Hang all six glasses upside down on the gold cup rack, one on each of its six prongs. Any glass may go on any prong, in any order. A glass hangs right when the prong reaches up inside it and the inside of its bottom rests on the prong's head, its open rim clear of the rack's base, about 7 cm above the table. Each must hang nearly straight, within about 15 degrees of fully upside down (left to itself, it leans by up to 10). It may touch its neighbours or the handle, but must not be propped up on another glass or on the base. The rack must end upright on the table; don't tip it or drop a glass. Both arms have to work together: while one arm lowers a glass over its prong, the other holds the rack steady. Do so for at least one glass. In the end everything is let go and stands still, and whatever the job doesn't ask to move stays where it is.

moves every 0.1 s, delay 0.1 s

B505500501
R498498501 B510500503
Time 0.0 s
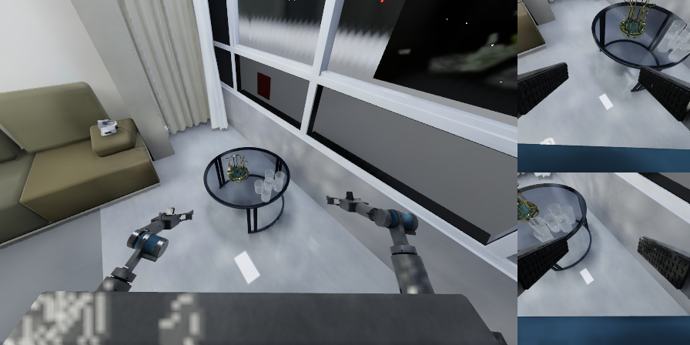C544 R604686397502566575600500498092e605639253 L403700382500568574600500499093e396641238 E500545

R498497502 B515500505
R499498501 B518500506
B519500506
B519500507
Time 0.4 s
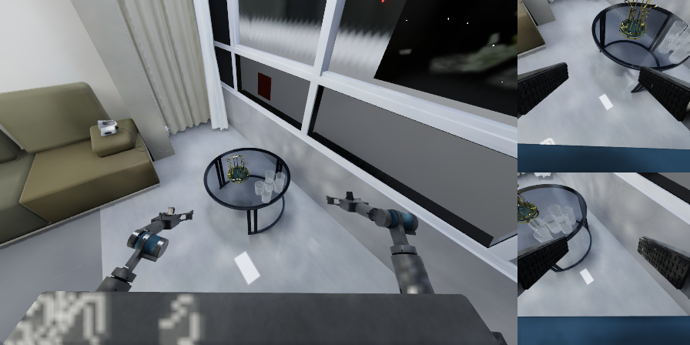C544 R607690402501566575600500499092e611643257 L407704384499568574600500501093e402645240 E500545

B519500507
B519499507
B519499507
B519500507
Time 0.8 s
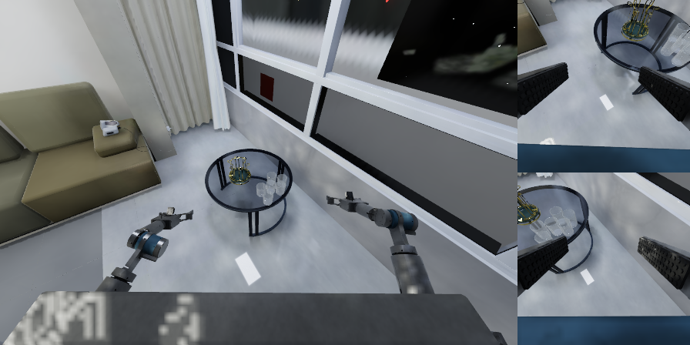C544 R603685396503566575600500497092e602639252 L402699384501568574600500498093e393641239 E500545

B519500507
B519500507
B519500507
B520500507
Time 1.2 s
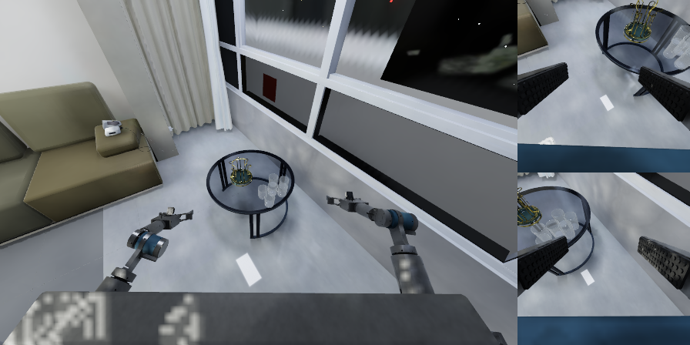C545 R604689396502566575600500497092e605642251 L403703382501568574600500499093e396644237 E500545

B520500507
B520500507
B519500507
B519500507
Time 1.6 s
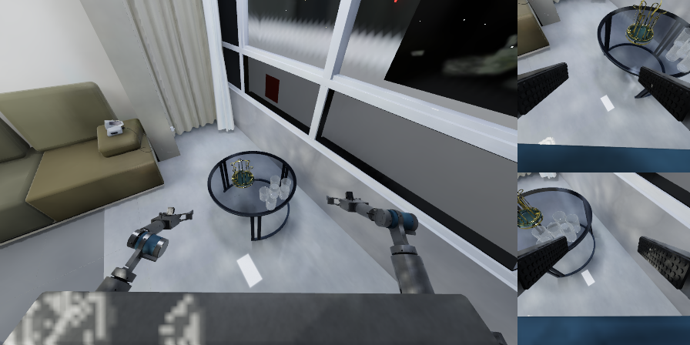C544 R605690400502566575600500498092e607643255 L404704384500568574600500500093e398645239 E500545

B519500507
B519500507
B519500507
B519501507
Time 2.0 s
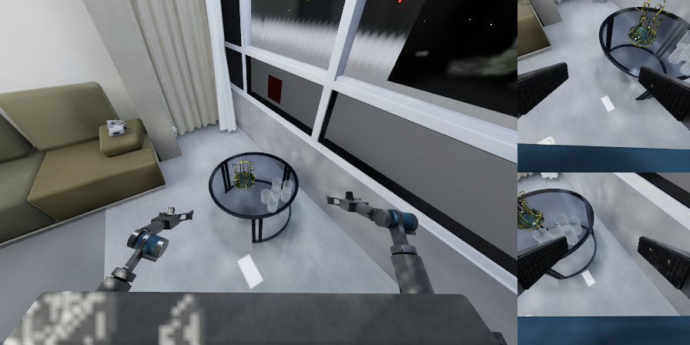C544 R602686397502566575600500498092e604640252 L401700382500568574600500500093e395642237 E500545

B519501507
B519501507
B520500507
B520500507
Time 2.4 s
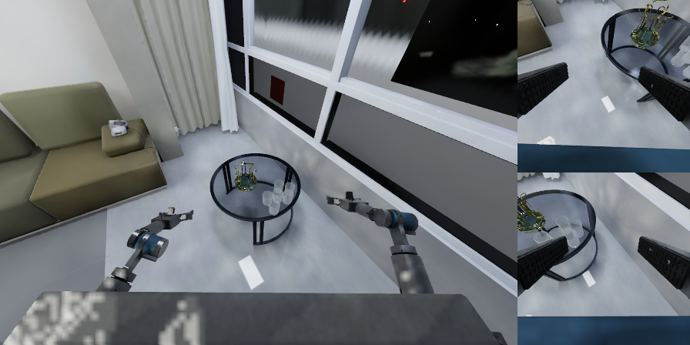C544 R607686396502566575600500498092e609639251 L406700381500568574600500500093e400642236 E500545

B520500507
B519500507
B519501507
B519501507
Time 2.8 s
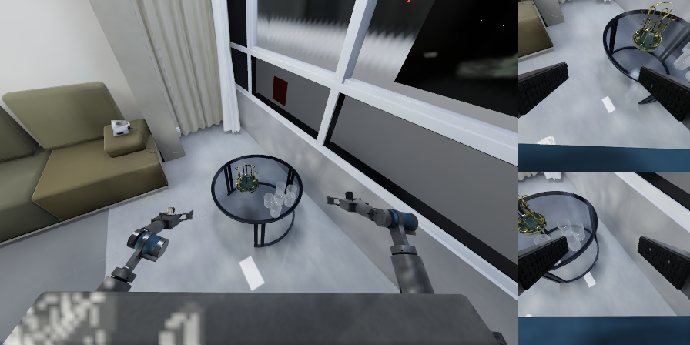C544 R604687397503566575600500497092e603641252 L402701385501568574600500498093e394643240 E500545

B519501507
B520500506
B519500506
B519500507
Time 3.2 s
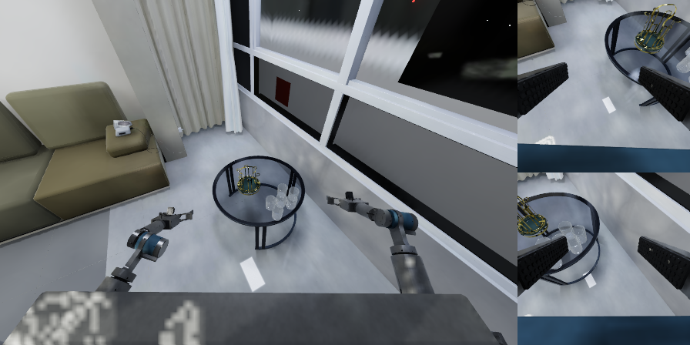C543 R606685399502566575600500497092e607638254 L405699385500568574600500499093e398641240 E500545

B519500507
B519500507
B520500507
B520501507
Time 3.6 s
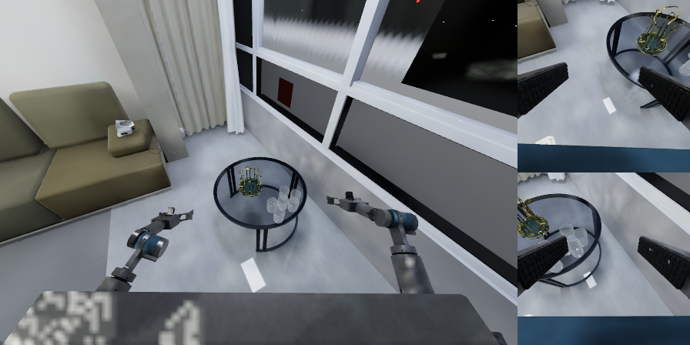C544 R600688397501566575600500499092e603641252 L399702380499568574600500501093e394644235 E500545

B520501507
B520501507
B519500507
B519500507
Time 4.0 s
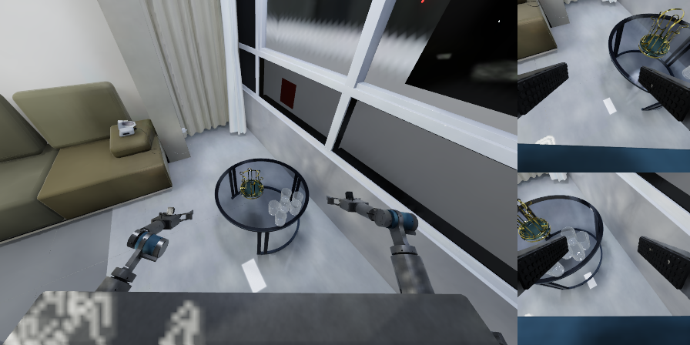C544 R605685397502566575600500498092e606639252 L404699382500568574600500499093e397641238 E500545

B519500507
B519500507
B519501507
B519501507
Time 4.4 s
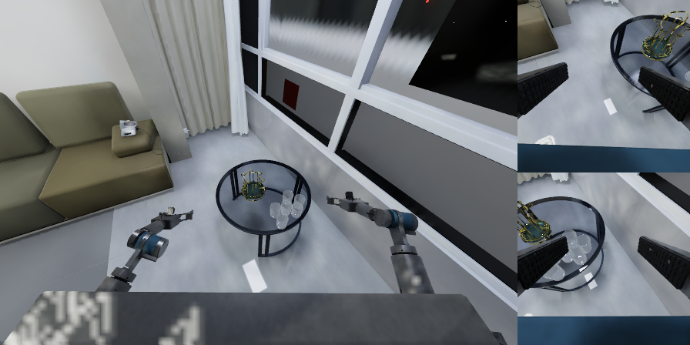C544 R603686398502566575600500497092e604639253 L402700384501568574600500499093e395641239 E500545

B519501507
B520500507
B520500507
B520500507
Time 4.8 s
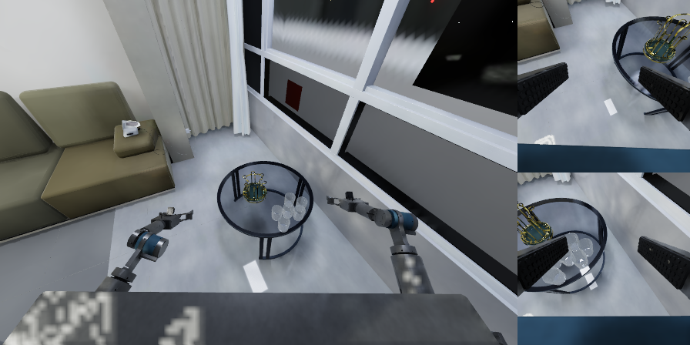C544 R607687392502566575600500497092e608640247 L406701378501568574600500499093e399643233 E500545

B519500507
B519500507
B519500507
B519500507
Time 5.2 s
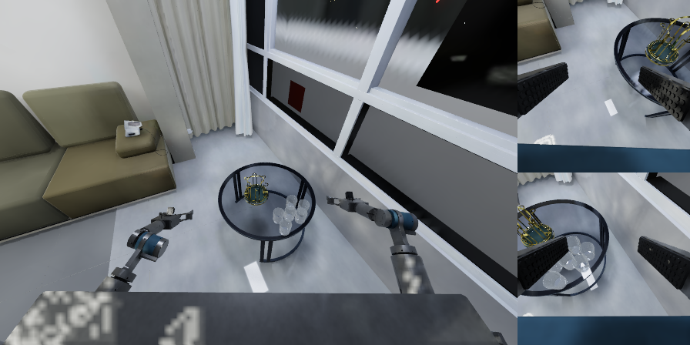C544 R606686398502566575600500497092e606639253 L405700385501568574600500499093e397641240 E500545

B520501507
B520501507
B520501507
B519500507
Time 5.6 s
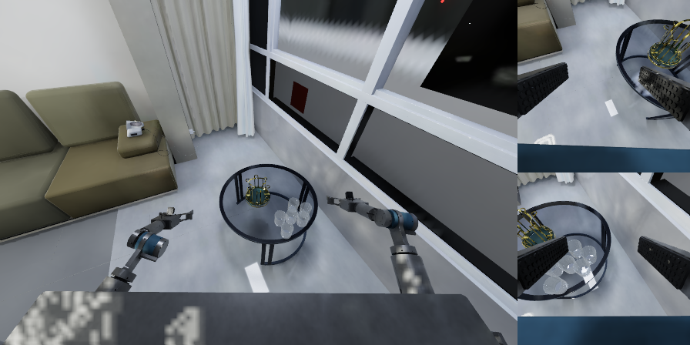C544 R604685394503566575600500497092e604639249 L403699380501568574600500499093e395641236 E500545

B519500507
B519500507
B519500507
B519500507
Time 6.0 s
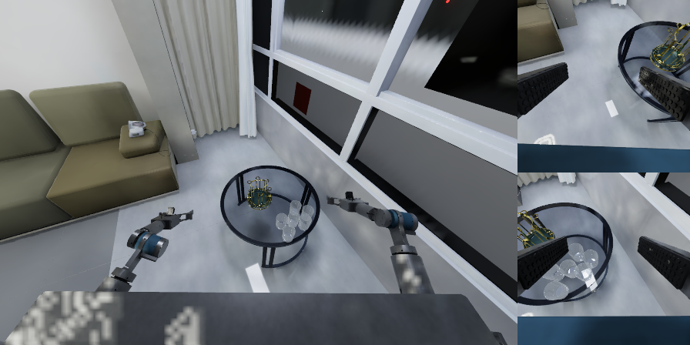C544 R602686397502566575600500497092e603640252 L401700382500568574600500499093e394642238 E500545

B519500507
B520500507
B520501507
B520501507
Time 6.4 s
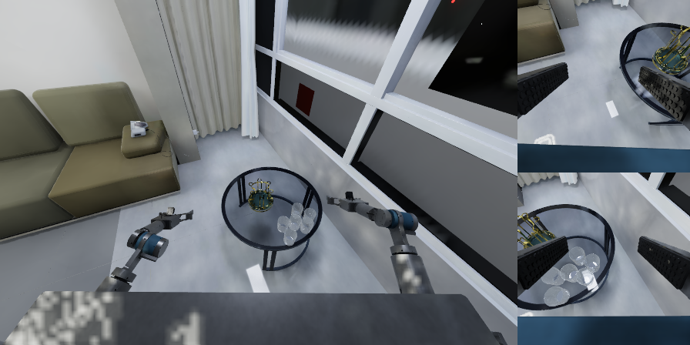C544 R604692398502566575600500498092e605645253 L403706384500568574600500499093e396647239 E500545

B520501507
B519500507
B519500507
B519500507
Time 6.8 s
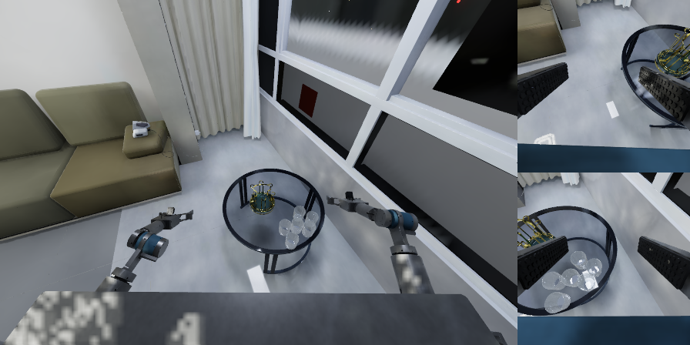C545 R604689395502566575600500498092e606642250 L403703380500568574600500500093e397645235 E500545

B519500506
B519500507
B519500507
B520500507
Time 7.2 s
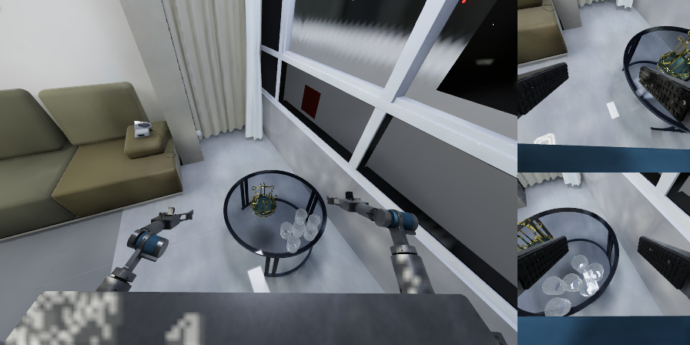C544 R607684402502566575600500497092e608637257 L406698389501568574600500499093e399640244 E500545

B520500507
B520500507
B520500507
B519501507
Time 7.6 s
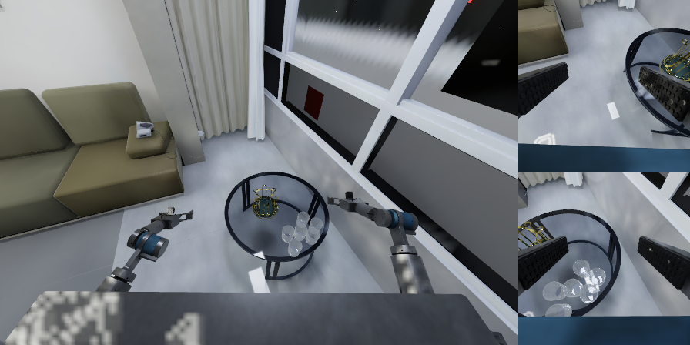C544 R606682399502566575600500497092e606636254 L404696385501568574600500499093e397638240 E500545

B519501507
B519501507
B519500507
B519500507
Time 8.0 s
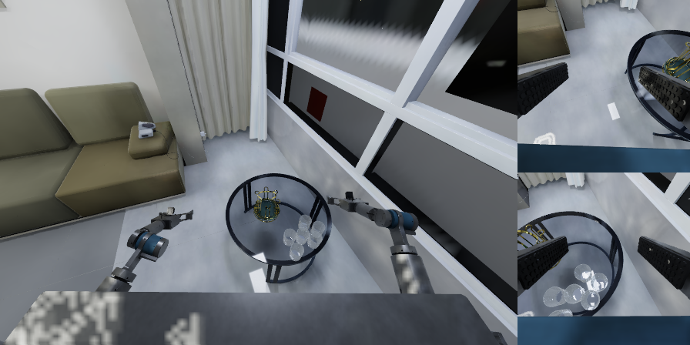C544 R605685398502566575600500497092e606638253 L404699385501568574600500499093e397640240 E500545

B519500507
B520500507
B520500507
B520500507
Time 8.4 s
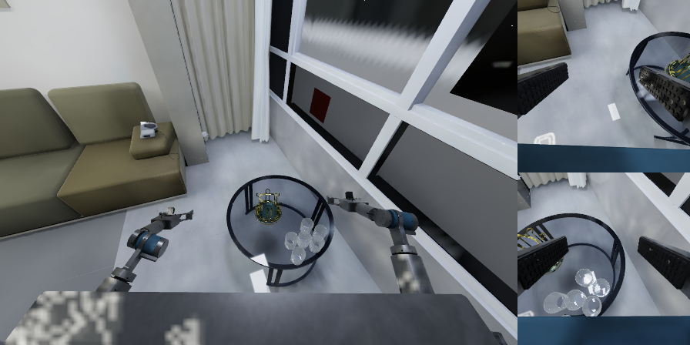C544 R603688397503566575600500497092e603641252 L402702384501568574600500498093e394644239 E500545

B520500507
B519500507
B519500507
B519500507
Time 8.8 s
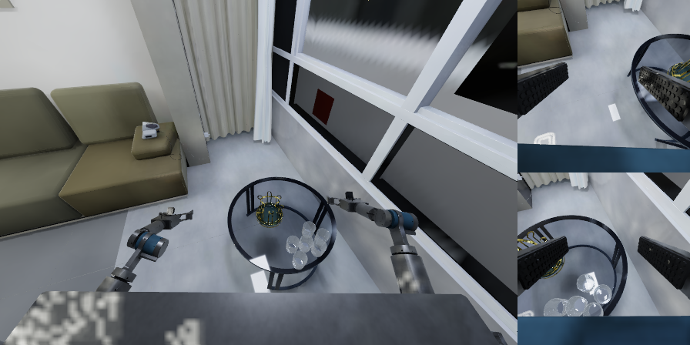C544 R601683398502566575600500498092e603636254 L400697383500568574600500500093e394639238 E500545

B519500507
B519500507
B519500507
B520500507
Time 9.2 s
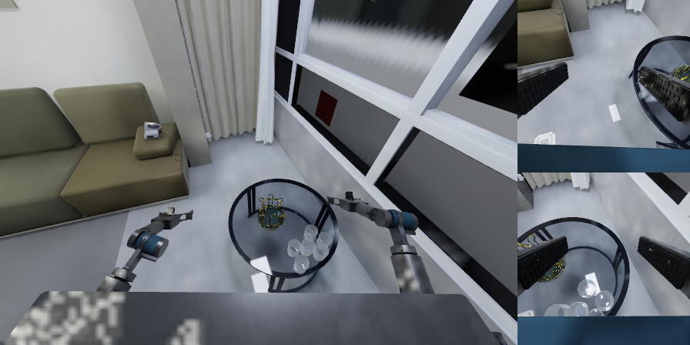C544 R604687398502566575600500498092e605640253 L402701384500568574600500499093e396643239 E500545

B520500506
B520501507
B520501507
B519501507
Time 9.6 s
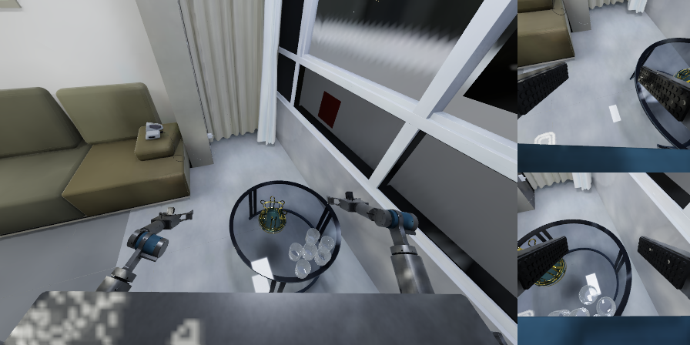C544 R606685402500566575600500500092e610638256 L405699383499568574600500502093e402640238 E500545

B514500505
B509500503
hold
hold
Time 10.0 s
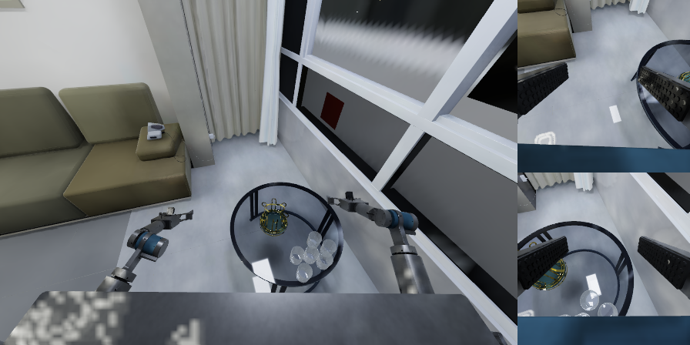C544 R604686396503566575600500497092e605639251 L403700383501568574600500499093e396641238 E500545

hold
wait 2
R495502502e500500501
R483508505500498502500e499499504
R467515509499495504500e498499509
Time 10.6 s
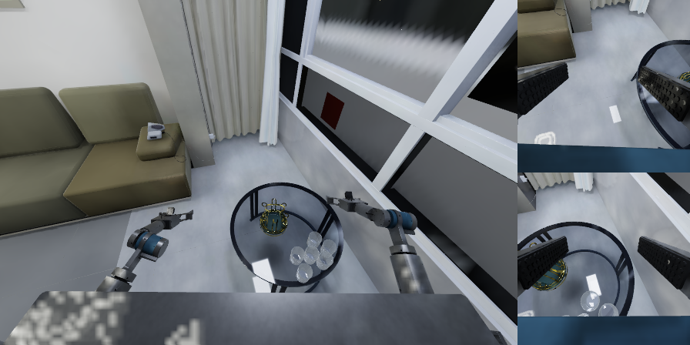C544 R602687397501566575600500498092e605639252 L403700383501568574600500499093e396641238 E500545

R454523511499493505500e498498513
R445529511499493505500e498497516
R443534509498493506500e497496519
R447538508497493505500e497495522
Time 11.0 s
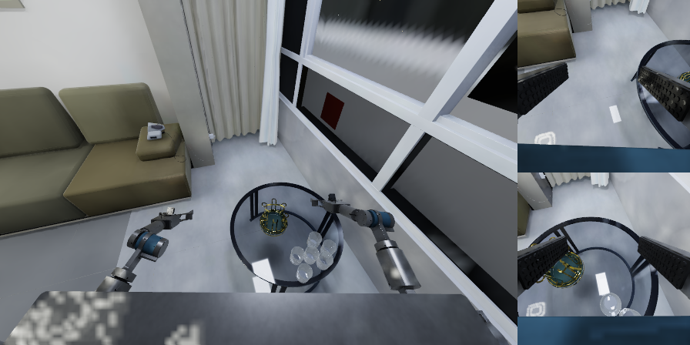C544 R579700401488568573599509508092e604638258 L403700383501568574600500499093e396641238 E500545

R455541506496495504500e497493524
R467542504497497502500e498492524
R483542504497499500500e499492524
R500540506498500498500e499490524
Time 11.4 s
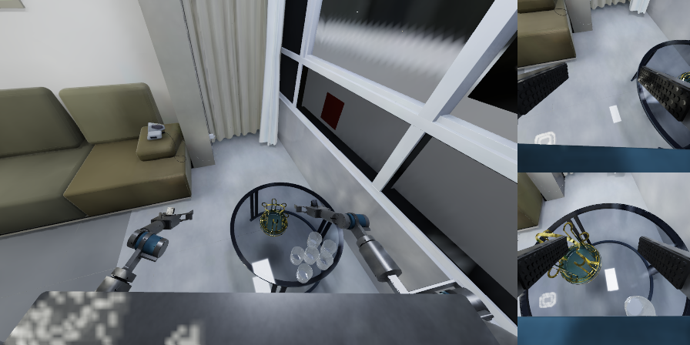C544 R565719403482571568598513513092e603634268 L403700383501568574600500499093e396641238 E500545

R516534509499502497500e499490523
R529528511500504496500e500490522
R538520513501505495500e500490520
R542513514502505494500e500490517
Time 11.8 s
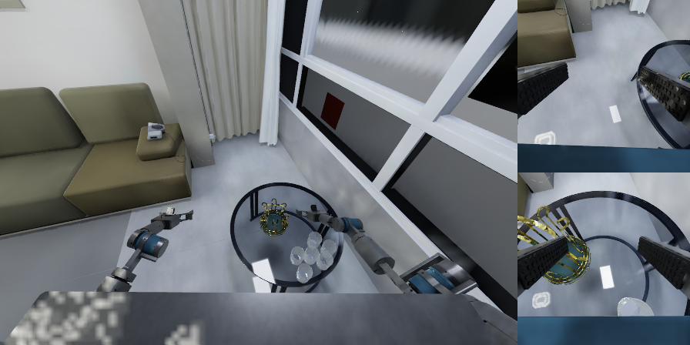C544 R576733406490572568599507507092e603630277 L403700383501568574600500499093e396641238 E500545

R540506514502505494500e500492514
R533501511502504495500e500494510
R519500507501502497500e501496506
R507500502e500498502
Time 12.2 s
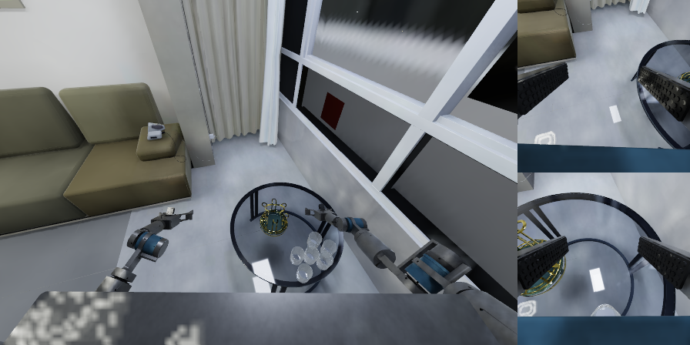C544 R590735411499571570600500502092e603628282 L403700383501568574600500499093e396641238 E500545

hold
hold
hold
hold
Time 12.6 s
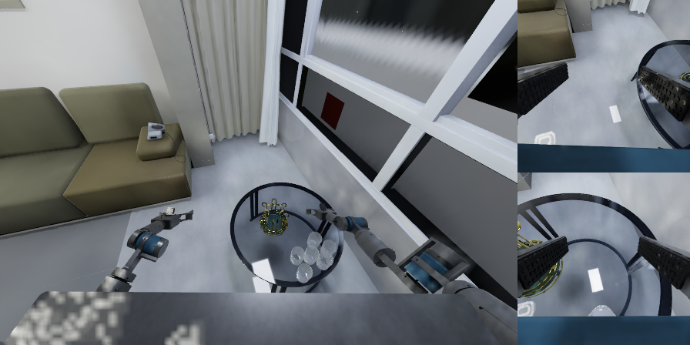C544 R590734411499571570600500502092e602627283 L403700383501568574600500499093e396642238 E500545

R500505500
R500511500
R499512501
R498511502
R499514501
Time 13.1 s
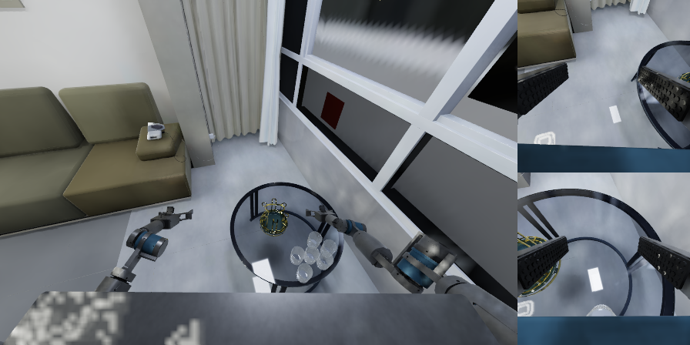C544 R590739411499571570600499502092e599628284 L403699383501568574600500499093e396643238 E500545

R500514500
R500514500
R500513500 L500497500
R500509500 L500496500
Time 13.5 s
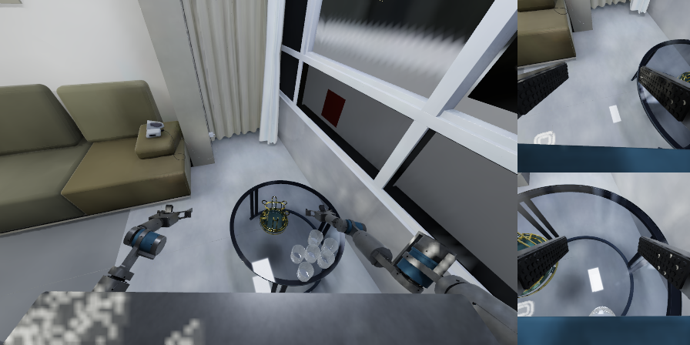C544 R591736409499571570600500502092e600625282 L404693381501568574600500499093e396640237 E500545

R500508500 L500495500
R499509500 L500494500
R500509500 L500496499
R500508500 L500496500
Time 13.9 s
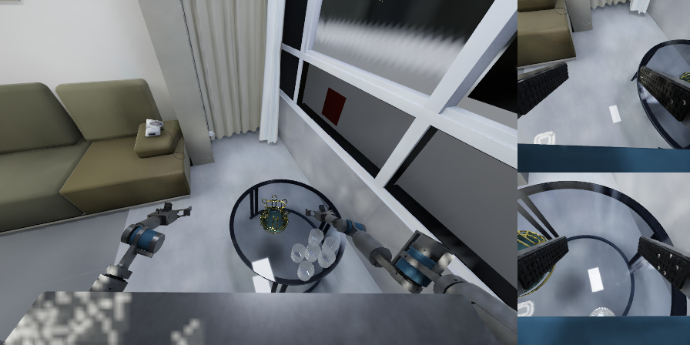C544 R591740412498571570600500503092e602629286 L405693381500568574600500500093e398644238 E500545

R500508500e495510498 L500497500
R500508500e495510498 L500497500
R500507499 L500497500
R500507499 L500496500
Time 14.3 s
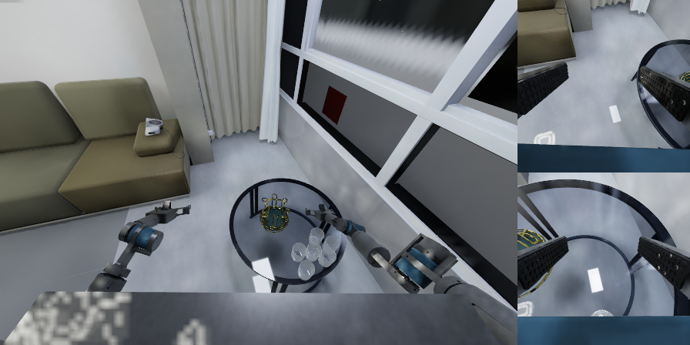C544 R587736410499571570600500502092e594626283 L400687382501568574600500499093e391641239 E500545

R499506500 L500496500
R500505500
R500504501 L500497500
R500505500
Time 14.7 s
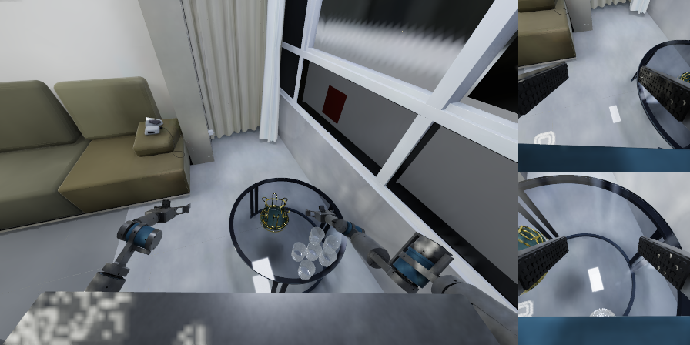C544 R587737410499571570600500502092e593626284 L400685382501568574600500499093e391641239 E500545

R500505500
R500503500
R500503500
R500504500
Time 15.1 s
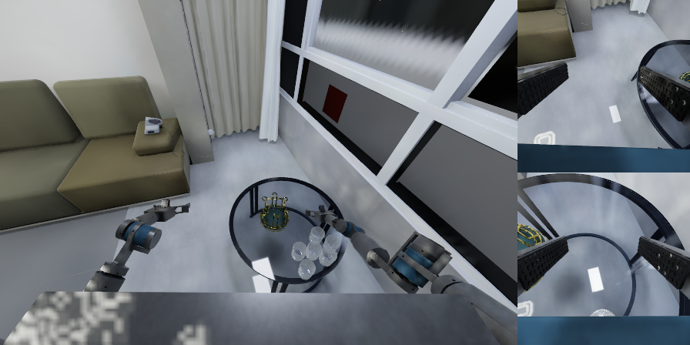C545 R592741410498571570600500503092e599630284 L405687379500568574600500500093e397644237 E500545

R499504501
R500504500
R500505500
R500505500
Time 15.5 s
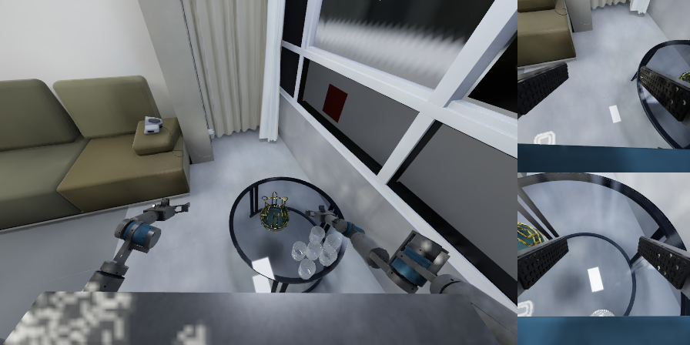C544 R591738411499571570600500501092e596626285 L404682384501568574600500498093e393641242 E500545

R500504500
R499502500e492501500
Re494501499
hold
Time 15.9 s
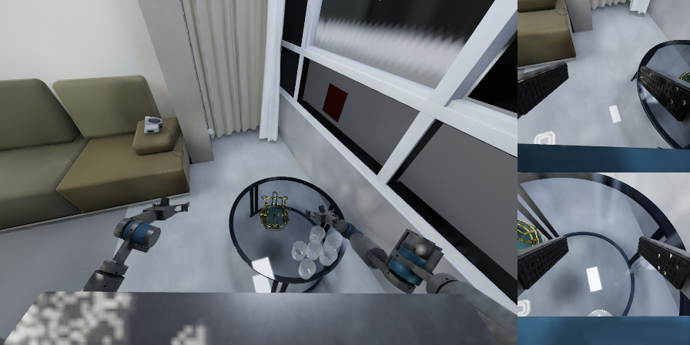C544 R591738411499571570600499502092e594626285 L404681384501568574600500498093e393640242 E500545

hold
hold
hold
hold
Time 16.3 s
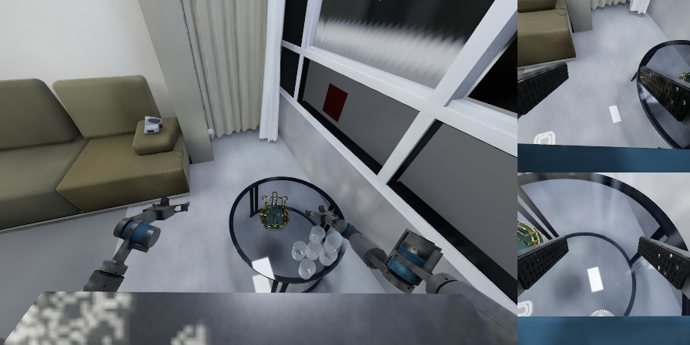C544 R591738411499571570600499501092e594626285 L404681384501568574600500498093e393640242 E500545

R495502498499499501500e503501499
R480505491496495504500e510502497
R467506482493491507500e519503494
R465502476491490509500e526504492
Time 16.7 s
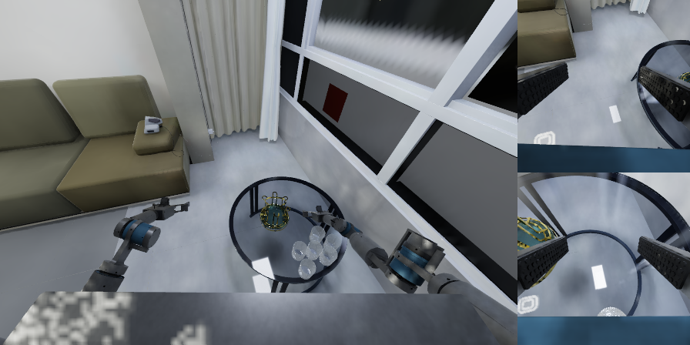C544 R581739407490575566599507508092e598626284 L404681384501568574600500498093e393640242 E500545

R472497471490488507500e530503490
R486490469490489504500e532502489
R504486472491492500500e532501488
R518485477492494496500e528499490
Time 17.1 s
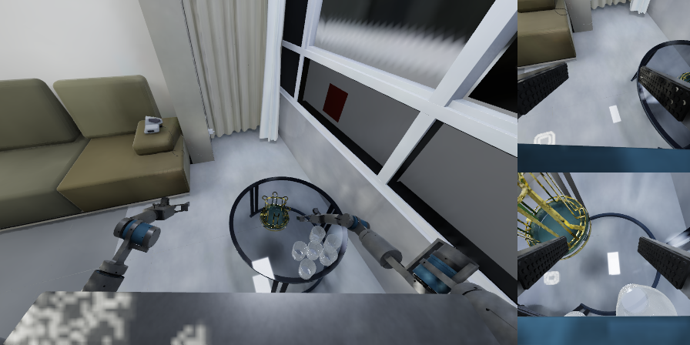C544 R573735395475582551596516522092e610627279 L404681384501568574600500498093e393640242 E500545

R522486483494496496500e521499492
R517491491498498497500e513500493
R507498496e505501497
R502500498
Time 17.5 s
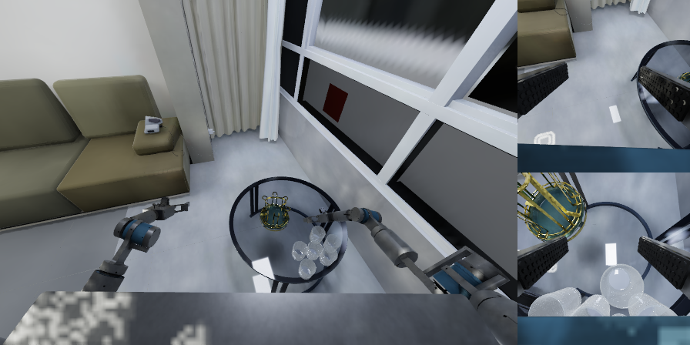C544 R580731390477586546596513524092e617627277 L404681384501568574600500498093e393640242 E500545

hold
hold
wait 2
R501504495498499499500e498500501
R507511481493498495500e497501500
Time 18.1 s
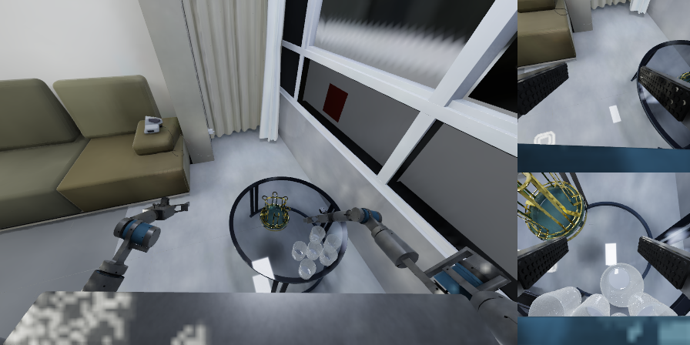C544 R580731389477586545596513525092e617627276 L404681384501568574600500498093e393640242 E500545

R516516467489497491500e497502498
R524516462488497488500e497503496
R527512465489498488500e497503496
R520507477493499492500e498502497
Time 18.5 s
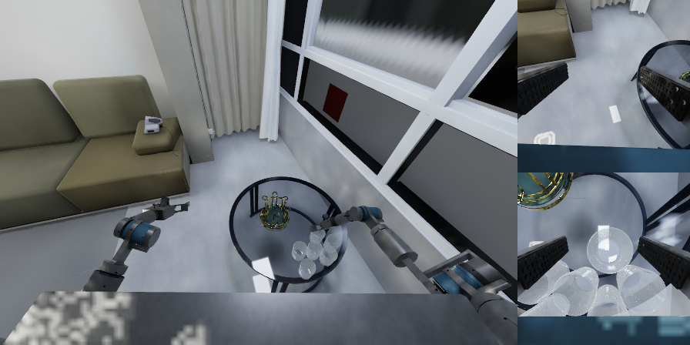C544 R590737374491595529596501527092e616627276 L404681384501568574600500498093e393640242 E500545

R508503492498500497500e499502498
hold
hold
hold
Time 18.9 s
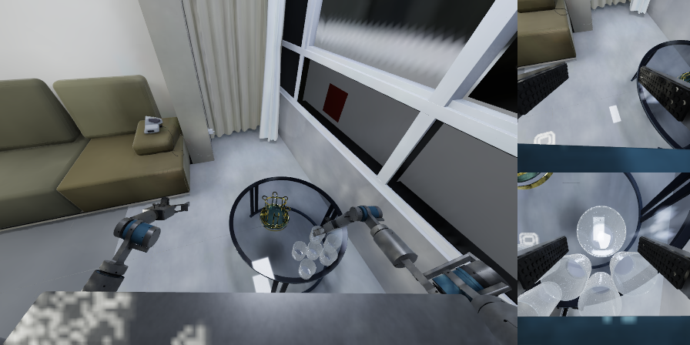C544 R592738371493596527596499527092e615628275 L404681384501568574600500498093e393640242 E500545

hold
R498504503
R495507505
R497505504
R498505504
R498508503
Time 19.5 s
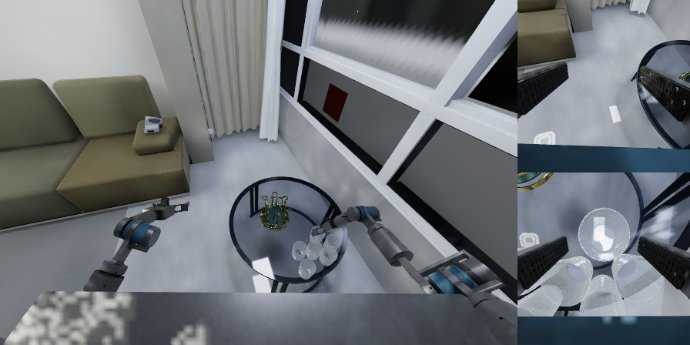C544 R591741373493596527596500527092e613628277 L404681384501568574600500498093e393640242 E500545

R498507503
R498506503
R499506502
R499506502
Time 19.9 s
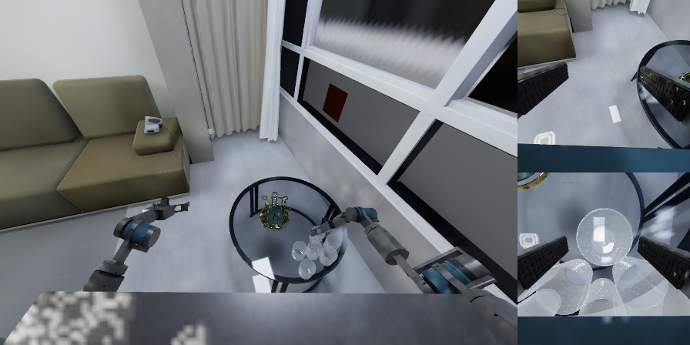C544 R590744374493596527596500527092e610627279 L404681384501568574600500498093e393640242 E500545

R499505502
R499505502
R500505502
R499504501
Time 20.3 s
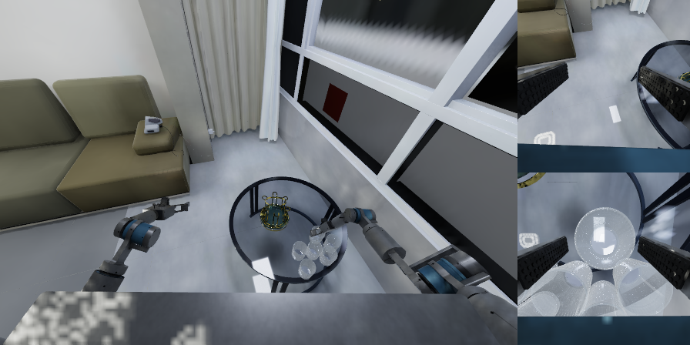C544 R590746375493596526596500527092e608627280 L404681384501568574600500498093e393640242 E500545

R499504501
R500504501
R500504501
R499504502
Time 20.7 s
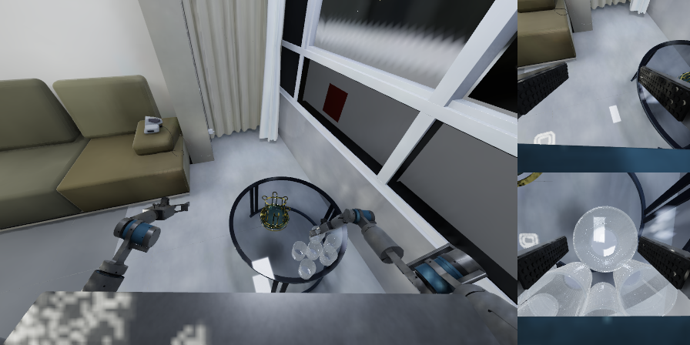C544 R590747375493596526596500527092e607626281 L404681384501568574600500498093e393640242 E500545

R499504502
R500503501
R499503501
R499504502
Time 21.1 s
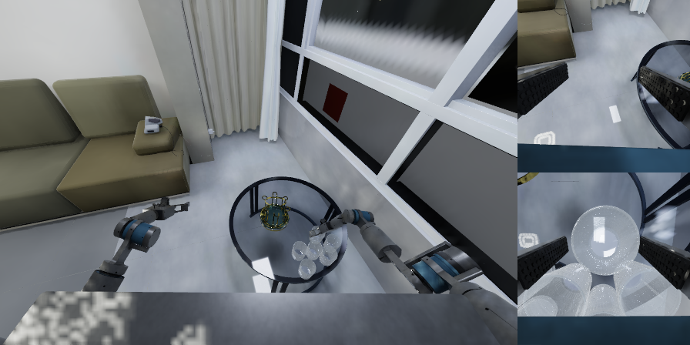C544 R590749375493596526596500527092e605626283 L404681384501568574600500498093e393640242 E500545

R499504502
R500503501
hold
hold
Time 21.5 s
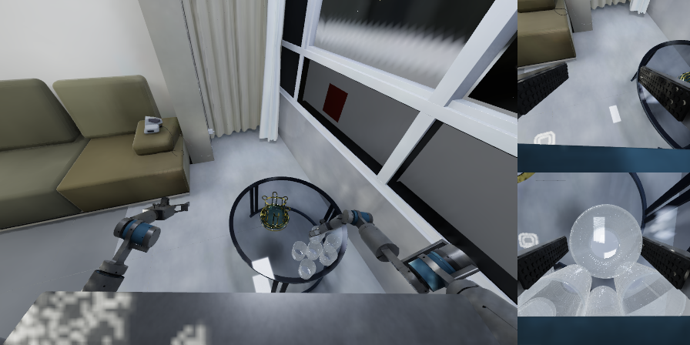C544 R590750376493596526596500527092e604625284 L404681384501568574600500498093e393640242 E500545

hold
hold
R500500500500500500460
R500500500500500500460
R500501500500500500460
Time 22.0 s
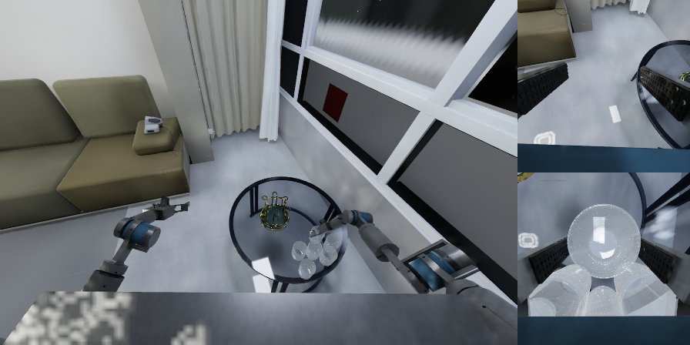C544 R590750376493596527596500527077e604625284 L404681384501568574600500498093e393640242 E500545

R500501500500500500460
R500500500500500500460
R500500500500500501460
R500495500
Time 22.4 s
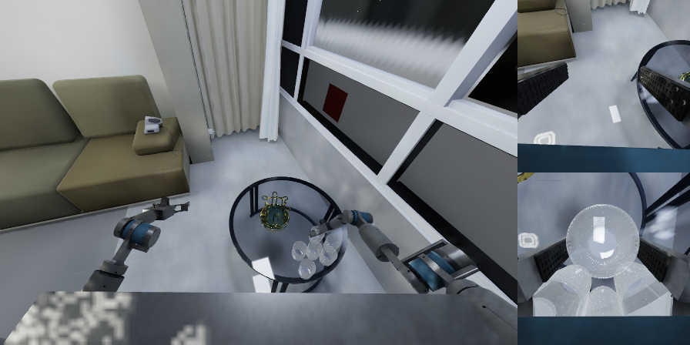C544 R589750376493596526596500527078e605625283 L404681384501568574600500498093e393640242 E500545

R500489500
R501487500
R501487500
R501493499
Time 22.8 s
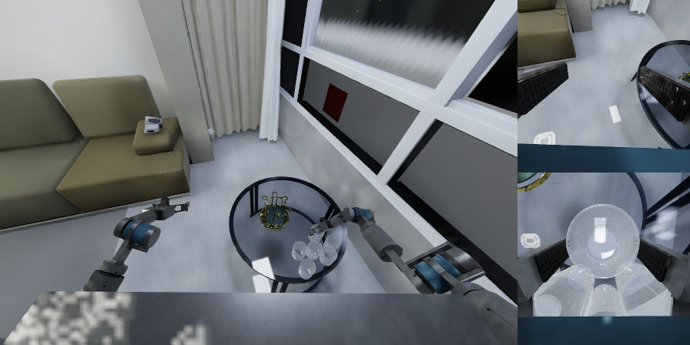C544 R589744376492596527596500527078e607626282 L404681384501568574600500498093e393640242 E500545

hold
hold
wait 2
R494495501499502502490e500499502
R479479503498506508490e503499502
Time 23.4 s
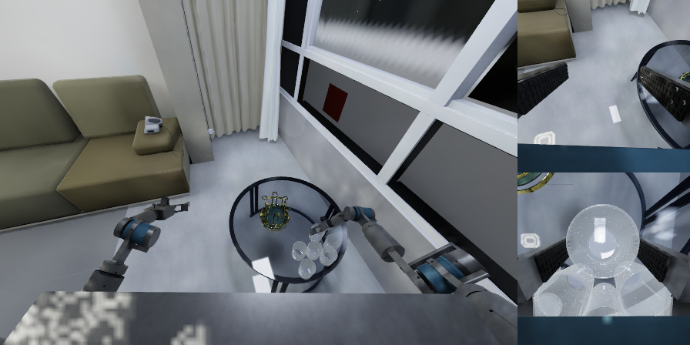C544 R588744375492596526597502526078e609626281 L404681384501568574600500498093e393640242 E500545

R463457505497510515490e507498500
R454436504495512520490e511497500
R454420501494512521490e513496500
R459411496493511521490e513496500
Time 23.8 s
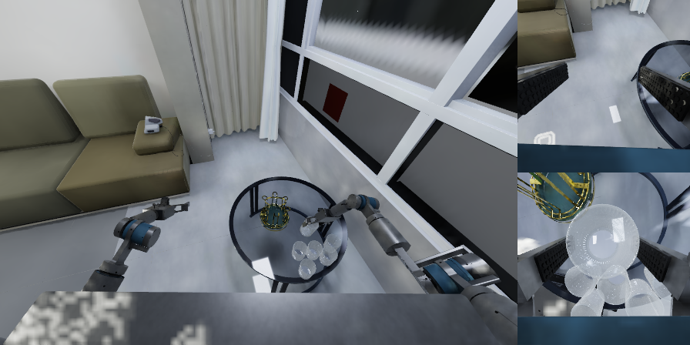C544 R569717377470593523595530507078e612625281 L404681384501568574600500498093e393640242 E500545

R468410489493508519490e513496500
R479419484494505514490e513496499
R489438484496503510490e510497498
R496464489498502505490e506499498
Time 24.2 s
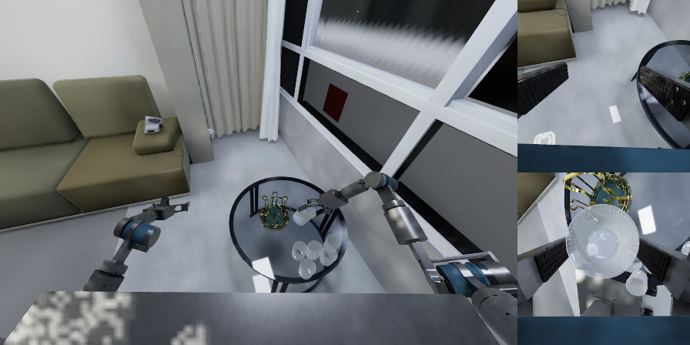C544 R559682372451585519586551495078e617623281 L404681384501568574600500498093e393640242 E500545

R499486496e503500499
R500498499
hold
hold
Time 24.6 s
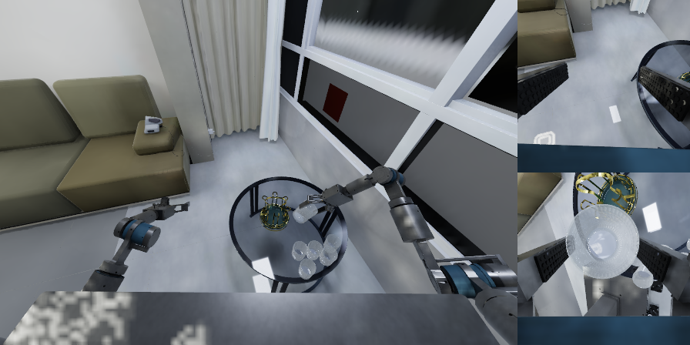C544 R559679371450585519586551494078e617624280 L404681384501568574600500498093e393640243 E500545

hold
R488500497499500505490e497503498
R459499490495502515490e486509494
R430494483490505526490e474516488
R410485479486508536490e463520482
R408477482482512541490e458521477
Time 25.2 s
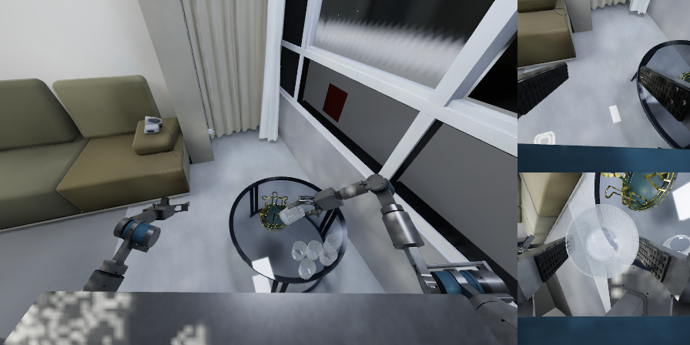C544 R532676365424563514560577480078e608628276 L404681384501568574600500498093e393640242 E500545

R420473487480515541490e458519474
R440474493480516536490e461515473
R461481498483513528490e468510478
R480490500489508517490e481505487
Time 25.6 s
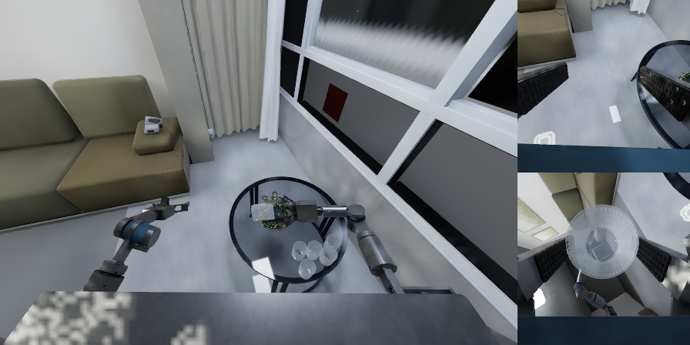C544 R505666362405521522507585448078e594634267 L404681384501568574600500498093e393640242 E500545

R493496501496503507490e493502495
hold
hold
hold
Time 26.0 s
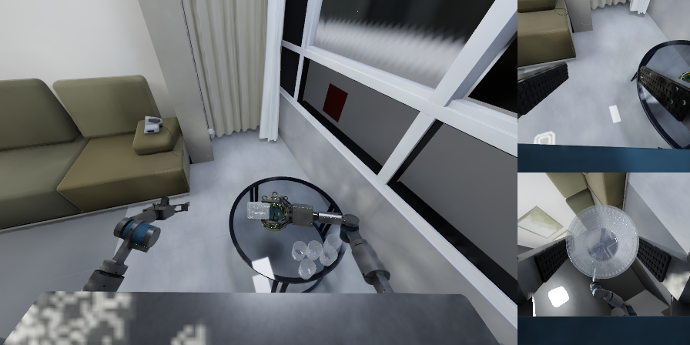C544 R503665362404516524500584445078e590635265 L404681384501568574600500498093e393640242 E500545

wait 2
L503502499500500498500e501500500
L511506497498499494500e502501500
L522511494496498489500e503501501
L532514491495498483500e503501499
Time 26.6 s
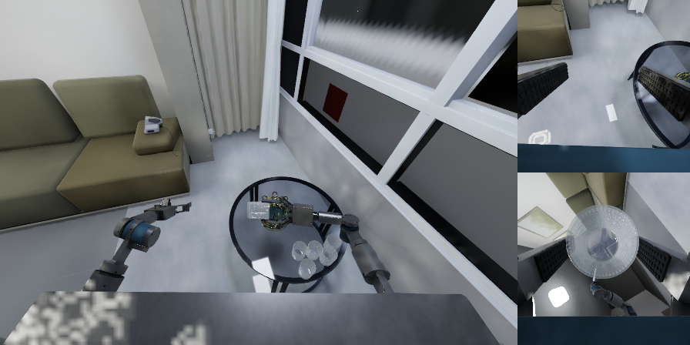C544 R503665362404516524500584445078e590635265 L409683383507569572600491499093e394640242 E500545

L542515489494497478500e504501499
L549513486492496474500e505501499
L556509484491496472500e506501500
L562504483489496470500e507501500
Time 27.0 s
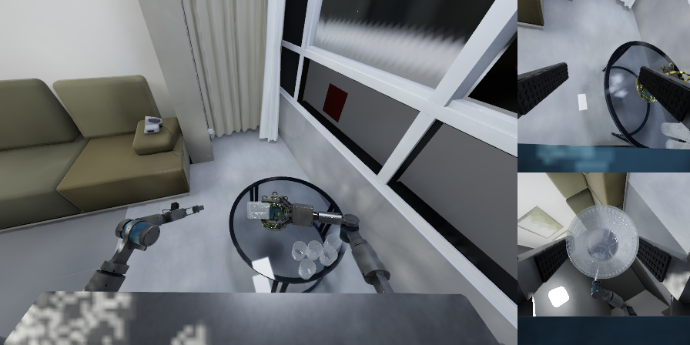C544 R503665362404516524500584445078e590635265 L430688377530570564589455508093e396641242 E500545

L564497481488496468500e507501500
L565488481487496467500e507501499
L563481480487496467500e507501499
L560474481487496468500e507501498
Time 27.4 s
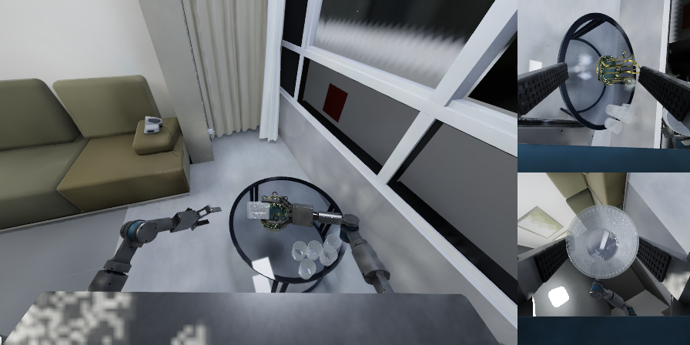C544 R503665362404516524500584445078e590635265 L458683368559560553556421526093e399641242 E500545

L554470483486497470500e507501500
L547466485487498472500e507500501
L539465487488499475500e506500500
L532467489490500478500e505500501
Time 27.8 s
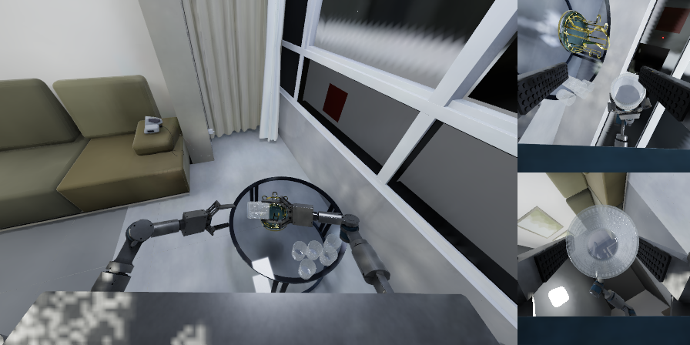C544 R503665362404516524500584445078e590635265 L478670360580541545519413545093e401641242 E500545

L524471491492500482500e504500500
L516478494494500487500e503500499
L509487497496500493500e502500500
L503495499e501500499
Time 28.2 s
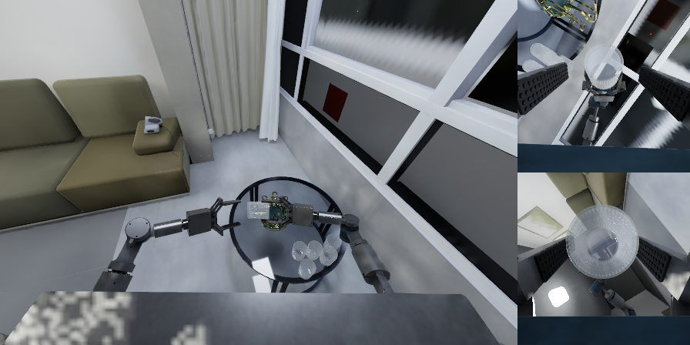C544 R503665362404516524500584445078e590635265 L486660357586528542502416554093e403641242 E500545

hold
hold
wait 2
L511504504e506500503
L531510512e515500510
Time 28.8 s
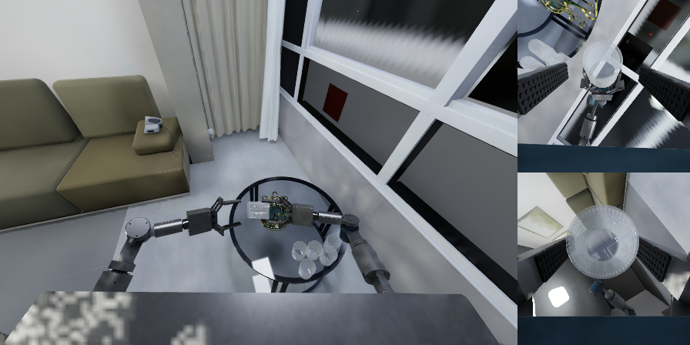C544 R503665362404516524500584445078e590635265 L487660358587528542501416555093e404641243 E500545

L535510513e516499512
L517504507e508500505
L503500502
hold
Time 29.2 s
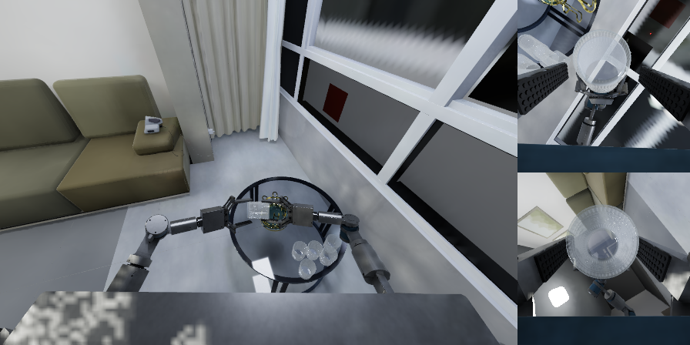C544 R503665362404515524500584445078e590635265 L497663361587528541501416555093e408641246 E500545

hold
hold
L500501500501499500460
L500501500500499500460
L500501499500500500460
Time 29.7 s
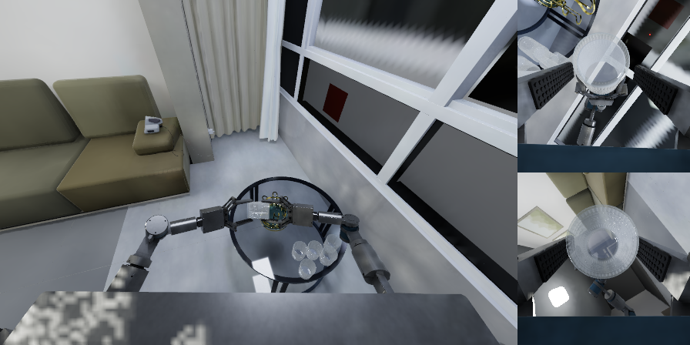C544 R503665363404515524500584445078e590635265 L497663361586528542501416555070e408641246 E500545

L500500500500500500460
L500500500500500500460
L500500500500500500460
R500498499500500500516 L500498500
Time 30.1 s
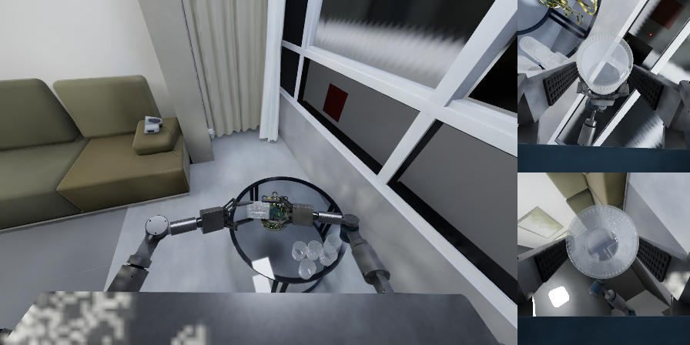C544 R503665363404515524499584445078e590635265 L497663361586528542501416555070e408641246 E500545

R500495499500500500516 L500494500
R504493500500500500515 L495493500
R509494501500500500505 L491493499e479501501
R510493501 L490492499e476501501
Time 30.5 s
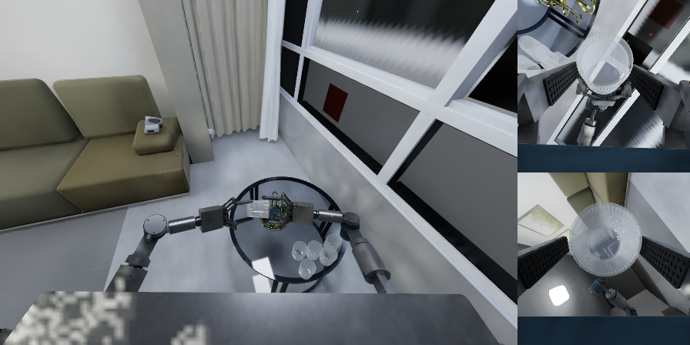C544 R504661363404515524499584446091e591635265 L495660361586528542501417555070e407641246 E500545

R511494501 L489493500
R506497501 L495496500
L498499500
hold
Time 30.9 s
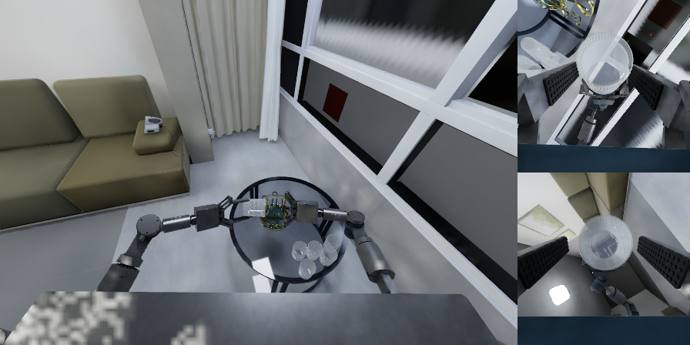C544 R507659363404515524499584446091e592635264 L492659361586529541501416555070e401641247 E500545

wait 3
B498503494
B496506489
B493509484
B491510482
B491511480
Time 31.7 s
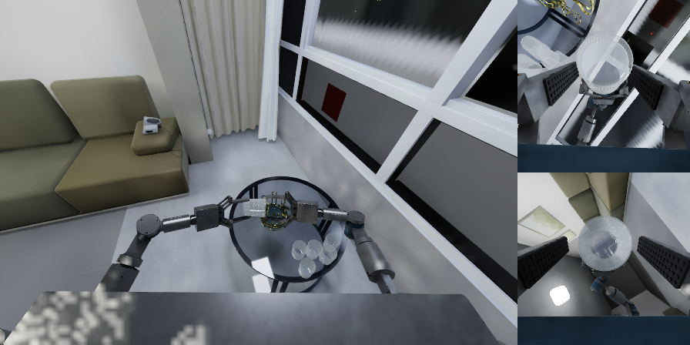C544 R507659362404515525499584446091e592635263 L493659360587529541502416555070e401641247 E500545

B491511480
B491511479
B490511479
B490511479
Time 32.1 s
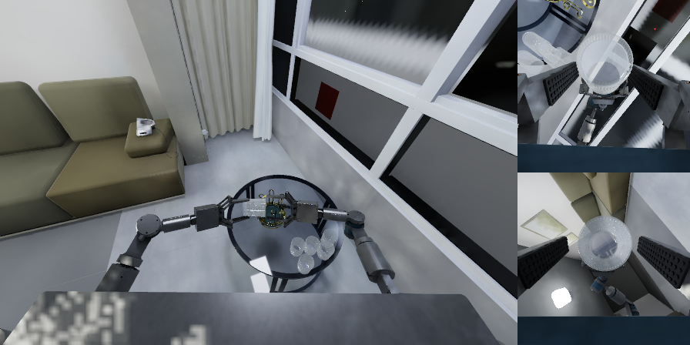C545 R508660358404515524499584446091e593636260 L493659356586528542501416555070e403642242 E500545

B490511479
B490511479
B490511480
B491511480
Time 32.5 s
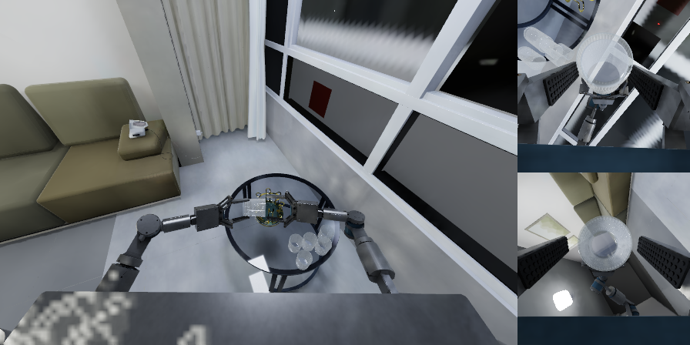C544 R505660367404515523500584446091e591636269 L490659364586528542501416555070e400641250 E500545

B491512480
B491512479
B490512479
B494512479
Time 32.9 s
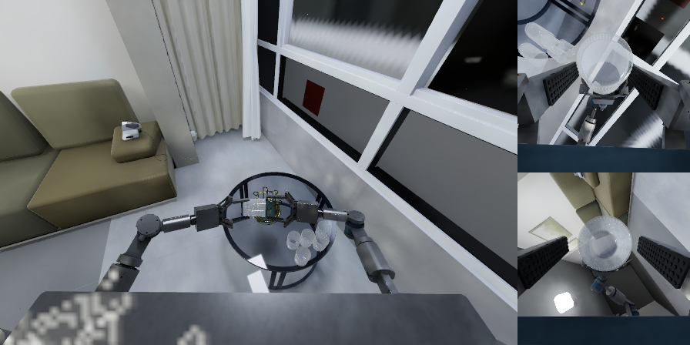C545 R509663359404515524499584446091e594639262 L494662357586528542501416555070e404644243 E500545

B499513479
B503514479
B506515479
B507515479
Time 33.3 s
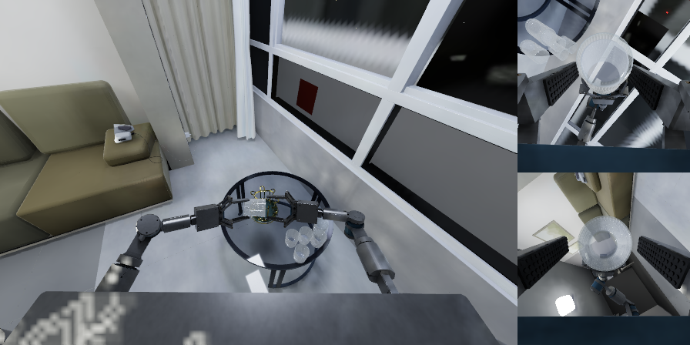C544 R507660359404515524499584446091e592636261 L492659356586528542501416555070e402641242 E500545

B507515479
B508514479
B508514478
B508514478
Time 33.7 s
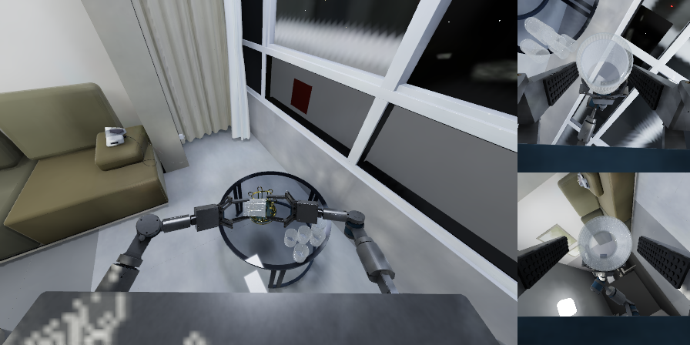C544 R506659364404515523500584446091e592635267 L492658362586528542501416555070e401641248 E500545

B508515478
B507515478
B507515479
B508515479
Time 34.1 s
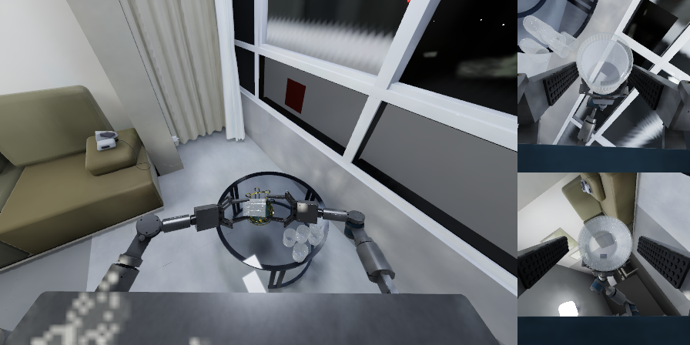C544 R507663367404515524499584446091e592639269 L492662365586528542501416555070e402644251 E500545

B508515479
B508515479
B508515479
B508515479
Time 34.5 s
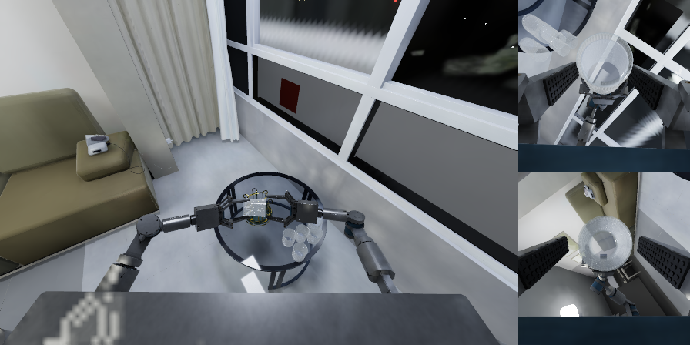C544 R506663363404515525499584446091e590638264 L491662361587528541502416555070e400644248 E500545

B508514479
B508514478
B508514478
B507515478
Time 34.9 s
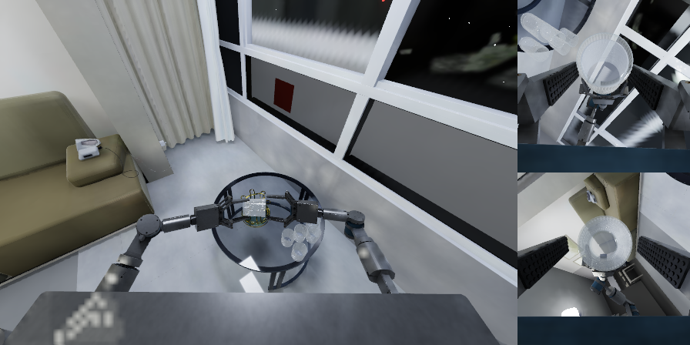C543 R505656364404515523500584446091e591632267 L490655362586528543500416555070e401637246 E500545

B507515479
B507515479
B508515479
B508515479
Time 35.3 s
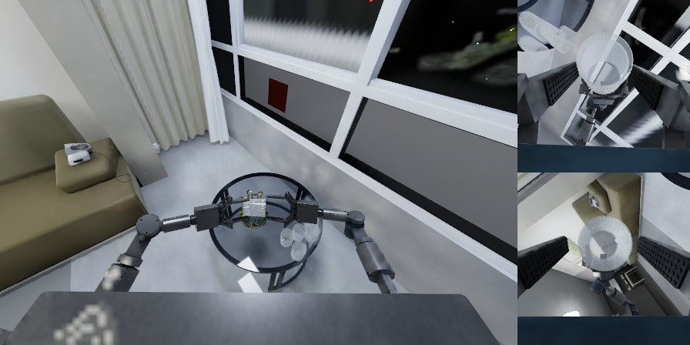C544 R508656363404515524499584446091e593632265 L493656361586528541501416555070e402638247 E500545

B508515479
B508515479
B508515478
B508515478
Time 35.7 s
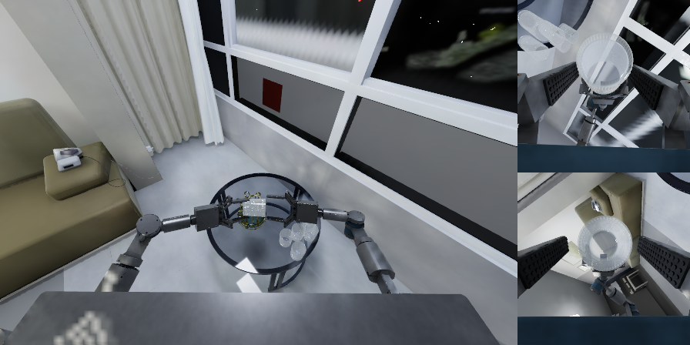C544 R506660364404515522500584446091e593636268 L491660362586528543500416555070e402642246 E500545

B508515478
B508515478
B507515479
B507515479
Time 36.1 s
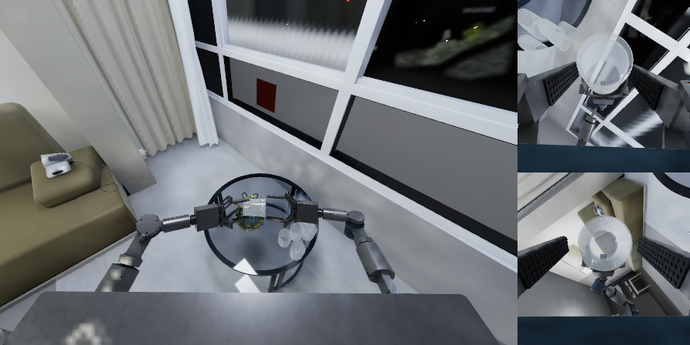C544 R509661358404515524499584446091e595637261 L495661356586528542501416555070e405643242 E500545

B507515479
B508515479
B508515479
B508515479
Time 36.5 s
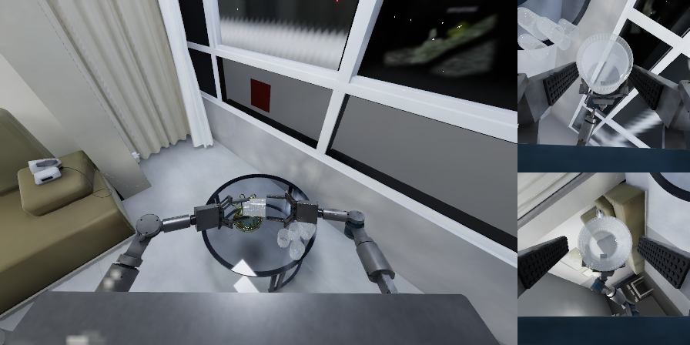C545 R505664364404515523500584446091e591639266 L490663361586528542501416555070e400645247 E500545

B508515479
B508515478
B508515478
B507515478
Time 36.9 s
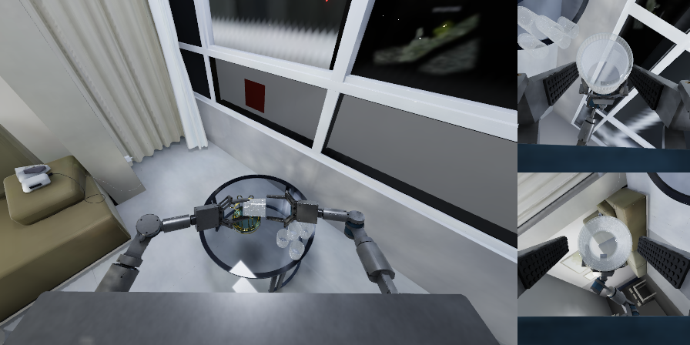C544 R509662362404515524499584446091e594638264 L494661360587528541501416555070e403643247 E500545

B507515479
B507514479
B508514479
B508515479
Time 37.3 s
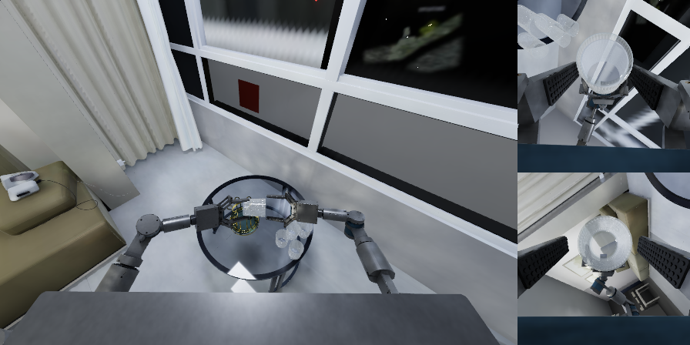C544 R504657364404515524499584446091e588633266 L489656362587528541501416555070e398638249 E500545

B508515479
B508515479
B507515479
B507515478
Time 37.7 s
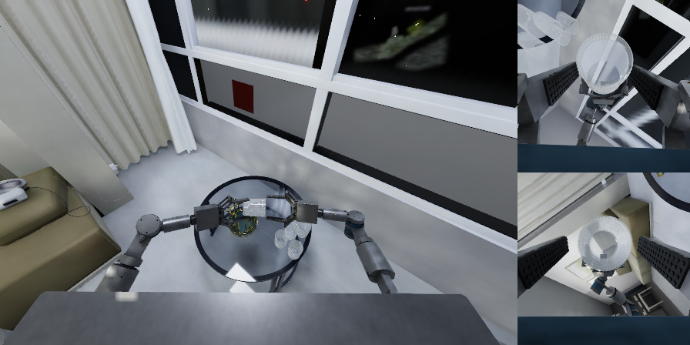C544 R506662363404515524499584446091e591638264 L491661361587528541501416555070e400643247 E500545

B507515478
B508515478
B508515479
B508515479
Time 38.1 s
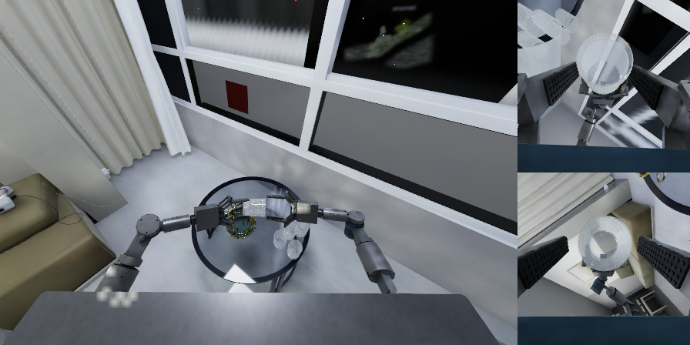C544 R505658365404515524499584446091e590634267 L491658363587528541501416555070e400640249 E500545

B507515479
B507515479
B507515479
B508515478
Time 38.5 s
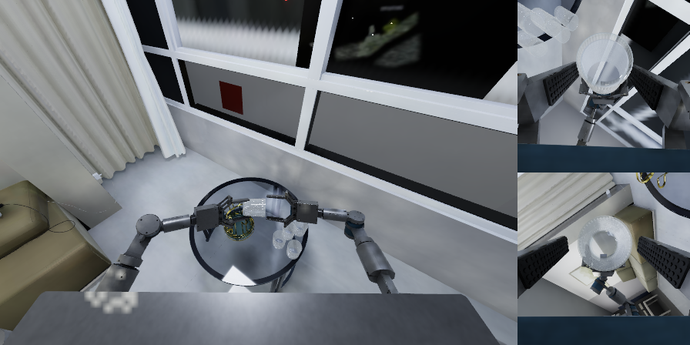C544 R504659367404515524499584446091e589635268 L490658364587528541501416555070e398641251 E500545

B508515478
B508515478
B507515479
B507515479
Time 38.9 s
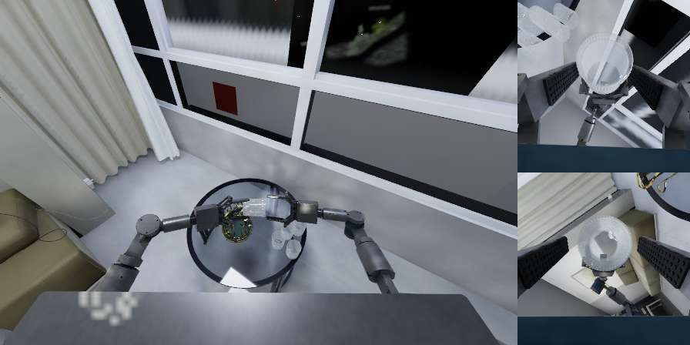C544 R505661363404515524499584446091e590637264 L490660360587528541501416555070e399642247 E500545

B507515479
B507515479
B508515479
B508515479
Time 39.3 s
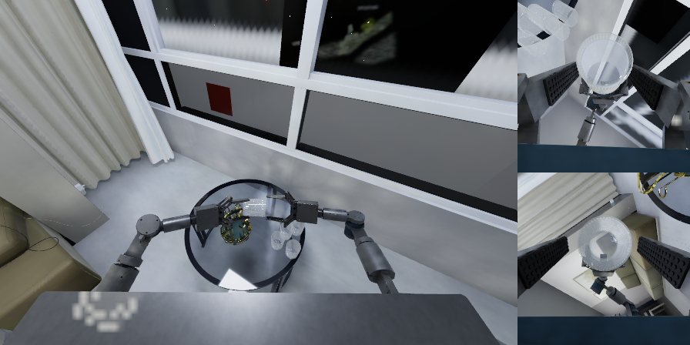C543 R505656364404515524499584446091e590632266 L491656362587528541501416555070e400638248 E500545

B508516479
B507516478
B507516478
B507515478
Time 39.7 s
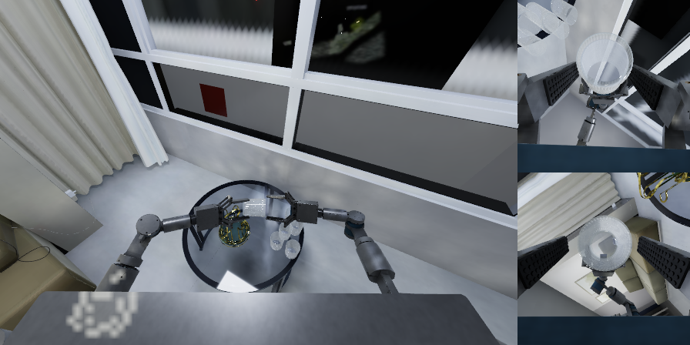C544 R507661364404515524499584446091e592637265 L493660362587528541502416555070e402643248 E500545

B507515479
B508515479
B508515479
B508515479
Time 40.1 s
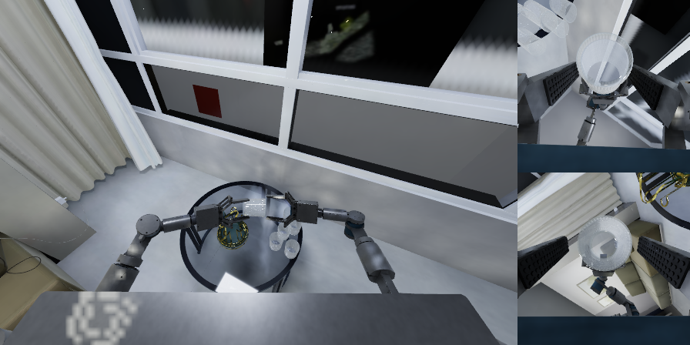C544 R507661363404515522500584446091e594637266 L492661360586528543500416555070e403643244 E500545

B507515478
B507515478
B507515479
B507515479
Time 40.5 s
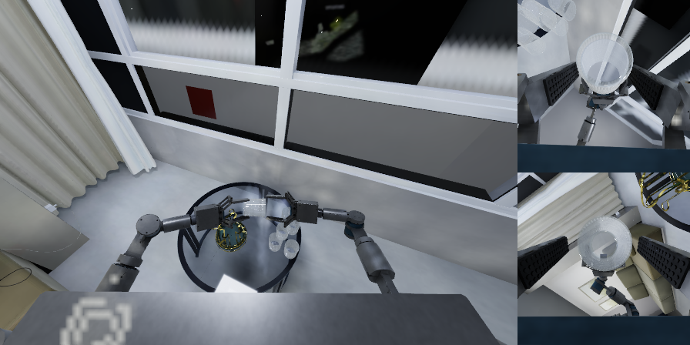C544 R506663364404515524499584446091e591639265 L491662362587528541501416555070e400644248 E500545

B507515479
B507515479
B507516478
B508516478
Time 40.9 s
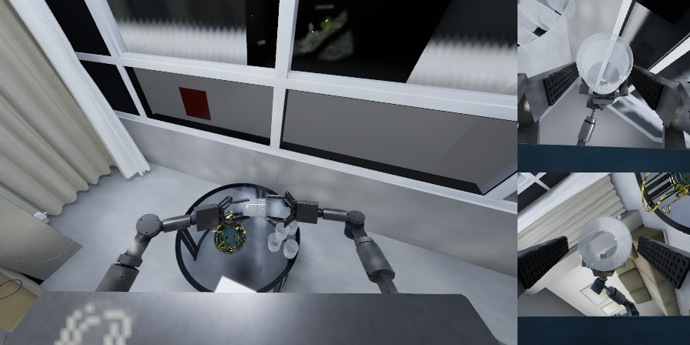C545 R510664358404515522500584446091e597640262 L495663356586528543500416555070e406645240 E500545

B508516479
B508515479
B507515479
B507515479
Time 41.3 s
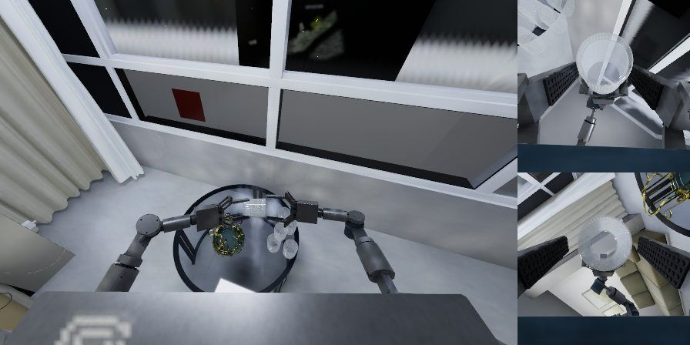C544 R505663364404515524499584446091e591638266 L491662362586528542501416555070e400644248 E500545

B507515478
B507515478
B507515478
B505511484
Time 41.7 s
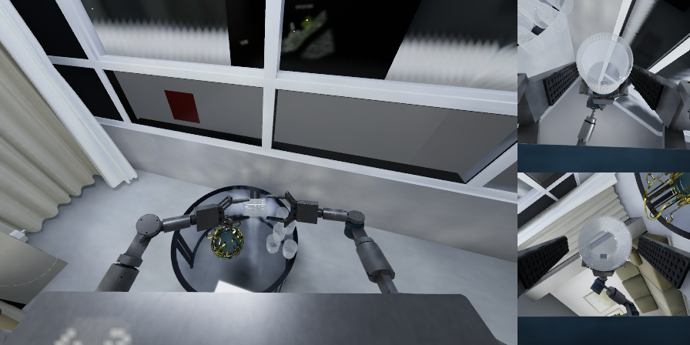C545 R506662361404515523500584446091e593638264 L491661359586528542501416555070e402643243 E500545

B503508490
B502504495
hold
hold
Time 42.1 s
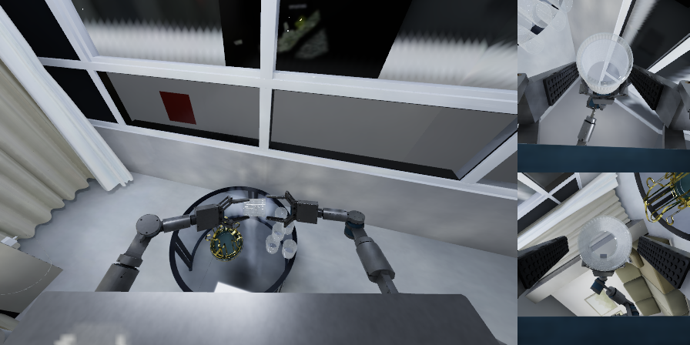C544 R506661363404515523500584446091e592637266 L491660360586528543500416555070e402643245 E500545

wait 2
L499503499502501502490e498500500
L493510497507504508490e491500502
L485518495513507516490e481499504
L477526494518511522490e472497506
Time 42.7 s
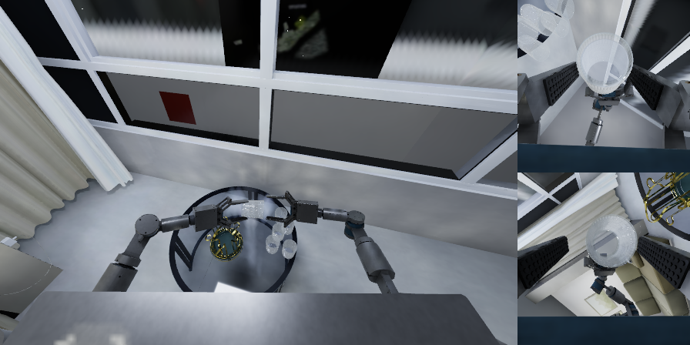C544 R506661362404515523500584446091e592637266 L487665359584535542514412545070e397642246 E500545

L469532494521515528490e465494509
L460534494523517532490e460492510
L452535495525520534490e458489509
L445534496525523535490e456485510
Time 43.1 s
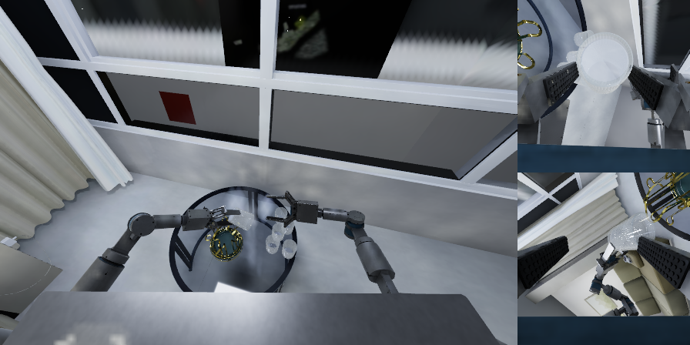C544 R506661362404515523500584446091e592637266 L471679356573558537562421503070e381638250 E500545

L440530499524524534490e457482510
L438525501522524533490e459481509
L440519501518523531490e463480509
L445514501515521528490e468480508
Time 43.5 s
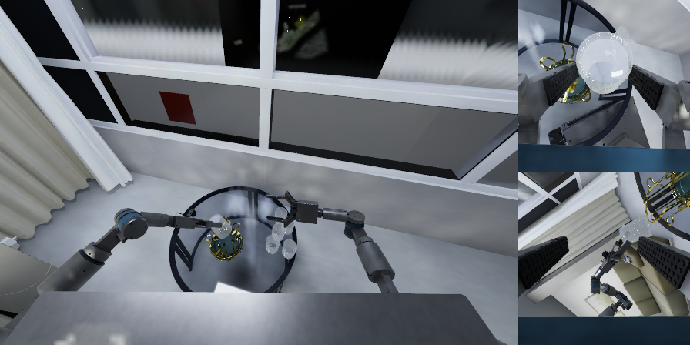C544 R506661362404515523500584446091e592637266 L445690355552577536582466454070e365631253 E500545

L453509503512518523490e474483506
L464505503508513517490e481487504
L479502501505507510490e489492502
L493501500502503504490e496497500
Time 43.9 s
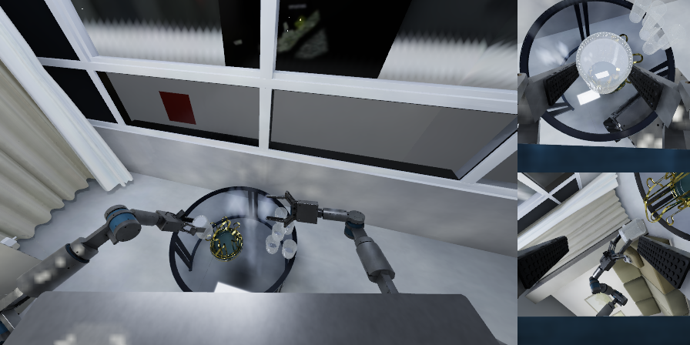C544 R506661362404515523500584446091e592637266 L430692357538584538576495435070e356625256 E500545

hold
hold
hold
hold
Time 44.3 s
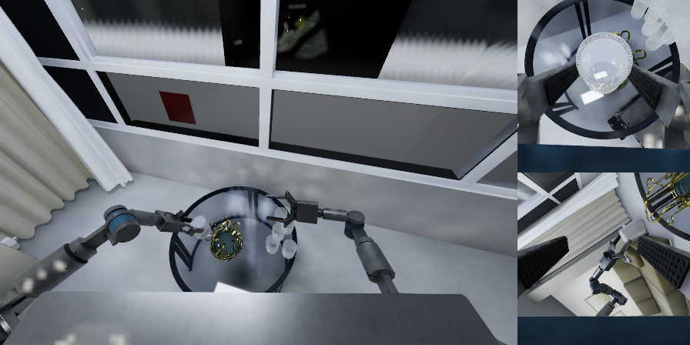C544 R506661362404515523500584446091e593637265 L430693356538585538575496434070e355625256 E500545

hold
R500507499501500497500e501501497
R501525496504499491500e503503494
R504549492509498483500e505504491
R510569488514496475500e506505486
R518582485517493469500e508506484
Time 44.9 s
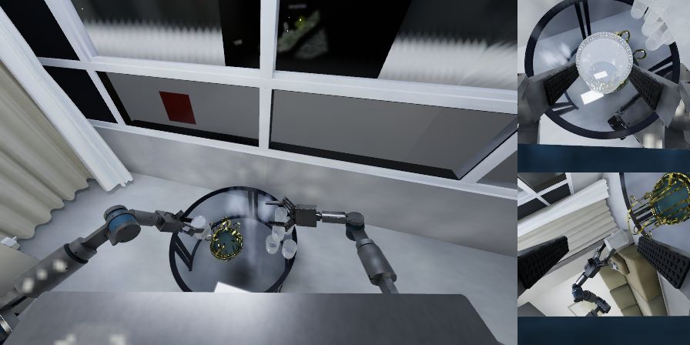C544 R508680360409534523523588458091e595638262 L430693356538585538575496434070e355625256 E500545

R527588483520490466500e510506482
R537587483524487464500e512506479
R545580484525483462500e512506478
R548570486525480463500e512505480
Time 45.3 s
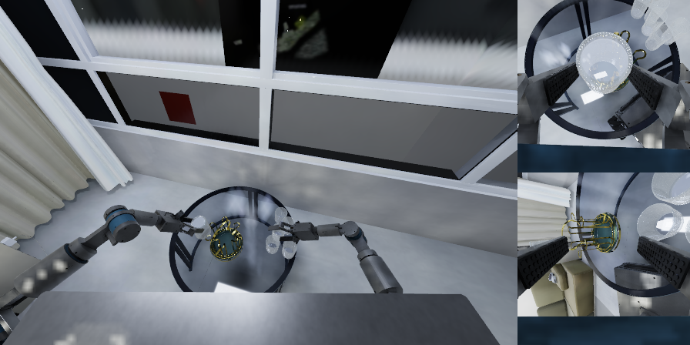C544 R523717353434570526572569498091e599641254 L430693356538585538575496434070e355625256 E500545

R548556490525477465500e512504480
R544542493523477468500e511503482
R536529496520478472500e510502484
R527519498516480478500e508501487
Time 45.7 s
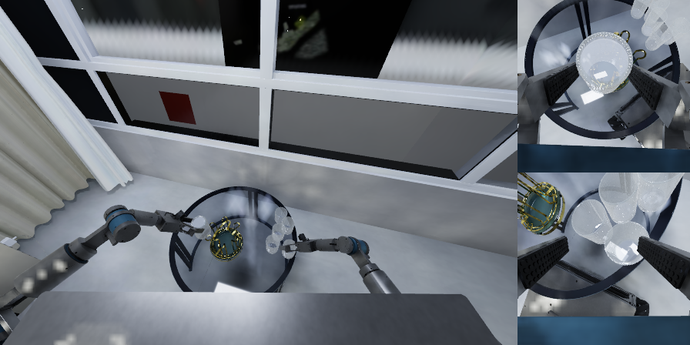C544 R542736350462585537587520544091e603642246 L430693356538585538575496434070e355625256 E500545

R518511499512485484500e506501490
R510506499507492491500e504501494
R504503500502497497500e501500498
hold
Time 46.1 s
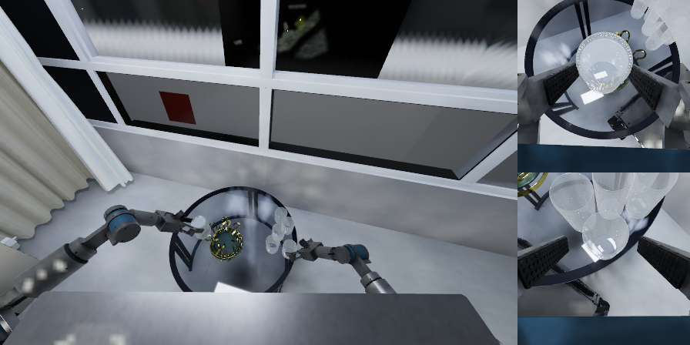C544 R547739350469586542581501558091e606642243 L430693356538585538575496434070e355625256 E500545

hold
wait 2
R500501501 L500506500
R500503501 L501512500
R500503501 L502513499
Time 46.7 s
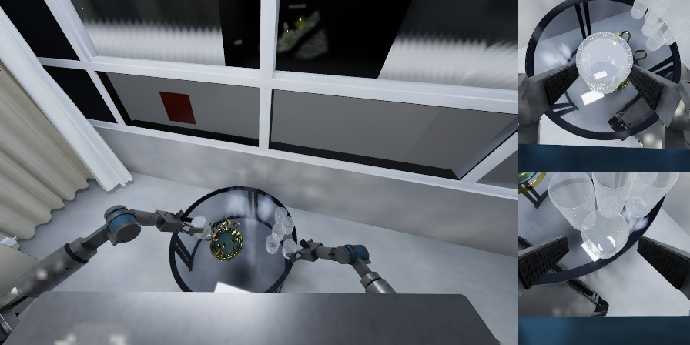C544 R547740349470586541581501558091e606642243 L430694357538584538575496434070e356625256 E500545

R500503502 L502513499500501501490
R500503502 L502513499
R499503502 L502512499
R499503502 L502513499
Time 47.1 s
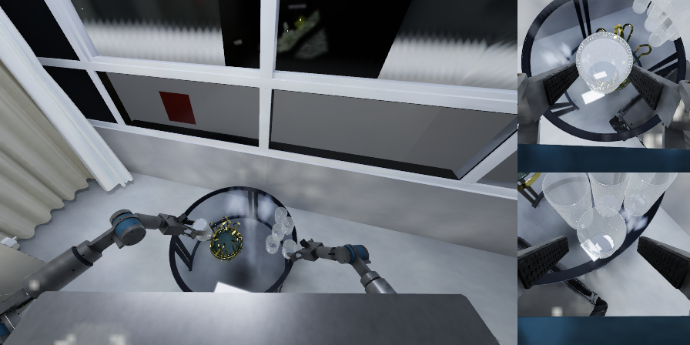C544 R548742350470586541581500558091e605642244 L430700356537585538575497434070e357626255 E500545

R500503502 L502513499499500501490
R500503502 L501513499
R499503502 L502513500
R499503501 L502512500500501500490
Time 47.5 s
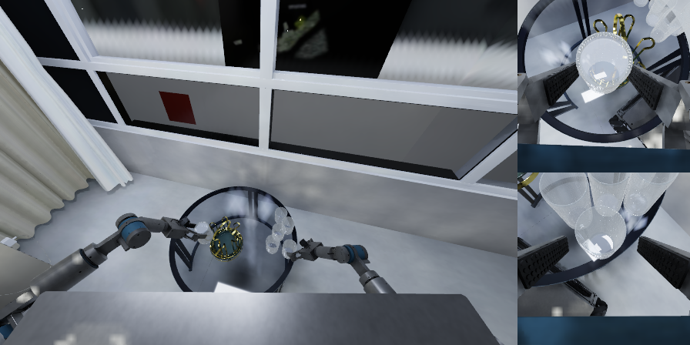C544 R548743351470586541581500558091e605642245 L431706356536586537575497434070e359628255 E500545

R499503501 L502512499
R499503502 L501513499
R498503502 L501513499
R499503502 L501513499
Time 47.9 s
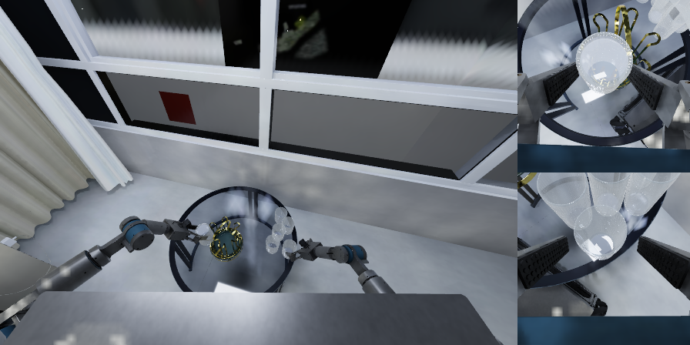C544 R547744352470586541581500558091e604642246 L431711356536586537574497433070e360629254 E500545

R499503501 L501513499
R499503501 L501513499
R498503502 L501512500
R499502501 L501507500
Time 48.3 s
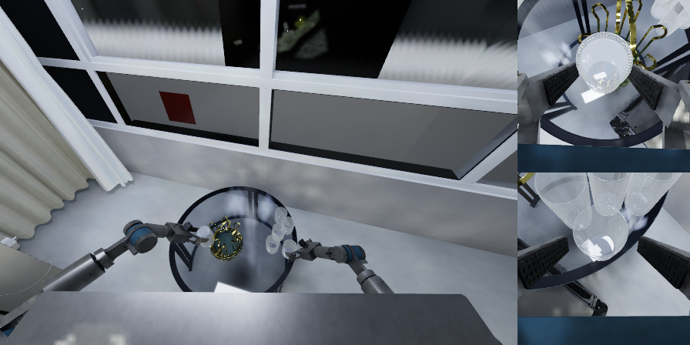C544 R547745352470586541581500558091e603642246 L431716356536586537574497433070e362630254 E500545

R499502501 L501507500
R499502501 L501509500
R499502501 L501507500
R499502501 L500507499
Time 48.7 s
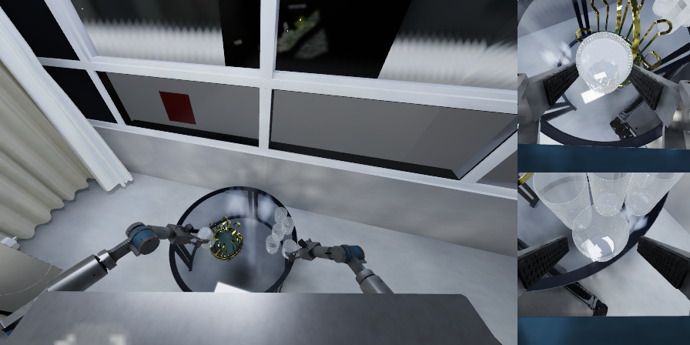C544 R547746353470586541581500558091e603642247 L431719355536586537574497433070e363630253 E500545

R499502501 L500508500
R499502501 L500508500
L501505500
R499502502 L501505500
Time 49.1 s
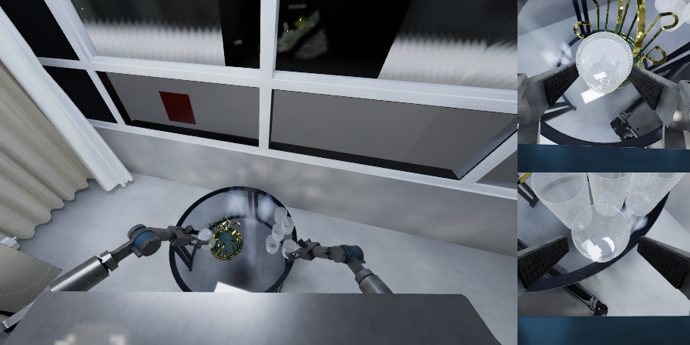C544 R546746353470586541581500558091e602642248 L431722355536586537574497433070e364631253 E500545

R499504503 L500505500
R498505502 L500504500
R498504502 L501504500
R499503502 L501504500
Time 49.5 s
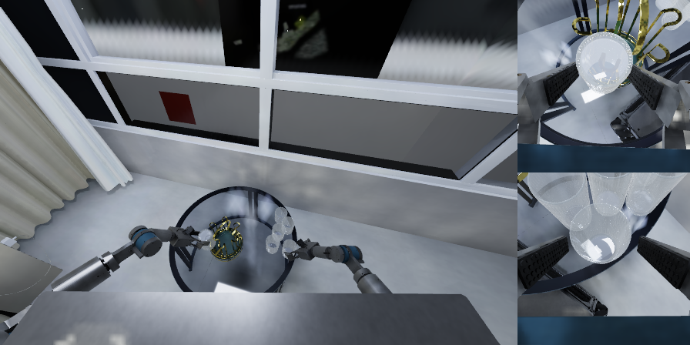C544 R546748354470586541581500558091e602642249 L431724355536586537574497433070e364631253 E500545

R499503502 L500504500
R498503501 L500503500
R499503502 L500503500
R499503502 L500503500
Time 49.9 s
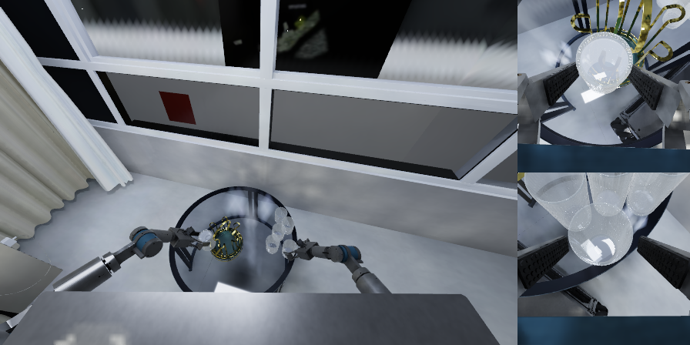C544 R546749354470586541581500558091e601642250 L431726355536586537574497433070e365631253 E500545

R498503502 L501503500
R498503501 L501504500
R499503501 L500504500
R499504502 L500503500
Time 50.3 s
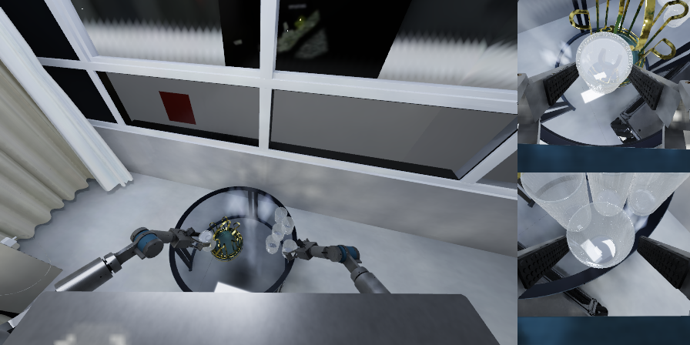C544 R545750355470586541581500558091e600642251 L431727355536586537574497433070e365632253 E500545

R499504502 L500503500
R499502502 L501503500
L501502500
hold
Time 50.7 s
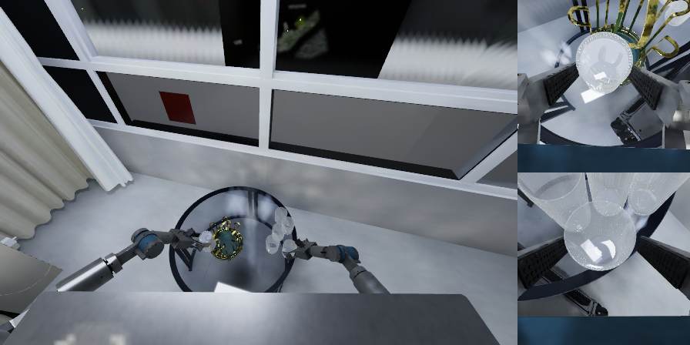C544 R545751355470586541581500558091e599642252 L431728355536586537574497433070e365632253 E500545

hold
hold
R500501500500500500460 L500500500500500501514
R500501500500500500460 L500500500500500501509
R499500500500500500460 L500500500500500500508
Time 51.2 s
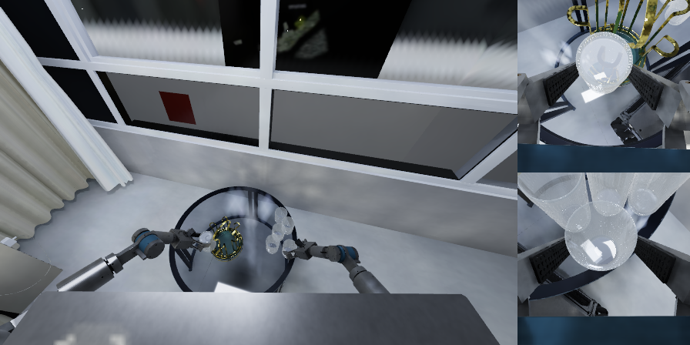C544 R545751355470586541581500558076e599642252 L431728355536586537574498433077e366632253 E500545

R500500500500500500460
R500501500500500500460
R500501500500500500460
R500494500 L500497500
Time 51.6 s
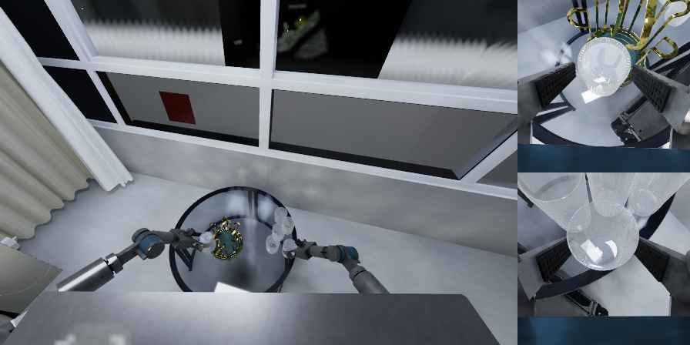C544 R544751356470586541581501558076e599642252 L431728355536586537574498433077e366632253 E500545

R500488500 L500493500
R500487499 L500491500
R500487500 L500491500
R501488500 L500492500
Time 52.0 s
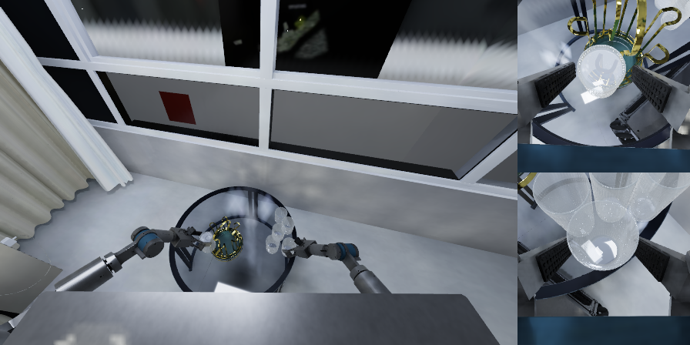C544 R543746355469586541581501559076e600642250 L433724355537585537574497433077e365631253 E500545

R500487500 L500492500
R500487500 L500491500500500500516
R500487500 L500491500500500500516
R500487500 L499492500500500500510
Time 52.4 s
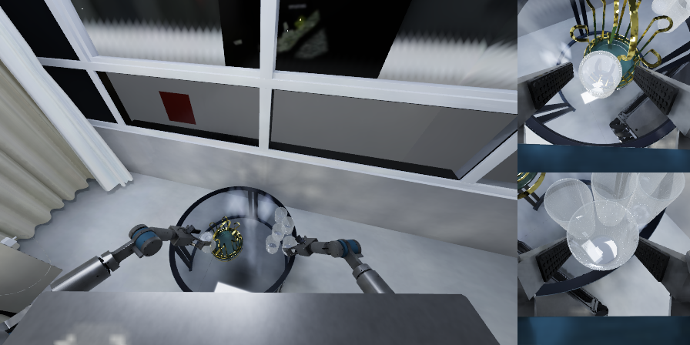C544 R543741355469586541581501559076e602642249 L433721355537585537574497433086e364631253 E500545

R500487500 L499492500
R501487499 L500491500
R501487500 L500491500
R500487500 L500492500
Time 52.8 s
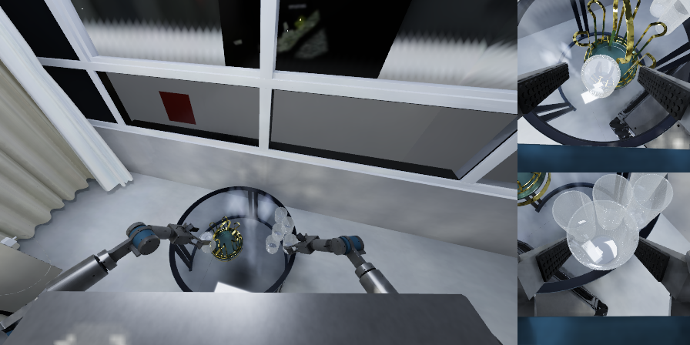C544 R543734355470586541581501559076e603642248 L433716355537586537574497433091e363630253 E500545

R500487500 L500492500
R500487500 L499491500
R500487500 L499491500
R500487500 L500491500
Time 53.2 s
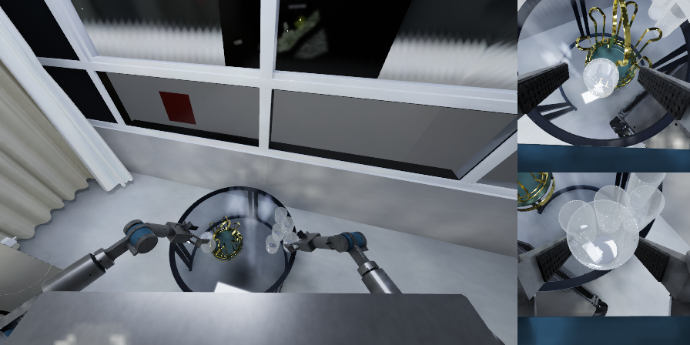C544 R543728355470586541581500559076e604642248 L432713355536586537574498433091e362630254 E500545

R500487500 L500491500
R500493500 L500495500
hold
hold
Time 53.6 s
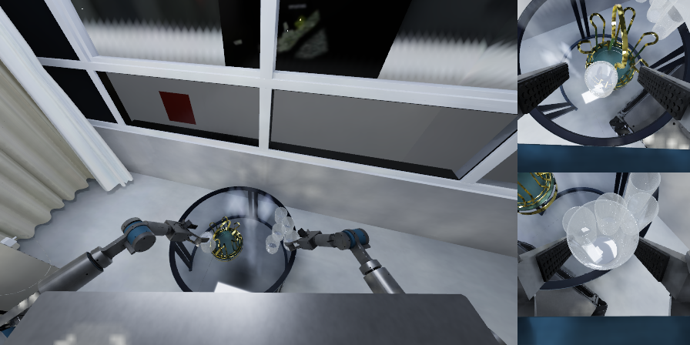C544 R544725355470586541581500559076e604642247 L433710355536586537574498433091e361629254 E500545

hold
R490499495500502503490e498501495
R466494482498507512490e493503483
R437484467494512524490e485505468
R417470455490518535490e479504454
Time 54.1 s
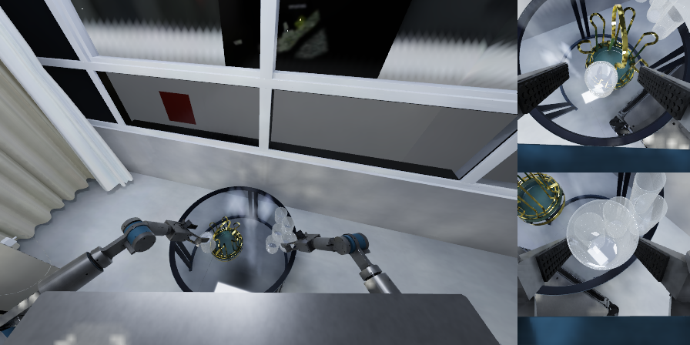C544 R530722348459581542585518549076e601642239 L432710355536586537574498433091e361629254 E500545

R412454449485525542490e475500441
R422438454481530546490e472495435
R441428463478534548490e471487431
R466426475475536548490e470480432
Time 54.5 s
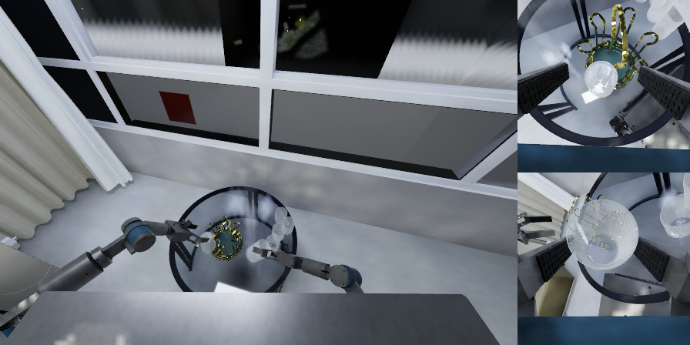C544 R497696329432553549561579498076e590640214 L432710355536586537574498433091e361629254 E500545

R491432486475535545490e471474437
R511444494476533540490e474471445
R522460499479529533490e478472456
R524474501484522524490e483477469
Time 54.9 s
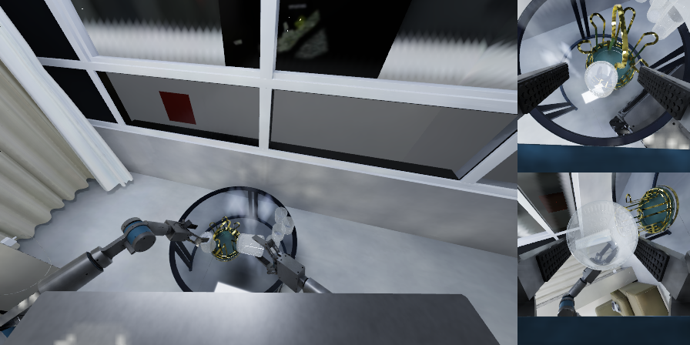C544 R498670326436532569493587452076e580630192 L432710355536586537574498433091e361629254 E500545

R516487500491513514490e490486482
R506496499497504505490e497495493
hold
hold
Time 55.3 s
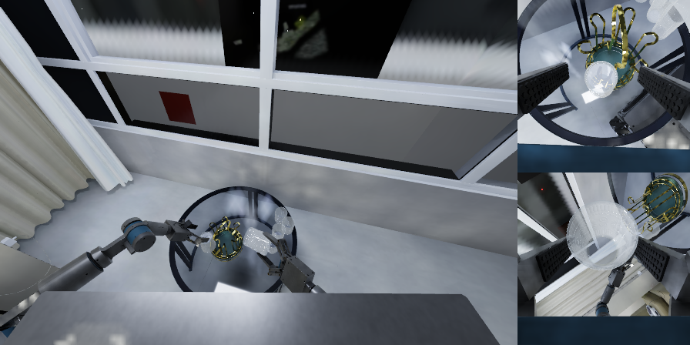C544 R503667326440531574476581447076e577625185 L432710355536586537574498433091e361629254 E500545

hold
hold
L503501498498498498500e502501501
L512499493492492492500e507505500
L524496486485484485500e515509499
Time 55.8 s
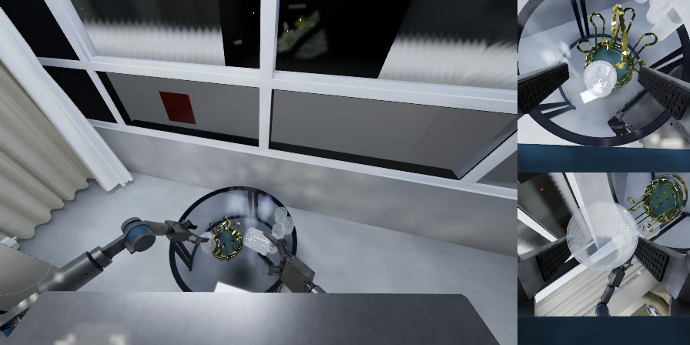C544 R503667326440531574476581447076e577625185 L434710354539585534577490437091e363630254 E500545

L538491479479479479500e521512497
L550483473473476473500e526514496
L559471470469475469500e531515495
L565458469466477468500e534514495
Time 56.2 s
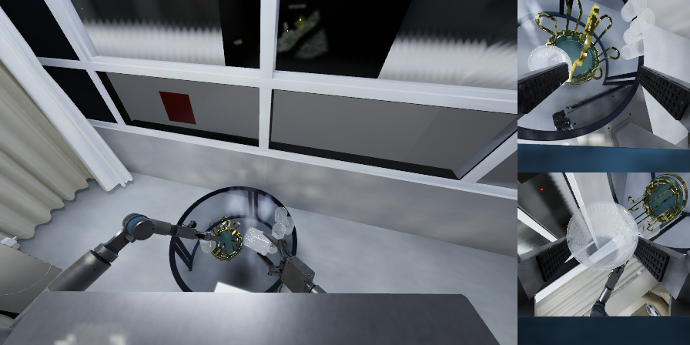C544 R503667326440531574476581447076e577625185 L454701343561577520579442482091e373635252 E500545

L565447470465481467500e535513496
L560438474467485468500e534511496
L550435478470489471500e532509496
L537439482476494475500e528506496
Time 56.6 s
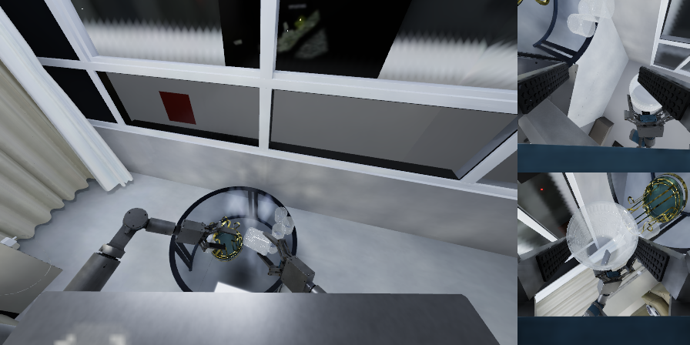C544 R503667326440531574476581447076e577625185 L479676331588547505542417537091e386640250 E500545

L525451487483497481500e521504497
L514471493490498489500e512502498
L505490497496499496500e504501499
hold
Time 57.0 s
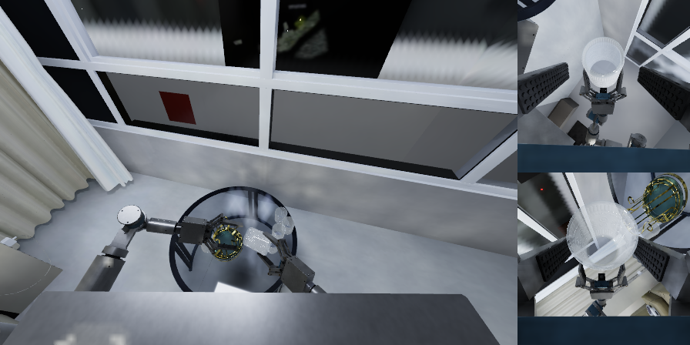C544 R503667326440531574476581447076e577625185 L486662328595530502525419552091e393641249 E500545

hold
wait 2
L509504501e505501502
L526510503e514502503
L530511502e516502502
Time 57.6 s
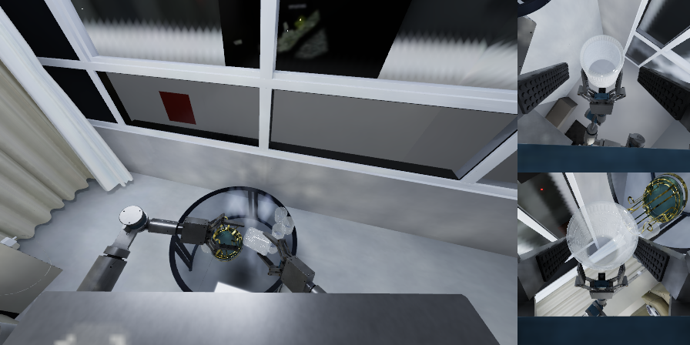C544 R503667326440531574476581447076e577625185 L491664328595530502524419553091e395641249 E500545

L515505500e509501500
L503501500
hold
hold
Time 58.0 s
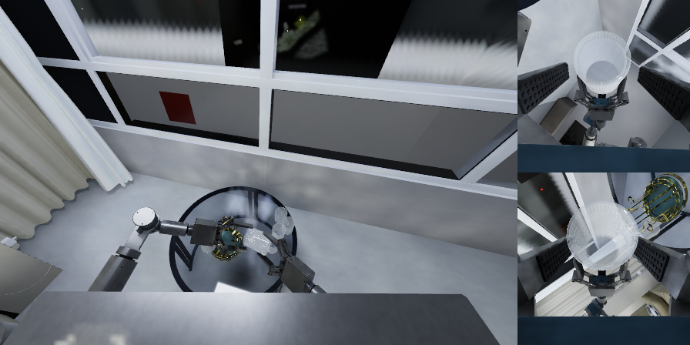C544 R503667326440531574476581447076e577625185 L496665328596529502524419553091e398642250 E500545

hold
L500501500501500500460
L500501500500500500460
L500501500500500500460
L500500501500500500460
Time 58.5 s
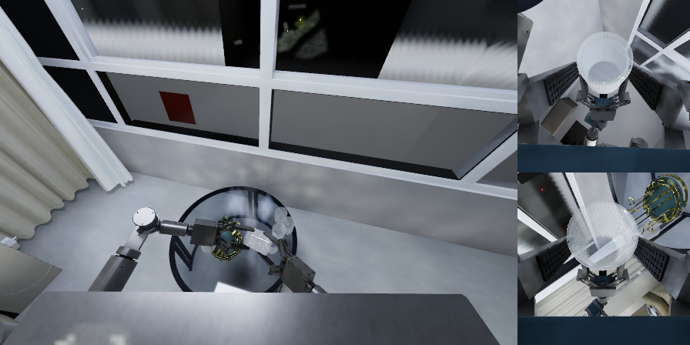C544 R503667326440531574476581447076e577625185 L495666328595530502525419553070e398642250 E500545

L500500500500500500460
L500500500500500500460
R500498500500500500517 L500497500
R500495500500500500517 L500494500
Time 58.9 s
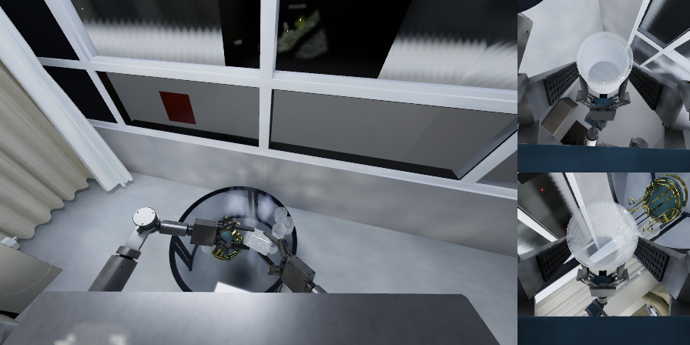C544 R503667327440531574476581447077e577625185 L495666328595530502525419553070e398642250 E500545

R504493499500500500516 L496493501
R508493497500500500506 L491492503
R510494496 L490491504
R510494496e510499495 L491490503
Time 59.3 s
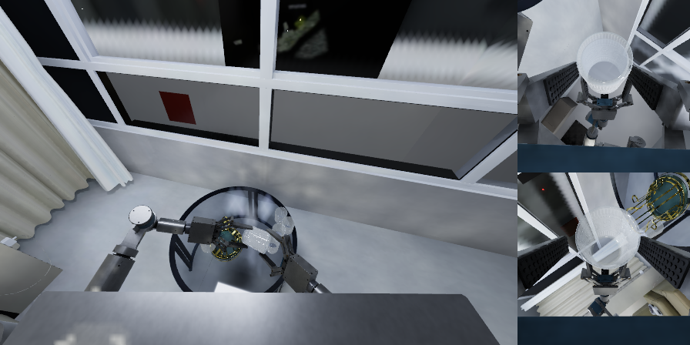C544 R505662326440530574475581447091e577624184 L493662329595530501525419553070e397641251 E500545

R510494497e510499496 L491491503
R510494497 L490491503
R510494496 L490491503
R509494496 L490491503
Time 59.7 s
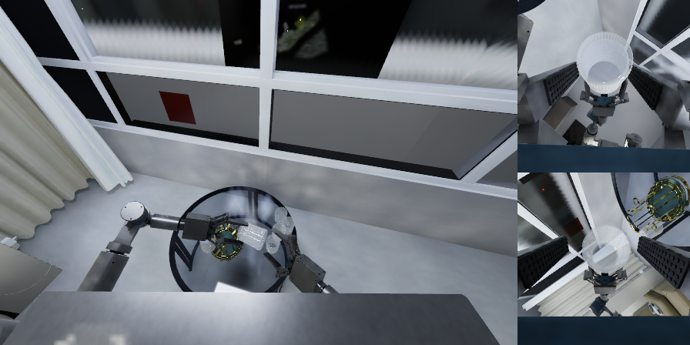C544 R509659325440530574475581447091e580623182 L489658330595530501525419553070e394641252 E500545

R510494497 L490491503
R510494497 L491491503
R506497498 L495495502
L499498501
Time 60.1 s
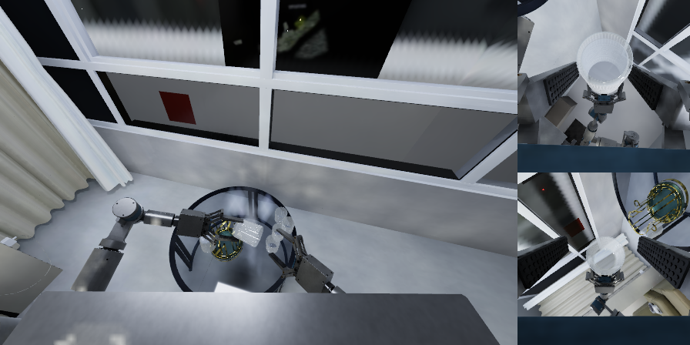C544 R513657324440530574475581447091e582622180 L485655331595530502525419553070e392640254 E500545

hold
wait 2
R499504500500500498500e499501501
R496516501501498494500e499505505
R492531504503495488500e500510512
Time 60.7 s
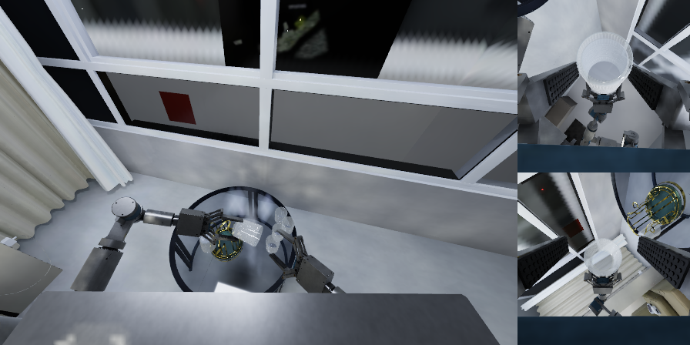C544 R513660323440532573480582447091e582624182 L485655331595530501525419553070e392640254 E500545

R490544506505493482500e501514518
R490554507507490477500e502517523
R491561509508488473500e502519528
R494565512510486469500e502520532
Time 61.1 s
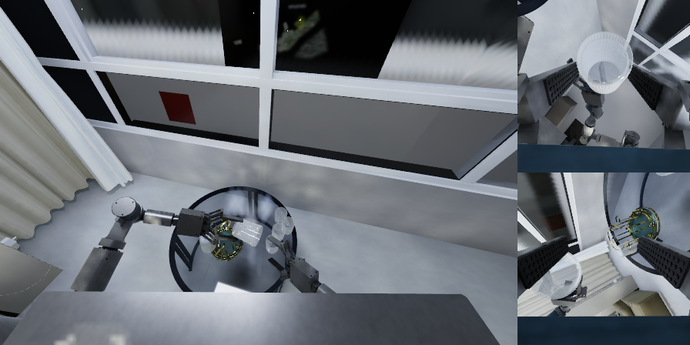C544 R509683326443546568516588455091e582630191 L485655331595530501525419553070e392640254 E500545

R498568515511483466500e502520536
R503567518512482465500e502519539
R509563521514480464500e503517540
R514558524514479464500e503515540
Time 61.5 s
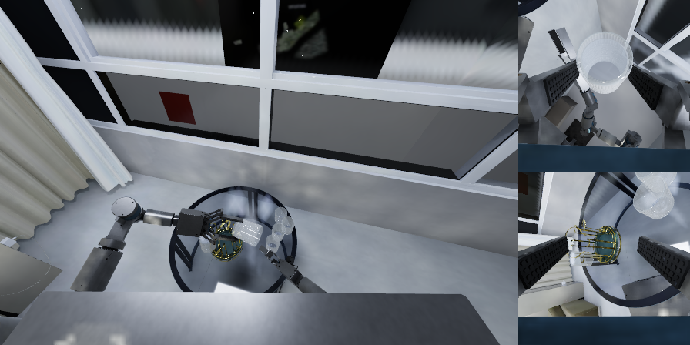C544 R510713333454562564570570483091e583638206 L485655331595530501525419553070e392640254 E500545

R518551527513480465500e502512540
R521543529512480467500e502510538
R523535529512481470500e503507535
R523527527510484474500e503505530
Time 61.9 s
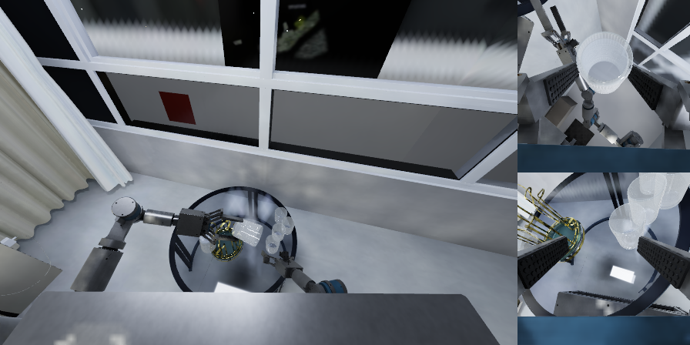C544 R518733344468570564595527518091e584642222 L485655331595530501525419553070e392640254 E500545

R520519523508486478500e502503525
R515512518506489484500e501502518
R509507511503494491500e501501510
R503503504501498497500e500501504
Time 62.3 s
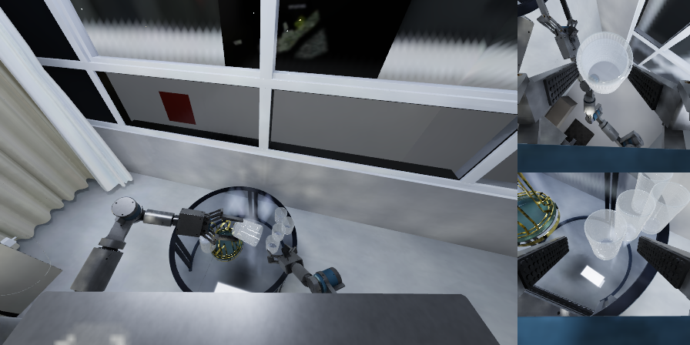C544 R525739352475571566594501535091e585643230 L485655331595530501525419553070e392640254 E500545

hold
hold
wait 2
L499503500501500501490e500500500
L497511502502501505490e499500502
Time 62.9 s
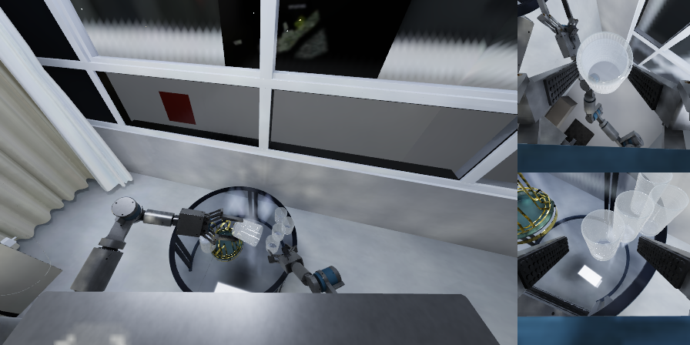C544 R525739352475571566593500536091e585643231 L485655332595530502525419553070e392640255 E500545

L494520504503501509490e498498507
L489528508504501513490e497498509
L483534512505502517490e496496513
L477537516507502521490e495495516
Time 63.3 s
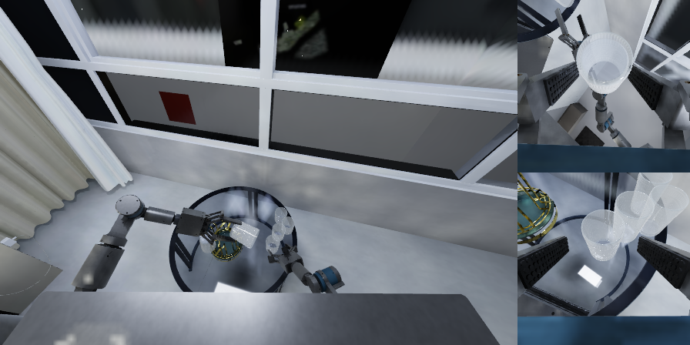C544 R525739352475571566593500536091e585643231 L480667335588548502542422547070e391639258 E500545

L469537521508502523490e495495516
L462534527509501524490e495494518
L456529532511500525490e494493517
L451522537511500525490e494493517
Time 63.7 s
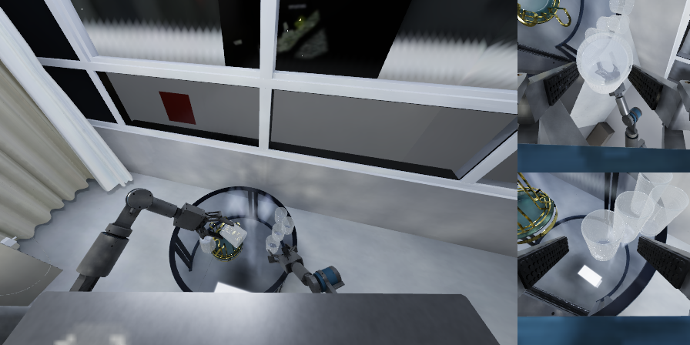C544 R525739352475571566593500536091e585643231 L464682346565576510568437537070e389636265 E500545

L448514540511499525490e495492519
L448505541512498524490e495492516
L450498539512498522490e495493514
L454491537512498519490e495493513
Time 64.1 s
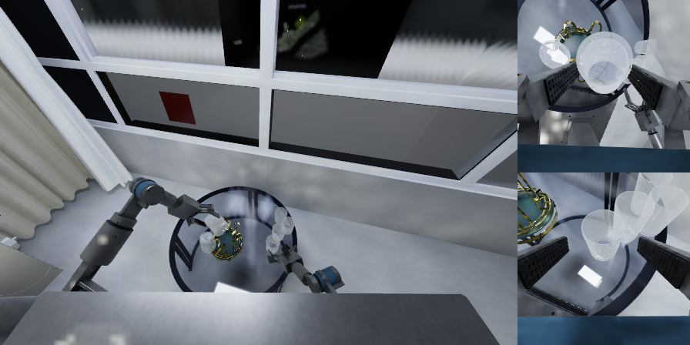C544 R525739352475571566593500536091e585643231 L442685363534591525586459529070e387632273 E500545

L459487533510498516490e496493511
L466487527508498514490e497494510
L476488520507498510490e498496507
L487492512504499505490e499498503
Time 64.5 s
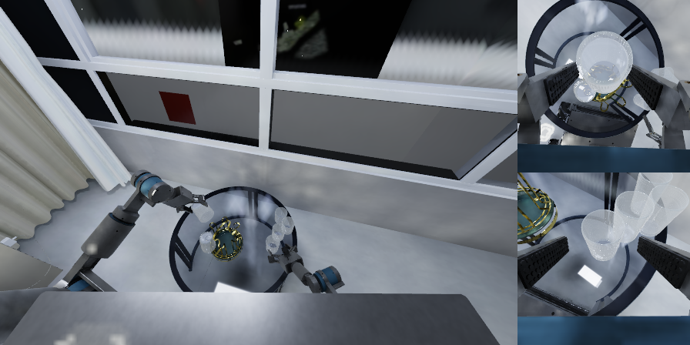C544 R525739352475571566593500536091e585643231 L428680374515591538593474527070e385630277 E500545

L495497504e500499502
hold
hold
hold
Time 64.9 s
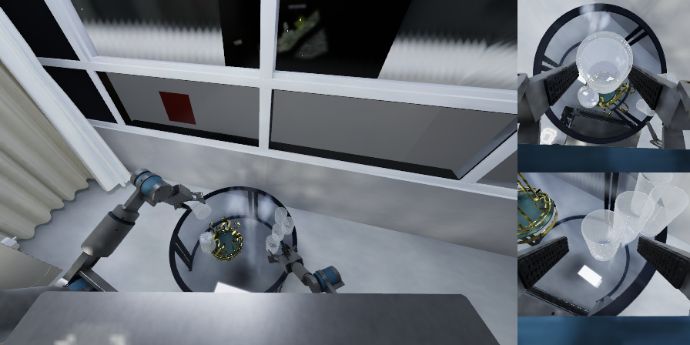C544 R525739352475571566593500536091e585643231 L427679375513591539593475527070e386630278 E500545

hold
L502505502500499501490e504501501
L509518506499497504490e513502504
L517531510499496507490e524502507
L526537513501497510490e532502508
L532535515504499512490e536500509
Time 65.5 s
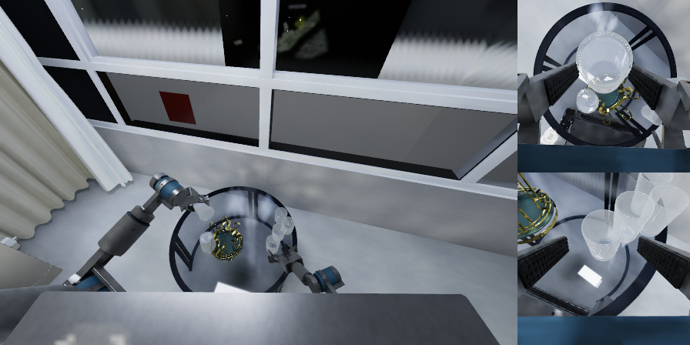C544 R525739352475571566593500536091e585643231 L432691379502592539593485532070e394630280 E500545

L535528516506501513490e537499509
L535519516507503512490e535497508
L530510514507504510490e528497506
L519504509505503506490e517498503
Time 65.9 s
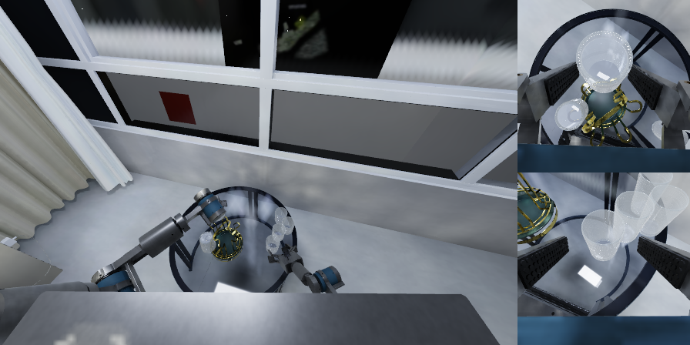C544 R525739352475571566593500536091e585643231 L446700386487587548596499529069e407629283 E500545

L508501503502501502490e506499501
L502500501
hold
hold
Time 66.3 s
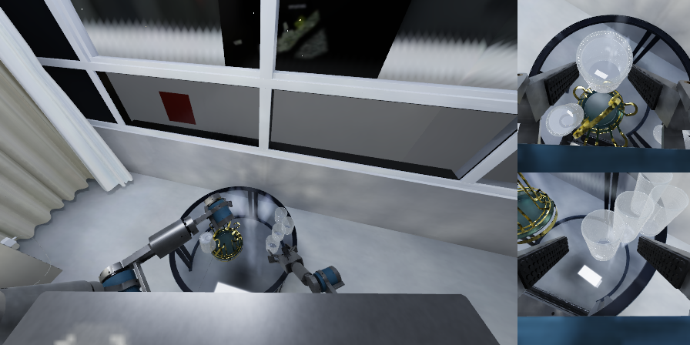C544 R525739352475571566593500536091e585643231 L448700387486586549596500528069e410629284 E500545

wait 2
R499501502 L502504502
R498503504 L504509504
R498504505 L504511500
R498504505 L502511497
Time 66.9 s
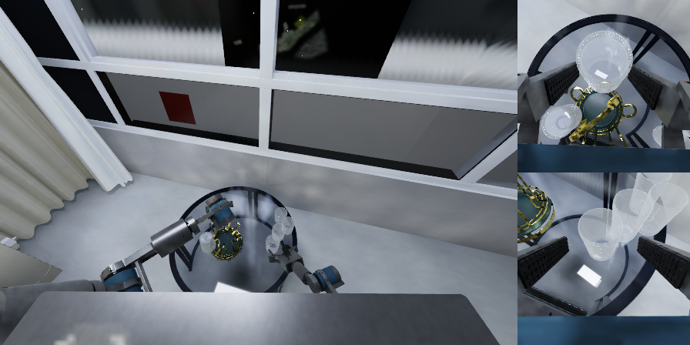C544 R526741353475571566593500535091e585643233 L449703388486586550596500528069e411628284 E500545

R497503505 L502512496e494500502
R498503505 L502513495e493499502
R498504505 L501513497
R498504504 L501513498
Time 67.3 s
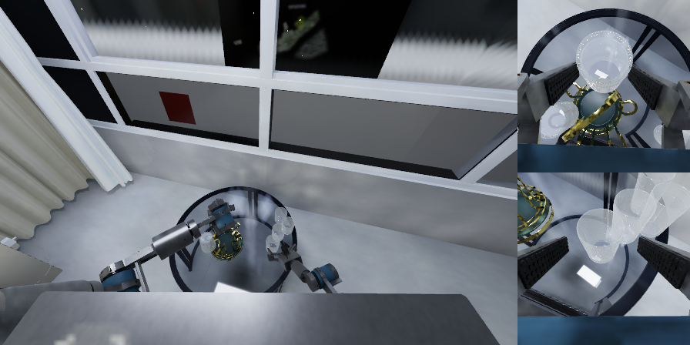C544 R525742355475571566593500536091e584643235 L451708386486586550596499528069e410629284 E500545

R498504504 L501513500
R498504505 L501513500
R498504505 L501513500
R498504504 L502513501
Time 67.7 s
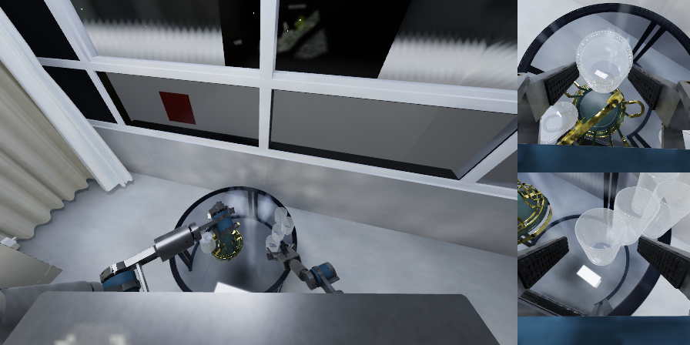C544 R524744357475571566593499536091e583643238 L450714385486586549596500528069e411629284 E500545

R499502502 L501507500
R499502502 L501506500
R498504503 L501509501
R498503503 L501508500
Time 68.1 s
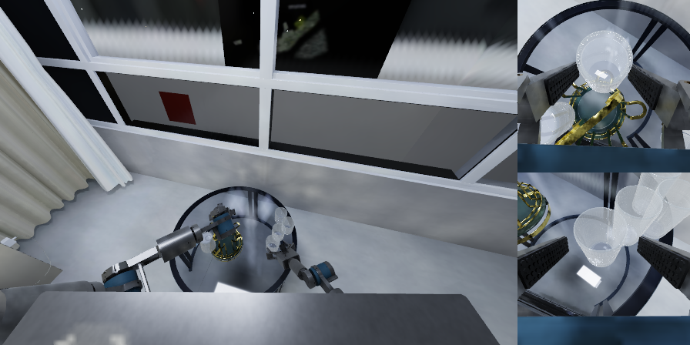C544 R523746358475571566593500536091e582643240 L451718386486586549596500528069e412629284 E500545

R499502503 L500507500
R499502503 L500508500
R499502502 L501507500
R499502502 L501506500
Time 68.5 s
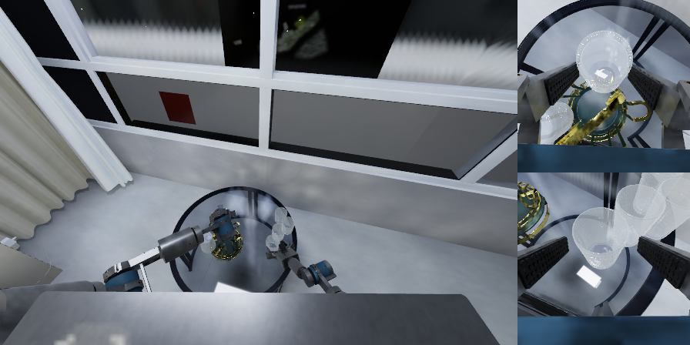C544 R523746359475571566593500536091e581642242 L451721386486586549596500528069e413629284 E500545

R499503503 L500506501
R499503503 L500505501
R499503503 L500504500
R498503503 L500504500
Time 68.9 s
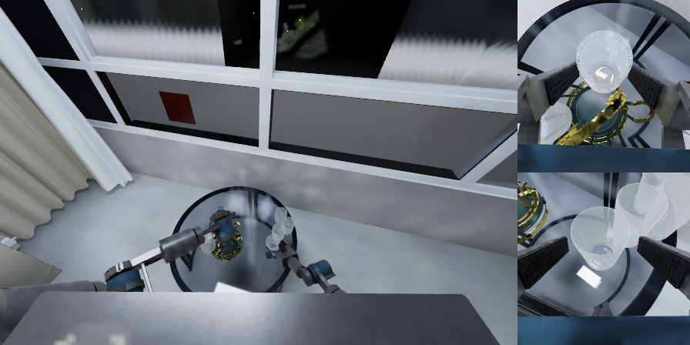C544 R523748360475571566593500536091e581642244 L451723386486586550596499528069e413628284 E500545

R498503503 L500504500
R499502503 L500504500
R499501502 L500502501
R499502502 L500502500
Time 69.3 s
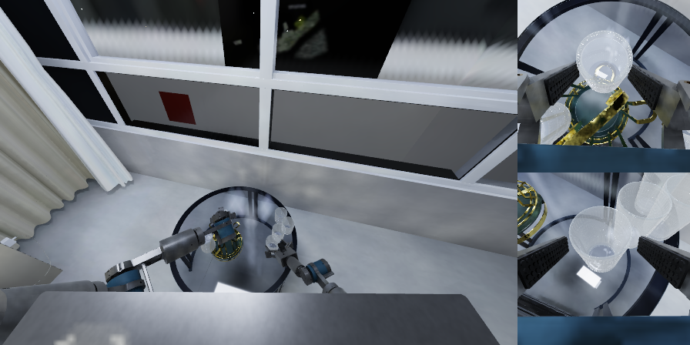C544 R522749361475571566593500536091e580642246 L451725386486586549596500528069e414628284 E500545

R499503503 L500503500
R499503503 L500504500
R499502502 L500504500
R499502503 L500503501
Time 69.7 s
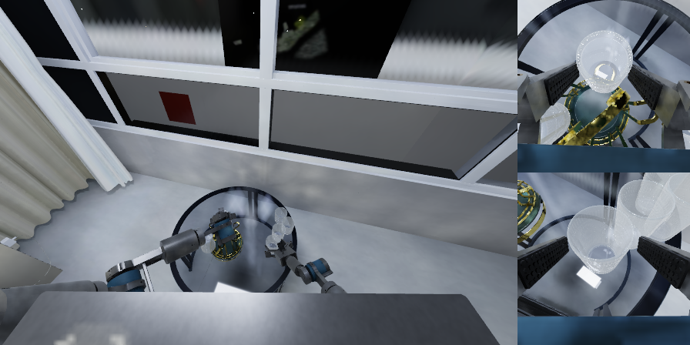C544 R522750362475571566593500536091e579642248 L451726386486586549596500528069e414628284 E500545

R499502503 L500503500
R499502503 L501503500
R499502502 L500503500
hold
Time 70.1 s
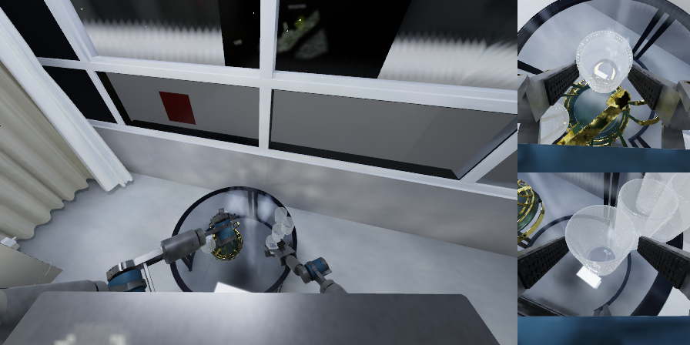C544 R521751363475571566593500536091e579641249 L451727386486586549596500528069e415628284 E500545

hold
hold
hold
R500501500500501500460 L500500501500500500514
R500501500500501500460 L500501500500500500510
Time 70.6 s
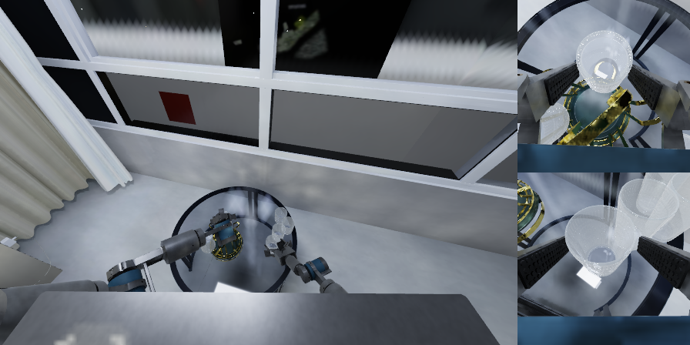C544 R521751363475571566594500535081e578641249 L451727386486586549596500528070e415628284 E500545

R499500500500500500460 L500500500500500500508
R500500500500500500460
R500501500500500500460
R500501500500500500460
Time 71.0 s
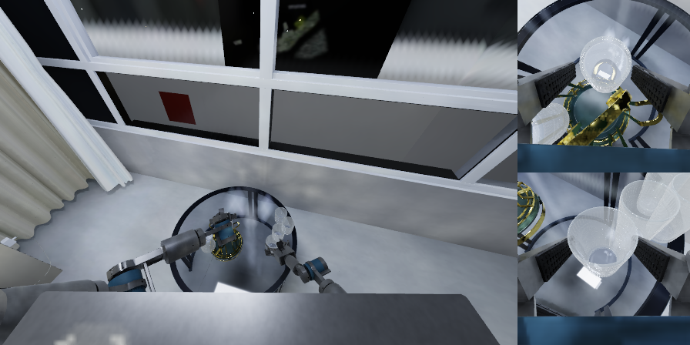C544 R521750363475571566594500535076e578641249 L451727386486586550596500528077e415628284 E500545

R500494500 L500495500
R500488500 L500489500
R500487500 L500487500
R501487500 L499487500
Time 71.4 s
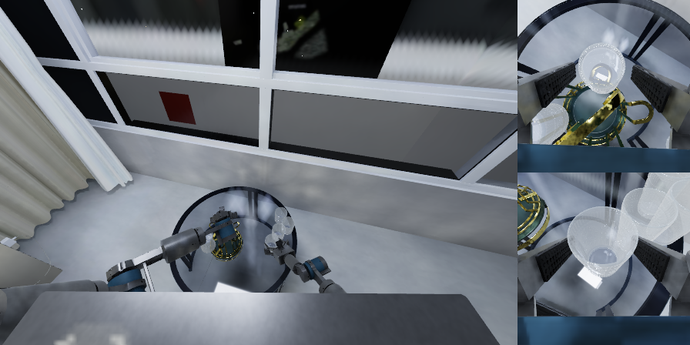C544 R520747363475571565594500535076e578641247 L452723387486585550596499528077e414628284 E500545

R500487500 L500487500500500500516
R500487499 L500487500500500500516
R500487499 L500487499500500500511
R500487500 L500487500
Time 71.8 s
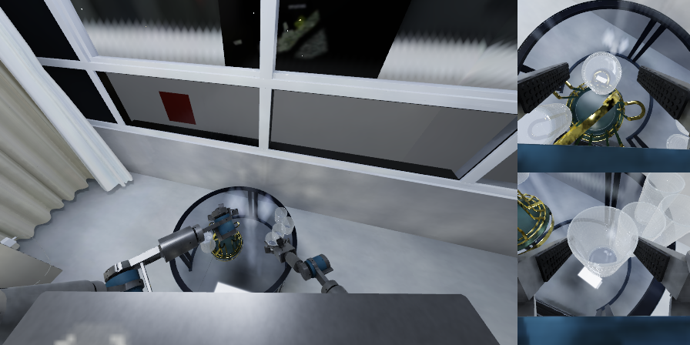C544 R520741363475571565594500535076e579642244 L452717387486585550596499528091e413628284 E500545

R500493500 L499493500
hold
hold
hold
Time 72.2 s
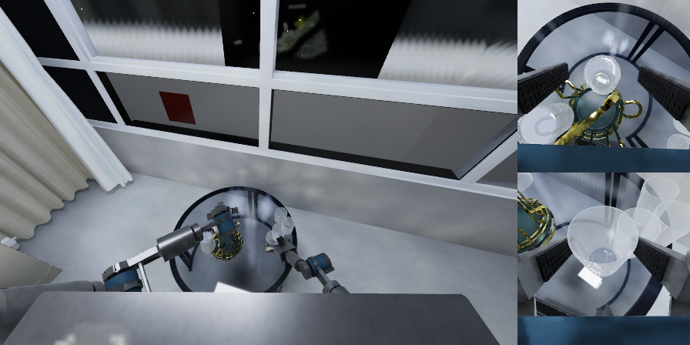C544 R520739363475571565594500535076e580642242 L452715387486585550596499528091e412628284 E500545

hold
R498499500500501502490e500500499
R493495498497506508490e498500497
R487490495494512515490e496500494
R481483494491517522490e494500491
R477478492488520528490e492499488
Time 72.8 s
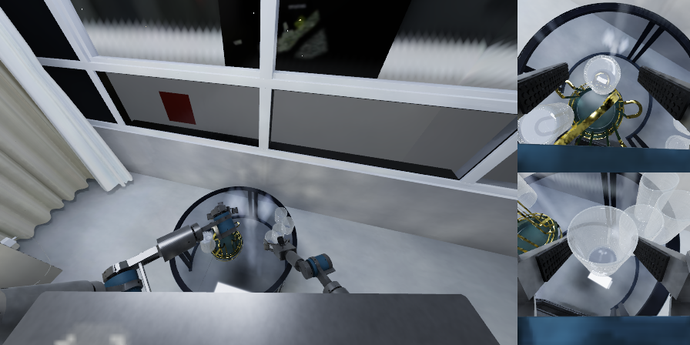C544 R516735361471571564596523518076e579642239 L452715387486585550596499528091e412628284 E500545

R475472492486523533490e491499486
R474465493484526537490e490498484
R474458495483527540490e490498484
R476452497482526541490e490497483
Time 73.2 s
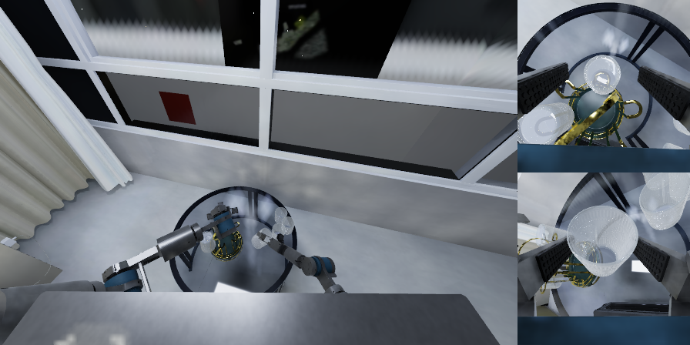C544 R505719359457566562567569473076e575641233 L452715387486585550596499528091e412628284 E500545

R481447499481525542490e489496484
R486444501482523542490e489496483
R493442503483521540490e490496484
R499442504484519538490e491496485
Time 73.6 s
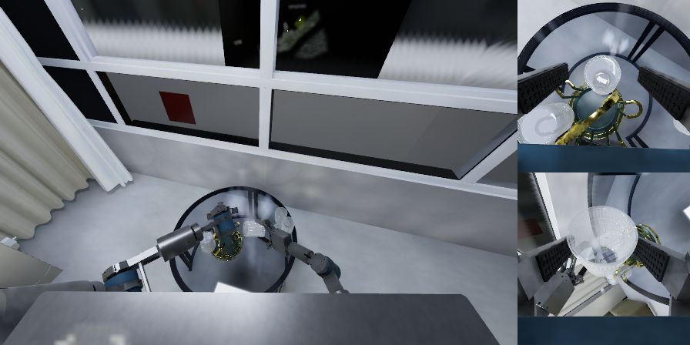C544 R498695359442551564500578438076e570640226 L452715387486585550596499528091e412628284 E500545

R503446504487516535490e492495486
R506452503489513530490e493496488
R508459502491509524490e494497491
R507470502494506518490e495497493
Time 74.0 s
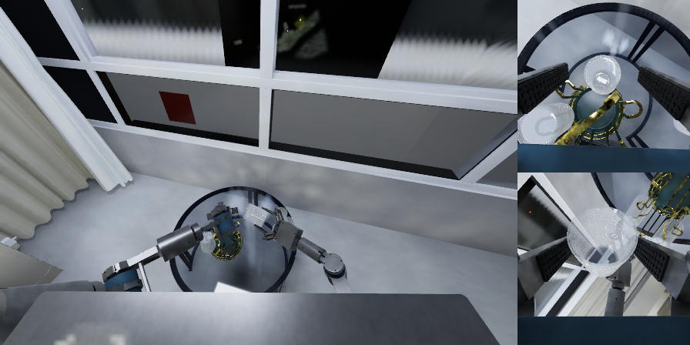C544 R501673361436534569454555430076e568638221 L452715387486585550596499528091e412628284 E500545

R504483501497504511490e497499496
R501494500499501504490e499500498
hold
hold
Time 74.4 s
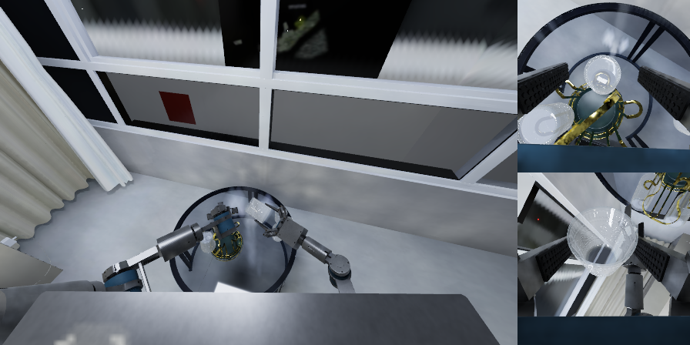C544 R502669361435530570447549430076e567637220 L452715387486585550596499528091e412628284 E500545

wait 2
L499500500500499500500e500500501
L497500499497496497500e500498504
L494498497494491494500e500495508
L494496495492487492500e500492511
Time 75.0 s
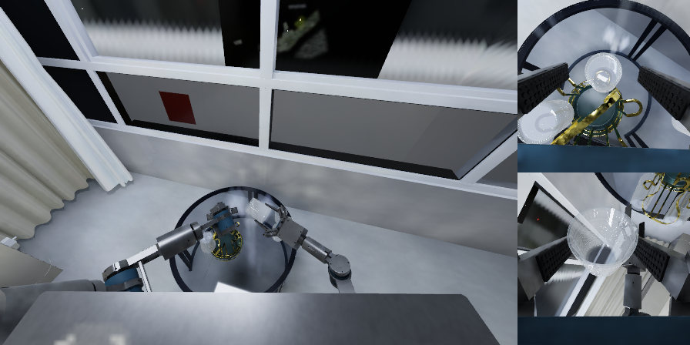C544 R502669361435530570447548430076e567637220 L450715385487588545594497534091e412627286 E500545

L497493493490485489500e499489514
L503489490488483486500e499487516
L510483487486482484500e499485517
L520476485485483482500e500483518
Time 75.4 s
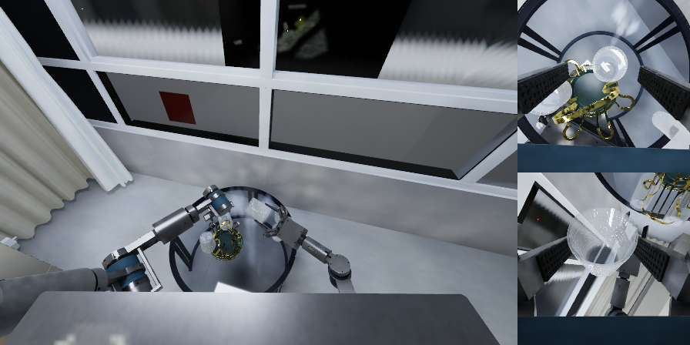C544 R502669361435530570447548430076e567637220 L451711381496597526581488558091e412622292 E500545

L530468484485485480500e500482518
L537460484484487479500e500481518
L542452484484489479500e501479518
L545443485485491479500e501480516
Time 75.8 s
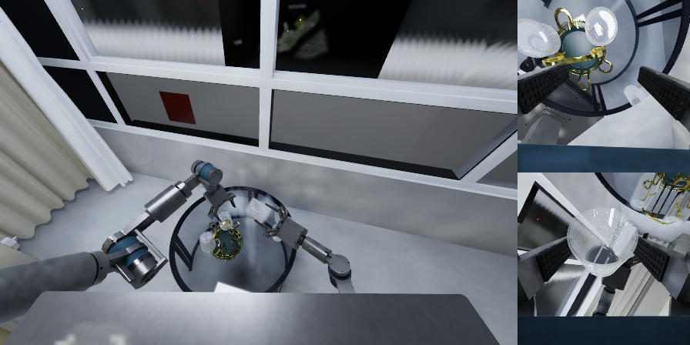C544 R502669361435530570447548430076e567637220 L466694374524597504561482577091e412614300 E500545

L544439485486494479500e501482514
L540439486488496481500e500484512
L534442487490498483500e500486510
L527449489493500486500e500489508
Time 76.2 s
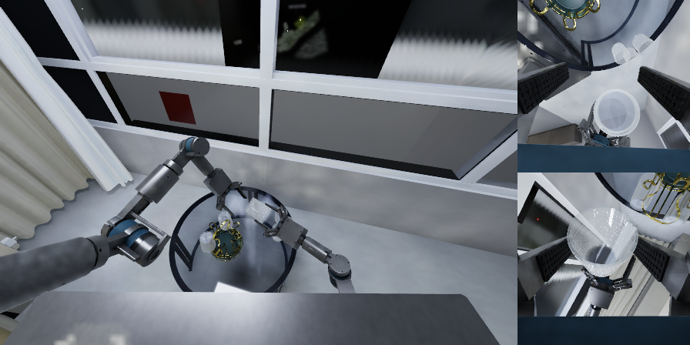C544 R502669361435530570447548430076e567637220 L483668367551585489550481584091e412606305 E500545

L519462492495500490500e500491505
L510478496497500494500e500495503
L503492498e500498501
hold
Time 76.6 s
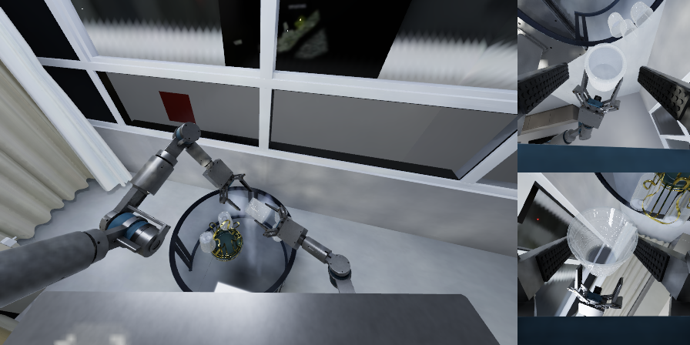C544 R502669361435530570447548430076e567637220 L488657365559579485549480585091e412603307 E500545

hold
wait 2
L508507499e504501499
L521520496e509504497
L523522494e510505496
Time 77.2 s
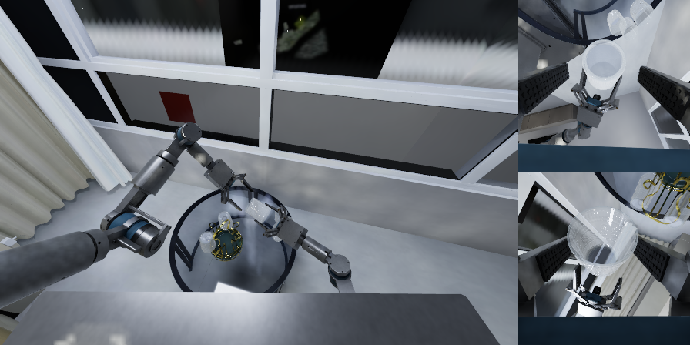C544 R502669361435530570447548430076e567637220 L493660364560579485548479585091e413604307 E500545

L511511496e505503498
L503502500
hold
hold
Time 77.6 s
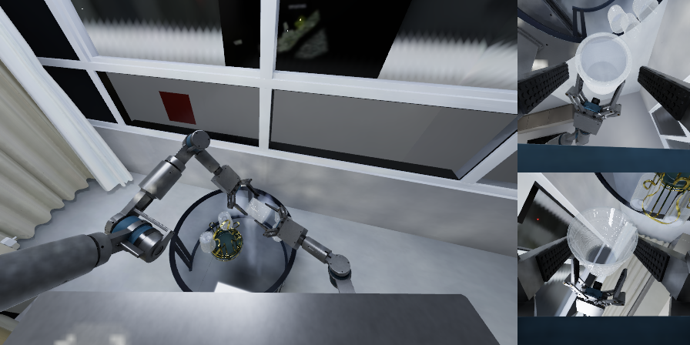C544 R502669361435530570447548430076e567637220 L496663363560579484548480585091e415605306 E500545

hold
L500500500500500500460
L500501500500500500460
L500501500500500501460
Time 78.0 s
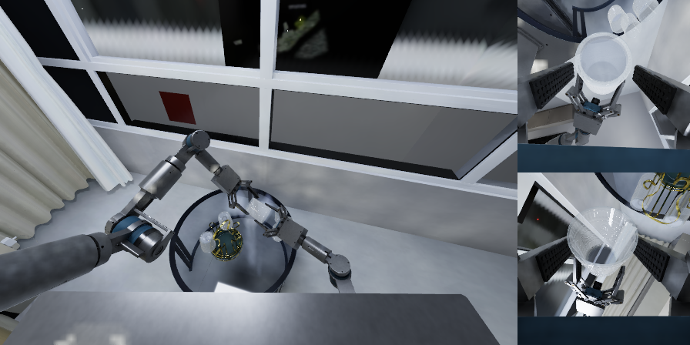C544 R502669361436530570447548430076e567637220 L496663363560579484548480585070e415605306 E500545

L500500500500500500460
L500500500500500500460
L500500500500500500460
R500497500500500500517 L500497500
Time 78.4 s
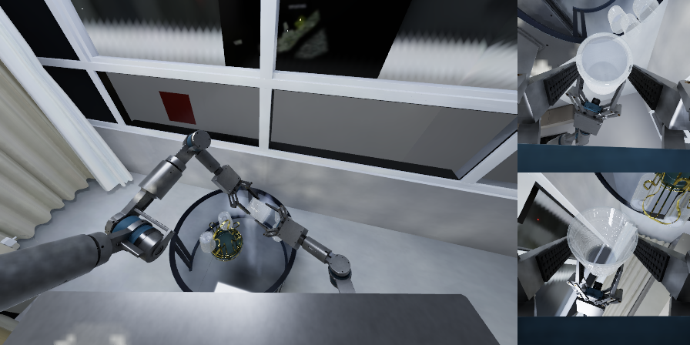C544 R502669361436530570447548430076e566637220 L496663363560579484548480585070e415605306 E500545

R500494500500500500517 L500495500
R504493497500500500516 L496494503
R508494494500500499506e521506494 L492493506e487491508
R508494493e525507494 L492492506e485490509
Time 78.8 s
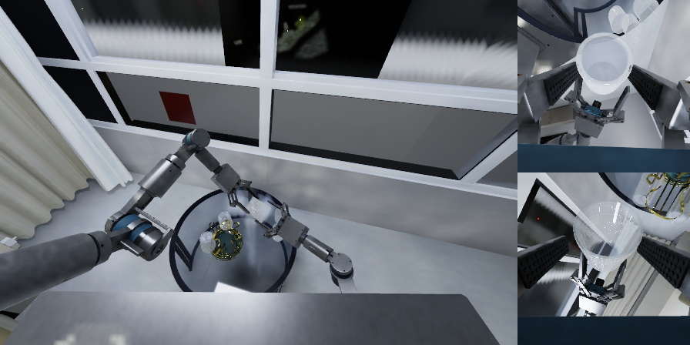C544 R504665361436529571446547431091e568637219 L495661364560579484549480585070e414603307 E500545

R509495493 L491492507
R509495493 L492493507
R509495493 L492493507
R509494493e513502494 L491492507
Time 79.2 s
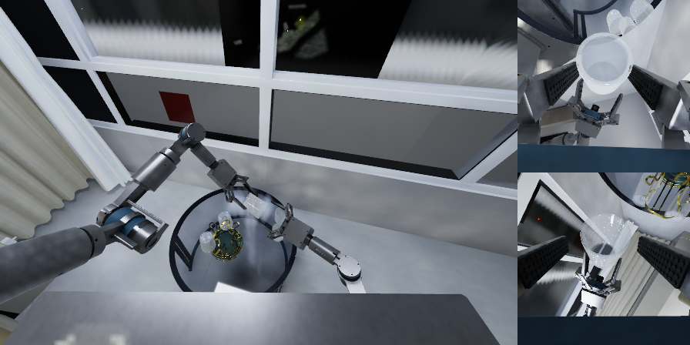C544 R506662358435529570446548431091e574639217 L491658367559579485549480585070e410599310 E500545

R509494493e514502494 L491492507e490489507
R506498496 L495496504e491493505
L499499501
hold
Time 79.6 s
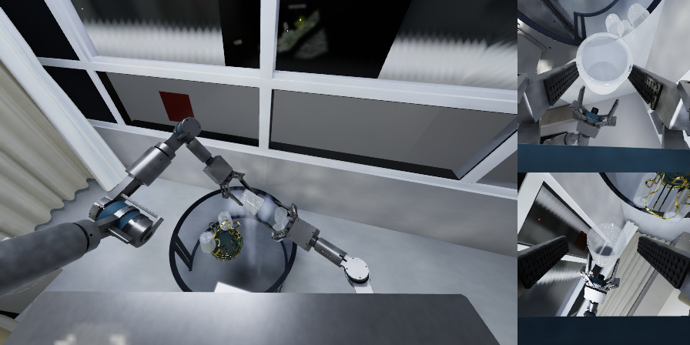C544 R510660356436530571446549431091e577639215 L488656369559579485548481585070e407596311 E500545

hold
hold
L499501501501500500490e499501500
L494507504504502501490e496505498
L487515508508504502490e493509496
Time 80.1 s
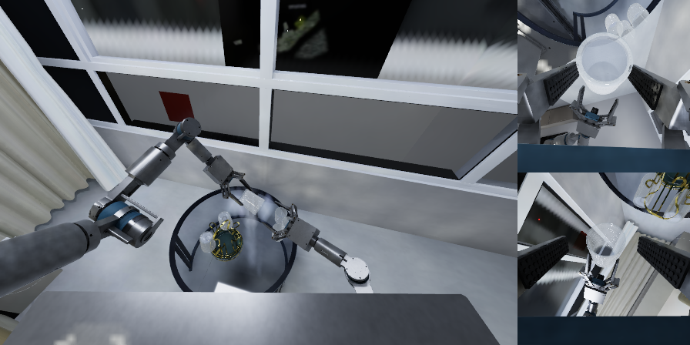C544 R510660356436530571446549431091e577639215 L488657369559579486550478584070e406598311 E500545

L480521512511505502490e489514493
L474527514514507503490e485517490
L469531515516509505490e482519488
L465533514518511506490e480521485
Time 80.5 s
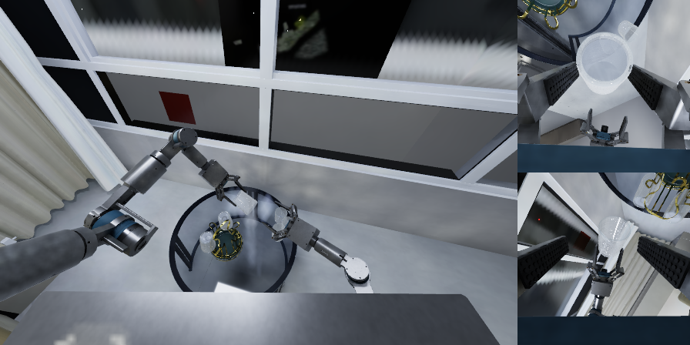C544 R510660356436530571446549431091e577639215 L477668376554584497560464571070e401604307 E500545

L461534514520514507490e478523482
L459535512521516508490e477523479
L458533509521517509490e475523477
L459530506521518511490e475521475
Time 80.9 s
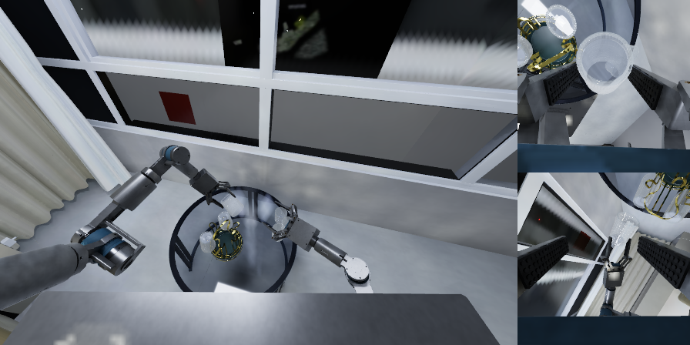C544 R510660356436530571446549431091e577639215 L460681381545588513579453539070e391613298 E500545

L461527504521520512490e475520474
L464524501520521512490e476517473
L467520498519521513490e476515473
L471515495517521513490e477513474
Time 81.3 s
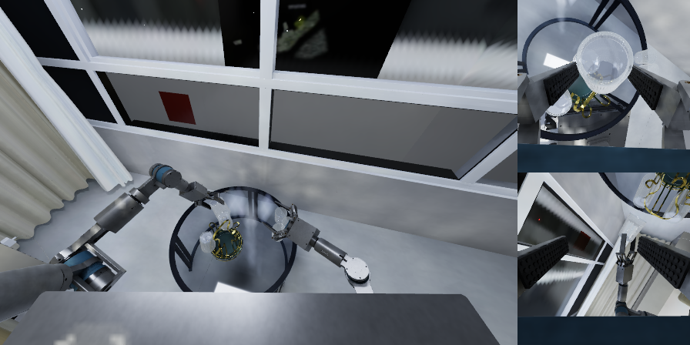C544 R510660356436530571446549431091e577639215 L445691382535589528593464496070e380621287 E500545

L477512493516521512490e479511475
L481509492514520511490e480509476
L485507491512518510490e483506478
L489504491511515509490e485505481
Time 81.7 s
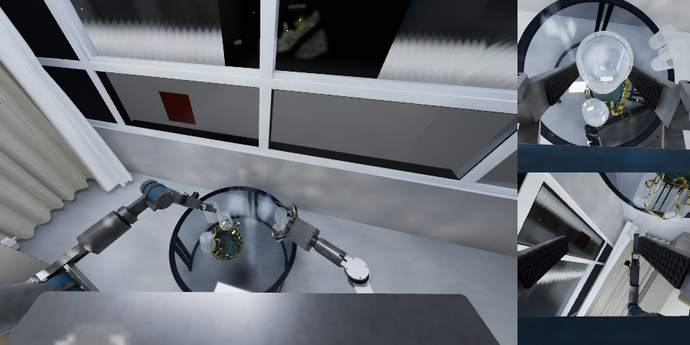C544 R510660356436530571446549431091e577639215 L437695379531587538591485461070e372625277 E500545

L493503492509512507490e488503484
L495502494506509505490e492502490
L497501496503505503490e496501495
Le499500499
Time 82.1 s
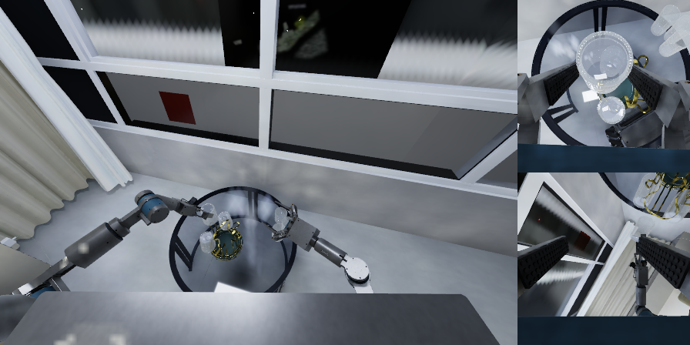C544 R510660356436530571446549431091e577639215 L435696376529586542585496447070e368626272 E500545

hold
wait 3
R496504500501499498500e500501501
R486514499504496492500e500502505
R475525498508492483500e501503510
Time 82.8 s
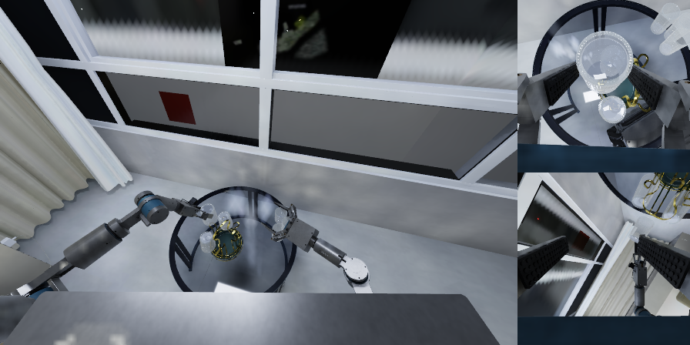C544 R507663356435531570451553431091e577639216 L435696376529586542585497447070e368626272 E500545

R466535497513488475500e502504514
R460542495518484468500e503505518
R459547493522481463500e504506522
R462549493527477459500e505506525
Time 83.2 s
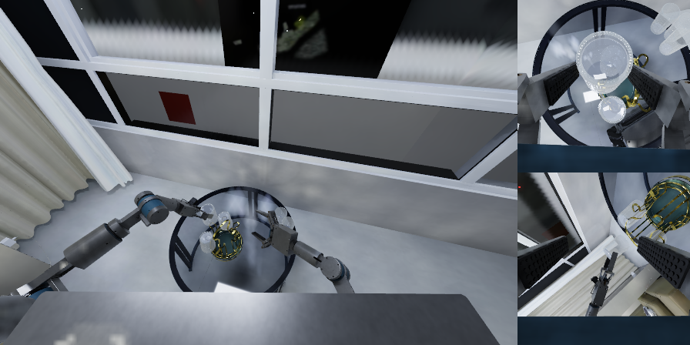C544 R490681353438544564500582443091e578641223 L435696376529586542585497447070e368626272 E500545

R466548493531474456500e506505527
R471545494534472455500e506504528
R478541496536470456500e507503528
R484536497536470458500e507502527
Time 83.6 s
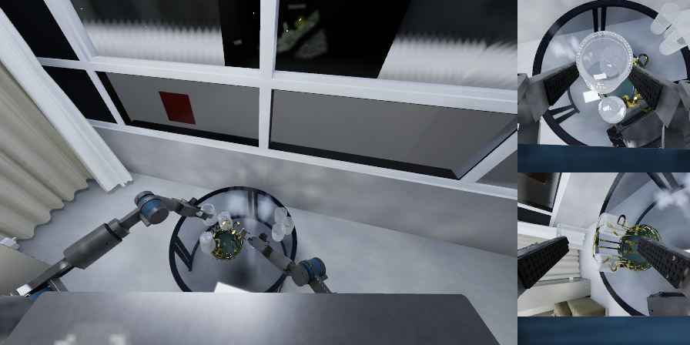C544 R477702350444552564570571503091e581643235 L435696376529586542585497447070e368626272 E500545

R489532498534471462500e507501525
R492527499531473467500e506500523
R496522500526477473500e505500519
R498516500519483479500e504499514
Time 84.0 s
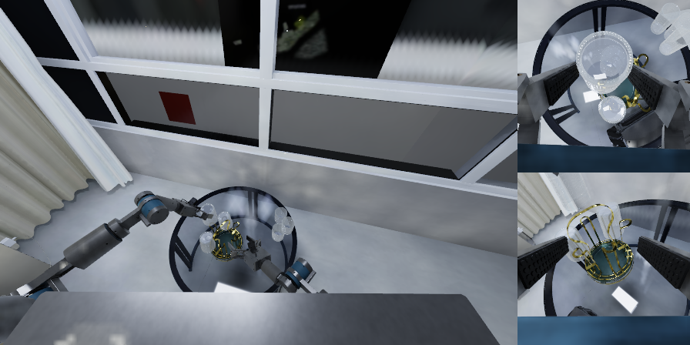C544 R473714349444550566580514558091e583643243 L435696376529586542585497447070e368626272 E500545

R500509500510491489500e502500509
R500503501504496496500e501500503
R500500501
hold
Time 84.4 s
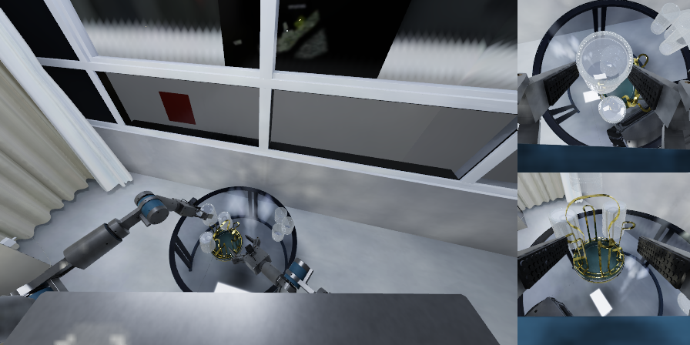C544 R473717349443550565576501565091e584643247 L435696376529586542585497447070e368626272 E500545

hold
hold
R498504503500499500495
R497508506500498500495
R497508508500497500495
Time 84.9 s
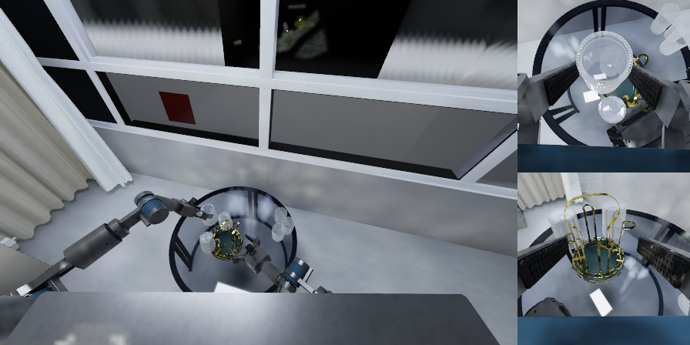C544 R473718350443550565575500566088e584643249 L435696376529586542585497447070e368626272 E500545

R497507508501497500490
R499504505501499500490
R499503504500499500490
R498505505500498500490
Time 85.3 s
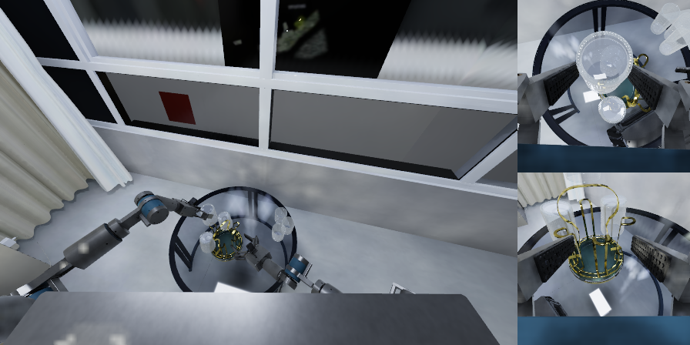C544 R473721353441550563573500568076e585641255 L435696376529586542585497447070e368626272 E500545

R498505506500498500490
R497504505500499500490
R497503505500500500490
R497504504500500500490
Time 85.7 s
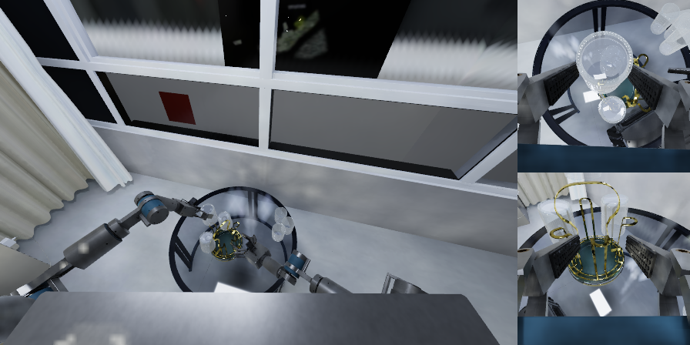C544 R472723355440550562572500569061e584640260 L435696376529586542585497447070e368626272 E500545

R498503503500500500491
R497502503500500500495
R497502503
R497502502
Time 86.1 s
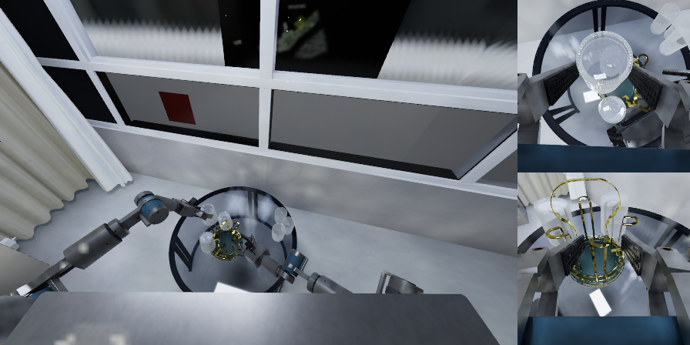C544 R471724356440550562572499570052e581640261 L435696376529586542585497447070e368626272 E500545

R497502502
R497502502
R498501502
R498501502
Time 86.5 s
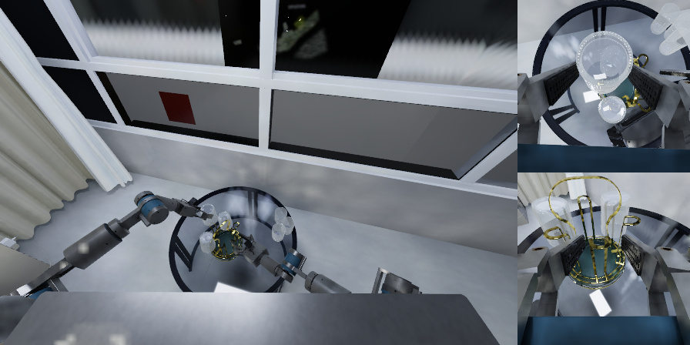C544 R470725357440550562572499570052e579639262 L435696376529586542585497447070e368626272 E500545

R497502503
R497502503
R497502502
R497502502
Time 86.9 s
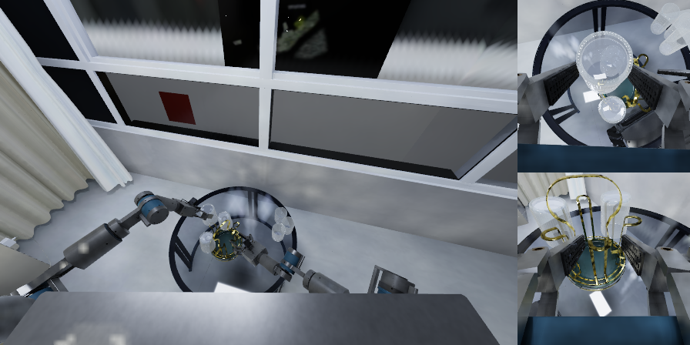C544 R469726358440550562572500569052e577638263 L435696376529586542585497447070e368626272 E500545

R497501502
R498500502500500500495
R499500500500500500495
R500501500500500500490
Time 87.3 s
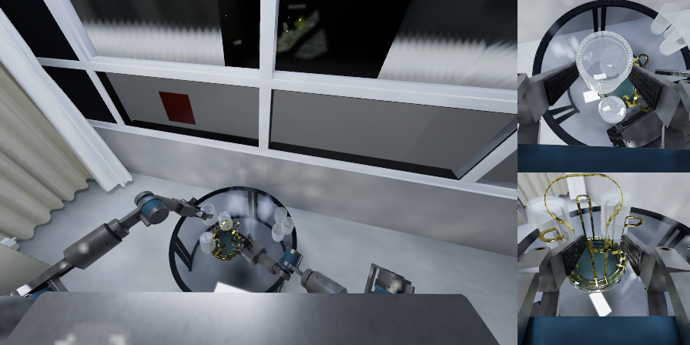C544 R468726359440550562572499570048e576638264 L435696376529586542585497447070e368626272 E500545

R500500500500500501490
R500500500500500501490
R500501500500500500490
R500500500500500500490
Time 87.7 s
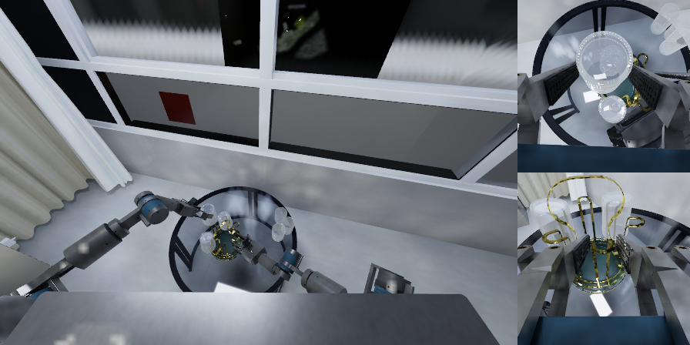C544 R468726359439550562572500570035e576638264 L435696376529586542585497447070e368626272 E500545

R500500500500500500490
R500501500500500500495
R500501500500500500495
R500500500500500500495
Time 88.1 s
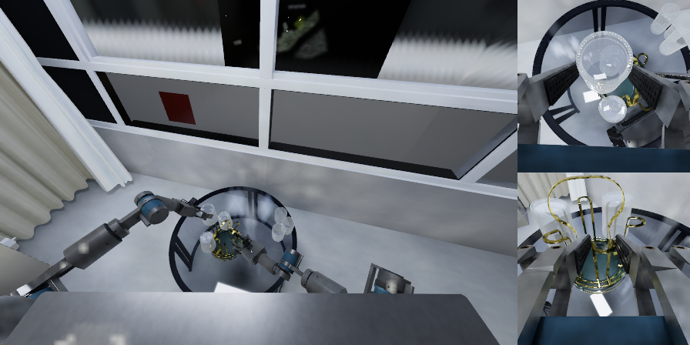C544 R468726359439550562572500570035e576638264 L435696376529586542585497447070e368626272 E500545

R500500500500500500505
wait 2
L498506501
L497511502
L498512502
L497513501
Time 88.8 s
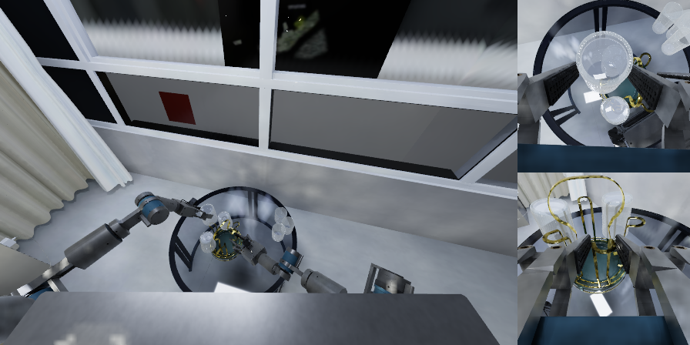C544 R468726359440550562572500570035e576638264 L433699377529586542585498447070e368626271 E500545

L497513501500499499490
L498512501
L498512501
L499513501
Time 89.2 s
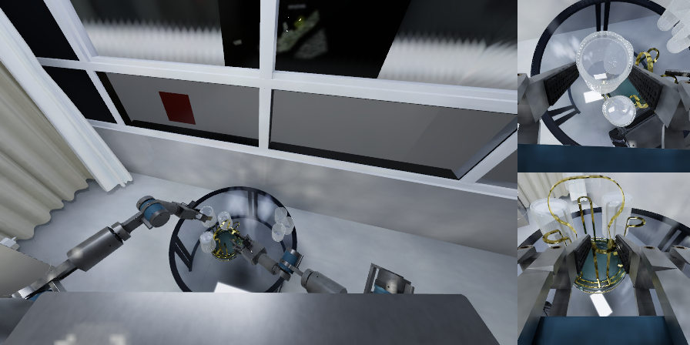C544 R468726359440550562572500570035e576638264 L432705378529586543585497448070e368627270 E500545

L499513501
L499513501
L500513500500499499490
L500513499
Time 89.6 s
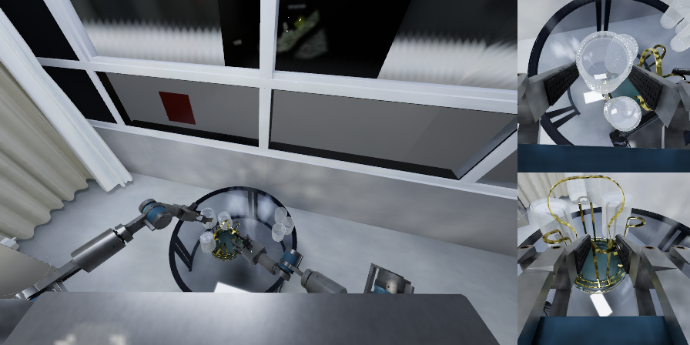C544 R468726359440550562572500570035e576638264 L432709379530585544586496449070e370628270 E500545

L501514499
L501515498
L501513499
L501512499
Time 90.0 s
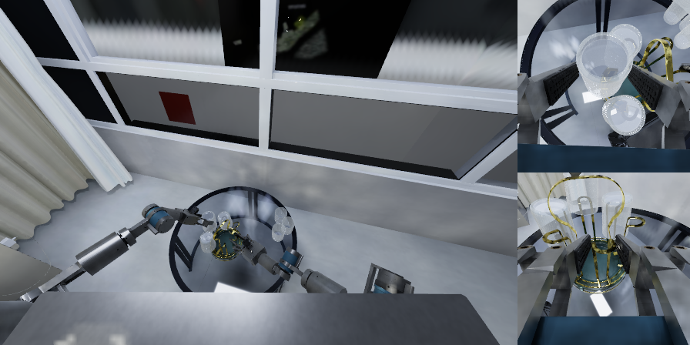C544 R468726359440550562572500570035e576638264 L432716378530585543586496449070e371629269 E500545

L501507499
L501507500
L501509500
L501508500
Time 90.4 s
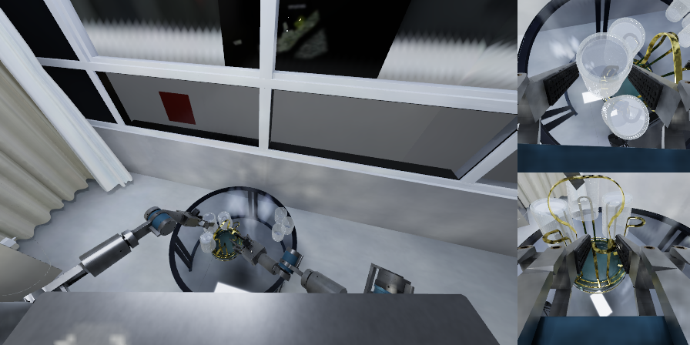C544 R468726359440550562572500570035e576638264 L432720377529585543586496449070e372630269 E500545

L500507500
L500507500
L500507500
L501506500
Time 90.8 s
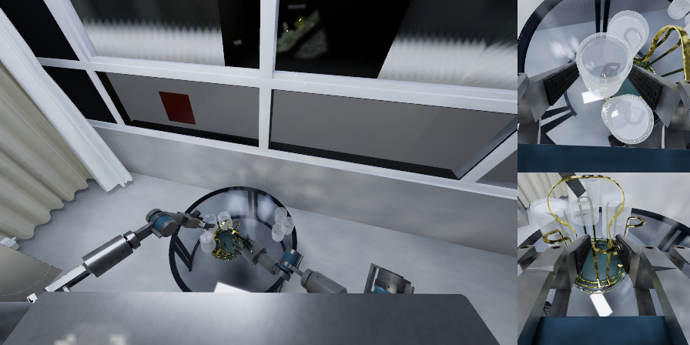C544 R468726359440550562572500570035e576638264 L433722377530585543586496449070e373630269 E500545

L500505500
L500505500
L500505500
L500504500
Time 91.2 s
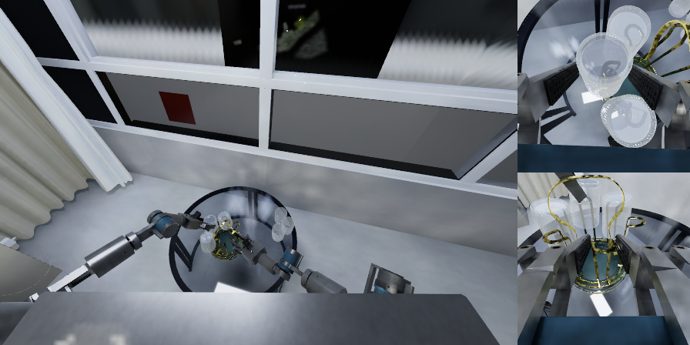C544 R468726359440550562572500570035e576638264 L433724377530585543586496449070e374631269 E500545

L500504500
L500504500
L500502501
L500502501
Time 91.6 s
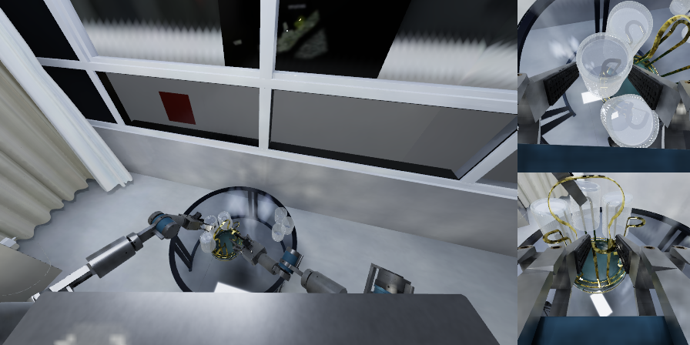C544 R468726359440550562572500570035e576638264 L433726377530585543586495449070e375631269 E500545

L500503500
L500504500
L500504500
L500504500
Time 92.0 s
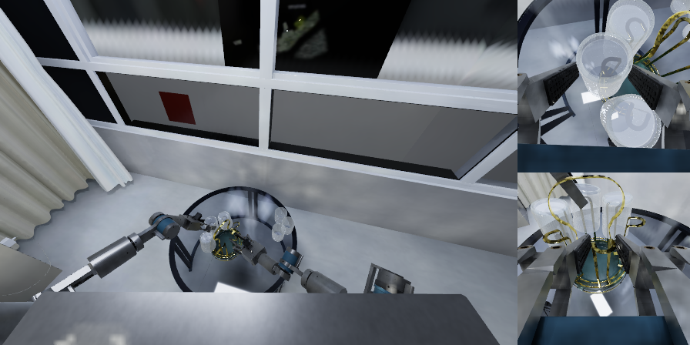C544 R468726359440550562572500570035e576638264 L433727377530585543586495449070e375631269 E500545

L500503501
L500503501
L500502501
hold
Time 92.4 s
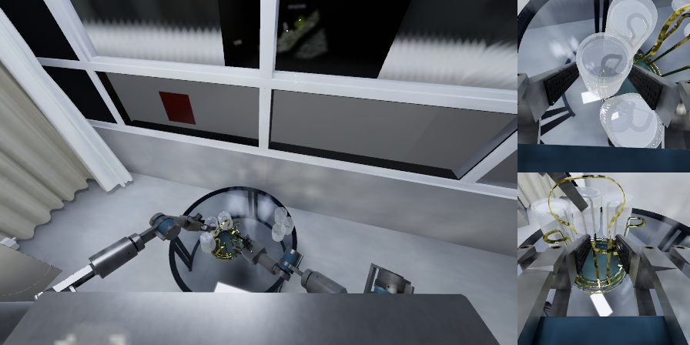C544 R468726359440550562572500570035e576638264 L433729377530585543586495449070e376631269 E500545

hold
hold
hold
L500500500500500500514
L500500500500500500510
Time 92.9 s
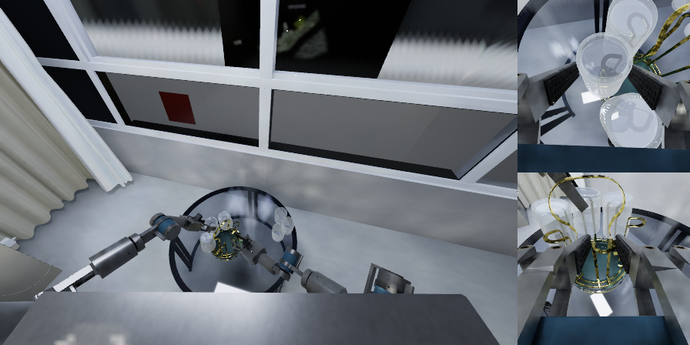C544 R468726359440550562572500570035e576638264 L433729377530585543586495449070e376631269 E500545

L500500500500500500508
hold
hold
hold
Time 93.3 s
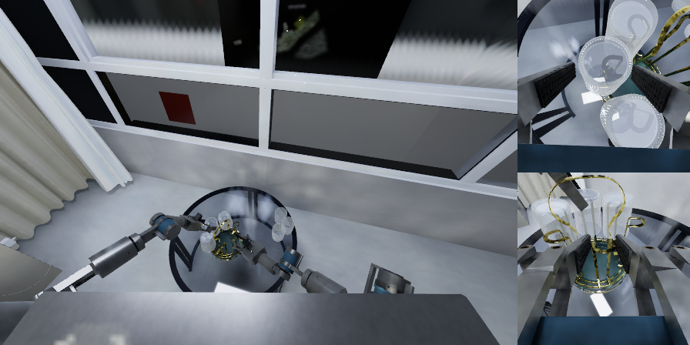C544 R468726359440550562572500570035e576638264 L433728377530585543586496449077e376631269 E500545

R500500500500500500517
R500500500500500500517
R500500500500500500513
hold
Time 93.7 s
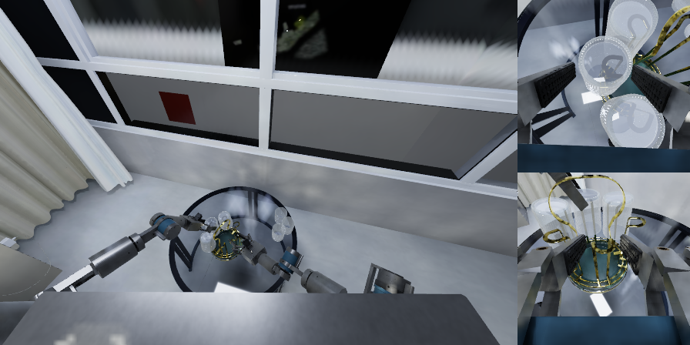C544 R468726359440550562572500570051e576638264 L433728377530585543586496449077e376631269 E500545

hold
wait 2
R501497498 L500495500
R503494497 L500489500
R504493496 L500486500
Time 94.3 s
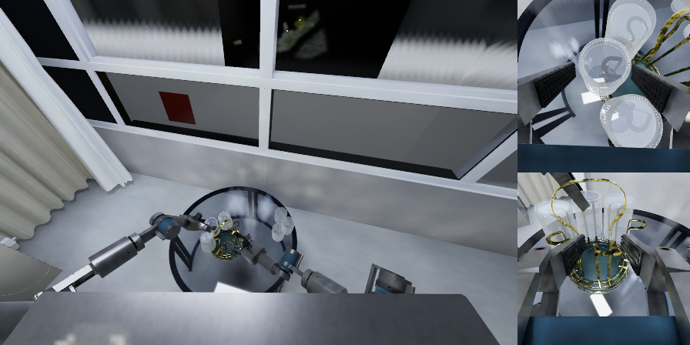C544 R468724358439550562571500570051e578638263 L434726377530585543586496448077e375631269 E500545

R505493496 L499486500
R504493496500500500540 L499487500500500500516
R505494496500500500540 L500488500500500500516
R505493496500500500529 L500487500500500500511
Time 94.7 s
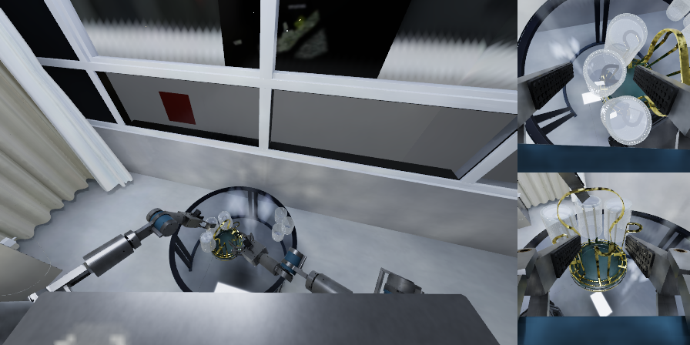C544 R469721356439550562571500570082e582640261 L433720378530585543586496448090e373630269 E500545

R504493497500500500511 L499486500
R504494496 L499487500
R504493496 L500487500
R505493496 L500487500
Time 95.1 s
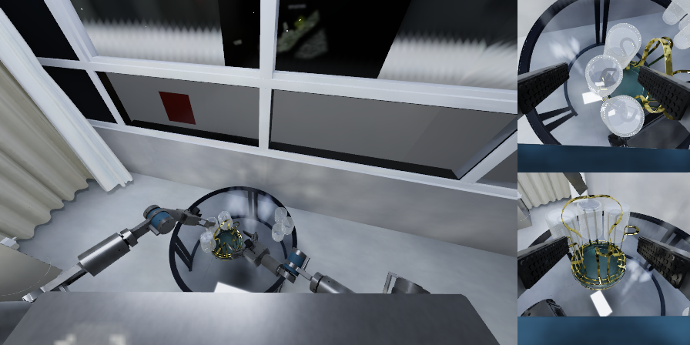C544 R471718355439550562571500570091e586641260 L433714377530585543586496448091e371629269 E500545

R505493496 L500487500
R504494496 L500487500
R504494496e503503489 L500486501
R504493496e503503488 L499486500
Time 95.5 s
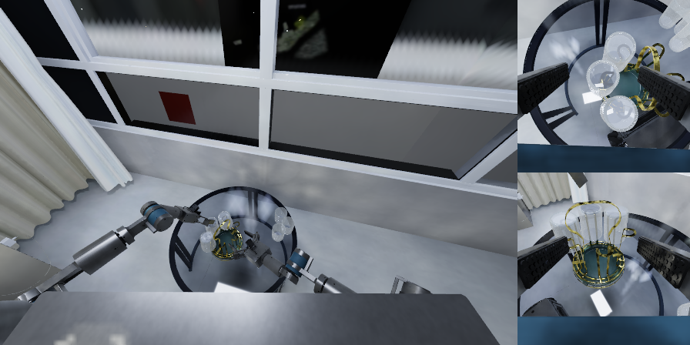C544 R473714353439549562571498571091e589641257 L433708377530585543586496448091e370628269 E500545

R504493496 L499487500
R503496498 L500493500
L500498501
hold
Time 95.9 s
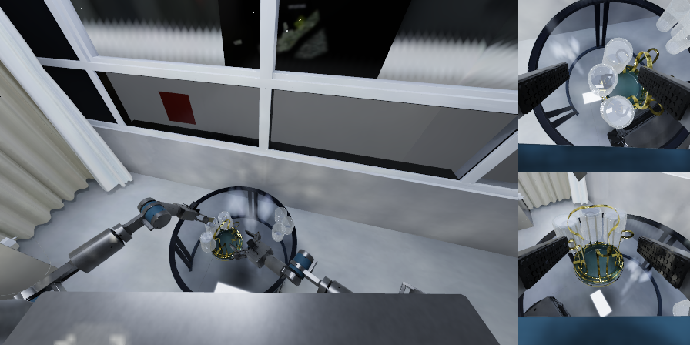C544 R474712352439550562571500570091e591642255 L433705377530585543586496448091e369628269 E500545

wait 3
B498496505
B496492510
B494487515
B493484517
B492482519
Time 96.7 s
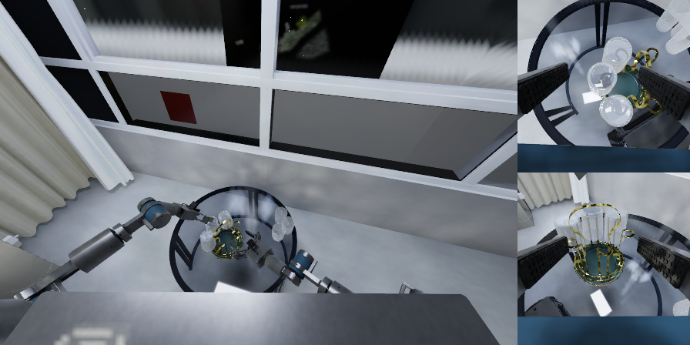C545 R474713349438550561570500571091e592643253 L433705374529585543586496450091e370628265 E500545

B492482519
B492482519
B493482519
B493482519
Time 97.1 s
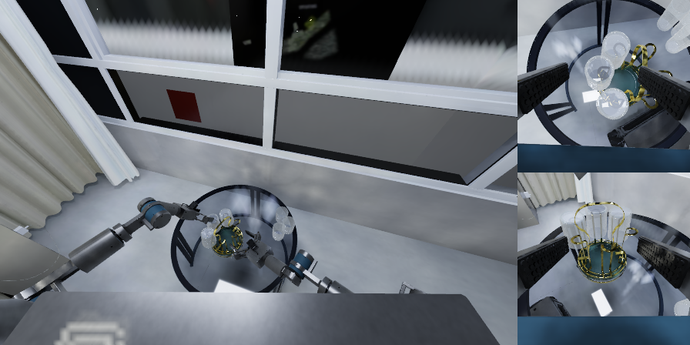C544 R473714353439550562571500571091e591643256 L432706378530585543586496449091e369629270 E500545

B493482519
B492482520
B492482520
B492482520
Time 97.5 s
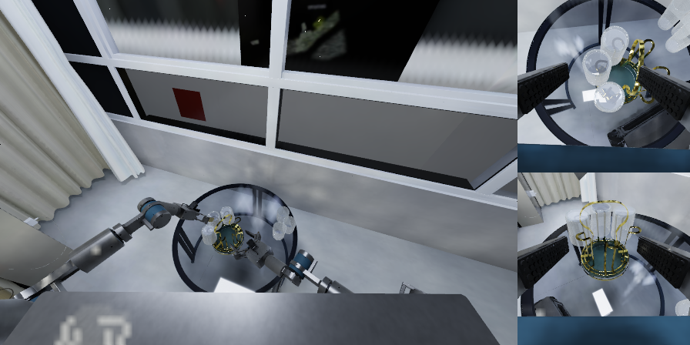C545 R478715346438550561570500572091e597645251 L437707371529585544587496450091e375630262 E500545

B493482519
B493482519
B493482519
B492483519
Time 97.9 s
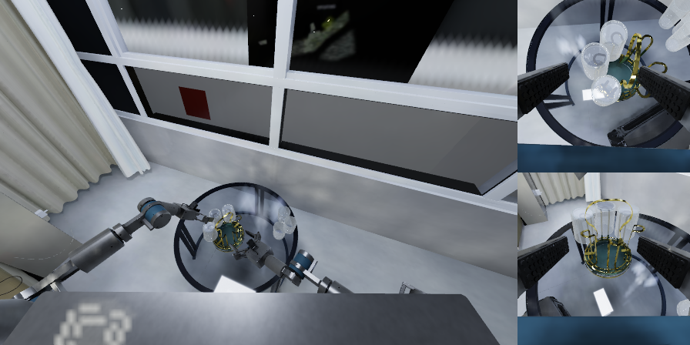C544 R474714352439550562571500570091e591644255 L433706378530585543586496448091e369629270 E500545

B492483519
B492483520
B492482520
B493482520
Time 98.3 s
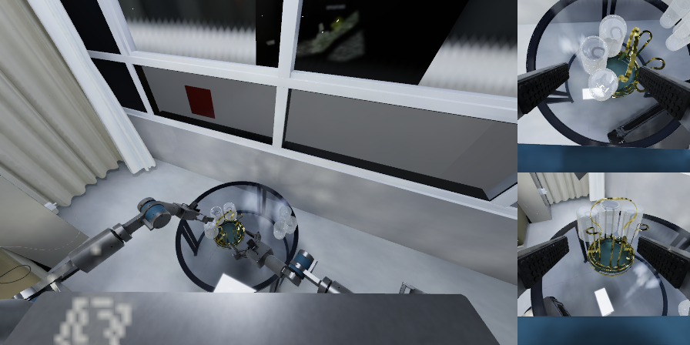C544 R475712350438550561570500572091e594642256 L433705375529585544587496450091e372628266 E500545

B493482520
B493482519
B492482519
B492482519
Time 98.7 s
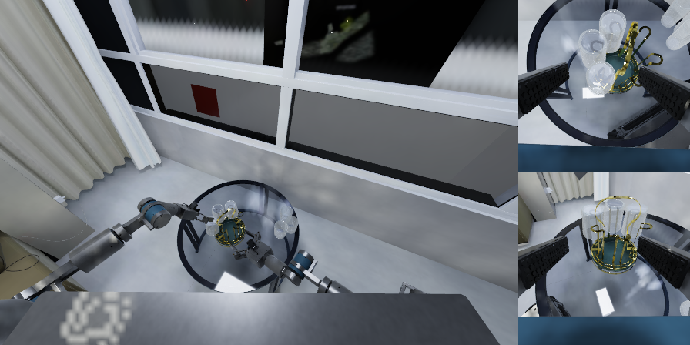C545 R474712349438550561570500571091e592642253 L433704374529585543586496450091e370627265 E500545

B492482519
B492482519
B492482519
B492482519
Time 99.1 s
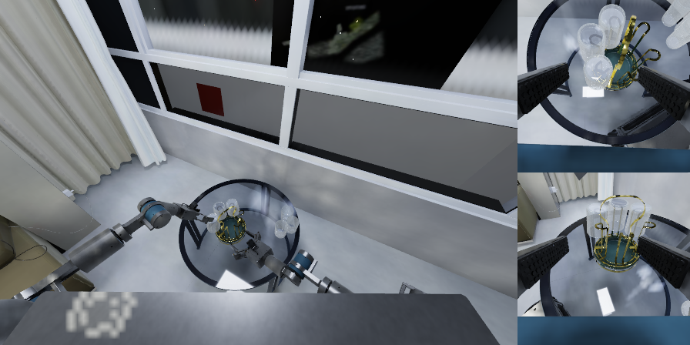C544 R473712351439550562571500570091e590641254 L432704377530585543586496448091e368627269 E500545

B492482520
B493482520
B493483520
B493483519
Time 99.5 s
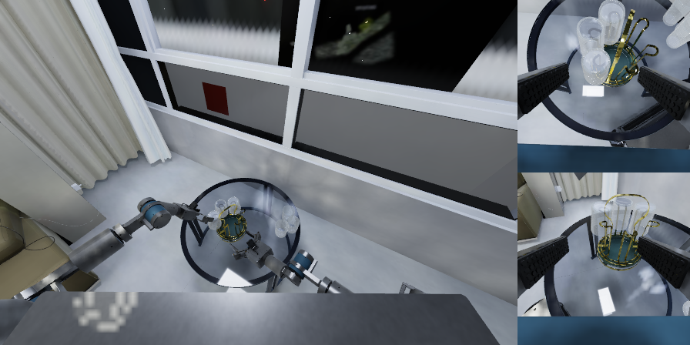C544 R472710355439550562571500570091e589640258 L431703381530585543586496448091e367625273 E500545

B492483519
B492482519
B492482519
B492482520
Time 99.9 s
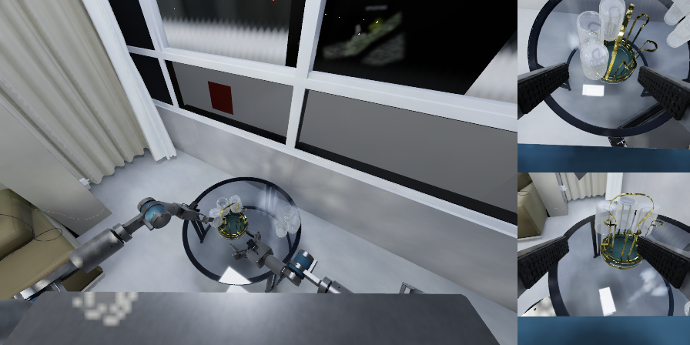C544 R473710353439550562571500570091e590639256 L433702379530585543586496449091e369625271 E500545

B492482520
B492482520
B495482520
B498482520
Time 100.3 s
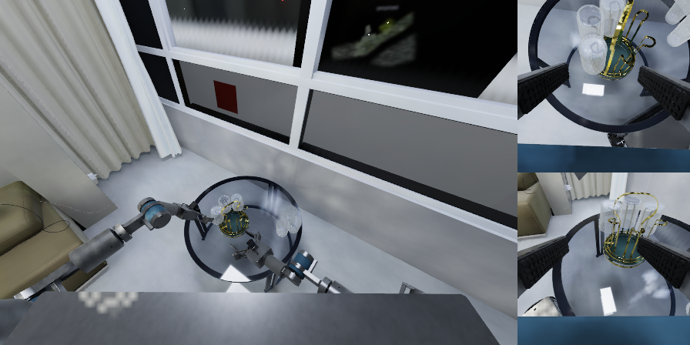C544 R474713351439550562571500570091e591643254 L433705377530585543586496448091e369628270 E500545

B500482520
B501483521
B502483521
B502483521
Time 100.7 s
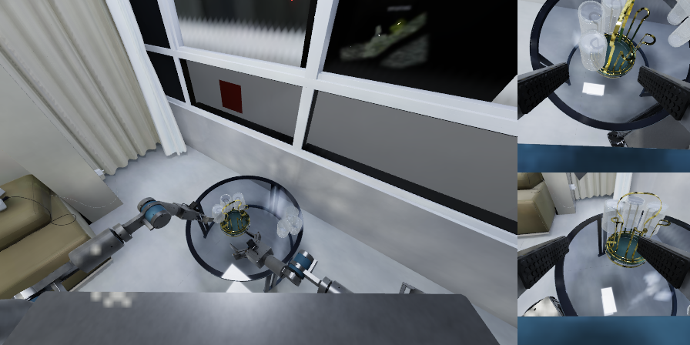C544 R480715355438550561570500571091e598645260 L438707380529585544586496450091e376630271 E500545

B502482521
B502482521
B502482521
B502482521
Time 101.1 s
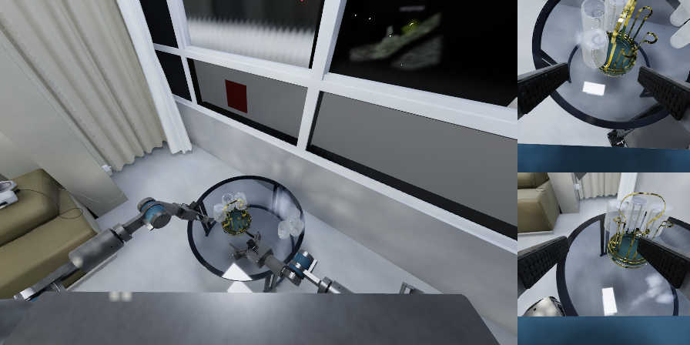C544 R473713351439550562571500570091e590643253 L432705376530585543586496448091e368628268 E500545

B502482521
B502482521
B502482521
B502483521
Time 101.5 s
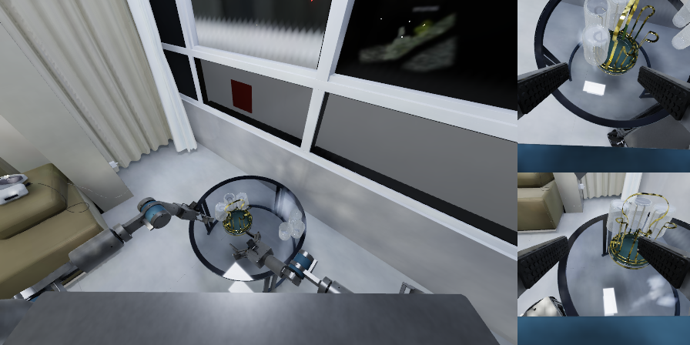C543 R473712355439550562571500570091e590642258 L433705381530585543586496449091e369627273 E500545

B502483521
B502483521
B502482521
B502482521
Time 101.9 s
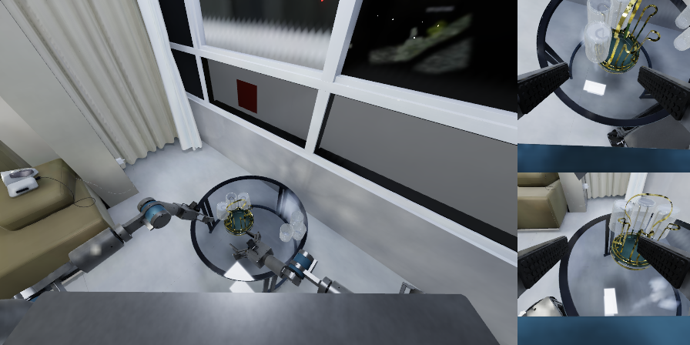C543 R474709348439550562571500570091e591639252 L433702374530585543586496449091e369624265 E500545

B502482521
B502482521
B502483521
B502483521
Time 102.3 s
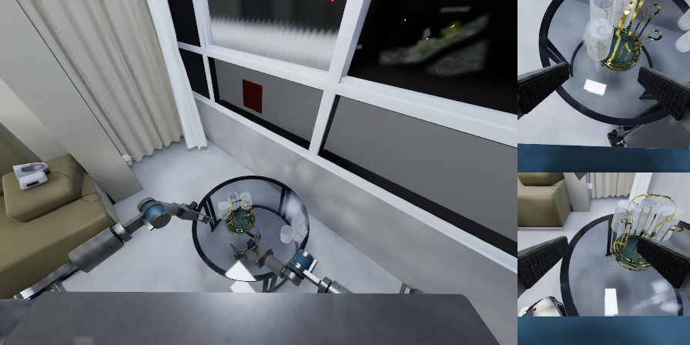C543 R476714353439550562571500571091e594644256 L435707378530585543586496449091e372629270 E500545

B502483521
B501482521
B501482522
B501482521
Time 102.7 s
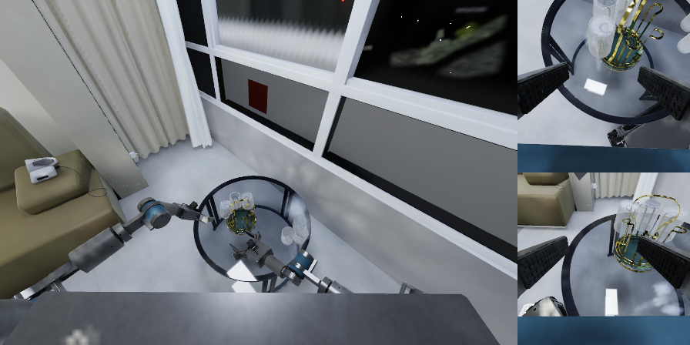C544 R480714351439550562571500570091e597644254 L439707377530585543586496449091e375630269 E500545

B502482521
B502483521
B502483521
B502483521
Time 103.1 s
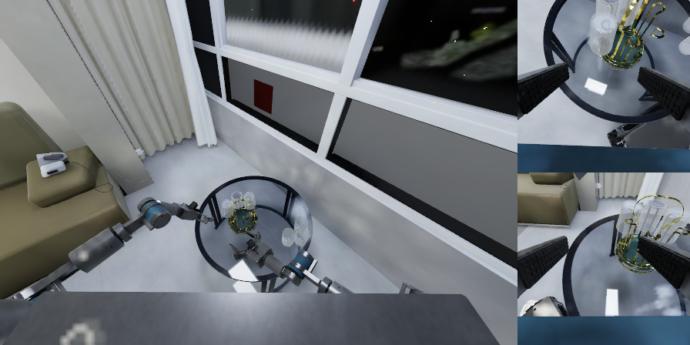C544 R474710353439550562571500570091e592639256 L433702378530585543586496449091e370625270 E500545

B503483521
B503482521
B503482521
B503482521
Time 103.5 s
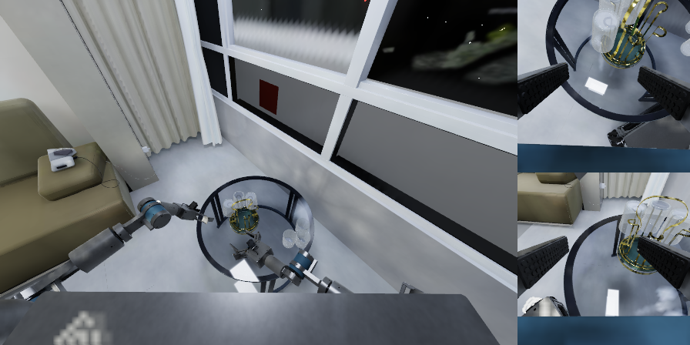C544 R475712351439550562571500570091e592642254 L434705377530585543586496448091e370628269 E500545

B503482522
B503483521
B503487516
B502492510
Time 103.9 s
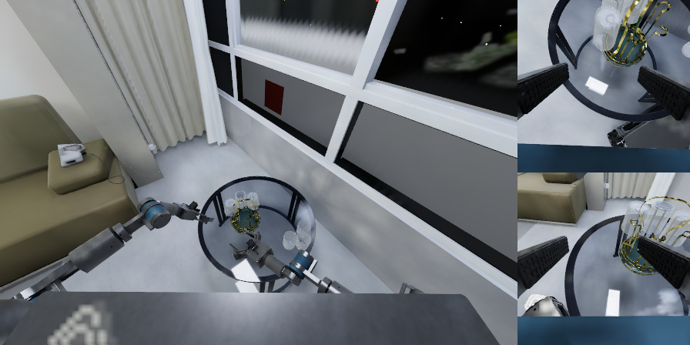C544 R473712348439550562572500570091e589641250 L433704374530585543585496448091e368627267 E500545

B501496505
hold
hold
hold
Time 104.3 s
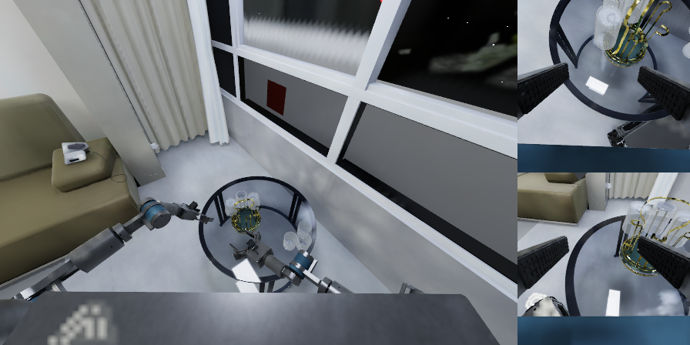C544 R473712348440550563572500569091e589641250 L433704374531585543585496447091e367627267 E500545

hold
R512506510498503498500e500500501
R547519533494511495500e503499503
R590532554489521492500e507498506
R627540559484528490500e510497508
R646541549482531491500e512497510
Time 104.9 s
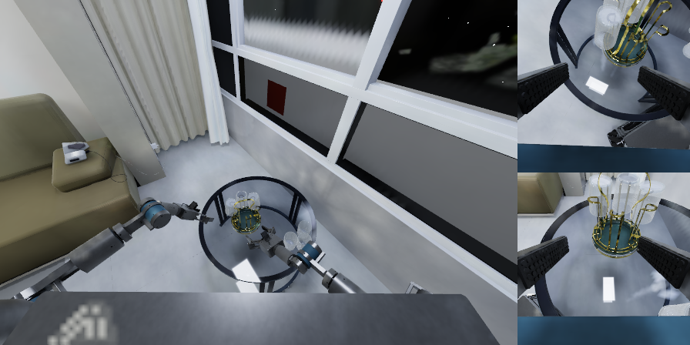C544 R509724367465566567589501546091e592640252 L433704374531585543585496447091e367627267 E500545

R648537530481532493500e513496511
R632529511481530495500e512496511
R601520498485524497500e509496509
R560511495491514499500e506498505
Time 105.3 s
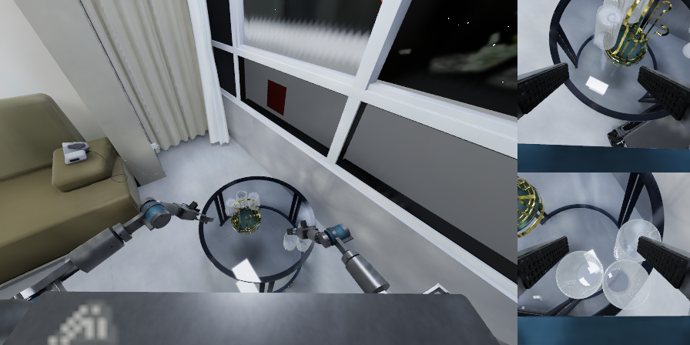C544 R565737374498584554600500503091e596639255 L433704374531585543585496447091e367627267 E500545

R522504498496505500500e502499502
R503501499
hold
hold
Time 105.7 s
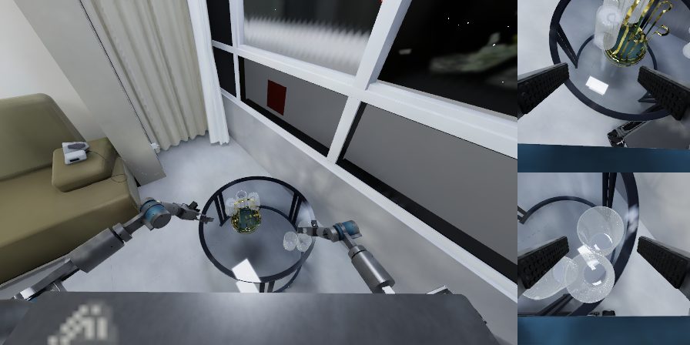C544 R572738373501586551600499499091e597638258 L433704374531585543585496447091e367627267 E500545

hold
R499504503e498499503
R497512509e494497511
R495519515e488493520
R496522518e485490526
R497520518e485489527
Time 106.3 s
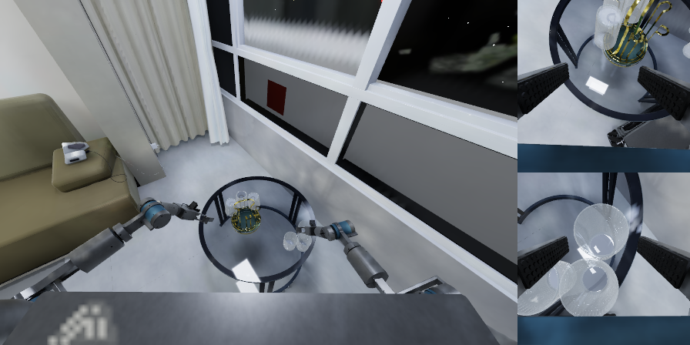C544 R571746378501586551600500498091e593636264 L433704374531585543585496447091e367627267 E500545

R499515515e487489522
R499508509e491493513
R499502504e497498504
hold
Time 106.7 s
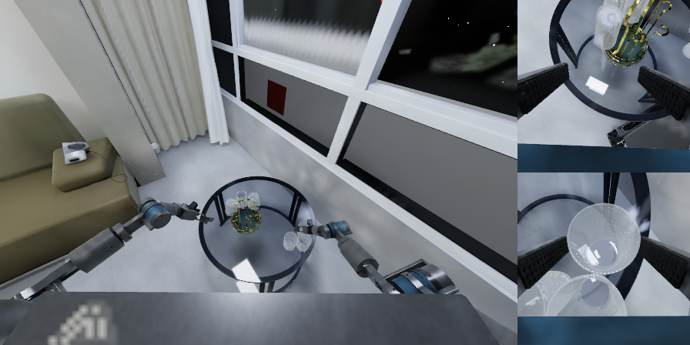C544 R571751381501586551600500499091e589632271 L433704374531585543585496447091e367627267 E500545

hold
hold
hold
R500500500500500500460
R500500500500500500460
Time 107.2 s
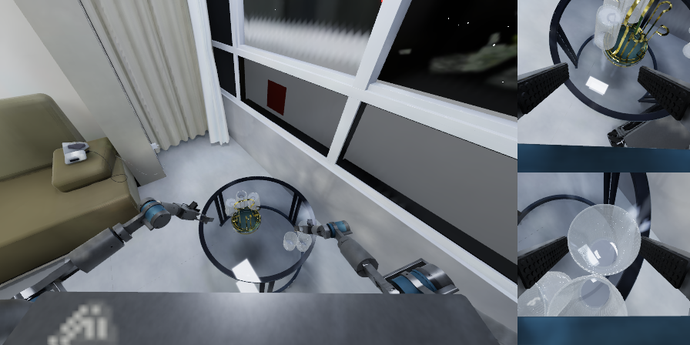C544 R571751382501586551600500499081e589632271 L433704374531585543585496447091e367627267 E500545

R500500500500500500460
R500500500500500500460
R500500500500500500460
R499500500500500500460
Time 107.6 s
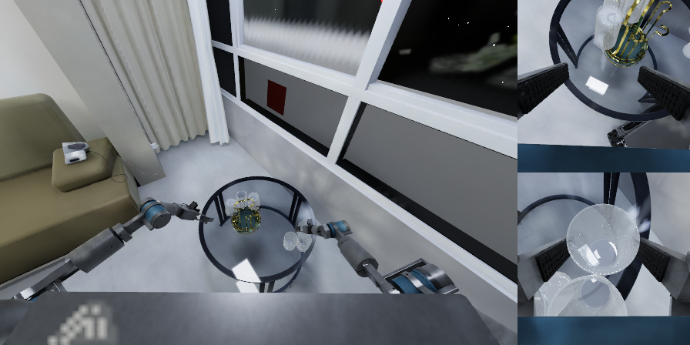C544 R571751382501586551600500499077e589632271 L433704374531585543585496447091e367627267 E500545

R500494500
R500489500
R500487500
R501487500
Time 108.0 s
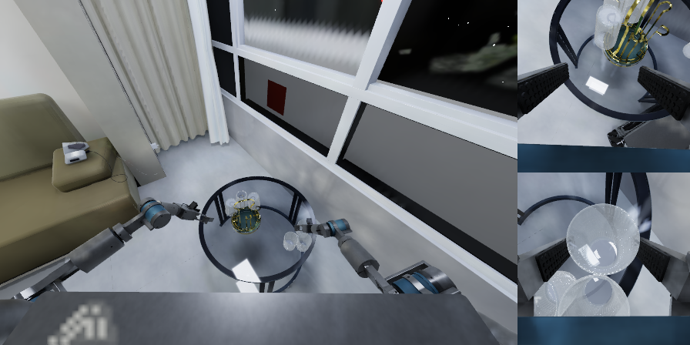C544 R569746382500586551600500499077e590633269 L433704374531585543585496447091e367627267 E500545

R501493499
hold
hold
hold
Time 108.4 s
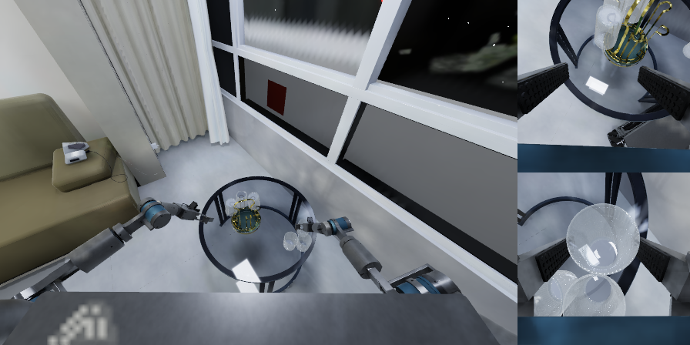C544 R570745381500586551600500499077e591634268 L433704374531585543585496447091e367627267 E500545

hold
R492492505501502504490e501500499
R474471516503508514490e502501499
R456447526504513524490e504500499
R449432529504513529490e504500499
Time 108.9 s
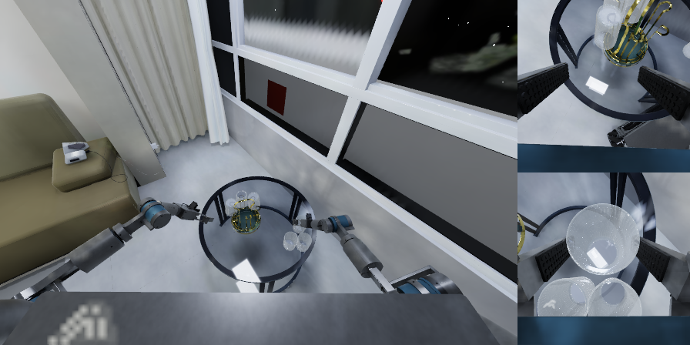C544 R559733387489583554597520488077e592634267 L433704374531585543585496447091e367627267 E500545

R456432525504511527490e504500499
R473453515503507518490e503500499
R490483505501502506490e501500500
R498498501
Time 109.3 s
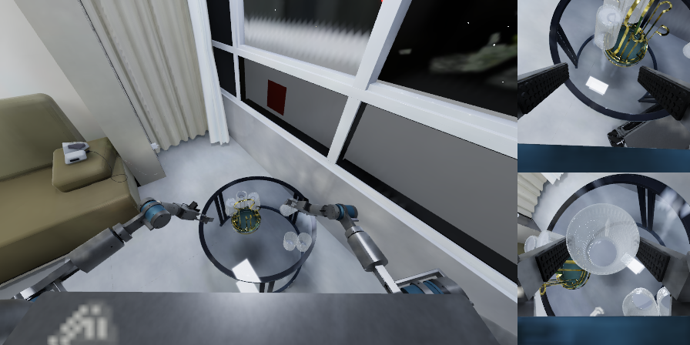C544 R546713395474576560586546479077e593634267 L433704374531585543585496447091e367627267 E500545

hold
hold
hold
R498502495498500503490e500501499
R491506482493502509490e499503494
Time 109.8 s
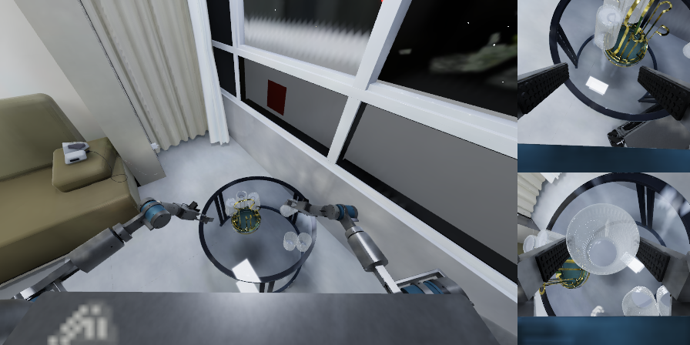C544 R546713394473576559586547479077e593635266 L433704374531585543585496447091e367627267 E500545

R482509466487504517490e498505488
R474507454483505524490e498507482
R469496450482506530490e497508478
R469481451483505534490e497508475
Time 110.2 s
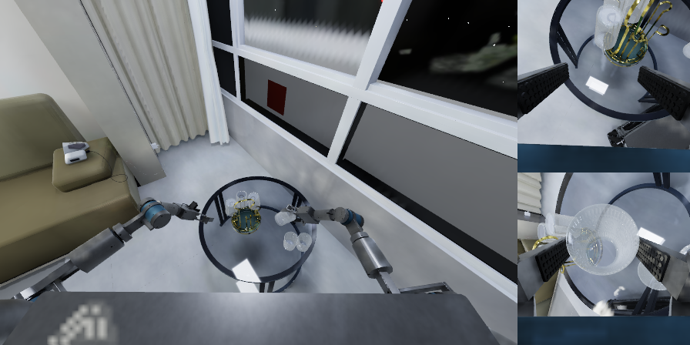C544 R536714377450575545563566460077e593637260 L433704374531585543585496447091e367627267 E500545

R474466456486505536490e497508474
R484453465490506536490e498507473
R496448474494506533490e499506476
R506450482498505528490e499504480
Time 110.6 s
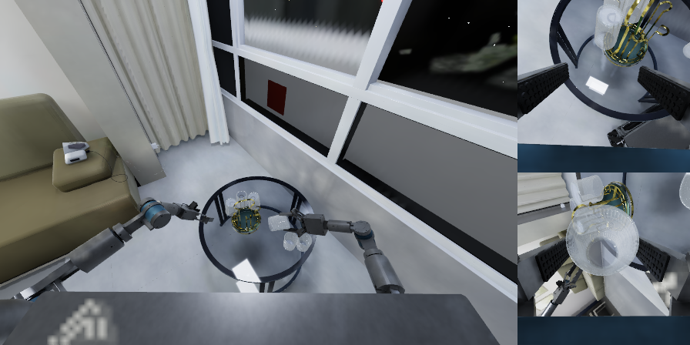C544 R529695362421546541519582445077e592639250 L433704374531585543585496447091e367627267 E500545

R511459488500504521490e499503485
R509476493500503512490e500502491
R503492497500501504490e500501496
hold
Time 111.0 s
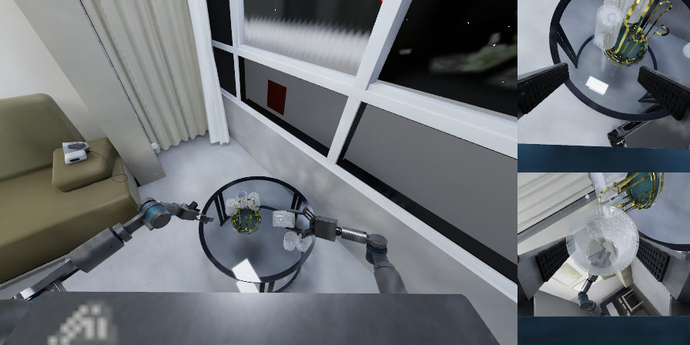C544 R532684358415529544500583445077e592640245 L433704374531585543585496447091e367627267 E500545

hold
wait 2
L507501498500499498500e502502498
L524502493498496492500e509507494
L546503486495491484500e517513490
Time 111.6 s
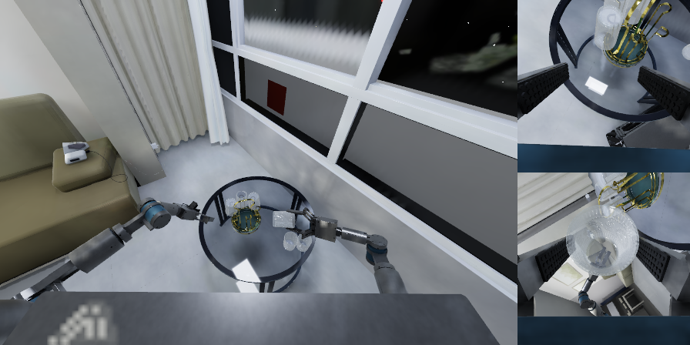C544 R532684358415529544500583445077e592640245 L436704374533584543586491450092e370628265 E500545

L566502479492487478500e525517485
L579498474489484473500e532520480
L586492473486482468500e537521476
L587485473483480466500e541520472
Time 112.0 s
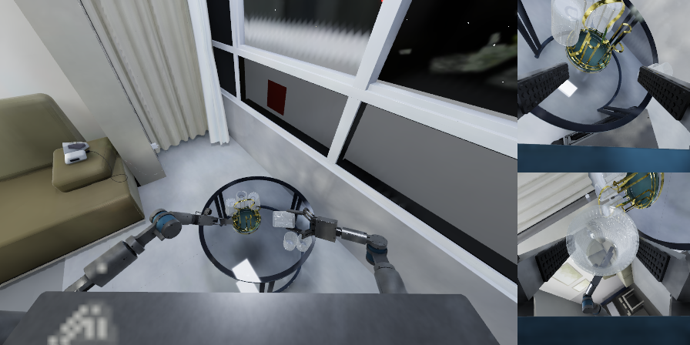C544 R532684358415529544500583445077e592640245 L469703363556573540583449477092e382636257 E500545

L584477474480478465500e543517470
L576472478479478465500e543513468
L565468483479478466500e542510468
L553467488479480468500e539506469
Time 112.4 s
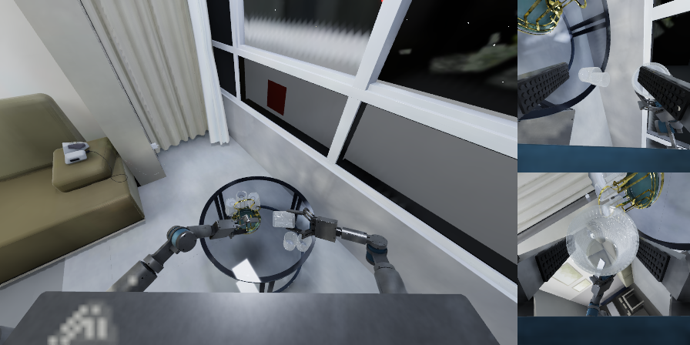C544 R532684358415529544500583445077e592640245 L502691353575551543545414524092e399641245 E500545

L541470492481482472500e536502474
L530475496483485477500e530500478
L520482498488490483500e522499485
L510489500493494490500e513499491
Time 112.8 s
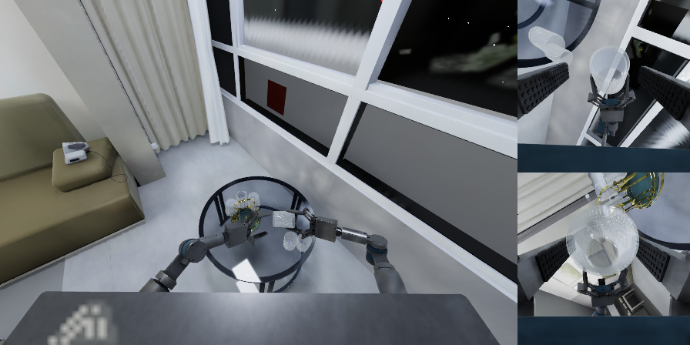C544 R532684358415529544500583445077e592640245 L516679351580535549505415552092e411642236 E500545

L503497500497498496500e505500496
hold
hold
hold
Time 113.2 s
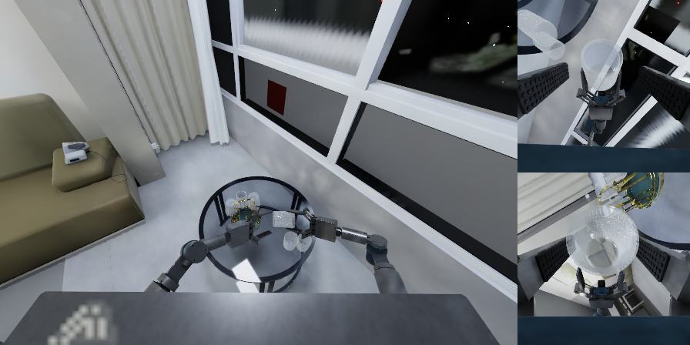C544 R532684358415529544500583445077e592640245 L516678352580533550501416554092e414642235 E500545

hold
L508504504e504500506
L523512513e508498520
L524512515e508498523
L511504508e503499511
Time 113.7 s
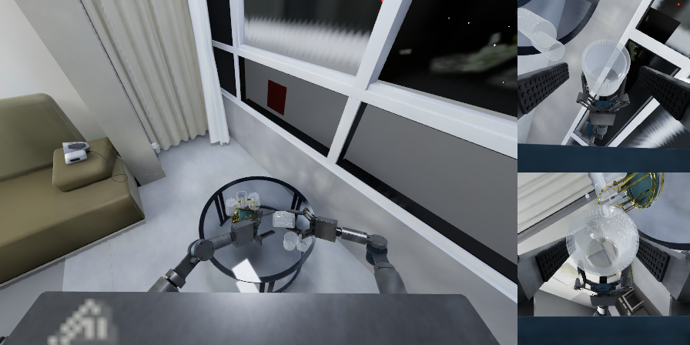C544 R532684358415529544500583445077e592640245 L523682355580534550501416555092e416642239 E500545

L502499502
hold
hold
hold
L501500500500500500460
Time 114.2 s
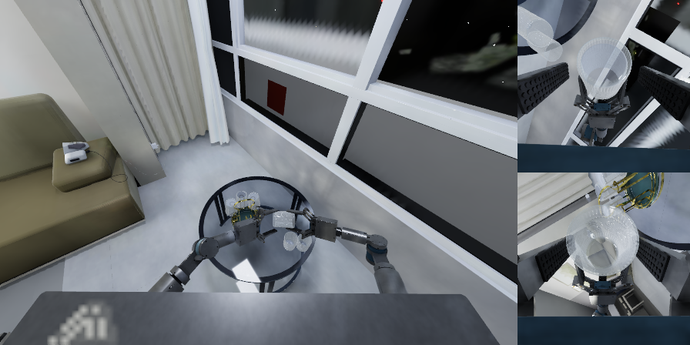C544 R532684358415529544500583445077e592640245 L524682356580533550501416554092e417641241 E500545

L500500500500500500460
L500500500500500500460
L500500500500500500460
L500500500500500500460
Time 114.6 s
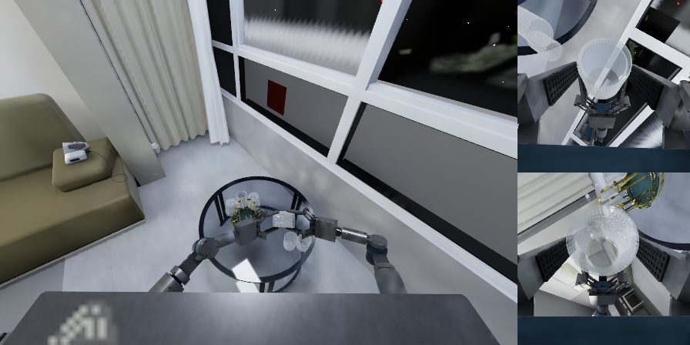C544 R532684358415529544500583445077e592640245 L524682356580533550501416554070e417641241 E500545

L500501500500500500460
R500497500500500500517 L500498500
R500494500500500500517 L500494500
R505493500500500500515 L496492499
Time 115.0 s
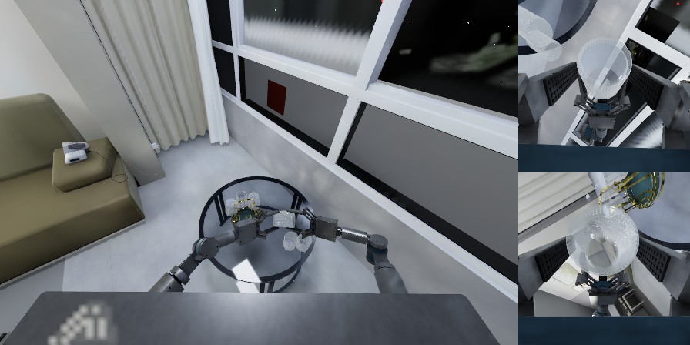C544 R532682358415528544500584445087e592640245 L524681356580534550501416555070e415642241 E500545

R509494501500500500505 L491491499e480503502
R511494502 L490491499e475503504
R511493502 L489493499
R511493502 L490492499
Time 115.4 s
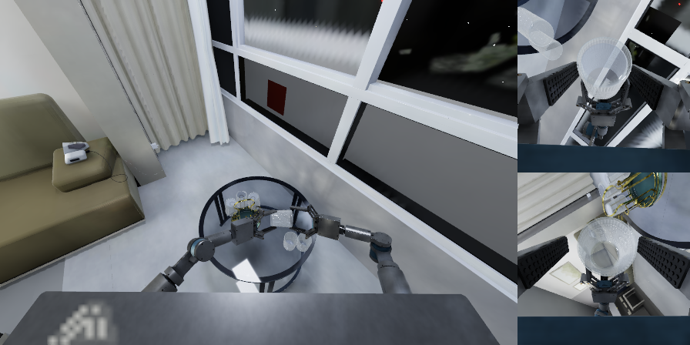C544 R535679358415528544499584445091e594640245 L520678355580534550501416554070e410642241 E500545

R511494501 L490491498
R510494501 L489491498e484501500
R510494502 L489492499e482501502
R511493502 L489493499
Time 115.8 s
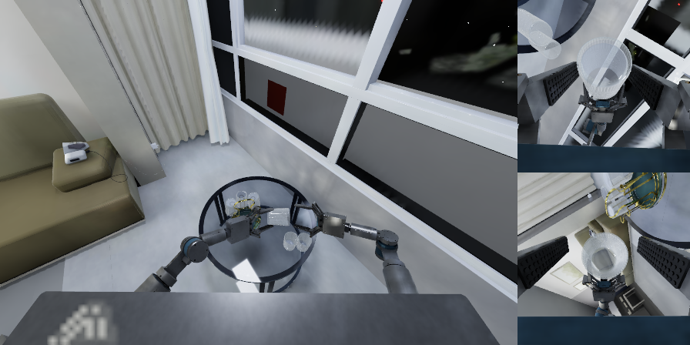C544 R539676359415528544499584445091e596640245 L515675354580534550501416555070e406643240 E500545

R511493501 L490491499
R506497501 L495495499
hold
hold
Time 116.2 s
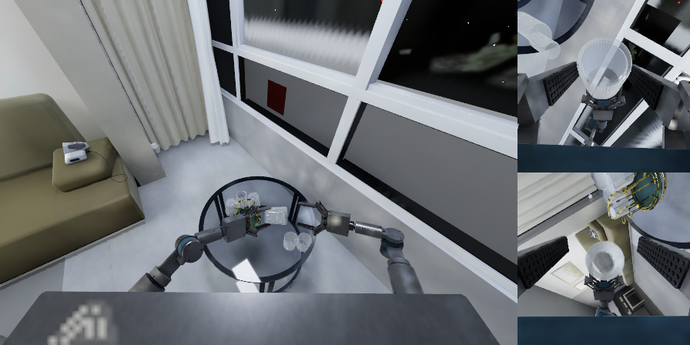C544 R542674359415528544499584445091e598640246 L514671354580533550501416554070e404643240 E500545

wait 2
R500503500501500499500e500500500
R498508499503498495500e501500501
R496516499505496491500e502500503
R495524499508494488500e502499505
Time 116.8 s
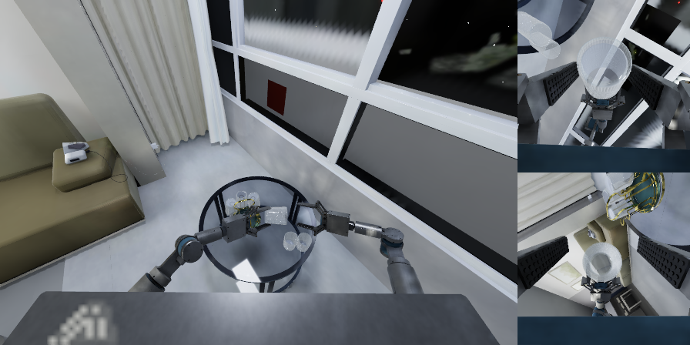C544 R541677359415532543506586449091e598640247 L514671354580533550501416554070e404643240 E500545

R496530499510492484500e502499506
R497536498512489481500e503499507
R499540497514487479500e504498508
R502543497515485477500e504499507
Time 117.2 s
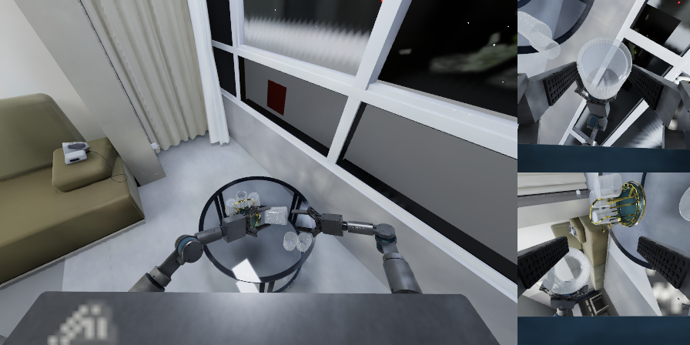C544 R540692358420548537538587470091e599639249 L514671354580533550501416554070e404643240 E500545

R506545497516483476500e504498508
R511546497517481475500e504498508
R515545497517479475500e504498508
R520543498516478475500e505498508
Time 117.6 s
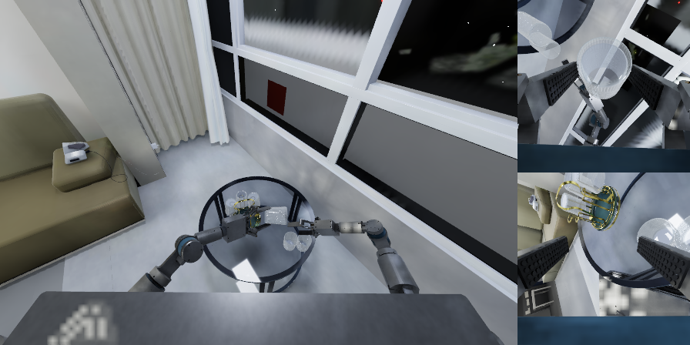C544 R544712357433567530572569509091e601638253 L514671354580533550501416554070e404643240 E500545

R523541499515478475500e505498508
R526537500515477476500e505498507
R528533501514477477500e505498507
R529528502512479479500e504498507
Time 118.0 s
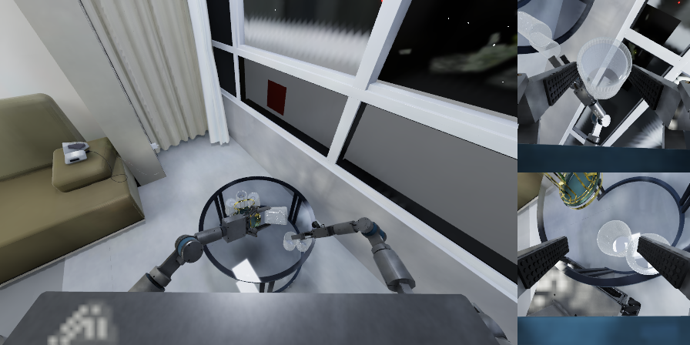C544 R555729356451583527581532549091e603637256 L514671354580533550501416554070e404643240 E500545

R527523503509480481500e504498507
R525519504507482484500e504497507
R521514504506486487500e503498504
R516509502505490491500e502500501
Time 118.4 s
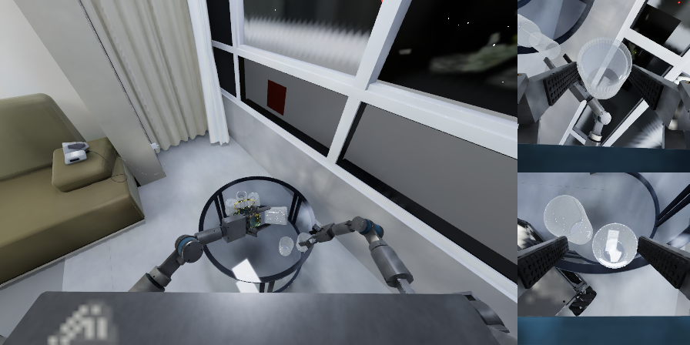C544 R565737357466590526569506572091e604636259 L514671354580533550501416554070e404643240 E500545

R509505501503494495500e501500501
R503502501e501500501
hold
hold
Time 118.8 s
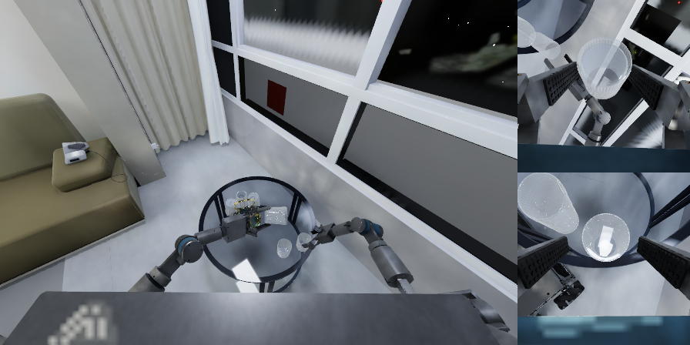C544 R567739358468591526565501576091e605636259 L514671354580533550501416554070e404643240 E500545

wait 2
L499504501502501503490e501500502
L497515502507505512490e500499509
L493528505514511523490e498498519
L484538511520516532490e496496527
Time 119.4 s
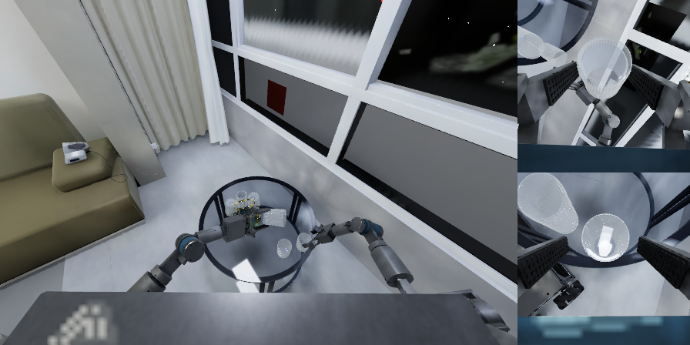C544 R568739358468591526565501576091e605636259 L512678355577542548521413544070e403642244 E500545

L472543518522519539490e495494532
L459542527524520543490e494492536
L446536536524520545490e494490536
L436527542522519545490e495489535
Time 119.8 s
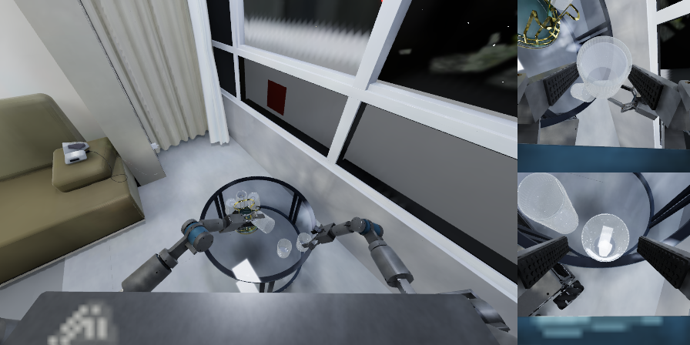C544 R568739358469591526565501576091e605636259 L495697365555569547579438498070e401639258 E500545

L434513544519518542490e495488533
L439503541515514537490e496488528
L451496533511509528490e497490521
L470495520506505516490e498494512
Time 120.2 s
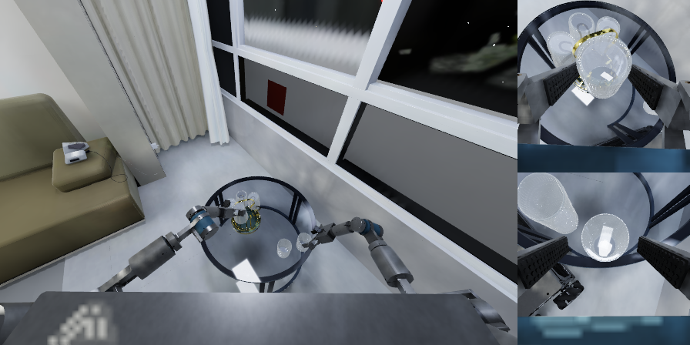C544 R568739358469591526565501576091e605636259 L469700382525579556595492469070e399635268 E500545

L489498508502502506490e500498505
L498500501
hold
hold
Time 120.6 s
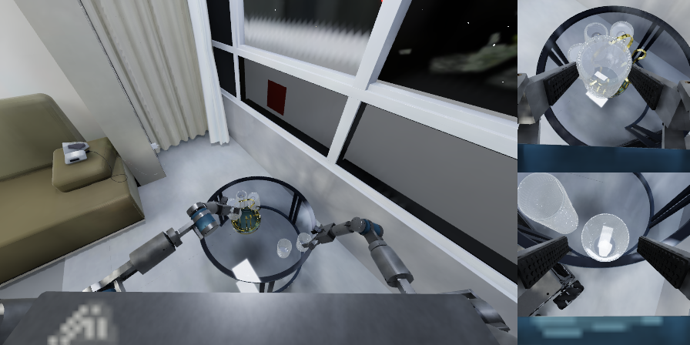C544 R568739358469591526565501576091e605636259 L466699384522579557595497467070e399634271 E500545

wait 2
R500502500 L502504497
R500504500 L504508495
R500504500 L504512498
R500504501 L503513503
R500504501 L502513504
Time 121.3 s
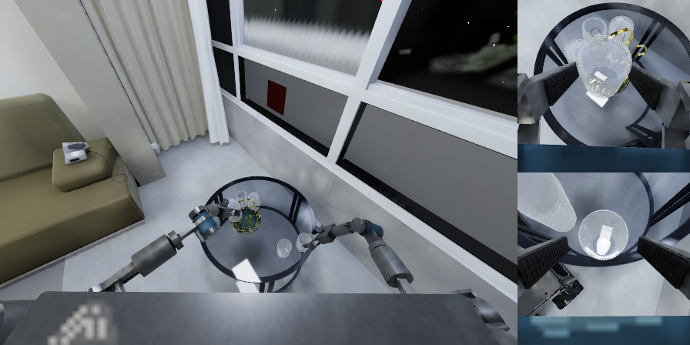C544 R569740358469591526566500575091e605636259 L467704384522579557594498467070e400634270 E500545

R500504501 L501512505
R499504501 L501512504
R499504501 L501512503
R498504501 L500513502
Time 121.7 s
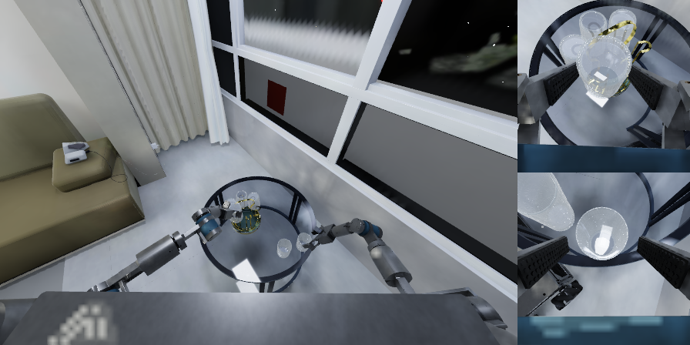C544 R569742358469591526566500575091e604636260 L468710385522579557594498467070e402634271 E500545

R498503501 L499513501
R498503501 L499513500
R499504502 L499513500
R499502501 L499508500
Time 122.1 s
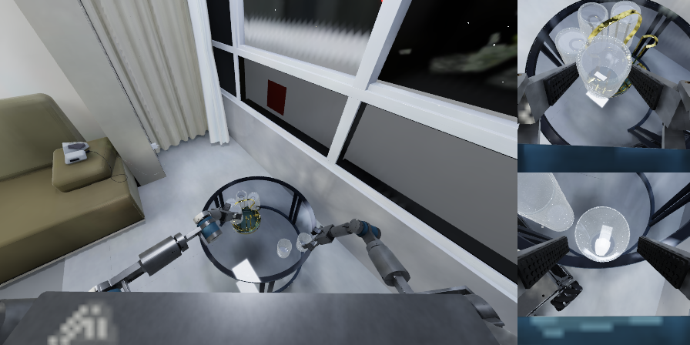C544 R568744359469591526566500576091e604636261 L468715386522579557594498467070e402634271 E500545

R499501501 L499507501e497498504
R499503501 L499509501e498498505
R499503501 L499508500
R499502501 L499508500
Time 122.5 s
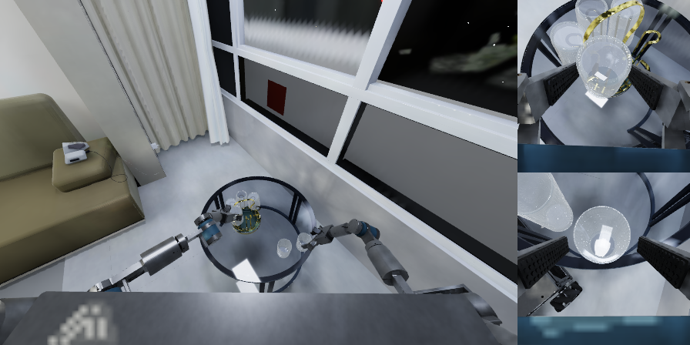C544 R568745359469591526566500575091e603635262 L468718386522579557594498467070e402633271 E500545

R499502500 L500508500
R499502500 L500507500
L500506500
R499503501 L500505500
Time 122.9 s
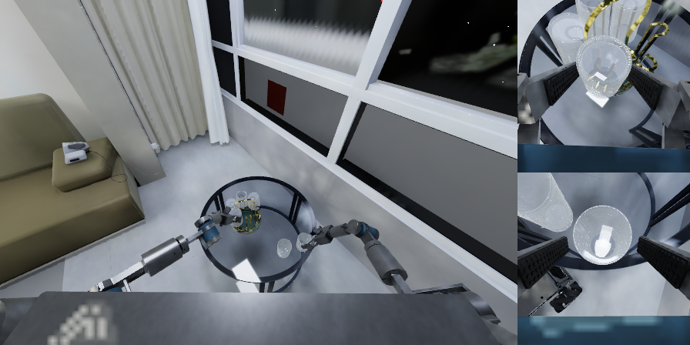C544 R568745359469591526566500575091e602635262 L467722386522579557594498467070e403633271 E500545

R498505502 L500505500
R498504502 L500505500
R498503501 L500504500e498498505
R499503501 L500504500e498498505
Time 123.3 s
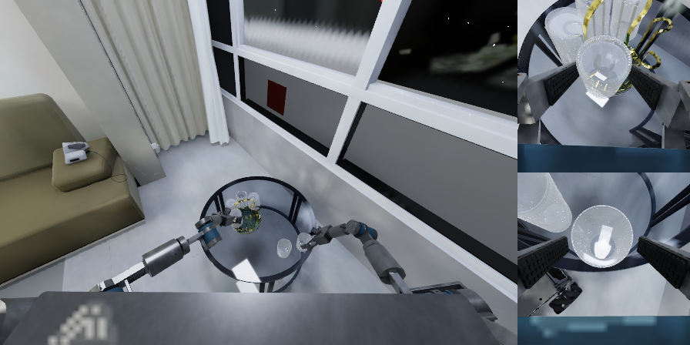C544 R567747360469591526566500575091e601635264 L467723386522579557595498467070e403633272 E500545

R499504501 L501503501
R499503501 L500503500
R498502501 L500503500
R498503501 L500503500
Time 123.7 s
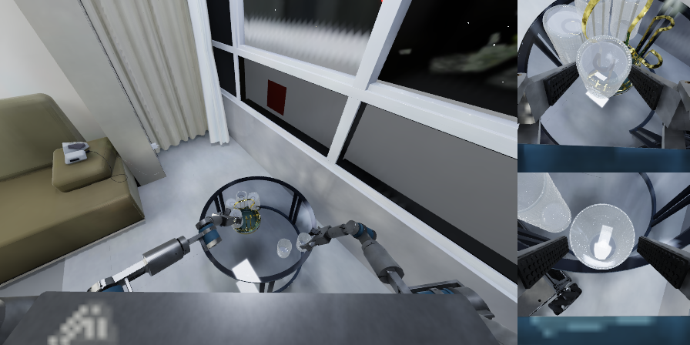C544 R567748360469591526566500575091e601634265 L467725386522579557594498467070e403633273 E500545

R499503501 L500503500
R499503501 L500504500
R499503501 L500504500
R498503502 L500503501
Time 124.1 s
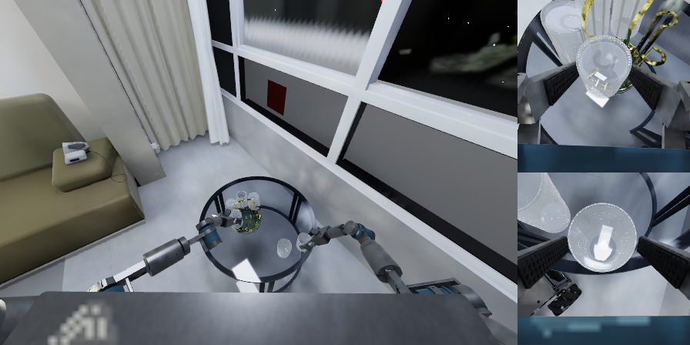C544 R566750360469591526566500576091e600634266 L467726385522579557594498467070e403633273 E500545

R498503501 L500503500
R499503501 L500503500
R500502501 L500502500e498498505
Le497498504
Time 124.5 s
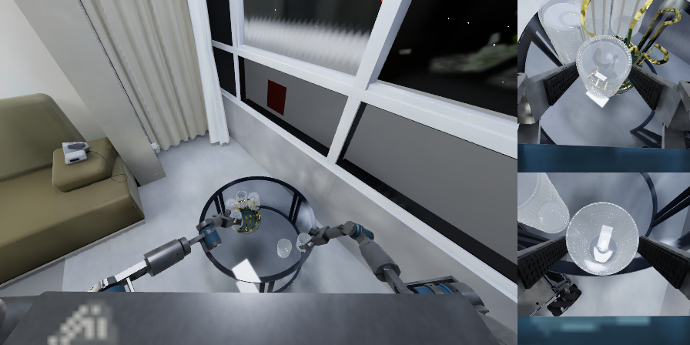C544 R566751361469591526566500576091e599634267 L467727386522579557595498467070e404633273 E500545

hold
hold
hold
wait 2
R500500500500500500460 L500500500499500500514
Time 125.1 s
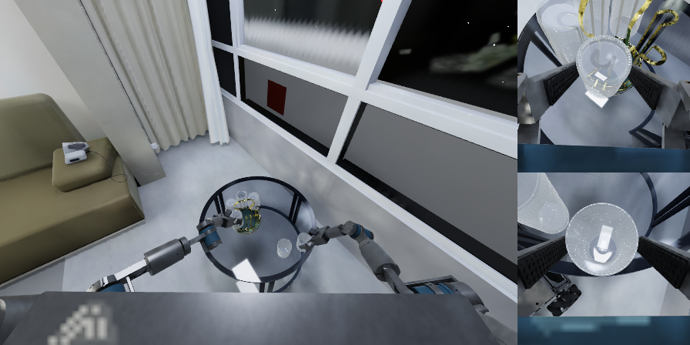C544 R566751361469591526565500576091e599634267 L468727386522579557594498467070e403632274 E500545

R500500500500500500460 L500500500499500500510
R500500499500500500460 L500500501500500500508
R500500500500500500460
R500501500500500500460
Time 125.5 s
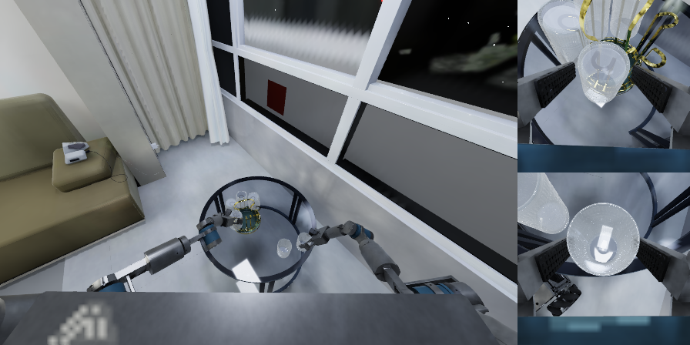C544 R566751361469591526565500576077e599634267 L468727386522579557594497467078e403632274 E500545

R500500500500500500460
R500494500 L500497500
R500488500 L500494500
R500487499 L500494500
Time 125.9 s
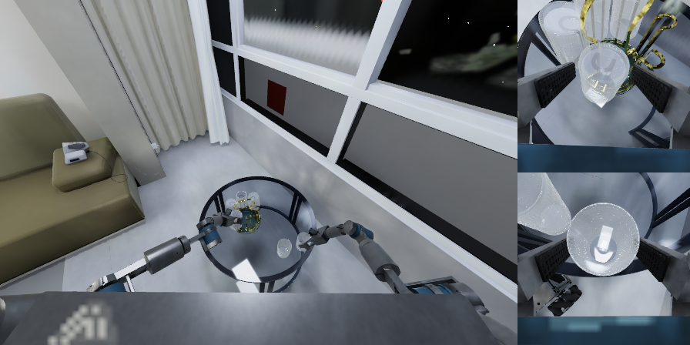C544 R564748361469591526565501576077e600634266 L468725386522579557594497467078e403632274 E500545

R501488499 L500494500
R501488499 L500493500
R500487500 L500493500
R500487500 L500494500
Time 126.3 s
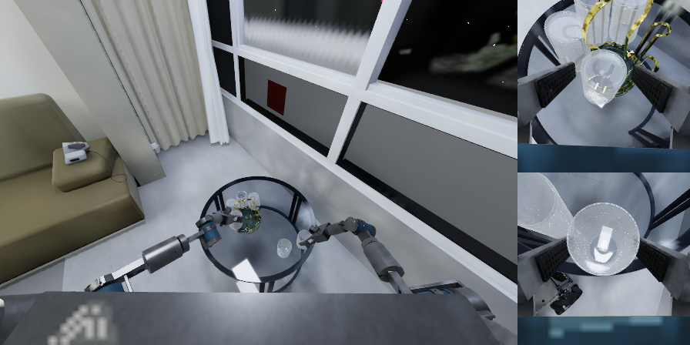C544 R565742361469591527565500576077e602635264 L468722387522579557594497467078e402632274 E500545

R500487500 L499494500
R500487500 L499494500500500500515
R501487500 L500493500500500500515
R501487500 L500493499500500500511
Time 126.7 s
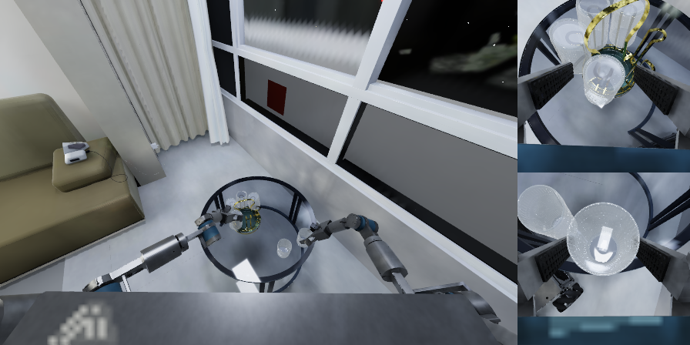C544 R565736361469591526565500576077e603635262 L468719387522579558594497467090e400632274 E500545

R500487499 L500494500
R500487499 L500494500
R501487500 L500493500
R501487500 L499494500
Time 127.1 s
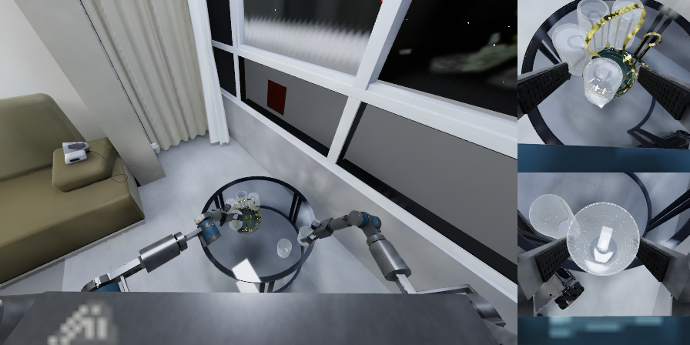C544 R565731361469591526565500576077e605635261 L468716387522579557594497467091e400632274 E500545

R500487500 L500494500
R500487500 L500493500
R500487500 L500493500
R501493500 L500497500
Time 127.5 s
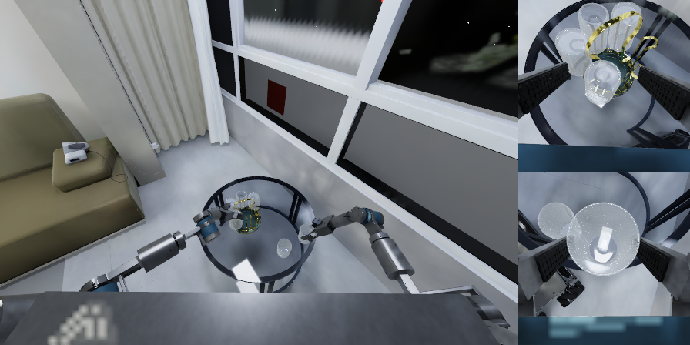C544 R565725361469591526565500576077e606635261 L468713386522579557594497467091e399632274 E500545

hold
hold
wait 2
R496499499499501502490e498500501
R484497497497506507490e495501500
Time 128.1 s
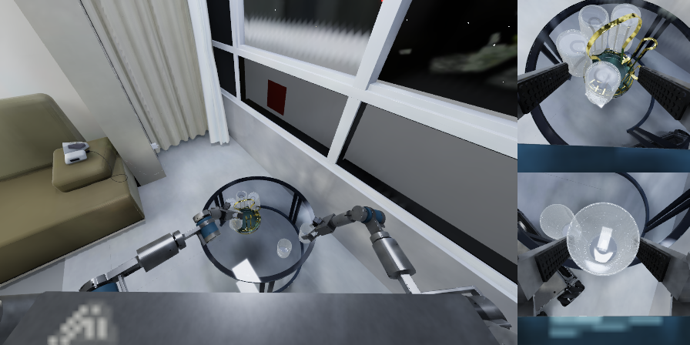C544 R565724361469591526566501576077e605635260 L468713386522579557594497467091e399632274 E500545

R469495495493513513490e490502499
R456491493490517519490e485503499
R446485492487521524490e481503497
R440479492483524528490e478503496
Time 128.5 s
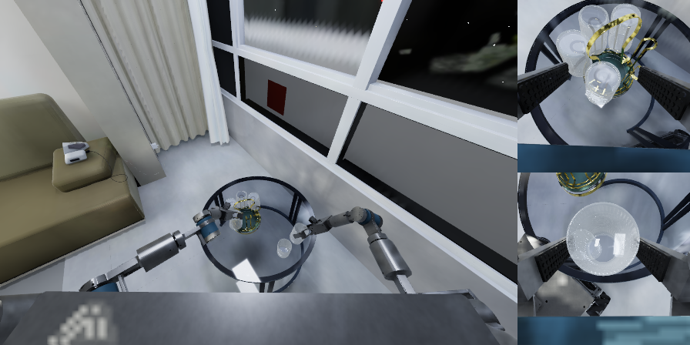C544 R548720359451584524579531553077e600636260 L468713386522579557594497467091e399632274 E500545

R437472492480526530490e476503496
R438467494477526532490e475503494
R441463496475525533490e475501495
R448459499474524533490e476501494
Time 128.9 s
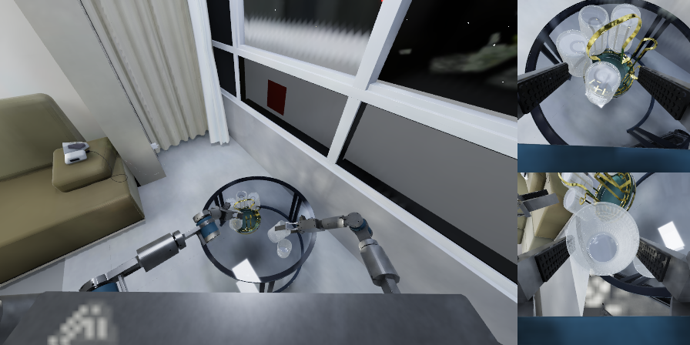C544 R521706356425561525564577503077e590637257 L468713386522579557594497467091e399632274 E500545

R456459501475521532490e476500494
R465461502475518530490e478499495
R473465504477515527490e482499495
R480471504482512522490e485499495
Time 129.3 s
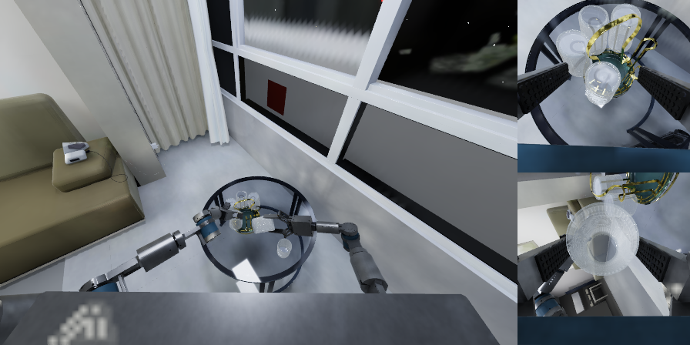C544 R505689358411533531518589458077e581637255 L468713386522579557594497467091e399632274 E500545

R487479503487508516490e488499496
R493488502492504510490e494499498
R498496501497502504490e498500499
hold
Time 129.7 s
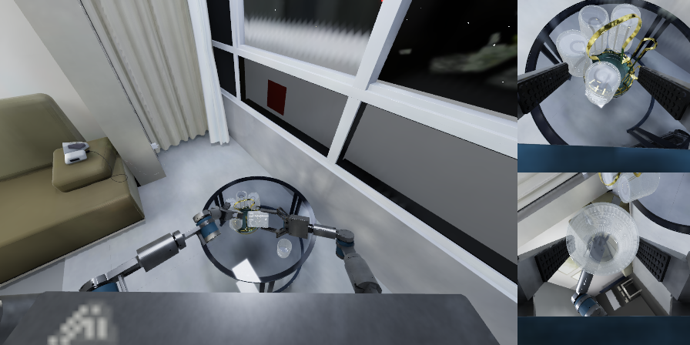C544 R502684358409523535500584445077e578637254 L468713386522579557594497467091e399632274 E500545

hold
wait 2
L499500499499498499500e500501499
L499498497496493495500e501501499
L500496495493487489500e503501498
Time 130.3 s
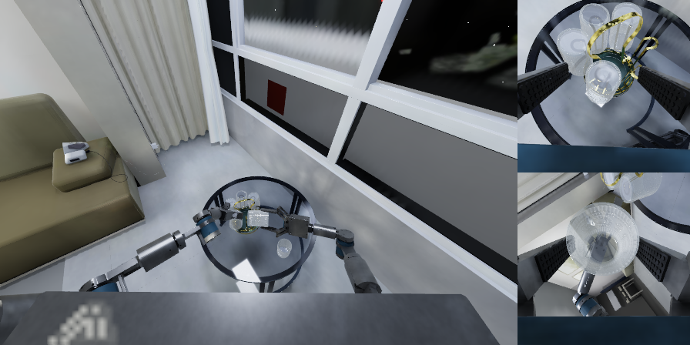C544 R502683358409523535500584445077e578637254 L467713386522580556596494471091e399632274 E500545

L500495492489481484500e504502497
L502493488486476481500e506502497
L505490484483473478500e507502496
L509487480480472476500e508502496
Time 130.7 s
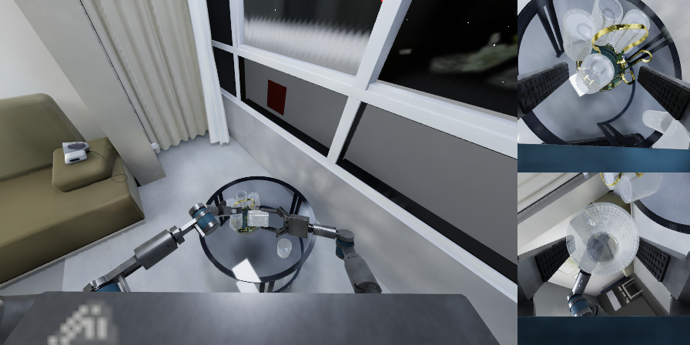C544 R502683358409522535500584445077e578637254 L468709381527584548593465510091e401633273 E500545

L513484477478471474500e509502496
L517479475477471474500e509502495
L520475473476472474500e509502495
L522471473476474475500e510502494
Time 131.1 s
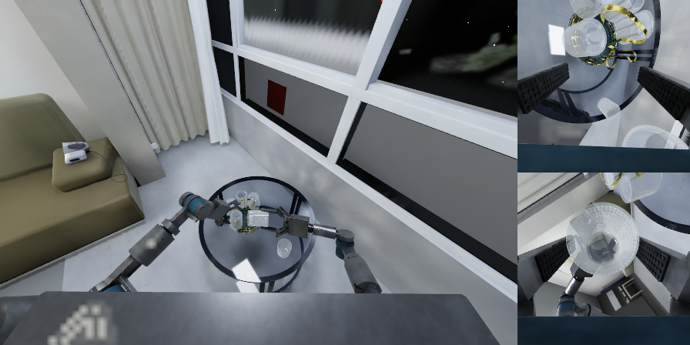C544 R502683358409522535500584445077e578637254 L474700371543584533557447562091e404633271 E500545

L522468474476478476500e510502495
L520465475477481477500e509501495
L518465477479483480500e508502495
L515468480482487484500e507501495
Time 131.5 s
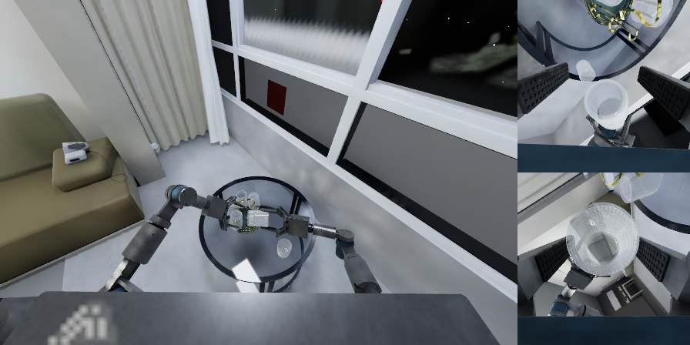C544 R502683358409522535500584445077e578637254 L483686360562576520517462591091e408634269 E500545

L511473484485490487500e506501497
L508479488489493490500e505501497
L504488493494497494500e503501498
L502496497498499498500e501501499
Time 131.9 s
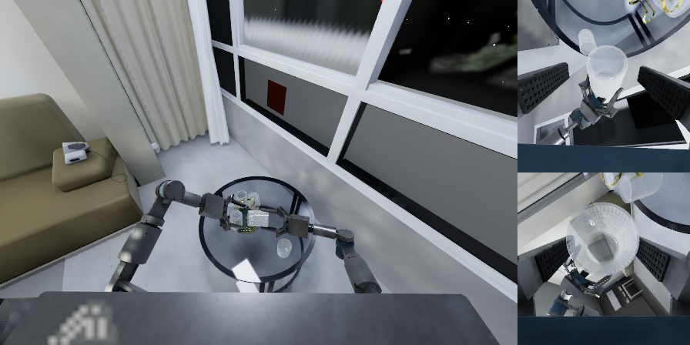C544 R502683358409522535500584445077e578637254 L486677355571569515502477597091e410634267 E500545

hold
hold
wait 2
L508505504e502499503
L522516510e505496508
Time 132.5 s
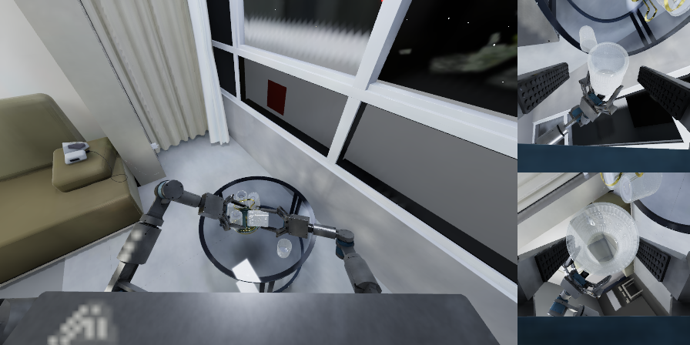C544 R502683358409522535500584445077e578637254 L488677355571569515501477597091e411634268 E500545

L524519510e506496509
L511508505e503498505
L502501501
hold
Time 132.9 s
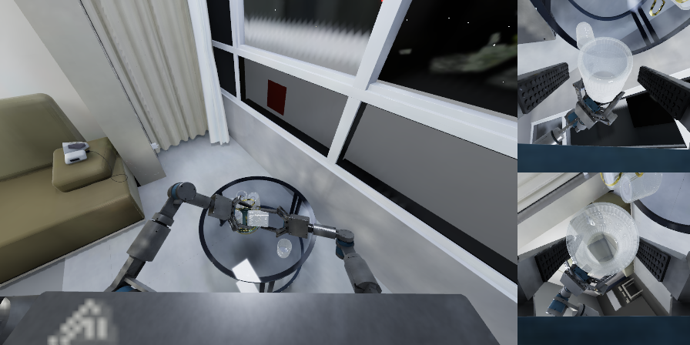C544 R502683358409522535500584445077e578637254 L494682357571569515501478597091e412633269 E500545

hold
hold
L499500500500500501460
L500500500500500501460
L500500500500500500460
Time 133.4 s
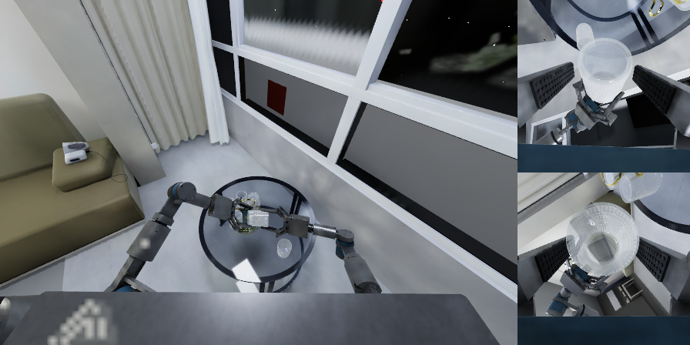C544 R502684358409523535500584445077e578637254 L494682357570569515501477597070e412633270 E500545

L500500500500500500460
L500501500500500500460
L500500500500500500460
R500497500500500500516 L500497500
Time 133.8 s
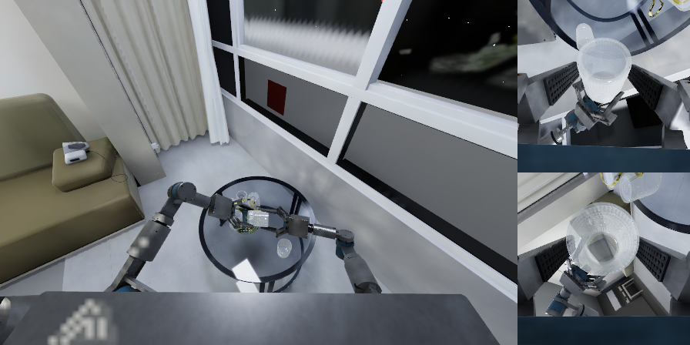C544 R502684358409523535500584445077e578637254 L494682357570569515501477597070e411633270 E500545

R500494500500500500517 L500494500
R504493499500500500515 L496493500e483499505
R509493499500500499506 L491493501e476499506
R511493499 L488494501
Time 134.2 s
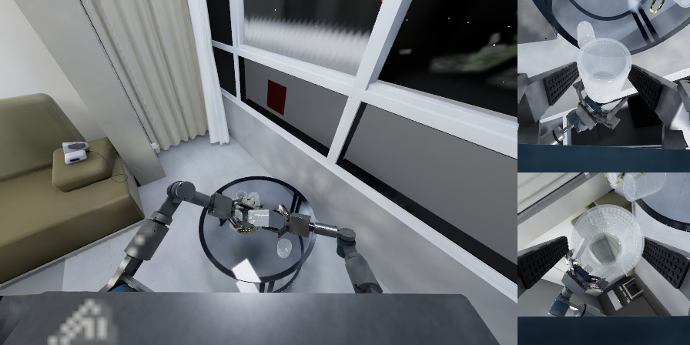C544 R503679358409522535499584445091e578637253 L492679357571569515502478597070e409633271 E500545

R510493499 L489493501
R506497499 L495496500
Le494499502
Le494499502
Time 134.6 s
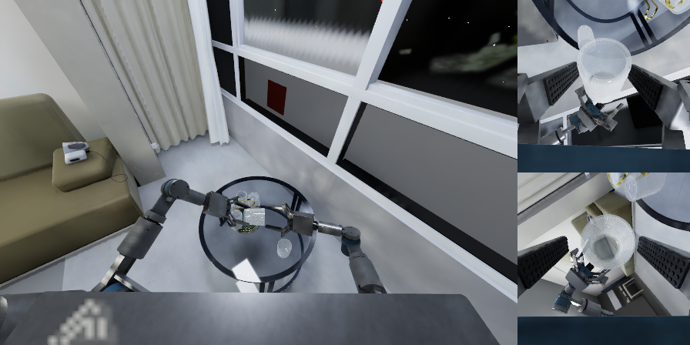C544 R505677358409522535499584445091e579638252 L490678357571569515502478597070e405633271 E500545

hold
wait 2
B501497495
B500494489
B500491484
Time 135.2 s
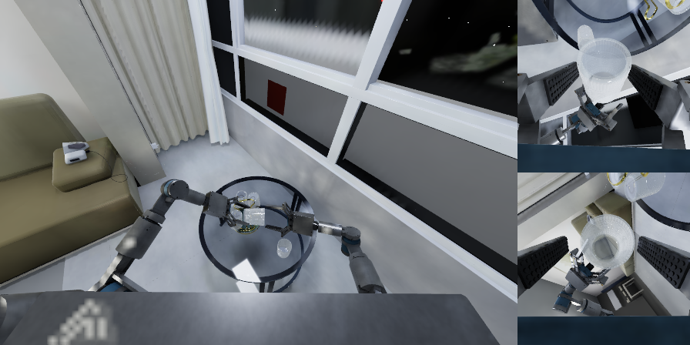C544 R507681364409522535499584445091e581641257 L491681363570570515502478597070e406636278 E500545

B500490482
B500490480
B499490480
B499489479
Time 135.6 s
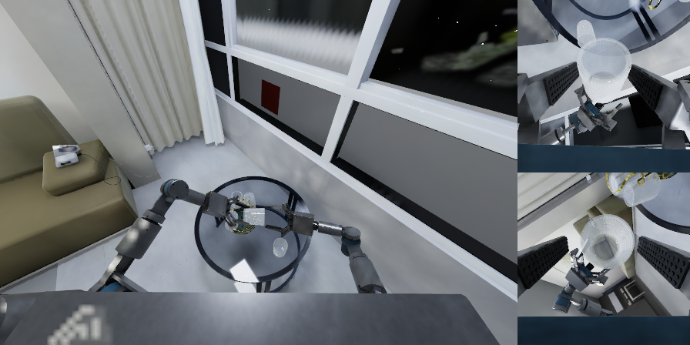C543 R510677364409522535500584445091e584637258 L494677363570570515501478597070e409632277 E500545

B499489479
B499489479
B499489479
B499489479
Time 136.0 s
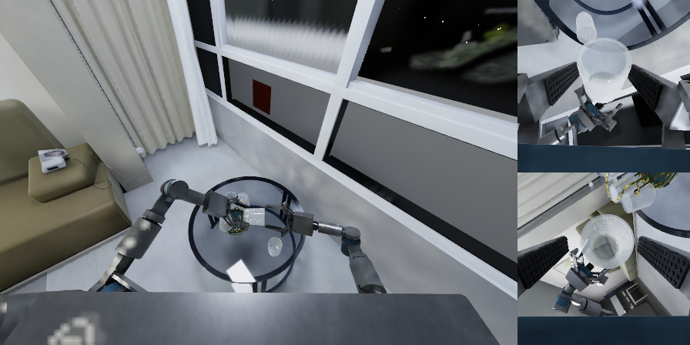C544 R512678362409522535500584445091e586638256 L496679361570569515501478597070e411633275 E500545

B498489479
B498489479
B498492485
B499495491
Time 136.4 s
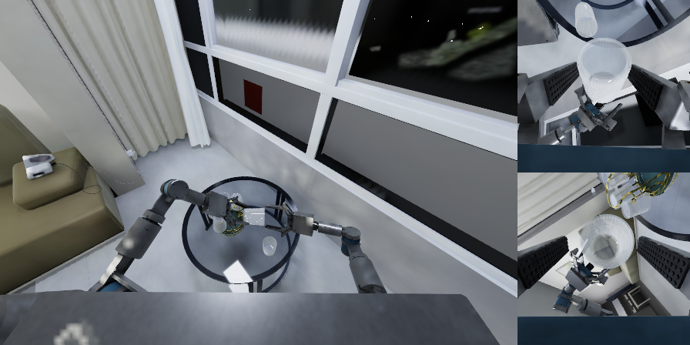C544 R508680361409522535500584445091e581640255 L492680360570569515501478597070e406635274 E500545

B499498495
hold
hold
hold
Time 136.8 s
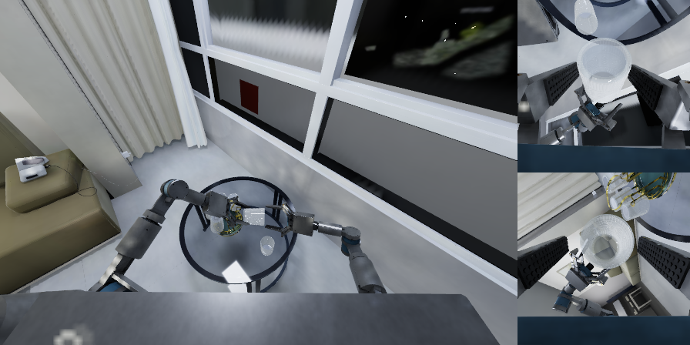C544 R509679362409522536499584445091e583640254 L493680361571569514502478597070e406634276 E500545

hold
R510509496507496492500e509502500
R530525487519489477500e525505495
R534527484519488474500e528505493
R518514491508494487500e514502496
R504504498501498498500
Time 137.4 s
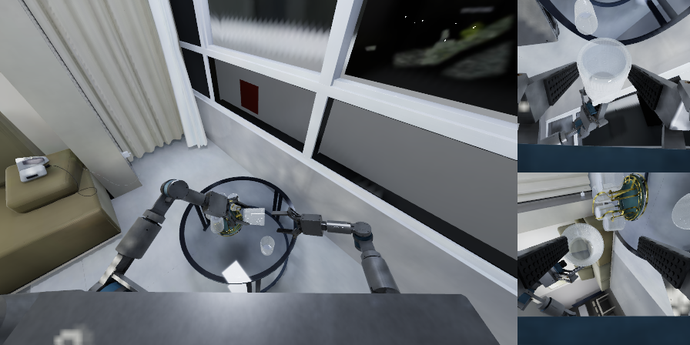C544 R520687358414540532529589466091e590641253 L493680361571569514502478597070e406634276 E500545

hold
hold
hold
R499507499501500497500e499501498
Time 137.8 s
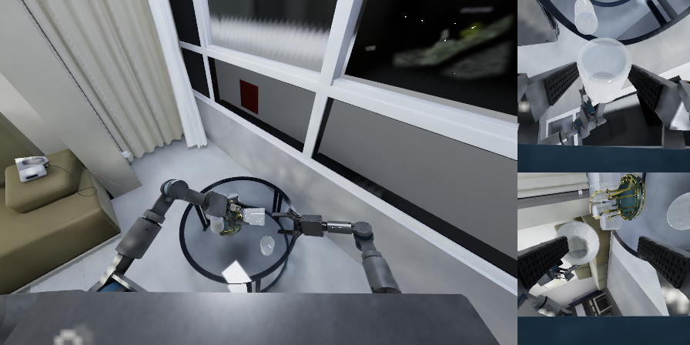C544 R520688357414540531529589465091e590641253 L493680361571569514502478597070e406634276 E500545

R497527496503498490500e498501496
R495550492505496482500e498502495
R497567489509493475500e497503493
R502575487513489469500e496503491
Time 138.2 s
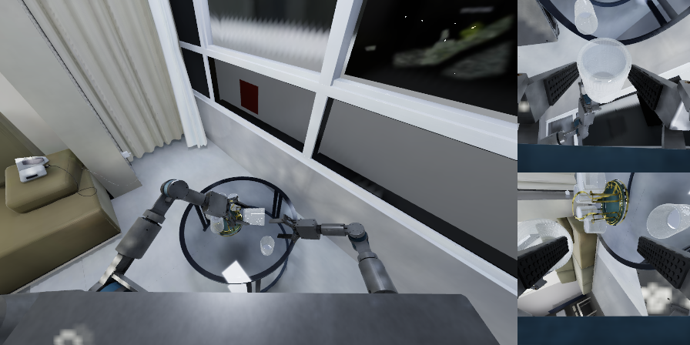C544 R519707355425559530554581476091e589641251 L493680361571569514502478597070e406634276 E500545

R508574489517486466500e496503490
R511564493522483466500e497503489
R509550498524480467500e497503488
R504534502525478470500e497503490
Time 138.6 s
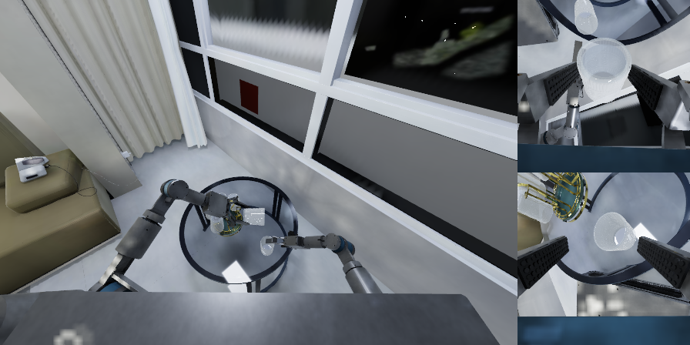C544 R523735351455581537589543514091e588643246 L493679361571569514502478597070e406634276 E500545

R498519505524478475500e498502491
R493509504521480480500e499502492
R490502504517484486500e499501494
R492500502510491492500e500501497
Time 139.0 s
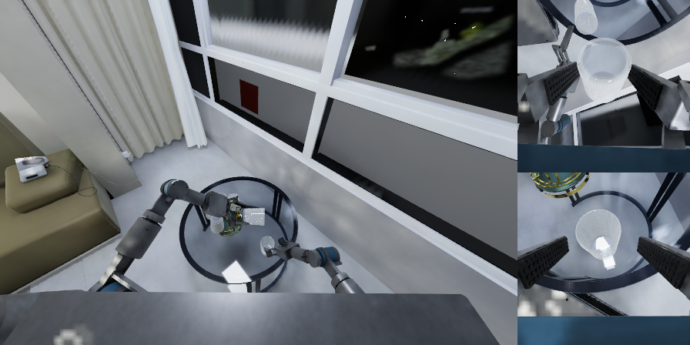C544 R521740354467579551587504549091e587643243 L493679361571569514502478597070e406634276 E500545

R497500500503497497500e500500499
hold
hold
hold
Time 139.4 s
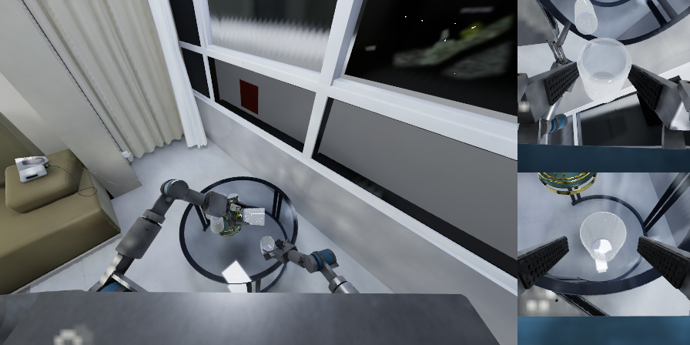C544 R519740353468579552585500552091e587644242 L493679361571569514502478597070e406634276 E500545

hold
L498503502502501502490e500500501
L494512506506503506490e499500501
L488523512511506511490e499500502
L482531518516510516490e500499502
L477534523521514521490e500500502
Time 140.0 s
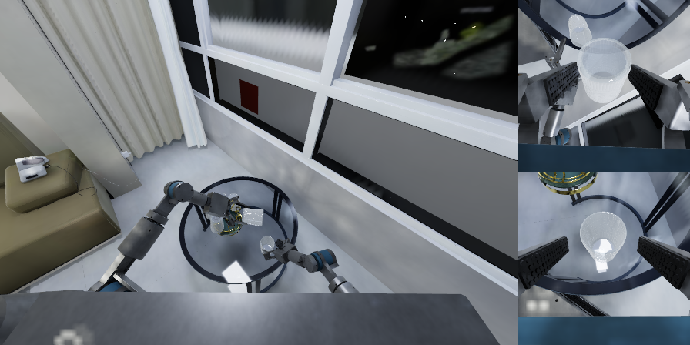C544 R519740353468579552585500552091e587644242 L489688366561576520516463591070e406634277 E500545

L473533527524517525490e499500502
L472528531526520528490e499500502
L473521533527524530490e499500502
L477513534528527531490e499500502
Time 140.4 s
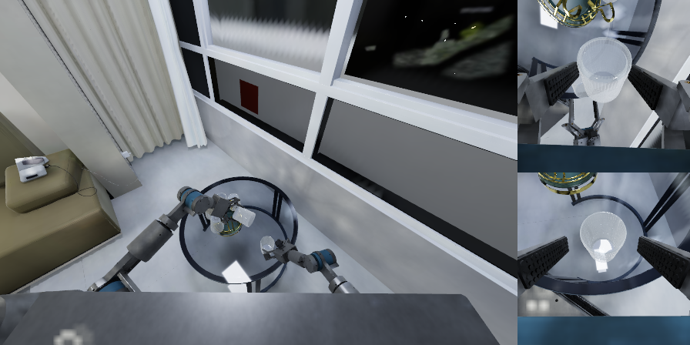C544 R519740353468579552585500552091e587644242 L477700380537585538561447559070e406634278 E500545

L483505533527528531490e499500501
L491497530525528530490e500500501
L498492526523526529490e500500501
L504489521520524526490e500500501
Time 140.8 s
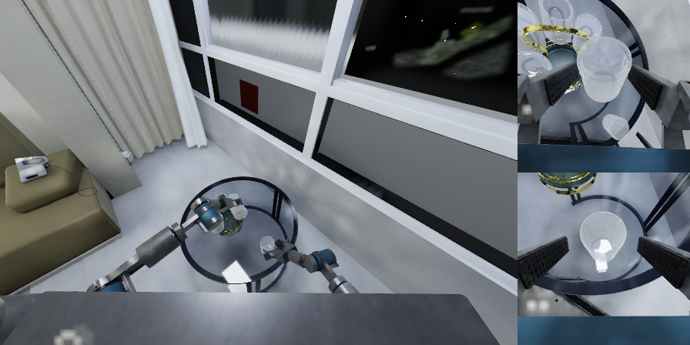C544 R519740353468579552585500552091e587644242 L473700393520578559595471507069e406634278 E500545

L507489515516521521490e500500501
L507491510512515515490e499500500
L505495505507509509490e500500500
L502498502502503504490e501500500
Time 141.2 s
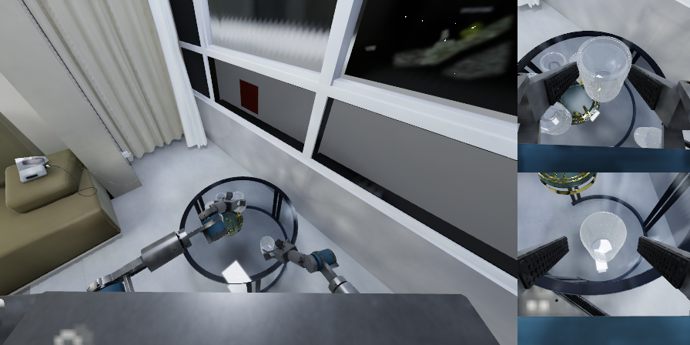C544 R519740353468579552585500552091e587644242 L476696398518570569598495479069e406634279 E500545

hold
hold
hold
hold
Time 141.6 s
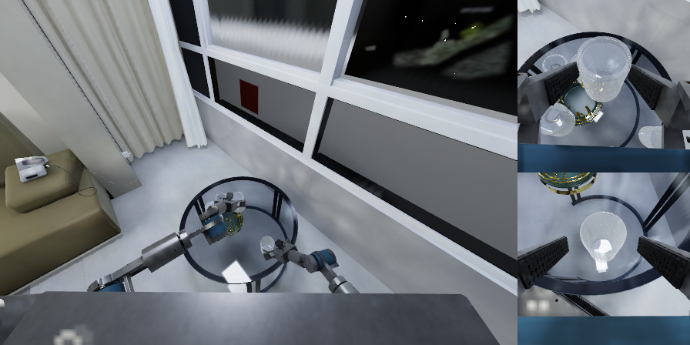C544 R519740353468579552585500552091e587643243 L475696397517570569598497480069e406634279 E500545

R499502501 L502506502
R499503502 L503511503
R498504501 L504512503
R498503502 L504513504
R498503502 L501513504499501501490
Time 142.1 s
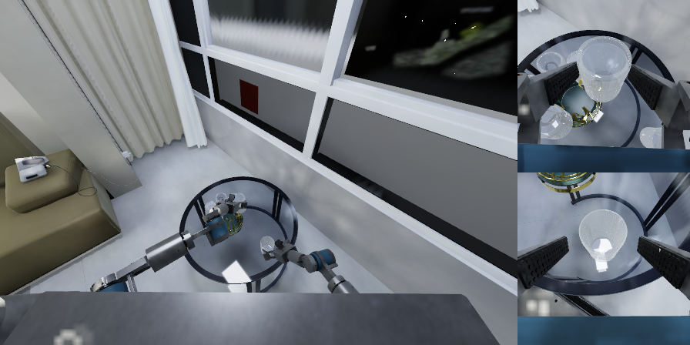C544 R519742354469579552586500552091e586643243 L477702399517570569598497479069e408633280 E500545

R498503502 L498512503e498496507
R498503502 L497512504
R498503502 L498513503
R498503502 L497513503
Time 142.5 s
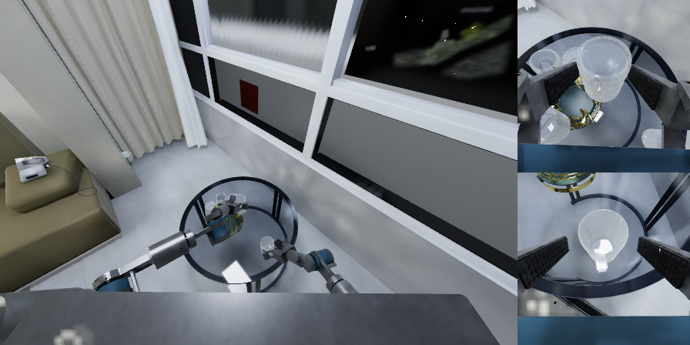C544 R519743354469579552586500552091e585643245 L477707400517571568598498478069e409632282 E500545

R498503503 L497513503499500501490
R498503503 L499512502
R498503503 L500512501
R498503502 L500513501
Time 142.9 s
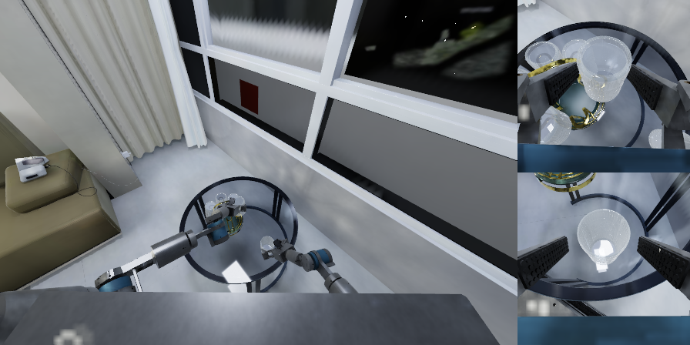C544 R518745355468579552586500552091e585643246 L475713401516572568598499478069e410631283 E500545

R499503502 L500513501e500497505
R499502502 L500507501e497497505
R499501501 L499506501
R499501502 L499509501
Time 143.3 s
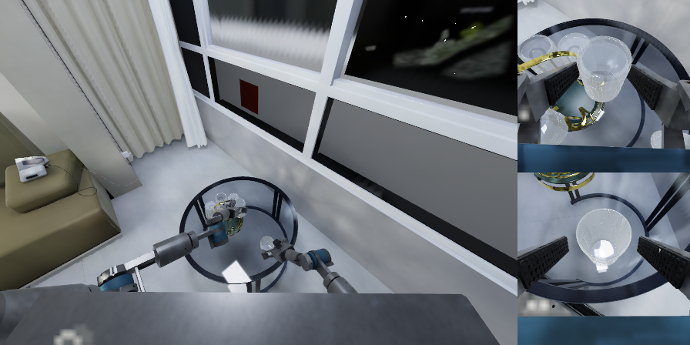C544 R517745356468579552586500552091e584642248 L476716401517572568598498478069e411631284 E500545

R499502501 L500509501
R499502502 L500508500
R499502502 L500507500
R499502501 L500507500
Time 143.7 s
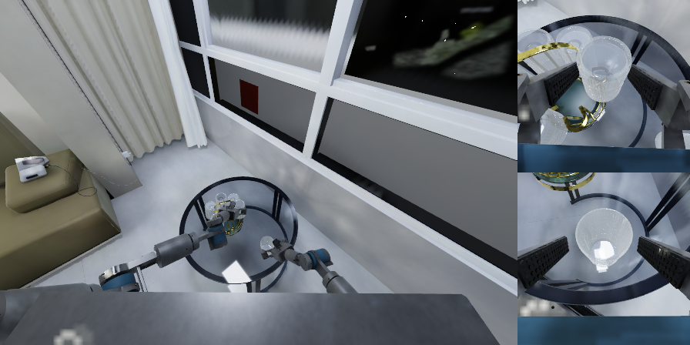C544 R517746357468579552586500552091e583642249 L475721401516572568598499478069e412630284 E500545

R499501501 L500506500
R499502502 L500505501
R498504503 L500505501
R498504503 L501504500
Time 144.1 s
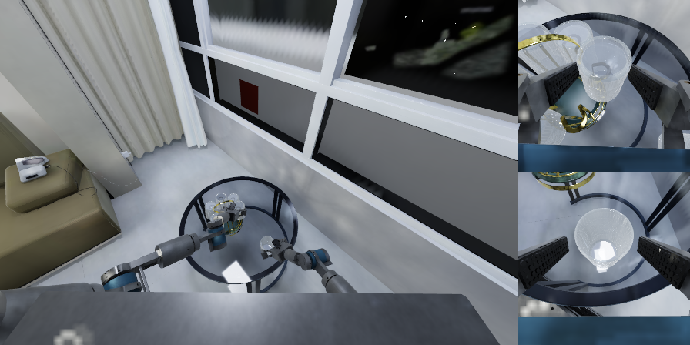C544 R517748357468579552586500552091e583642250 L475723401516572568598499478069e413630284 E500545

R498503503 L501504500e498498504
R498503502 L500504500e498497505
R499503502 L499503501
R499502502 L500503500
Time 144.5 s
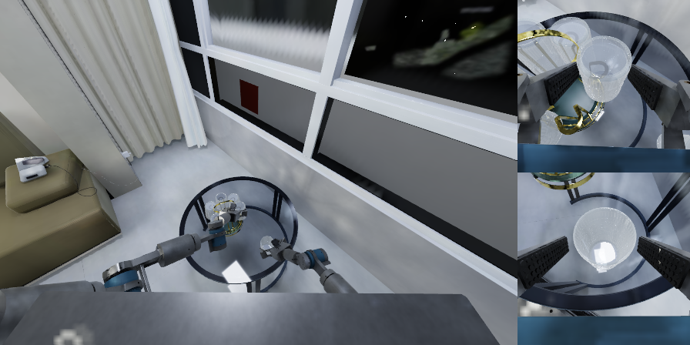C544 R516749358468579552586500552091e582641252 L476724401516572568598498478069e414629285 E500545

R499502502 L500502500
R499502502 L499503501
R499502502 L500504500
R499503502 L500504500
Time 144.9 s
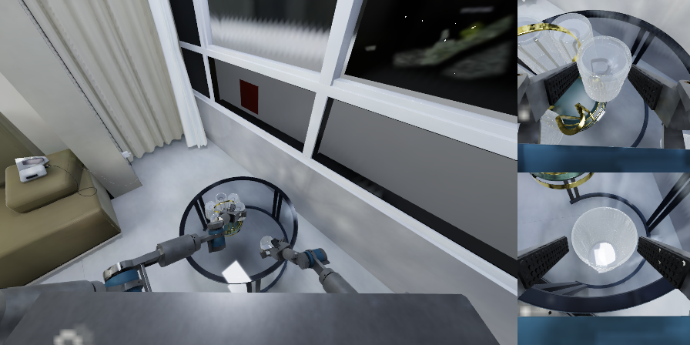C544 R516750359468579552586500552091e581641253 L475726401516572568598499478069e414629286 E500545

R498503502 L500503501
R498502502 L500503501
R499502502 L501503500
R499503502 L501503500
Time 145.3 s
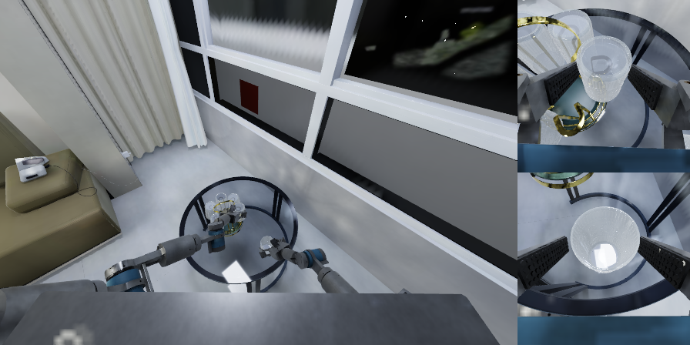C544 R515751360468579552586500552091e580641255 L475728401516572568598499478069e415629286 E500545

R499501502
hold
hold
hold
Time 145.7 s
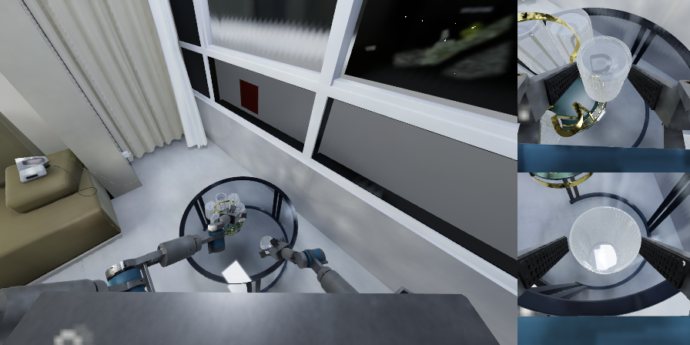C544 R515751360468579552586500552091e580640256 L475728401516572568598499478069e415628286 E500545

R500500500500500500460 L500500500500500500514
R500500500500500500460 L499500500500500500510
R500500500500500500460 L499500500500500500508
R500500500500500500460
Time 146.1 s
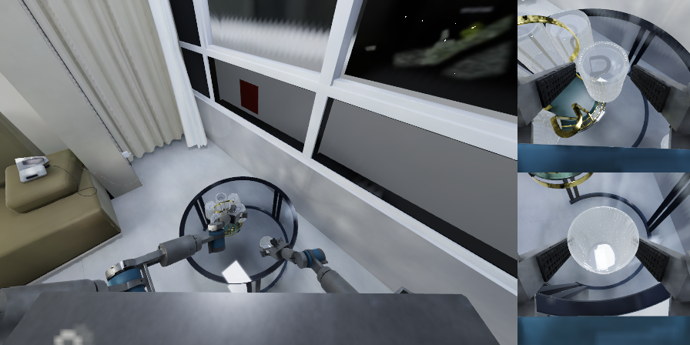C544 R515751360468579552586500552076e580640256 L476728402516572568598498478077e415628286 E500545

R500501500500500500460
R500501500500500500460
R500494500 L500495500
R500488500 L500488500
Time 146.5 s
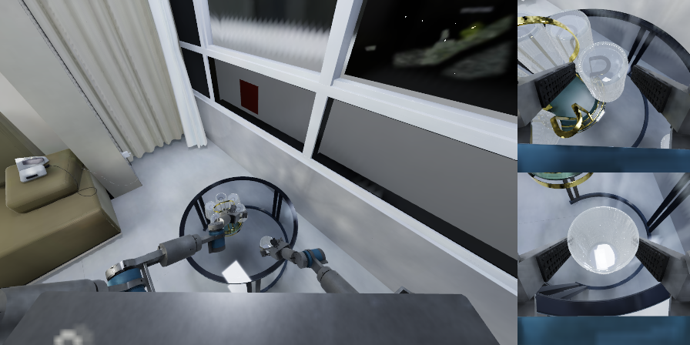C544 R514751360468579552585500552076e580640255 L476726402517571568598498478077e415629286 E500545

R501487500 L499487500
R501487499 L499488499
R501487500 L500488499500500500516
R500487500 L500487500500500500516
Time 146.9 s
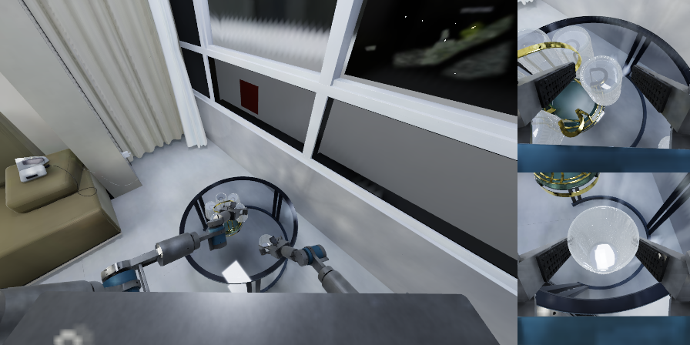C544 R514744360468579552585500552076e581641252 L476720402517571568598498478082e412629285 E500545

R500487500 L499487500500500500511
R500488500 L499487499
R500493500 L499494499
hold
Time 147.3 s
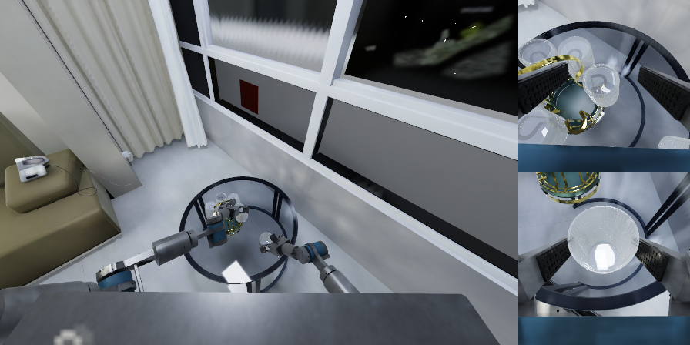C544 R514739360468579552585500552076e582642250 L476714402517571569597498478091e409630285 E500545

hold
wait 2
R496494499498505506490e500501496
R489475498493517519490e503503486
R486452498487527533490e505504477
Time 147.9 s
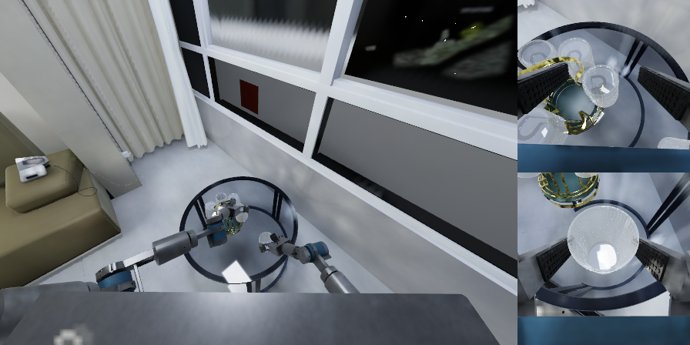C544 R511734360464577552590515541076e583642247 L476714402517571569598498478091e409630285 E500545

R491439500485529539490e506504472
R500440502486526535490e506503474
R503459501491516522490e504501483
R502485500497505508490e502501493
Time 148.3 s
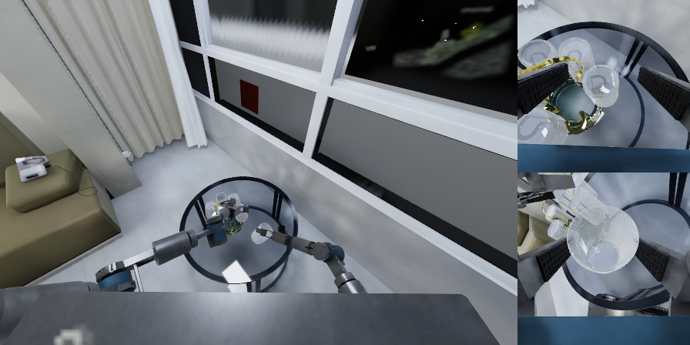C544 R510711361448565556579561502076e584643238 L477714402517571568597498478091e409630285 E500545

R500498500
hold
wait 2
R492493499499505506490e496500493
R476474497493516523490e485498480
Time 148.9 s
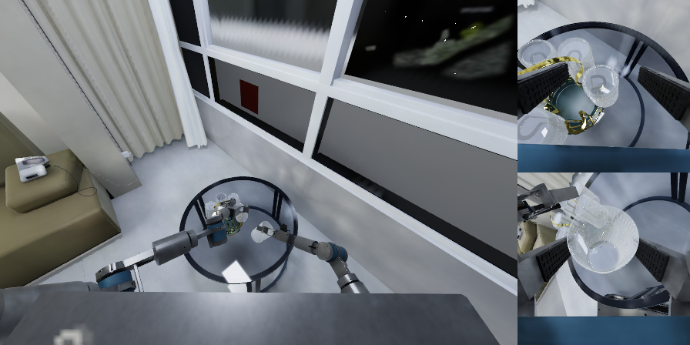C544 R510709361448563557576565498076e582643234 L476714402517571568598498478091e409630285 E500545

R468456497486528540490e473495467
R478448500481536549490e466491458
R499454503479539550490e466487457
R515469503481534543490e471486464
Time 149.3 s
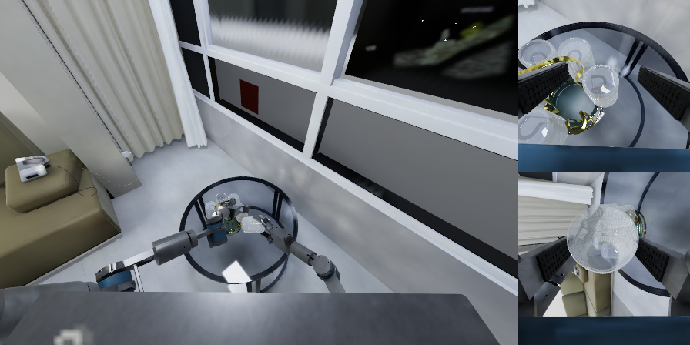C544 R501689361445541573505589454076e573640222 L476714402517571568597498478091e409630285 E500545

R516486501488522526490e481490477
R507497499495508510490e492496491
hold
hold
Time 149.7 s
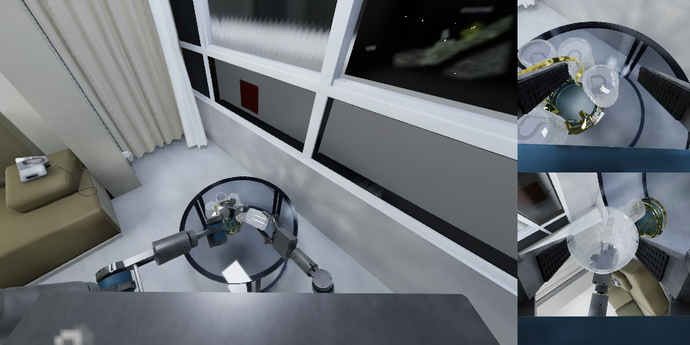C544 R506686361451536579475581447076e566637214 L476714402517571568597498478091e409630285 E500545

hold
hold
L499501499499500499500e499500500
L495502496497498497500e496501498
L491504491494495495500e494503496
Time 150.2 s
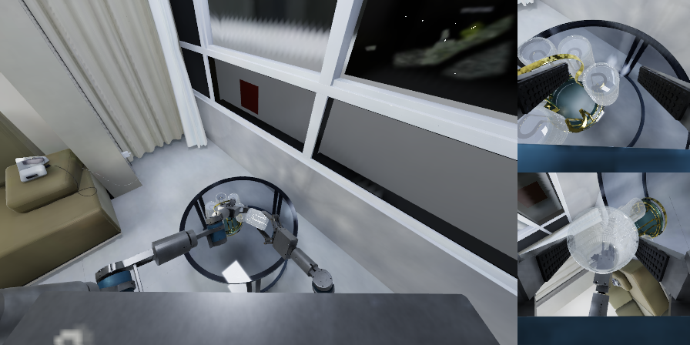C544 R506686361451536579475581447076e566637214 L476715401518572567598496479091e408630285 E500545

L487505486491494493500e492504493
L487504482489494491500e489506491
L489503477488494489500e488506490
L494499474487494488500e487506488
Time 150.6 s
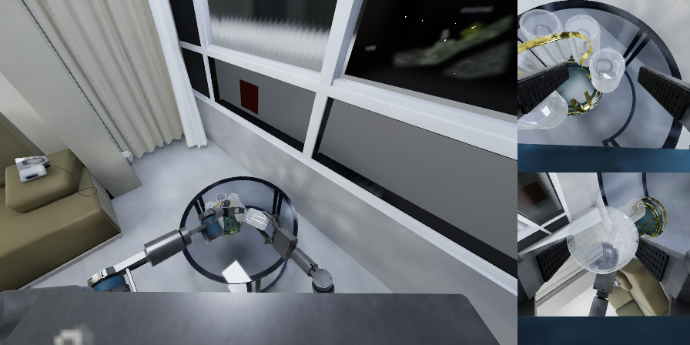C544 R505686361451536579475581447076e566637214 L471717394522579557598481489091e404632281 E500545

L498495472487496487500e487506488
L503489472488499485500e485506487
L506484473490500485500e485506486
L509478475492501486500e487505487
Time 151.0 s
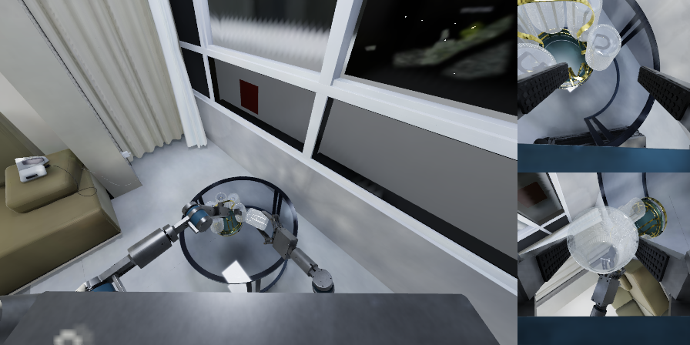C544 R505686361451536579475581447076e566637214 L471712382537583543592461497091e398634276 E500545

L510476477494503487500e489504488
L509477482496503489500e490503490
L507481487497502492500e492502493
L504488492499502495500e496501495
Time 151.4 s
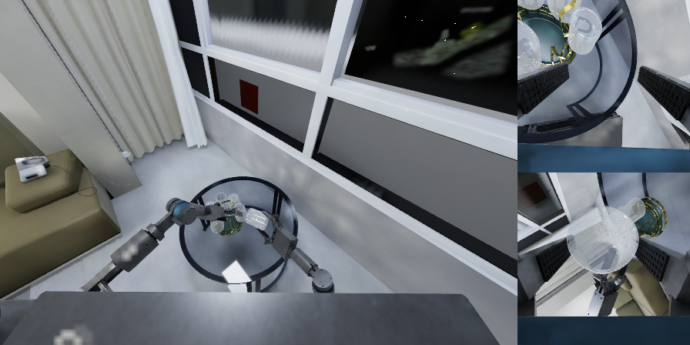C544 R505686361451536579475581447076e566637214 L475703374551579535585447497091e394636272 E500545

L501495497e498501497
hold
hold
hold
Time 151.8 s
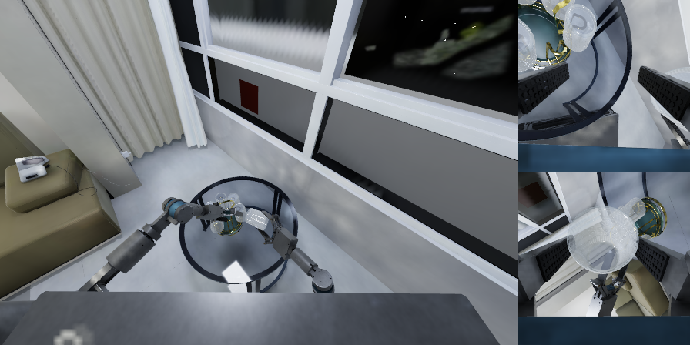C544 R505686361451536579475581447076e566637214 L475701373553578535584445496091e394636272 E500545

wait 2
L498502500498499499500e501500502
L492510499494498498500e502498506
L487517497488497497500e504495511
L486518494483495494500e506492517
L493512490481494489500e507490519
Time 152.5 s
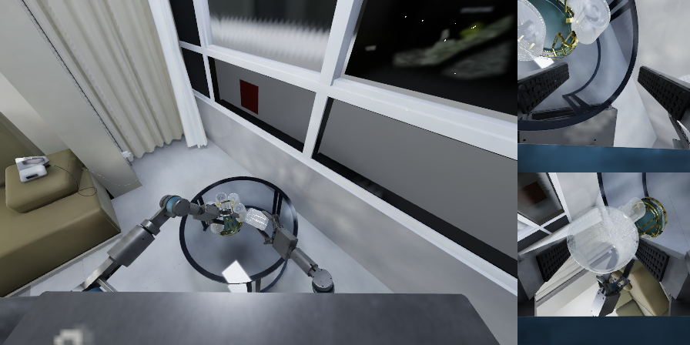C544 R505686361451536579475581447076e566637214 L469708371555580524581442510092e395633276 E500545

L504501486479494483500e509489521
L516486485479495479500e510486523
L527470488481496475500e510485523
L534457492483496472500e511485522
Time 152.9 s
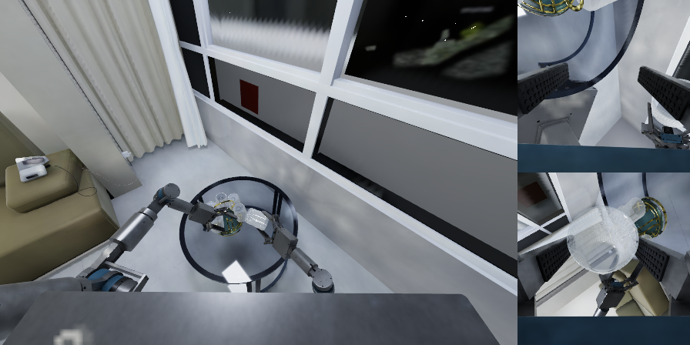C544 R505686361451536579475581447076e566637214 L474704365576565505560428536092e399628285 E500545

L536447496486496472500e510486519
L532446500490497475500e508489514
L523454503494497481500e507491510
L513471503497498489500e504496505
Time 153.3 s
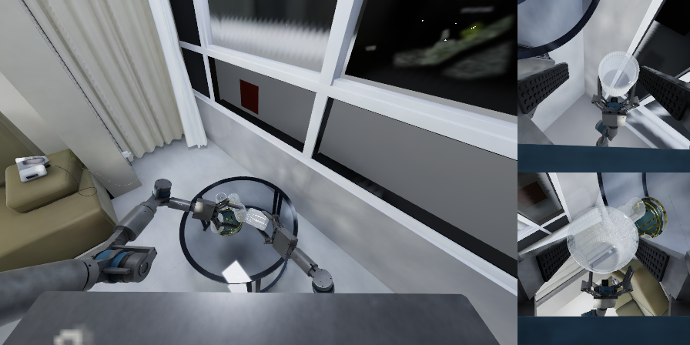C544 R505686361451536579475581447076e566637214 L487683364594535500530419551092e402623291 E500545

L505490500499500496500e501497503
L501498500
hold
hold
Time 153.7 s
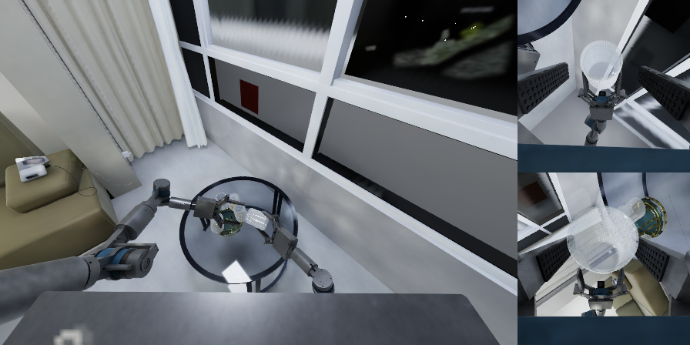C544 R505686361451536579475581447076e566637214 L488680364595531500527419552092e404622292 E500545

hold
L509503500e504500500
L525509498e513501500
L528510497e515502498
L515505498e507503498
L503501500
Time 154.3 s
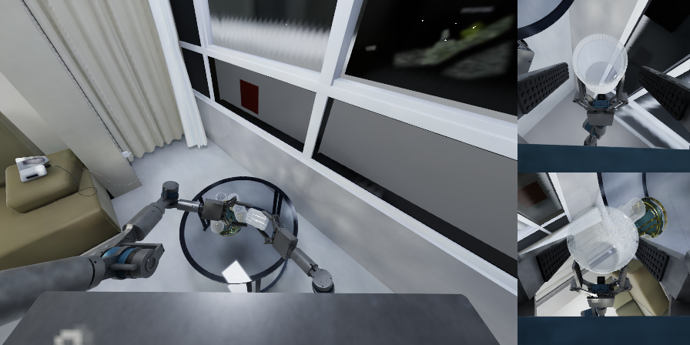C544 R506686361451536579475581447076e566637214 L498683362595530500526419552092e407622293 E500545

hold
Le501504496
Le501504496
L500500500500499500460e501504496
L500500499500499500460e501504496
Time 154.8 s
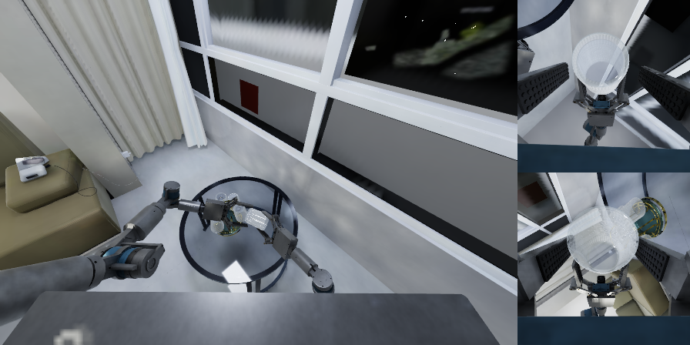C544 R506686361451536579475581447076e566637214 L497682363595530500526419552081e407622293 E500545

L500501499500500500460
L500500500500500500460
L500500500500500500460
L500500500500500500460
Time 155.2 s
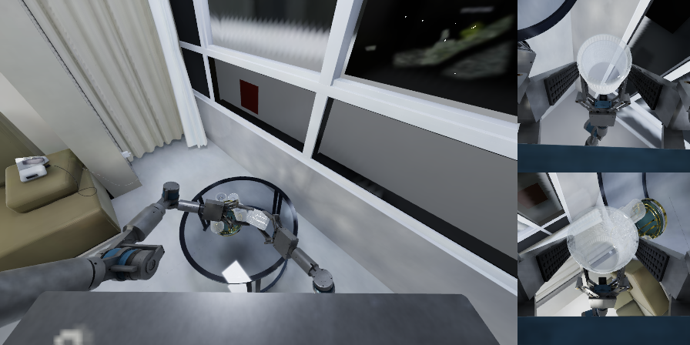C544 R506686361451536579475581447076e566637214 L497683362595531500526419552069e407623292 E500545

R500497500500500500517 L500497501
R500494501500500500517 L500494500
R503494498500500500516 L497493501
R507494496500500499506e512503495 L493493502
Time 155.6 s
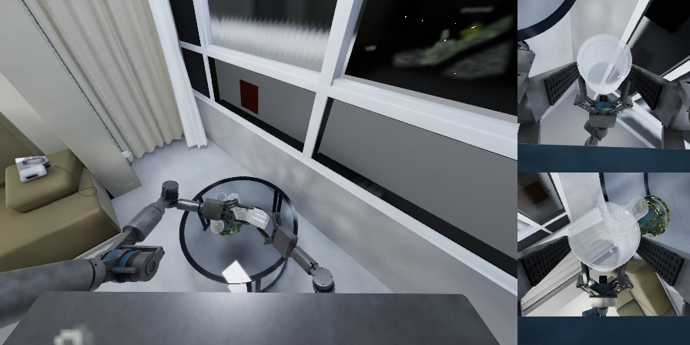C544 R506683361451536579474581448091e566637214 L497681363595531500526419552069e407623291 E500545

R508494496e515505496 L491493504
R509494496 L491493504
R509494496 L492493504
R509494496 L492493504
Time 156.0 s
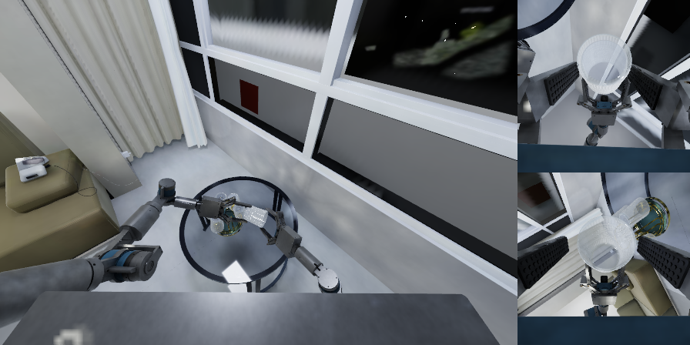C544 R509679360451536579475581448091e569637212 L493678364595531500526419552069e405623291 E500545

R505497498e509502498 L495495502e492500500
Re508503500 L499498500e494501499
hold
hold
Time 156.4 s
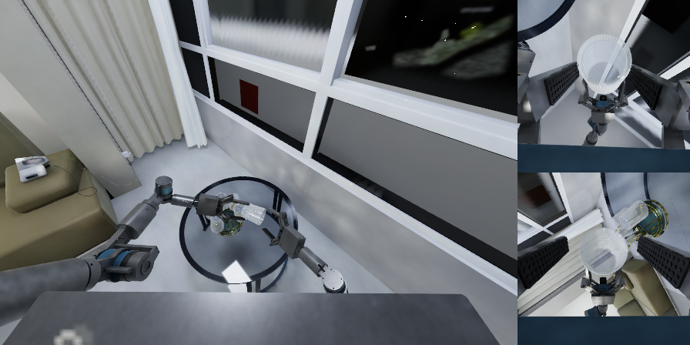C544 R511679359451536579474581447091e571638211 L492677365595531501526419552069e403623292 E500545

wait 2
L498504501502501502490e499500500
L491515501510504508490e497500500
L483526502520509515490e494502499
L475534505528514521490e491501499
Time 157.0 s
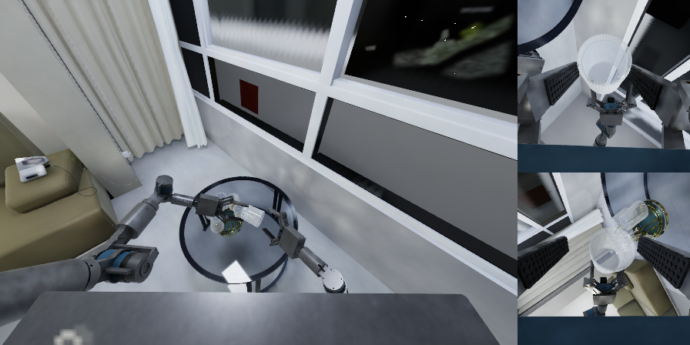C544 R511679359451536579474581447091e571638211 L488683365591542499539415536069e402623291 E500545

L467537510534518525490e489501499
L462534516537522527490e488501499
L461527521539526527490e488500499
L464517525539528527490e489501499
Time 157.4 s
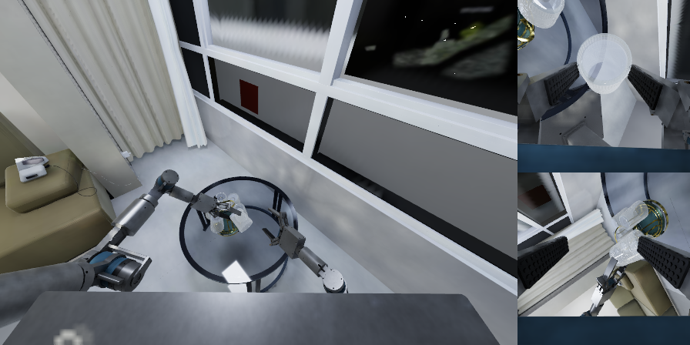C544 R511679359451536579474581447091e571638211 L473697372569572506570435470069e397624291 E500545

L470508527536528526490e489501498
L477499526532527523490e491500499
L485494522526523519490e492500499
L492493516519518514490e494500499
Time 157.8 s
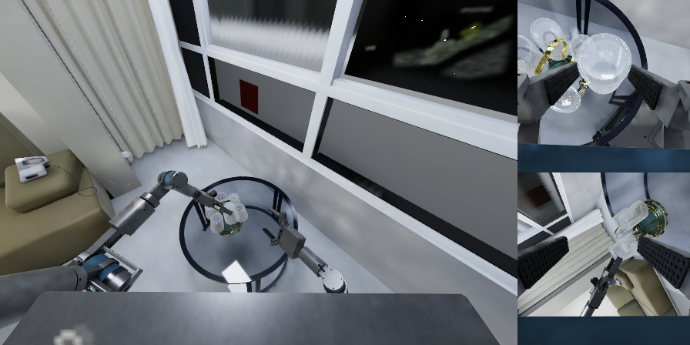C544 R511679359451536579474581447091e571638211 L463697383547585522561487422069e393624290 E500545

L496495509511511508490e496501499
L498498503504504502490e498501499
hold
hold
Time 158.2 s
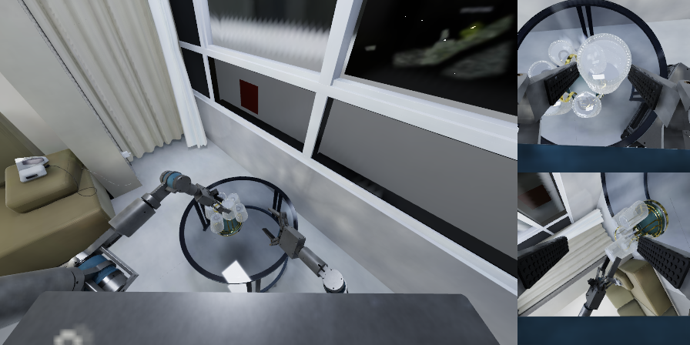C544 R511679359451536579474581447091e571638211 L462696385544586526553499415069e392624290 E500545

hold
hold
L500505500
L500511499
L500513498
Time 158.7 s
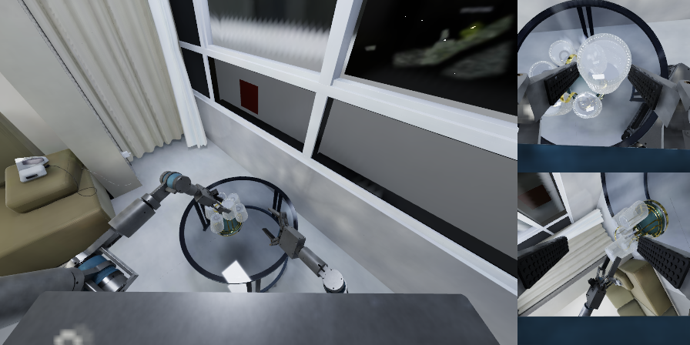C544 R511679359451536579474581447091e571638211 L462697385545586526552499415069e392624290 E500545

L500513498
L500513498
L500513499
L500513499501500500490
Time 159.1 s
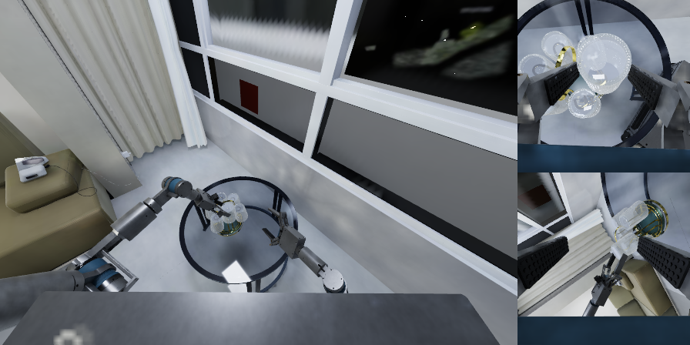C544 R511679359451536579474581447091e571638211 L462704384544586526553498415069e393626288 E500545

L500513498
L500514497
L499513498
L499513499
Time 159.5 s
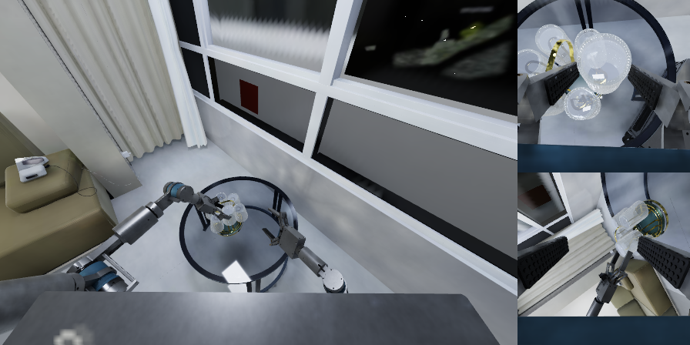C544 R511679359451536579474581447091e571638211 L462709383544586527553499415069e393626287 E500545

L500513500500501500490
L500513501
L500512502
L500512501
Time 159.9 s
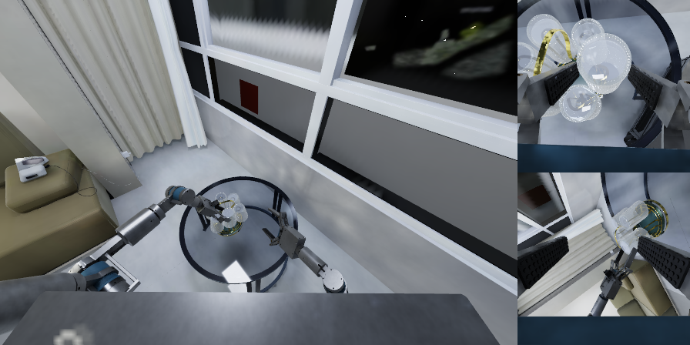C544 R511679359451536579474581447091e571638211 L461715384544586526552500414069e394627287 E500545

L500512501
L500507501
L500506501
L499509501
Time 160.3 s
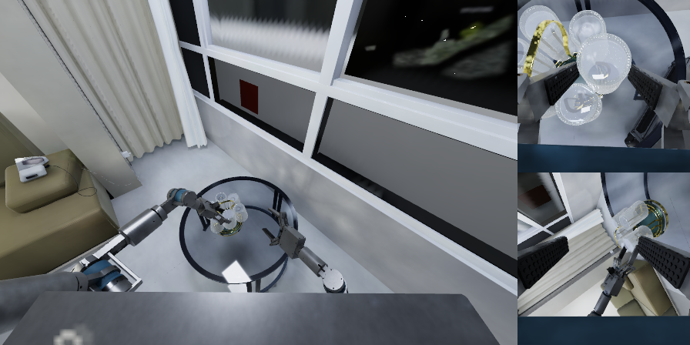C544 R511679359451536579474581447091e571638211 L461718384544586527552500414069e396626288 E500545

L500508500
L500507500
L500506501
L500506500
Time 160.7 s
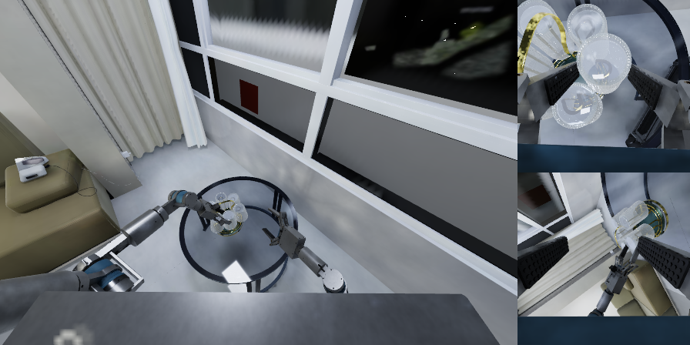C544 R511679359451536579474581447091e571638211 L461722384544586526552500414069e396626289 E500545

L501506500
L501505500
L500505500
L500504500
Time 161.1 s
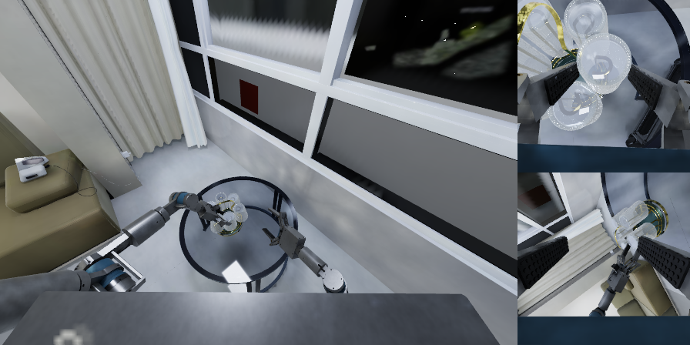C544 R511679359451536579474581447091e571638211 L461725384544586526552500414069e397626289 E500545

L500504500
L500504501
L500503501
L501502500
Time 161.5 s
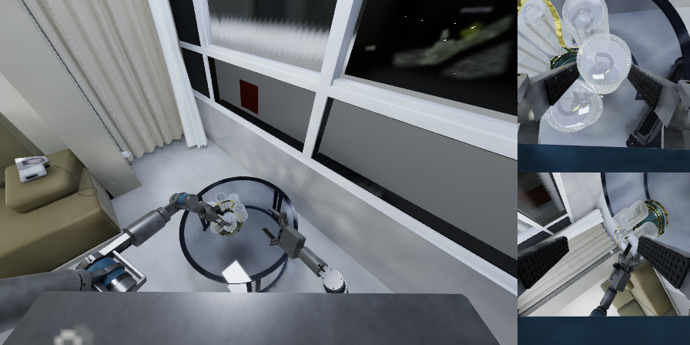C544 R511679359451536579474581447091e571638211 L461726384544586526552500414069e398626289 E500545

L501503500
L500503500
L500503500
L500504500
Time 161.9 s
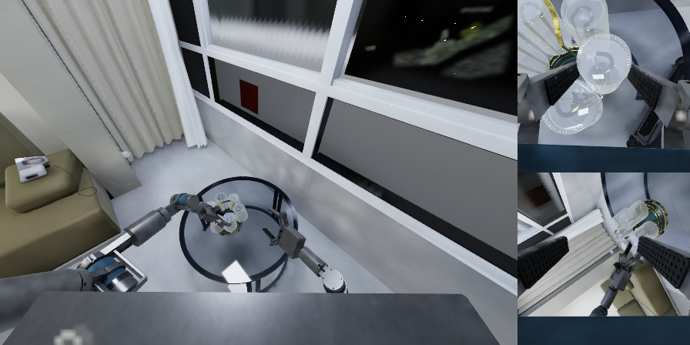C544 R511679359451536579474581447091e571638211 L461727384544586527552500414069e398625290 E500545

L500504500
L500503500
L500503500
L500503500
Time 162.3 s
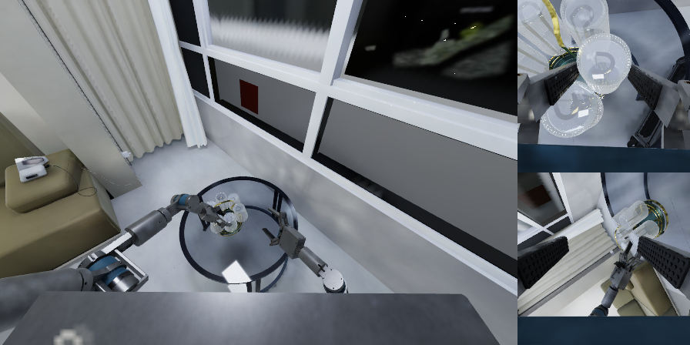C544 R511679359451536579474581447091e571638211 L461728385544585527551500414069e399625290 E500545

hold
hold
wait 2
L501500497
L503500494
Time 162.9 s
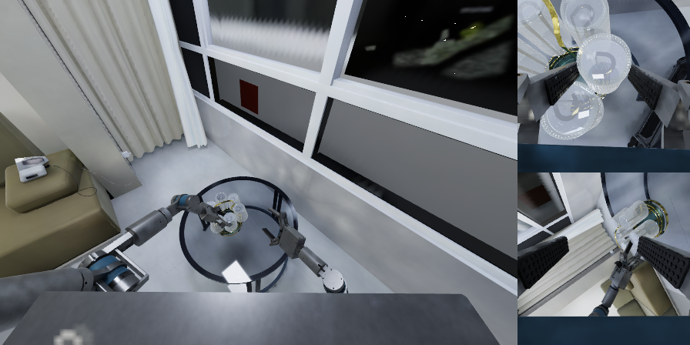C544 R511679359451536579474581447091e571638211 L462728385545585527552500415069e399625290 E500545

L502501495
L501501496
L501500498500500500514
L500500500500500500510
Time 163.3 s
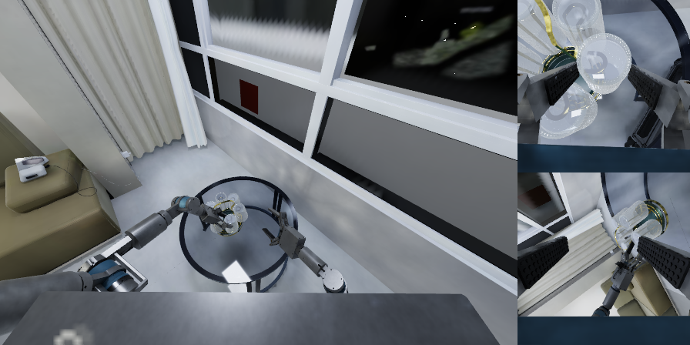C544 R511679359451536579474581447091e571638211 L463729383545585527552499415069e399627288 E500545

L500500500500500500509
hold
hold
hold
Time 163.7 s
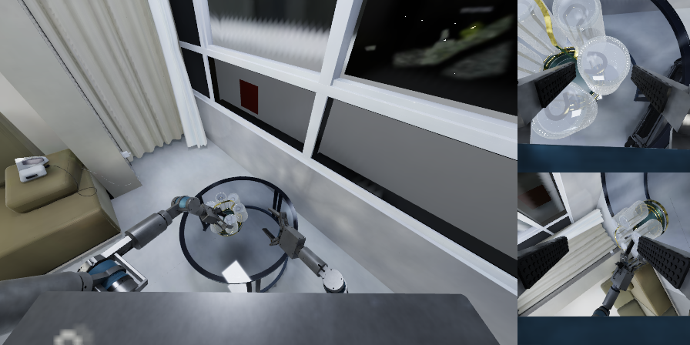C544 R511679359451536579474581447091e571638211 L463728383545585527552499415077e399627288 E500545

hold
L500494500
L501488500
L500487500
L499488500
L499487500500500500516
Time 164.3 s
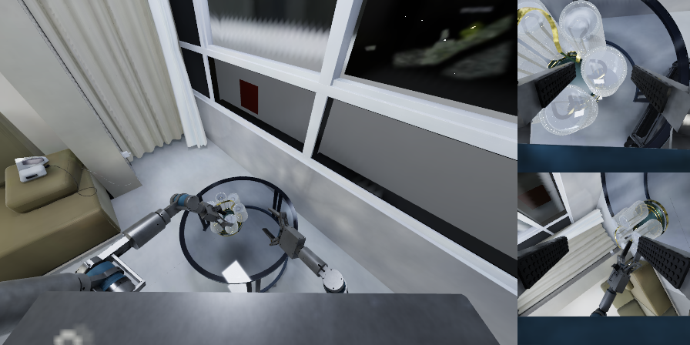C544 R511679359451536579474581447091e571638211 L463723383545585527552499415077e397627287 E500545

L500487500501500500516
L499488499500500500510
L499487499
L500492500
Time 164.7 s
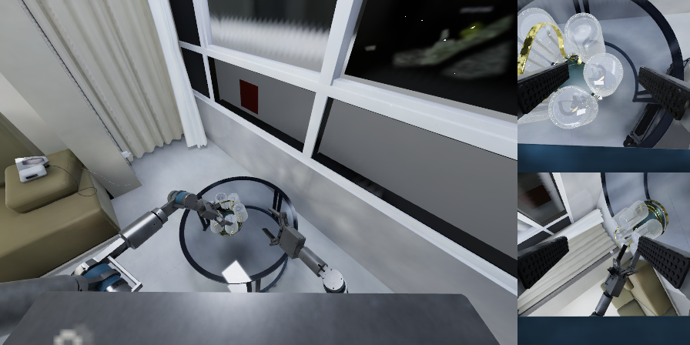C544 R511679359451536579474581447091e571638211 L463717383545585527552499415091e395628286 E500545

hold
hold
hold
L497492509e500496506
L492470530501500500500e500482522
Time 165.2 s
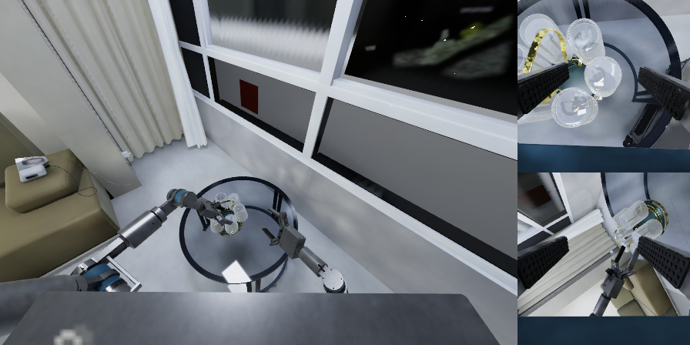C544 R511679359451536579474581447091e571638211 L462716383545586526552499415091e395625290 E500545

L489442551503500498500e500468537
L490425558503501497500e501458543
L494425549502501496500e502457539
L498447531502500497500e500471523
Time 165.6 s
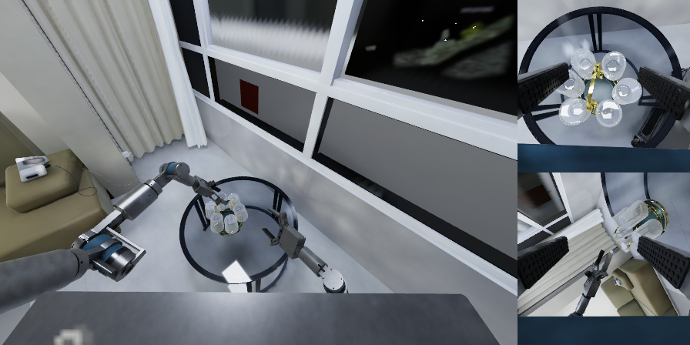C544 R511679359451536579474581447091e571638211 L458687406548583529551501414091e395613301 E500545

L500478513e500489509
L500496502
hold
hold
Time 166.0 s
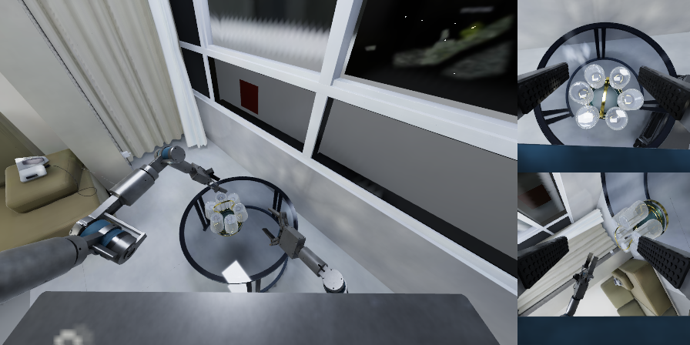C544 R511679359451536579474581447091e571638211 L458682409549582530552501414091e396608306 E500545

hold
hold
hold
hold
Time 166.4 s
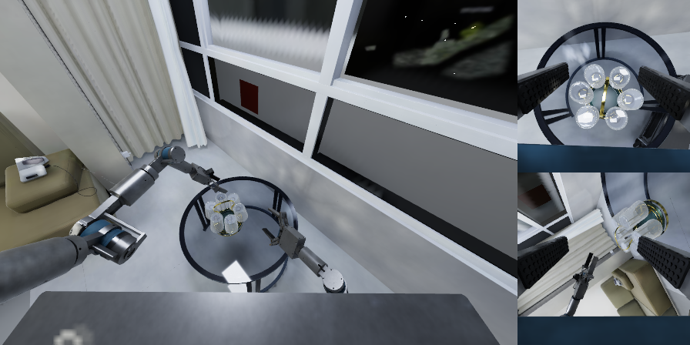C544 R511679359451536579474581447091e571638211 L458682409549582530552501414091e396608306 E500545

hold
hold
hold
hold
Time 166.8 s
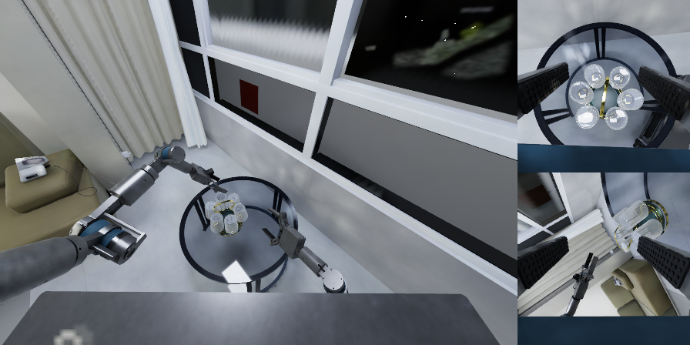C544 R511679359451536579474581447091e571638211 L458682409549582530552501414091e396608306 E500545

hold
hold
hold
hold
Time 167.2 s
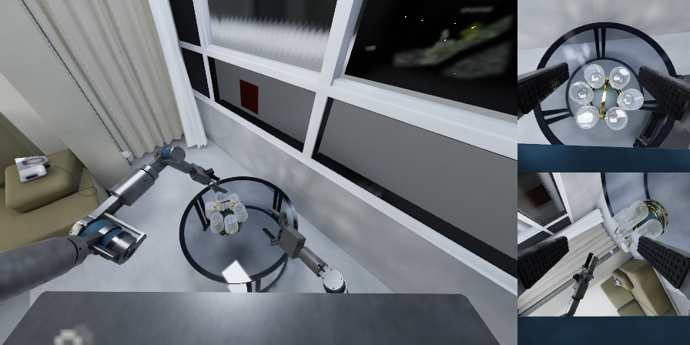C544 R511679359451536579474581447091e571638211 L458682409549582530552501414091e396608306 E500545

done
